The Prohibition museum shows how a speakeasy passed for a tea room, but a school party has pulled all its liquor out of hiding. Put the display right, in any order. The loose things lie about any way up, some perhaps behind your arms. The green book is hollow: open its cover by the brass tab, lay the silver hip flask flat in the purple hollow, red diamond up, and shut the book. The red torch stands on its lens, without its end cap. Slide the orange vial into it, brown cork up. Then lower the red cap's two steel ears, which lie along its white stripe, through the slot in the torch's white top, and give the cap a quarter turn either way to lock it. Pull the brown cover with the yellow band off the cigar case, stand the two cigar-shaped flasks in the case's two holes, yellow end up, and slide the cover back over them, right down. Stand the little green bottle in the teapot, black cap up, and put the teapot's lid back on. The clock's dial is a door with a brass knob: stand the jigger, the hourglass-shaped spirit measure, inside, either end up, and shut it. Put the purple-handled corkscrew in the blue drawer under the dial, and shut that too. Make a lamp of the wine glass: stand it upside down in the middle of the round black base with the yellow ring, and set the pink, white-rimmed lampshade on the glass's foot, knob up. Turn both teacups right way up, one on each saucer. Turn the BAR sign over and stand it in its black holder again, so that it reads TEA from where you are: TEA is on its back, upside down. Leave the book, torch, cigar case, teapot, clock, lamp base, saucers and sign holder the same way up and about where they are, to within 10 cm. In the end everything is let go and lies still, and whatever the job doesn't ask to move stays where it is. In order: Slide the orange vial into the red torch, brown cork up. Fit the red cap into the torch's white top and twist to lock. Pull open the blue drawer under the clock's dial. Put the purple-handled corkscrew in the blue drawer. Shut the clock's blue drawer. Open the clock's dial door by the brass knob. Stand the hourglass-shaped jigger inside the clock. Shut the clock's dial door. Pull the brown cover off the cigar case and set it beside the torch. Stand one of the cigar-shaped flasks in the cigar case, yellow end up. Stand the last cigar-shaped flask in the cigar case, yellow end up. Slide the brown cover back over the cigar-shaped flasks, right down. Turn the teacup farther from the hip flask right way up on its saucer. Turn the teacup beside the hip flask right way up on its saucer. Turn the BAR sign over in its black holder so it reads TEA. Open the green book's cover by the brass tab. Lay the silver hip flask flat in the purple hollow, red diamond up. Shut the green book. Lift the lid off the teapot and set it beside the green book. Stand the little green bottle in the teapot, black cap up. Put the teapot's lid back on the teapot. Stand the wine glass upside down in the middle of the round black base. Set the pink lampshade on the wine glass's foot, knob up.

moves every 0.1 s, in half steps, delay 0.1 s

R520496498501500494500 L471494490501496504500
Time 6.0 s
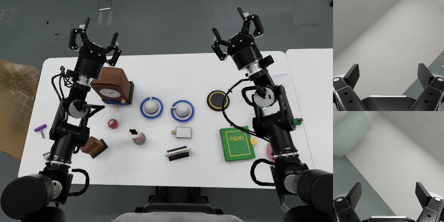C570 R536622372458475587568428512088e575643254 L445618368534465587429429499088e413641247

R540492494499502486500 L445488481500492508500
R554490495499502484500 L428488476500490510500
R554490495499502484500 L432488475500492510500
R554490495501502484500 L430490476500490510500
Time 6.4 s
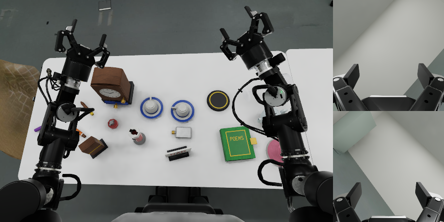C570 R544621371456480588560421513088e580642253 L433615364532467589434425495088e407640243

R554490493501502484500 L430488476500490510500
R554490493501502484500 L430488476498492511500
R554488493501502484500 L429486474498490511500
R552490493499502484500 L429486474500490510500
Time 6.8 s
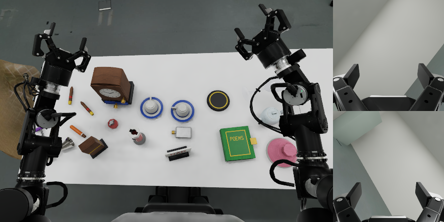C570 R554619370454486588551415512088e587639251 L419612359528469591440420491088e400638237

R552490493499504484500 L432490475500492510500
R554488493501502484500 L430488476500490510500
R554488493501502484500 L432486475500490510500
R554488495501504484500 L432486475500492510500
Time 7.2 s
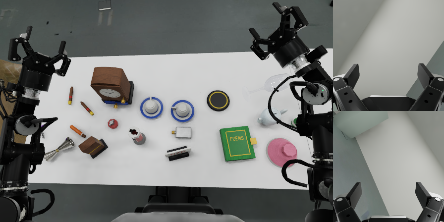C570 R563618368454492588541410513088e593635250 L405609354524470592446416487088e394634231

R552486495501502484500 L432488475500492510500
R552488495499502484500 L430490476500490510500
R554486495499502484500 L430490476500490510500
R552486493501502484500 L427488474498490511500
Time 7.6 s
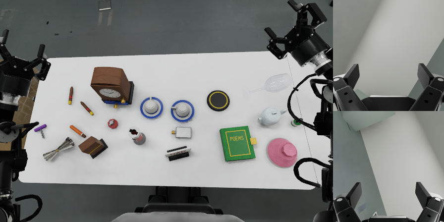C570 R573616367454498589530406513088e598631249 L392607349521472594453413484088e389630226

R554486495501502484500 L429486474498490511500
R552488495501502484500 L430486476500490510500
R552486495501502484500 L430488476500490510500
R550488494499502484500e527462492 L430488476500490510500
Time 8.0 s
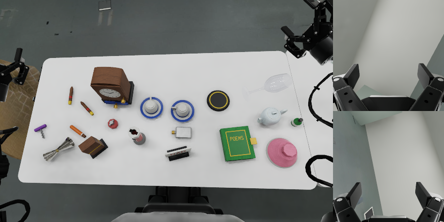C570 R582614366455502589520403513088e603625248 L378604344517473595461410482088e385625222

R552488493499502484500e527460492 L429488474500490510500
R554486493500502482500 L430488476500490510500
R550486496501504484500 L434488477500492508500
R532492497500502490500 L456492485499494506500
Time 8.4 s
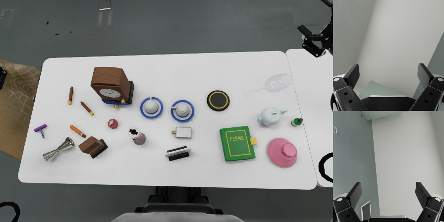C570 R592612365457508590508401513088e606619248 L365601340513474596468407479088e383621220

R524494497500500492500 L465492489499494504500
R524496497500500492500 L467494488499496504500
R526492497500502492500 L465494487501496504500
R520494498501502494500 L472494492501496504500
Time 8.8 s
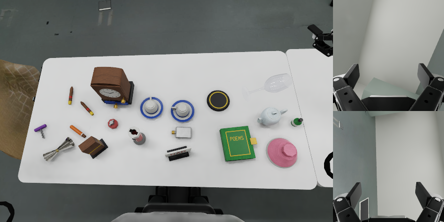C570 R597611364457510590503401513088e607616248 L358600337511475596472406479088e382619220

R516494499 L478492492
R512496500499500496500e509480496 L484492493501498504500
R512496498e509480496 L485494495
R514494497501502494500 L485494495500498502500
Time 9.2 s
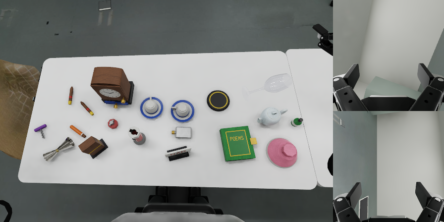C570 R599611364458512590501401514088e608614248 L355599336510475596474406478088e382618220

R512494500 L485496495
R510498500499500496500 L487496495500498502500
R506498499 L491496498
R504496499
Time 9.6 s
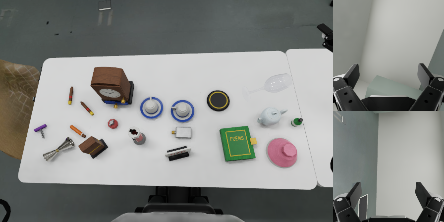C570 R601611363458513590498401513088e609613248 L352599335509475596475406478088e382617220

hold
hold
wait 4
L512512508484506503460
L521524514470510504460
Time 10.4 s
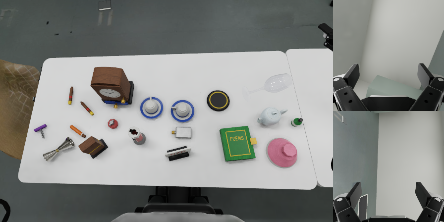C570 R601610363458513590498401513088e609612248 L353600336511479597475405482078e381616221

L531536520467512507460
L538550525467512509476
L524534516479506506489
L523532512483506506500
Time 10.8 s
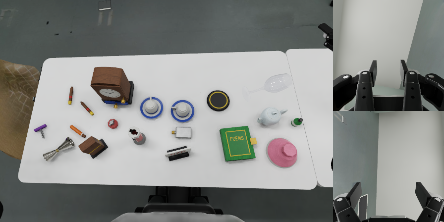C570 R601610363458513590498401513088e609612248 L359608340518501598480402504036e381612223

L532552516475508507500
L528548515479508506500
L525546511481508506500
L527560511475508507500
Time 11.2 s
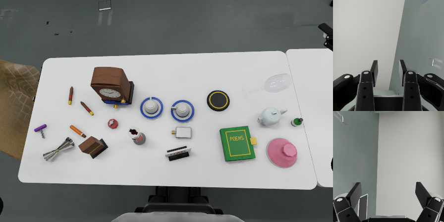C570 R601610363458513590498401513088e609612248 L364618342523517596486403521036e381610225

L526554509477506507500
L524554507479506508500
L527566503475510509500
L525558503479508506500e502484520
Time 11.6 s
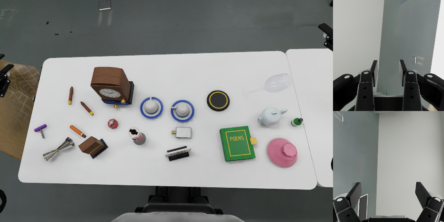C570 R601610363458513590498401513088e609612248 L370632343526536590494408538036e382610229

L522554499481508506500e501480516
L519566492476508511500
L517558492477508509500
L521558492479508508500
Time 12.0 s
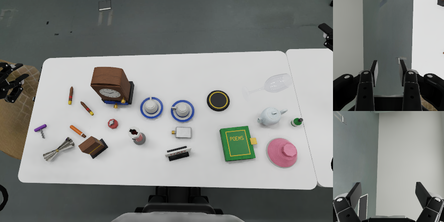C570 R601610363458513590498401513088e609612248 L374644342528550582502415552036e382608233

L520566488477510509500
L520562486477508509500e506488519
L519556484479508508500e503482516
L517562476476510511500
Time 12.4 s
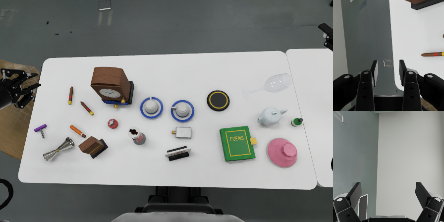C570 R601610363458513590498401513088e609612248 L377657339529564571510424564036e384607237

L516558478477508509500
L521556475479510508500
L520560469478510511500
L520556469477510509500
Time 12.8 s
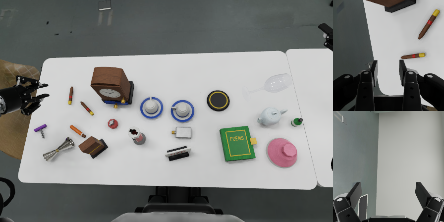C570 R601610363458513590498401513088e609612248 L380669333528577558520436575036e385606239

L522552467477510509500
L522556461478510511500
L523552463480510510500
L522548459478510511500
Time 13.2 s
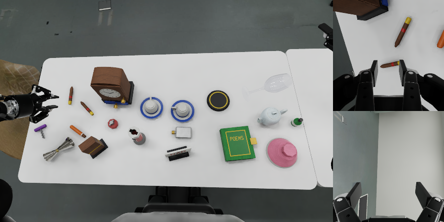C570 R601610363458513590498401513088e609612248 L384680326526586544529450582036e386603242

L526548456478510511500
L526544458480510510500
L529542453480510510500
L533542450478512513500
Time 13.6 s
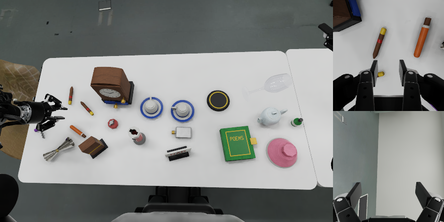C570 R601610363458513590498401513088e609612248 L389690317521594529538465586036e387600244

L533538452480512510500
L534532456482512512500
L532526459482510512500
L533522464486510509500
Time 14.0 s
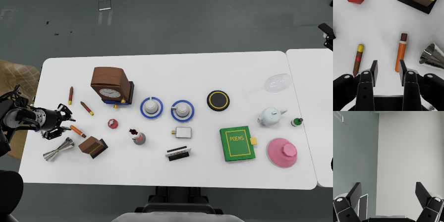C570 R601610363458513590498401513088e609612248 L395697307514598514546481587036e388597247

L525516472489508508500
L517512482493506506500
L514510487493506508500
L514512487494506509500e519484523
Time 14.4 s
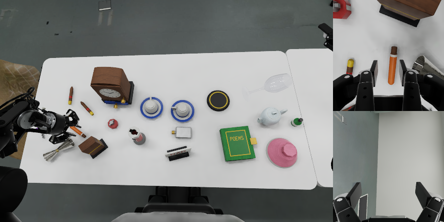C570 R601610363458513590498401513088e609612248 L398700303509599508551489586036e390594250

L516510489493506508500
L512508489493506508500
L512508489495506507500
L512510489495506507500e521486522
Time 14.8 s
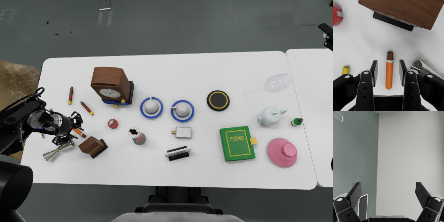C570 R601610363458513590498401513088e609612248 L400702300504600504554495584036e393592253

L512510489495504505500e526484525
L507504494497504505500
L504502497
hold
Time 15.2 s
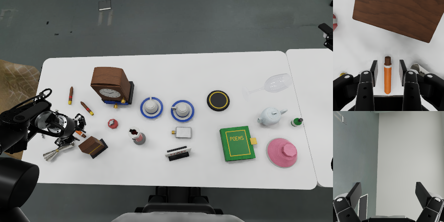C570 R601610363458513590498401513088e609612248 L401703299501600502556498583036e396591256

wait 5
L502518500
L502532500
L499536496
L498528498e523508522
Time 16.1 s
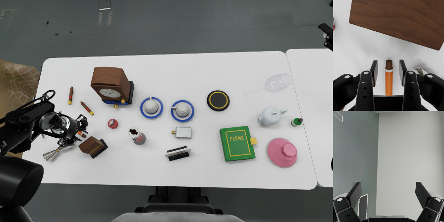C570 R601610363458513590498401513088e609612248 L402708299501600502556498583036e398593258

L498522498e525504523
L494514501
L498514500
L500516498
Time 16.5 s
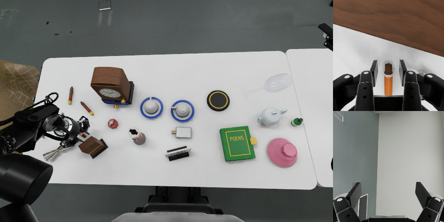C570 R601610363458513590498401513088e609612248 L401711299501600502556498583036e401595261

L500512498
L500512500e517502515
L502514500e522504516
L496506501498502502464
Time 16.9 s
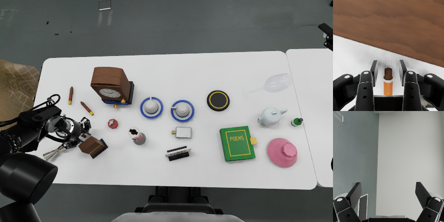C570 R601610363458513590498401513088e609612248 L402714299501600501556498583036e402596262

L498500502500502502464
L500500500500500500476
L500500500500500500489
L500500500500500500489
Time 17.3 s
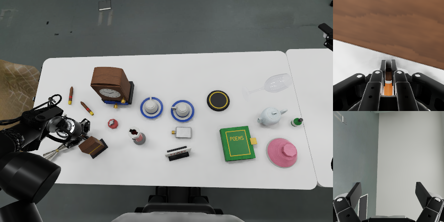C570 R601610363458513590498401513088e609612248 L401714299501600501557499582012e403595262

L500500500500500500489
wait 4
L500474500500498492490
L502446500501496485490
L509414506503492475490
L522398508505490466490
L527390513508486468490
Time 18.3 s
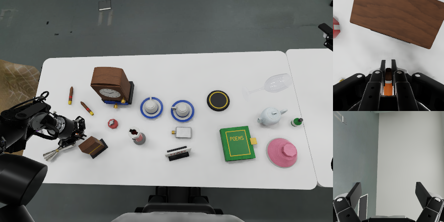C570 R601610363458513590498401513088e609612248 L404700298517598502552489585012e398587257

L535390511508486468490e479438457
L547392511510486467490e488440460
L547396509508484470490
L558404506508484468490
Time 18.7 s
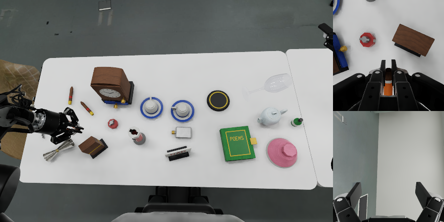C570 R601610363458513590498401513088e609612248 L413678300539592510538475589012e393577248

L563412507507482466490
L566426505505480466490
L566438503503482467490e497476474
L567450500503482467490e500480482
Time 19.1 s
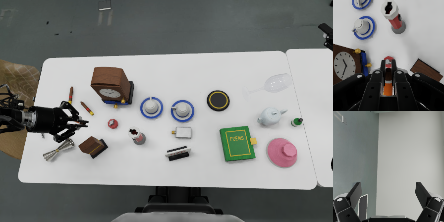C570 R601610363458513590498401513088e609612248 L427662301558579519517465592012e390572240

L563460499502480469490
L563468497501480467490
L560476496499480467490
L556484494499480467490
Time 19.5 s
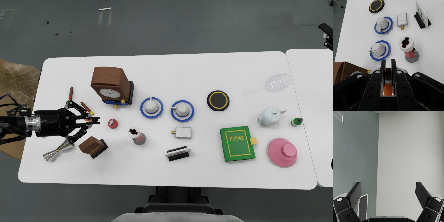C570 R601610363458513590498401513088e609612248 L439655301571564529496462593012e388571236

L554488493497480468490
L549494492497478468490e496512503
L547498492497478468490
L543504489495480468490
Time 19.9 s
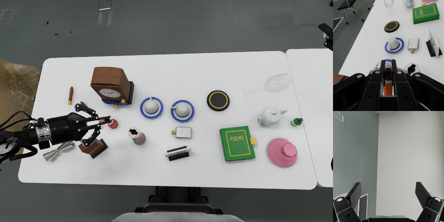C570 R601610363458513590498401513088e609612248 L449653301578547541473466590012e387574236

L539506490497480466490
L535508491497480466490
L530512488496482470490e490546510
L518510490496488482490e487536497
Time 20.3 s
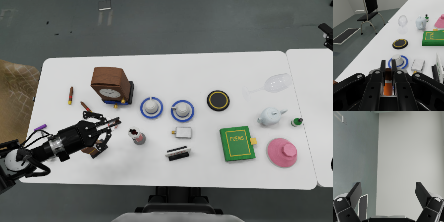C570 R601610363458513590498401513088e609612248 L456653300581529551454475585012e387580239

L511508494496486480490
L512506500499484476490
L515510493498488480490
L511510494497486478490e491550496
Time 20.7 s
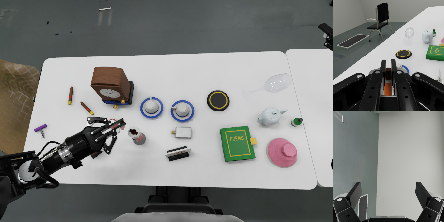C570 R601610363458513590498401513088e609612248 L458654300579518559443483581012e385588241

L509508496499484474490e490562490
L504512497498486480490
L502512498497484478490
L502508500500480471490
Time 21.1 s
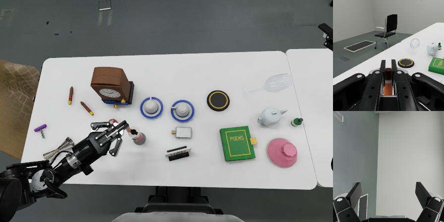C570 R601610363458513590498401513088e609612248 L460655300574506567434492574012e384598239

L499512496498486482490
L496510499497494495490
hold
hold
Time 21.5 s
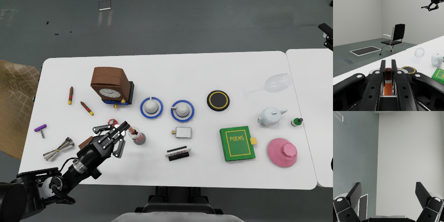C570 R601610363458513590498401513088e609612248 L459656299570501571429499570012e383605236

hold
L498510500500500500505
L498520500
L498532498
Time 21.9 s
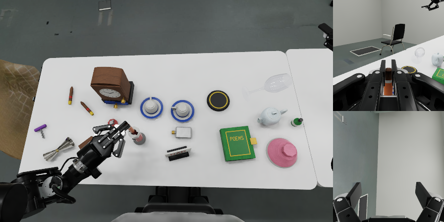C570 R601610363458513590498401513088e609612248 L459658299571501571429498571012e383608235

L500536498e503542483
L500540498
L498542498
L500540498
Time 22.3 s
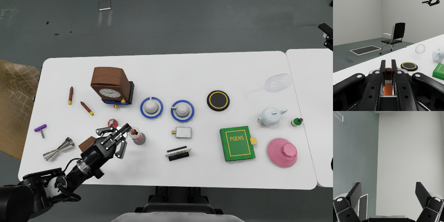C570 R601610363458513590498401513088e609612248 L459665299571501571429498571012e384615233

L498540500
L498536500e510542478
L498532500e508538478
L498528500
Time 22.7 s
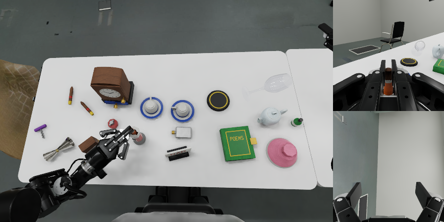C570 R601610363458513590498401513088e609612248 L459672299571500571430498571012e386621231

L500516498
L500510500
L500512500e506522478
L500516500e506526472
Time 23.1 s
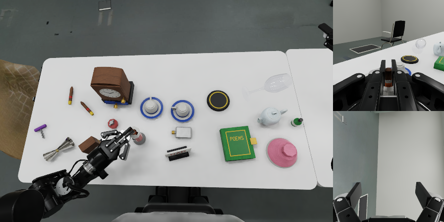C570 R601610363458513590498401513088e609612248 L460675299571500570430498571012e387625229

L496518499
L498516498
L500510500
L500504500e504514481
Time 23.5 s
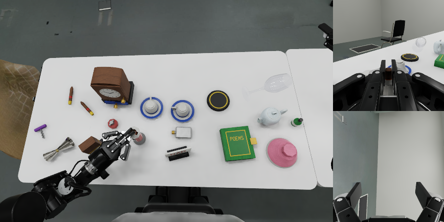C570 R601610363458513590498401513088e609612248 L459678299571501571429498571012e388628226

Le502512481
hold
hold
hold
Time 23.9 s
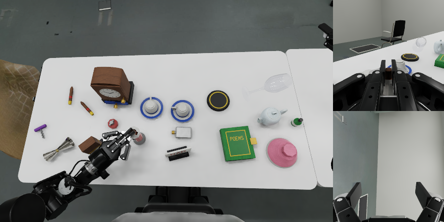C570 R601610363458513590498401513088e609612248 L459678299571501571429499571012e388629224

hold
L500500500502500500519
L500500500500500500519
L500500498500500500515
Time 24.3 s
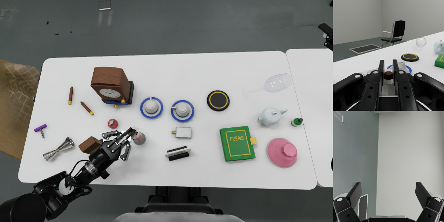C570 R601610363458513590498401513088e609612248 L459678299571500571429499571027e388629224

hold
hold
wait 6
L480500482
L459500461
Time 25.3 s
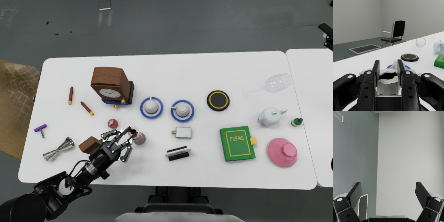C570 R601610363458513590498401513088e609612248 L458677298571499571429498571030e387628222

L457506458493500508500
L462508467491500516500e477464458
L472506483487502525533e475454466
L474508493484504530533
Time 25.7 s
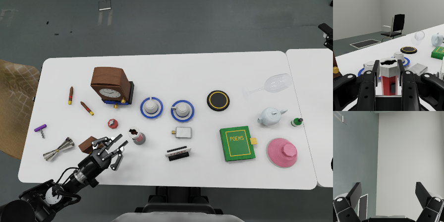C570 R601610363458513590498401513088e609612248 L450680291570512570430495571040e383621218

L477506505484506530523
L478510513484506532506
L478510521484508532500
L477510525486508531500
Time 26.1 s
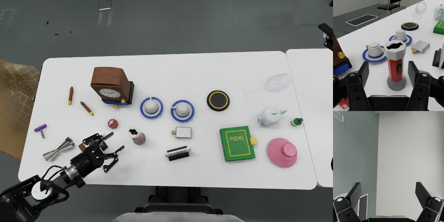C570 R601610363458513590498401513088e609612248 L445684293568537564435489575063e380611218

L476510532486508530500
L476512534484508530500
L476510540484510530500
L476510542486512530500
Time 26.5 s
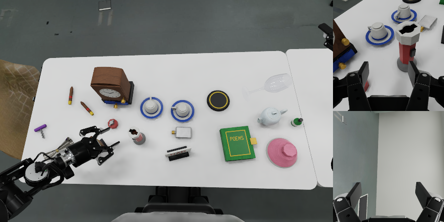C570 R601610363458513590498401513088e609612248 L439688298560560553443485581063e379606223

L474512544486510530500
L478514543484510530500
L480512541483512528500
L480514541483512528500
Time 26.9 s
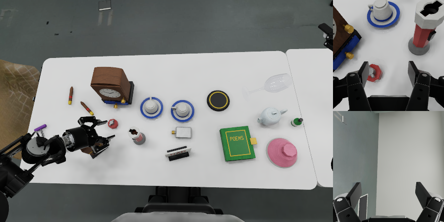C570 R601610363458513590498401513088e609612248 L433692306549578540453484587063e382606231

L481516539483512528500
L487514533483514526500
L494506522489508515500
L496508519491508514500
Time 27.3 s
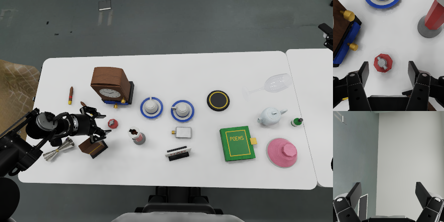C570 R601610363458513590498401513088e609612248 L430696311537589528463487592063e386607242

L491516514486510519500e532484555
L497510515489508515500e532474555
L497506513491506514500
L498510509491508514500
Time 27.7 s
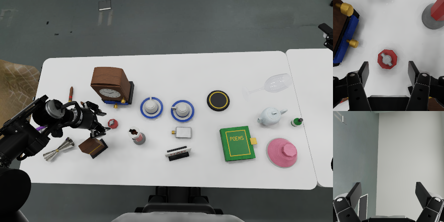C570 R601610363458513590498401513088e609612248 L427699313528594517468492595063e392604251

L500510510490508512500
L498510509490508512500
L497510507489508517500
L499510506489510517500
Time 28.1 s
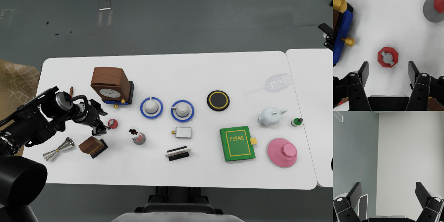C570 R601610363458513590498401513088e609612248 L427702313520598509473497596063e400598260

L499504506496508509500
L493498506501504506500
hold
hold
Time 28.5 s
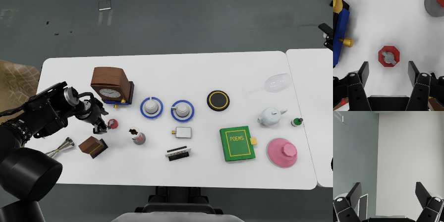C570 R601610363458513590498401513088e609612248 L427703314517598506477498597063e407595265

hold
hold
L504518501
L506532501
L510536498
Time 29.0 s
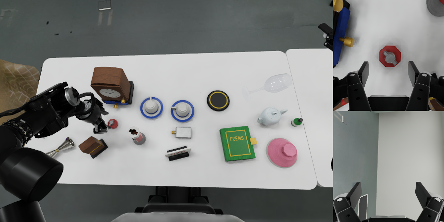C570 R601610363458513590498401513088e609612248 L427706314516598506476497597063e407597266

L508526500
L506522501
L506520501e520508510
L506518499e521506512
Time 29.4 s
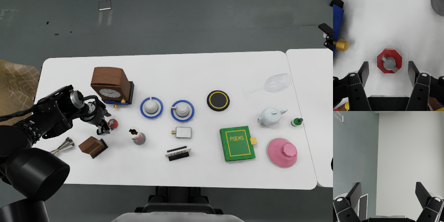C570 R601610363458513590498401513088e609612248 L429710314517598506475498597063e410600267

L502514500
L502510502
L504512499
L504514499
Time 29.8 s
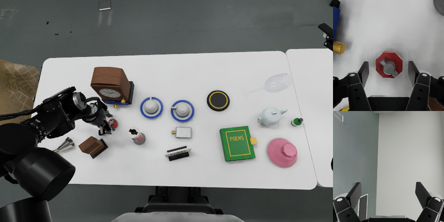C570 R601610363458513590498401513088e609612248 L429712315516598506476498597063e412601268

L504510499498500498460
L504504499498500498460
L504502501500500500460
L504502499500500500460
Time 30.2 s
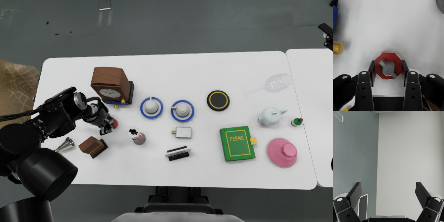C570 R601610363458513590498401513088e609612248 L429713315516598506476498597040e412603268

L504502499500500500460
L504502499500500500460
L504502499
L504502499
L504502497
L504502497
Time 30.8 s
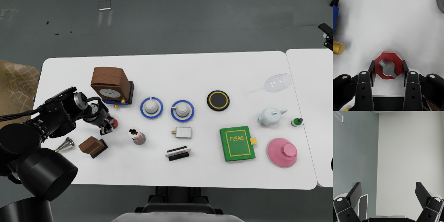C570 R601610363458513590498401513088e609612248 L429713315516599506476498597040e412603268

L504502497
hold
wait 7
R476512484504496507470 L504484497501500496490
R454526467509490514470 L508466498504500491490
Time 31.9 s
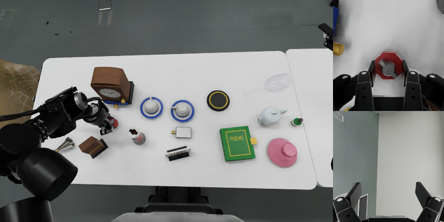C570 R599609363457510590500401511079e609614246 L430713314517598506476499597040e411601268

R455540462507490513479 L503460505508498490490
R459544461502494510500 L515458505512498487490
R453538459502494510500 L525454503513498483490
R450542455502494508500 L531448504512498481490
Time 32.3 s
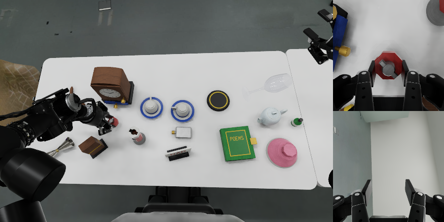C570 R589616355451502587508401507059e611621238 L433705315526596513475494597040e406596265

R467530470501496504500 L519464504510498488490
R467530470501496504500 L527466503509498486490
R458530464501496506500 L537458502511498483490e485472485
R446542456501496506500 L544450503514498481490e482470481
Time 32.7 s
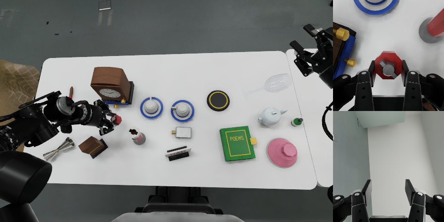C570 R581621348449498586512401505059e612625231 L439697315536591520472490595040e401591261

R465530468 L527466503510498488490
R465530468499496506500 L531468500508498488490
R458528464501496506500 L545458501511498483490
R446540456501496506500 L553452501514498481490
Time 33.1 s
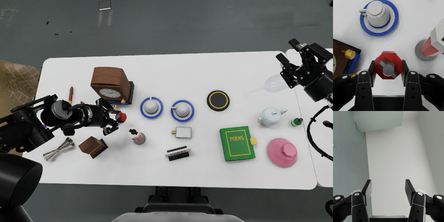C570 R573626341447496584515401504059e612629225 L447689315545585527469486594040e399588258

R465528468 L533468501510498488490
R465528468501496506500 L536470499509498486490
R458528464503496505500 L547462500513496483490
R448538456501496506500 L556458496512496481490
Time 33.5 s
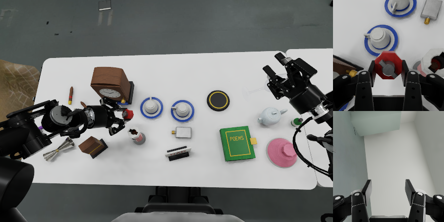C570 R565631334445492583518402502059e611633220 L455682316553577535466482592040e396586255

R463528469 L538472496507498486490
R463528469499496506500 L538474496507498486490
R455530462501496506500 L547470498511496483490
R446540456499494506500 L558464494512498481490
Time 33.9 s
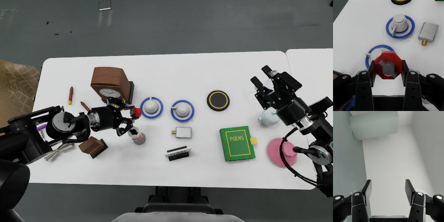C570 R556637327443489582520402501059e608637215 L465675315560568541462479590040e395586254

R465526470499496506500 L538478494508498488490
R465524470501498506500 L540478494507498486490
R455528462503498505500 L550472496511498483490
R444538455501494506500 L563470491512498481490e499526504
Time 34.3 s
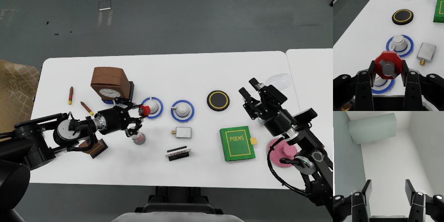C570 R548642321441486580524403500059e605641211 L474670315566558547458477588040e395588254

R463526471499496506500 L543482493507500486490e498524502
R464522473499496506500 L543484491507500486490
R454526465501496506500 L552478495511498483490
R444534458502496508500 L565474489512498479490
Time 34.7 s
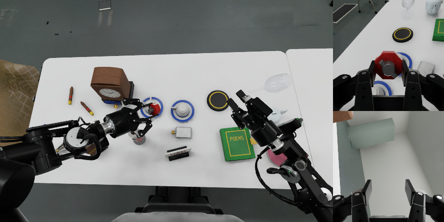C570 R539647314439483578527404500059e601645208 L484665314571547552454475585040e395593256

R463524471501498506500 L543484491507498486490
R464524473501496506500 L543486491508500488490
R453526469502494508500 L554478495511498483490
R446530464500494508500 L563478489510498481490
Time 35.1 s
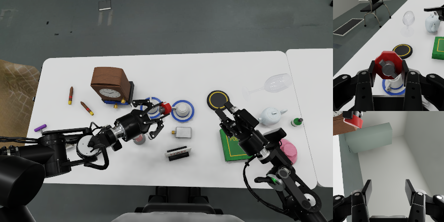C570 R530652307437479575531405499059e596649205 L494660314575535557449474582040e399598259

R460522476501496506500 L545486491507500486490
R466516485502496508500 L537488492506500489490
R465510491502494508500e463522499 L532488497506498491490
R466506495504492507500e461522500 L532490495506500491490e508536500
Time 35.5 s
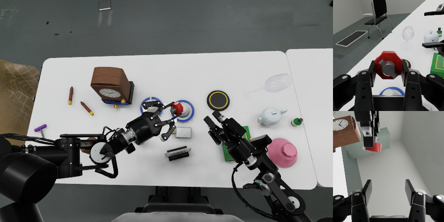C570 R522655303435475572535406499059e591652204 L502657312577525559446474580040e402604261

R477504499503496505500 L524492497504500491490e503536495
R481504498501498506500 L516496499503498493490
R481502498 L514496499503498495490
R481504498501496504500 L514496499503500495490
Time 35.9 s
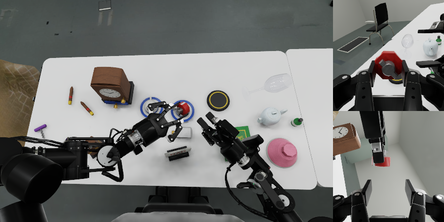C570 R519656303435472570538407499059e586655205 L506656312577520560445475579040e404609262

R483504497e475512499 L514494499
R485504497503496504500e473512497 L514494499503500495490e500526492
R489502498 L512494500e498530488
R494502499 L504500501
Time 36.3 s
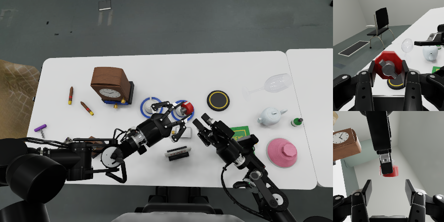C570 R516657302433470568540408499059e583657205 L509655311578517560444475579040e405612262

hold
hold
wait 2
R486494513500500502500
R478490523501500504500
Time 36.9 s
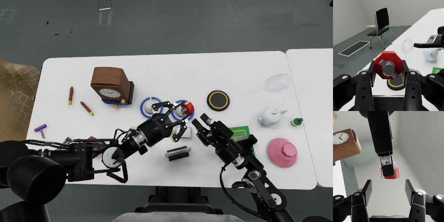C570 R515657303434470569540408498059e581657206 L509655312578516560444475579040e404613261

R474486524503500505500
R481490518
R484492513
R486494513
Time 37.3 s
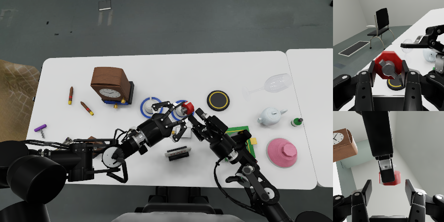C570 R511655307435467568542409497059e578659210 L509655312578516560444475579040e404613261

R488494511
R490494510
R491496508
R491496508
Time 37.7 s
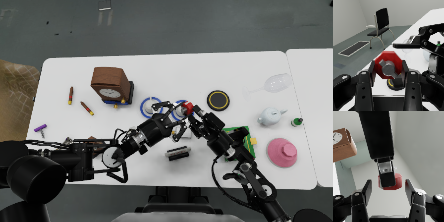C570 R509654309434467568542409497059e577659211 L509655312578516560444475579040e404613261

R491496508
R495496505500498502460
R496498503500498502460e508498509
R498500502500500500460
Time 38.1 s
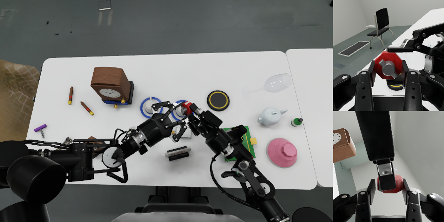C570 R508653310435466568543410497040e576659213 L509655312578517561444474579040e404613261

R498502500500500498460
R498502498500500498460
R498502498498500500460 L501500496
L501500496
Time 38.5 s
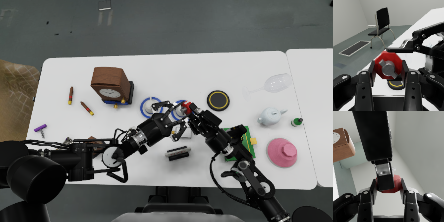C570 R508653310435467568543410497040e577659213 L509655312578516561444475579040e404613261

hold
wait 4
L502498500500500498518
L502498500500500498518
L502500500500500500516
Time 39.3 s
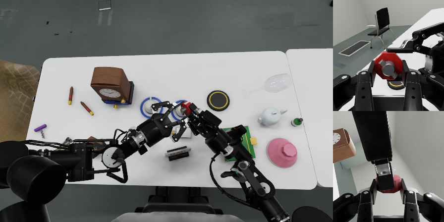C570 R507654310434467568543410498040e577659213 L510654311579515560445475580053e404613261

R504498501 L493506508500496502505
R504498501 L495504507
L496502503
L498502502
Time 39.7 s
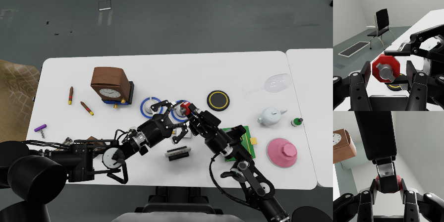C570 R507654310435467568543410498040e577659213 L509655311578516561444475579057e403613260

L481498490
L462494475
L454492467
L457492468e455496458
L474496481e468506466
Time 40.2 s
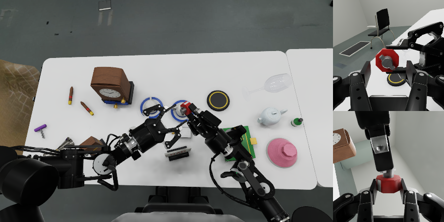C570 R507654310435467568543410498040e578659213 L502653306578516560444474579057e399611256

R500500500507494486490 L487500495506506509500
R500502498515488472490 L498500498514512518500
R500500500520486467490 L498498502519514521500
R498500500520488467490 L498500502521514520500
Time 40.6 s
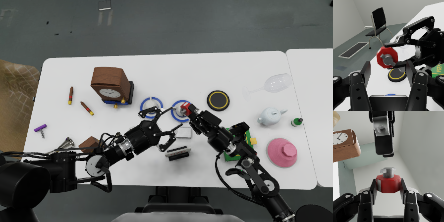C570 R507654309426472561529405492040e582657216 L501653304581519556453464580057e395609254

R498500498520488467490 L497500505521514522500
R497500496518488468490 L499500504519516523500
R499502496518488468490 L499498504521516520500e496486499
R497502495520488467490 L499498506520516518500e496488499
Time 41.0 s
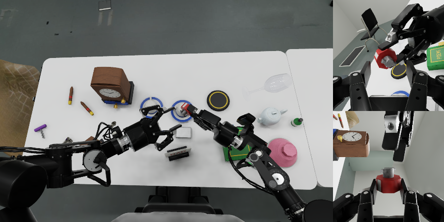C570 R507655309417483553508402481040e588654221 L501653304584524549469446578057e395605255

R497502495520490467490 L497500507518514519500
R499500494520490467490 L497498507520516518500
R499500496520490467490 L499498504522518518500
R499500496520488467490 L499498506522518516500
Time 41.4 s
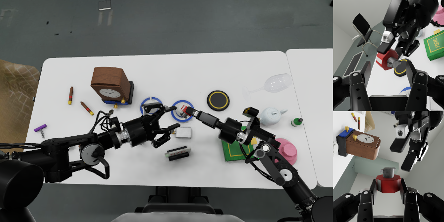C570 R507656308411497545487406468040e594649225 L502653304586528543486433573057e395602255

R499500496520488467490 L499498506520518516500
R501498496520490467490 L499500506520518516500
R499498496518488468490 L501498504522518516500
R499498496518488468490 L501500504521518514500
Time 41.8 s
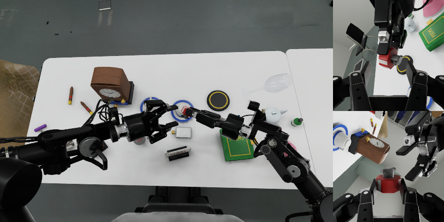C570 R507657307409512539470416454040e598644229 L502654305587533536504422563057e396599257

R502498498520488467490 L503498504521520514500
R501496496518488468490 L503500505519520514500
R501496496517488466490 L503498504521520514500
R499496496520486467490 L501500504521520514500
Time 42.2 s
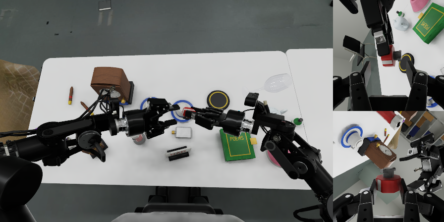C570 R508657306411529534456432442040e602639234 L502654305588537528520415549057e398596258

R500496498518486468490 L501500504521520512500
R502498500518488468490 L503500505520522510500
R502496498518486468490 L503500504520522510500
R500498498515486466490e510452539 L501500504521520512500
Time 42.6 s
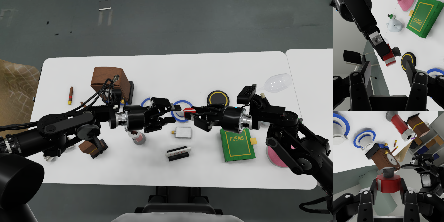C570 R508658305416545530448450430040e603633240 L503654305589541520534411531057e400595260

R500496500517486466490e509446543 L501500504520522510500
R502496500520484467490 L503500504520522510500
R502498500518484468490 L503500505520522508500
R500500500516486468490 L505498503520524508500
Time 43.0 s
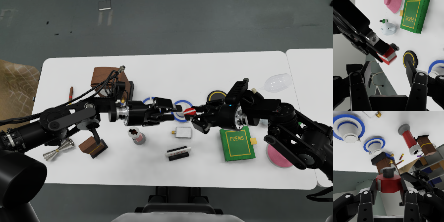C570 R509659304426561528446471421040e604624248 L503655305588545512544411512057e403594262

R498500500518486468490e492444542 L503498504520522508500
R495502497516484468490e492438542 L503496504522522506500e510506508
R502500502517484466490 L503498504520524506500e512510508
R500502502520486467490 L505500503519524504500
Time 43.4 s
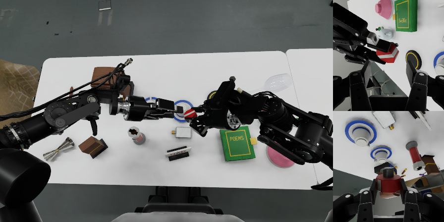C570 R510660304439574528450492413040e601616255 L503655305587549504549413491057e405594264

R495504497520486467490 L505500503519524504500
R493508495518486468490e473454536 L504500501517524505500
R493506497518486470490e471436539 L504498501519524504500
R496500503522488469490 L504498501521524502500
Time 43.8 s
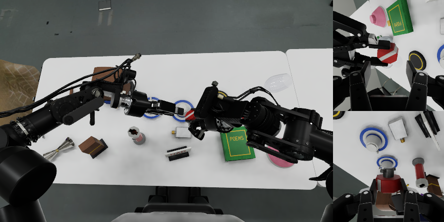C570 R510663303454583533459513410040e596608261 L503656304585552496549418470057e409595266

R496498503524490468490 L504500501519524502500
R496500499522488469490e452436533 L506500501517524503500
R496496499514492481490e470454521 L506498501510514500500
R495490505509496492490 L504496501
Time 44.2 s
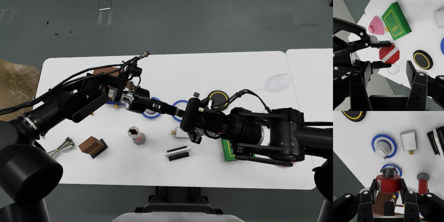C570 R510664304468585542468532411040e590599267 L504656304584554489544423454057e412596268

R498498502
R500500500
hold
hold
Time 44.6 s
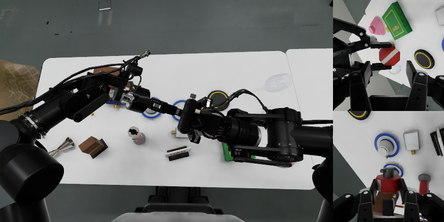C570 R510663304469585542469533411040e589597267 L504656304584554489544423454057e413596269

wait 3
L514510497
L526518497
L527520494
L520514498
L516512499
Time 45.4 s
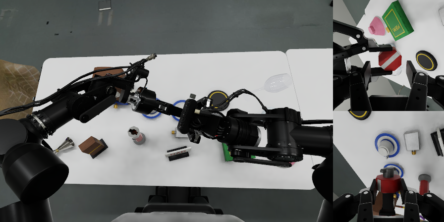C570 R510663304469585542469533411040e589597267 L509659304584554489544423453057e415598270

L514510497
L514510497
L514510497
L510508498
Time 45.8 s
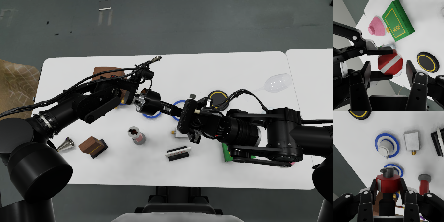C570 R510663304469585542469533411040e589597267 L512661303584554489544423453057e417599271

L508506498
L508508498
L506506499498502500460
L502502500498502500460
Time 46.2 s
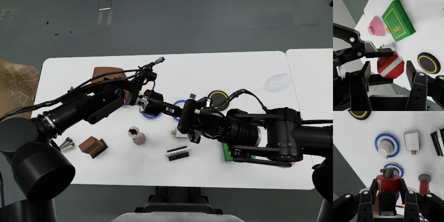C570 R510663304469585542469533411040e589597267 L513662303584554489543423453047e418600271

L500500500500500500460
L502498498500500500460
L502498498500500500460
L502498498500500498460
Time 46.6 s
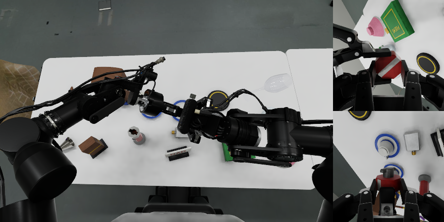C570 R510663304469585542469533411040e589597267 L513662303583554489544423453040e419600271

hold
L502498498
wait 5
R500500500500500502518
R500500500500500502518
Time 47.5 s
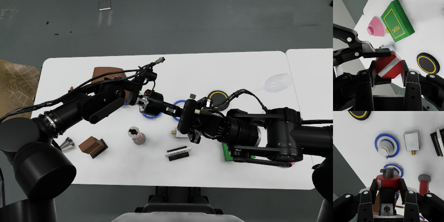C570 R510663304469585542469533411041e589597267 L513662303584554489544423453040e419600271

R500500500500500500516
L495506505
L495506505
L496504503
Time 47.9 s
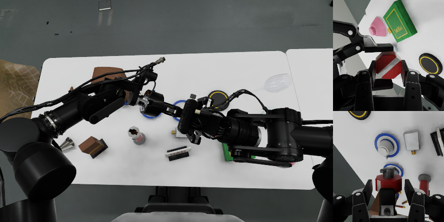C570 R510663304468585542469533411057e589597267 L514662303584553489543422454040e419600271

L498502502
R506482491
R514462481
R518450480
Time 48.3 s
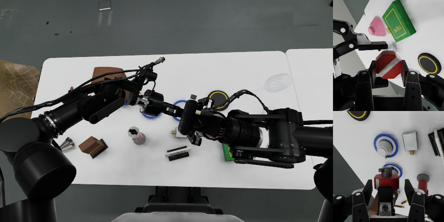C570 R511660301468585541469532410057e590595266 L513662303584553489543423453040e419600271

R519448482e518438480
R508472488502502512500e524462479 L492502500509506512490
R498496498501504522500 L485504497517510525490
R490524492497504525500 L472502494520514527490
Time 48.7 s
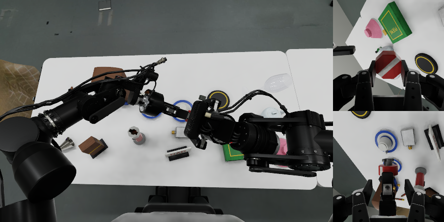C570 R512654299462582543466531411057e595589263 L512663303578561490548430447040e419597271

R481536486495502526500 L458504492520514527490
R469544478493496526500e513526493 L442506494518514529490
R463548479493496526500e507530496 L437504491518516527490
R458550482495496524500 L430504490516516527490
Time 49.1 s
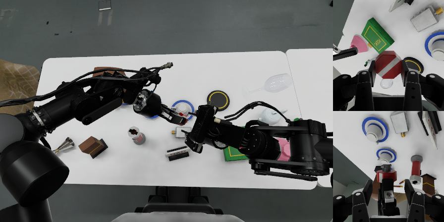C570 R505660296446573541462522410057e598596261 L501665301563577491554448433040e417589270

R449554480493494524500 L426506489514516528490e489448486
R466540483493496514500 L452502494510510516490e498456490
R466538485494496511500 L450502494510510516490
R452540487497496517500 L436504489511514522490
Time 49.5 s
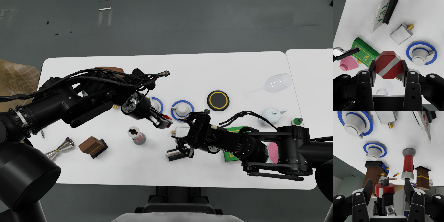C570 R496667294435566538463515409057e596604262 L489667299550586493554462425040e415581268

R462540485495496513500 L447502493508510517490
R460542486494498511500 L449502492508512517490
R451546490497498515500 L436508489509516523490e501462485
R462540485496498511500 L451504492506512517490e508464488
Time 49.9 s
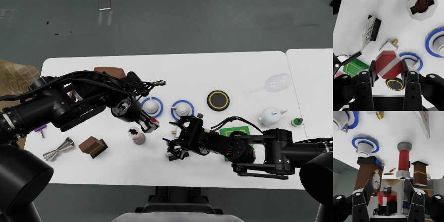C570 R487675293428560535463510408057e592612264 L476669297536593494551475418040e414576265

R463540487496498509500 L454504493508512517490
R451544492499498513500 L447510491509516523490
R461540488498498509500 L460508492506512517490
R463536489496500509500 L470510494503510516490
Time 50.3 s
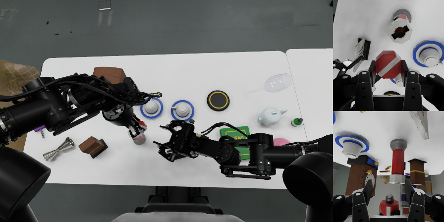C570 R479683291424555534463506407057e586621264 L467670296523597496546486412040e416571264

R460534496499502513500 L470514494504512518490e529476502
R463538491498502511500 L472516494504512518490e535474503
R478526490497500507500 L481508498502508512490
R481520496499500506500 L489510498502508510490
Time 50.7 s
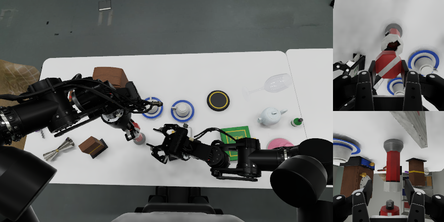C570 R473688291420549534462503408057e580628264 L461673295512599497541493409040e420568264

R482518500501502506500 L493512497502508510490
R481518496499502506500 L495512497502506510490
R485514497499502506500 L495510497502506508490e529490504
R487514499 L495510497499506506490e531488504
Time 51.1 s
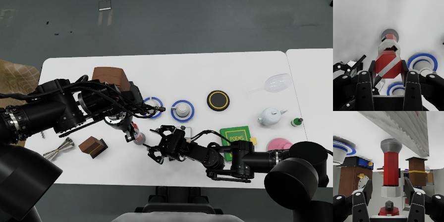C570 R469690292418545536460502408057e577631263 L460675295506600498537496407040e423568265

R487514497501502504500 L494508499500504508490
R487510497501502506500 L496506501501504506490
R489514496 L496506499501504506490
R493510497498500502500 L498506498
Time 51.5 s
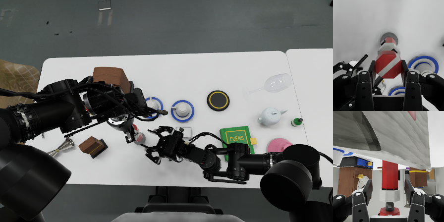C570 R467692292418543538459501409057e575634262 L459677295501600499534498406040e427567266

R495504497 Le514494499
R499502496 Le512492500
hold
hold
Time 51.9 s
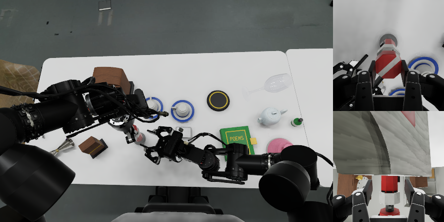C570 R466693292417542537459501409057e575635261 L459677295500600499534499406040e429566266

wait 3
L498504500500500500504
L500508500
L500510500
L500512500
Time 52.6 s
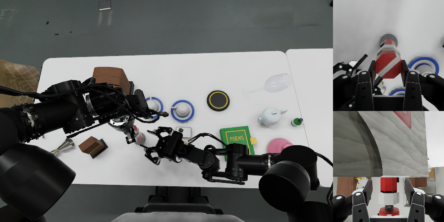C570 R466693291417542537459500409057e575635261 L459678295501600499533498406040e429567266

L498512500
L498512500
L500506500e511498502
Le512496500
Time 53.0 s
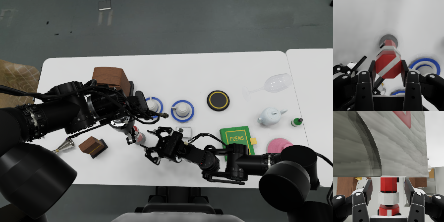C570 R466693291417542537459500409057e575635261 L459680295501600498534498406040e429568267

hold
hold
hold
R485508507 L500502500
R474514512 L500504500
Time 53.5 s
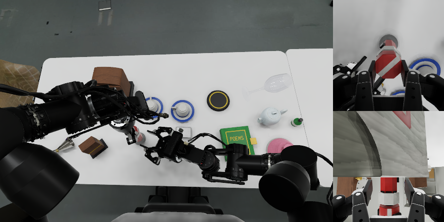C570 R466693292417542537459501409057e573635261 L459680295501600499533499406040e430567267

R470514512 L500506500
R476510511 L500506500
R480506510 L500506500
R483504508 L500504500
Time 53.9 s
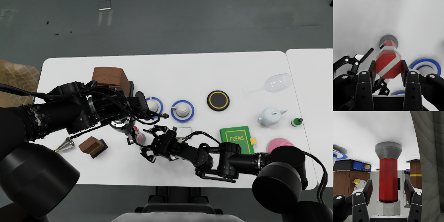C570 R461696294417543537459501409057e568637261 L459681295501600499533499406040e431568267

R485504507 L500504500
R485504507 L500504500
R489502506 L500504500
R489502506 L500506500
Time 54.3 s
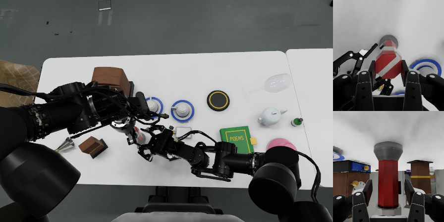C570 R458697295417543537460501409057e565638261 L459682295501600499533499406040e431568267

R489504506 L500510500
R493502504500500502460 L500508500
R496498503500500502460 L498508498
R500500502500500500460 L498506498
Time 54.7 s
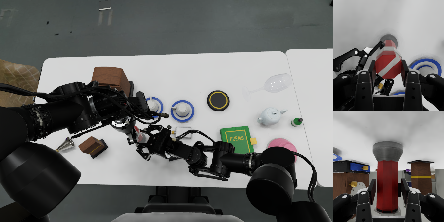C570 R457698295417542537460501408040e564638261 L459682295501600499534499406041e431568268

R500500502500500500461 L498506498
R500500502500502500461 L498506498
R501500504500502500461 L498506498
L497506496
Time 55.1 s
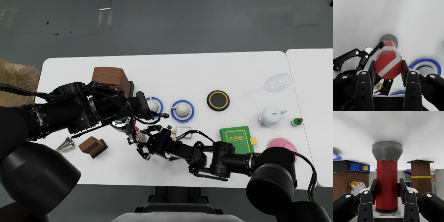C570 R457698295417542537459501409040e564638261 L459682295501600499534499406041e431568268

L497506496
L497506496
L497506496
L497506496
L497506496
L497506496
L497506496
L497506496
L497506496
L497506496
L497506496
L497506496
L499504496498484500490
L500502498498468500490
L497502496498464500490
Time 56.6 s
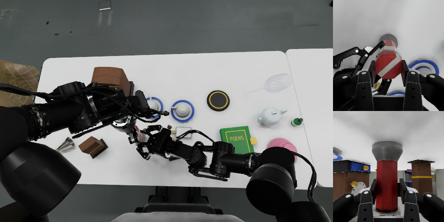C570 R457698296417542537459501409040e564638261 L459682296501600499544499410041e430569268

L497502496500462500490
L497502496500462500490
L497502495498462500490e514492499
L499502494498462500490e520490498
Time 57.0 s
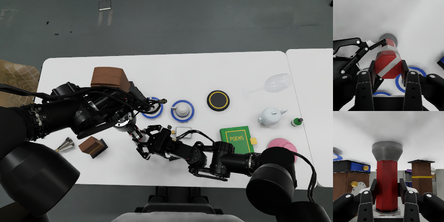C570 R457698296417542537459501409040e564638261 L460682296502600499568498427041e431568268

L497502496498464502490
L497502495498464502490
L497502496500462500490
L497502495500462500490
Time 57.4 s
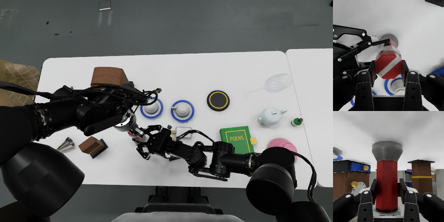C570 R457698296417542537459501409040e564638261 L460682296502600500586498449041e434567267

L499502494498464500490
L499502494498464502490
L499502496498462502490
L499502496498462500490
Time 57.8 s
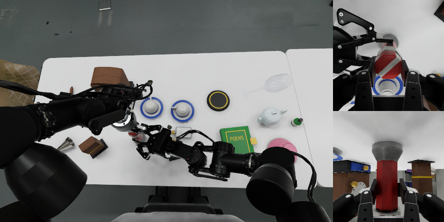C570 R457698296417542537459501409040e564638261 L460682297501600500597499475041e436566267

L499502496500464500490
L499502496500464500490
L499502494498462500490
L499502494498462500490
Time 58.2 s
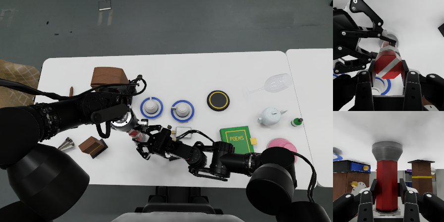C570 R457698296417542537459501409040e564638261 L460682297502600501600498503041e437565267

L499502496498464500490
L499502496498464500490
L499502496500462500490e522494497
L501502496500478500490e522494497
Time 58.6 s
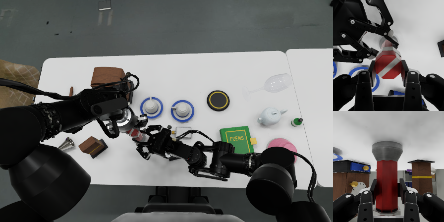C570 R457698296417542537459501409040e564638261 L460682298502600501595498531041e438565267

L501502494
L501502494
L501502494
L501502494
L501502496
L501502496
L501502496
L501502496
L501502496
L501502496
L501502496
L501502496
R500500500500500500520 L501502496498500500520
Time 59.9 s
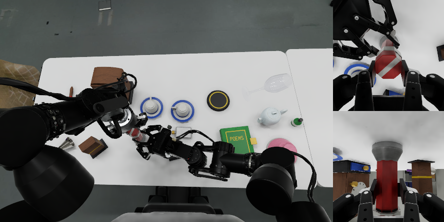C570 R457698296417542537459501409040e564638261 L460682298501600502594498533041e440564266

R500500500500500500520 L501502496498500500520
R500500500500500500518 L498502498500500500516
hold
hold
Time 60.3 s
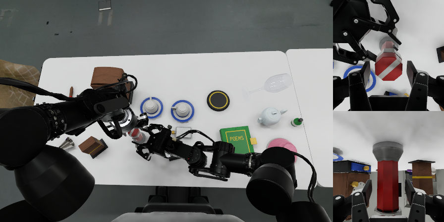C570 R457698296417542538459501409058e564638261 L460682297501600501594498533059e440564266

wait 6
R504498497 L502474500
R507496494 L502448500
R511496496 L498436509506506501500
R513496495 L491440514511510504500e517452464
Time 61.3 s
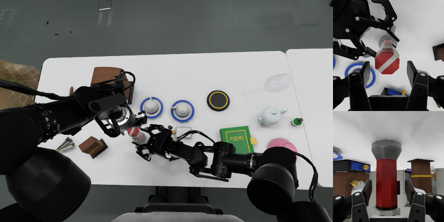C570 R458697295417541537459500409058e565638261 L460675297501600502595498532059e440560263

R513496495 L476478530516514507473e523476481
R511498496 L460512545521518512473
R508500498 L468522531514512509482
R508500498 L473532526512510508500
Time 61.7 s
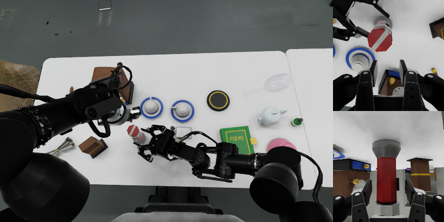C570 R460696294417541538459500409058e567637261 L454673304496599514597501522034e442558262

R510500498 L467542536516514509500
R509500496 L465546530514514509500
R509500496 L467548529512512510500e487538525
R509498496 L466550534515514511500e483546528
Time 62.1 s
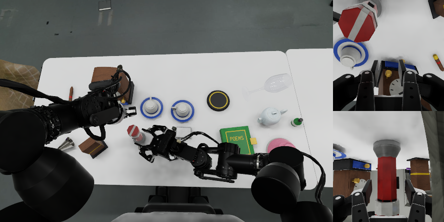C570 R461695294417541537459500409058e569637261 L447682312491596527599506513034e441563266

R510500498 L471546528514512507500
R510500498 L473548526514512507500
R511498496 L468554531517514511500
R509498496e513504493 L474546522512512510500
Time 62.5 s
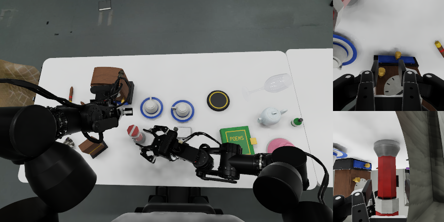C570 R462694293417541538459500409058e570637261 L440691320488591539599511504034e440572270

R509500496e513506493 L477542519512512510500
R509500496 L480538523515512511500e485548515
R507500496 L483538516512510510500e480548512
R506500499 L490528510507506505500
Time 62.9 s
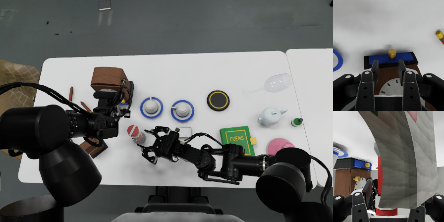C570 R464694292417542537459500409058e572637260 L436699324485586549598518497034e440581273

R506500499 L492522510507506505500
R506500499 L494518511507508505500
R506500499 L493518508505506505500
R506502499 L495514507505506505500e484522503
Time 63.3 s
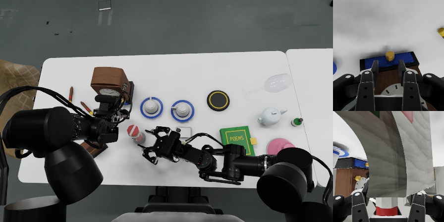C570 R464693292417542537459500409058e573637260 L434702327485583554597522494034e438587274

R506502501 L497512507507506505500e482522502
R504502499 L495514507506502501500
R504500499 L495514507505504503500
R504500499 L497510507
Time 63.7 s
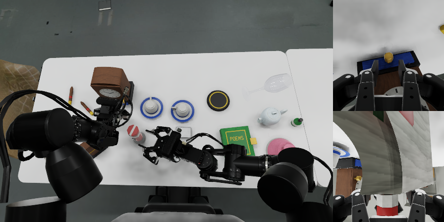C570 R465693292417542537459500409058e574637260 L433705328485580558597525491034e437590275

R504502499 L500506502
Le492504500
Le492502500
hold
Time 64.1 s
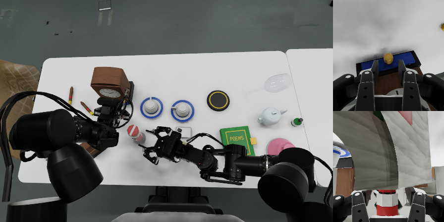C570 R465693292417542538459500409058e574636260 L433705329485580559596525490034e436592275

hold
hold
hold
L500510508
L497520515
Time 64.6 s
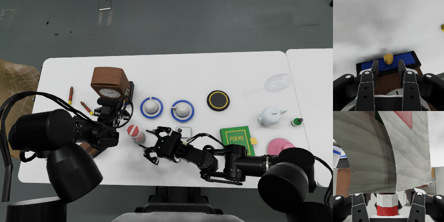C570 R465693292417542538459501409058e574636260 L432706329484580558596525491034e436593275

L497522515
L500516510
L500512508e484518499
L502512508e481518498
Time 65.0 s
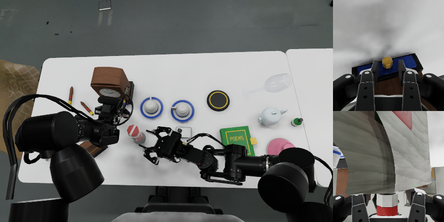C570 R465693292417542538459501409058e574636260 L433709332485580559596526490034e435597275

L495514507
L497512507
L497510507
L501510506
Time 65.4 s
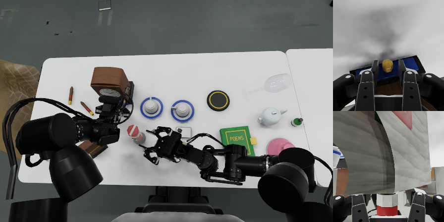C570 R465693292417542537459501409058e574636260 L431711334484580558596525491034e433599275

L503506504502500500495
L502502500500500500495
L502500500500500500490
L502500500500502500490
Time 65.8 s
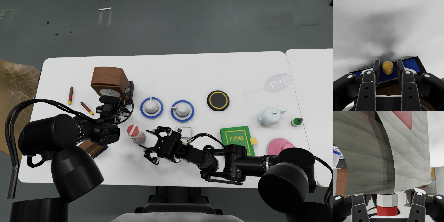C570 R465693292417542537459501409058e574636260 L431712334484580558596526491028e433600275

L502500502500502500490
L502500500500500500490
L500500500500500500490
L500500500500500500491
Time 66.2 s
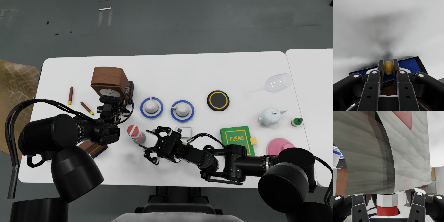C570 R465693292417542537459501409058e574636260 L431712334485580559596526491018e433600275

L500500500500500500495
L500500500500500500495
L500500500500500500495
L500500500500500500505
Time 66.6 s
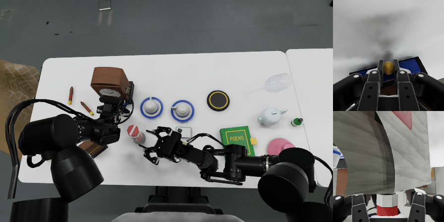C570 R465693292417542537459501409058e574636260 L431712334485580559596526491018e433600275

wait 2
L499500476
L496500450
L496500462
L497500466
L496500462
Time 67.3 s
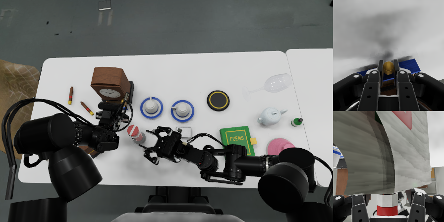C570 R465693292417542537459501409058e574636260 L431712326485579559596525491018e433599275

L498500462
L497500478
L498500482e485500497
L498500480e485500497
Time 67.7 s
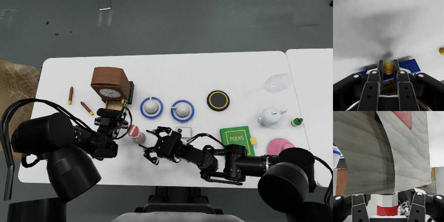C570 R465693292417542537459501409058e574636260 L431712321485579559596526490018e432598275

L498500480
L499500484
L497500484
L497500484
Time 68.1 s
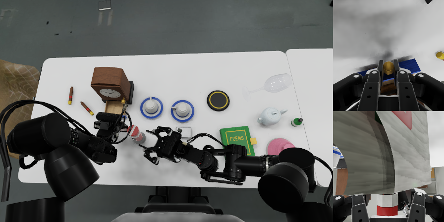C570 R465693292417542537459501409058e574636260 L431712317485579559596525491018e430598274

L497500484
L498500488
L499500494
hold
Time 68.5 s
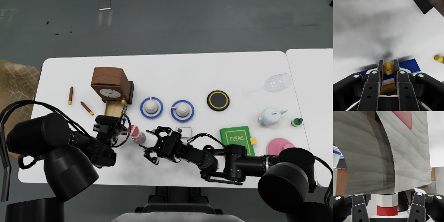C570 R465693292417542537459501409058e574636260 L430712315485579559596525491018e430598274

hold
hold
L498500498500500500515
L498500498500500500515
L498500500500500500512
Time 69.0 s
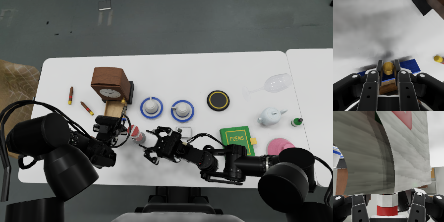C570 R465693292417542537459501409058e574636260 L430712315485580559596525491030e430598274

hold
hold
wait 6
L505478483
L509454465
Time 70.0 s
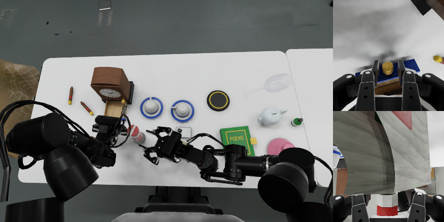C570 R465693292417542537459501409058e574636260 L430711314485580559596525491032e429595274

L488436480498508498500
L464428501493514497500
L438438515499504496540
L437454519505494495540
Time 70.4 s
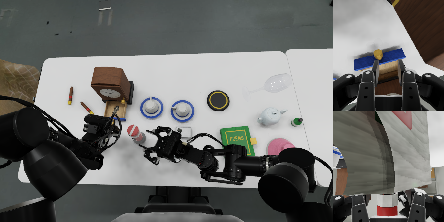C570 R465693292417542537459501409058e574636260 L425698312490581558596523484044e424584271

L433466514505490495532
L461478510504494497513e457484478
L455490507505490497500e450502478
L442500504509484492500
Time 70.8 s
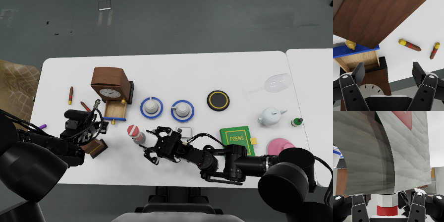C570 R465693292417542537459501409058e574636260 L415694314489580560597520490075e415580267

L423502502511480492500
L453502500505488495500
L454508495505488497500
L443516493509484494500e452528473
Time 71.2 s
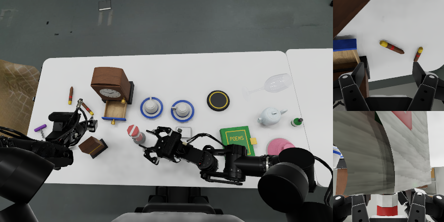C570 R465693292417542537459501409058e574636260 L403694315487577563599516501075e406582262

L426520487511480494500e442536465
L451514490505486497500
L455516489505488497500
L447518489509486494500
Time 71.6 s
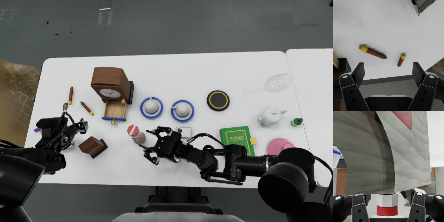C570 R465693292417542537459501409058e574636260 L393697314483573566598512512075e398588257

L427524481509482496500e457538462
L454516487505488497500e467526468
L452514483505488497500
L446516485509488496500
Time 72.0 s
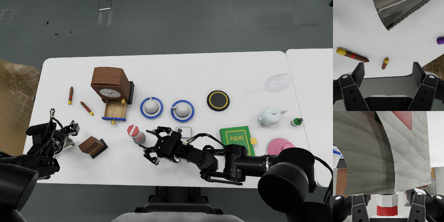C570 R465693292417542537459501409058e574636260 L382700312479570568597508522075e392593252

L428520478510484498500
L456514485506490499500e477524470
L454512485506490499500e477522466
L439514482507486496500
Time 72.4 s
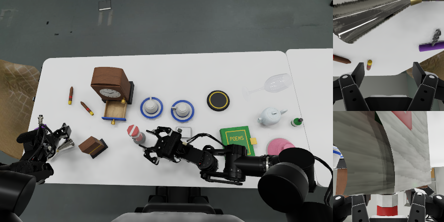C570 R465693292417542537459501409058e574636260 L371703309475566570595505530075e389598247

L432516475507486496500
L456510483506490499500
L463508489506492501500
L466506495506494501500e489522478
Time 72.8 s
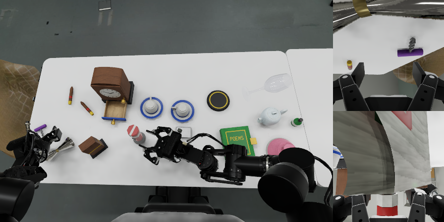C570 R465693292417542537459501409058e574636260 L360705306470563571593502537075e386603243

L468508492506494501500e489522476
L469506490506494499500
L476504493504496499500
L481504498
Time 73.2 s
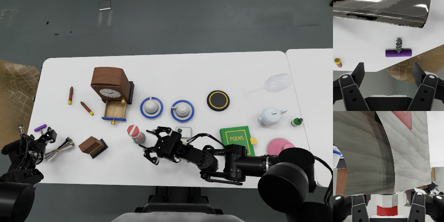C570 R465693292417542537459501409058e574636260 L354705305468561573592501540075e385606240

L487504499502496500500
L489504498
L489504498504498499500
L487504499e494514483
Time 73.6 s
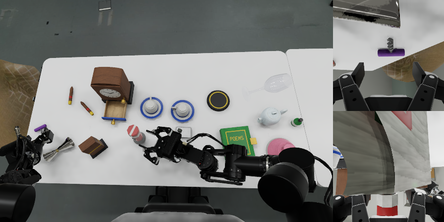C570 R465693292417542537459501409058e574636260 L351706305466559573591500542075e385607239

L495504497e495510485
L495502495
hold
hold
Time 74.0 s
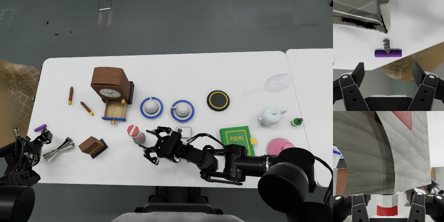C570 R465693292417542537459501409058e574636260 L350706304466559573591500542075e385609237

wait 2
L493510514502498500500
L489520525
L491522526
L493516518
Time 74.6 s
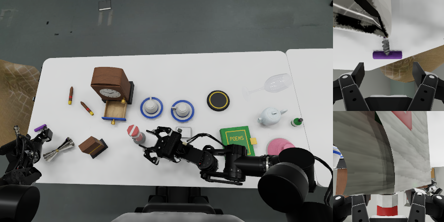C570 R465693292417542537459501409058e574636260 L348709308466558573590500543075e386613238

L495512513
L497512513
L497512513
L496510511
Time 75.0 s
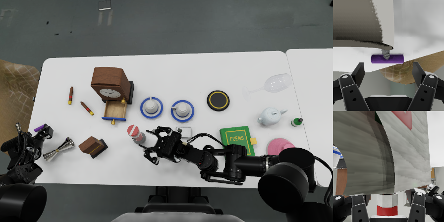C570 R465693292417542537459501409058e574636260 L347711311465558573590500543075e388617240

L497508507
L497508507
L498510509
L499506506500500500460
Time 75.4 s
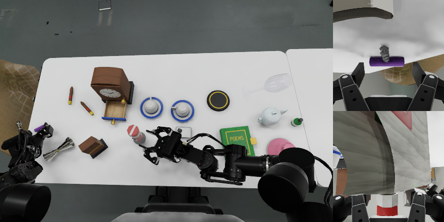C570 R465693292417542537459501409058e574636260 L346712312465558573590500543075e389619240

L502502502500500500460
L502502500500500500460
L502502500500500500460
L502502500498500500460
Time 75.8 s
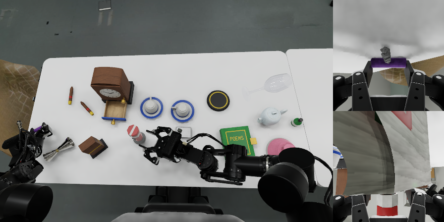C570 R465693292417542537459501409058e574636260 L346712313465558574590500543052e389620240

L502502500498500500460
Le496502493
Le496502493
hold
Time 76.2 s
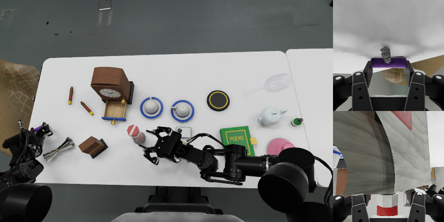C570 R465693292417542537459501409058e574636260 L346712313465558573590500543052e389620240

hold
hold
hold
L519480504500506498490
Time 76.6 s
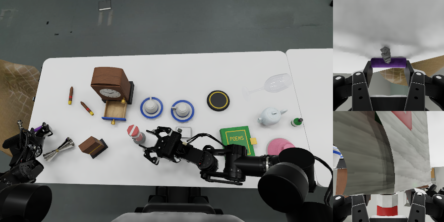C570 R465693292417542537459501409058e574636260 L346712313465558573590500543052e388618240

L539458510501512496490
L556456525504514497490
L563472530502514500490
L574484532502514498490
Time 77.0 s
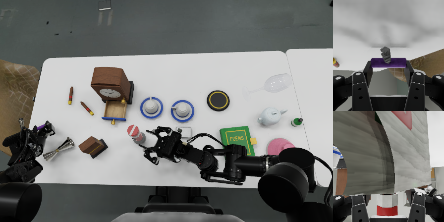C570 R465693292417542537459501409058e574636260 L357708315473560575594499534052e386612240

L546484523502510500490
L546484525502510500490
L555484527500512500490
L570484534500514500490e501490504
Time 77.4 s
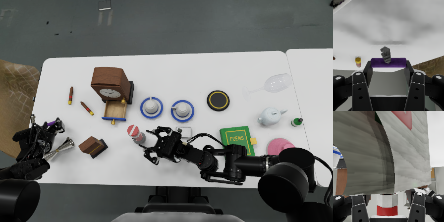C570 R465693292417542537459501409058e574636260 L368706318480561576596499527052e387609242

L546486527500510500490e498496498
L546484525502508500490
L554484524500512502490
L572480532500516500490
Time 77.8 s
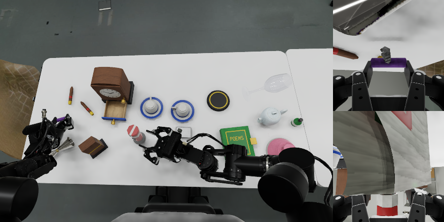C570 R465693292417542537459501409058e574636260 L379705322485562577598500519052e387607243

L548484525500510500490
L550484524502510500490
L562484524500512502490
L577482529500514500490
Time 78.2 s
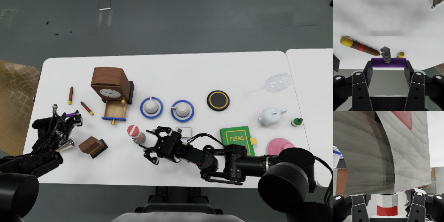C570 R465693292417542537459501409058e574636260 L390703325491564577599501511052e388606246

L552484524502510500490e503500504
L551484520502510500490e502502502
L559486516500508500490
L574484521502510500490
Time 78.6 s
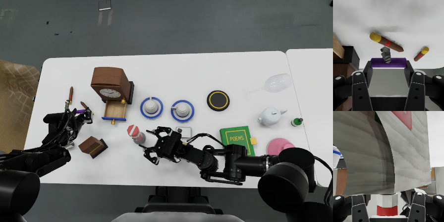C570 R465693292417542537459501409058e574636260 L402701328496565576600501504052e390605248

L555486521504508499490
L555488517502508500490
L563488520502508500490
L576488521504510499490
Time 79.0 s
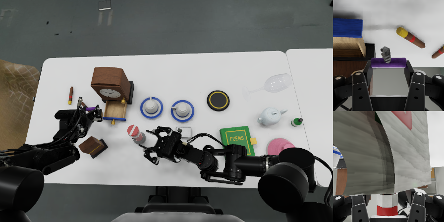C570 R465693292417542537459501409058e574636260 L414700330500565576600501499052e392605251

L554490515504508499490
L546494513505506497490
L540496514506504499490
L538498515506504499490
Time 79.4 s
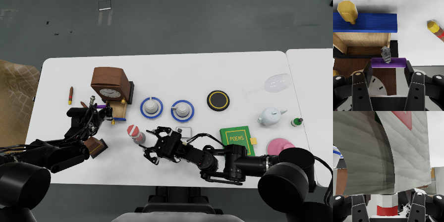C570 R465693292417542537459501409058e574636260 L424700332504563577600501494052e395607254

L529498512506504499490
L522498510
L518498508
L517496511504502499490
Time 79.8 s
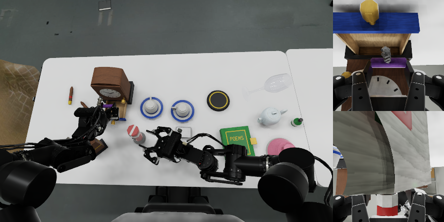C570 R465693292417542537459501409058e574636260 L429701333506562578600501492052e398609256

L517494511
L516496509504502499490
L516496509
L510496508
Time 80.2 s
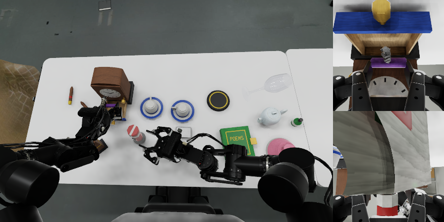C570 R465693292417542537459501409058e574636260 L432701333507562578600501491052e399610257

L504494509
L502492508
L501494506
L501494506
L502494508
L501494506
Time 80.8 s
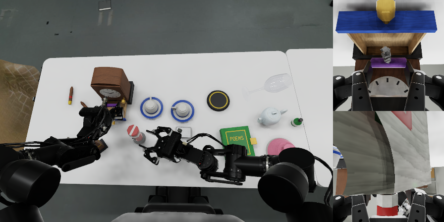C570 R465693292417542537459501409058e574636260 L432701334507561579600501491052e399610258

L503496504
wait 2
L501506504502502498490
L501512506
L497520505
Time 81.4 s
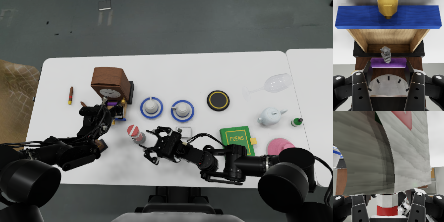C570 R465693292417542537459501409058e574636260 L432701335508560580600500490052e400611258

L499522504
L499520504
L498512502
L498512502
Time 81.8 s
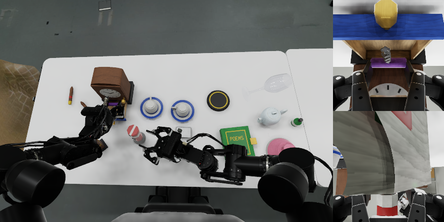C570 R465693292417542537459501409058e574636260 L433704336508560580599500490052e401614258

L498516502
L500518502
L498516502
L498510500
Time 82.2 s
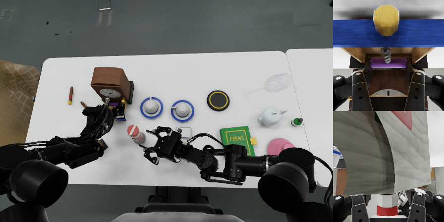C570 R465693292417542537459501409058e574636260 L433707337508560580599499490052e402615258

L498506498
hold
L498502498
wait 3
L500502498500500500514
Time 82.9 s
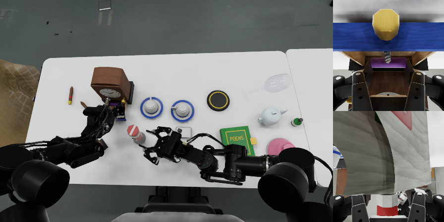C570 R465693292417542537459501409058e574636260 L433707337508560580600499490052e403616258

L500502498500500500509
L500500500500500500507
hold
hold
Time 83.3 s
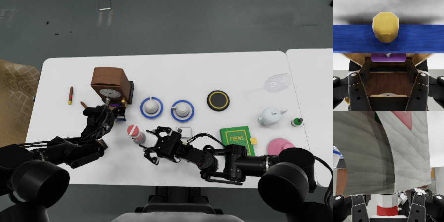C570 R465693292417542537459501409058e574636260 L433708337508560579600499490060e402615258

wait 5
L498484480
L495470458498502500500
L491474459484508499500
L492484471473514497500
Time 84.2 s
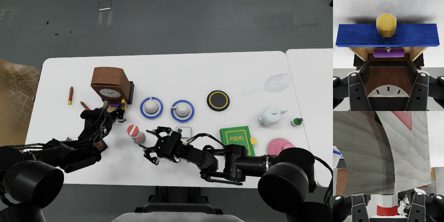C570 R465693292417542537459501409058e574636260 L432705330511565576599499487060e398610256

L485480479471518496460
L480482472471518496460
L471484467471516498460
L470490463469516498475
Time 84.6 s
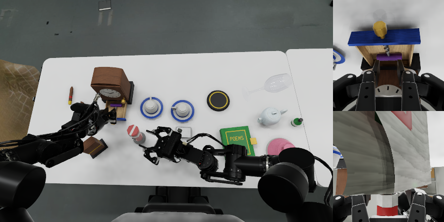C570 R465693292417542537459501409058e574636260 L430702323522579557596491475018e394600254

L468494464473514497488
L473498467479512498500
L475504470482510500500
L485502485490506500500
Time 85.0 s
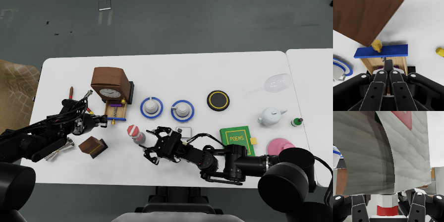C570 R465693292417542537459501409058e574636260 L425702315528587540593484468002e392596252

L487502488492504500500
L489506484489504498500
L487506486490504500500
L491506488492504500500
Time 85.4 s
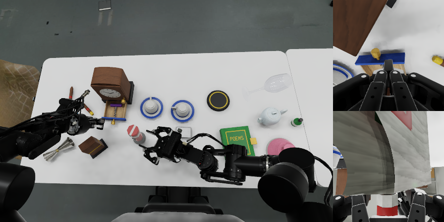C570 R465693292417542537459501409058e574636260 L423702312530589533592481466002e392595252

L493504487492506500500
L491506486492504500500
L491504488492504500500
L496504491
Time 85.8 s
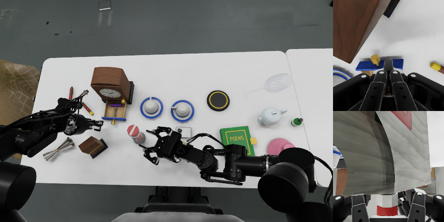C570 R465693292417542537459501409058e574636260 L422703310532591527591478464002e392595252

hold
hold
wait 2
L506518509
L510534518
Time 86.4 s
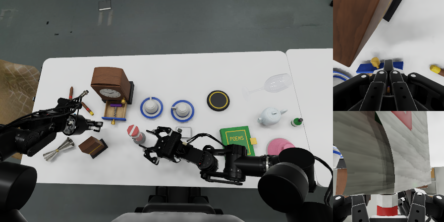C570 R465693292417542537459501409058e574636260 L422704310532591527591479464002e394597254

L513538522
L511532522
L509518543500492500500
L508506560500484500500
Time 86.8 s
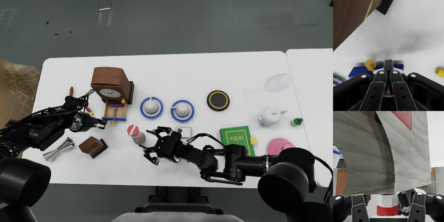C570 R465693292417542537459501409058e574636260 L424710316531591526592479466002e398602258

L505500544502488500500
L503500536502490500500
L501502536500488500500
L504500540500488500500
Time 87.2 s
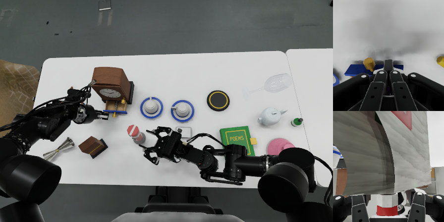C570 R465693292417542537459501409058e574636260 L425710325529591530594479474002e403606261

L502502530500490500500
L500502518
L501502514500496500500
L501500514500494500500
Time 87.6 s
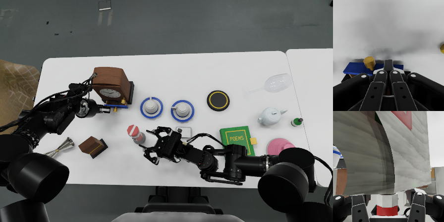C570 R465693292417542537459501409058e574636260 L425710330527591531595479479002e406608264

L503500516
L501502514500496500500
L501502514500494500500
L501500514500494498500
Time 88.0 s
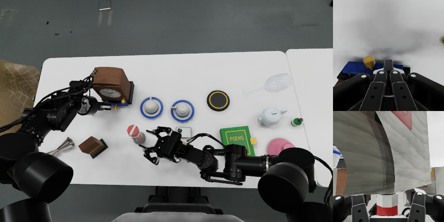C570 R465693292417542537459501409058e574636260 L425710333526591532596479482002e408610265

L502500510
L501502504
hold
hold
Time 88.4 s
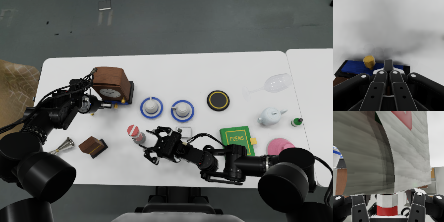C570 R465693292417542537459501409058e574636260 L425710334526591532596479483002e408609265

hold
L495482487
L490464471
L488454472506494507500
L497456478513492512500
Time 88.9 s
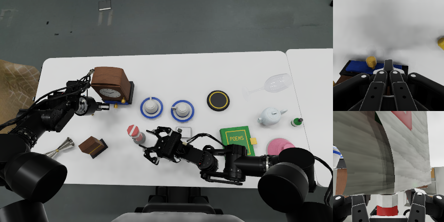C570 R465693292417542537459501409058e574636260 L423706330523591534597481485002e403604262

L521450485519492510531
L531444493523492512531
L556442494527494511521
L569444490529496510505
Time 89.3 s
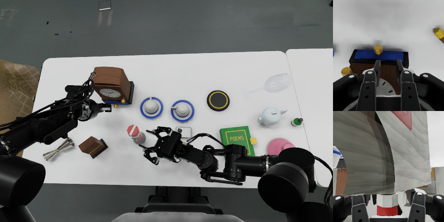C570 R465693292417542537459501409058e574636260 L428695330511586550599493489032e397596258

L563464489520500506500
L542484495511500502500
L529494500509500502500
L524498499507500503500
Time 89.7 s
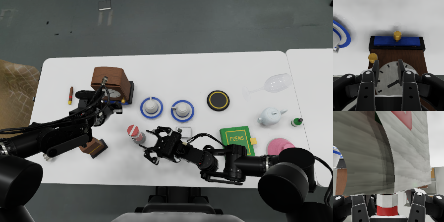C570 R465693292417542537459501409058e574636260 L438690329508579560599498490032e398595258

L520500496504500501500
L516498499
L516498499504500501500
L516498501e520490516
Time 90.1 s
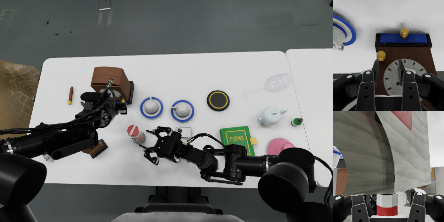C570 R465693292417542537459501409058e574636260 L441689329507577563600499491032e400595260

L516500497504500501500e522486518
L508496500
hold
hold
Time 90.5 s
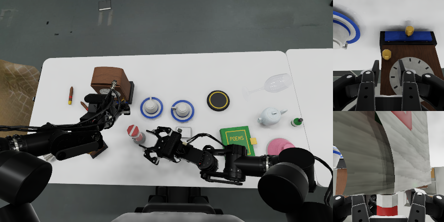C570 R465693292417542537459501409058e574636260 L443689329507576564600499491032e402594262

hold
L500512508
L501520516
L499524516
L500518510
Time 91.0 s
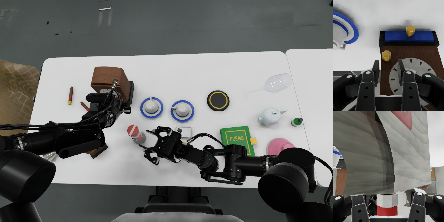C570 R465693292417542537459501409058e574636260 L443692332507576565600499490032e404595263

L500514508e517496513
L502512508e519494512
L499508513
L500508510
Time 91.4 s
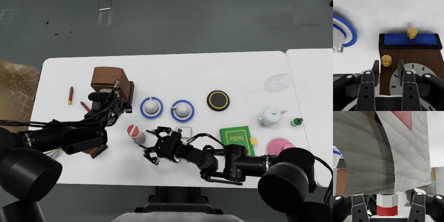C570 R465693292417542537459501409058e574636260 L443694334507576565600499490032e407596265

L499510506
L499512504
L498508502498500500495
L500504500498500500495e507496505
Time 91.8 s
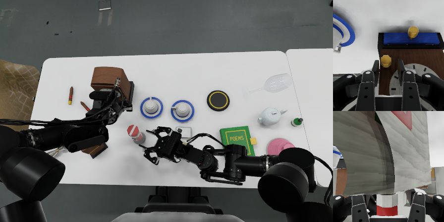C570 R465693292417542537459501409058e574636260 L443696335506576564600500491031e408597266

L500502500498500500490e507494505
L500498502500502500490
L500500502500502500490
L498500500500500500490
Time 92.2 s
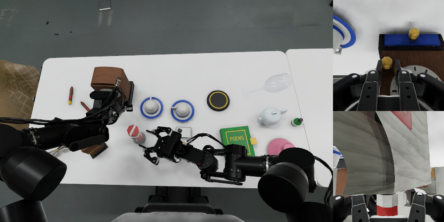C570 R465693292417542537459501409058e574636260 L444696335507577564599499490019e409597266

L496500501500498500490
L496500501500498500492
L496500501500500500495
L496500501500500500495
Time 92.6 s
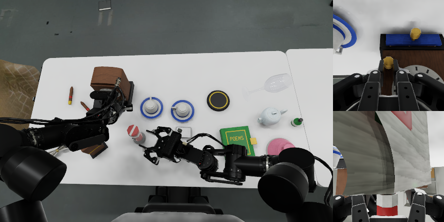C570 R465693292417542537459501409058e574636260 L444696335507577564599499490017e409597266

L496500501500500502505
hold
hold
hold
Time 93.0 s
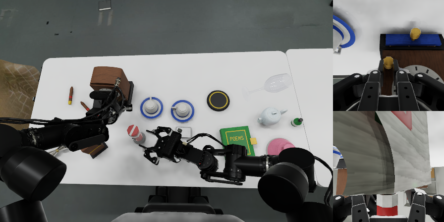C570 R465693292417542537459501409058e574636260 L443696335507577564600499490017e408596266

hold
L498500488500514500500
L493500475500528500500
L489500468500532498500
L488500470498532498500
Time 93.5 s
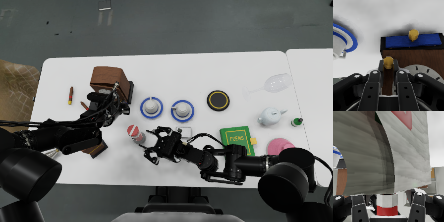C570 R465693292417542537459501409058e574636260 L442696331517576562597500474017e405595264

L486500470498532500500
L484500471500532500500
L482500473500532500500
L481500475500534498500
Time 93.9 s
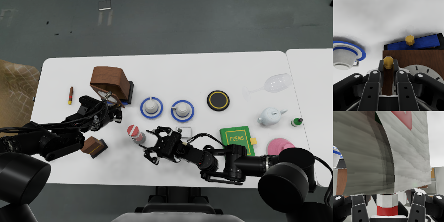C570 R465693292417542537459501409058e574636260 L439696325531577556588500452017e400592260

L489500486500520498500
L487500488500514500500
L487500486500520500500
L487500486498520500500
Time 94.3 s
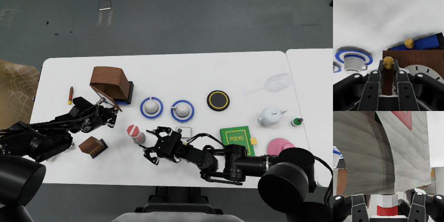C570 R465693292417542537459501409058e574636260 L436696321540577551579500438017e398592258

L492500491500510500500
L492500493500510500500
L490500492500514498500
L490500490500516500500
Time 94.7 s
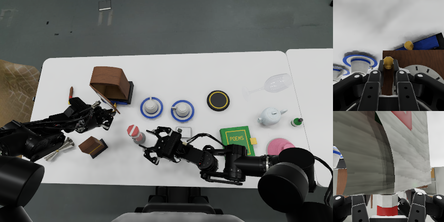C570 R465693292417542537459501409058e574636260 L435696320544577546573500431017e397592257

L488500490500514500500
L492500493500510500500
L497500496
hold
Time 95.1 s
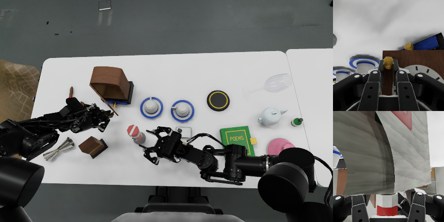C570 R465693292417542537459501409058e574636260 L433696318547577543567500426017e397592257

hold
hold
L500500500500500498517
L500500500500500498517
L502500500500500500513
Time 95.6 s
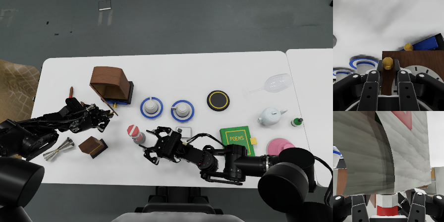C570 R465693292417542537459501409058e574636260 L432696318547577543568500426030e397592257

L504498499
L504498499
hold
hold
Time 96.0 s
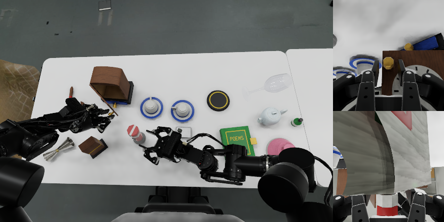C570 R465693292417542537459501409058e574636260 L433696318547577543568500426032e396590256

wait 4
L487478486
L474456475
L472424483493494504500
L482402493484488510500
L506384519486486513473
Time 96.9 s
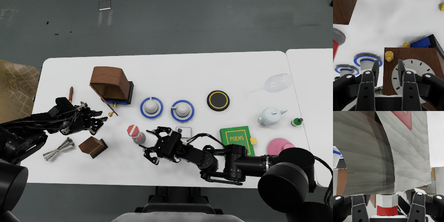C570 R465693292417542537459501409058e574636260 L428684313542582539571497429032e394582251

L523386532489486515473
L534426534492490512482
L537468529494496509500
L528496517493496508500
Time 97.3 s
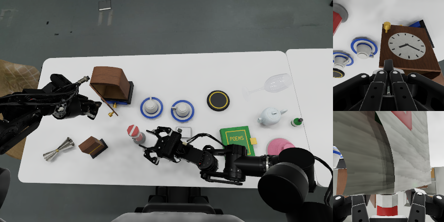C570 R465693292417542537459501409058e574636260 L432669318532588535576498436001e397571249

L522496516495496505500e514504518
L517498513497498505500e511504514
L515500511496498503500
L512500508496498503500
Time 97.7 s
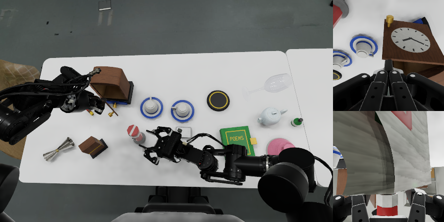C570 R465693292417542537459501409058e574636260 L436669321528590533578499437001e400571253

L512498510496496503500
L513498512
L510498510498498502500
L505498505
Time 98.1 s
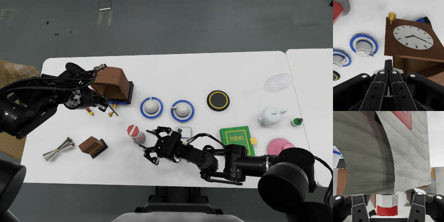C570 R465693292417542537459501409058e574636260 L438669323526591531579498439001e403571255

hold
hold
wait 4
L502520508500502500500
L503538516500504502500
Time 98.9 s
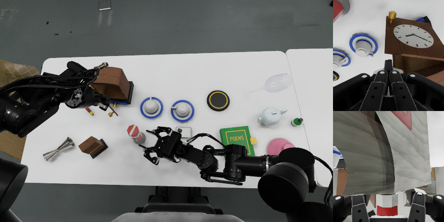C570 R465693292417542537459501409058e574636260 L439669324526591532579499439001e404572256

L496540503
L490530492
L468516472500494500500
L449508453500488500500
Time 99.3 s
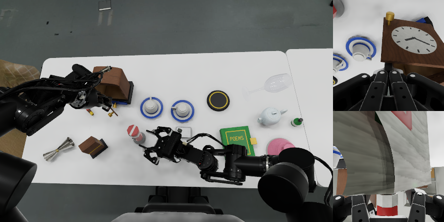C570 R465693292417542537459501409058e574636260 L436675323525591532579500439001e403574257

L464502465500492498500
L462500475500492498500
L445500473500490500500
L455500479500492500500
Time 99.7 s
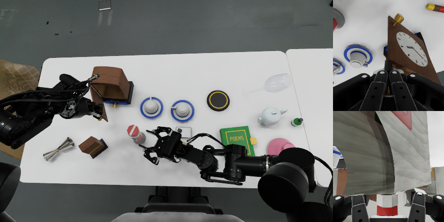C570 R465693292417542537459501409058e574636260 L427675316523591533583499445001e398573251

L454500487500492500500
L449500492500490500500
L452502494500490500500
L461500498500494500500
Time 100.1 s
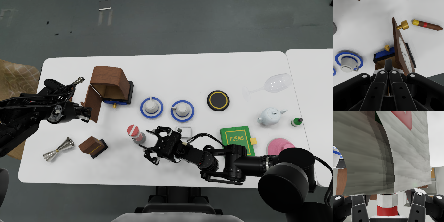C570 R465693292417542537459501409058e574636260 L418675315521591535586500450001e394573247

L462502502500494500500
L462502504500494500500
L470502502
L476502501500496500500
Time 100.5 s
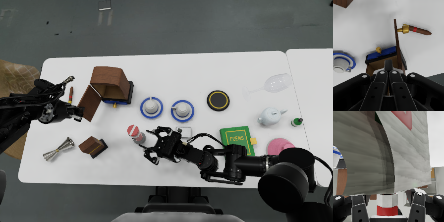C570 R465693292417542537459501409058e574636260 L412675316520591535588499452001e393573246

L482502500
L486502501
L484502503500496500500
L482504504e493510497
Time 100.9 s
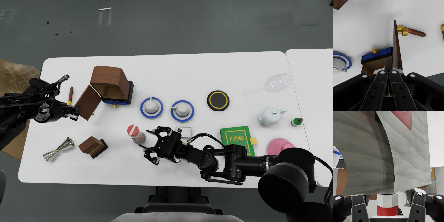C570 R465693292417542537459501409058e574636260 L409675316519591536589499454001e392574245

L484504501
L490502500
L494502499
L498502498
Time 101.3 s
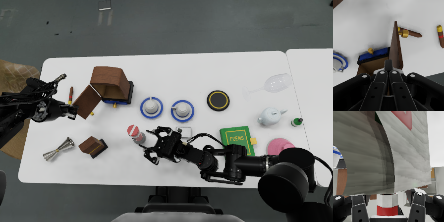C570 R465693292417542537459501409058e574636260 L407675317519591536589500455001e392575245

L497502496
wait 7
L507478484
L512454471498498500500
L511460483495484495500
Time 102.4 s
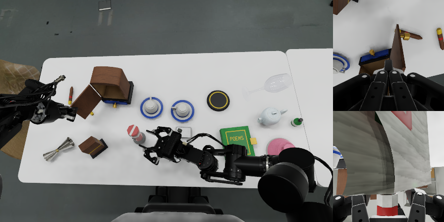C570 R465693292417542537459501409058e574636260 L408672313518592535589499455001e391574243

L506480499492470491500
L500490500490466492540
L500490502488466492540
L501488504488466492531
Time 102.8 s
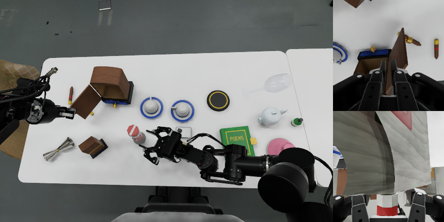C570 R465693292417542537459501409059e574636260 L408669312517593532597490479030e390572240

L499486504491468494512
L499486504491468494500
L499486504490466492500
L497486505490466492500
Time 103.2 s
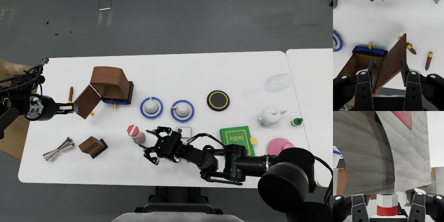C570 R465693292417542537459501409059e574636260 L409666313515595529598483505042e392571242

L495486503490466492500
L495486503490466492500
L495486503490466492500
L493488504490466492500
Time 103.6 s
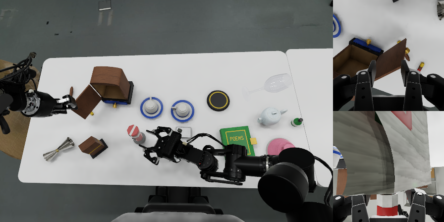C570 R465693292417542537459501409058e574636260 L408664313515596525592477531042e394569244

L490490502490468492500
L488494502490468492500
L488494500490466492500
L487498499490466492500
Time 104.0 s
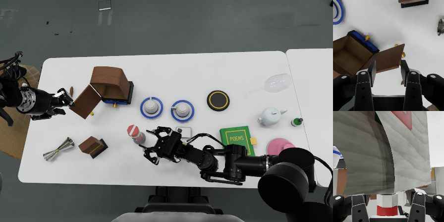C570 R465693292417542537459501409058e574636260 L406663313517596521579474555042e396568246

L485502499490466492500e522488518
L483506497490466492500e524488519
L476508495491466494500
L476514491492466491500
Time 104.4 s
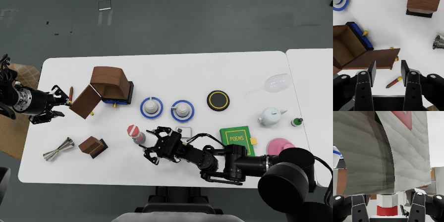C570 R465693292417542537459501409058e574636260 L403664313519596519561473575042e399567248

L477522486492466489500
L472528481491464488500e507506515
L469532478491464488500e510508516
L461538471490466492500
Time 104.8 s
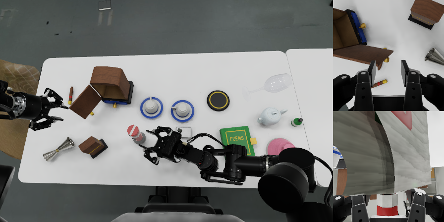C570 R465693292417542537459501409059e574636260 L398669310523595519537473589042e398569250

L463544469492466489500
L460548463493466487500
L459550460493466487500
L472534471496478493500e495518505
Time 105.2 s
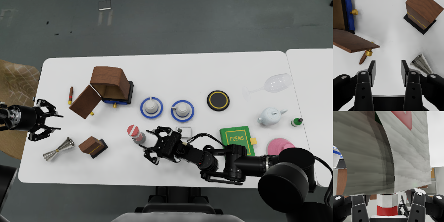C570 R465693292417542537459501409059e574636260 L391678303527594521512476596042e396574250

L474534471496480493500e495518505
L470540465496478491500
L468540464496478493500
L468538464500478492500
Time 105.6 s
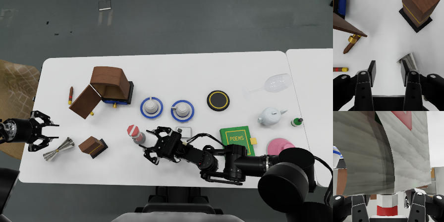C570 R465693292417542537459501409059e574636260 L385685297529593523496478597042e393579249

L468540462502474489500
L467540458500476490500
L470538461502478489500
L470536463502478491500
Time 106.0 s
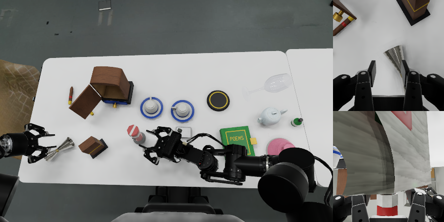C570 R465693292417542537459501409059e574636260 L379692291531590530478476595042e389585246

L471534461500478492500
L483518479501488496500
L486516482503488495500
L489514488507486494500e485518475
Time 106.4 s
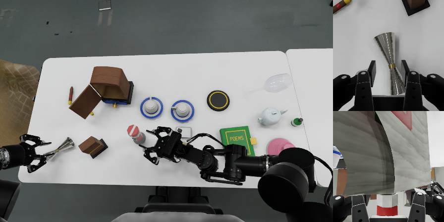C570 R465693292417542537459501409059e574636260 L375697286532588535466476591042e386590243

L488516480505486495500e484518473
L489512488505486495500
L492510489503490495500
L494506493502494498500
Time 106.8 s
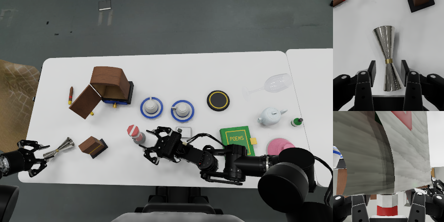C570 R465693292417542537459501409059e574636260 L372700283531586541457475587042e384593239

L495508497505488495500
L496510499509482492500
L496514493509480492500e488516472
L497510495507486496500e488510474
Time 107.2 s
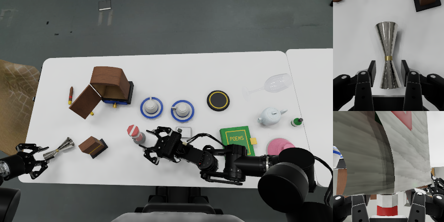C570 R465693292417542537459501409059e574636260 L371702282530583548447473580042e383595238

L499504496504494497500
hold
hold
L501498504
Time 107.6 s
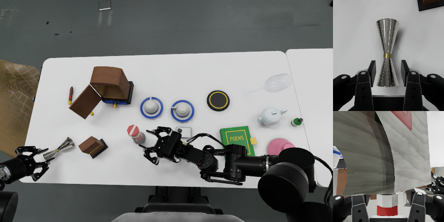C570 R465693292417542537459501409059e574636260 L371702281529582550444472578042e382596235

L501498504
hold
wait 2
L506514509
L510526516
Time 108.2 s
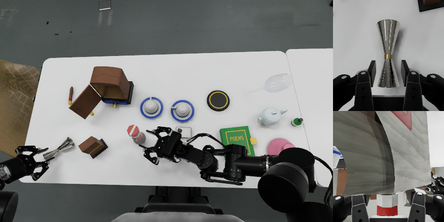C570 R465693292417542537459501409059e574636260 L371703282529581550444472578042e383598236

L511530516
L506524511
L506518507
L504516507e498510492
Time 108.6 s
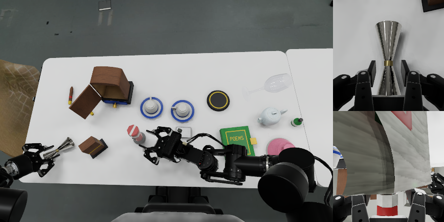C570 R465693292417542537459501409059e574636260 L373707285530581550445472578042e384602238

L504514507e496510491
L501512506
L498510502
L503510504
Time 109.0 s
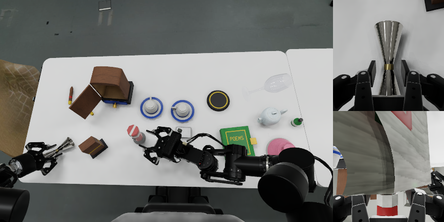C570 R465693292417542537459501409059e574636260 L374710287530581550445472578042e384604237

L503510504
L502508502498500502460
L498502500498500502460
L500500500500500500470
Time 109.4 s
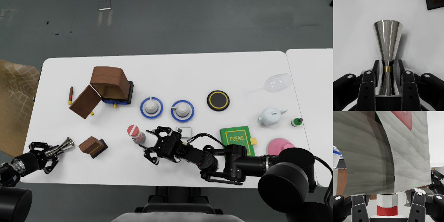C570 R465693292417542537459501409059e574636260 L375711287529582549445472579019e384605238

L498500500500500500481
L498500500500500500481
L500500500500500500481
hold
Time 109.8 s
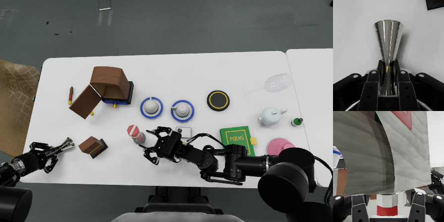C570 R465693292417542537459501409059e574636260 L374711287529582550445472579019e384604238

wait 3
L498484500505504503490
L498470502508508509490
L496470509515514515490
L499480515519520521490
L501486516519522523490
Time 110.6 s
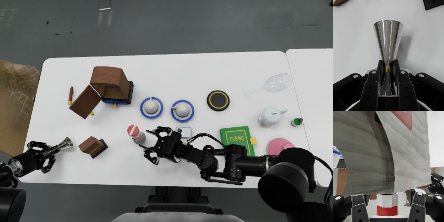C570 R465693292417542537459501409059e574636260 L374707288526580554458460581019e383600237

L500486518519522523490e493488485
L502486520517520523490e492486483
L501484522517518525490
L509484523515520525490
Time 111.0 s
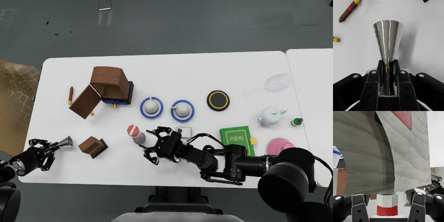C570 R465693292417542537459501409059e574636260 L375704292521577560480444580019e382597236

L509484523514520526490
L513484522514520526490
L515482521514520528490
L521482520512520528490
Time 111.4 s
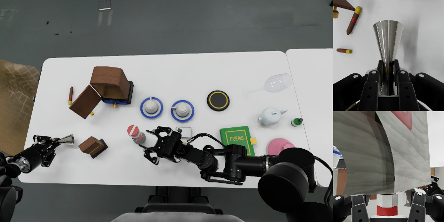C570 R465693292417542537459501409059e574636260 L378702296515575564504435576019e382594235

L523482520512522528490
L527482521512522526490
L526482519512520526490e496490489
L533480520512520528490e495492487
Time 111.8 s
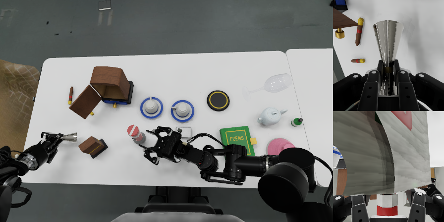C570 R465693292417542537459501409059e574636260 L383698300511573568530433568019e382592235

L532482518510520529490
L538484517508520527490
L539482519510520529490
L546484517510522529490
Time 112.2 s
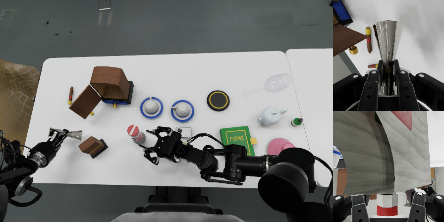C570 R465693292417542537459501409059e574636260 L389695303505570572554438557019e383590235

L548484517508522527490
L551484518508522527490
L551484518508522529490
L555486517506522527490
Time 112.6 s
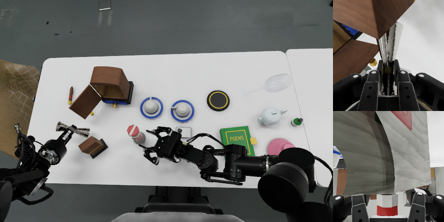C570 R465693292417542537459501409059e574636260 L399692306502566575574449543019e384590239

L555486521508522527490e514508526
L556486525508524529490e514512528
L555490521508522527490
L558492525508522527490
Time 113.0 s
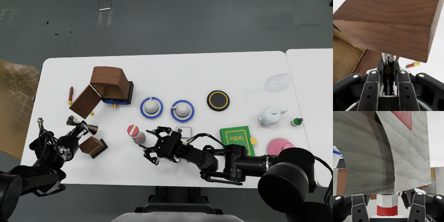C570 R465693292417542537459501409059e574636260 L410690310501562578590465526019e387593245

L554494525507520525490
L557498531507522525490
L559498537508524527490
L552498544509524525490
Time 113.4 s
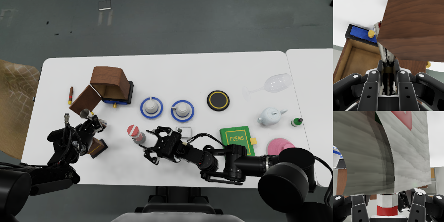C570 R465693292417542537459501409059e574636260 L421689316502558581598483510019e389598248

L544498546510522520490e519526523
L530498537507516515490e505526505
L516504529506508509490
L510502531506508507490
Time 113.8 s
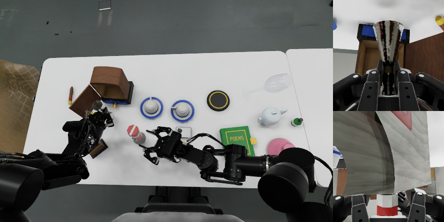C570 R465693292417542537459501409059e574636260 L428689324506554584600494497019e393601253

L510502529506508507490
L507500523505508505490e496518493
L508500519503506504490e491520488
L499502515503502504490
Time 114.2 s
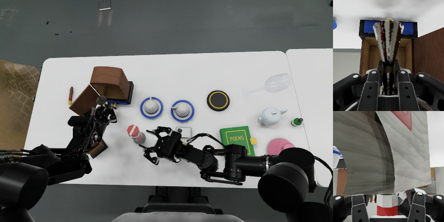C570 R465693292417542537459501409059e574636260 L430689329509552585600498491019e394604254

L501500514
L505500513503504504490
L505500515503506504490
L504500511e494514489
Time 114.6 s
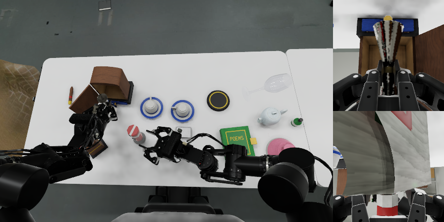C570 R465693292417542537459501409059e574636260 L431689331510550586599500488019e394606253

L501500506e491514488
L494502499
L494500499
L496498501
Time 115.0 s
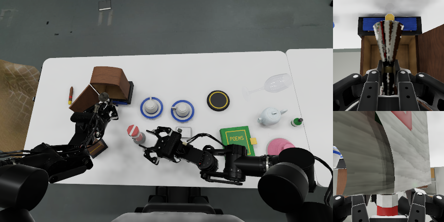C570 R465693292417542537459501409059e574636260 L431689332511550586599500488019e393607252

hold
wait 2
L499498506
L501496514502498500490
L502496530
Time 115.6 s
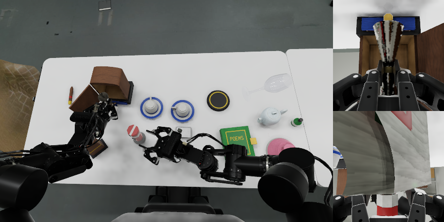C570 R465693292417542537459501409059e574636260 L431689333510550586599501488019e394608252

L507498542
L506496548e512514508
L508496547e512516508
L504500528
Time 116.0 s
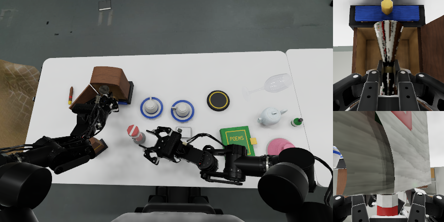C570 R465693292417542537459501409059e574636260 L431689342509549586599501489019e396609254

L504502522
L503502524
L506500527
L504498522
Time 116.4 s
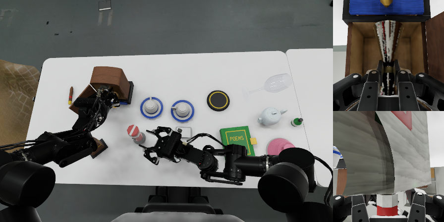C570 R465693292417542537459501409059e574636260 L432689346509549586599501489019e397611256

L505502515
L505504513
L505506513
L503506514
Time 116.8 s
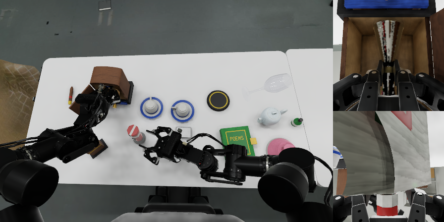C570 R465693292417542537459501409059e574636260 L432689349509549587599501489019e399612257

L503508514
L504506509
L503504504
hold
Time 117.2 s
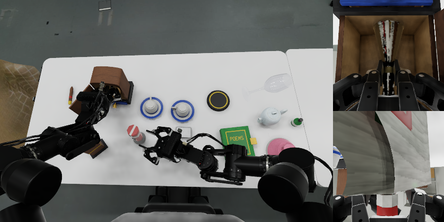C570 R465693292417542537459501409059e574636260 L432690351509549587599501489019e400613258

hold
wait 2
L502502500500500500514
L502500500500500500509
L502500500500500500508
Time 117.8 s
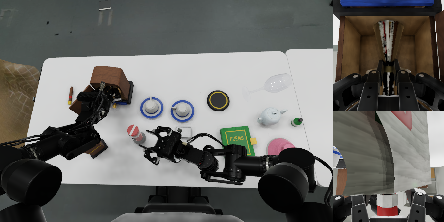C570 R465693292417542537459501409059e574636260 L433691351510549587599501489027e400613258

hold
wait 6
L497486476
L494472450
L489464439
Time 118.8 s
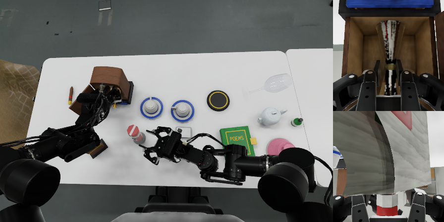C570 R465693292417542537459501409059e574636260 L433688346509549587599501489027e398610256

L491464438
L493468446491506498500
L493472457485510495500
L487468476478514492478
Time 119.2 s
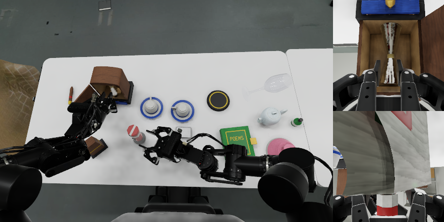C570 R465693292417542537459501409059e574636260 L432682335514554583599498485027e391602250

L485468487470516492478
L475456505470516494486
L468448515472516494500
L455444520471512496500
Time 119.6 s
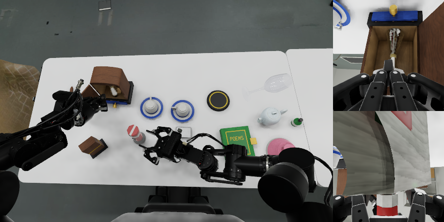C570 R465693292417542537459501409059e574636260 L429677332528571565596487473002e388592245

L449440521469508496500
L439444513473504497500
L434452499477500497500
L437466491479498498500
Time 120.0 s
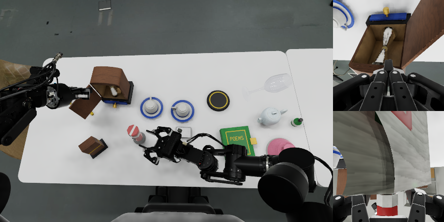C570 R465693292417542537459501409059e574636260 L418667332533582546594478473002e388586245

L437480482487496499500
L439494472492496500500
L436500466492494500500
L454500477496494499500
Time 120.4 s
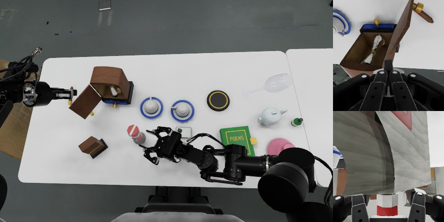C570 R465693292417542537459501409059e574636260 L407664327533586540594476476002e388585244

L463506481500494498500
L470514482503496495500
L472516481501496496500
L474514483502496498500
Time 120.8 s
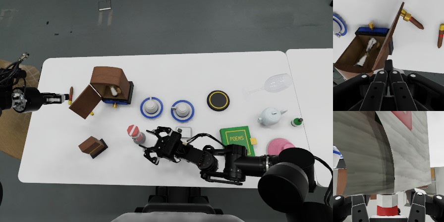C570 R465693292417542537459501409059e574636260 L401666324534584542594473478002e386585241

L479510488
L483510489500498498500
L486508491500498498500
L482508492502496498500
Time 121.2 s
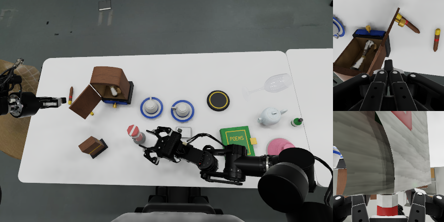C570 R465693292417542537459501409059e574636260 L398668322534583543594472479002e385585239

L483506489
L486506491
L491504496
L493502497
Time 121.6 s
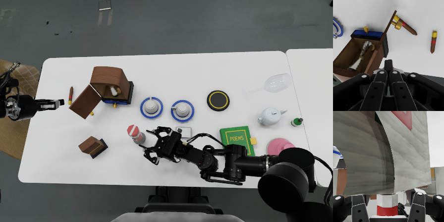C570 R465693292417542537459501409059e574636260 L397669321535583544594472480002e385586238

L496500499
L496500499
L496500499
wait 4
L511520506
L525540511
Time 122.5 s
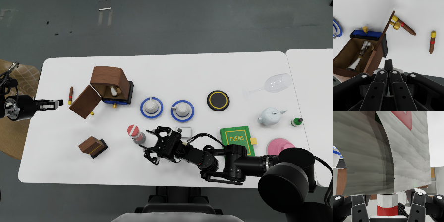C570 R465693292417542537459501409059e574636260 L396670322534583545594472481002e385586239

L541536500
L546522486
L557506478
L568502472
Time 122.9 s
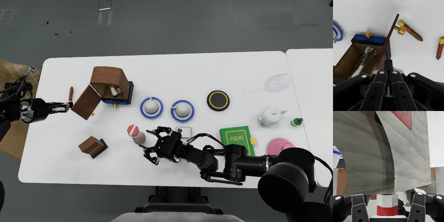C570 R465693292417542537459501409059e574636260 L404676320533583544594472481002e385587239

L557496480
L559496490
L567494498
L563494499
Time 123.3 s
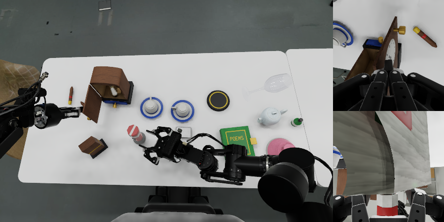C570 R465693292417542537459501409059e574636260 L416676316533583544594472482002e384586237

L561496510
L568498521
L563496520
L555496527e512516528
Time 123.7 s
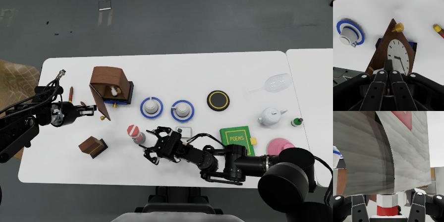C570 R465693292417542537459501409059e574636260 L428675319534583544594472481002e386587241

L553496540e518518537
L550498535
L534500534
L526496536
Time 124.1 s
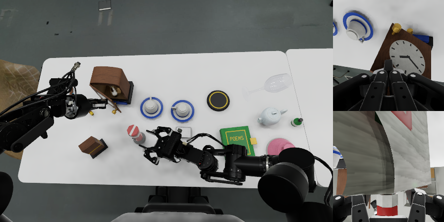C570 R465693292417542537459501409059e574636260 L436676326534583544594472481002e389590247

L521496534
L518496527
L515496521
L513496514
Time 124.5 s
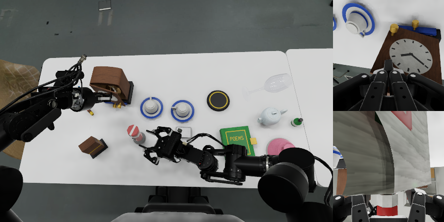C570 R465693292417542537459501409059e574636260 L439675331534583544594472480002e392591252

L509496514
L507498515
L510496516
L510496516
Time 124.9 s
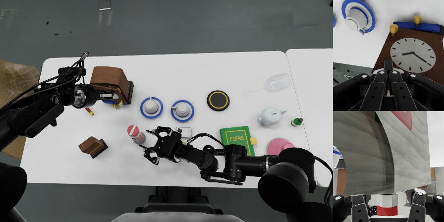C570 R465693292417542537459501409059e574636260 L440676333534583544594472481002e394591254

L509496514
L506496509
L505496505
L505496503
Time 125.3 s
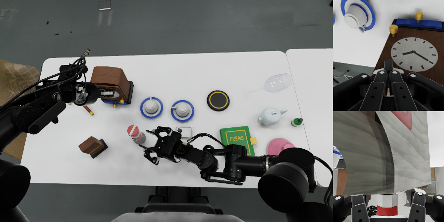C570 R465693292417542537459501409059e574636260 L440675335534583544594472481002e395592255

L504496501
L504496501
L504496501
hold
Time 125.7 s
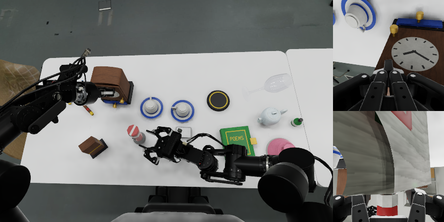C570 R465693292417542537459501409059e574636260 L441675335534583544594472480002e394591254

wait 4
L492484481
L484466462
L482458461493506504500
L487458466484514510500
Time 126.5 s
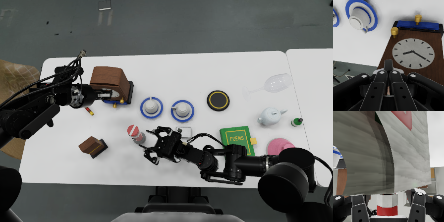C570 R465693292417542537459501409059e574636260 L439670329534585541594472479002e392588251

L486440464480518514540
L483424459481520518540
L483422457485518517540
L483430457487516517523
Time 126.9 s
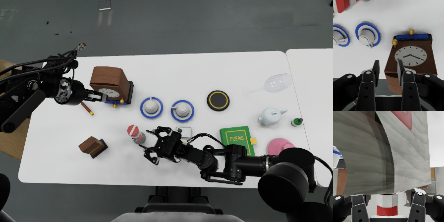C570 R465693292417542537459501409059e574636260 L436658319529593524593479470043e395577249

L479444449487516517512
L474446442490518522500e558386476
L467476439494518522500
L469504439496520519500
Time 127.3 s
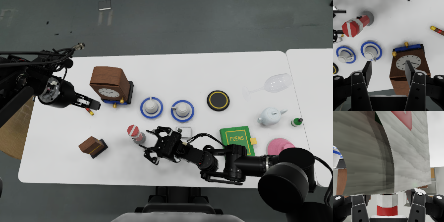C570 R465693292417542537459501409059e574636260 L431649307518597514591489459054e400563246

L474518444495516513500
L478532453499514506500e492490479
L475548458503514504500e492494479
L471554457501514504500
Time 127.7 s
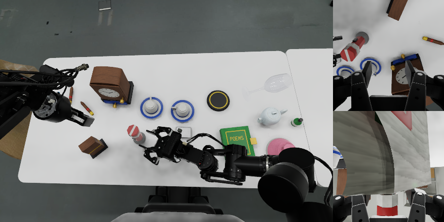C570 R465693292417542537459501409059e574636260 L426656297513598512586495449054e398561240

L476556462504514499500
L474562464505514497500
L474564464505514497500e474522483
L477562466507514492500e474526481
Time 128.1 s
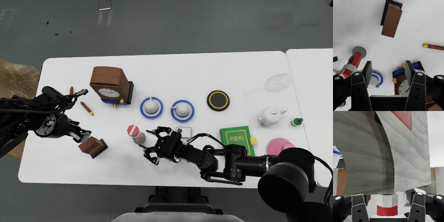C570 R465693292417542537459501409059e574636260 L421667292515598516579497439054e393564236

L477556470508512490500
L478548474509510492500
L483538479505508495500
L488532482507508492500
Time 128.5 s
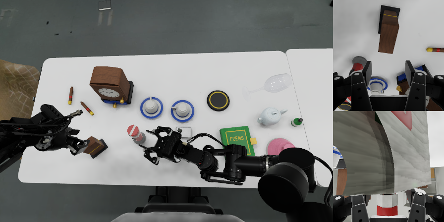C570 R465693292417542537459501409059e574636260 L417677287522595520574498432054e388569233

L489526486508508490500
L489524486506506491500
L490518490505506495500
L490516490505506495500
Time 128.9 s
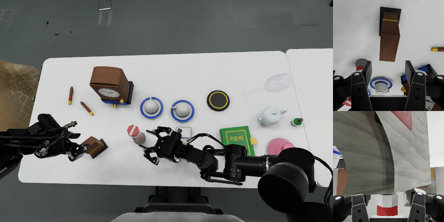C570 R465693292417542537459501409059e574636260 L416681286529593525569498428054e386572230

L492512493503504495500
L491514494509506492500
L493516495514512487500
L492518489512510487500
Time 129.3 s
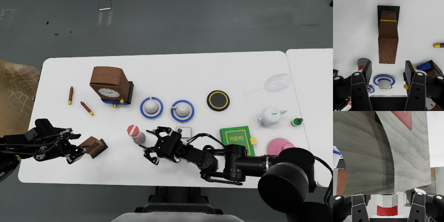C570 R465693292417542537459501409059e574636260 L415682286537588530564499423054e385574229

L492512491505504495500
L494506493
L497502496
hold
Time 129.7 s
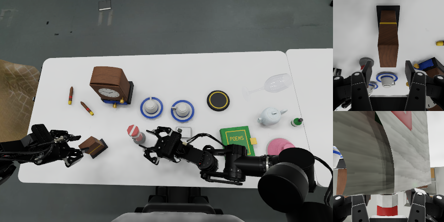C570 R465693292417542537459501409059e574636260 L415684285540586531562499422054e384576231

L505518503
L510530508
L511534506
L509526504
L507520503
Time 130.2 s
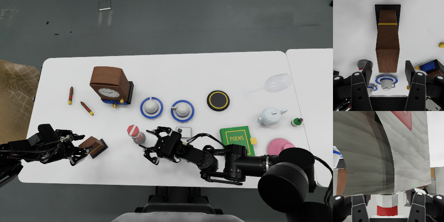C570 R465693292417542537459501409059e574636260 L417689287540586531563499422054e386577236

L505518503
L505516503
L505516503
L505512503
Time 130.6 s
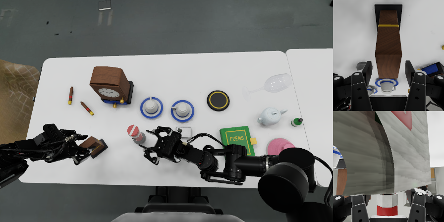C570 R465693292417542537459501409059e574636260 L418692288540586531563499422054e387579239

L502510502
L503510504
L502508502498500500460
L502504500498500500460
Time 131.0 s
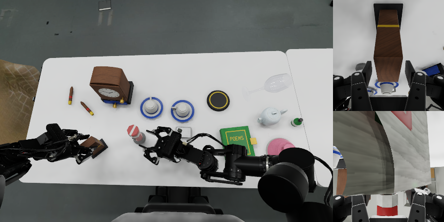C570 R465693292417542537459501409059e574636260 L419694288540587531563499422044e388580241

L500502500498500502460
L500502500500500502469
L498502500500500500469
L498502498500500500469
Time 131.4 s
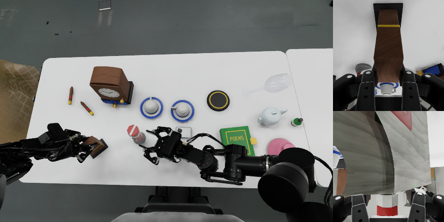C570 R465693292417542537459501409059e574636260 L419694288539587531563499422032e388580242

hold
hold
hold
hold
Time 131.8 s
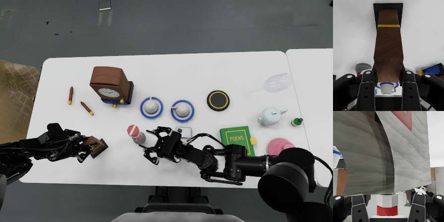C570 R465693292417542537459501409059e574636260 L419694289539587531563499422032e388579241

L498480498
L498460498
L526458519496508501490
L552470534492516502490
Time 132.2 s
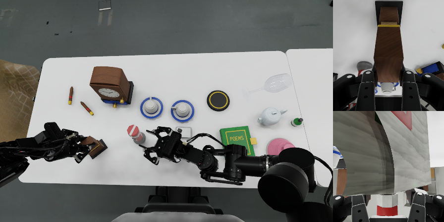C570 R465693292417542537459501409059e574636260 L420689288539588528562498421032e388577240

L548478533494514501490
L544494534498512500490
L553506538498512500490
L557508537498514500490
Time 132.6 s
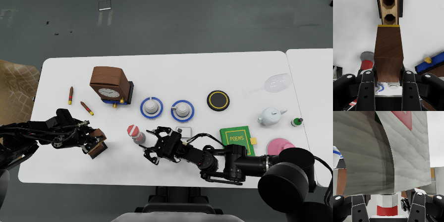C570 R465693292417542537459501409059e574636260 L430687296540589521554496416032e394576248

L551526528502514500490
L546544525506514499490
L542550518504512497490
L533544513504510497490
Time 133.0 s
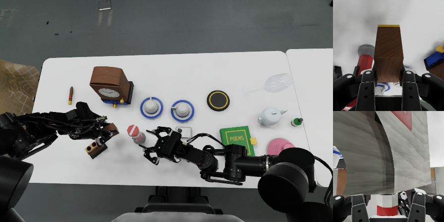C570 R465693292417542537459501409059e574636260 L440694301543588519545497411032e400581257

L524538507504508497490
L519534502504506497490
L515528503502506498490
L513522503
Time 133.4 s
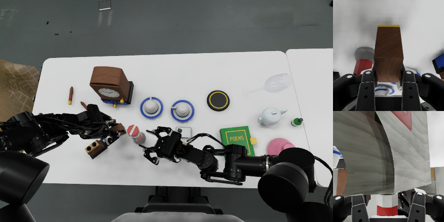C570 R465693292417542537459501409059e574636260 L444701302545587519541499409032e403588261

L509514502502502498490
L504512501
L500512500
L502514502
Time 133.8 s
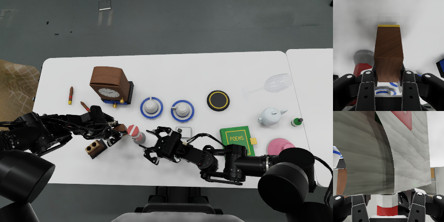C570 R465693292417542537459501409059e574636260 L444703303546587519541499409032e404591263

L502510502
L502510500
L502510502
L502506500500502500520
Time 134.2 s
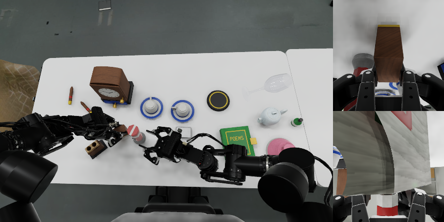C570 R465693292417542537459501409059e574636260 L444706302546587519540499409032e404592263

L500500502500500500520
L500498502500500500518
L500498502502500500505
hold
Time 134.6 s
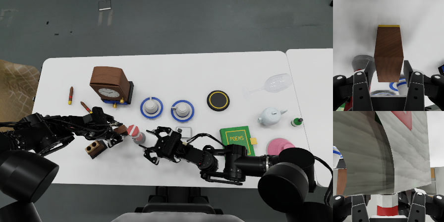C570 R465693292417542537459501409059e574636260 L444706303545587519540499409050e404593263

hold
hold
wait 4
L486474493
L473450487
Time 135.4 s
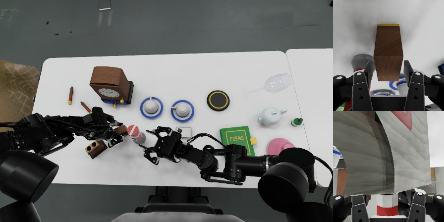C570 R465693292417542537459501409059e574636260 L444704302546587519540499408050e403591262

L474450491502488502500
L483464495504478501500
L489478496504470501487
L490488500504464501487
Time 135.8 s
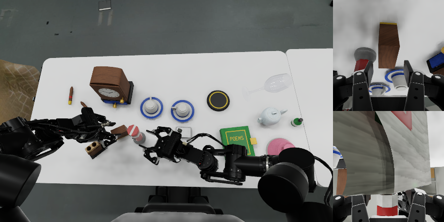C570 R465693292417542537459501409059e574636260 L439696301542586528552503415047e398584257

L493492497504462501491
L492492500506462501500
L492492502506462501500
L490494502504462499500
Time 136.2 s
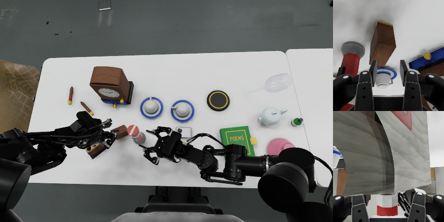C570 R465693292417542537459501409059e574636260 L437695303530585543574507434039e396583254

L490496502502462500500
L487498505502462500500
L489498508504464497500e493516497
L488500511502462498500e496518503
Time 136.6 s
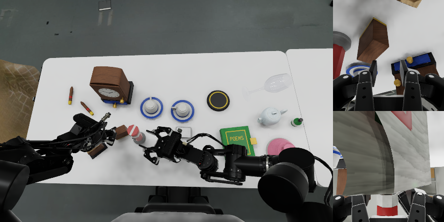C570 R465693292417542537459501409059e574636260 L434693305517584552590508457039e395584253

L484502513502460498500
L487504517502464500500
L484510520500464500500
L481510524500462500500
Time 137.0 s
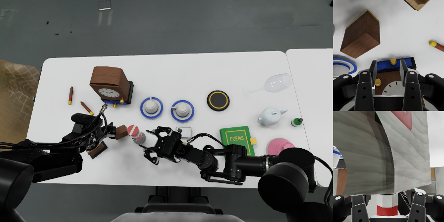C570 R465693292417542537459501409059e574636260 L430694309502583555598508484039e396588256

L475514528502462502500
L474518530502462502500e536512535
L465522528504462501500e538512535
L460518533507464503500
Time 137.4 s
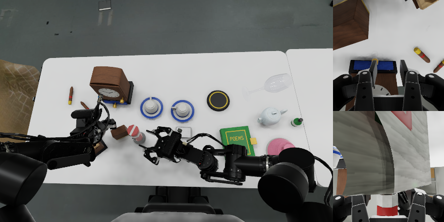C570 R465693292417542537459501409059e574636260 L423697316486582556599508513039e401592261

L456522523506462501500
L461522518508464500500
L477516509506480501500e529508521
L483514508506480501500e533504522
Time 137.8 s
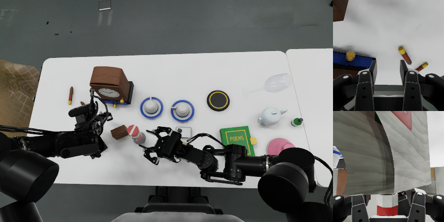C570 R465693292417542537459501409059e574636260 L415701319473579554593507536039e405596264

L476508513509478502500
L480510510508478500500
L482514504506478499500
L489512504506480499500e530508516
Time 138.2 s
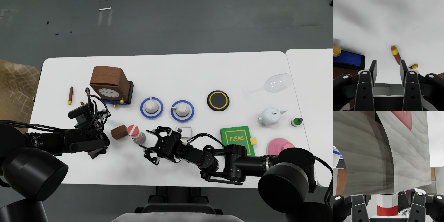C570 R465693292417542537459501409059e574636260 L410702322463576554586505551039e410598267

L488510502506482499500e535502519
L492502510507486503500
L491504508509478502500
L491510504510470500500
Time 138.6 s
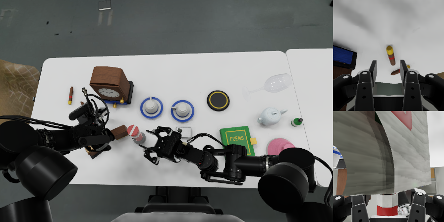C570 R465693292417542537459501409059e574636260 L407703323455573552577502563039e414600269

L496510501508478498500
L500506500504492499500e522500510
L502504500e520492508
L501498506
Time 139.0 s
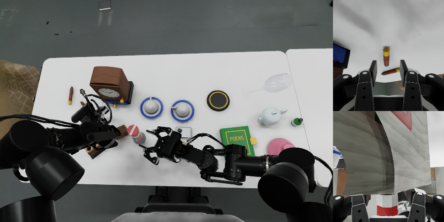C570 R465693292417542537459501409059e574636260 L406704323451571550571499571039e417603270

hold
hold
hold
hold
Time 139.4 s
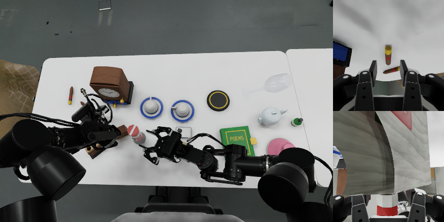C570 R465693292417542537459501409059e574636260 L407704324451571550571499571039e418602271

hold
hold
L493512508
L485522515
L483526516
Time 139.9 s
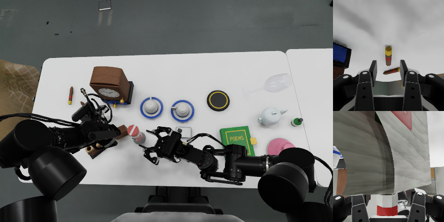C570 R465693292417542537459501409059e574636260 L405706325451571550571499570039e419604271

L488520511e520510506
L491516508e524504507
L493508514
L492508512
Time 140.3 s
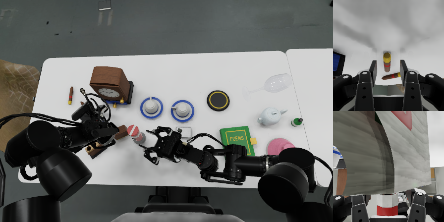C570 R465693292417542537459501409059e574636260 L403710327451571550571499571039e421607271

L493512506
L495508503
L495508505e515502505
L495510505e517502505
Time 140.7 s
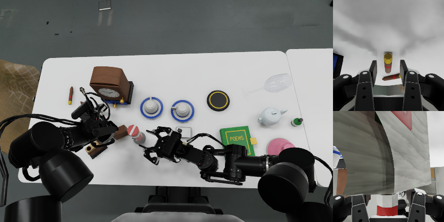C570 R465693292417542537459501409059e574636260 L402712328451572550570499571039e422608271

L498502509500502502461
L498500502498502500461
L500500498498500500474
L500500500500500500488
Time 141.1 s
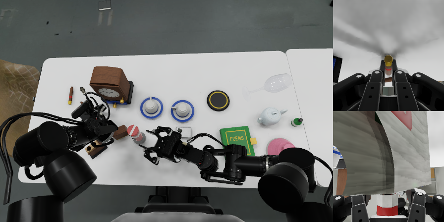C570 R465693292417542537459501409059e574636260 L401712329451571550571500570012e424608272

L500500500500500500488
L500500500500500500488
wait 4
L500476498497496495490
L501454496495490487490
L501426494495484477490
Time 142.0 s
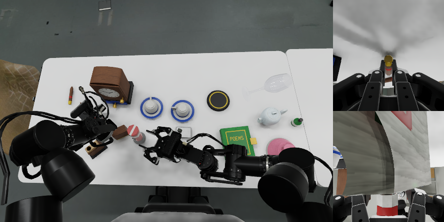C570 R465693292417542537459501409059e574636260 L401709328452575547569499573012e421602271

L505418485494480471490
L503402477495478468490e453388469
L506394470497480466490e452386455
L499386465499480467490
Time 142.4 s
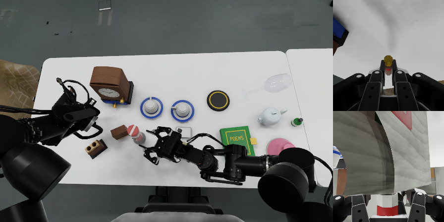C570 R465693292417542537459501409059e574636260 L402691322465586536556489582012e411583265

L498388460499478467490
L499390455499478467490
L498392453501478467490
L498398453503478467490e456444397
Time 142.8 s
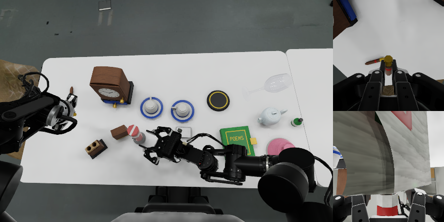C570 R465693292417542537459501409059e574636260 L402670312480593529538480590012e400567248

L498406453503478467490e476446403
L495416456503478467490
L496426460506478468490
L496440462504478469490
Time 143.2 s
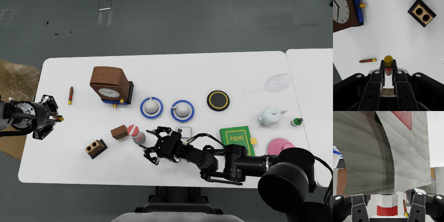C570 R465693292417542537459501409059e574636260 L402654301499596528516472595012e396557231

L499452464504478469490e525458452
L495468468502476471490
L500482469502476471490
L508502472502476469490
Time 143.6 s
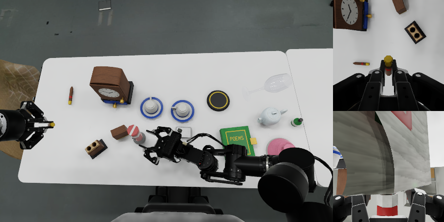C570 R465693292417542537459501409059e574636260 L402647294516594530494470595012e398551223

L513514475500476469490e502496489
L518530480500474469490e501500506
L516542480498474472490
L525558483498476470490
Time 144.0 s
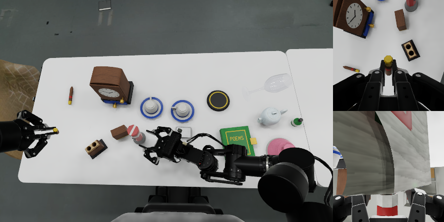C570 R465693292417542537459501409059e574636260 L405652290530589535470474592012e396553221

L529564490498474470490e474532524
L529568492498474470490e478536533
L525568491496478472490
L519550492498484480490
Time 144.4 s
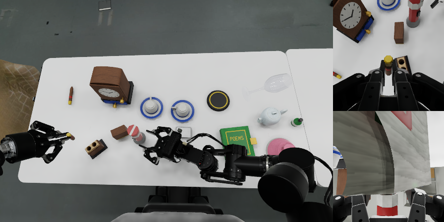C570 R465693292417542537459501409059e574636260 L411664289541581541451483585012e391560224

L514540499499484484490
L515538501499486484490e479538506
L512536498499486484490e483534508
L507532496500488488490
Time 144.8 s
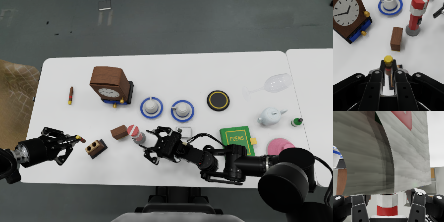C570 R465693292417542537459501409059e574636260 L414672290546577545441489580012e386568225

L504520497498492492490
L502516500498492492490
L502514502500490492490
L502516498500490492490
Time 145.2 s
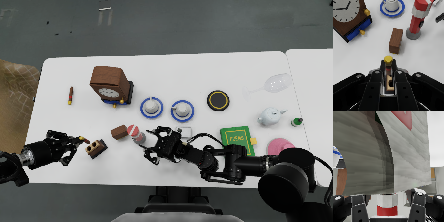C570 R465693292417542537459501409059e574636260 L415675290548574547435493576012e385572226

L502516500500490490490
L502516500500490490490
L502518498498492492490
L502510498499496496490
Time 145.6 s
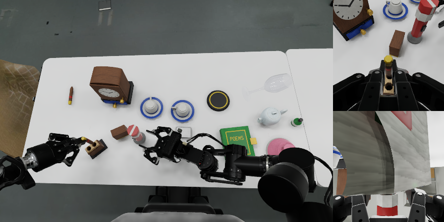C570 R465693292417542537459501409059e574636260 L416678290550570551430498571012e384575228

L500504498
hold
hold
L498506500500500500505
L495514497
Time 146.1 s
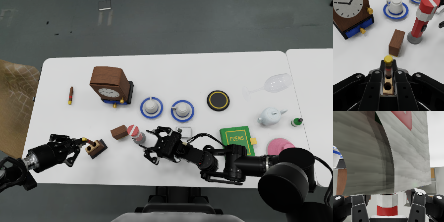C570 R465693292417542537459501409059e574636260 L416679289550570551430498571013e384576230

L495524497
L498532498
L500538498
L499540496
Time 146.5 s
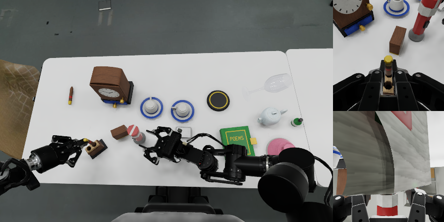C570 R465693292417542537459501409059e574636260 L415684290550570551430498571013e385579235

L499536496
L499530496
L500522498
L500514500
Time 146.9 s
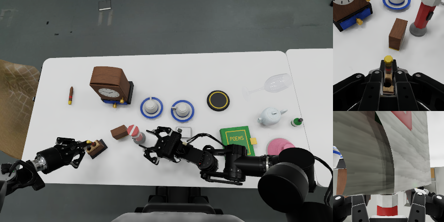C570 R465693292417542537459501409059e574636260 L415690289550571551430498571013e386583240

L500510500
L500512500e495514497
L498516500e495518497
L496516501
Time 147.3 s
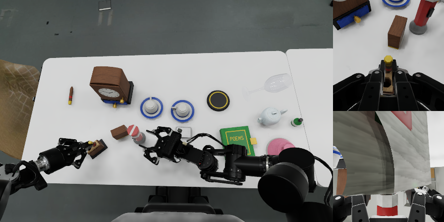C570 R465693292417542537459501409059e574636260 L415692289550570551430498571013e386585241

L498514500
L500508502
hold
hold
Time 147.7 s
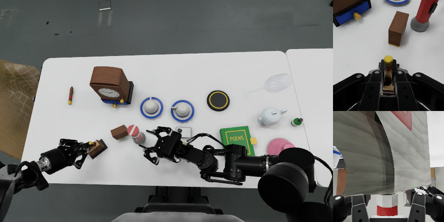C570 R465693292417542537459501409059e574636260 L415694289550571551430498571013e386587242

hold
hold
L500500500502500500519
L500500500502500500519
L500500498500500500515
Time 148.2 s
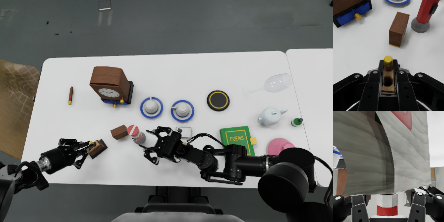C570 R465693292417542537459501409059e574636260 L415694289550570551430498571028e386587242

hold
hold
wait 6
L485480487
L472460471
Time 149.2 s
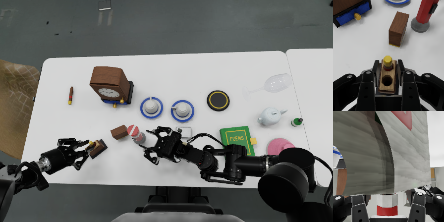C570 R465693292417542537459501409059e574636260 L414693288550570551430498572031e385586240

L458468494500490498500
L454484524501480496500
L456506544502480498507
L459524549502482498507
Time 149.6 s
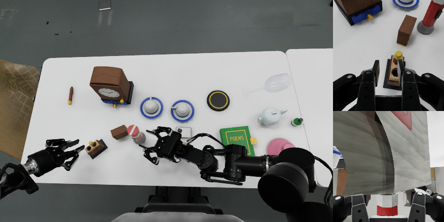C570 R465693292417542537459501409059e574636260 L405689291545569557423499563033e384585236

L466530554502484498500
L478522531500490500500e500528510
L480524531500490500500e500528508
L469530547502482500500
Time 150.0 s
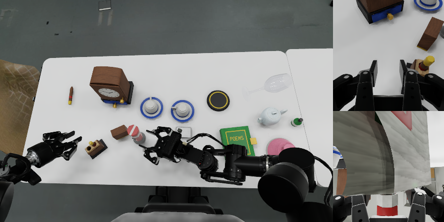C570 R465693292417542537459501409059e574636260 L399693300540567562417499555037e385591240

L468538554500480500500
L484526530500488500500
L482524532502484500500
L471530549502474500500
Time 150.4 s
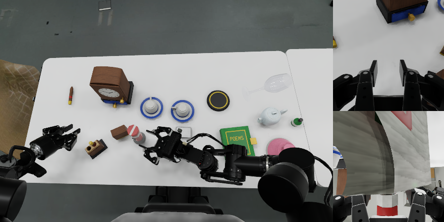C570 R465693292417542537459501409059e574636260 L393698309532566568410499544037e387597244

L476530544502478500500
L476526542502474500500
L467526548502466500500
L464516554504464499500e508528507
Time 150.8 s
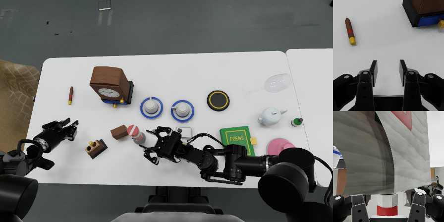C570 R465693292417542537459501409059e574636260 L386703319517565574403498523037e389603247

L462508551504468499500e505522503
L471502537502478500500
L478502531500484500500
L480502531500486500500
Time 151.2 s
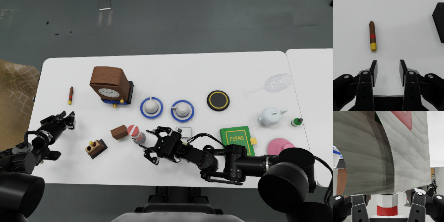C570 R465693292417542537459501409059e574636260 L379704327503564577400498506037e390607248

L484500530500490500500
L486502521498492500500
L489502517500492500500
L493500516
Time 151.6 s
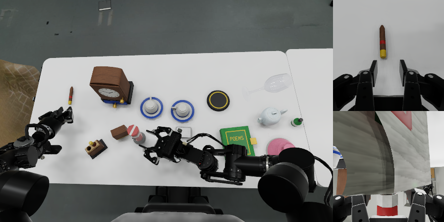C570 R465693292417542537459501409059e574636260 L376704332497564577400498499037e392609250

L495502513500496498500e499512494
L492502512498494500500e499512494
L488502511500492500500
L490502510
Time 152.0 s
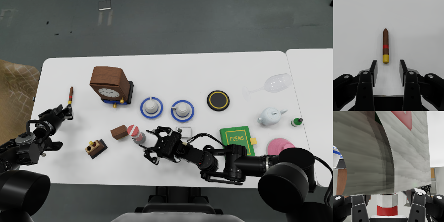C570 R465693292417542537459501409059e574636260 L374703334495564577400497495037e392610249

L497504505
hold
hold
hold
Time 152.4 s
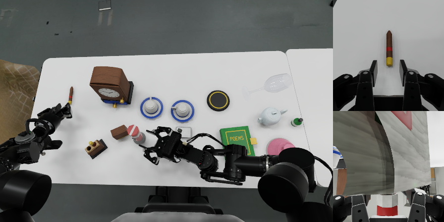C570 R465693292417542537459501409059e574636260 L373704335494564577400498495037e393612250

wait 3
L501512514
L499520525
L501522524498498500500
L497518517
L499514516
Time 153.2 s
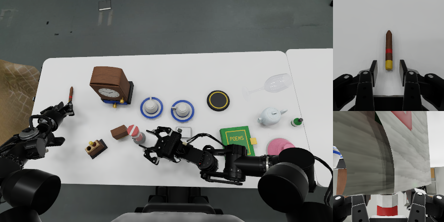C570 R465693292417542537459501409059e574636260 L374708339494565576400498494037e397617252

L499512513
L499510513
L498510511e515532495
L498506509e511526494
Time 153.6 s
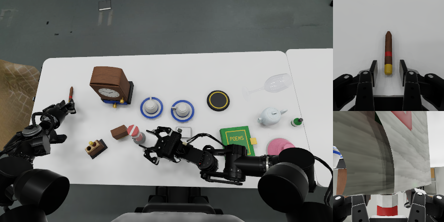C570 R465693292417542537459501409059e574636260 L374710342494565576400497495037e400623253

L497506507
L500508508
L501506504500500500462
L498502502500500500462
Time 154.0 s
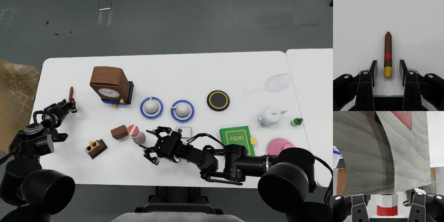C570 R465693292417542537459501409059e574636260 L374711343494565576400498494026e403627252

L498500500500500500474
L498500500500500500488
L500500500500500500488
L500500500500500500488
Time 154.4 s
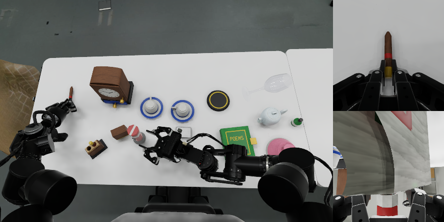C570 R465693292417542537459501409059e574636260 L373711343494565576400498494012e403627252

hold
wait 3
L500484500501506506490
L500470500500512512490
L498470502500520520490
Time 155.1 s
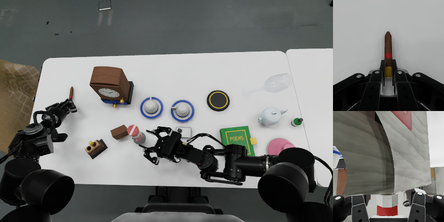C570 R465693292417542537459501409059e574636260 L373709343495565576400494498012e401625253

L500478502499526525490
L502486500497528527490
L500484500500526529490
L504486499500526529490
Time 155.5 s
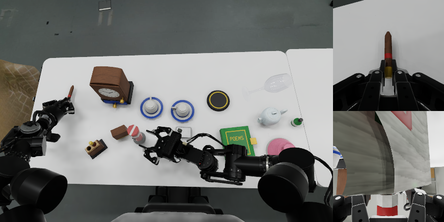C570 R465693292417542537459501409059e574636260 L374706343497565576405475517012e399619253

L506488499500528529490
L506486499500528529490
L505486497499528527490
L507486494499528527490
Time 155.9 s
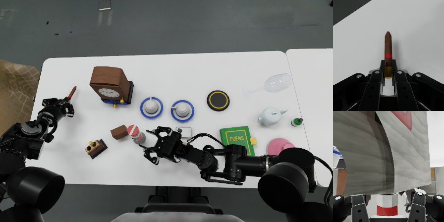C570 R465693292417542537459501409059e574636260 L376704342499565576417457536012e398614255

L507486494502528528490
L511488494502528528490
L511488492499528527490
L510486490499528527490
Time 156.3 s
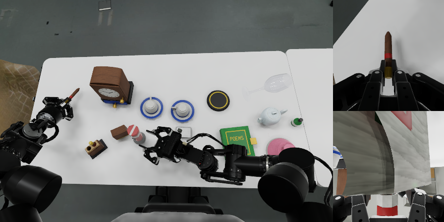C570 R465693292417542537459501409059e574636260 L379702340502566575437443552012e397610256

L508484490501528526490e491474498
L512486487501528526490e491474496
L509484486501526526490
L511486483499528527490
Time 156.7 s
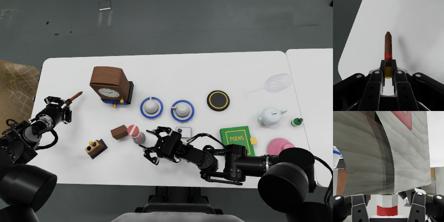C570 R465693292417542537459501409059e574636260 L381700337504566575461432562012e396605256

L511484483499528527490
L510484481501528526490
L510484480501528526490
L512484477501526526490
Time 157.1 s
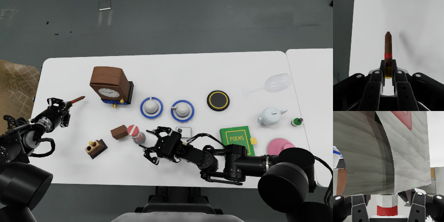C570 R465693292417542537459501409059e574636260 L384697333506568573489427568012e397599257

L512482477501528524490
L513482475499528525490
L509482474501528526490
L515480472501528526490e486468482
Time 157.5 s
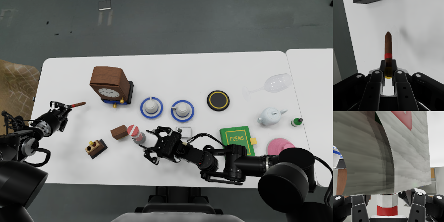C570 R465693292417542537459501409059e574636260 L387694328508569572518428567012e396593256

L512480469501528524490e481468477
L514476470503526522490
L512478467501528524490
L515478464501530524490
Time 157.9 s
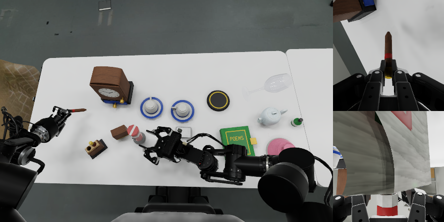C570 R465693292417542537459501409059e574636260 L390691320510571570545434560012e394587253

L513476465501528524490e481468467
L515476462501528524490e477468460
L515472466503526524490
L517476462503528524490
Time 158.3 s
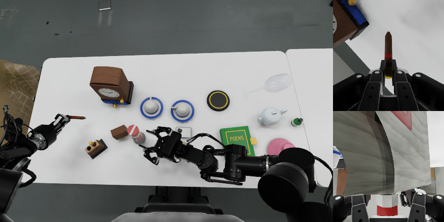C570 R465693292417542537459501409059e574636260 L393687312511572568568444547012e392580248

L518476459503530524490
L518476458501530522490e489468466
L520476457501528522490e490468463
L518474459503528522490
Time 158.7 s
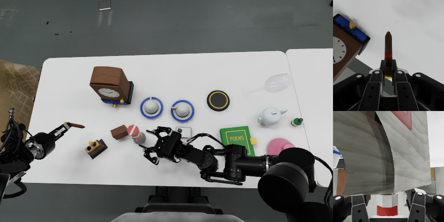C570 R465693292417542537459501409059e574636260 L397683303513574566586458529012e392574244

L522476457503530522490
L522478459503530524490
L526480458501530524490
L530484457501530522490e516472497
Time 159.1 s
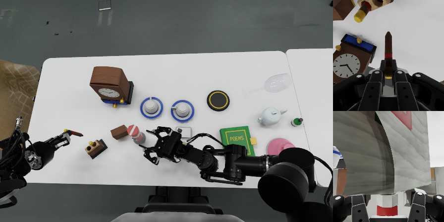C570 R465693292417542537459501409059e574636260 L402679294515575564596474508012e393568242

L529486461501530522490e509478494
L518490478500516512490
L517496482502514510490
L520498479503518514490
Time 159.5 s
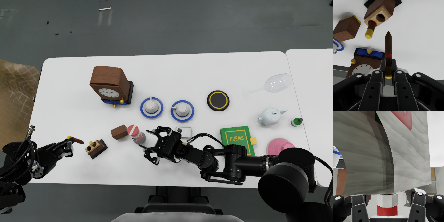C570 R465693292417542537459501409059e574636260 L406677288516576563599486492012e395565242

L522502477500518512490e496496491
L515502483500512508490e485498475
L511502494501508506490
L513506495501512506490
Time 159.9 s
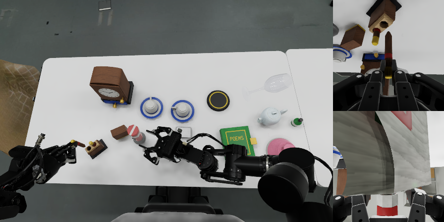C570 R465693292417542537459501409059e574636260 L409677285516577562598493482012e395565241

L513508493501514506490e485510487
L511510492502512508490e479512478
L509506496504510507490
L511506494501508504490
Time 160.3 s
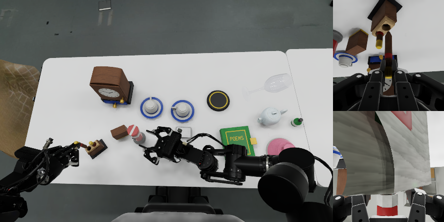C570 R465693292417542537459501409059e574636260 L412679284518576562596499473012e393566239

L505506495e489506486
L502502498e488504482
hold
hold
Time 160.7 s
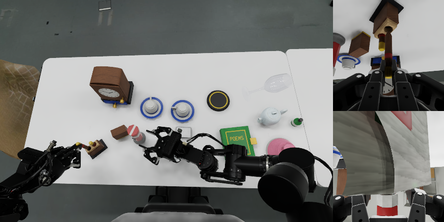C570 R465693292417542537459501409059e574636260 L412679283519577562596500472012e392567238

hold
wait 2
L500510498500500500505
L500516498
L497526496e470532474
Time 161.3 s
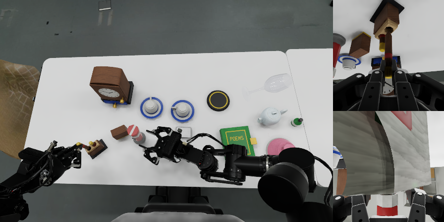C570 R465693292417542537459501409059e574636260 L413681283519577561596499471013e390569237

L498532498e465540468
L496534501
L498534498
L499534496e485534499
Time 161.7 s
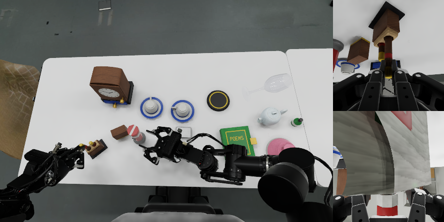C570 R465693292417542537459501409059e574636260 L412687283519576562596499472013e386576235

L500528498e486532491
L496522499
L498514498
L498512498e492514489
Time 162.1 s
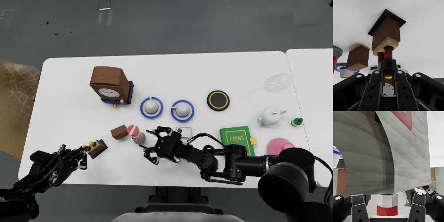C570 R465693292417542537459501409059e574636260 L413692283519577561596499471013e385580235

L498512500e489516486
L496514499
L498516498
L500514500
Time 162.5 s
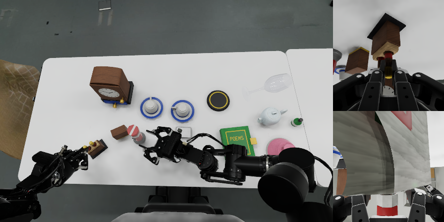C570 R465693292417542537459501409059e574636260 L413694283519577561596499472013e384583235

L498508500e494510491
Le493506485
L496500501
hold
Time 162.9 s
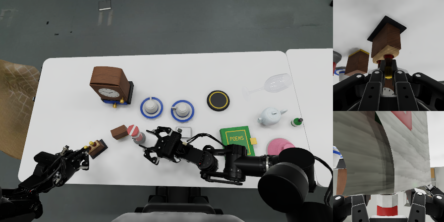C570 R465693292417542537459501409059e574636260 L413695283519577561596499471013e383584235

hold
L498500500500500500520
L498500500500500500520
L500500500500500500515
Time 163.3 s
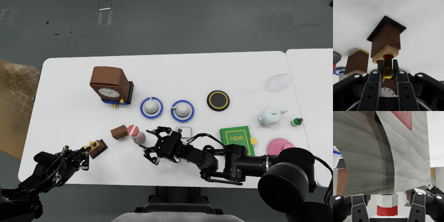C570 R465693292417542537459501409059e574636260 L412695283519577561596499471028e383584235

hold
hold
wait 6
L494478483
L489456466
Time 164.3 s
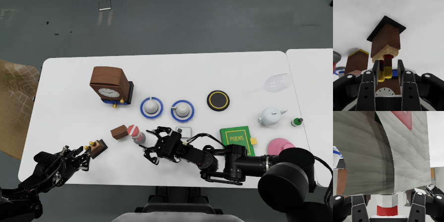C570 R465693292417542537459501409059e574636260 L412694281519577561596499471031e383583230

L490456469498502502500
L495464485499506504500
L498474500497512507523
L499482506493514508523
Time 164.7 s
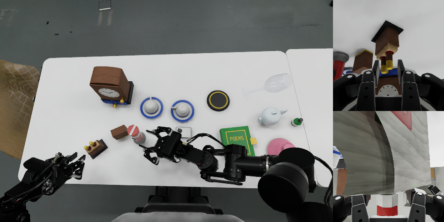C570 R465693292417542537459501409059e574636260 L411688275519580557594502466038e380580213

L506478517490522510516
L511472522488528513500
L519468535490532512500
L527470539490532510500
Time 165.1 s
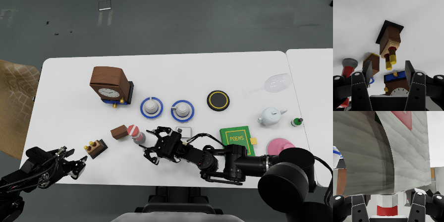C570 R465693292417542537459501409059e574636260 L413684277522587544586504448054e380580210

L539476549491534506500
L548482555493534504500
L532490538496524503500
L534504536500520498500
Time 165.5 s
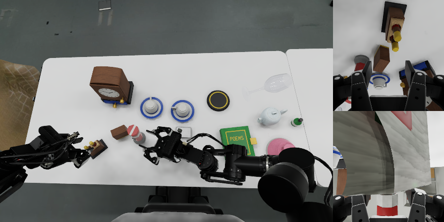C570 R465693292417542537459501409059e574636260 L421680285528590534572503431054e383577224

L545516540499522496500
L549520541497526496500
L549532537499524494500e524520575
L542540534503522493500e522532565
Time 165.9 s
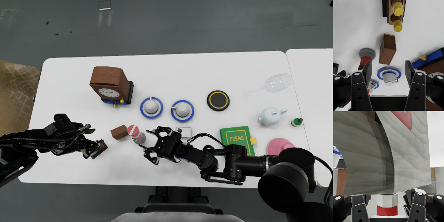C570 R465693292417542537459501409059e574636260 L430684294537588529560501420054e387577238

L538540525501518494500
L528532519501514496500
L522526516500514498500
L514526509498514500500
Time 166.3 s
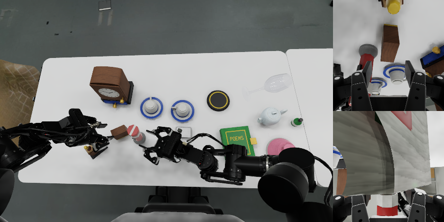C570 R465693292417542537459501409059e574636260 L436691297543587525551499414054e391582248

L513522512500512500500
L512518508500510500500
L509514506500508500500
L509512506500506498500
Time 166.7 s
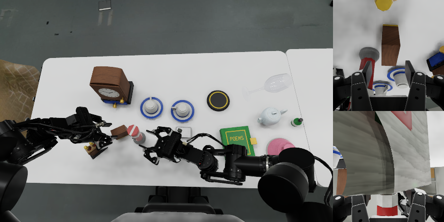C570 R465693292417542537459501409059e574636260 L438694299544587521544499410054e394585253

L508512507500506498500
L508512507500508500500
L508512507500506500500
L505506505
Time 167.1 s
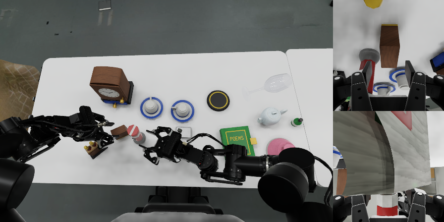C570 R465693292417542537459501409059e574636260 L439696300546587519540499408054e395587255

hold
hold
hold
L511514506
L518528507
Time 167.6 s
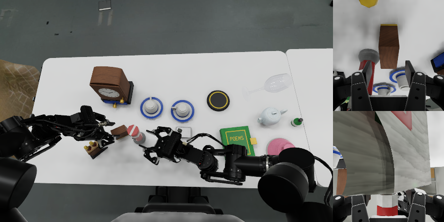C570 R465693292417542537459501409059e574636260 L440698301546587519540499408054e397588256

L517530505
L511522504
L509518506
L509516504
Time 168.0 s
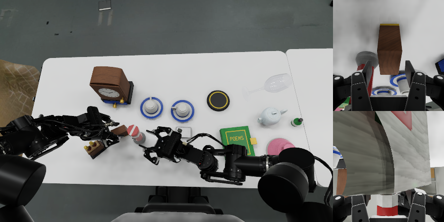C570 R465693292417542537459501409059e574636260 L443703302546587519540499408054e399592259

L509514504
L507514505
L505510503
L504510501
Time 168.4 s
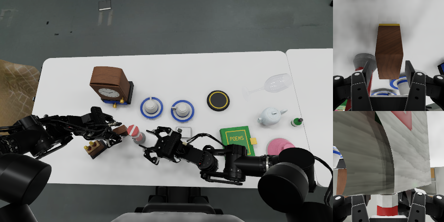C570 R465693292417542537459501409059e574636260 L444705302546587519540499408054e400594260

L507510503
L505506503502500500460
L502502502502500500460
L500500500500500500460
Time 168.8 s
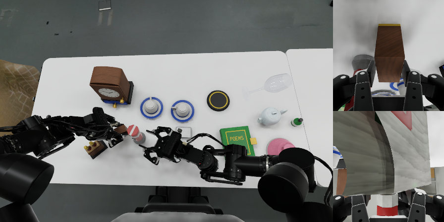C570 R465693292417542537459501409059e574636260 L445706303546587520540499408032e401595261

L500500500500502500469
L500500500500502500469
L500500500500500502469
hold
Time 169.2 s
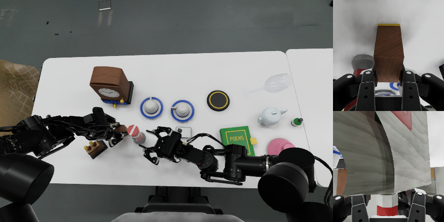C570 R465693292417542537459501409059e574636260 L445706303546587520540500408032e401595261

hold
hold
hold
L495472497498506502490
L492442493497512505490
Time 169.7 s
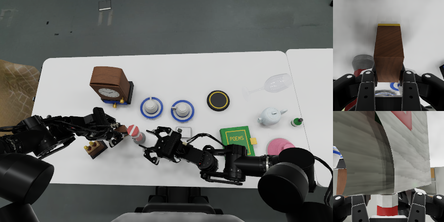C570 R465693292417542537459501409059e574636260 L445705301545587517538499407032e401592260

L473416497495516513490
L456408495492520522490
L437410503495514526490
L426420505497508525490
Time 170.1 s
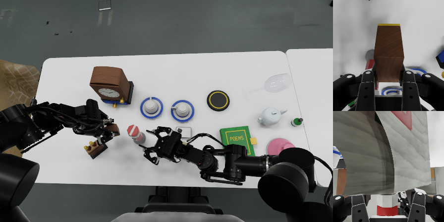C570 R465693292417542537459501409059e574636260 L436688299535594507527497404032e399581256

L429440492501496516490
L443456479505486505490
L453468471504484501490
L474480485502490500490
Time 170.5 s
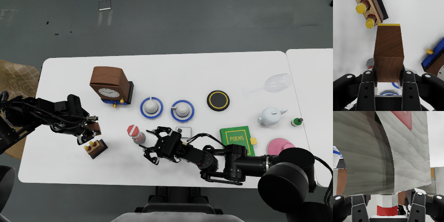C570 R465693292417542537459501409059e574636260 L423679296527596510532501405032e395572248

L484488483505486495490e485486468
L484490473506482491490e478488455
L484490471504482491490
L492492483503488493490
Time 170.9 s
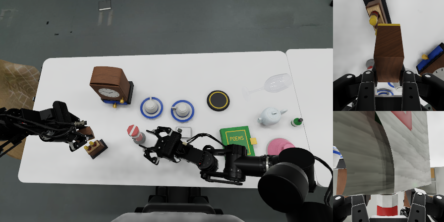C570 R465693292417542537459501409059e574636260 L420677292530594516542502409032e391571240

L493498487504486491490
L493502487506484489490
L495502485506484489490
L498502488504488491490
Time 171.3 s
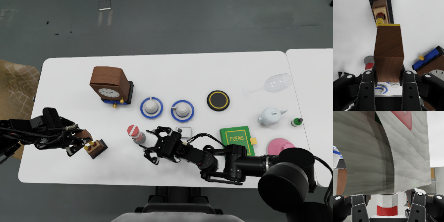C570 R465693292417542537459501409059e574636260 L419677289534591522551502414032e387572233

L500506492504484489490
L501510494505480485490
L498514490505482485490
L498510492503490493490
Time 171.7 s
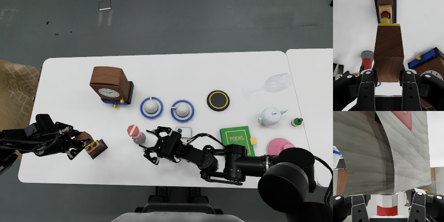C570 R465693292417542537459501409059e574636260 L419678289539587530561500420032e384574228

L499504494
hold
hold
hold
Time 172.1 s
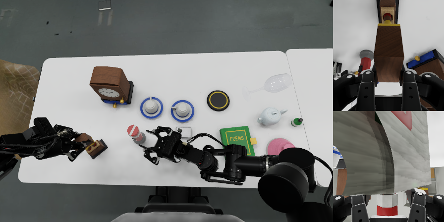C570 R465693292417542537459501409059e574636260 L419679288539587530562500421032e384575228

hold
L502508500500500498505
L502518502
L498528500
L498534498
L500536498
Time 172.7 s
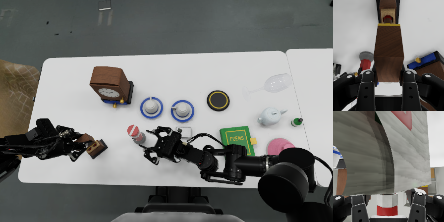C570 R465693292417542537459501409059e574636260 L419683288540586531562499421032e385576232

L500536498
L500532498
L500528498
L500522500
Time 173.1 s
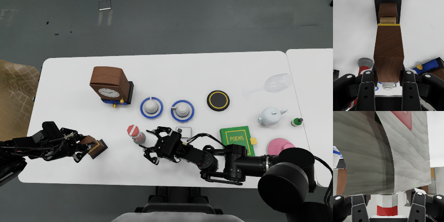C570 R465693292417542537459501409059e574636260 L419689288540587530562499421032e386578237

L500512500
L500510500
L500514502
L500516500
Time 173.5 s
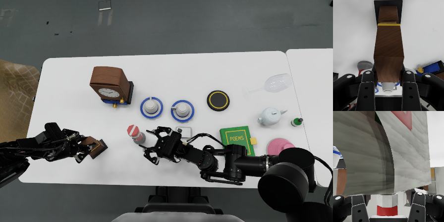C570 R465693292417542537459501409059e574636260 L419692288540587530562499421032e387579239

L500516500
L500514500
L500508500
hold
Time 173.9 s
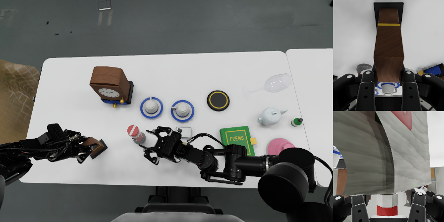C570 R465693292417542537459501409059e574636260 L419694288540586530562499421032e387580241

hold
hold
L500502500500498500519
L500502500500498500519
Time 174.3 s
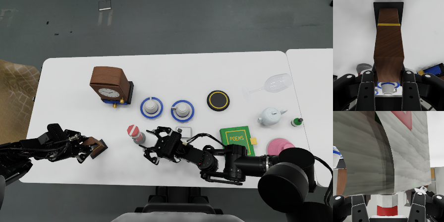C570 R465693292417542537459501409059e574636260 L419694288540586531562499422036e387581241

L500500498500500500515
hold
hold
hold
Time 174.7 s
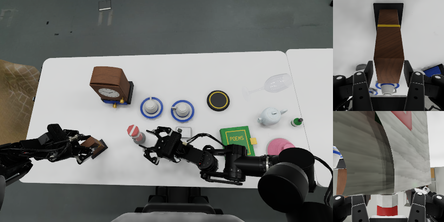C570 R465693292417542537459501409059e574636260 L419694288540587531562499422050e387580239

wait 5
L490478492
L480454484
L484450491494500501500
L492458500486502501500
L518472529482500504523
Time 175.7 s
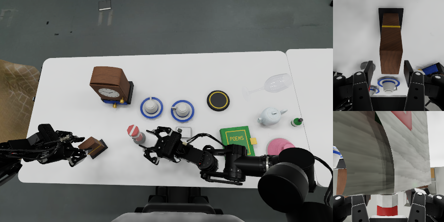C570 R465693292417542537459501409059e574636260 L416686284540588524561494421050e386576236

L535486552483498506523
L545490550485502505516
L542496546489496506500
L549500549491494506500
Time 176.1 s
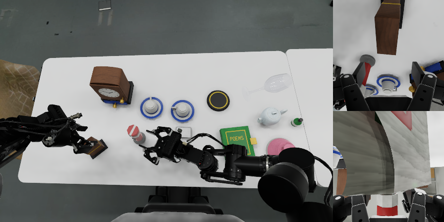C570 R465693292417542537459501409059e574636260 L423684294536592516564488424073e393574245

L551500549491494506500
L551502547493492506500
L555502548497490507500
L554504544497490507500
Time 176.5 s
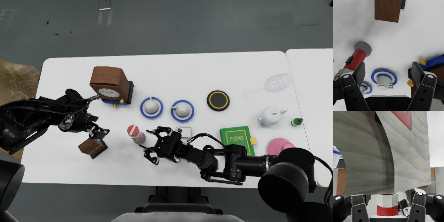C570 R465693292417542537459501409059e574636260 L434683304531594514570487430073e401575255

L558506541497490507500
L558508543497488507500
L559508539499490506500
L559512537501488506500e537522531
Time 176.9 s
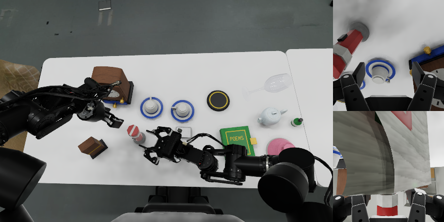C570 R465693292417542537459501409059e574636260 L445684312525596515576490436073e410577263

L563514536501486506500e541526530
L562514534501486504500
L562518532501488506500
L559524531501488506500
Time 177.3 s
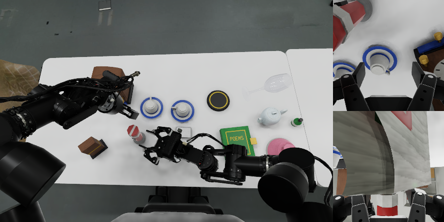C570 R465693292417542537459501409059e574636260 L457687320519596518583494445073e419581269

L557524527501488504500
L534516517501492504500
L525518513500496502500
L523522514500496502500
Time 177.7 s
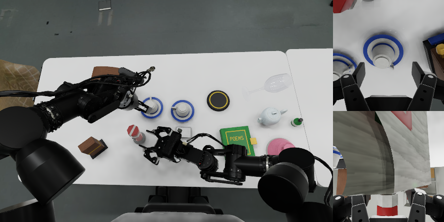C570 R465693292417542537459501409059e574636260 L465691325516597521587496450073e427586273

L525524511500496502500
L520520508
L516516507500496500500
L513512505
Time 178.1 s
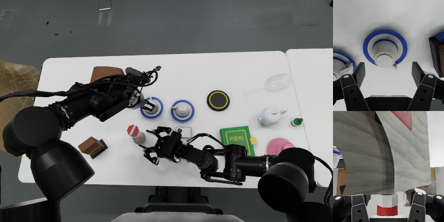C570 R465693292417542537459501409059e574636260 L468694327514597522588498453073e431590274

L513512503500498502500
L511512504
L513512503500498500500
L511510504
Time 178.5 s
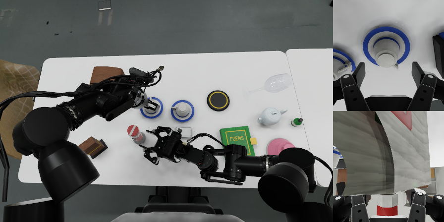C570 R465693292417542537459501409059e574636260 L470696328513597522589499454073e434592275

L508506500
L504504499
L504502497e494508499
L504502497
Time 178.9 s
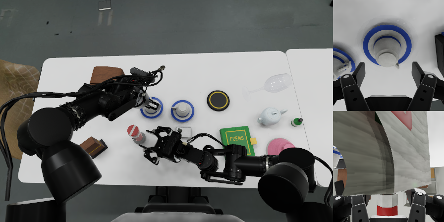C570 R465693292417542537459501409059e574636260 L471697329513597523589499454073e434593275

hold
hold
hold
hold
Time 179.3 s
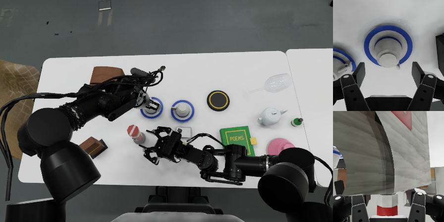C570 R465693292417542537459501409059e574636260 L471697328513597522589499454073e434594275

hold
hold
hold
L501518504
L504532507
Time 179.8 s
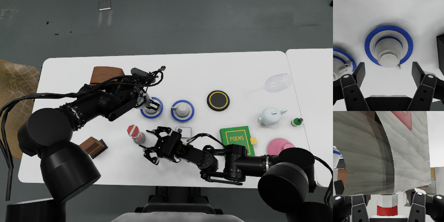C570 R465693292417542537459501409059e574636260 L471698329513597523589499454073e434595275

L505536505
L503526504
L502522502
L502518502
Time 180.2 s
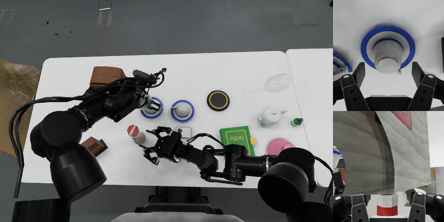C570 R465693292417542537459501409059e574636260 L472704330513597522589498454073e437600275

L502516502
L503516504
L502512502
L502512500e498518498
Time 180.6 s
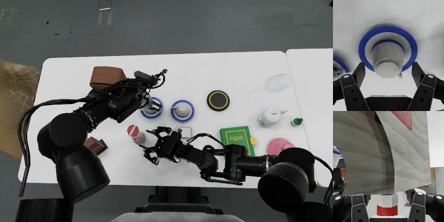C570 R465693292417542537459501409059e574636260 L472706331513597522589498454073e438603275

L502512502e497520496
L504510499500498498460
L502504500500500500460
L502500500500500500460
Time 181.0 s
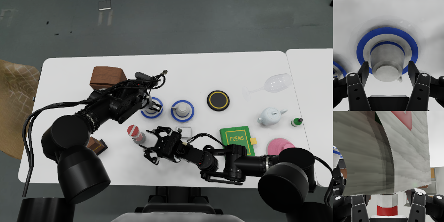C570 R465693292417542537459501409059e574636260 L472708331513597522589499454050e438606275

L502500500500500500460
L502500500500500500460
L502500500500500500460
hold
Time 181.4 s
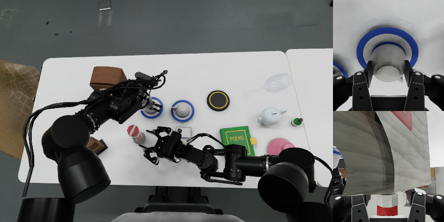C570 R465693292417542537459501409059e575636260 L472708331513597523589499454050e437605275

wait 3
R526480517502500498517 L505472495498500492490
R552458534504502497517 L507444492495502487490
R560452543506504499512 L510428488496500480490
R554460534 L517432474496500478490
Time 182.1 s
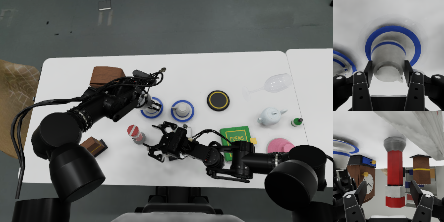C570 R473687296418542539458502409075e580631261 L474700329521596519588490454050e433599274

R549466529 L520438467494502479490
R547464531502502498500 L522440467494502479490
R543466528 L520446467494500481490
R536470525504502499500 L519454472495500485490
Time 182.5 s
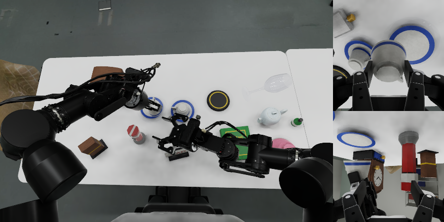C570 R481681301418542539458503409075e588625261 L479688321535593514585475454050e424592273

R531476522 L514462479498500488490
R517486513 L508478488498500492490
R511488516 L505482493498500492490
R510488516502502500500 L506482491498500488490
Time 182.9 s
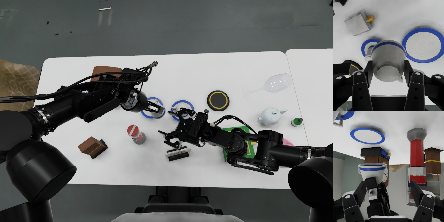C570 R485678304419542540458504409075e591622261 L482683317541590512583468455050e420588271

R511486522 L504482491496500489490
R508490519 L503486493496500493490
R508492517 L501488496499500494490
R509492514 L501488494498500492490
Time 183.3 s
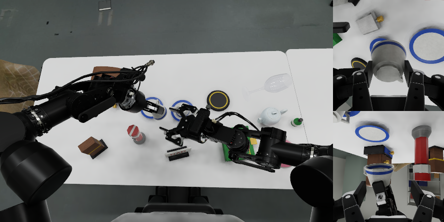C570 R487676307419542541457505410076e592620261 L483680315547588510581461455050e418588270

R509490514502502500500 L501488496498500492490
R508492517 L501490496496500493490
R504494511 L501494496
R503496505
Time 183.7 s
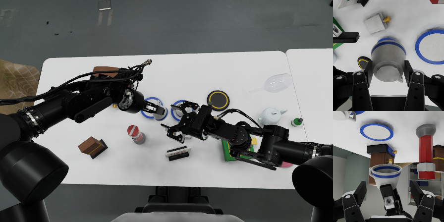C570 R488675309420542542456506410075e593620261 L484678314551585508578457456050e416588269

L496500503
hold
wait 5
R485508507
R474514514
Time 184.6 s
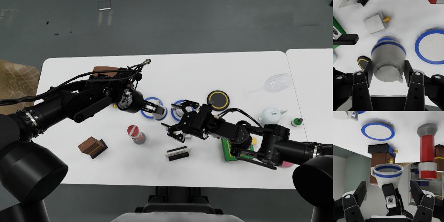C570 R488675310420542543456506411076e591620261 L484678314551585508579457456050e416588269

R468514513
R475510509
R481508506
R483506506
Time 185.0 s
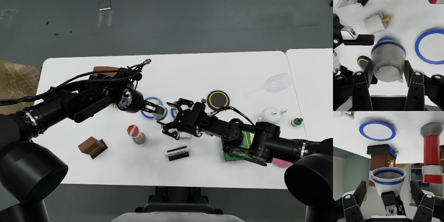C570 R483678313420542542456506411076e587622263 L484678314551585508579457456050e416588269

R483506506
R485506505
R489504504
R489504504
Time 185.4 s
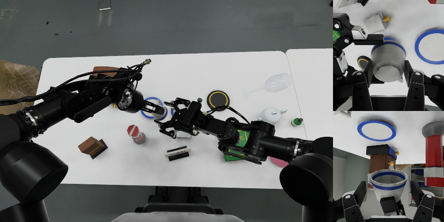C570 R481679314420542542456506410075e585623264 L484678314551585508579457456050e416588269

R487504505
R490502502500498500460
R496500499500498500460
R498498500500500500460
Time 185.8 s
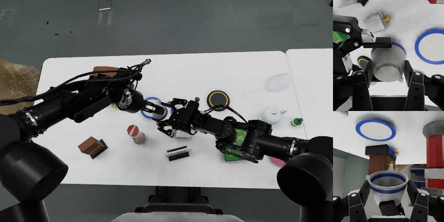C570 R480680314420542542456506410059e583624265 L484678314551585508579457456050e416588269

R498500500500500500460
R498500500500500500460
R498500500500500500460
hold
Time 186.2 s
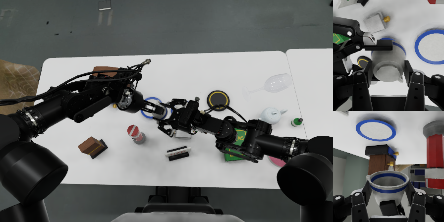C570 R480680314420542542456506410059e583623265 L484678314551585508579457456050e416588269

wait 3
L502500500500500500518
L502498500500500500518
L500498500500500500516
L500500498
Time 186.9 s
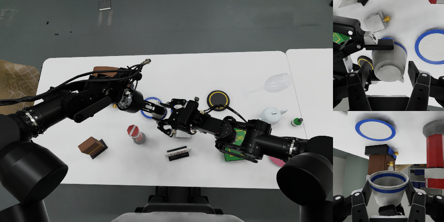C570 R479679314420542542457506410059e583624265 L484678314552585508579457456066e416588269

hold
hold
hold
L488480500
L477462497
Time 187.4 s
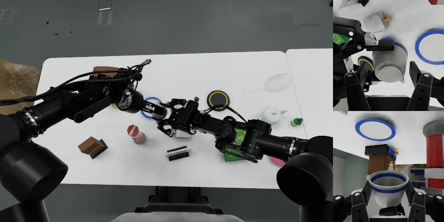C570 R479679314420542542457506410059e583624265 L483677314551586508579457456066e415586268

L471450498
L474450493
R502498500490508510490 L485466497509500496512
R502498500478514521490 L497482496516500490512
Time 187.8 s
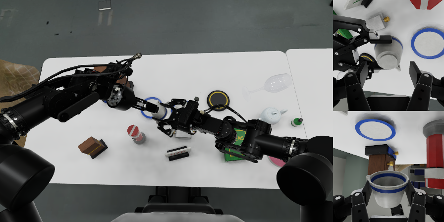C570 R479679315419541542455502411059e583625264 L478668314552585511578457455070e410582265

R502500500472516524490 L502488489516500490509
R502500502472516522490 L501486485516498490500
R502498502472516524490 L503482483519498492500
R502496502472514524490 L500482482519500492500
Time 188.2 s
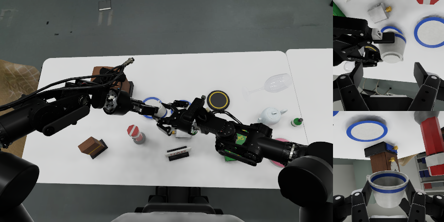C570 R480678315418536544446477419059e584628261 L478664313557579523576459450078e403580259

R504498501472514524490 L501484477519500492500
R505496503472514524490 L501486477519498494500
R505496503470514525490 L503490475517500494500
R503494504472512524490 L501492477517500494500
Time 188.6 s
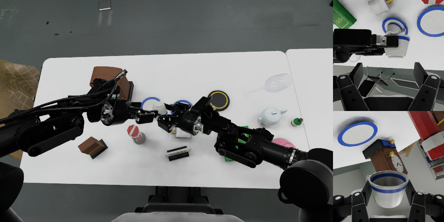C570 R480676316417531546445451432059e585632258 L479660309561572534574463444078e397580254

R503494504472512524490 L500496480517498494500
R505494503470512525490 L502500479517498494500
R505494503470510525490 L502504481517498494500
R505494503472510524490 L501506484517498494500
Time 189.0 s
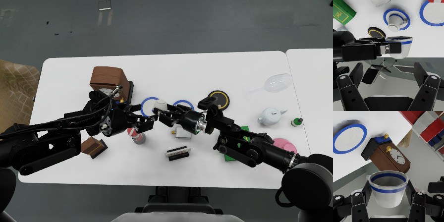C570 R481674317415525547450430449059e586636255 L480659307563563545574469440078e393582251

R503492505472510524490 L501510487518496496500
R503492504471510526490 L504512489518496496500
R503492504471510526490 L506514491518496496500
R505494503470508525490 L507518494516496497500
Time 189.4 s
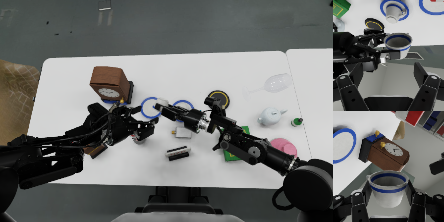C570 R482672319415520549462413469059e586639253 L480660306563554556575476438078e392586251

R505492503470508525490 L507520496516496497500
R505492505471508526490 L508520498518494496500
R503494504471506526490 L508522500516494497500
R503494504471506526490 L510522500514494497500
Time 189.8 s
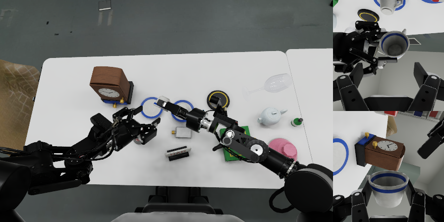C570 R484670320414515549478403490059e585641250 L482662308562543565577483438078e394593254

R503492504473506526490 L508520507516494497500
R503494504472506524490 L508520507516494497500e505558505
R500498502483504516490 L503516504508494500500e496550493
R500498500485504515490 L502514502508494498500
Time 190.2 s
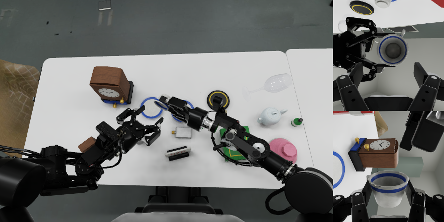C570 R485669321414510551493401508059e584644248 L483665310559535572579489440078e396601256

R500496500478504521490 L506510507514494497500
R500498502481502516490 L505514503508494498500
R500500502479502517490 L504512501508494500500e497550484
R500496502474504524490 L505508503512494500500e495562475
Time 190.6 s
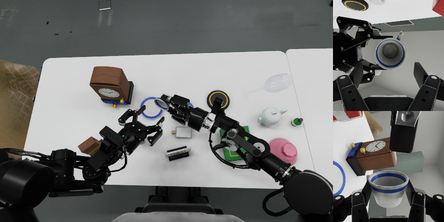C570 R485668322414507551506403523059e583645247 L484665311557527577581494442078e397610254

R500498500473504526490 L499512504510490498500
R500502498471502526490 L502510502510490500500
R500502498482502514490 L500510500506494499500e493558457
R498502498495500503490 L495512497
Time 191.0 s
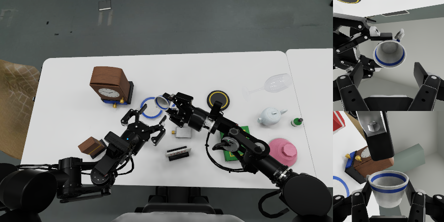C570 R485668322415503552521410539059e581647245 L484666312553521582584498446078e395621248

hold
hold
hold
hold
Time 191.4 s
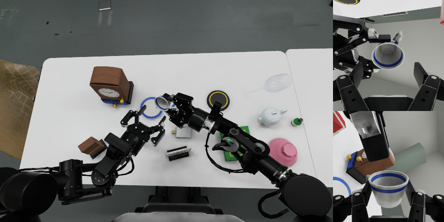C570 R485668322415503552521411539059e581647245 L484666312553521582584498446078e396623247

L511506514
L517510525
L518508529
L515506521498500500500e510528488
L512504518e506532480
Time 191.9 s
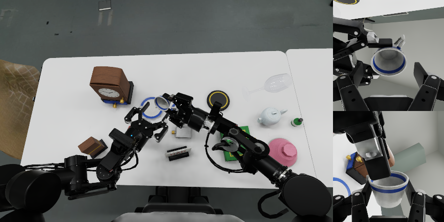C570 R485668322415503552521411539059e581647245 L487668317554521582584498446078e398626248

L507506515
L507506513
L509506512
L506502511e506520489
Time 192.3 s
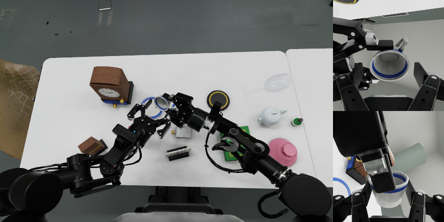C570 R485668322415502552521411539059e581647245 L489669320553522582584497446078e399630246

L506502511e507524484
L504506509
L503506505500500500460
L502502502500500500460
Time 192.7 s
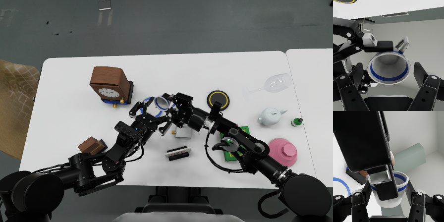C570 R485668322415502552521411539059e581647245 L490669321553522582584497446068e400632245

L500500500500500500460
L502500500500500500460
L502500500500500500460
L502500500500500500460
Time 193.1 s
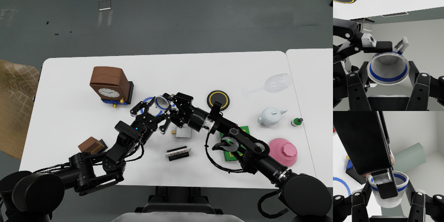C570 R485668322415503552521411539059e581647245 L490669322553522582584497446062e400632245

hold
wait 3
R500500500500500500518
R500500500500500500518
R500500500500500500516
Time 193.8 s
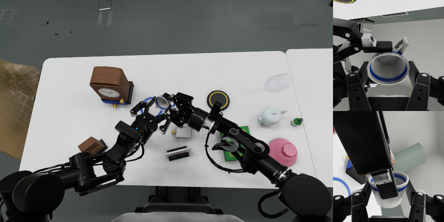C570 R485667322415502552521411539072e581647245 L490669322553522582584497446062e400632245

hold
hold
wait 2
R520500490
R540498477
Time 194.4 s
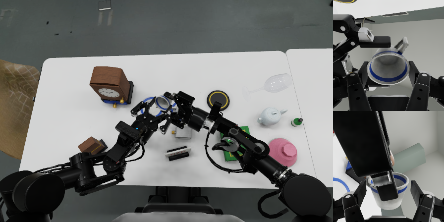C570 R486667321414502551521410539075e583647244 L490669322553522582584497446062e401632245

R554502473
R554502473 Le501514484
R533502483 L496508501486500509490e496504491
R515502495 L494514501471498516490
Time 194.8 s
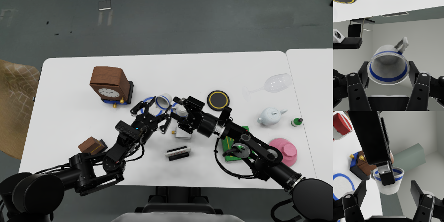C570 R494667316415503552521410539075e589646240 L489672321552528581584497447062e400632245

L490510510471500518490
L485514517473502520490
L478526521472502520490
L474528524472500520490e511486524
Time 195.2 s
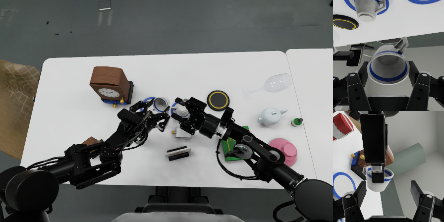C570 R495667316415503552521411539075e590646239 L486677322547553571585496447062e401628249

L471532526472500522490e517490525
L475536526470500521490
L473538528470500521490
L473538528472500520490
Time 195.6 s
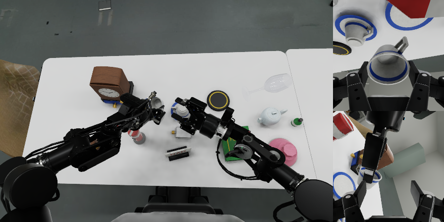C570 R495667316415503552521411539075e590646239 L480687326536574556585498448062e405625256

L475538526470500521490
L476540521470500521490
L482536520469500519490
L485538515469500519490e567462549
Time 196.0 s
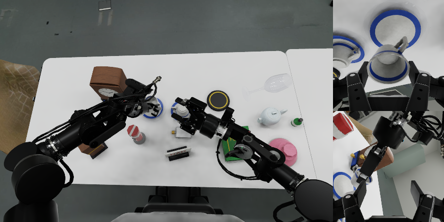C570 R495667316415502552521411539075e590646239 L474696329524590537585498448062e414620264

L492520510482500512490e546464535
L492516510488500513490
L498524502484500510490
L502524500484502510490
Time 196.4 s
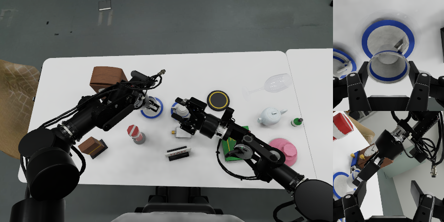C570 R495667316415502552521411539075e590646239 L472701330516596525586499448062e424615270

L500518500491500506490e535484513
L502516500e518484508
L498514500
L502516498
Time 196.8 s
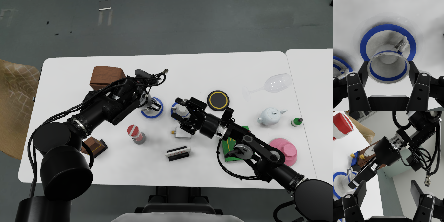C570 R495667316415502552521411539075e590646239 L472704331513597522586500449062e430614272

L505512495
L503514495
L503514495e509492502
L503510493500500498520e505492503
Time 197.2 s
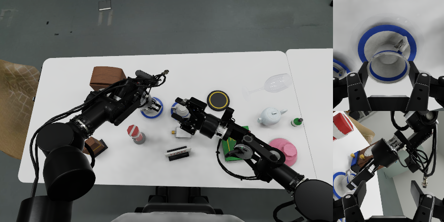C570 R495667316415502552521411539075e590646239 L472707331514597521586498449062e431614272

L500502498500502500520
L502502498498502500518
L500502498498500500505
L503502495
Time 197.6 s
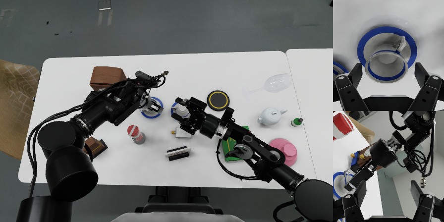C570 R495667316415502552521411539075e590646239 L472707331514597522586499448081e432613272

L503502495
L501502496
hold
hold
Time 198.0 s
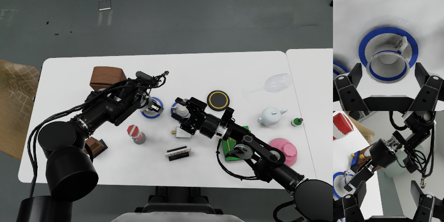C570 R495667316415502552521411539075e591646238 L472707330514597521586499448081e430612272

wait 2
R510490488 L497476495
R520480477 L494450489
R527480472 L494438491505506495500
R527480472 L500444492509510492500
R527480472 L516464490512516487494e460460494
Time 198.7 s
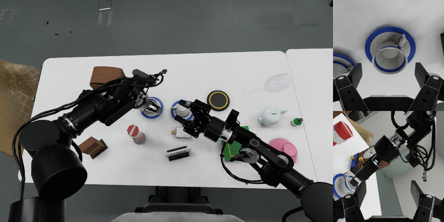C570 R499662311415502552522411539075e596644235 L471697328517596522584498445081e424608272

R527480472 L536478488516520480494e468470494
R524480470 L546494484517522482495
R524480470 L558502482517522482500
R527480472 L569510478517522482500
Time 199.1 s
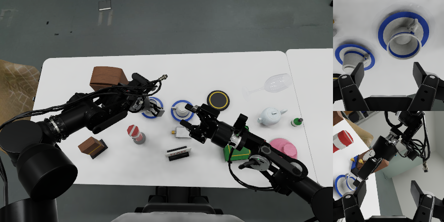C570 R504657305415502552522411539075e603640230 L482694326534589530574495433076e418605270

R525482474 L561512477517520484500
R517488482 L541510483510512490500
R513490485 L536510486508510490500
R513488485 L537508492512512489500
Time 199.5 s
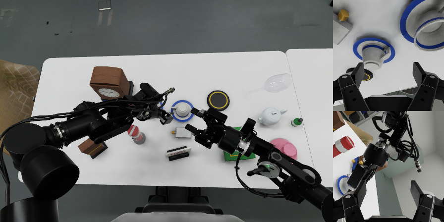C570 R507654301414502552522411539075e607636226 L491696324545582535566496425076e418609270

R516488487 L536512486510512490500
R512492489 L527510490507508492500
R510494490 L522510496507508494500
R508494490 L516508501507506494500
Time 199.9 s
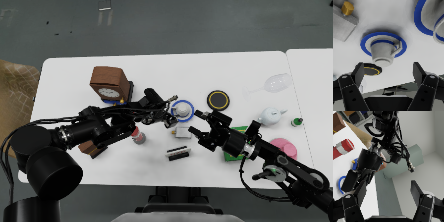C570 R510652298414502552521411539075e610634224 L497697322553577537560497420076e418612269

R511494492 L514510499507506494500
R509494492 L512508500507506494500
R509494492 L512510500507506494500
R509494492 L513508501507506494500
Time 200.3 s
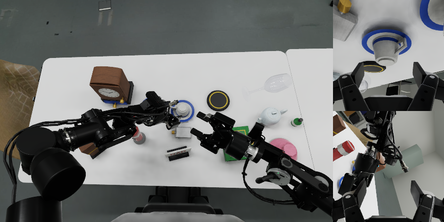C570 R511650297414502552521411539075e611632223 L500699323557572539557499417076e419614269

R507496494 L510508500
L504504499
hold
hold
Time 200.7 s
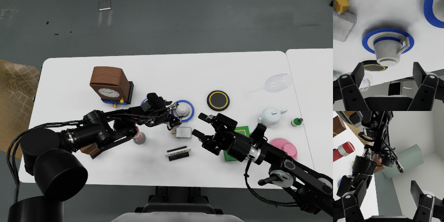C570 R512649296415502552521411539075e612631222 L501699323559571539555500417076e421616269

hold
L511512506
L519522512
L521524514
L515520511
L512516508
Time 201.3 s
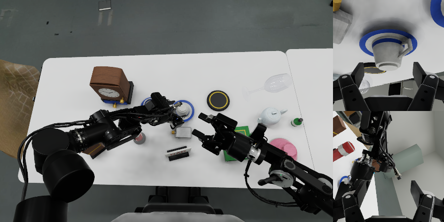C570 R512649296415502552521411539075e612631222 L505704325559571539555500417076e425619269

L509514506
L509510506
L509510506
L507508505
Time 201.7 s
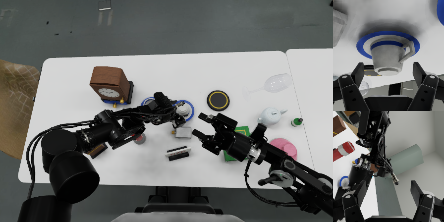C570 R512649296415502552521411539075e612631222 L507706326559571539555500417076e428621269

L507508505
L507508505
L505506503500500500460
L502502502500500500460
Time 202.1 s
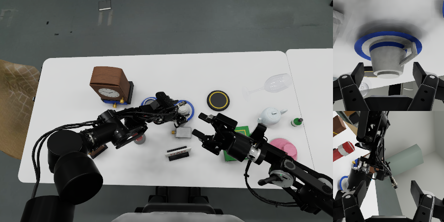C570 R512649296415502552521411539075e612631222 L508707327559571539555500417065e431622269

L500500500500500500460
L500500500500500500460
L500500500500500500460
L500500500500500500460
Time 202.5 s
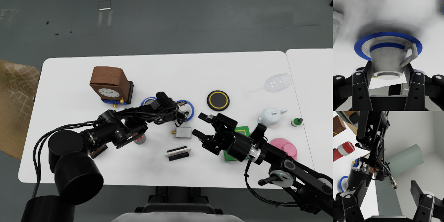C570 R512649296415502552521411539075e612631222 L508707327559571539555500417052e430622269

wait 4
R499500504499498504500 L500476500505500493490
R500502508499498506500 L500452500508502488490
R499502515499498506500 L497436496514502479490
R499502516497496507500 L497426495519502472490
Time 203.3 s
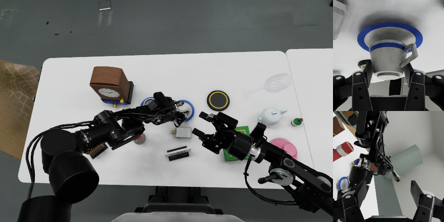C570 R513650297414500551524412540075e611632223 L509699327565563542554500416052e425620268

R500504518497496507500 L492430483516502470490
R500506520499496504500 L490430482517502472490
R497504513 L493452487510500481490
R499502513499498504500 L493452487511500483490
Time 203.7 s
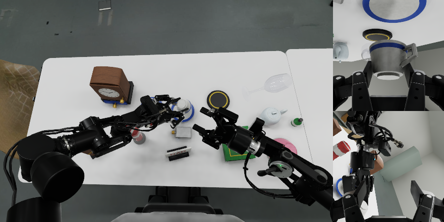C570 R513650301413498550526413541075e609633225 L507686324576545547553499415052e414619265

R499504515497498505500 L494438481516502476490
R499504515 L490448484512500479490
R497502513499496504500 L490450484510500481490
R499504515499496504500 L492434481514502479490
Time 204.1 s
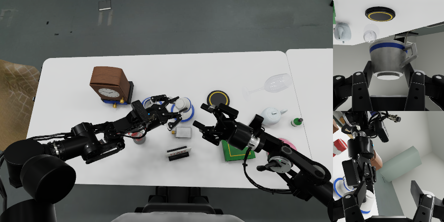C570 R514651304413496549528414543075e608634227 L507674320582529550552500414052e409619262

R499506513 L490444484512500481490
R497504513499498504500 L491448486512500481490
R497504513499496504500 L492448483512502479490
R497504513499496504500 L493452485512500479490e479526470
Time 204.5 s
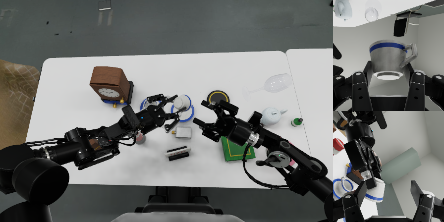C570 R514652307412494548530415544075e606636230 L506662317586511551551501414052e404620258

R496502511 L493462487510500481490e483534469
R494502509498498502500 L492470491509500484490
R495502507 L493476495508500488490
R495502505498498502500 L495480497506500491490
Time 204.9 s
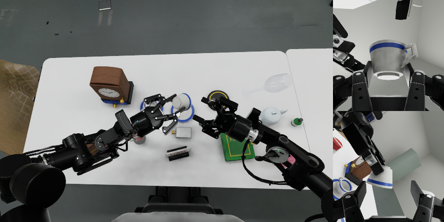C570 R514652310412493547531416545075e605637232 L505655315586498550550501414052e402624254

R495502503 L497482496506500491490e497530474
R494502501 L498488498505500493490e496534470
R492500502498496502500 L496492499504498489490
R489500504499496504500 L498488498509500484490
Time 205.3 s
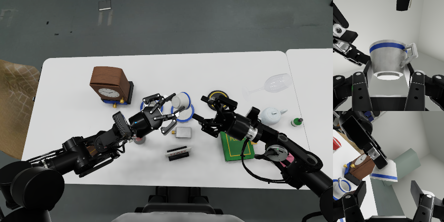C570 R514652311412492547532417546075e604637233 L504652314586490550550502414052e402629250

R487500507499496504500 L499486496510500481490
R489500504 L498492498507500486490e515544472
R494500501 L500498500503500495490e507532474
R496502499 L495502505
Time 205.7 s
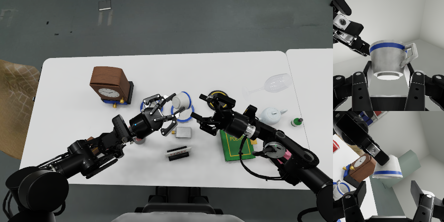C570 R512652312412490546533418547075e603638234 L504650313585480548550502413052e404634248

R496502499
R495502497
R495500497
hold
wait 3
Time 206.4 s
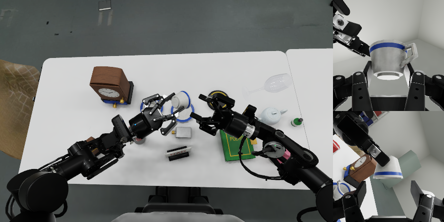C570 R512652312411491545533418547075e602638235 L504649313585480549550502413052e405635246

R483498506
R467498509498502502500
R466496511
R473498508
R481498508
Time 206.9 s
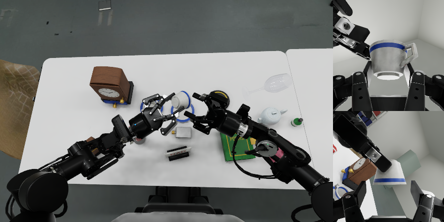C570 R506651313412490546534419547075e599640237 L504649313585480549550502413052e405635246

R483500508
R486500509
R488500509
R491500506
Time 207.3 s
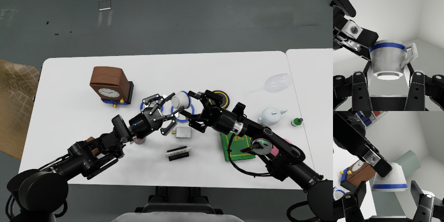C570 R503651315412490546534419547075e597641239 L504649313585480549550502413052e405635246

R491500506
R489500506
R493500506500500500460
R498502502500500500460
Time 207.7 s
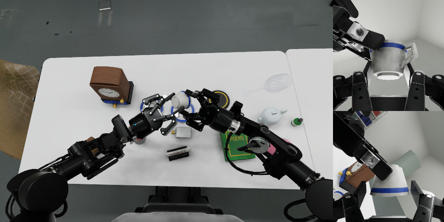C570 R501651316412489546534419547065e596641240 L504650313585480549550502413052e404635246

R500502502500500498460
R500504500500500498460
R500504500500500498460
R502504500500500500460
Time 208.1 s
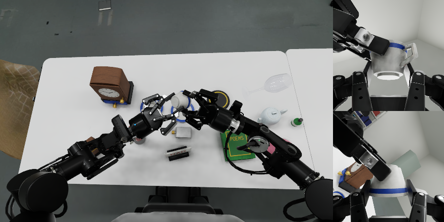C570 R501651316412490546534419547062e596641240 L504650314585480549550502414052e404635246

R502502500
R500502500
hold
hold
L500498500500500500518
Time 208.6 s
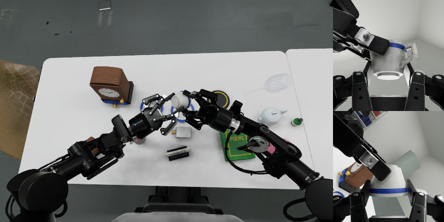C570 R501651316412489546534419547062e596641240 L504650313585480549550502414052e404635246

L500498500500500500518
L500498500500500500516
L498502502
L498502502
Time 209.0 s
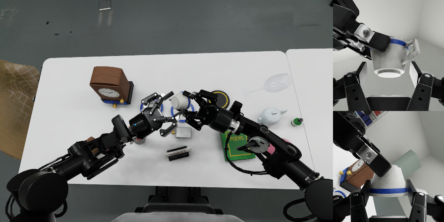C570 R501652316412490546534419547062e596641240 L504649313585480549550502413068e404635246

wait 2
L480506490
L461510478
L453516471
L453516471e477516448
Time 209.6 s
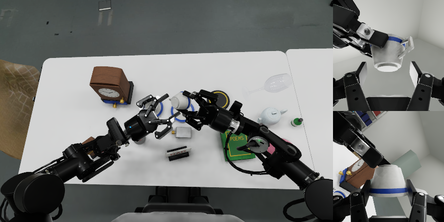C570 R501651316412490546534419547062e596641240 L498650310585480549550502414068e401635243

R500502500510506488490 L472510481e490524453
R500504502522510477490 L487506497
R502508502525510474490
R505512503525510472490 L504500497
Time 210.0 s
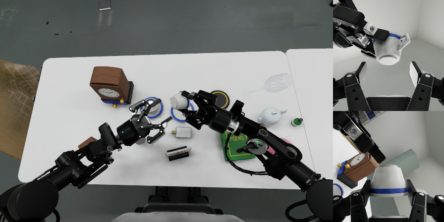C570 R501652316413495550525410535062e597641239 L494652308585480549550502414068e399637236

R503518504525510472490 Le512524477
R502522502523508473490 Le513528473
R500526502523508471490
R501528506523508471490
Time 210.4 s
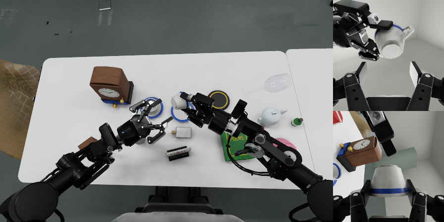C570 R501656317417503556507402517062e598640238 L495652308585480549550501414068e400640234

R501530506523506471490
R502530508522506469490 Le512520479
R500530508522504469490 Le512522479
R500530508522504469490
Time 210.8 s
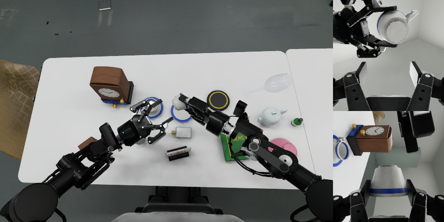C570 R501662319421511560486401500062e598640239 L495651308585480549550502414068e401641233

R500534510522504469490
R498534509522502469490
R500536510520502467490
R500536510520502467490
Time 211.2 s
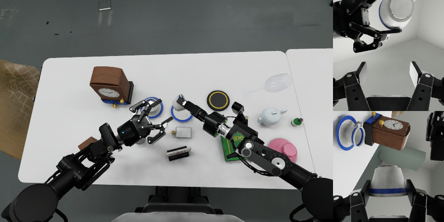C570 R501670321426519565463408486062e596640242 L495652308585480549550502414068e401642232

R500534512520500467490 Le508510490
R500536510518500468490 Le508510490
R500534512519500465490
R500534510519498465490
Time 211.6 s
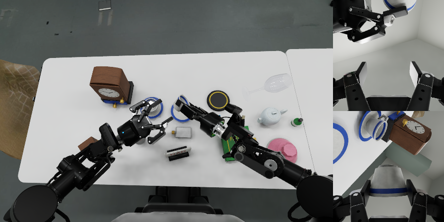C570 R502678323432528568442422474062e594639245 L495652308585480549550502414068e402643231

R500532512517498466490
R500534512517498466490
R498532511517496466490
R500532508515496466490
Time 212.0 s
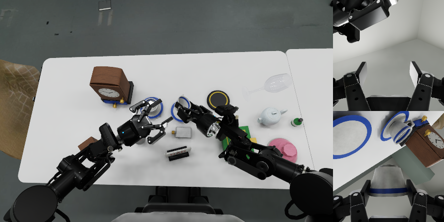C570 R502685325439535571426443464062e591638249 L495652308585480549550502414068e402643230

R500530508515496464490
R500528508515496464490
R497528507513494465490
R499528506513492465490
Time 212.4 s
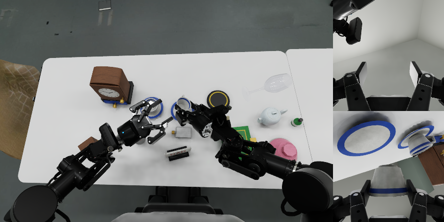C570 R503692327447543573416468457062e587637253 L495652308585480549550502414068e402643230

R499526506513492465490
R499526506513492465490
R496526503510492467490
R498524500508494472490
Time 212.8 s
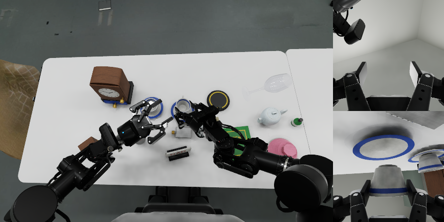C570 R503698328454549574413493451062e583637256 L495652308585480549550502414068e402643230

R498514500507496484490e487510499
R498512500503498495490e494516489
R502516500
R502518498
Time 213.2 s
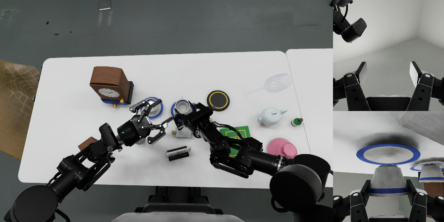C570 R503701328457551575414500449062e581638256 L495652308585480549550502414068e402643230

R500516500
R500512498
R500510498
R500512498
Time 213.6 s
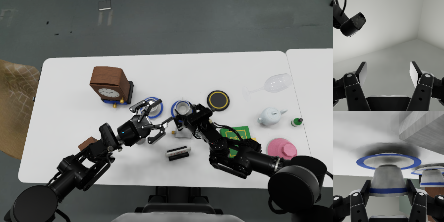C570 R503704328457550575414500450062e580639255 L495652308585480549550502414068e402643230

R502510498500500498520
R502504498500500498520
R500500498500500500518
R500500498500500500505e503506493
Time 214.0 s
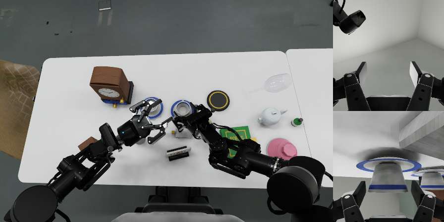C570 R503705328457551575414500450080e579640255 L495652308585480549550502414068e402643230

hold
hold
hold
hold
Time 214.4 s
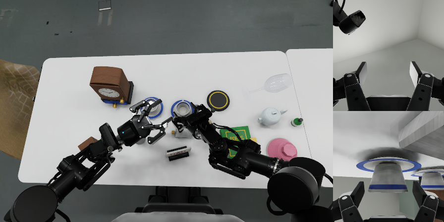C570 R503705328457551575414500450081e579640255 L495652308585480549550502414068e401643230

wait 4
R502498498 L490512473497504507462
R505496493 L481522447495506513462
R509496494 L478526443495506515472
R511496494 L478528443493508516491
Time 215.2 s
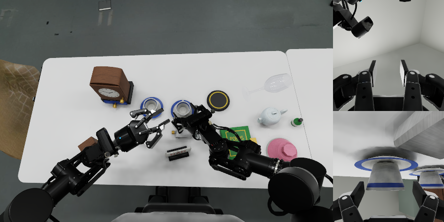C570 R503704327456551574414500449081e580640254 L492655300588487546547503412032e397640226

R509494492 L475534440492508518500
R509496492 L476532444493508518500
R511496494 L475540450493508516500
R511498492e513508483 L476550454493508516500
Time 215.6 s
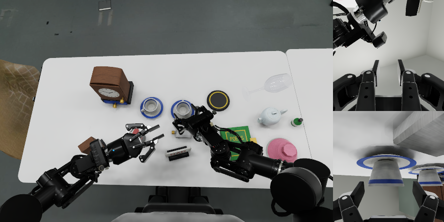C570 R504702325456550574414500450081e582640253 L488662289591500541541504409031e391634221

R511498492e512510481 L477550458493508516500
R510498490 L478554464493508514500
R511496492 L479562468495508513500
R509496494 L480562473494506511500
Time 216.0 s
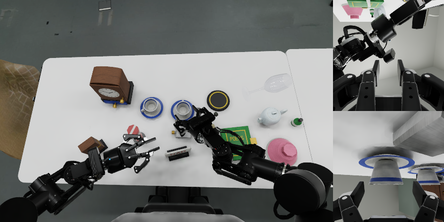C570 R505702323456551574414500449081e584641251 L484673281593511535535504406031e389631219

R509496494 L485562479494506511500e501498516
R509496494 L490564480494508511500e505500523
R509496494e510510481 L491558486496508509500
R507498496e508512480 L494536493497504505500
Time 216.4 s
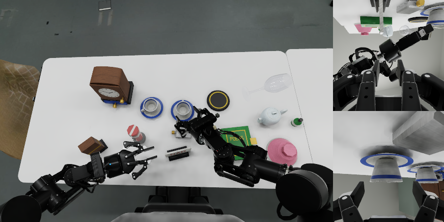C570 R506700322456550575414501449081e585641250 L481686276594519530530502405031e389632221

R507502494 L502528498497504505500
R507500494 L508528498499506506500
R508498498 L508528498499506504500e508500531
R508498498 L506522501496504503500e505496532
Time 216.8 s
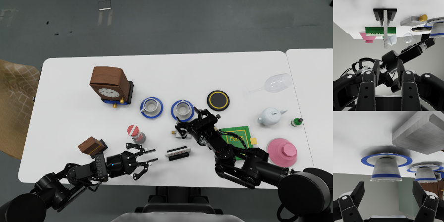C570 R506700321456551574414500449081e586643248 L482691275594522526527501404031e391634224

R506498499e503510485 L504518501499504504500
R506500499e502514481 L505514503499504504500
R504504497 L504516501
R501502496 L504514501498502502500
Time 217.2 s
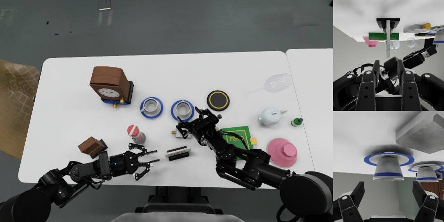C570 R507700321457551575414500450081e587644246 L483695275594525524524501403031e392634228

L504514499498504502500e504496522
L502510502e503492524
Re500508488 L501504504
Re500508488
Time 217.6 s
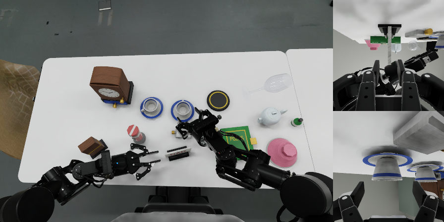C570 R507699321457551575414501450081e587644245 L483697275594526522522500403031e393634230

hold
hold
hold
hold
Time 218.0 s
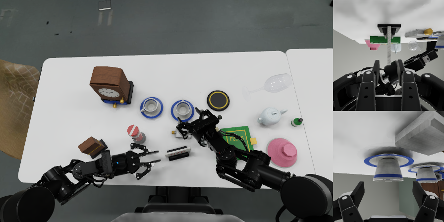C570 R507700320457551575413500450081e587645244 L483697275594526522523500403031e393634230

hold
hold
hold
L515504503
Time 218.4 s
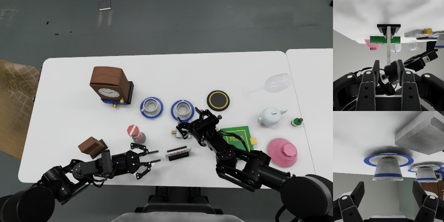C570 R507700320457551575414500450081e587645244 L483697275594526522523500403031e394634231

L530508508
L534508507
L524506505
L517506503
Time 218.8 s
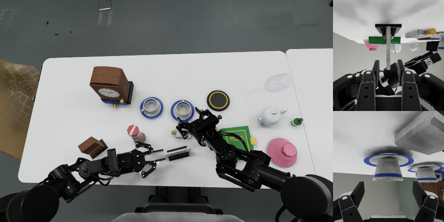C570 R507700320457551575414500450081e587645244 L489698277594526522523500403031e396636233

L515506503e508498517
L515506503e506498517
L515504503
L511502502
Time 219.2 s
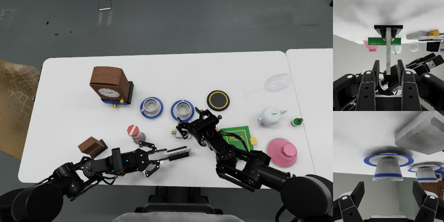C570 R507700320457551575414500450081e587645244 L492699277594526522523500403031e398637235

L509504502
L511506502
L508504500500500502469
L502502500500500502469
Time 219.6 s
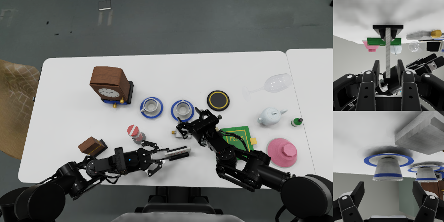C570 R507700320457551575414500450081e587645244 L494700278594526522523501403020e399638235

L500500498500500500481
L498502498500500500494
L498502498500500500494
L500502498500500500494
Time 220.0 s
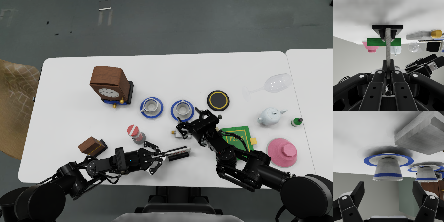C570 R507700320457551575414500450081e587645244 L494699278594526523523501403007e399638235

hold
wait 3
R502484498492500512460 L500478500
R503468495485500526460 L500454500498500500494
R516440497483502528460 L503442504483496495494
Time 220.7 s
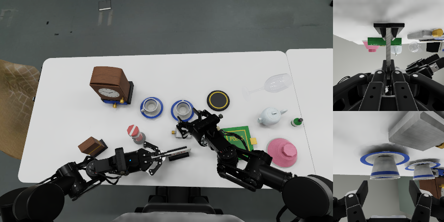C570 R506696319452551571414489449051e590643243 L494696277594527522523500403007e397636235

R521424492483504528474 L506444507470494492494
R522408487483504528486 L509434506467496490494
R525404483483502528494 L513424512467494490494
R527402480485502528500 L515416515467494488494
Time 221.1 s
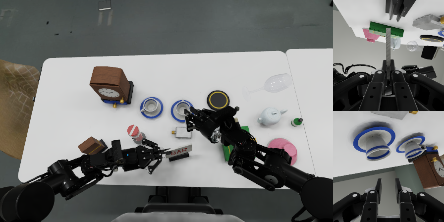C570 R509678316442549566418464454025e599638240 L495684279594526521528474407007e393629236

R530408477485502528500e546470468 L514414518467496487494
R531416473485502528500 L511414522469496486494e488460521
R533424471483504528500 L509418525469496486494e490462520
R532438467483504528500 L507428525469496488494
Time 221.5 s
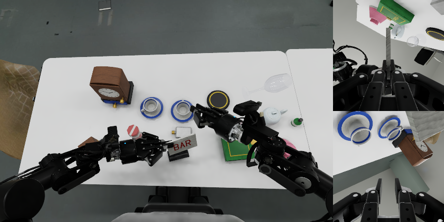C570 R514660311433542561428442461025e607632234 L498667283596522518527448419007e390623239

R532446465483504528500 L506434527469496486494
R532460465483504526500 L502444528467496487494
R530468465483504526500 L498452531467496487494
R525480462481504526500 L494462532469496486494
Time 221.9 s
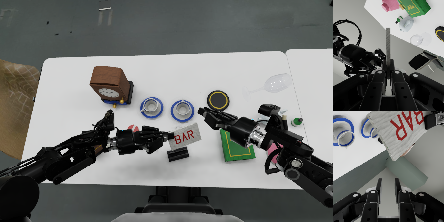C570 R519649304426534557442424470025e614625225 L498656288597517516524427436007e390620241

R522490461481504526500 L494470532469496486494
R516498460481506528500 L495478527467496487494
R512504461481506528500 L497482525467496487494
R504510460479504527500 L497488523467498487494e511520502
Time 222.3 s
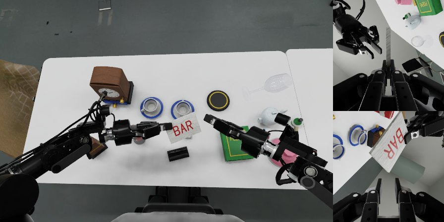C570 R521646296421524556459411481025e617622217 L497651294598512516517411457007e391620243

R501514463479504527500 L496490521467498487494e512524498
R493512467479506529500 L495494517465494487494
R486514470479506529500 L497498513465494487494
R479512476481504528500 L498500509467496488494
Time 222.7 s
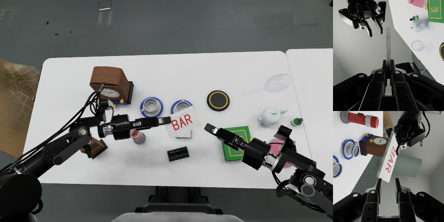C570 R520647289418516555478403495025e617623211 L496649298598506516509402482007e393623243

R476508483483504526500 L499500506472498492494
R480506490488504519500 L501500504478498494494
R483504497491504514500 L500500502483498495494e503512493
R486502503492502512500 L502498500487500495494e503512493
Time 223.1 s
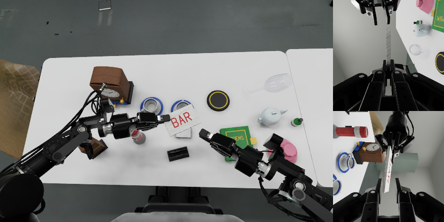C570 R516648287418509556492400504025e614629209 L496650299598505517505400499007e394624244

R486502503492502512500 L500496502487498495494
R484502503494502511500 L500498502487498497494
R484502503494502511500 L502498498489500496494
R487500505494502509500 L500498498489498496494
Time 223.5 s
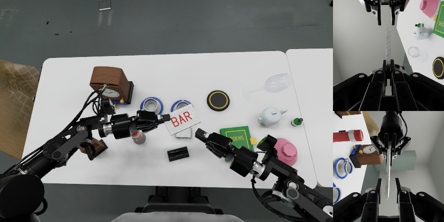C570 R513648287418505557500400508025e612633209 L496649299598503518501400508007e394625243

R493500504497502505500 L500500500494498499494
hold
hold
hold
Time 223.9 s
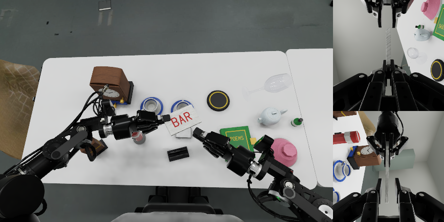C570 R512648288418503557502400509025e610635209 L496649299598503518501401511007e394625243

hold
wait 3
R486502509498498500500
R473504518
R471500518
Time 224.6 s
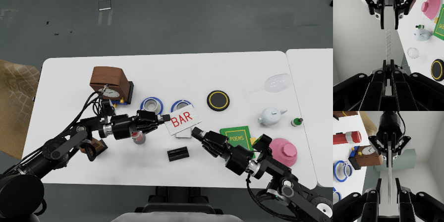C570 R510649289418505557502401511025e609636211 L496649299598503518501401511007e394625243

R477500515
R482500512
R486498511
R486498509
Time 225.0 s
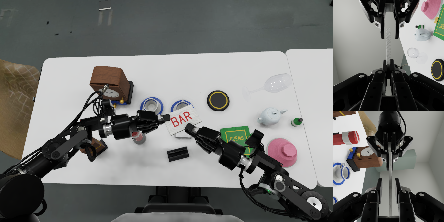C570 R506649292418504557502401511025e606640214 L496649299598503518501401511007e394625243

R488500509
R491500506
R491500506
R489500506
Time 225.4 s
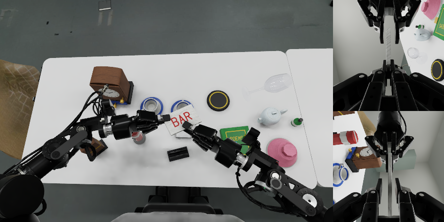C570 R504649293418504557502401510025e605642216 L496649299598503518501401511007e394625243

R493500504500498500476
R498498502500500500476
R500500500500500500486
R500500500500500500494
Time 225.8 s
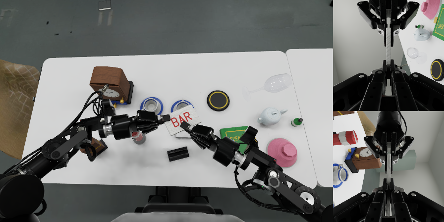C570 R503649294417504556502401510007e604642217 L496649299598503519501401511007e394625243

R500500500500500500494
R500500500500500500494
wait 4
L500498500500500500518
L500498500500500500518
L500500500500500500515
hold
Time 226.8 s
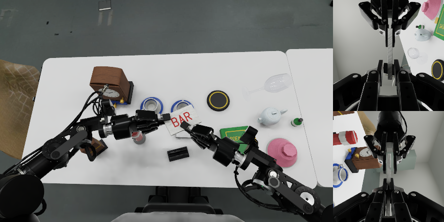C570 R503649294417504556502401510007e604642217 L496649299598503518501401511023e393625243

hold
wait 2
L477500497
L456500493
L443500491
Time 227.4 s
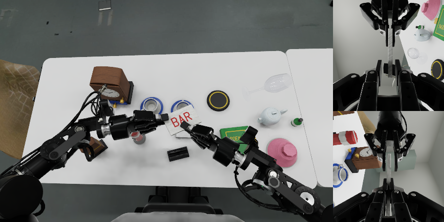C570 R503649294417504556502401510007e604642217 L491649298598503518501401511023e392624241

L445500491
R500504498485496497494 L466500495
R499510496470492492494 L489502498
R499510496467492490494
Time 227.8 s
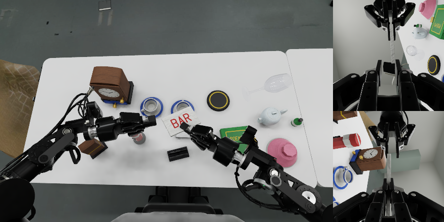C570 R502651293416513553500403523007e604641219 L484649297598503519501401511023e389621238

R499514496469492490494
R497522495469494488494
R497528495469494488494
R496532491467496488494
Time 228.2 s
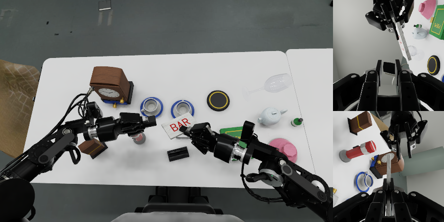C570 R501656291415531543491411546007e606639225 L485649297598503519501401511023e389622238

R496538491467498487494
R491538488467498487494e500476551
R491540486467498487494e499472555
R498544488470498482494
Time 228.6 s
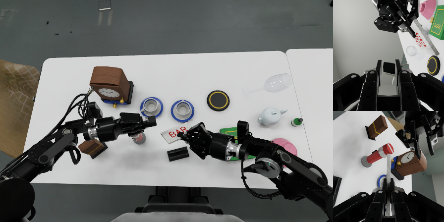C570 R500666288419549531482428567007e604637233 L485649297598503519501401511023e389622238

R496544489470500484494
R491542488468502484494
R491542486468502484494e483478555
R491540486468504484494e482466563
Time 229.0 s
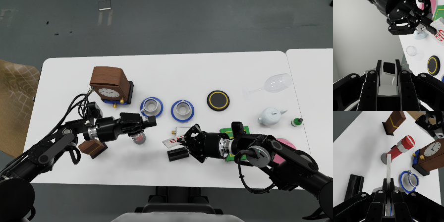C570 R499676284425564517475449582007e601634242 L485649297598503519501401511023e389622238

R496542493471504479494
R495540495471504479494
R492536493474504481494
R498522500485502487494
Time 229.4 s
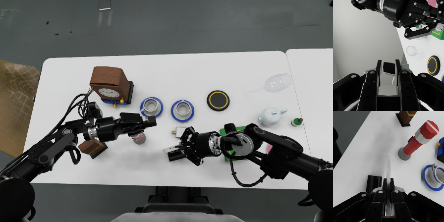C570 R498685282436576504473472592007e596629253 L485649297598503519501401511023e389622238

R498518500487502488494e479472537
R500522498483504485494e475470538
R498520500485504485494
R498512502492502491494
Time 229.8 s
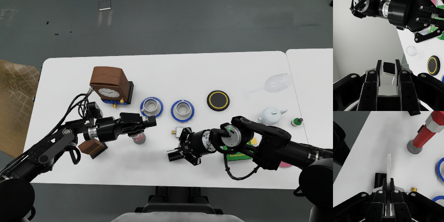C570 R498689282443582497473485595007e591624259 L485649297598503519501401511023e389622238

R498510500492502493494
R502514498490504490494e479474525
R500514500489504488494e475472528
R501512506489504488494
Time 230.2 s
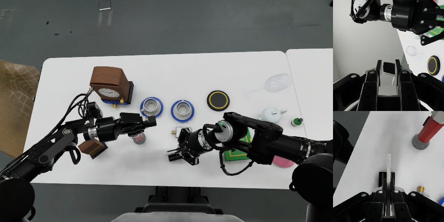C570 R498692281448585492474493596007e587621263 L485649297598503519501401511023e389622238

R499512504490502490494
R500508502495502495494
hold
hold
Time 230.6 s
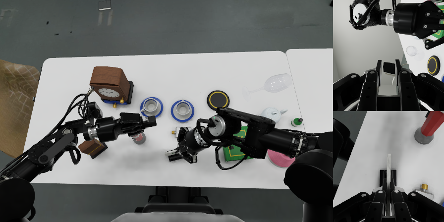C570 R497694281451587489475498597007e584619266 L485649297598503519501401511023e389622238

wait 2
R504504499500500500505
R505508497
R504516497
R502520498e492482510
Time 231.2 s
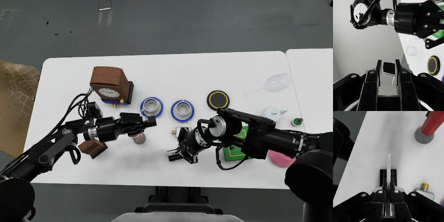C570 R498695281451587489475498597007e584618266 L485649297598503519501401511023e389622238

R500518498e488476513
R501512504
R498512502
R498514500
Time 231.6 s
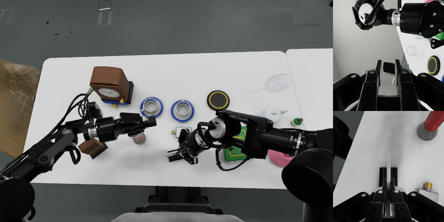C570 R498698281451587489475498597007e583616268 L485649297598503519501401511023e389622238

R500512500e488482511
R500508498e488478511
R501502504
hold
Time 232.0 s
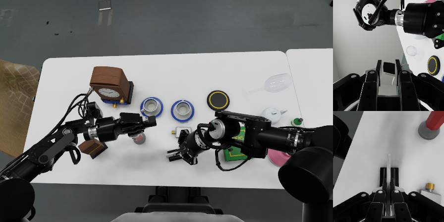C570 R498699281451586489475499597007e582614269 L485649297598503519501401511023e389622238

hold
hold
R500500502500500498520
R500500502500500498520
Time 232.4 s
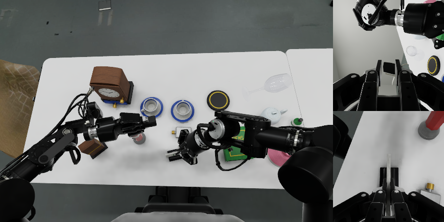C570 R498700281451587489475499597011e582614269 L485649297598503519501401511023e389622238

R500500498500500500514
hold
hold
hold
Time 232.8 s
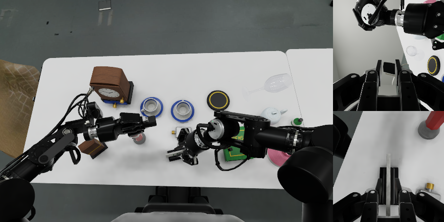C570 R498700281451587489475498597025e582613269 L485649297598503519501401511023e389622238

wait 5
R513476503
R526452507
R531444514505504493500
R531450514507508484500e508430507
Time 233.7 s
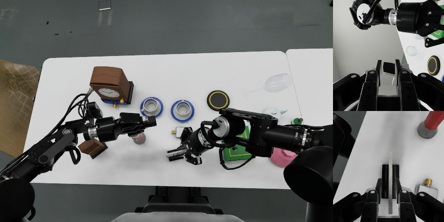C570 R503693281454588489477500597025e585608268 L485649297598503519501401511023e389622238

R540464504512510479505e503428505
R556476505521510471505
R567492496520508477500
R569500496521504485500
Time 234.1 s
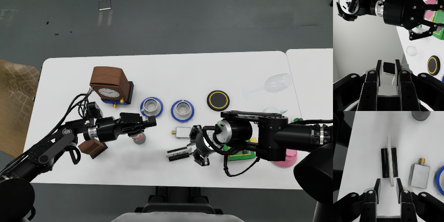C570 R513688281468595502483492598030e588599268 L485649297598503519501401511023e389622238

R569506496518504486500e527470484
R565510497516504490500e527468482
R569508506519502494500
R573510505518504496500
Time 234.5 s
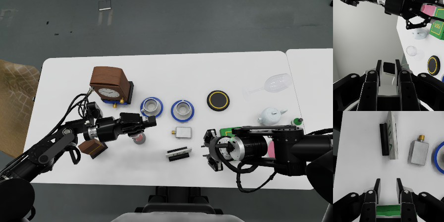C570 R527690281475596516485480597030e595594263 L485649297598503519501401511023e389622238

R573512505516504499500
R573512505516502501500e539476463
R573512505516502501500e533472464
R572508512516502501500
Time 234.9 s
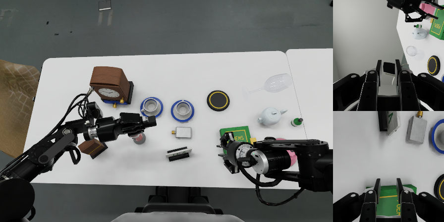C570 R541693283476593528486468594030e603592256 L485649297598503519501401511023e389622238

R572510512515504503500
R574512511515504505500
R575514509515504505500
R578514510513504505500
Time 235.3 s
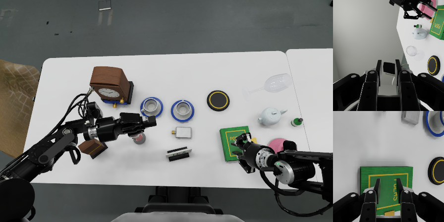C570 R555695285472588539488457589030e611590246 L485649297598503519501401511023e389622238

R577514508513504505500
R578514510514504507500
R571516508512504510500
R563514507512506508500
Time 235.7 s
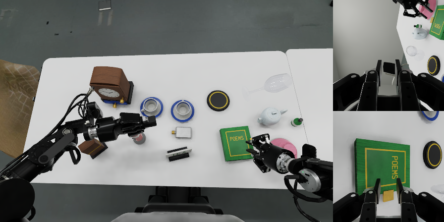C570 R569697288467582548492447585030e615590238 L485649297598503519501401511023e389622238

R550512504509504506500
R537516502508502507500
R528518506506504507500
R519518504504502507500
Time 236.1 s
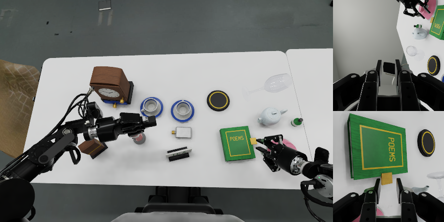C570 R577699289465577554498442581030e617592236 L485649297598503519501401511023e389622238

R511514504504502507500
R511512504503502505500
R507510505503500505500
R508510507504500507500
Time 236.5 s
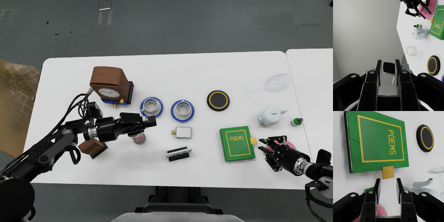C570 R579701290462573556502440580030e616595237 L485649297598503519501401511023e389622238

R507510505504502507500
R507508503
hold
R496500503
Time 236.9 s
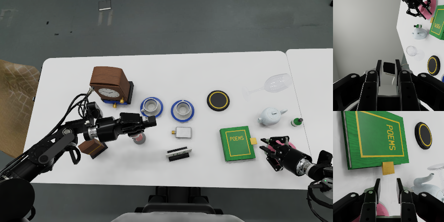C570 R581703291461572558505439579030e616597238 L485649297598503519501401511023e389622238

R494498501
R496498503
hold
hold
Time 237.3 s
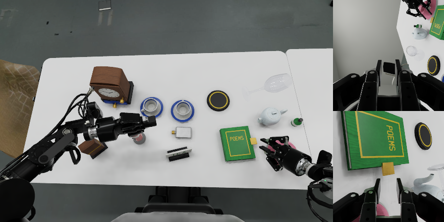C570 R581703291461571558505439579030e616598239 L485649297598503519501401511023e389622238

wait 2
R489516515
R479532527
R478514521502496500500
R484488511502494502500
R487450505503494504500
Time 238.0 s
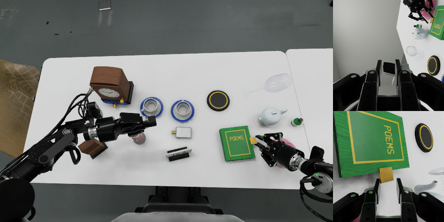C570 R577705295459571558504438579030e615599240 L485649297598503519501401511023e389622238

R482422504505492503500
R474412503507492505500
R466416503509494504500e517460445
R453426502509492504500e515472452
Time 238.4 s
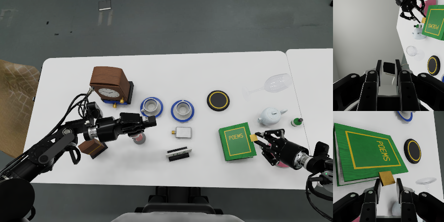C570 R571690294454568557501436577030e617591234 L485649297598503519501401511023e389622238

R443432500508492507500
R434440497508492507500
R428444497507492505500
R427460495507492505500
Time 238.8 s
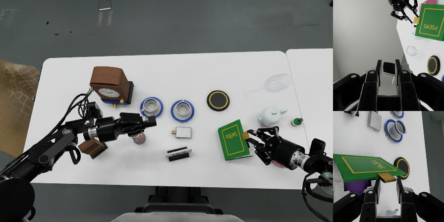C570 R558678293448564557499433574030e618588229 L485649297598503519501401511023e389622238

R434472495507492505500
R445486493503492504500
R454492493503494504500
R460496496
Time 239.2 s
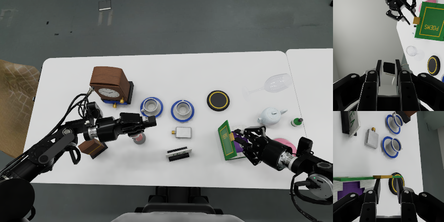C570 R547674293444560557497430571030e618588232 L485649297598503519501401511023e389622238

R466502493502496502500
R474502493
R480502494
R483502497500498502500
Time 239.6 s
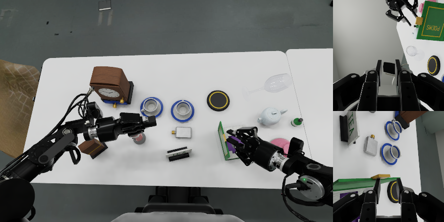C570 R542674292443559557497429570030e617590235 L485649297598503519501401511023e389622238

R483502497
R485504497
R485504497500498500500
R487504497
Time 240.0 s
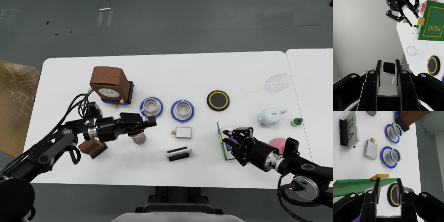C570 R538674291441558556496429570030e616591238 L485649297598503519501401511023e389622238

R493504497
hold
Re505506493
Re504506491
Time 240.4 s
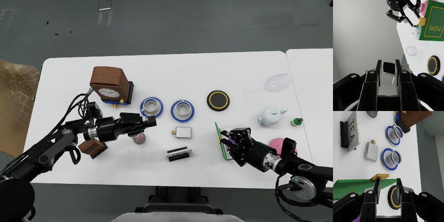C570 R537674291441558556496428570030e616592238 L485649297598503519501401511023e389622238

R504502497
hold
hold
hold
hold
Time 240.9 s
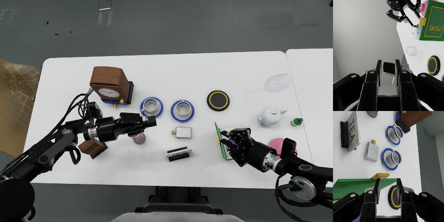C570 R538675291441558556496429570030e616592238 L485649297598503519501401511023e389621238

hold
R502498500 L500502502512502510540
R504498499 L500506502525504521540
R504496499 L503508504530506526537
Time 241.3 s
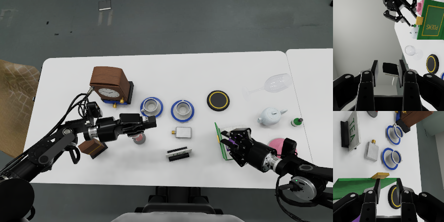C570 R538675291441558556496429570030e616592237 L485650297598509518508400503053e389621239

R504496499 L505512503530508526518
R504496497 L505516505530508524507
R505496497 L505518505530508524500
R505496497 L507524505528510525500
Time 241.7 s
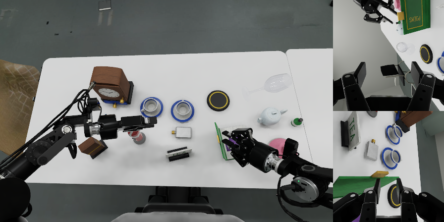C570 R539674291441558556496429570030e617591236 L486655297596524515527405481071e389618240

R506498499 L509526506528512525500
R504498497 L511530506528514525500
R505498497 L513532505528516525500
R505496497 L513534505525516523500
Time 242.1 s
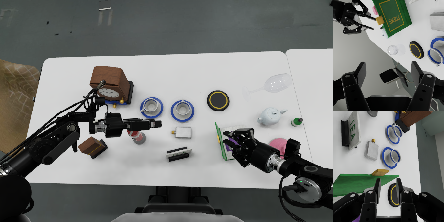C570 R540673290441558556496429570030e617591235 L488662297591539512540418460071e390618244

R505496497 L514534507525516523500
R504496497 L514536507525518523500
R504498497 L514538507525518523500
R504498497 L514538507525520523500
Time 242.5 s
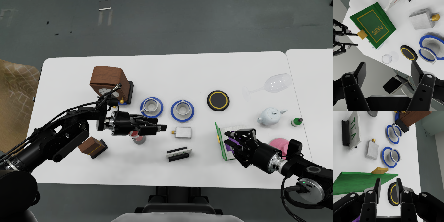C570 R541673290441558556496429570030e618590233 L490671298585552510547435440071e394618249

R505498497 L514538507523522524500
R505496497 L514538507523522522500
R505496497 L514538507523522522500
R504496497 L513538505521524522500
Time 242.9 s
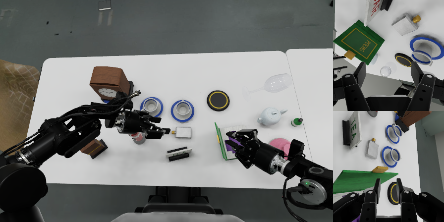C570 R542672289441558556496429570030e618590232 L492680299576565507546455424071e399617255

R504498497 L515538505519526523500
R504498497 L514538507519526523500
R505498497 L514536507519526523500
R505496497 L513536505519528523500
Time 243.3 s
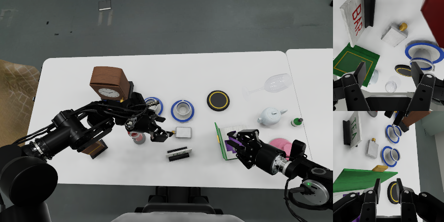C570 R542672289441558556496429570030e618589231 L493689300565576504536473411071e406616261

R505496497 L515534505517530521500
R504496497 L513534505515530521500
R504498497 L511530506515528521500
L509518504511518512500
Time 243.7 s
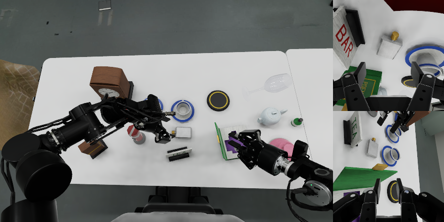C570 R543671289441558556496429570030e619588229 L495697301553585500519488403071e415614267

R504498497 L507514505508516511500
R504498497 L503518504507518513500e537476521
L509516502506518511500e539474522
L503510505506512509500
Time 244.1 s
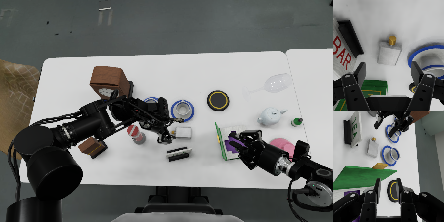C570 R544671288441558556496429570030e619588228 L496700301546589498508494401071e422612270

R502498498 L503510504506512509500
L505512503506514509500
R504498499 L506512501506516509500
L505512503506516511500e539482512
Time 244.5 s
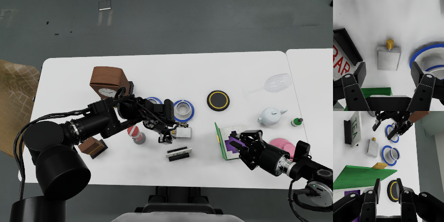C570 R544670288441558556496429570030e619588228 L497703301541591497499498400071e427610272

L503506504504510507500e531480510
L501500506503504504500
L499500504
hold
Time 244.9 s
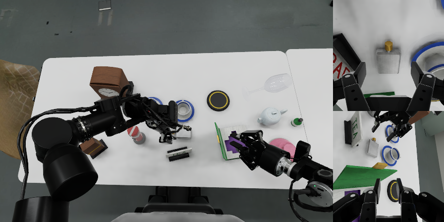C570 R544670288441558556496429570030e619588228 L497704301537593497495499400071e431608273

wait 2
L508516500
L515528501
L514534497
L508526498
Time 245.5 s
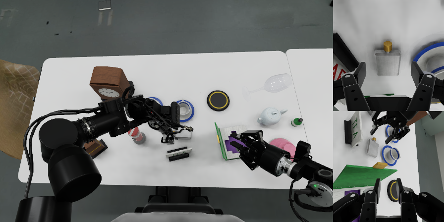C570 R544670288441558556496429570030e619588227 L499708301538593497495499400071e433611273

L505522497
L506518499
L506516499e516502501
L504516499e516500501
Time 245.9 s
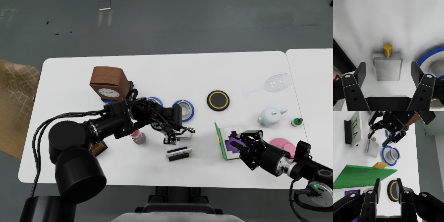C570 R544670288441558556496429570030e619588227 L501711301538592497495499400071e436613273

L500510502
L502510502
L504512499
L502508498500500500460
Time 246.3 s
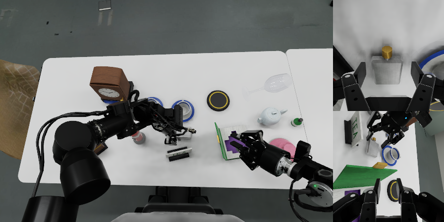C570 R544670288441558556496429570030e619588227 L501714301538593497495499400071e438614273

L500504498500500500460
L500502498500500500460
L500502498500500500460
L500502498500500500460
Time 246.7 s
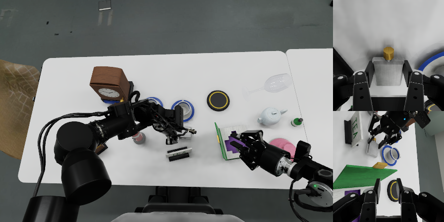C570 R544670288441558556496429570030e619588227 L502714301538593498495499400048e439614273

L500502498500500500460
hold
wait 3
R498498500505492513536 L498478498501506496490
R496496499510486527536 L498452498504510489490
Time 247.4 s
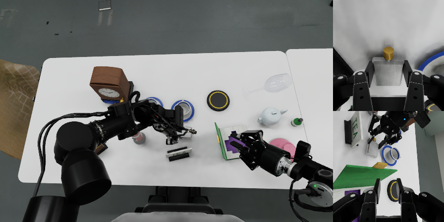C570 R544669288437554556497427568041e619588228 L501713300539592497493499400048e436613273

R498502498506488527525 L496430503510512481490
R493500495503490524506 L496422501514514479490
R493498497504492518500 L496440499511512483490
R489498498503492516500 L496440501511512483490
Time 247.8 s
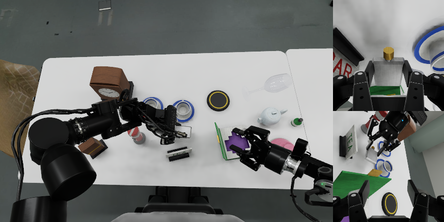C570 R543668288425540552505424565066e618592231 L501700300550587499485508401048e426605273

R485494499504490518500 L493430497513512483490e458450492
R484490499504488520500 L491422498513510483490e457442491
R480486500506490519500e500532508 L491422496513512485490
R476484501506490519500e499536504 L489422496513510485490
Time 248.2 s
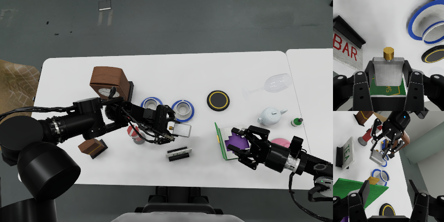C570 R540665288416527547510422562066e617596235 L499687298560580501478518404048e418597271

R477486497503490522500 L489422496513510483490
R485494499500494512500 L496450499508506490490
R478486501502494512500 L496452499509504492490
R468474503504490518500e498530498 L492436493510508488490
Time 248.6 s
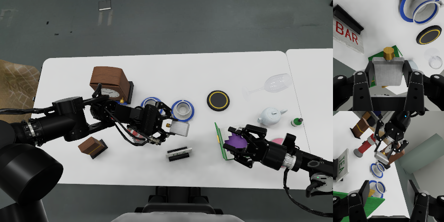C570 R536662288411517543515422561066e617601236 L498676297566575503475526407048e410591267

R461470500504488522500e498538498 L491420496513508485490
R481488498500494512500 L494450499508504490490e485466485
R463472498499490515500 L493434497512508487490e479462476
R439446500503484524500 L486408493519512484490
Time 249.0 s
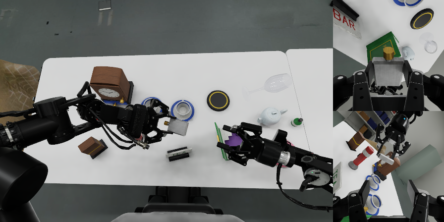C570 R530657288407506537519424562066e616606237 L496663295573569504472534410048e404585261

R423426502504480528500e486534519 L486384491524512477490
R423424502501480522500e485528517 L485384489523512475490
R433418502498482519500 L486396491525510474490
R437412501498480519500 L487406495528510476490
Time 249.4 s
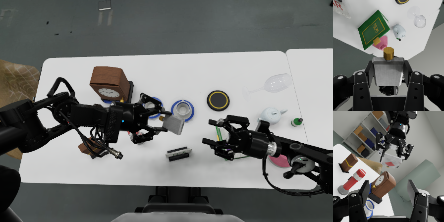C570 R516642288403491524523427565066e613609242 L493641293584554507472553420048e396580253

R452430506501482514500 L493440495521508481490
R466460503502486510500 L496468501514504487490
R477478505501492506500 L498486498509502492490e499492494
R480484504499494506500 L498488500507500494490e501490496
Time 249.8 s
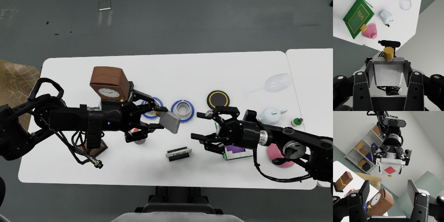C570 R509632289403483515522429567066e610608248 L492633293589544509476564427048e392580248

R484486503499494506500 L500490500507502494490
R486488501501494504500 L500490502505502495490
R488488502501496504500e495512503 L498492502503500495490
R488488502501496504500e495514503 L498490502505500495490
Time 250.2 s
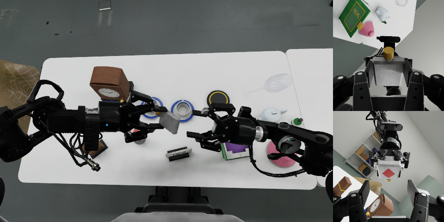C570 R506630290402481511522429567066e608609250 L492632293591541510477567430048e392579247

R488488502499496504500 L500490502505502497490
R492492502 L500492502
R496494501 L500494502
L500496502
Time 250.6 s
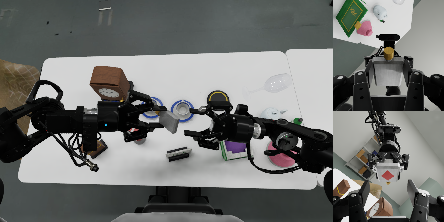C570 R505628290403479509522429568066e607610251 L492631293591540510477569431048e391579247

L500496502
L500496502
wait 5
R482496500500500502500
R467494499
R465490497503502504500
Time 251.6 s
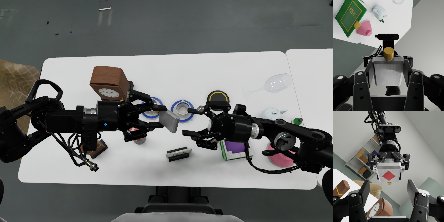C570 R502628290403479509522430568066e606611252 L492631293591540510477569432048e391579247

R473490499
R480494500
R482494502
R484492503
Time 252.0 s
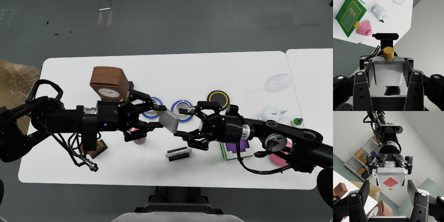C570 R497627290403478510523430567066e604613253 L492631293591540510477569432048e391579247

R484492503e496514499
R488494502e497516496
R490498502
R490498502
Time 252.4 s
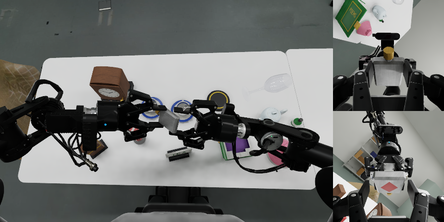C570 R495626290403477510523429567066e603614254 L492631293591540510477569432048e391579247

R492498502500500500460
R496498501500500500460
R500498502500500500460
R500500500500500500460
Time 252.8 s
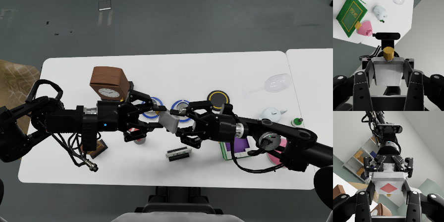C570 R494626290403477510524430567048e603615254 L492631293591540510477569432048e391579247

R500500500500500500460
R500500500500500500460
hold
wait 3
L500498500500500498518
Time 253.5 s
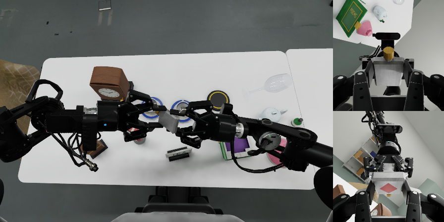C570 R494626291403477510523430567049e603615254 L492631293591540510477569432048e391579247

L500498500500500498518
L500500500500500500516
L498508498
L498506498
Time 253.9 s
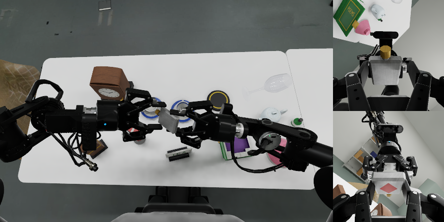C570 R494626290403477510523430567049e603615254 L493631293591539510478570432064e391579247

hold
hold
L479492496
L458484494
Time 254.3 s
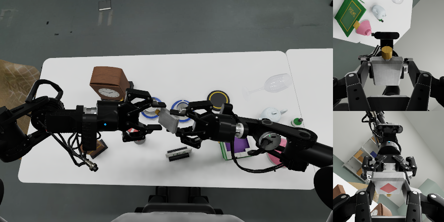C570 R494626290403477510523430567049e603615254 L491631292591540509477569432064e390579245

L448478496
L448478496
R508502498513508505490 L469486500
R516504499529516510490 L490494502
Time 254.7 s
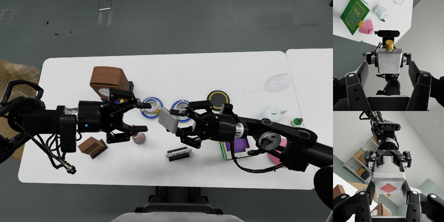C570 R494626290404476511525426563049e603616252 L482627292591540510477569432064e387578240

R532514497528520508490
R547522498527522505490
R561530498526524499490e529540431
R569536498525524495490e529536423
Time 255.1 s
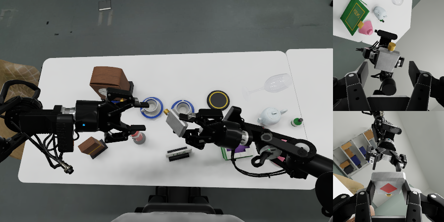C570 R502628288406469517535415540049e606623245 L482627292591540510477569432064e387578239

R553532499515518495490
R549534502512516491490
R557536498518516488490
R555536501516516487490e514514442
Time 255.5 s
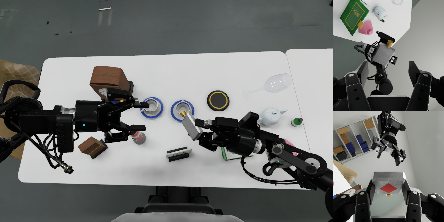C570 R512635287407472524534409524049e611627234 L482627292591540510477569432064e387578239

R553540501513516485490e512516438
R559546498515516483490
R551544500511514483490
R550542504512514481490
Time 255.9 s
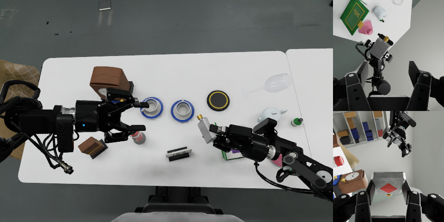C570 R522643287407479530525404511049e613628224 L482627292591540510477569432064e387578239

R553548501516514476490e503512444
R545542501510512481490
R541544500508512480490
R545552499513512473490
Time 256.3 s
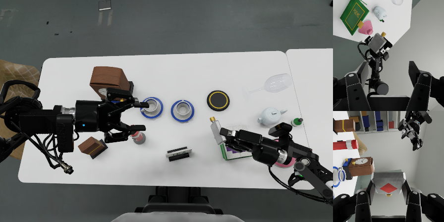C570 R531652287407490536510401499048e614629216 L482627292591540510477569432064e387578239

R537538501510510480490
R535540503508510480490
R539552502512510471490
R546560503513510465490
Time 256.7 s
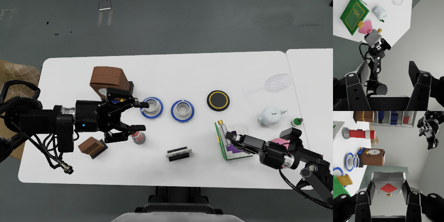C570 R538661287409504542491401490048e614628210 L482627291591540510477569432064e387578239

R544558503513510463490e500496469
R538556504511510463490e500498469
R533554503511510465490
R531554500511506463490
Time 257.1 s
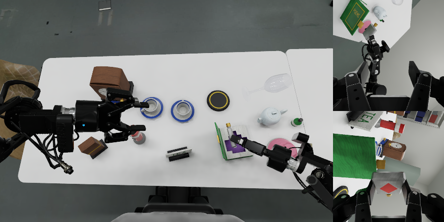C570 R545674287416523549465408483048e615626206 L482627292591540510477569432064e387578239

R531550502508506461490
R527548503508506461490
R523546503508506461490
R521542502506504462490
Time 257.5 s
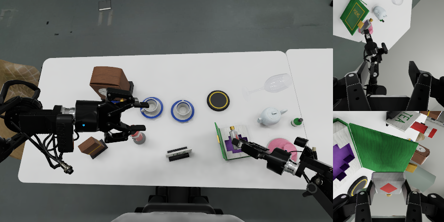C570 R550685288428543554440423480048e616624204 L482627292591540510477569432064e387578239

R518540500506504462490
R516538501506504460490
R512536500504502462490
R511532502504502462490
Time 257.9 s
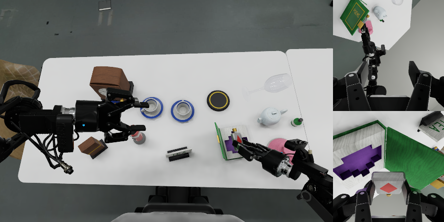C570 R554693288444559558420444479048e616624203 L482627291591540510477569432064e387578239

R509528504503502465490
R499512504502500479490
R499510504502500479490
R505514503503502473490
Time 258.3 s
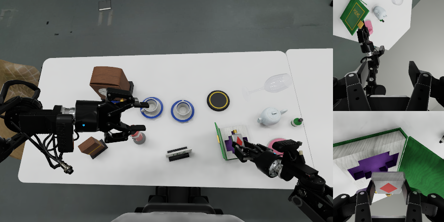C570 R556699289458569559409463479048e615626204 L482627291591540510477569432064e387578239

R500512502501502477490
R498510502499502478490
R501510504501502473490
R497506505501500477490
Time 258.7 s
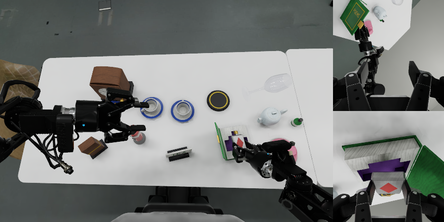C570 R558702288474576560404481481048e613630206 L482627291591540510477569432064e387578239

R496506503501500473490
R499508504499502465490
R491502504500500480490e468546503
R489496506e480524494
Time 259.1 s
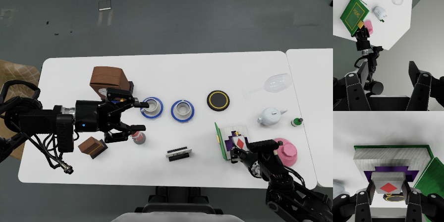C570 R558704289489580559402500481048e609636208 L482627291591540510477569432064e387578239

hold
hold
hold
hold
R500504502500500500505
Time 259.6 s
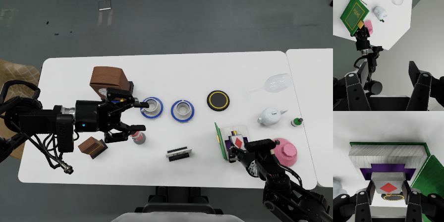C570 R557704289489579560402500481048e607639208 L482627291591540510477569432064e387578239

R501510504
R498514502
R498514502e477524478
R498512500e472526473
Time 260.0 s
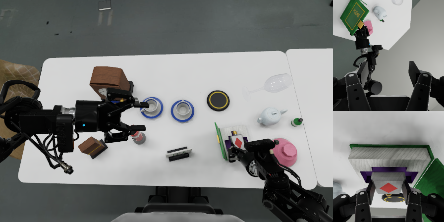C570 R558706290489579560402501480049e606640207 L482627291591540510477569432064e387578239

R499516494
R497516496
R500514500
R498508498e485512487
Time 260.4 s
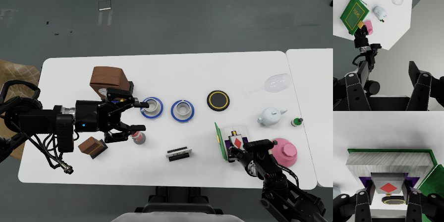C570 R558709289489580559402500481049e603643204 L482627291591540510477569432064e387578239

Re485512487
hold
hold
hold
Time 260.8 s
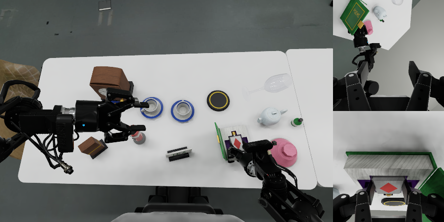C570 R558709289489580559402500481049e601644203 L482627291591540510477569432064e387578239

hold
R500500500502500500514
R500500500502500500509
R498502498500500500506
hold
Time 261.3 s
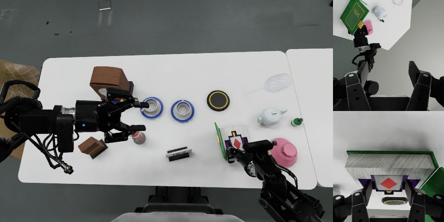C570 R558709289489579560402500482058e601644202 L482627291591540510477569432064e387578239

hold
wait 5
R503478485
R506456468
R507450466496492501500
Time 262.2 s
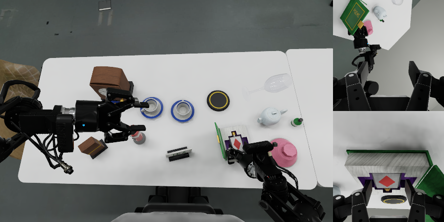C570 R557704287489579560402500482058e603643201 L482627291591540510477569432064e387578239

R504456471492486502500e518474480
R495446495492476502460e523476514
R482438510489470504460
R474420534494464499460
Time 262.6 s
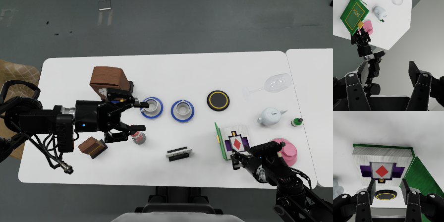C570 R555695283477583550406494467027e608637204 L482627291591540510477569432064e387578239

R464412544498464498479e538454606
R452410545502464498492e544426622
R460414543504464491500
R454426532506464489500
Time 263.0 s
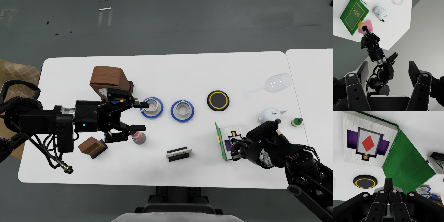C570 R545679288465585539418492444003e613626223 L482627291591540510477569432064e387578239

R450436523508464488500
R449452509505464485500e492420589
R453466502505468485500e482426581
R473476506508480490500
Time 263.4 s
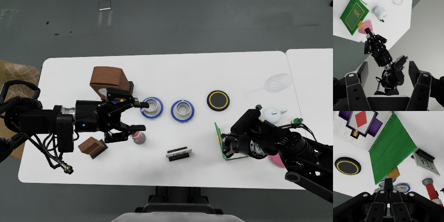C570 R536672288465588531433500425003e613614240 L482627291591540510477569432064e387578239

R477488497504482489500
R474500483501480485500
R473498487501480487500
R480502490499484486500e471460545
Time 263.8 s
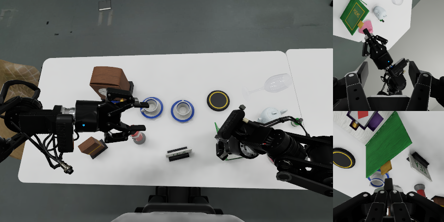C570 R531671286468591528444506418003e608607249 L482627291591540510477569432064e387578239

R484506493499486484500
R485502499501486485500
R487504495500488488500
R493508497495490485500
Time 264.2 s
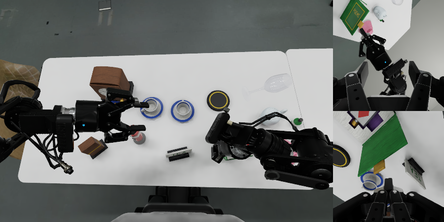C570 R529673284476594524452510413003e602601257 L482627291591540510477569432064e387578239

R494510499492488481500
R495508503494488481500
R495502503500492488500
R496498503
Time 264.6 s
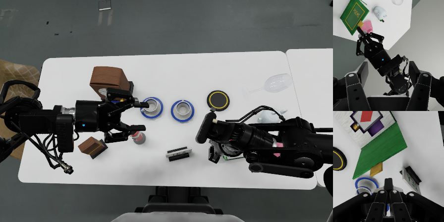C570 R528675284485597519459511410003e596594263 L482627291591540510477569432064e387578239

hold
hold
hold
R503520504
R504542509
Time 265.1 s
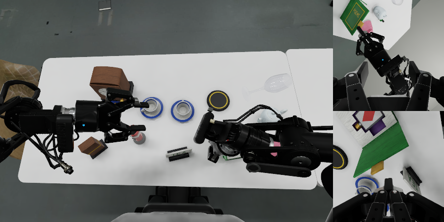C570 R528676285485597520459513410003e595594264 L482627291591540510477569432064e387578239

R520536506496504501500
R531518502496506501500e514480489
R555500509498512500500e528458476
R571488518502514500500
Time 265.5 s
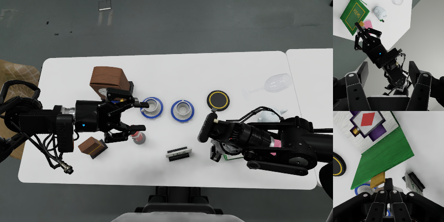C570 R534681285485597518456510411003e598595261 L482627291591540510477569432064e387578239

R552490516502510500500
R551502510500512500500
R563512509500514500500e524472470
R555512507500512498500e514466479
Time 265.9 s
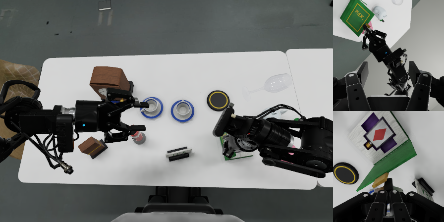C570 R545681288486597519449510415003e603591256 L482627291591540510477569432064e387578239

R551512512502512498500
R554522513502516500500
R548524506500514500500
R544530503498512500500
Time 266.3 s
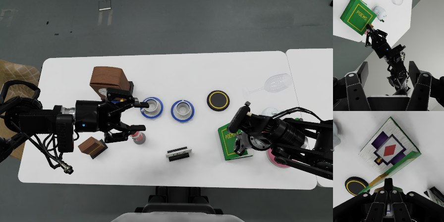C570 R554684290489597521442511420003e606588252 L482627291591540510477569432064e387578239

R553538507498516500500e506498491
R544532503498514498500e503494495
R534532505502512498500
R530540508502514502500
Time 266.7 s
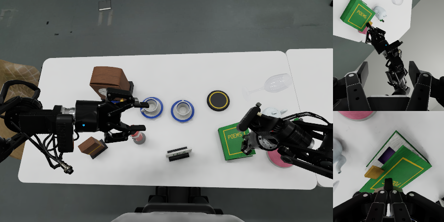C570 R562691292491597523435511425003e608589251 L482627291591540510477569432064e387578239

R532544497498512500500
R522538497498510498500
R512534498498508500500
R508530498498506500500
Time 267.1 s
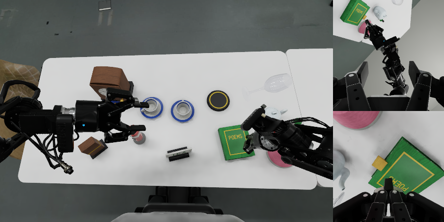C570 R566698292492597523429511430003e608593251 L482627291591540510477569432064e387578239

R510526498500506500500
R508520498
R505518495498504500500
R502516498
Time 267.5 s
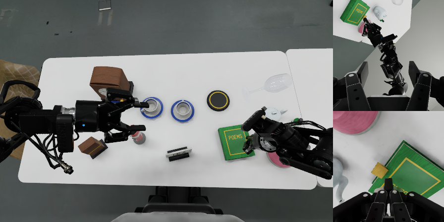C570 R568702292493597523427511433003e607595252 L482627291591540510477569432064e387578239

R502518498500504500500
R504518499
R501512496
R500506498
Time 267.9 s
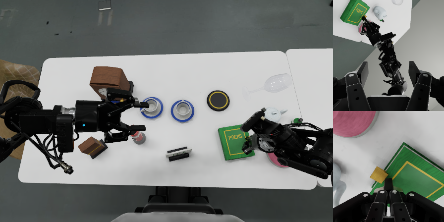C570 R568705292494597523426511434003e607597253 L482627291591540510477569432064e387578239

hold
hold
hold
R503472493
R502442489
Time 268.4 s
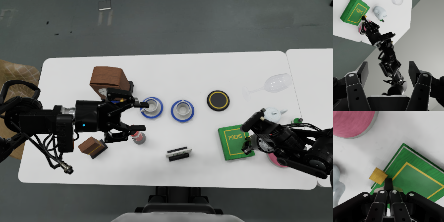C570 R568704291494597522426510434003e607595252 L482627291591540510477569432064e387578239

R506438499501490494500
R505450505501480487500
R508462511501472484540
R511470514499466484540
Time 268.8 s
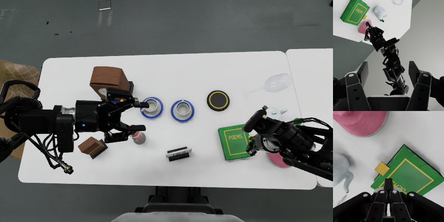C570 R570694291498598521436515425014e608590251 L482627291591540510477569432064e387578239

R515474521498466482529
R520474527498466482510
R521474530496466482500
R525474534496466482500e464456522
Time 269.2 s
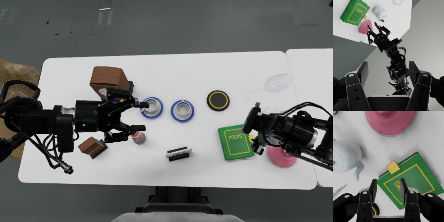C570 R574690294505598519459519411043e604584253 L482627291591540510477569432064e387578239

R526474537496466482500e460454525
R527470543498464480500
R525472544496466482500
R527474539494466483500
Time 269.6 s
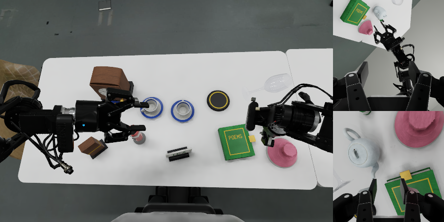C570 R580685301513598517485519403043e597578257 L482627291591540510477569432064e387578239

R529476539494466483500
R526478537492466483500
R515486523496480489500e453474518
R513488522496482489500e449474519
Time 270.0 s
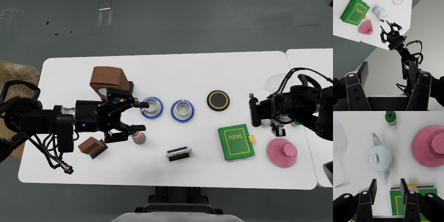C570 R585682307519597516507514401043e591574260 L482627291591540510477569432064e387578239

R517486525495474485500
R515488523496478489500
R513496516494480491500
R513498514494480489500e452490516
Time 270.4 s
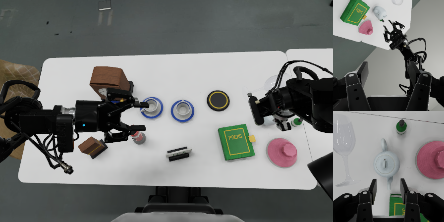C570 R588680311524596515524509403043e583571263 L482627291591540510477569432064e387578239

R511500512494482489500e444490518
R507494513496486493500
R506500509496486493500
R509508506494482491500e462504514
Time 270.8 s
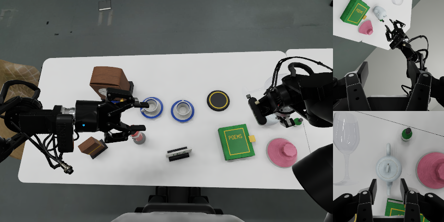C570 R590680313528595515535504407043e576571266 L482627291591540510477569432064e387578239

R508512507492478489500e452506516
R508506507494484491500
R501502504497494496500
Re490500502
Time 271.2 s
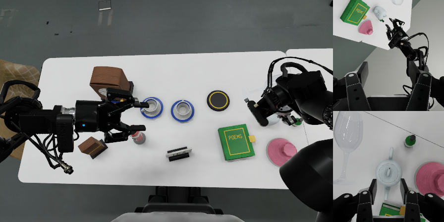C570 R591681314531594514545498411043e571571268 L482627291591540510477569432064e387578239

hold
hold
hold
hold
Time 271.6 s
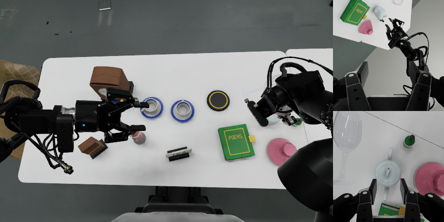C570 R591681314531594513545498411043e570572268 L482627291591540510477569432064e387578239

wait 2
R507516503
R511530506
R512536500
R508530498e472520514
R506524499e466516511
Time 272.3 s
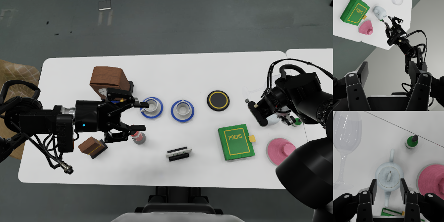C570 R593687315530594514544499410043e569576270 L482627291591540510477569432064e387578239

R507518503
R506516501
R506516499
R504514497
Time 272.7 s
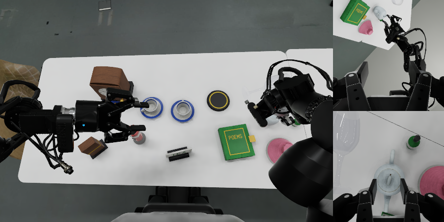C570 R594690316531594514545498410043e566578271 L482627291591540510477569432064e387578239

R504514497e485510505
R504514499e485512505
R504508499500498500460
R502506498500500500460
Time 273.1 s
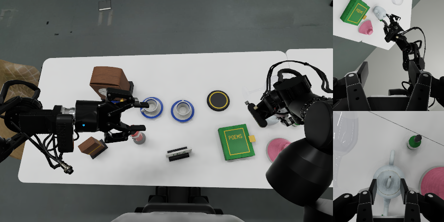C570 R594692316531594514545499411031e565580272 L482627291591540510477569432064e387578239

R501502496500500500470
R502502498500500500490
R502502498498500500494
R502502498498500500494
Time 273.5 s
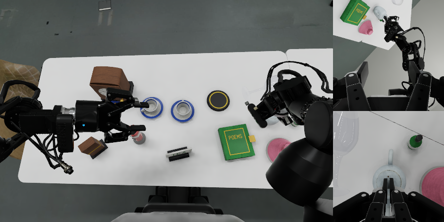C570 R594692316531594514545499411006e565580272 L482627291591540510477569432064e387578239

R502502498500500500494
hold
hold
hold
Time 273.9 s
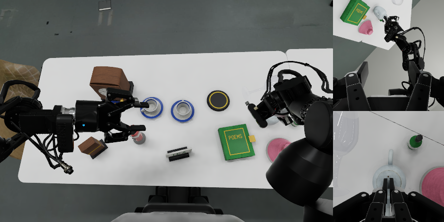C570 R594692316531594514545499411006e565579272 L482627291591540510477569432064e387578239

hold
R499478496
R499452496
R492456473498508498494
R485474448497514496494
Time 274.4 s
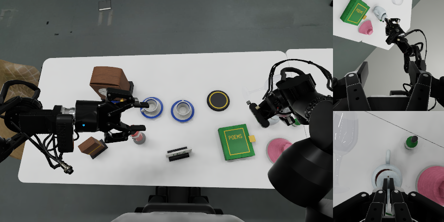C570 R594686313532594513543498410006e564575270 L482627291591540510477569432064e387578239

R478486431497516496494
R482490463500508500494
R484516473500508500494
R485540466500516500494
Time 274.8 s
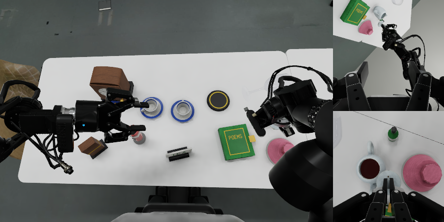C570 R591685304534594509534497406006e562571269 L482627291591540510477569432064e387578239

R479556449498518498494
R487534468498510498494
R486536480500506502494
R486542491505508503494
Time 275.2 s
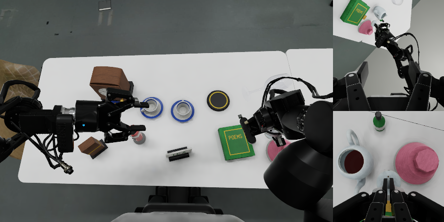C570 R589694297535594506525497403006e562576271 L482627291591540510477569432064e387578239

R485546485500506502494
R487538488500504502494
R488532492502504502494
R491524494
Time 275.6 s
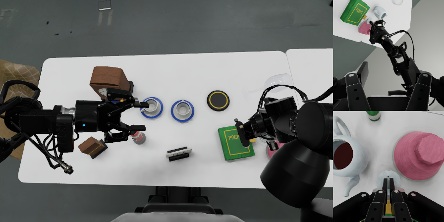C570 R586702294534594506521498402006e562581273 L482627291591540510477569432064e387578239

R493518497e517518503
R496516501e521516502
R498516500
R498516500
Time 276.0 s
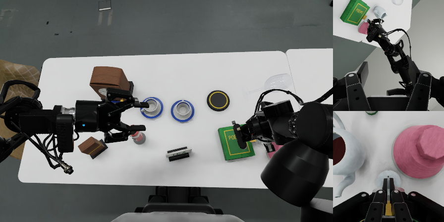C570 R586705294534594505521498402006e564584273 L482627291591540510477569432065e387578239

R498510502
R498510502
R498510502
R496508503500500500520
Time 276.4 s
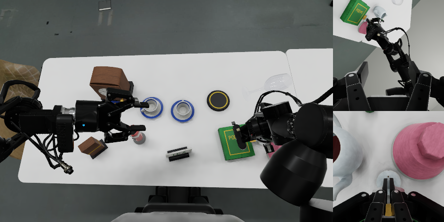C570 R586707294534594505520498402006e564586274 L482627291591540510477569432064e387578239

R496502503500500500520
R496500503500500500517e508502500
Re510500500
hold
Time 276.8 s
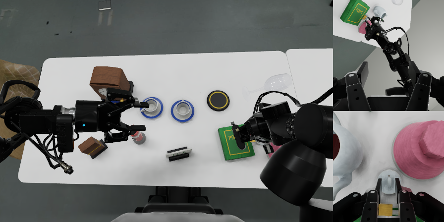C570 R585707294534594505521498402026e565586274 L482627291591540510477569432064e387578239

hold
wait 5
R489472498
R481446496
R478440503507508505500
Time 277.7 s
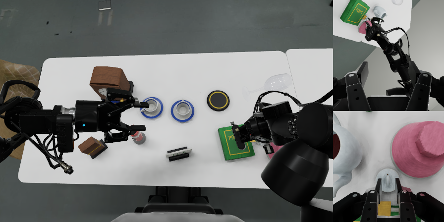C570 R584703293534594505520497402026e566583273 L482627291591540510477569432065e387578239

R484448503510518508500
R497462505512526510511
R506472509517530511511
R519478510517532513508
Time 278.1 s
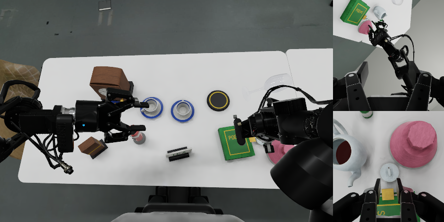C570 R583695294529595508504507400035e570575269 L482627291591540510477569432065e387578239

R527482511515534513500
R535484513513536514500
R541484512513534514500
R548486517513534516500
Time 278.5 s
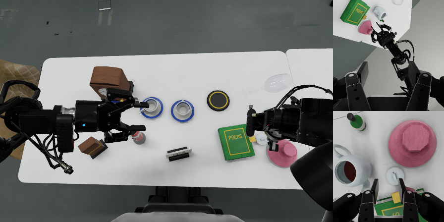C570 R588692296522597511479515403037e580573265 L482627291591540510477569432065e387578239

R550486516513536516500
R557488517513536514500
R557488517511536514500
R559490516510536516500
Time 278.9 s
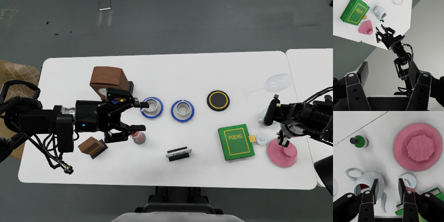C570 R598690299515598515454520413037e590572260 L482627291591540510477569432065e387578239

R561490516510536516500e551512469
R562492514509536514500
R556492515510536516500
R552494516508534517500
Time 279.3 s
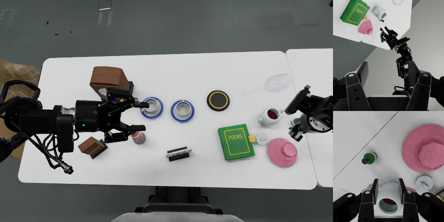C570 R609688302507598518432518429037e599575255 L482627291591540510477569432065e387578239

R550496516508534517500
R531498510504520509500
R526502507502520510500
R524502509503526514500
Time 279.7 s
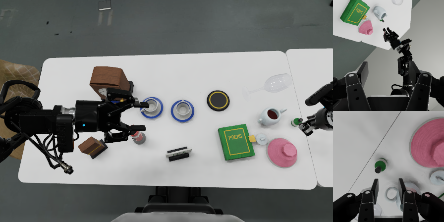C570 R615687305501598520419513443037e602578252 L482627291591540510477569432065e387578239

R528502506504522507500
R521506504502520508500
R514508507502520512500
R517508505502520510500
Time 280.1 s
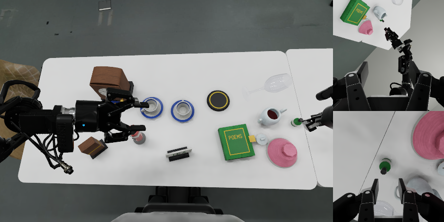C570 R620688307497597523410507457037e604581252 L482627291591540510477569432065e387578239

R511506502501514506500
R507508503501514506500
R503512504502516510500
R505514503500518510500
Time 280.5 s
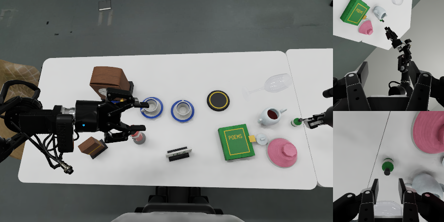C570 R621689308494597525406503467037e605584252 L482627291591540510477569432065e387578239

R504512501500516508500
R502508502501508504500e509514494
Re509508492
hold
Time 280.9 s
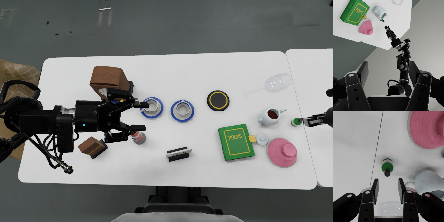C570 R621691308492596525403499474037e606587252 L482627291591540510477569432065e387578239

hold
hold
hold
R499518504
R498530509
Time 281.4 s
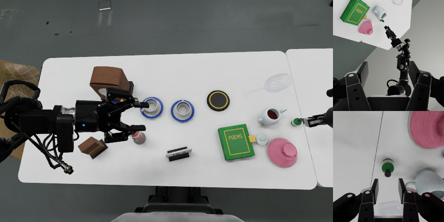C570 R622692309493596526403499475037e606588252 L482627291591540510477569432065e387578239

R495536507
R495528505
R495524505
R495520505
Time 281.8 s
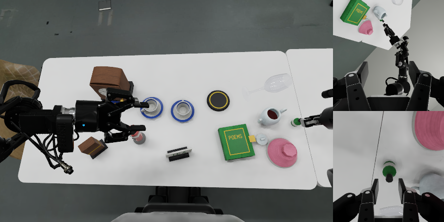C570 R622697310493596525403499475037e605593254 L482627291591540510477569432065e387578239

R495518503
R495516503
R493512506
R495512505
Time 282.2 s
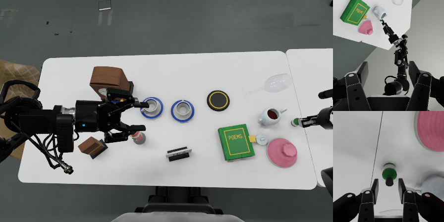C570 R622700310493597525403500474037e604596256 L482627291591540510477569432065e387578239

R495512505
R495508503500498500463e504512497
R494504501500498500463e505508495
R498500500500500502475
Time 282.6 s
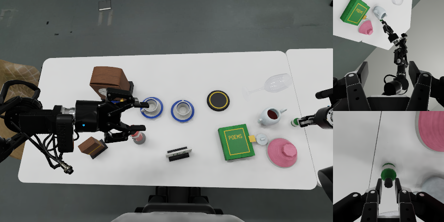C570 R621702312493596525404500473014e604597256 L482627291591540510477569432065e387578239

R500502498498500500486
R500502498498500500486
R498502500500500500486
hold
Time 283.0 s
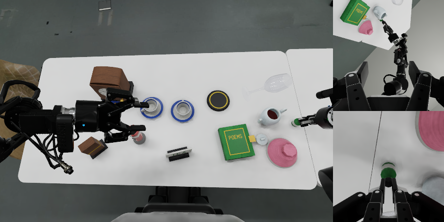C570 R621702311493597525403499474014e604597255 L482627291591540510477569432065e387578239

hold
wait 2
R487470497498496500490
R476438493496494501490
R455410499498488500490
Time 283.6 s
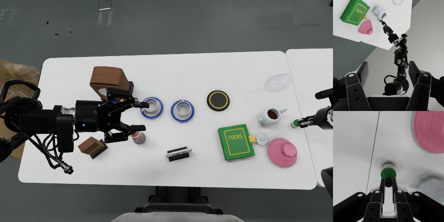C570 R619697309492597522404499472014e605592254 L482627291591540510477569432065e387578239

R435404501498484498490
R415410516500480500490
R412416528502478502490
R432454528504482501490
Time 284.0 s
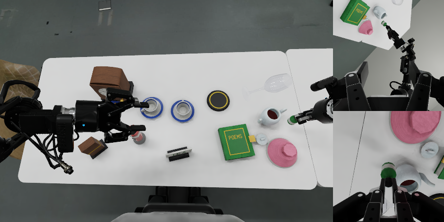C570 R604681310490598519409499459014e605580251 L482627291591540510477569432065e387578239

R453488522504488501490e497500505
R470506512502492502490e501512504
R475508509502494502490
R483506508
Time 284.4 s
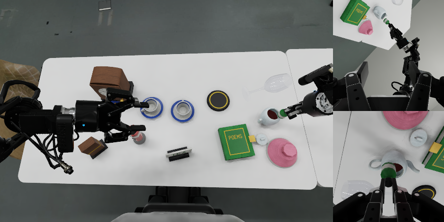C570 R597680314488597521412499453014e603579252 L482627291591540510477569432065e387578239

R481504508500496502490
R485504505500496502490
R485504507502496502490
R485504507
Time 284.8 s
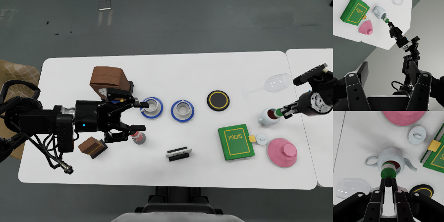C570 R594680315487597522413499451014e603579253 L482627291591540510477569432065e387578239

R487504505500496502490
R493502504
hold
hold
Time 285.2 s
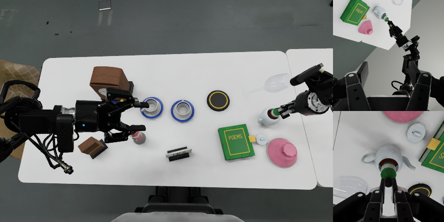C570 R593681315486597522414499449014e602580254 L482627291591540510477569432065e387578239

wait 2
R498508500502500500505
R498518500
R498528498
R500534500
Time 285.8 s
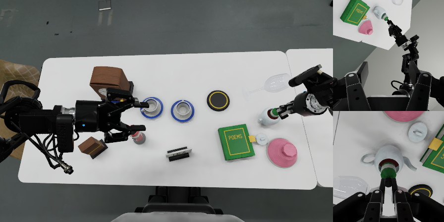C570 R593684316486596523414500449015e602581254 L482627291591540510477569432065e387578239

R500532500
R500528498
R500522498
R500514498
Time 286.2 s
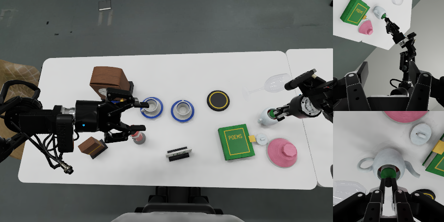C570 R593689315486596522414499449015e601585256 L482627291591540510477569432065e387578239

R500512500
R498512502
R500514500
R500514500
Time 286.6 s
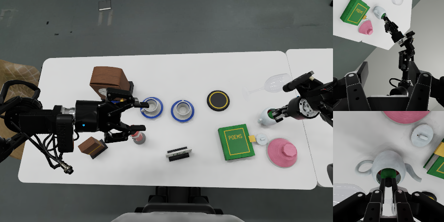C570 R593692315486596522414499449015e601586257 L482627291591540510477569432065e387578239

R500514500
R500508500
hold
hold
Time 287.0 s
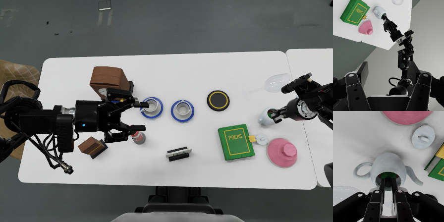C570 R593694315486596522414499449015e601587258 L482627291591540510477569432065e387578239

hold
R500500502500502500520
R500500502500502500520
R500500500500500500515
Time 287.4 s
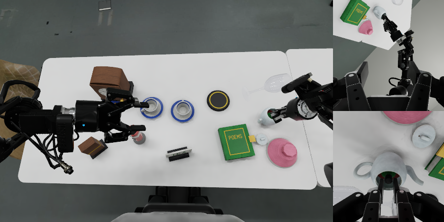C570 R593694316486596523414499450031e601587258 L482627291591540510477569432065e387578239

hold
hold
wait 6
R505470493
R507442486
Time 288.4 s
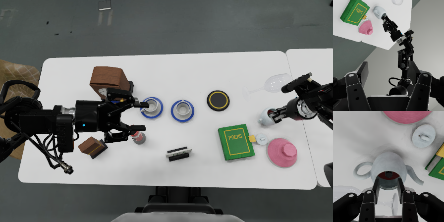C570 R593692314486597522414499449034e601586257 L482627291591540510477569432065e387578239

R508438490500490498500
R505452493499480496500
R500474490499470494500
R498488488499464494500
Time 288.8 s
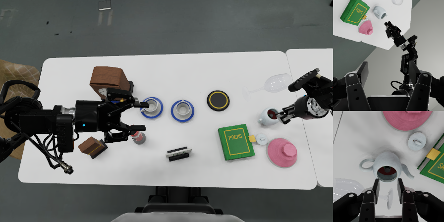C570 R594683312486597519422501438034e603580254 L482627291591540510477569432065e387578239

R494502483499462494500
R492508479499462496500
R488514474497462496500
R488518472497462495500
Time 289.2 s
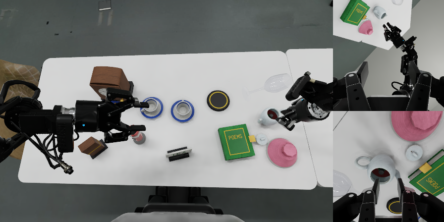C570 R593685307485598514442502419034e602579254 L482627291591540510477569432065e387578239

R486520470497462496500
R486522470498462498500
R488524470498462498500
R487526468495460497500
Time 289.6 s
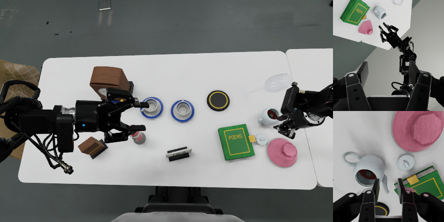C570 R591689302484598508467502406034e601580255 L482627291591540510477569432065e387578239

R487524468496460499500
R488522472498464498500
R494516483498478498500e477496519
R494514489498480500500e474496522
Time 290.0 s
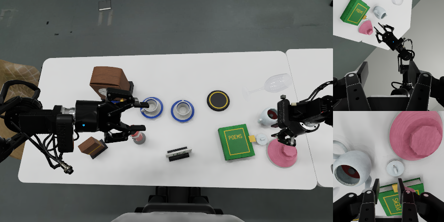C570 R589693296483599502490500401034e599581257 L482627291591540510477569432065e387578239

R497510495500476500500
R496510493500478500500
R498510492500486498500
R497510495500484500500e477502517
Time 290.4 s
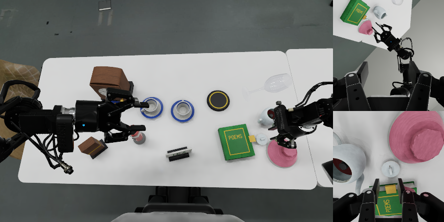C570 R588695295483599499504500400034e596581260 L482627291591540510477569432065e387578239

R495512495498480500500e472504522
R498512500500476500500
R498512500500482500500
R502508498500494498500
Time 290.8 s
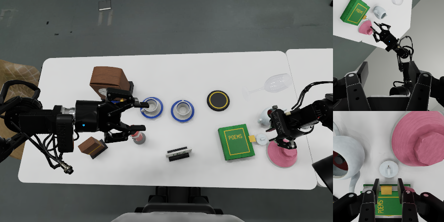C570 R588697294482598496519500402034e593582262 L482627291591540510477569432065e387578239

Re489500506
hold
hold
hold
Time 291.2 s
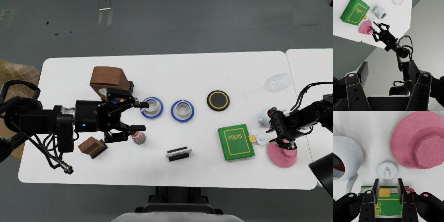C570 R588698293483599496519499402034e592583263 L482627291591540510477569432065e387578239

hold
R496516503
R494532501
R493536497
R495528497
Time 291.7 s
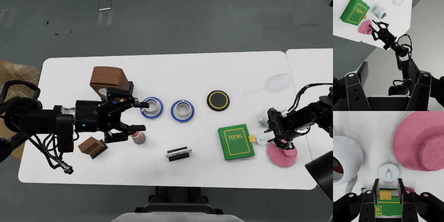C570 R587702294483599496519500402034e591585265 L482627291591540510477569432065e387578239

R496522499
R496520499e482516514
R496518499e482514514
R500516498
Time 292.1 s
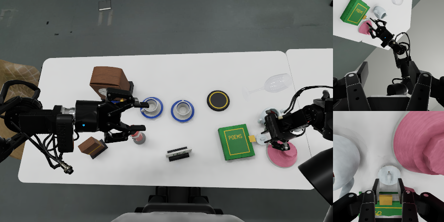C570 R586706294483598497519500402034e589588266 L482627291591540510477569432065e387578239

R500512498
R500512498
R498514498
R496510501498500502466
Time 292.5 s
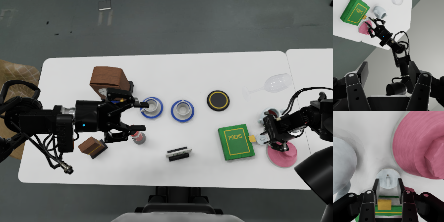C570 R586708294484599496519500402034e588590267 L482627291591540510477569432065e387578239

R496504501498500502466
R500500500500500500479
R500500498500500500494
R500500498500500500494
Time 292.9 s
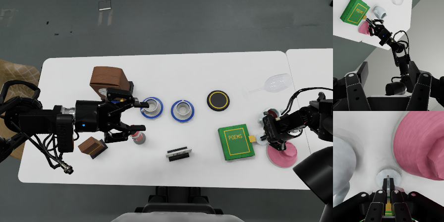C570 R586709294482598496519499402007e588591267 L482627291591540510477569432065e387578239

R502500500500500500494
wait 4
R500478500
R500456500
R503458505502516500494
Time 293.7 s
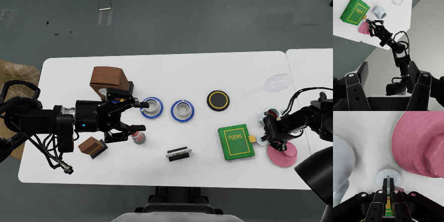C570 R586705293482598495519499402007e589588266 L482627291591540510477569432065e387578239

R506474507504532497494
R509476504502538498494
R509472506502538498494
R514464509502538498494e501466487
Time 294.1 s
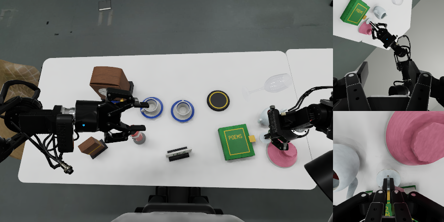C570 R587700294484599501494500400007e591582264 L482627291591540510477569432065e387578239

R515460511502538500494e501464485
R514456518504536497494
R510454520504536499494
R506454527504536499494
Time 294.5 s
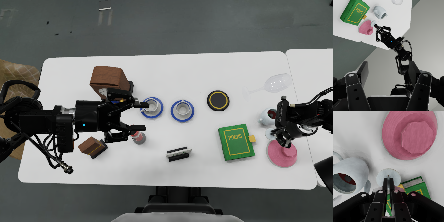C570 R589692297486599506468501405007e591576261 L482627291591540510477569432065e387578239

R503458532504538499494
R498468541504538501494
R494476548502536502494
R500488549500534502494
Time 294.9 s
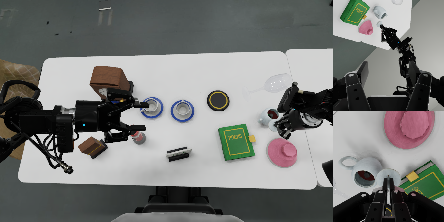C570 R590685304488599512442503418007e591573259 L482627291591540510477569432065e387578239

R503498544500528502494
R507504531500522502494
R505506523500520502494
R506506519498518502494
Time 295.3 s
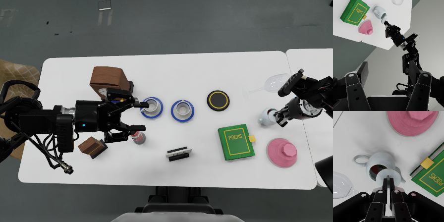C570 R591685311489598515428502430007e590576261 L482627291591540510477569432065e387578239

R508506517498516502494
R505506513498514502494e508516500
R502504510498512500494e510514498
R504506509498520502494
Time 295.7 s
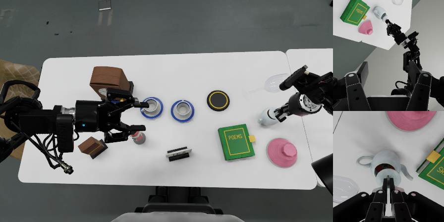C570 R592686314489598515422501438007e591578262 L482627291591540510477569432065e387578239

R506508509498528502494
R508508507498524502494
R503504504500510502494
hold
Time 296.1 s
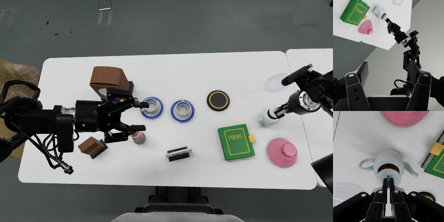C570 R593687316490598515414499450007e592580262 L482627291591540510477569432065e387578239

hold
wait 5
R500504498498500498505
R501510496
R502512498
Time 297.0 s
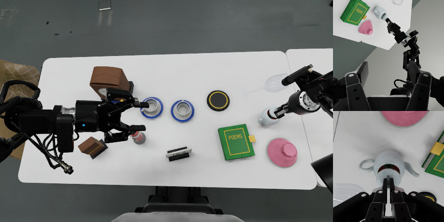C570 R593688315490598515413499450007e592581263 L482627291591540510477569432065e387578239

R500512500
R498510500
R498512500
R500512500
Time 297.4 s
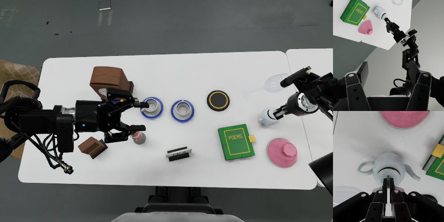C570 R593690315490598515413499450007e592582263 L482627291591540510477569432065e387578239

R500512500e510512498
R498506500e509510496
R502502500
hold
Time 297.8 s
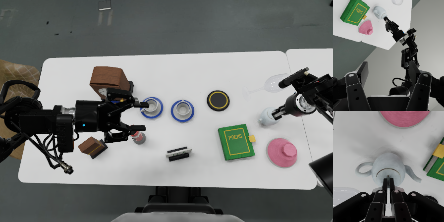C570 R593691315490598515413499450007e593584263 L482627291591540510477569432065e387578239

hold
hold
R502500500500500500520
R500500500500500500520
R500500500500500500515
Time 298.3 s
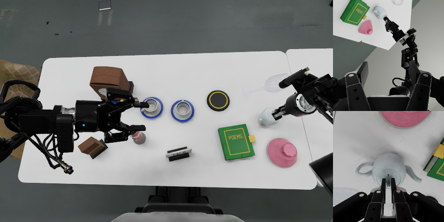C570 R593691315490598515413499450023e593584263 L482627291591540510477569432065e387578239

hold
hold
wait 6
R503474495
R504446491
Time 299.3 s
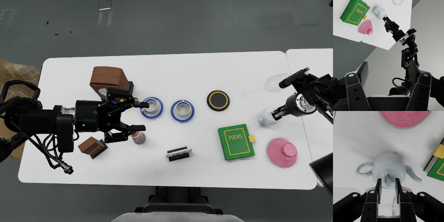C570 R593690315490599514414499450026e593582262 L482627291591540510477569432065e387578239

R507432496503494495500
R508436500504486489500
R506444507505478483507
R505450513506474480507
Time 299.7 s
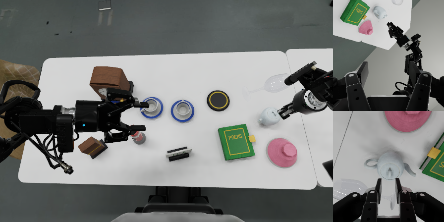C570 R595678314496599515419506442028e593574259 L482627291591540510477569432065e387578239

R504458520508470478505e492474491
R505464523508470478500e491480494
R499472527506472480500
R499478527506470478500
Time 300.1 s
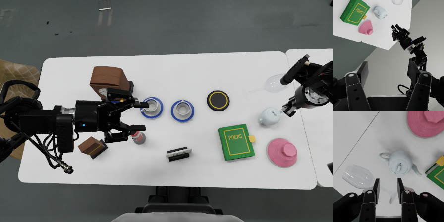C570 R597671318508598520435521427032e591569258 L482627291591540510477569432065e387578239

R497488527506470478500
R497496527506470478500
R495504526506470478500
R493510526506470478500
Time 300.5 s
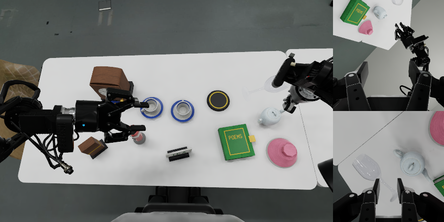C570 R597670324518594528456533416032e586568260 L482627291591540510477569432065e387578239

R489520525506470478500
R487528525505472476500
R482538522503472477500
R478542523503470477500
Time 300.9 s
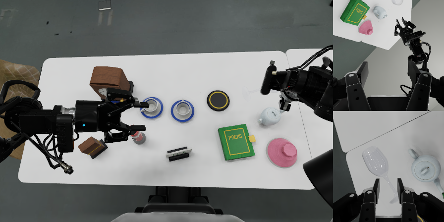C570 R595674330527589537480543412032e580572265 L482627291591540510477569432065e387578239

R474552522503470477500
R472558522503470477500
R469564519504474479500
R471560516504478481500
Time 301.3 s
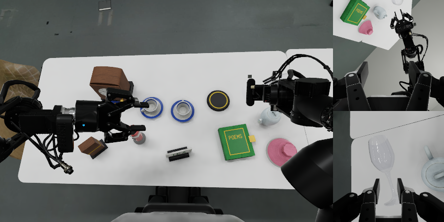C570 R590684336532582547506548412032e573579270 L482627291591540510477569432065e387578239

R473552510503482485500
R477540509502486489500
R483534508500490492500
R487528507502490491500
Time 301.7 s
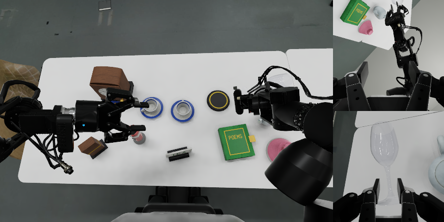C570 R585692339534579552519548415032e568588273 L482627291591540510477569432065e387578239

R489522504503492493500
R492518502501494494500
R495514503501496496500
R495514503501496496500
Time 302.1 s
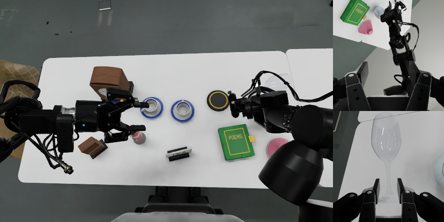C570 R583696340534576555524549416032e566592274 L482627291591540510477569432065e387578239

R496514503501496496500
R495514503501494494500
R498510502
R498506500e510508500
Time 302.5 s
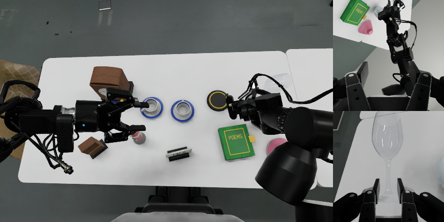C570 R582698341535575556528549417032e565595275 L482627291591540510477569432065e387578239

Re514504499
R504502497
R504500499
hold
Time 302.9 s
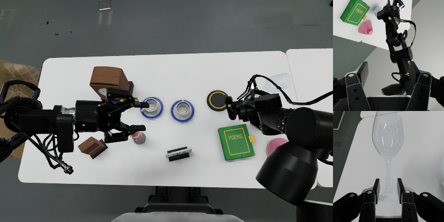C570 R582698341535575556529549417032e566596275 L482627291591540510477569432065e387578239

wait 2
R508512511
R514522520
R514528518
R508524511
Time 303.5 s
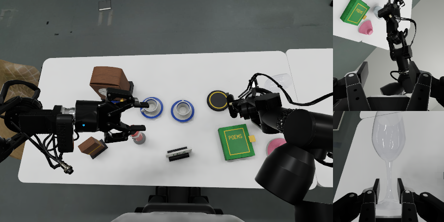C570 R584701344535575556528549417032e566599275 L482627291591540510477569432065e387578239

R506520509
R506516509
R504514507
R504514507
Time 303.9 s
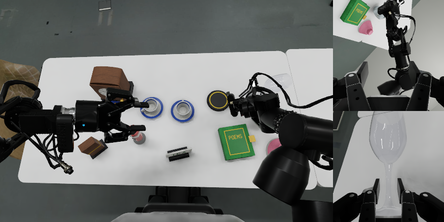C570 R586704346535575556528549417032e566604274 L482627291591540510477569432065e387578239

R501510506e512516498
R503510504e512516498
R507512503
R504508501500502502468
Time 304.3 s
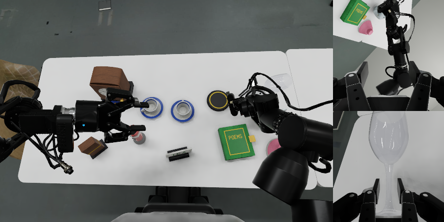C570 R587706347535575556528549417032e567607274 L482627291591540510477569432065e387578239

R500504500500500500468
R498502500500500500479
R498502500498500500490
R496502499498500500490
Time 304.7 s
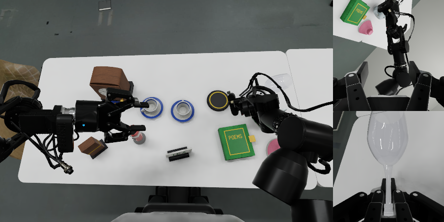C570 R587706347535575556528549417011e567608274 L482627291591540510477569432065e387578239

R496502499500498500490
hold
hold
hold
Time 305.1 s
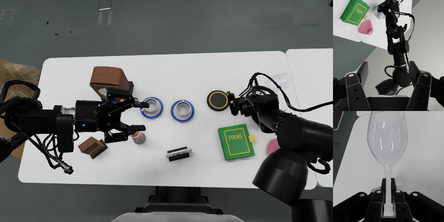C570 R587706347535575556529549418011e568605274 L482627291591540510477569432065e387578239

hold
R493474497498504509490
R489448496497506517490
R471432500502508528490
R459432500505510536490
R449442498504512538490
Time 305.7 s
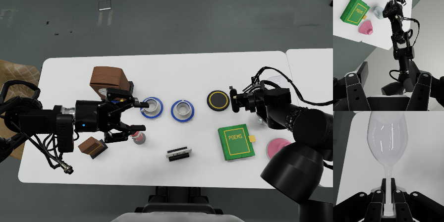C570 R580698344523582553515551415011e572596273 L482627291591540510477569432065e387578239

R451446500504512538490
R451452500504510538490
R455454499504512538490
R459454500504512538490
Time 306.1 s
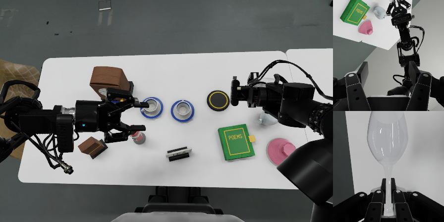C570 R569690342504585552494552415011e579587270 L482627291591540510477569432065e387578239

R459454500504512538490
R465458499502514538490
R465460501502512538490
R470462502501512536490
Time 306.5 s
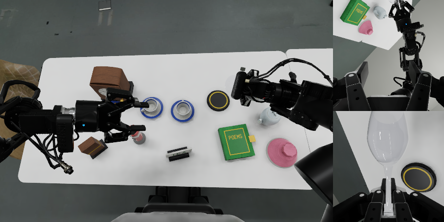C570 R559683341484583553473548416011e587584267 L482627291591540510477569432065e387578239

R469462500499514537490
R471466500500514539490
R473468499500512539490
R479474496499512537490
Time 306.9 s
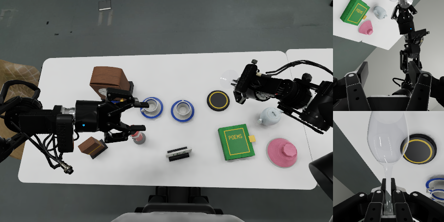C570 R551676341466577554455537419011e593585263 L482627291591540510477569432065e387578239

R479474498499514537490
R481480498499514537490
R481482498499512537490
R487490497497512535490
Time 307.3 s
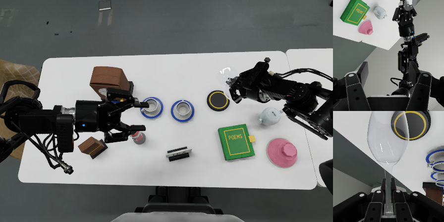C570 R545671340451566557440522423011e598588260 L482627291591540510477569432065e387578239

R491492498498512531490e523530485
R498496500499510523490
R500502500498510529490
R500504502499512535490
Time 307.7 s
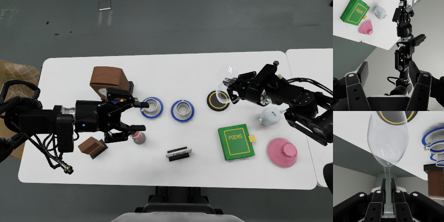C570 R542669339441555559433507426011e601593258 L482627291591540510477569432065e387578239

R506508501498508521490
R508506500499504504490
R505498505
R505496505
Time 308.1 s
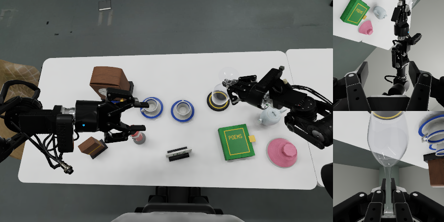C570 R542671339438550560430500428011e603596257 L482627291591540510477569432065e387578239

R505496505
R505496505
R503496504
R503498504
hold
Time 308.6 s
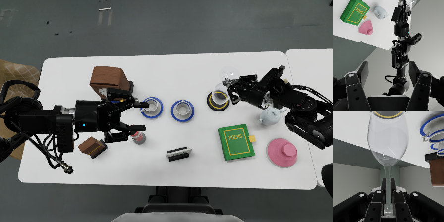C570 R543670339438550561430500429011e603596257 L482627291591540510477569432065e387578239

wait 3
R500506498
R500510498
R498516498
R498518500
R500518498
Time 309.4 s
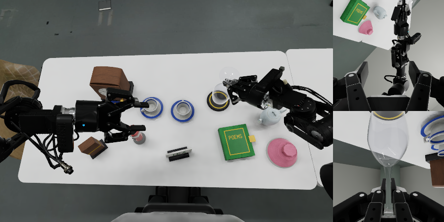C570 R543672339439550562429501429011e602598258 L482627291591540510477569432065e387578239

R500516498
R498518498
R498518498
R497512496
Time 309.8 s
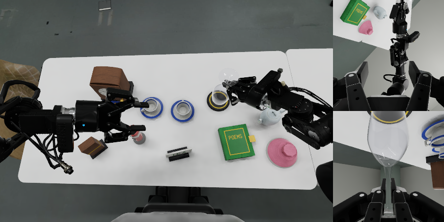C570 R543675340439550562429501429011e602599258 L482627291591540510477569432065e387578239

R499506496
R500504498
R500504498
R500502498
R497502496
hold
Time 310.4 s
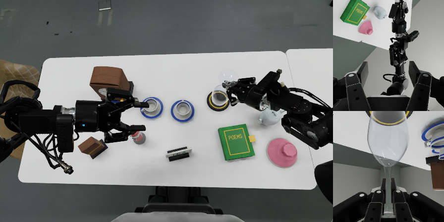C570 R543675339439550561429500429011e601600259 L482627291591540510477569432065e387578239

hold
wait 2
R500500500500500500520
R500500500500500500520
R500500500500500500517
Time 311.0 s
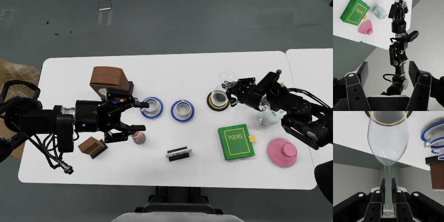C570 R543675339439550561430501429026e601600259 L482627291591540510477569432065e387578239

hold
hold
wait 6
R519486482
R535472464
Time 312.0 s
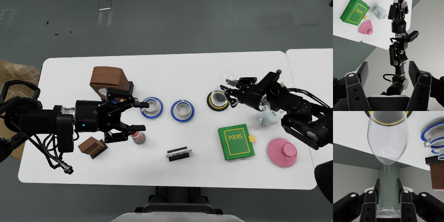C570 R543675337438550561430500428029e603598257 L482627291591540510477569432065e387578239

R551460459
R551458459
R539470471510510510500
R530480486520518518500
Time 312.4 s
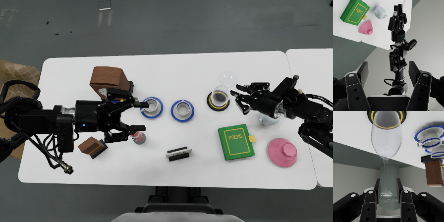C570 R552667331439546564428501430029e609595249 L482627291591540510477569432065e387578239

R527500484519522521540
R530506488519526521540
R536514484516530519529
R537522482512530518510e513554473
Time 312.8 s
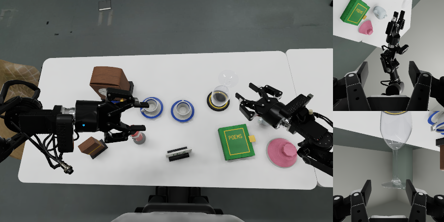C570 R558666329447526581416500445069e613601244 L482627291591540510477569432065e387578239

R542532475507532515500e520570451
R553542471505538513500
R559554457498538511500
R553556450494536509500
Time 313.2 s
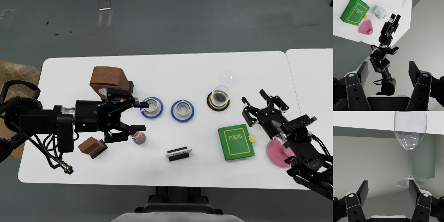C570 R566671325466516593406495466070e615612236 L482627291591540510477569432065e387578239

R537542462493524506500
R530538457491522504500
R535534454492524502500
R534538448490524502500
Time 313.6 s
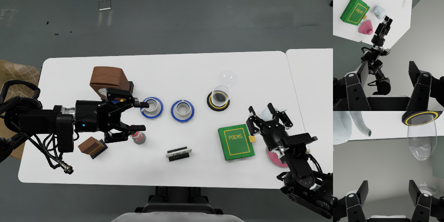C570 R574679317483520596402492484070e616618228 L482627291591540510477569432065e387578239

R535534444488522500500
R534530440487520499500e506508452
R538528437485520499500e507508443
R529524453487516499500
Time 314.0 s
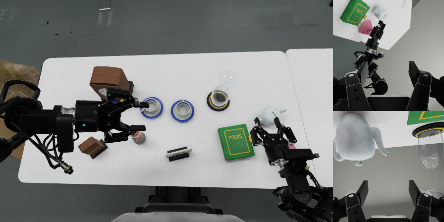C570 R581684306497528596400491500070e617621220 L482627291591540510477569432065e387578239

R527518454487512499500
R533514444487514499500
R541522430483518497500e494506401
R527522445485514499500e491508426
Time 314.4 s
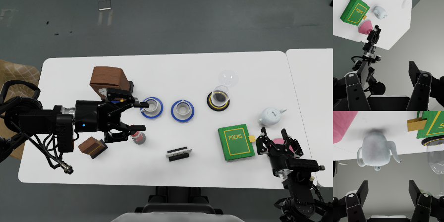C570 R587686297507535593401494510070e617621209 L482627291591540510477569432065e387578239

R525520444484510499500
R530512439481510498500
R538510437479512498500e496472442
R527510452484510499500
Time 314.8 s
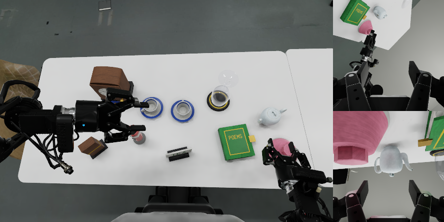C570 R592689287514546588402496518070e617618198 L482627291591540510477569432065e387578239

R522508457484508499500
R521504463484506499500
R520502469485504499500
R517502474488502500500
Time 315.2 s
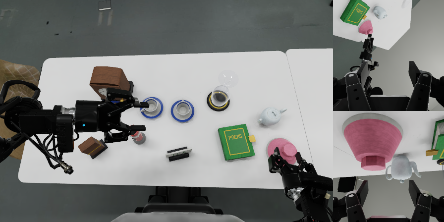C570 R596690279518555582403498523070e617614193 L482627291591540510477569432065e387578239

R514502481490502500500e498482480
R511500485492502500500e492492473
R507502484494504501500
R507504486486502503500
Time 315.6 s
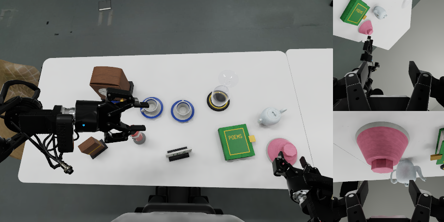C570 R598690276519559578403499524070e617609191 L482627291591540510477569432065e387578239

R510506490480500504500
R511500496480498502500e508472509
R509502494484498501500e502486498
R504500497492500500500
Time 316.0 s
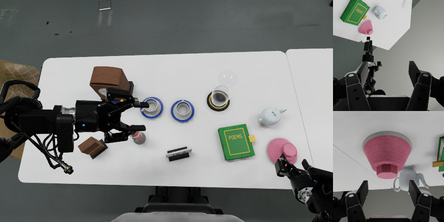C570 R600691274517570570403499525070e618606192 L482627291591540510477569432065e387578239

hold
hold
hold
hold
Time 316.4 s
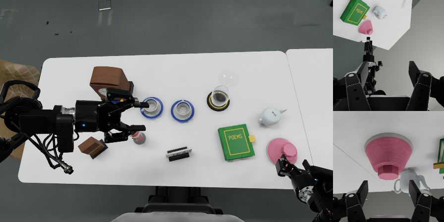C570 R600691274518571568403500525070e618607192 L482627291591540510477569432065e387578239

R502512512
R507522523
R505522525
R504516522
R504514518e487534488
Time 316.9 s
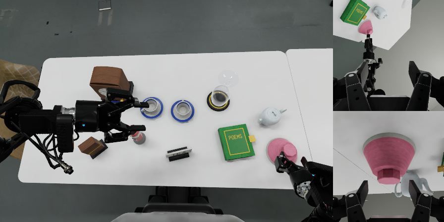C570 R601696278518571568403500525070e617611192 L482627291591540510477569432065e387578239

R503512516e487532486
R503510514
R502508512
R502506508
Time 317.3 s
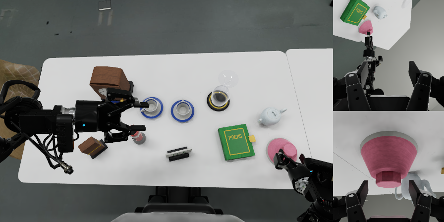C570 R602698280518571568403500525070e616616191 L482627291591540510477569432065e387578239

R502508508
R502510510e488524490
R501506506500500502460e487520488
R500500502502502502460
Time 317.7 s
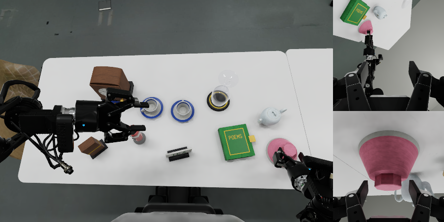C570 R602699282517571569403500525059e615619191 L482627291591540510477569432065e387578239

R502502498500502500460
R500502498500500500460
R500502498500500500460
R500502498500500500460
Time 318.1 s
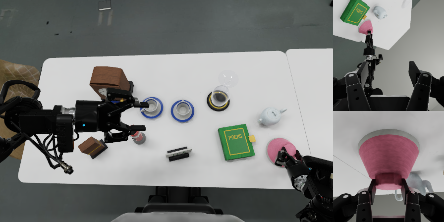C570 R602699282518570569403500525045e614619190 L482627291591540510477569432065e387578239

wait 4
R493468508504496497490
R489434515507492494490
R473408538511486494490
R460406553513482495490e508484509
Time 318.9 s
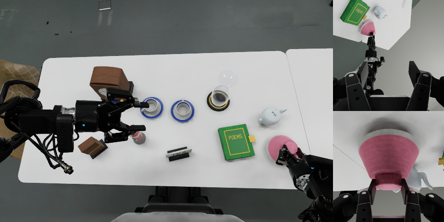C570 R599689284516568572402501521045e616616191 L482627291591540510477569432065e387578239

R453404567514480497490e505498515
R453406571515480501490
R450406576515478501490
R451406578514478499490
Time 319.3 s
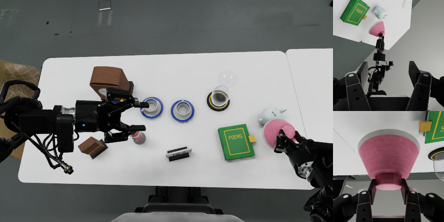C570 R590673297505562578400500507045e618614196 L482627291591540510477569432065e387578239

R448406582515478501490
R444408583515476501490e507514564
R440412584512476500490e502520571
R436414585511476502490
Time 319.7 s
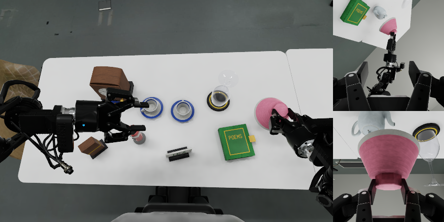C570 R579658311492558581400499491045e619615208 L482627291591540510477569432065e387578239

R442424575511478502490
R448438564511480502490
R450450555508482500490
R467464538506490501490
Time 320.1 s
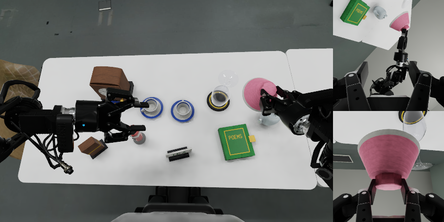C570 R568648323480555581403498477045e618619221 L482627291591540510477569432065e387578239

R463468536504488501490
R449474541500484498490
R441466549502482498490
R456468536504488501490e491478547
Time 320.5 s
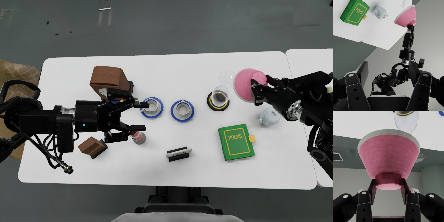C570 R559644330472556578406499467045e615620231 L482627291591540510477569432065e387578239

R461480527500488498490e492470542
R464488526494486493490
R459484527495488497490
R464486522498490498490
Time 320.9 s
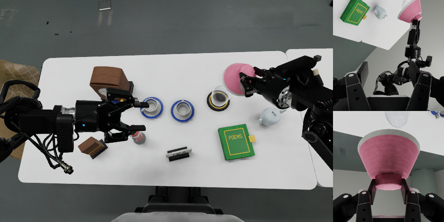C570 R552643335467559573409499459044e612617240 L482627291591540510477569432065e387578239

R469490517500492498490e494466530
R479490515500494498490e499458523
R490488512497494495490
R490490510492494493490
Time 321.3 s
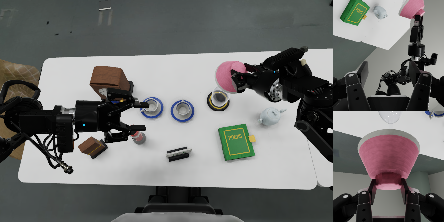C570 R547644337464562570411500454044e610612246 L482627291591540510477569432065e387578239

R483496508491494494490
R481494508491494496490e489460527
R483496506491492496490e491454524
R496486511497496495490
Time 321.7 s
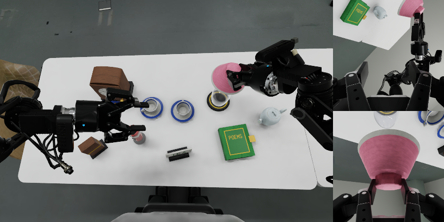C570 R544645337463570562413499450044e607609251 L482627291591540510477569432065e387578239

R500486508
R496494503
R500496502
R500496502
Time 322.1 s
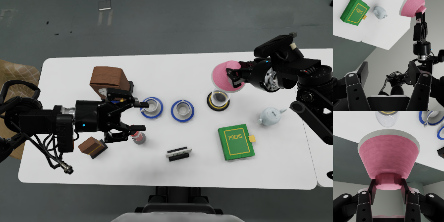C570 R544644338464570561414500450044e607606252 L482627291591540510477569432065e387578239

R500494500
R500494500
R500496500
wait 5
R500512502
R502524502
R502536498
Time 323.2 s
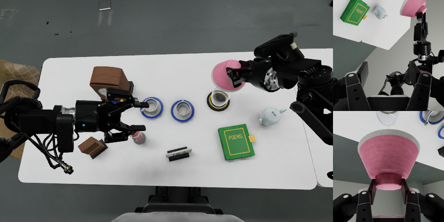C570 R544645338464569562414500450044e607606252 L482627291591540510477569432065e387578239

R499536496e504488497
R497530496e504480499
R502512502
R502508502
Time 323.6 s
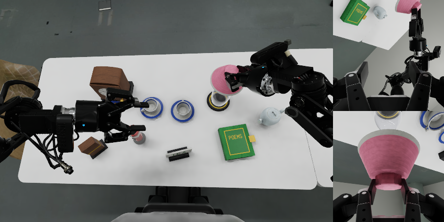C570 R544650338464570562414500450044e607605252 L482627291591540510477569432065e387578239

R500514500
R502520498
R500522498e500492500
R500522498e500490502
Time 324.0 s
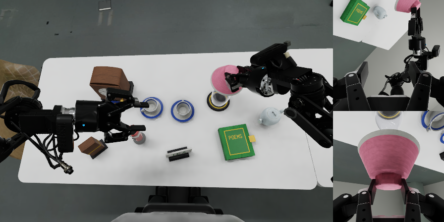C570 R544653338464570562414500450044e607605252 L482627291591540510477569432065e387578239

R502510500
hold
hold
hold
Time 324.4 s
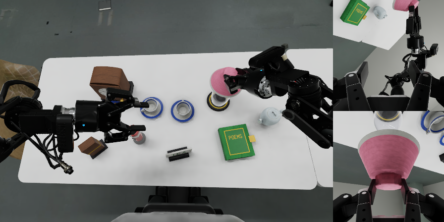C570 R544654338464570562414500450044e607604252 L482627291591540510477569432065e387578239

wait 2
R500500500502502498520
R500500500502502500520
R496500499500500500518
R500502500498500500505
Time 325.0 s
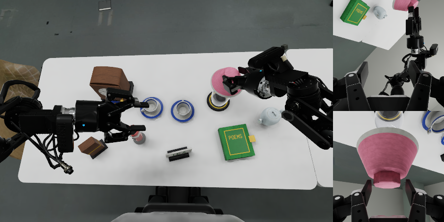C570 R544654338465570562413500450063e607604252 L482627291591540510477569432065e387578239

hold
hold
hold
hold
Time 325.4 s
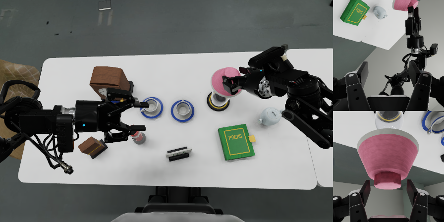C570 R544654338465570562413500450064e608604251 L482627291591540510477569432065e387578239

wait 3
R510480481
R521458463
R530446459
R532446457
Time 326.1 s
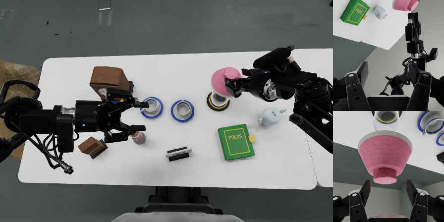C570 R546648332464570561413499450064e611600247 L482627291591540510477569432065e387578239

R532448457
R532446459
R522468477e514468469
R511488496e505480487
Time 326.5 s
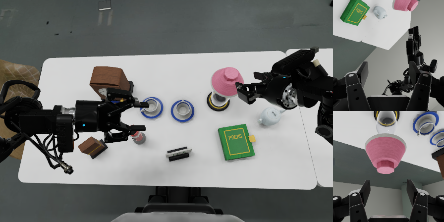C570 R551639324464570562413500450064e615595240 L482627291591540510477569432065e387578239

R504498499
hold
hold
hold
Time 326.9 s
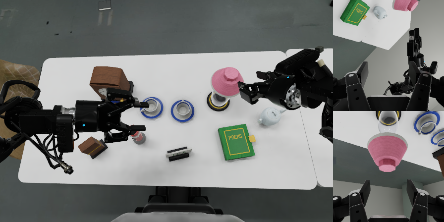C570 R551639324465570562413500450064e615593240 L482627291591540510477569432065e387577239

hold
R513504524497508496524 L505488495499500515522
R526508546492514493524 L510476490498500529522
R535506558492518493516 L523456481500504529515
R537504562495520495500 L530450475499508525500
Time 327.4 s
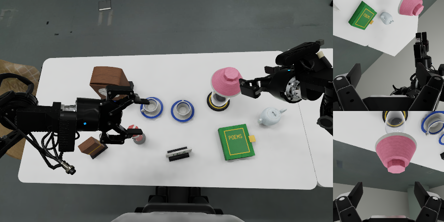C570 R557640332473574562409501458087e613593243 L483623290584553509467563430086e389573239

R522502536498512498500e484482522 L521466481500506512500
R528502529498514500500e490476510 L521472483502506512500
R550494537500522498500 L530468469497506513500
R564492534502524498500 L522486450500510508500
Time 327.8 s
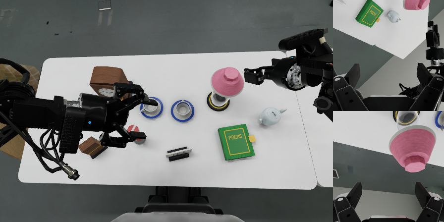C570 R565641339482575564404502470087e611592247 L489616284580560503459558430086e394563238

R559496520502520500500 L504516440502508500500
R547498511502516500500 L498522449499504494500
R544500503500512500500e505482487 L483524467500500488500
R543500501500510500500e507478484 L471532479503496483500e463530471
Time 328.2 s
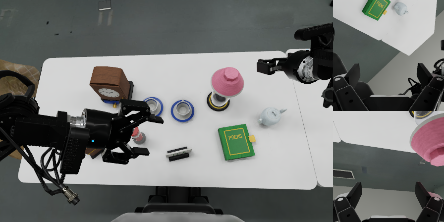C570 R573641342488575565402502481087e611590246 L489619275581558502458561433086e394560233

R546490503504510499500 L470534482499494484500e466534472
R533492501504508501500 L474526483499496486500
R520498500 L486514493500498492500
R518502498502504500500 L493510495500496492500
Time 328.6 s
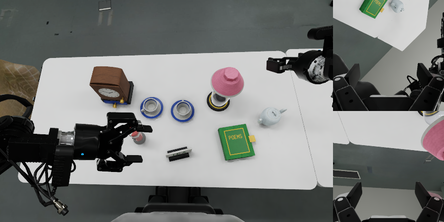C570 R580639342492573568401502486087e612588243 L484625272586550504466565432086e388566228

R522500499504506501500 L493506497502494489500
R524502497504506501500 L493506495500494490500
R522502497e505488487 L495506497500496490500
R518500498502502502500e504488489 L495506497500498492500
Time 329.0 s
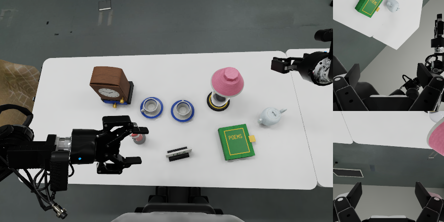C570 R584640342493572569401501489087e614588241 L483626272589544508472568432086e386569226

R518492500504504501500 L493506495500496492500
R518496498 L493504497500496492500
R514500499502504500500 L495504497499496494500
R510502500
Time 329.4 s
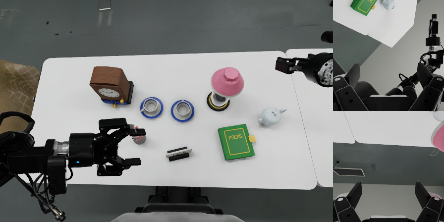C570 R587638342494570571400500491087e614587240 L482626272591540510477570432086e385571225

R504504499
hold
hold
hold
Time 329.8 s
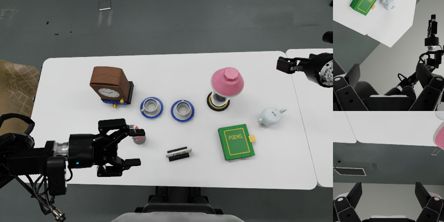C570 R587639342494570572400500492087e614587239 L482627272591540510478570432086e384571224

hold
hold
hold
hold
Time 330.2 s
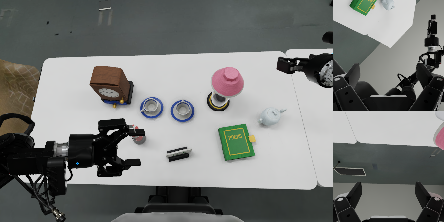C570 R587639342494570571400500492087e614587239 L482627272591540510478570432086e384571224

hold
hold
hold
hold
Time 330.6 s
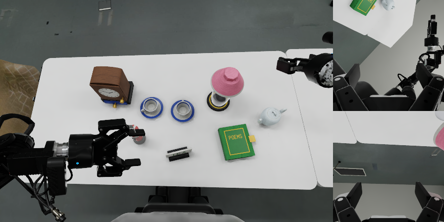C570 R587639342494570571400501492087e614587239 L482627272591539510478570432086e384571224

hold
hold
hold
hold
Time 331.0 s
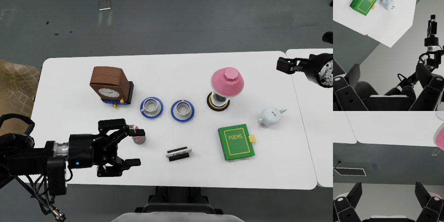C570 R587639342494570571400501492087e614587239 L482627272591540510478570432086e384571224

done
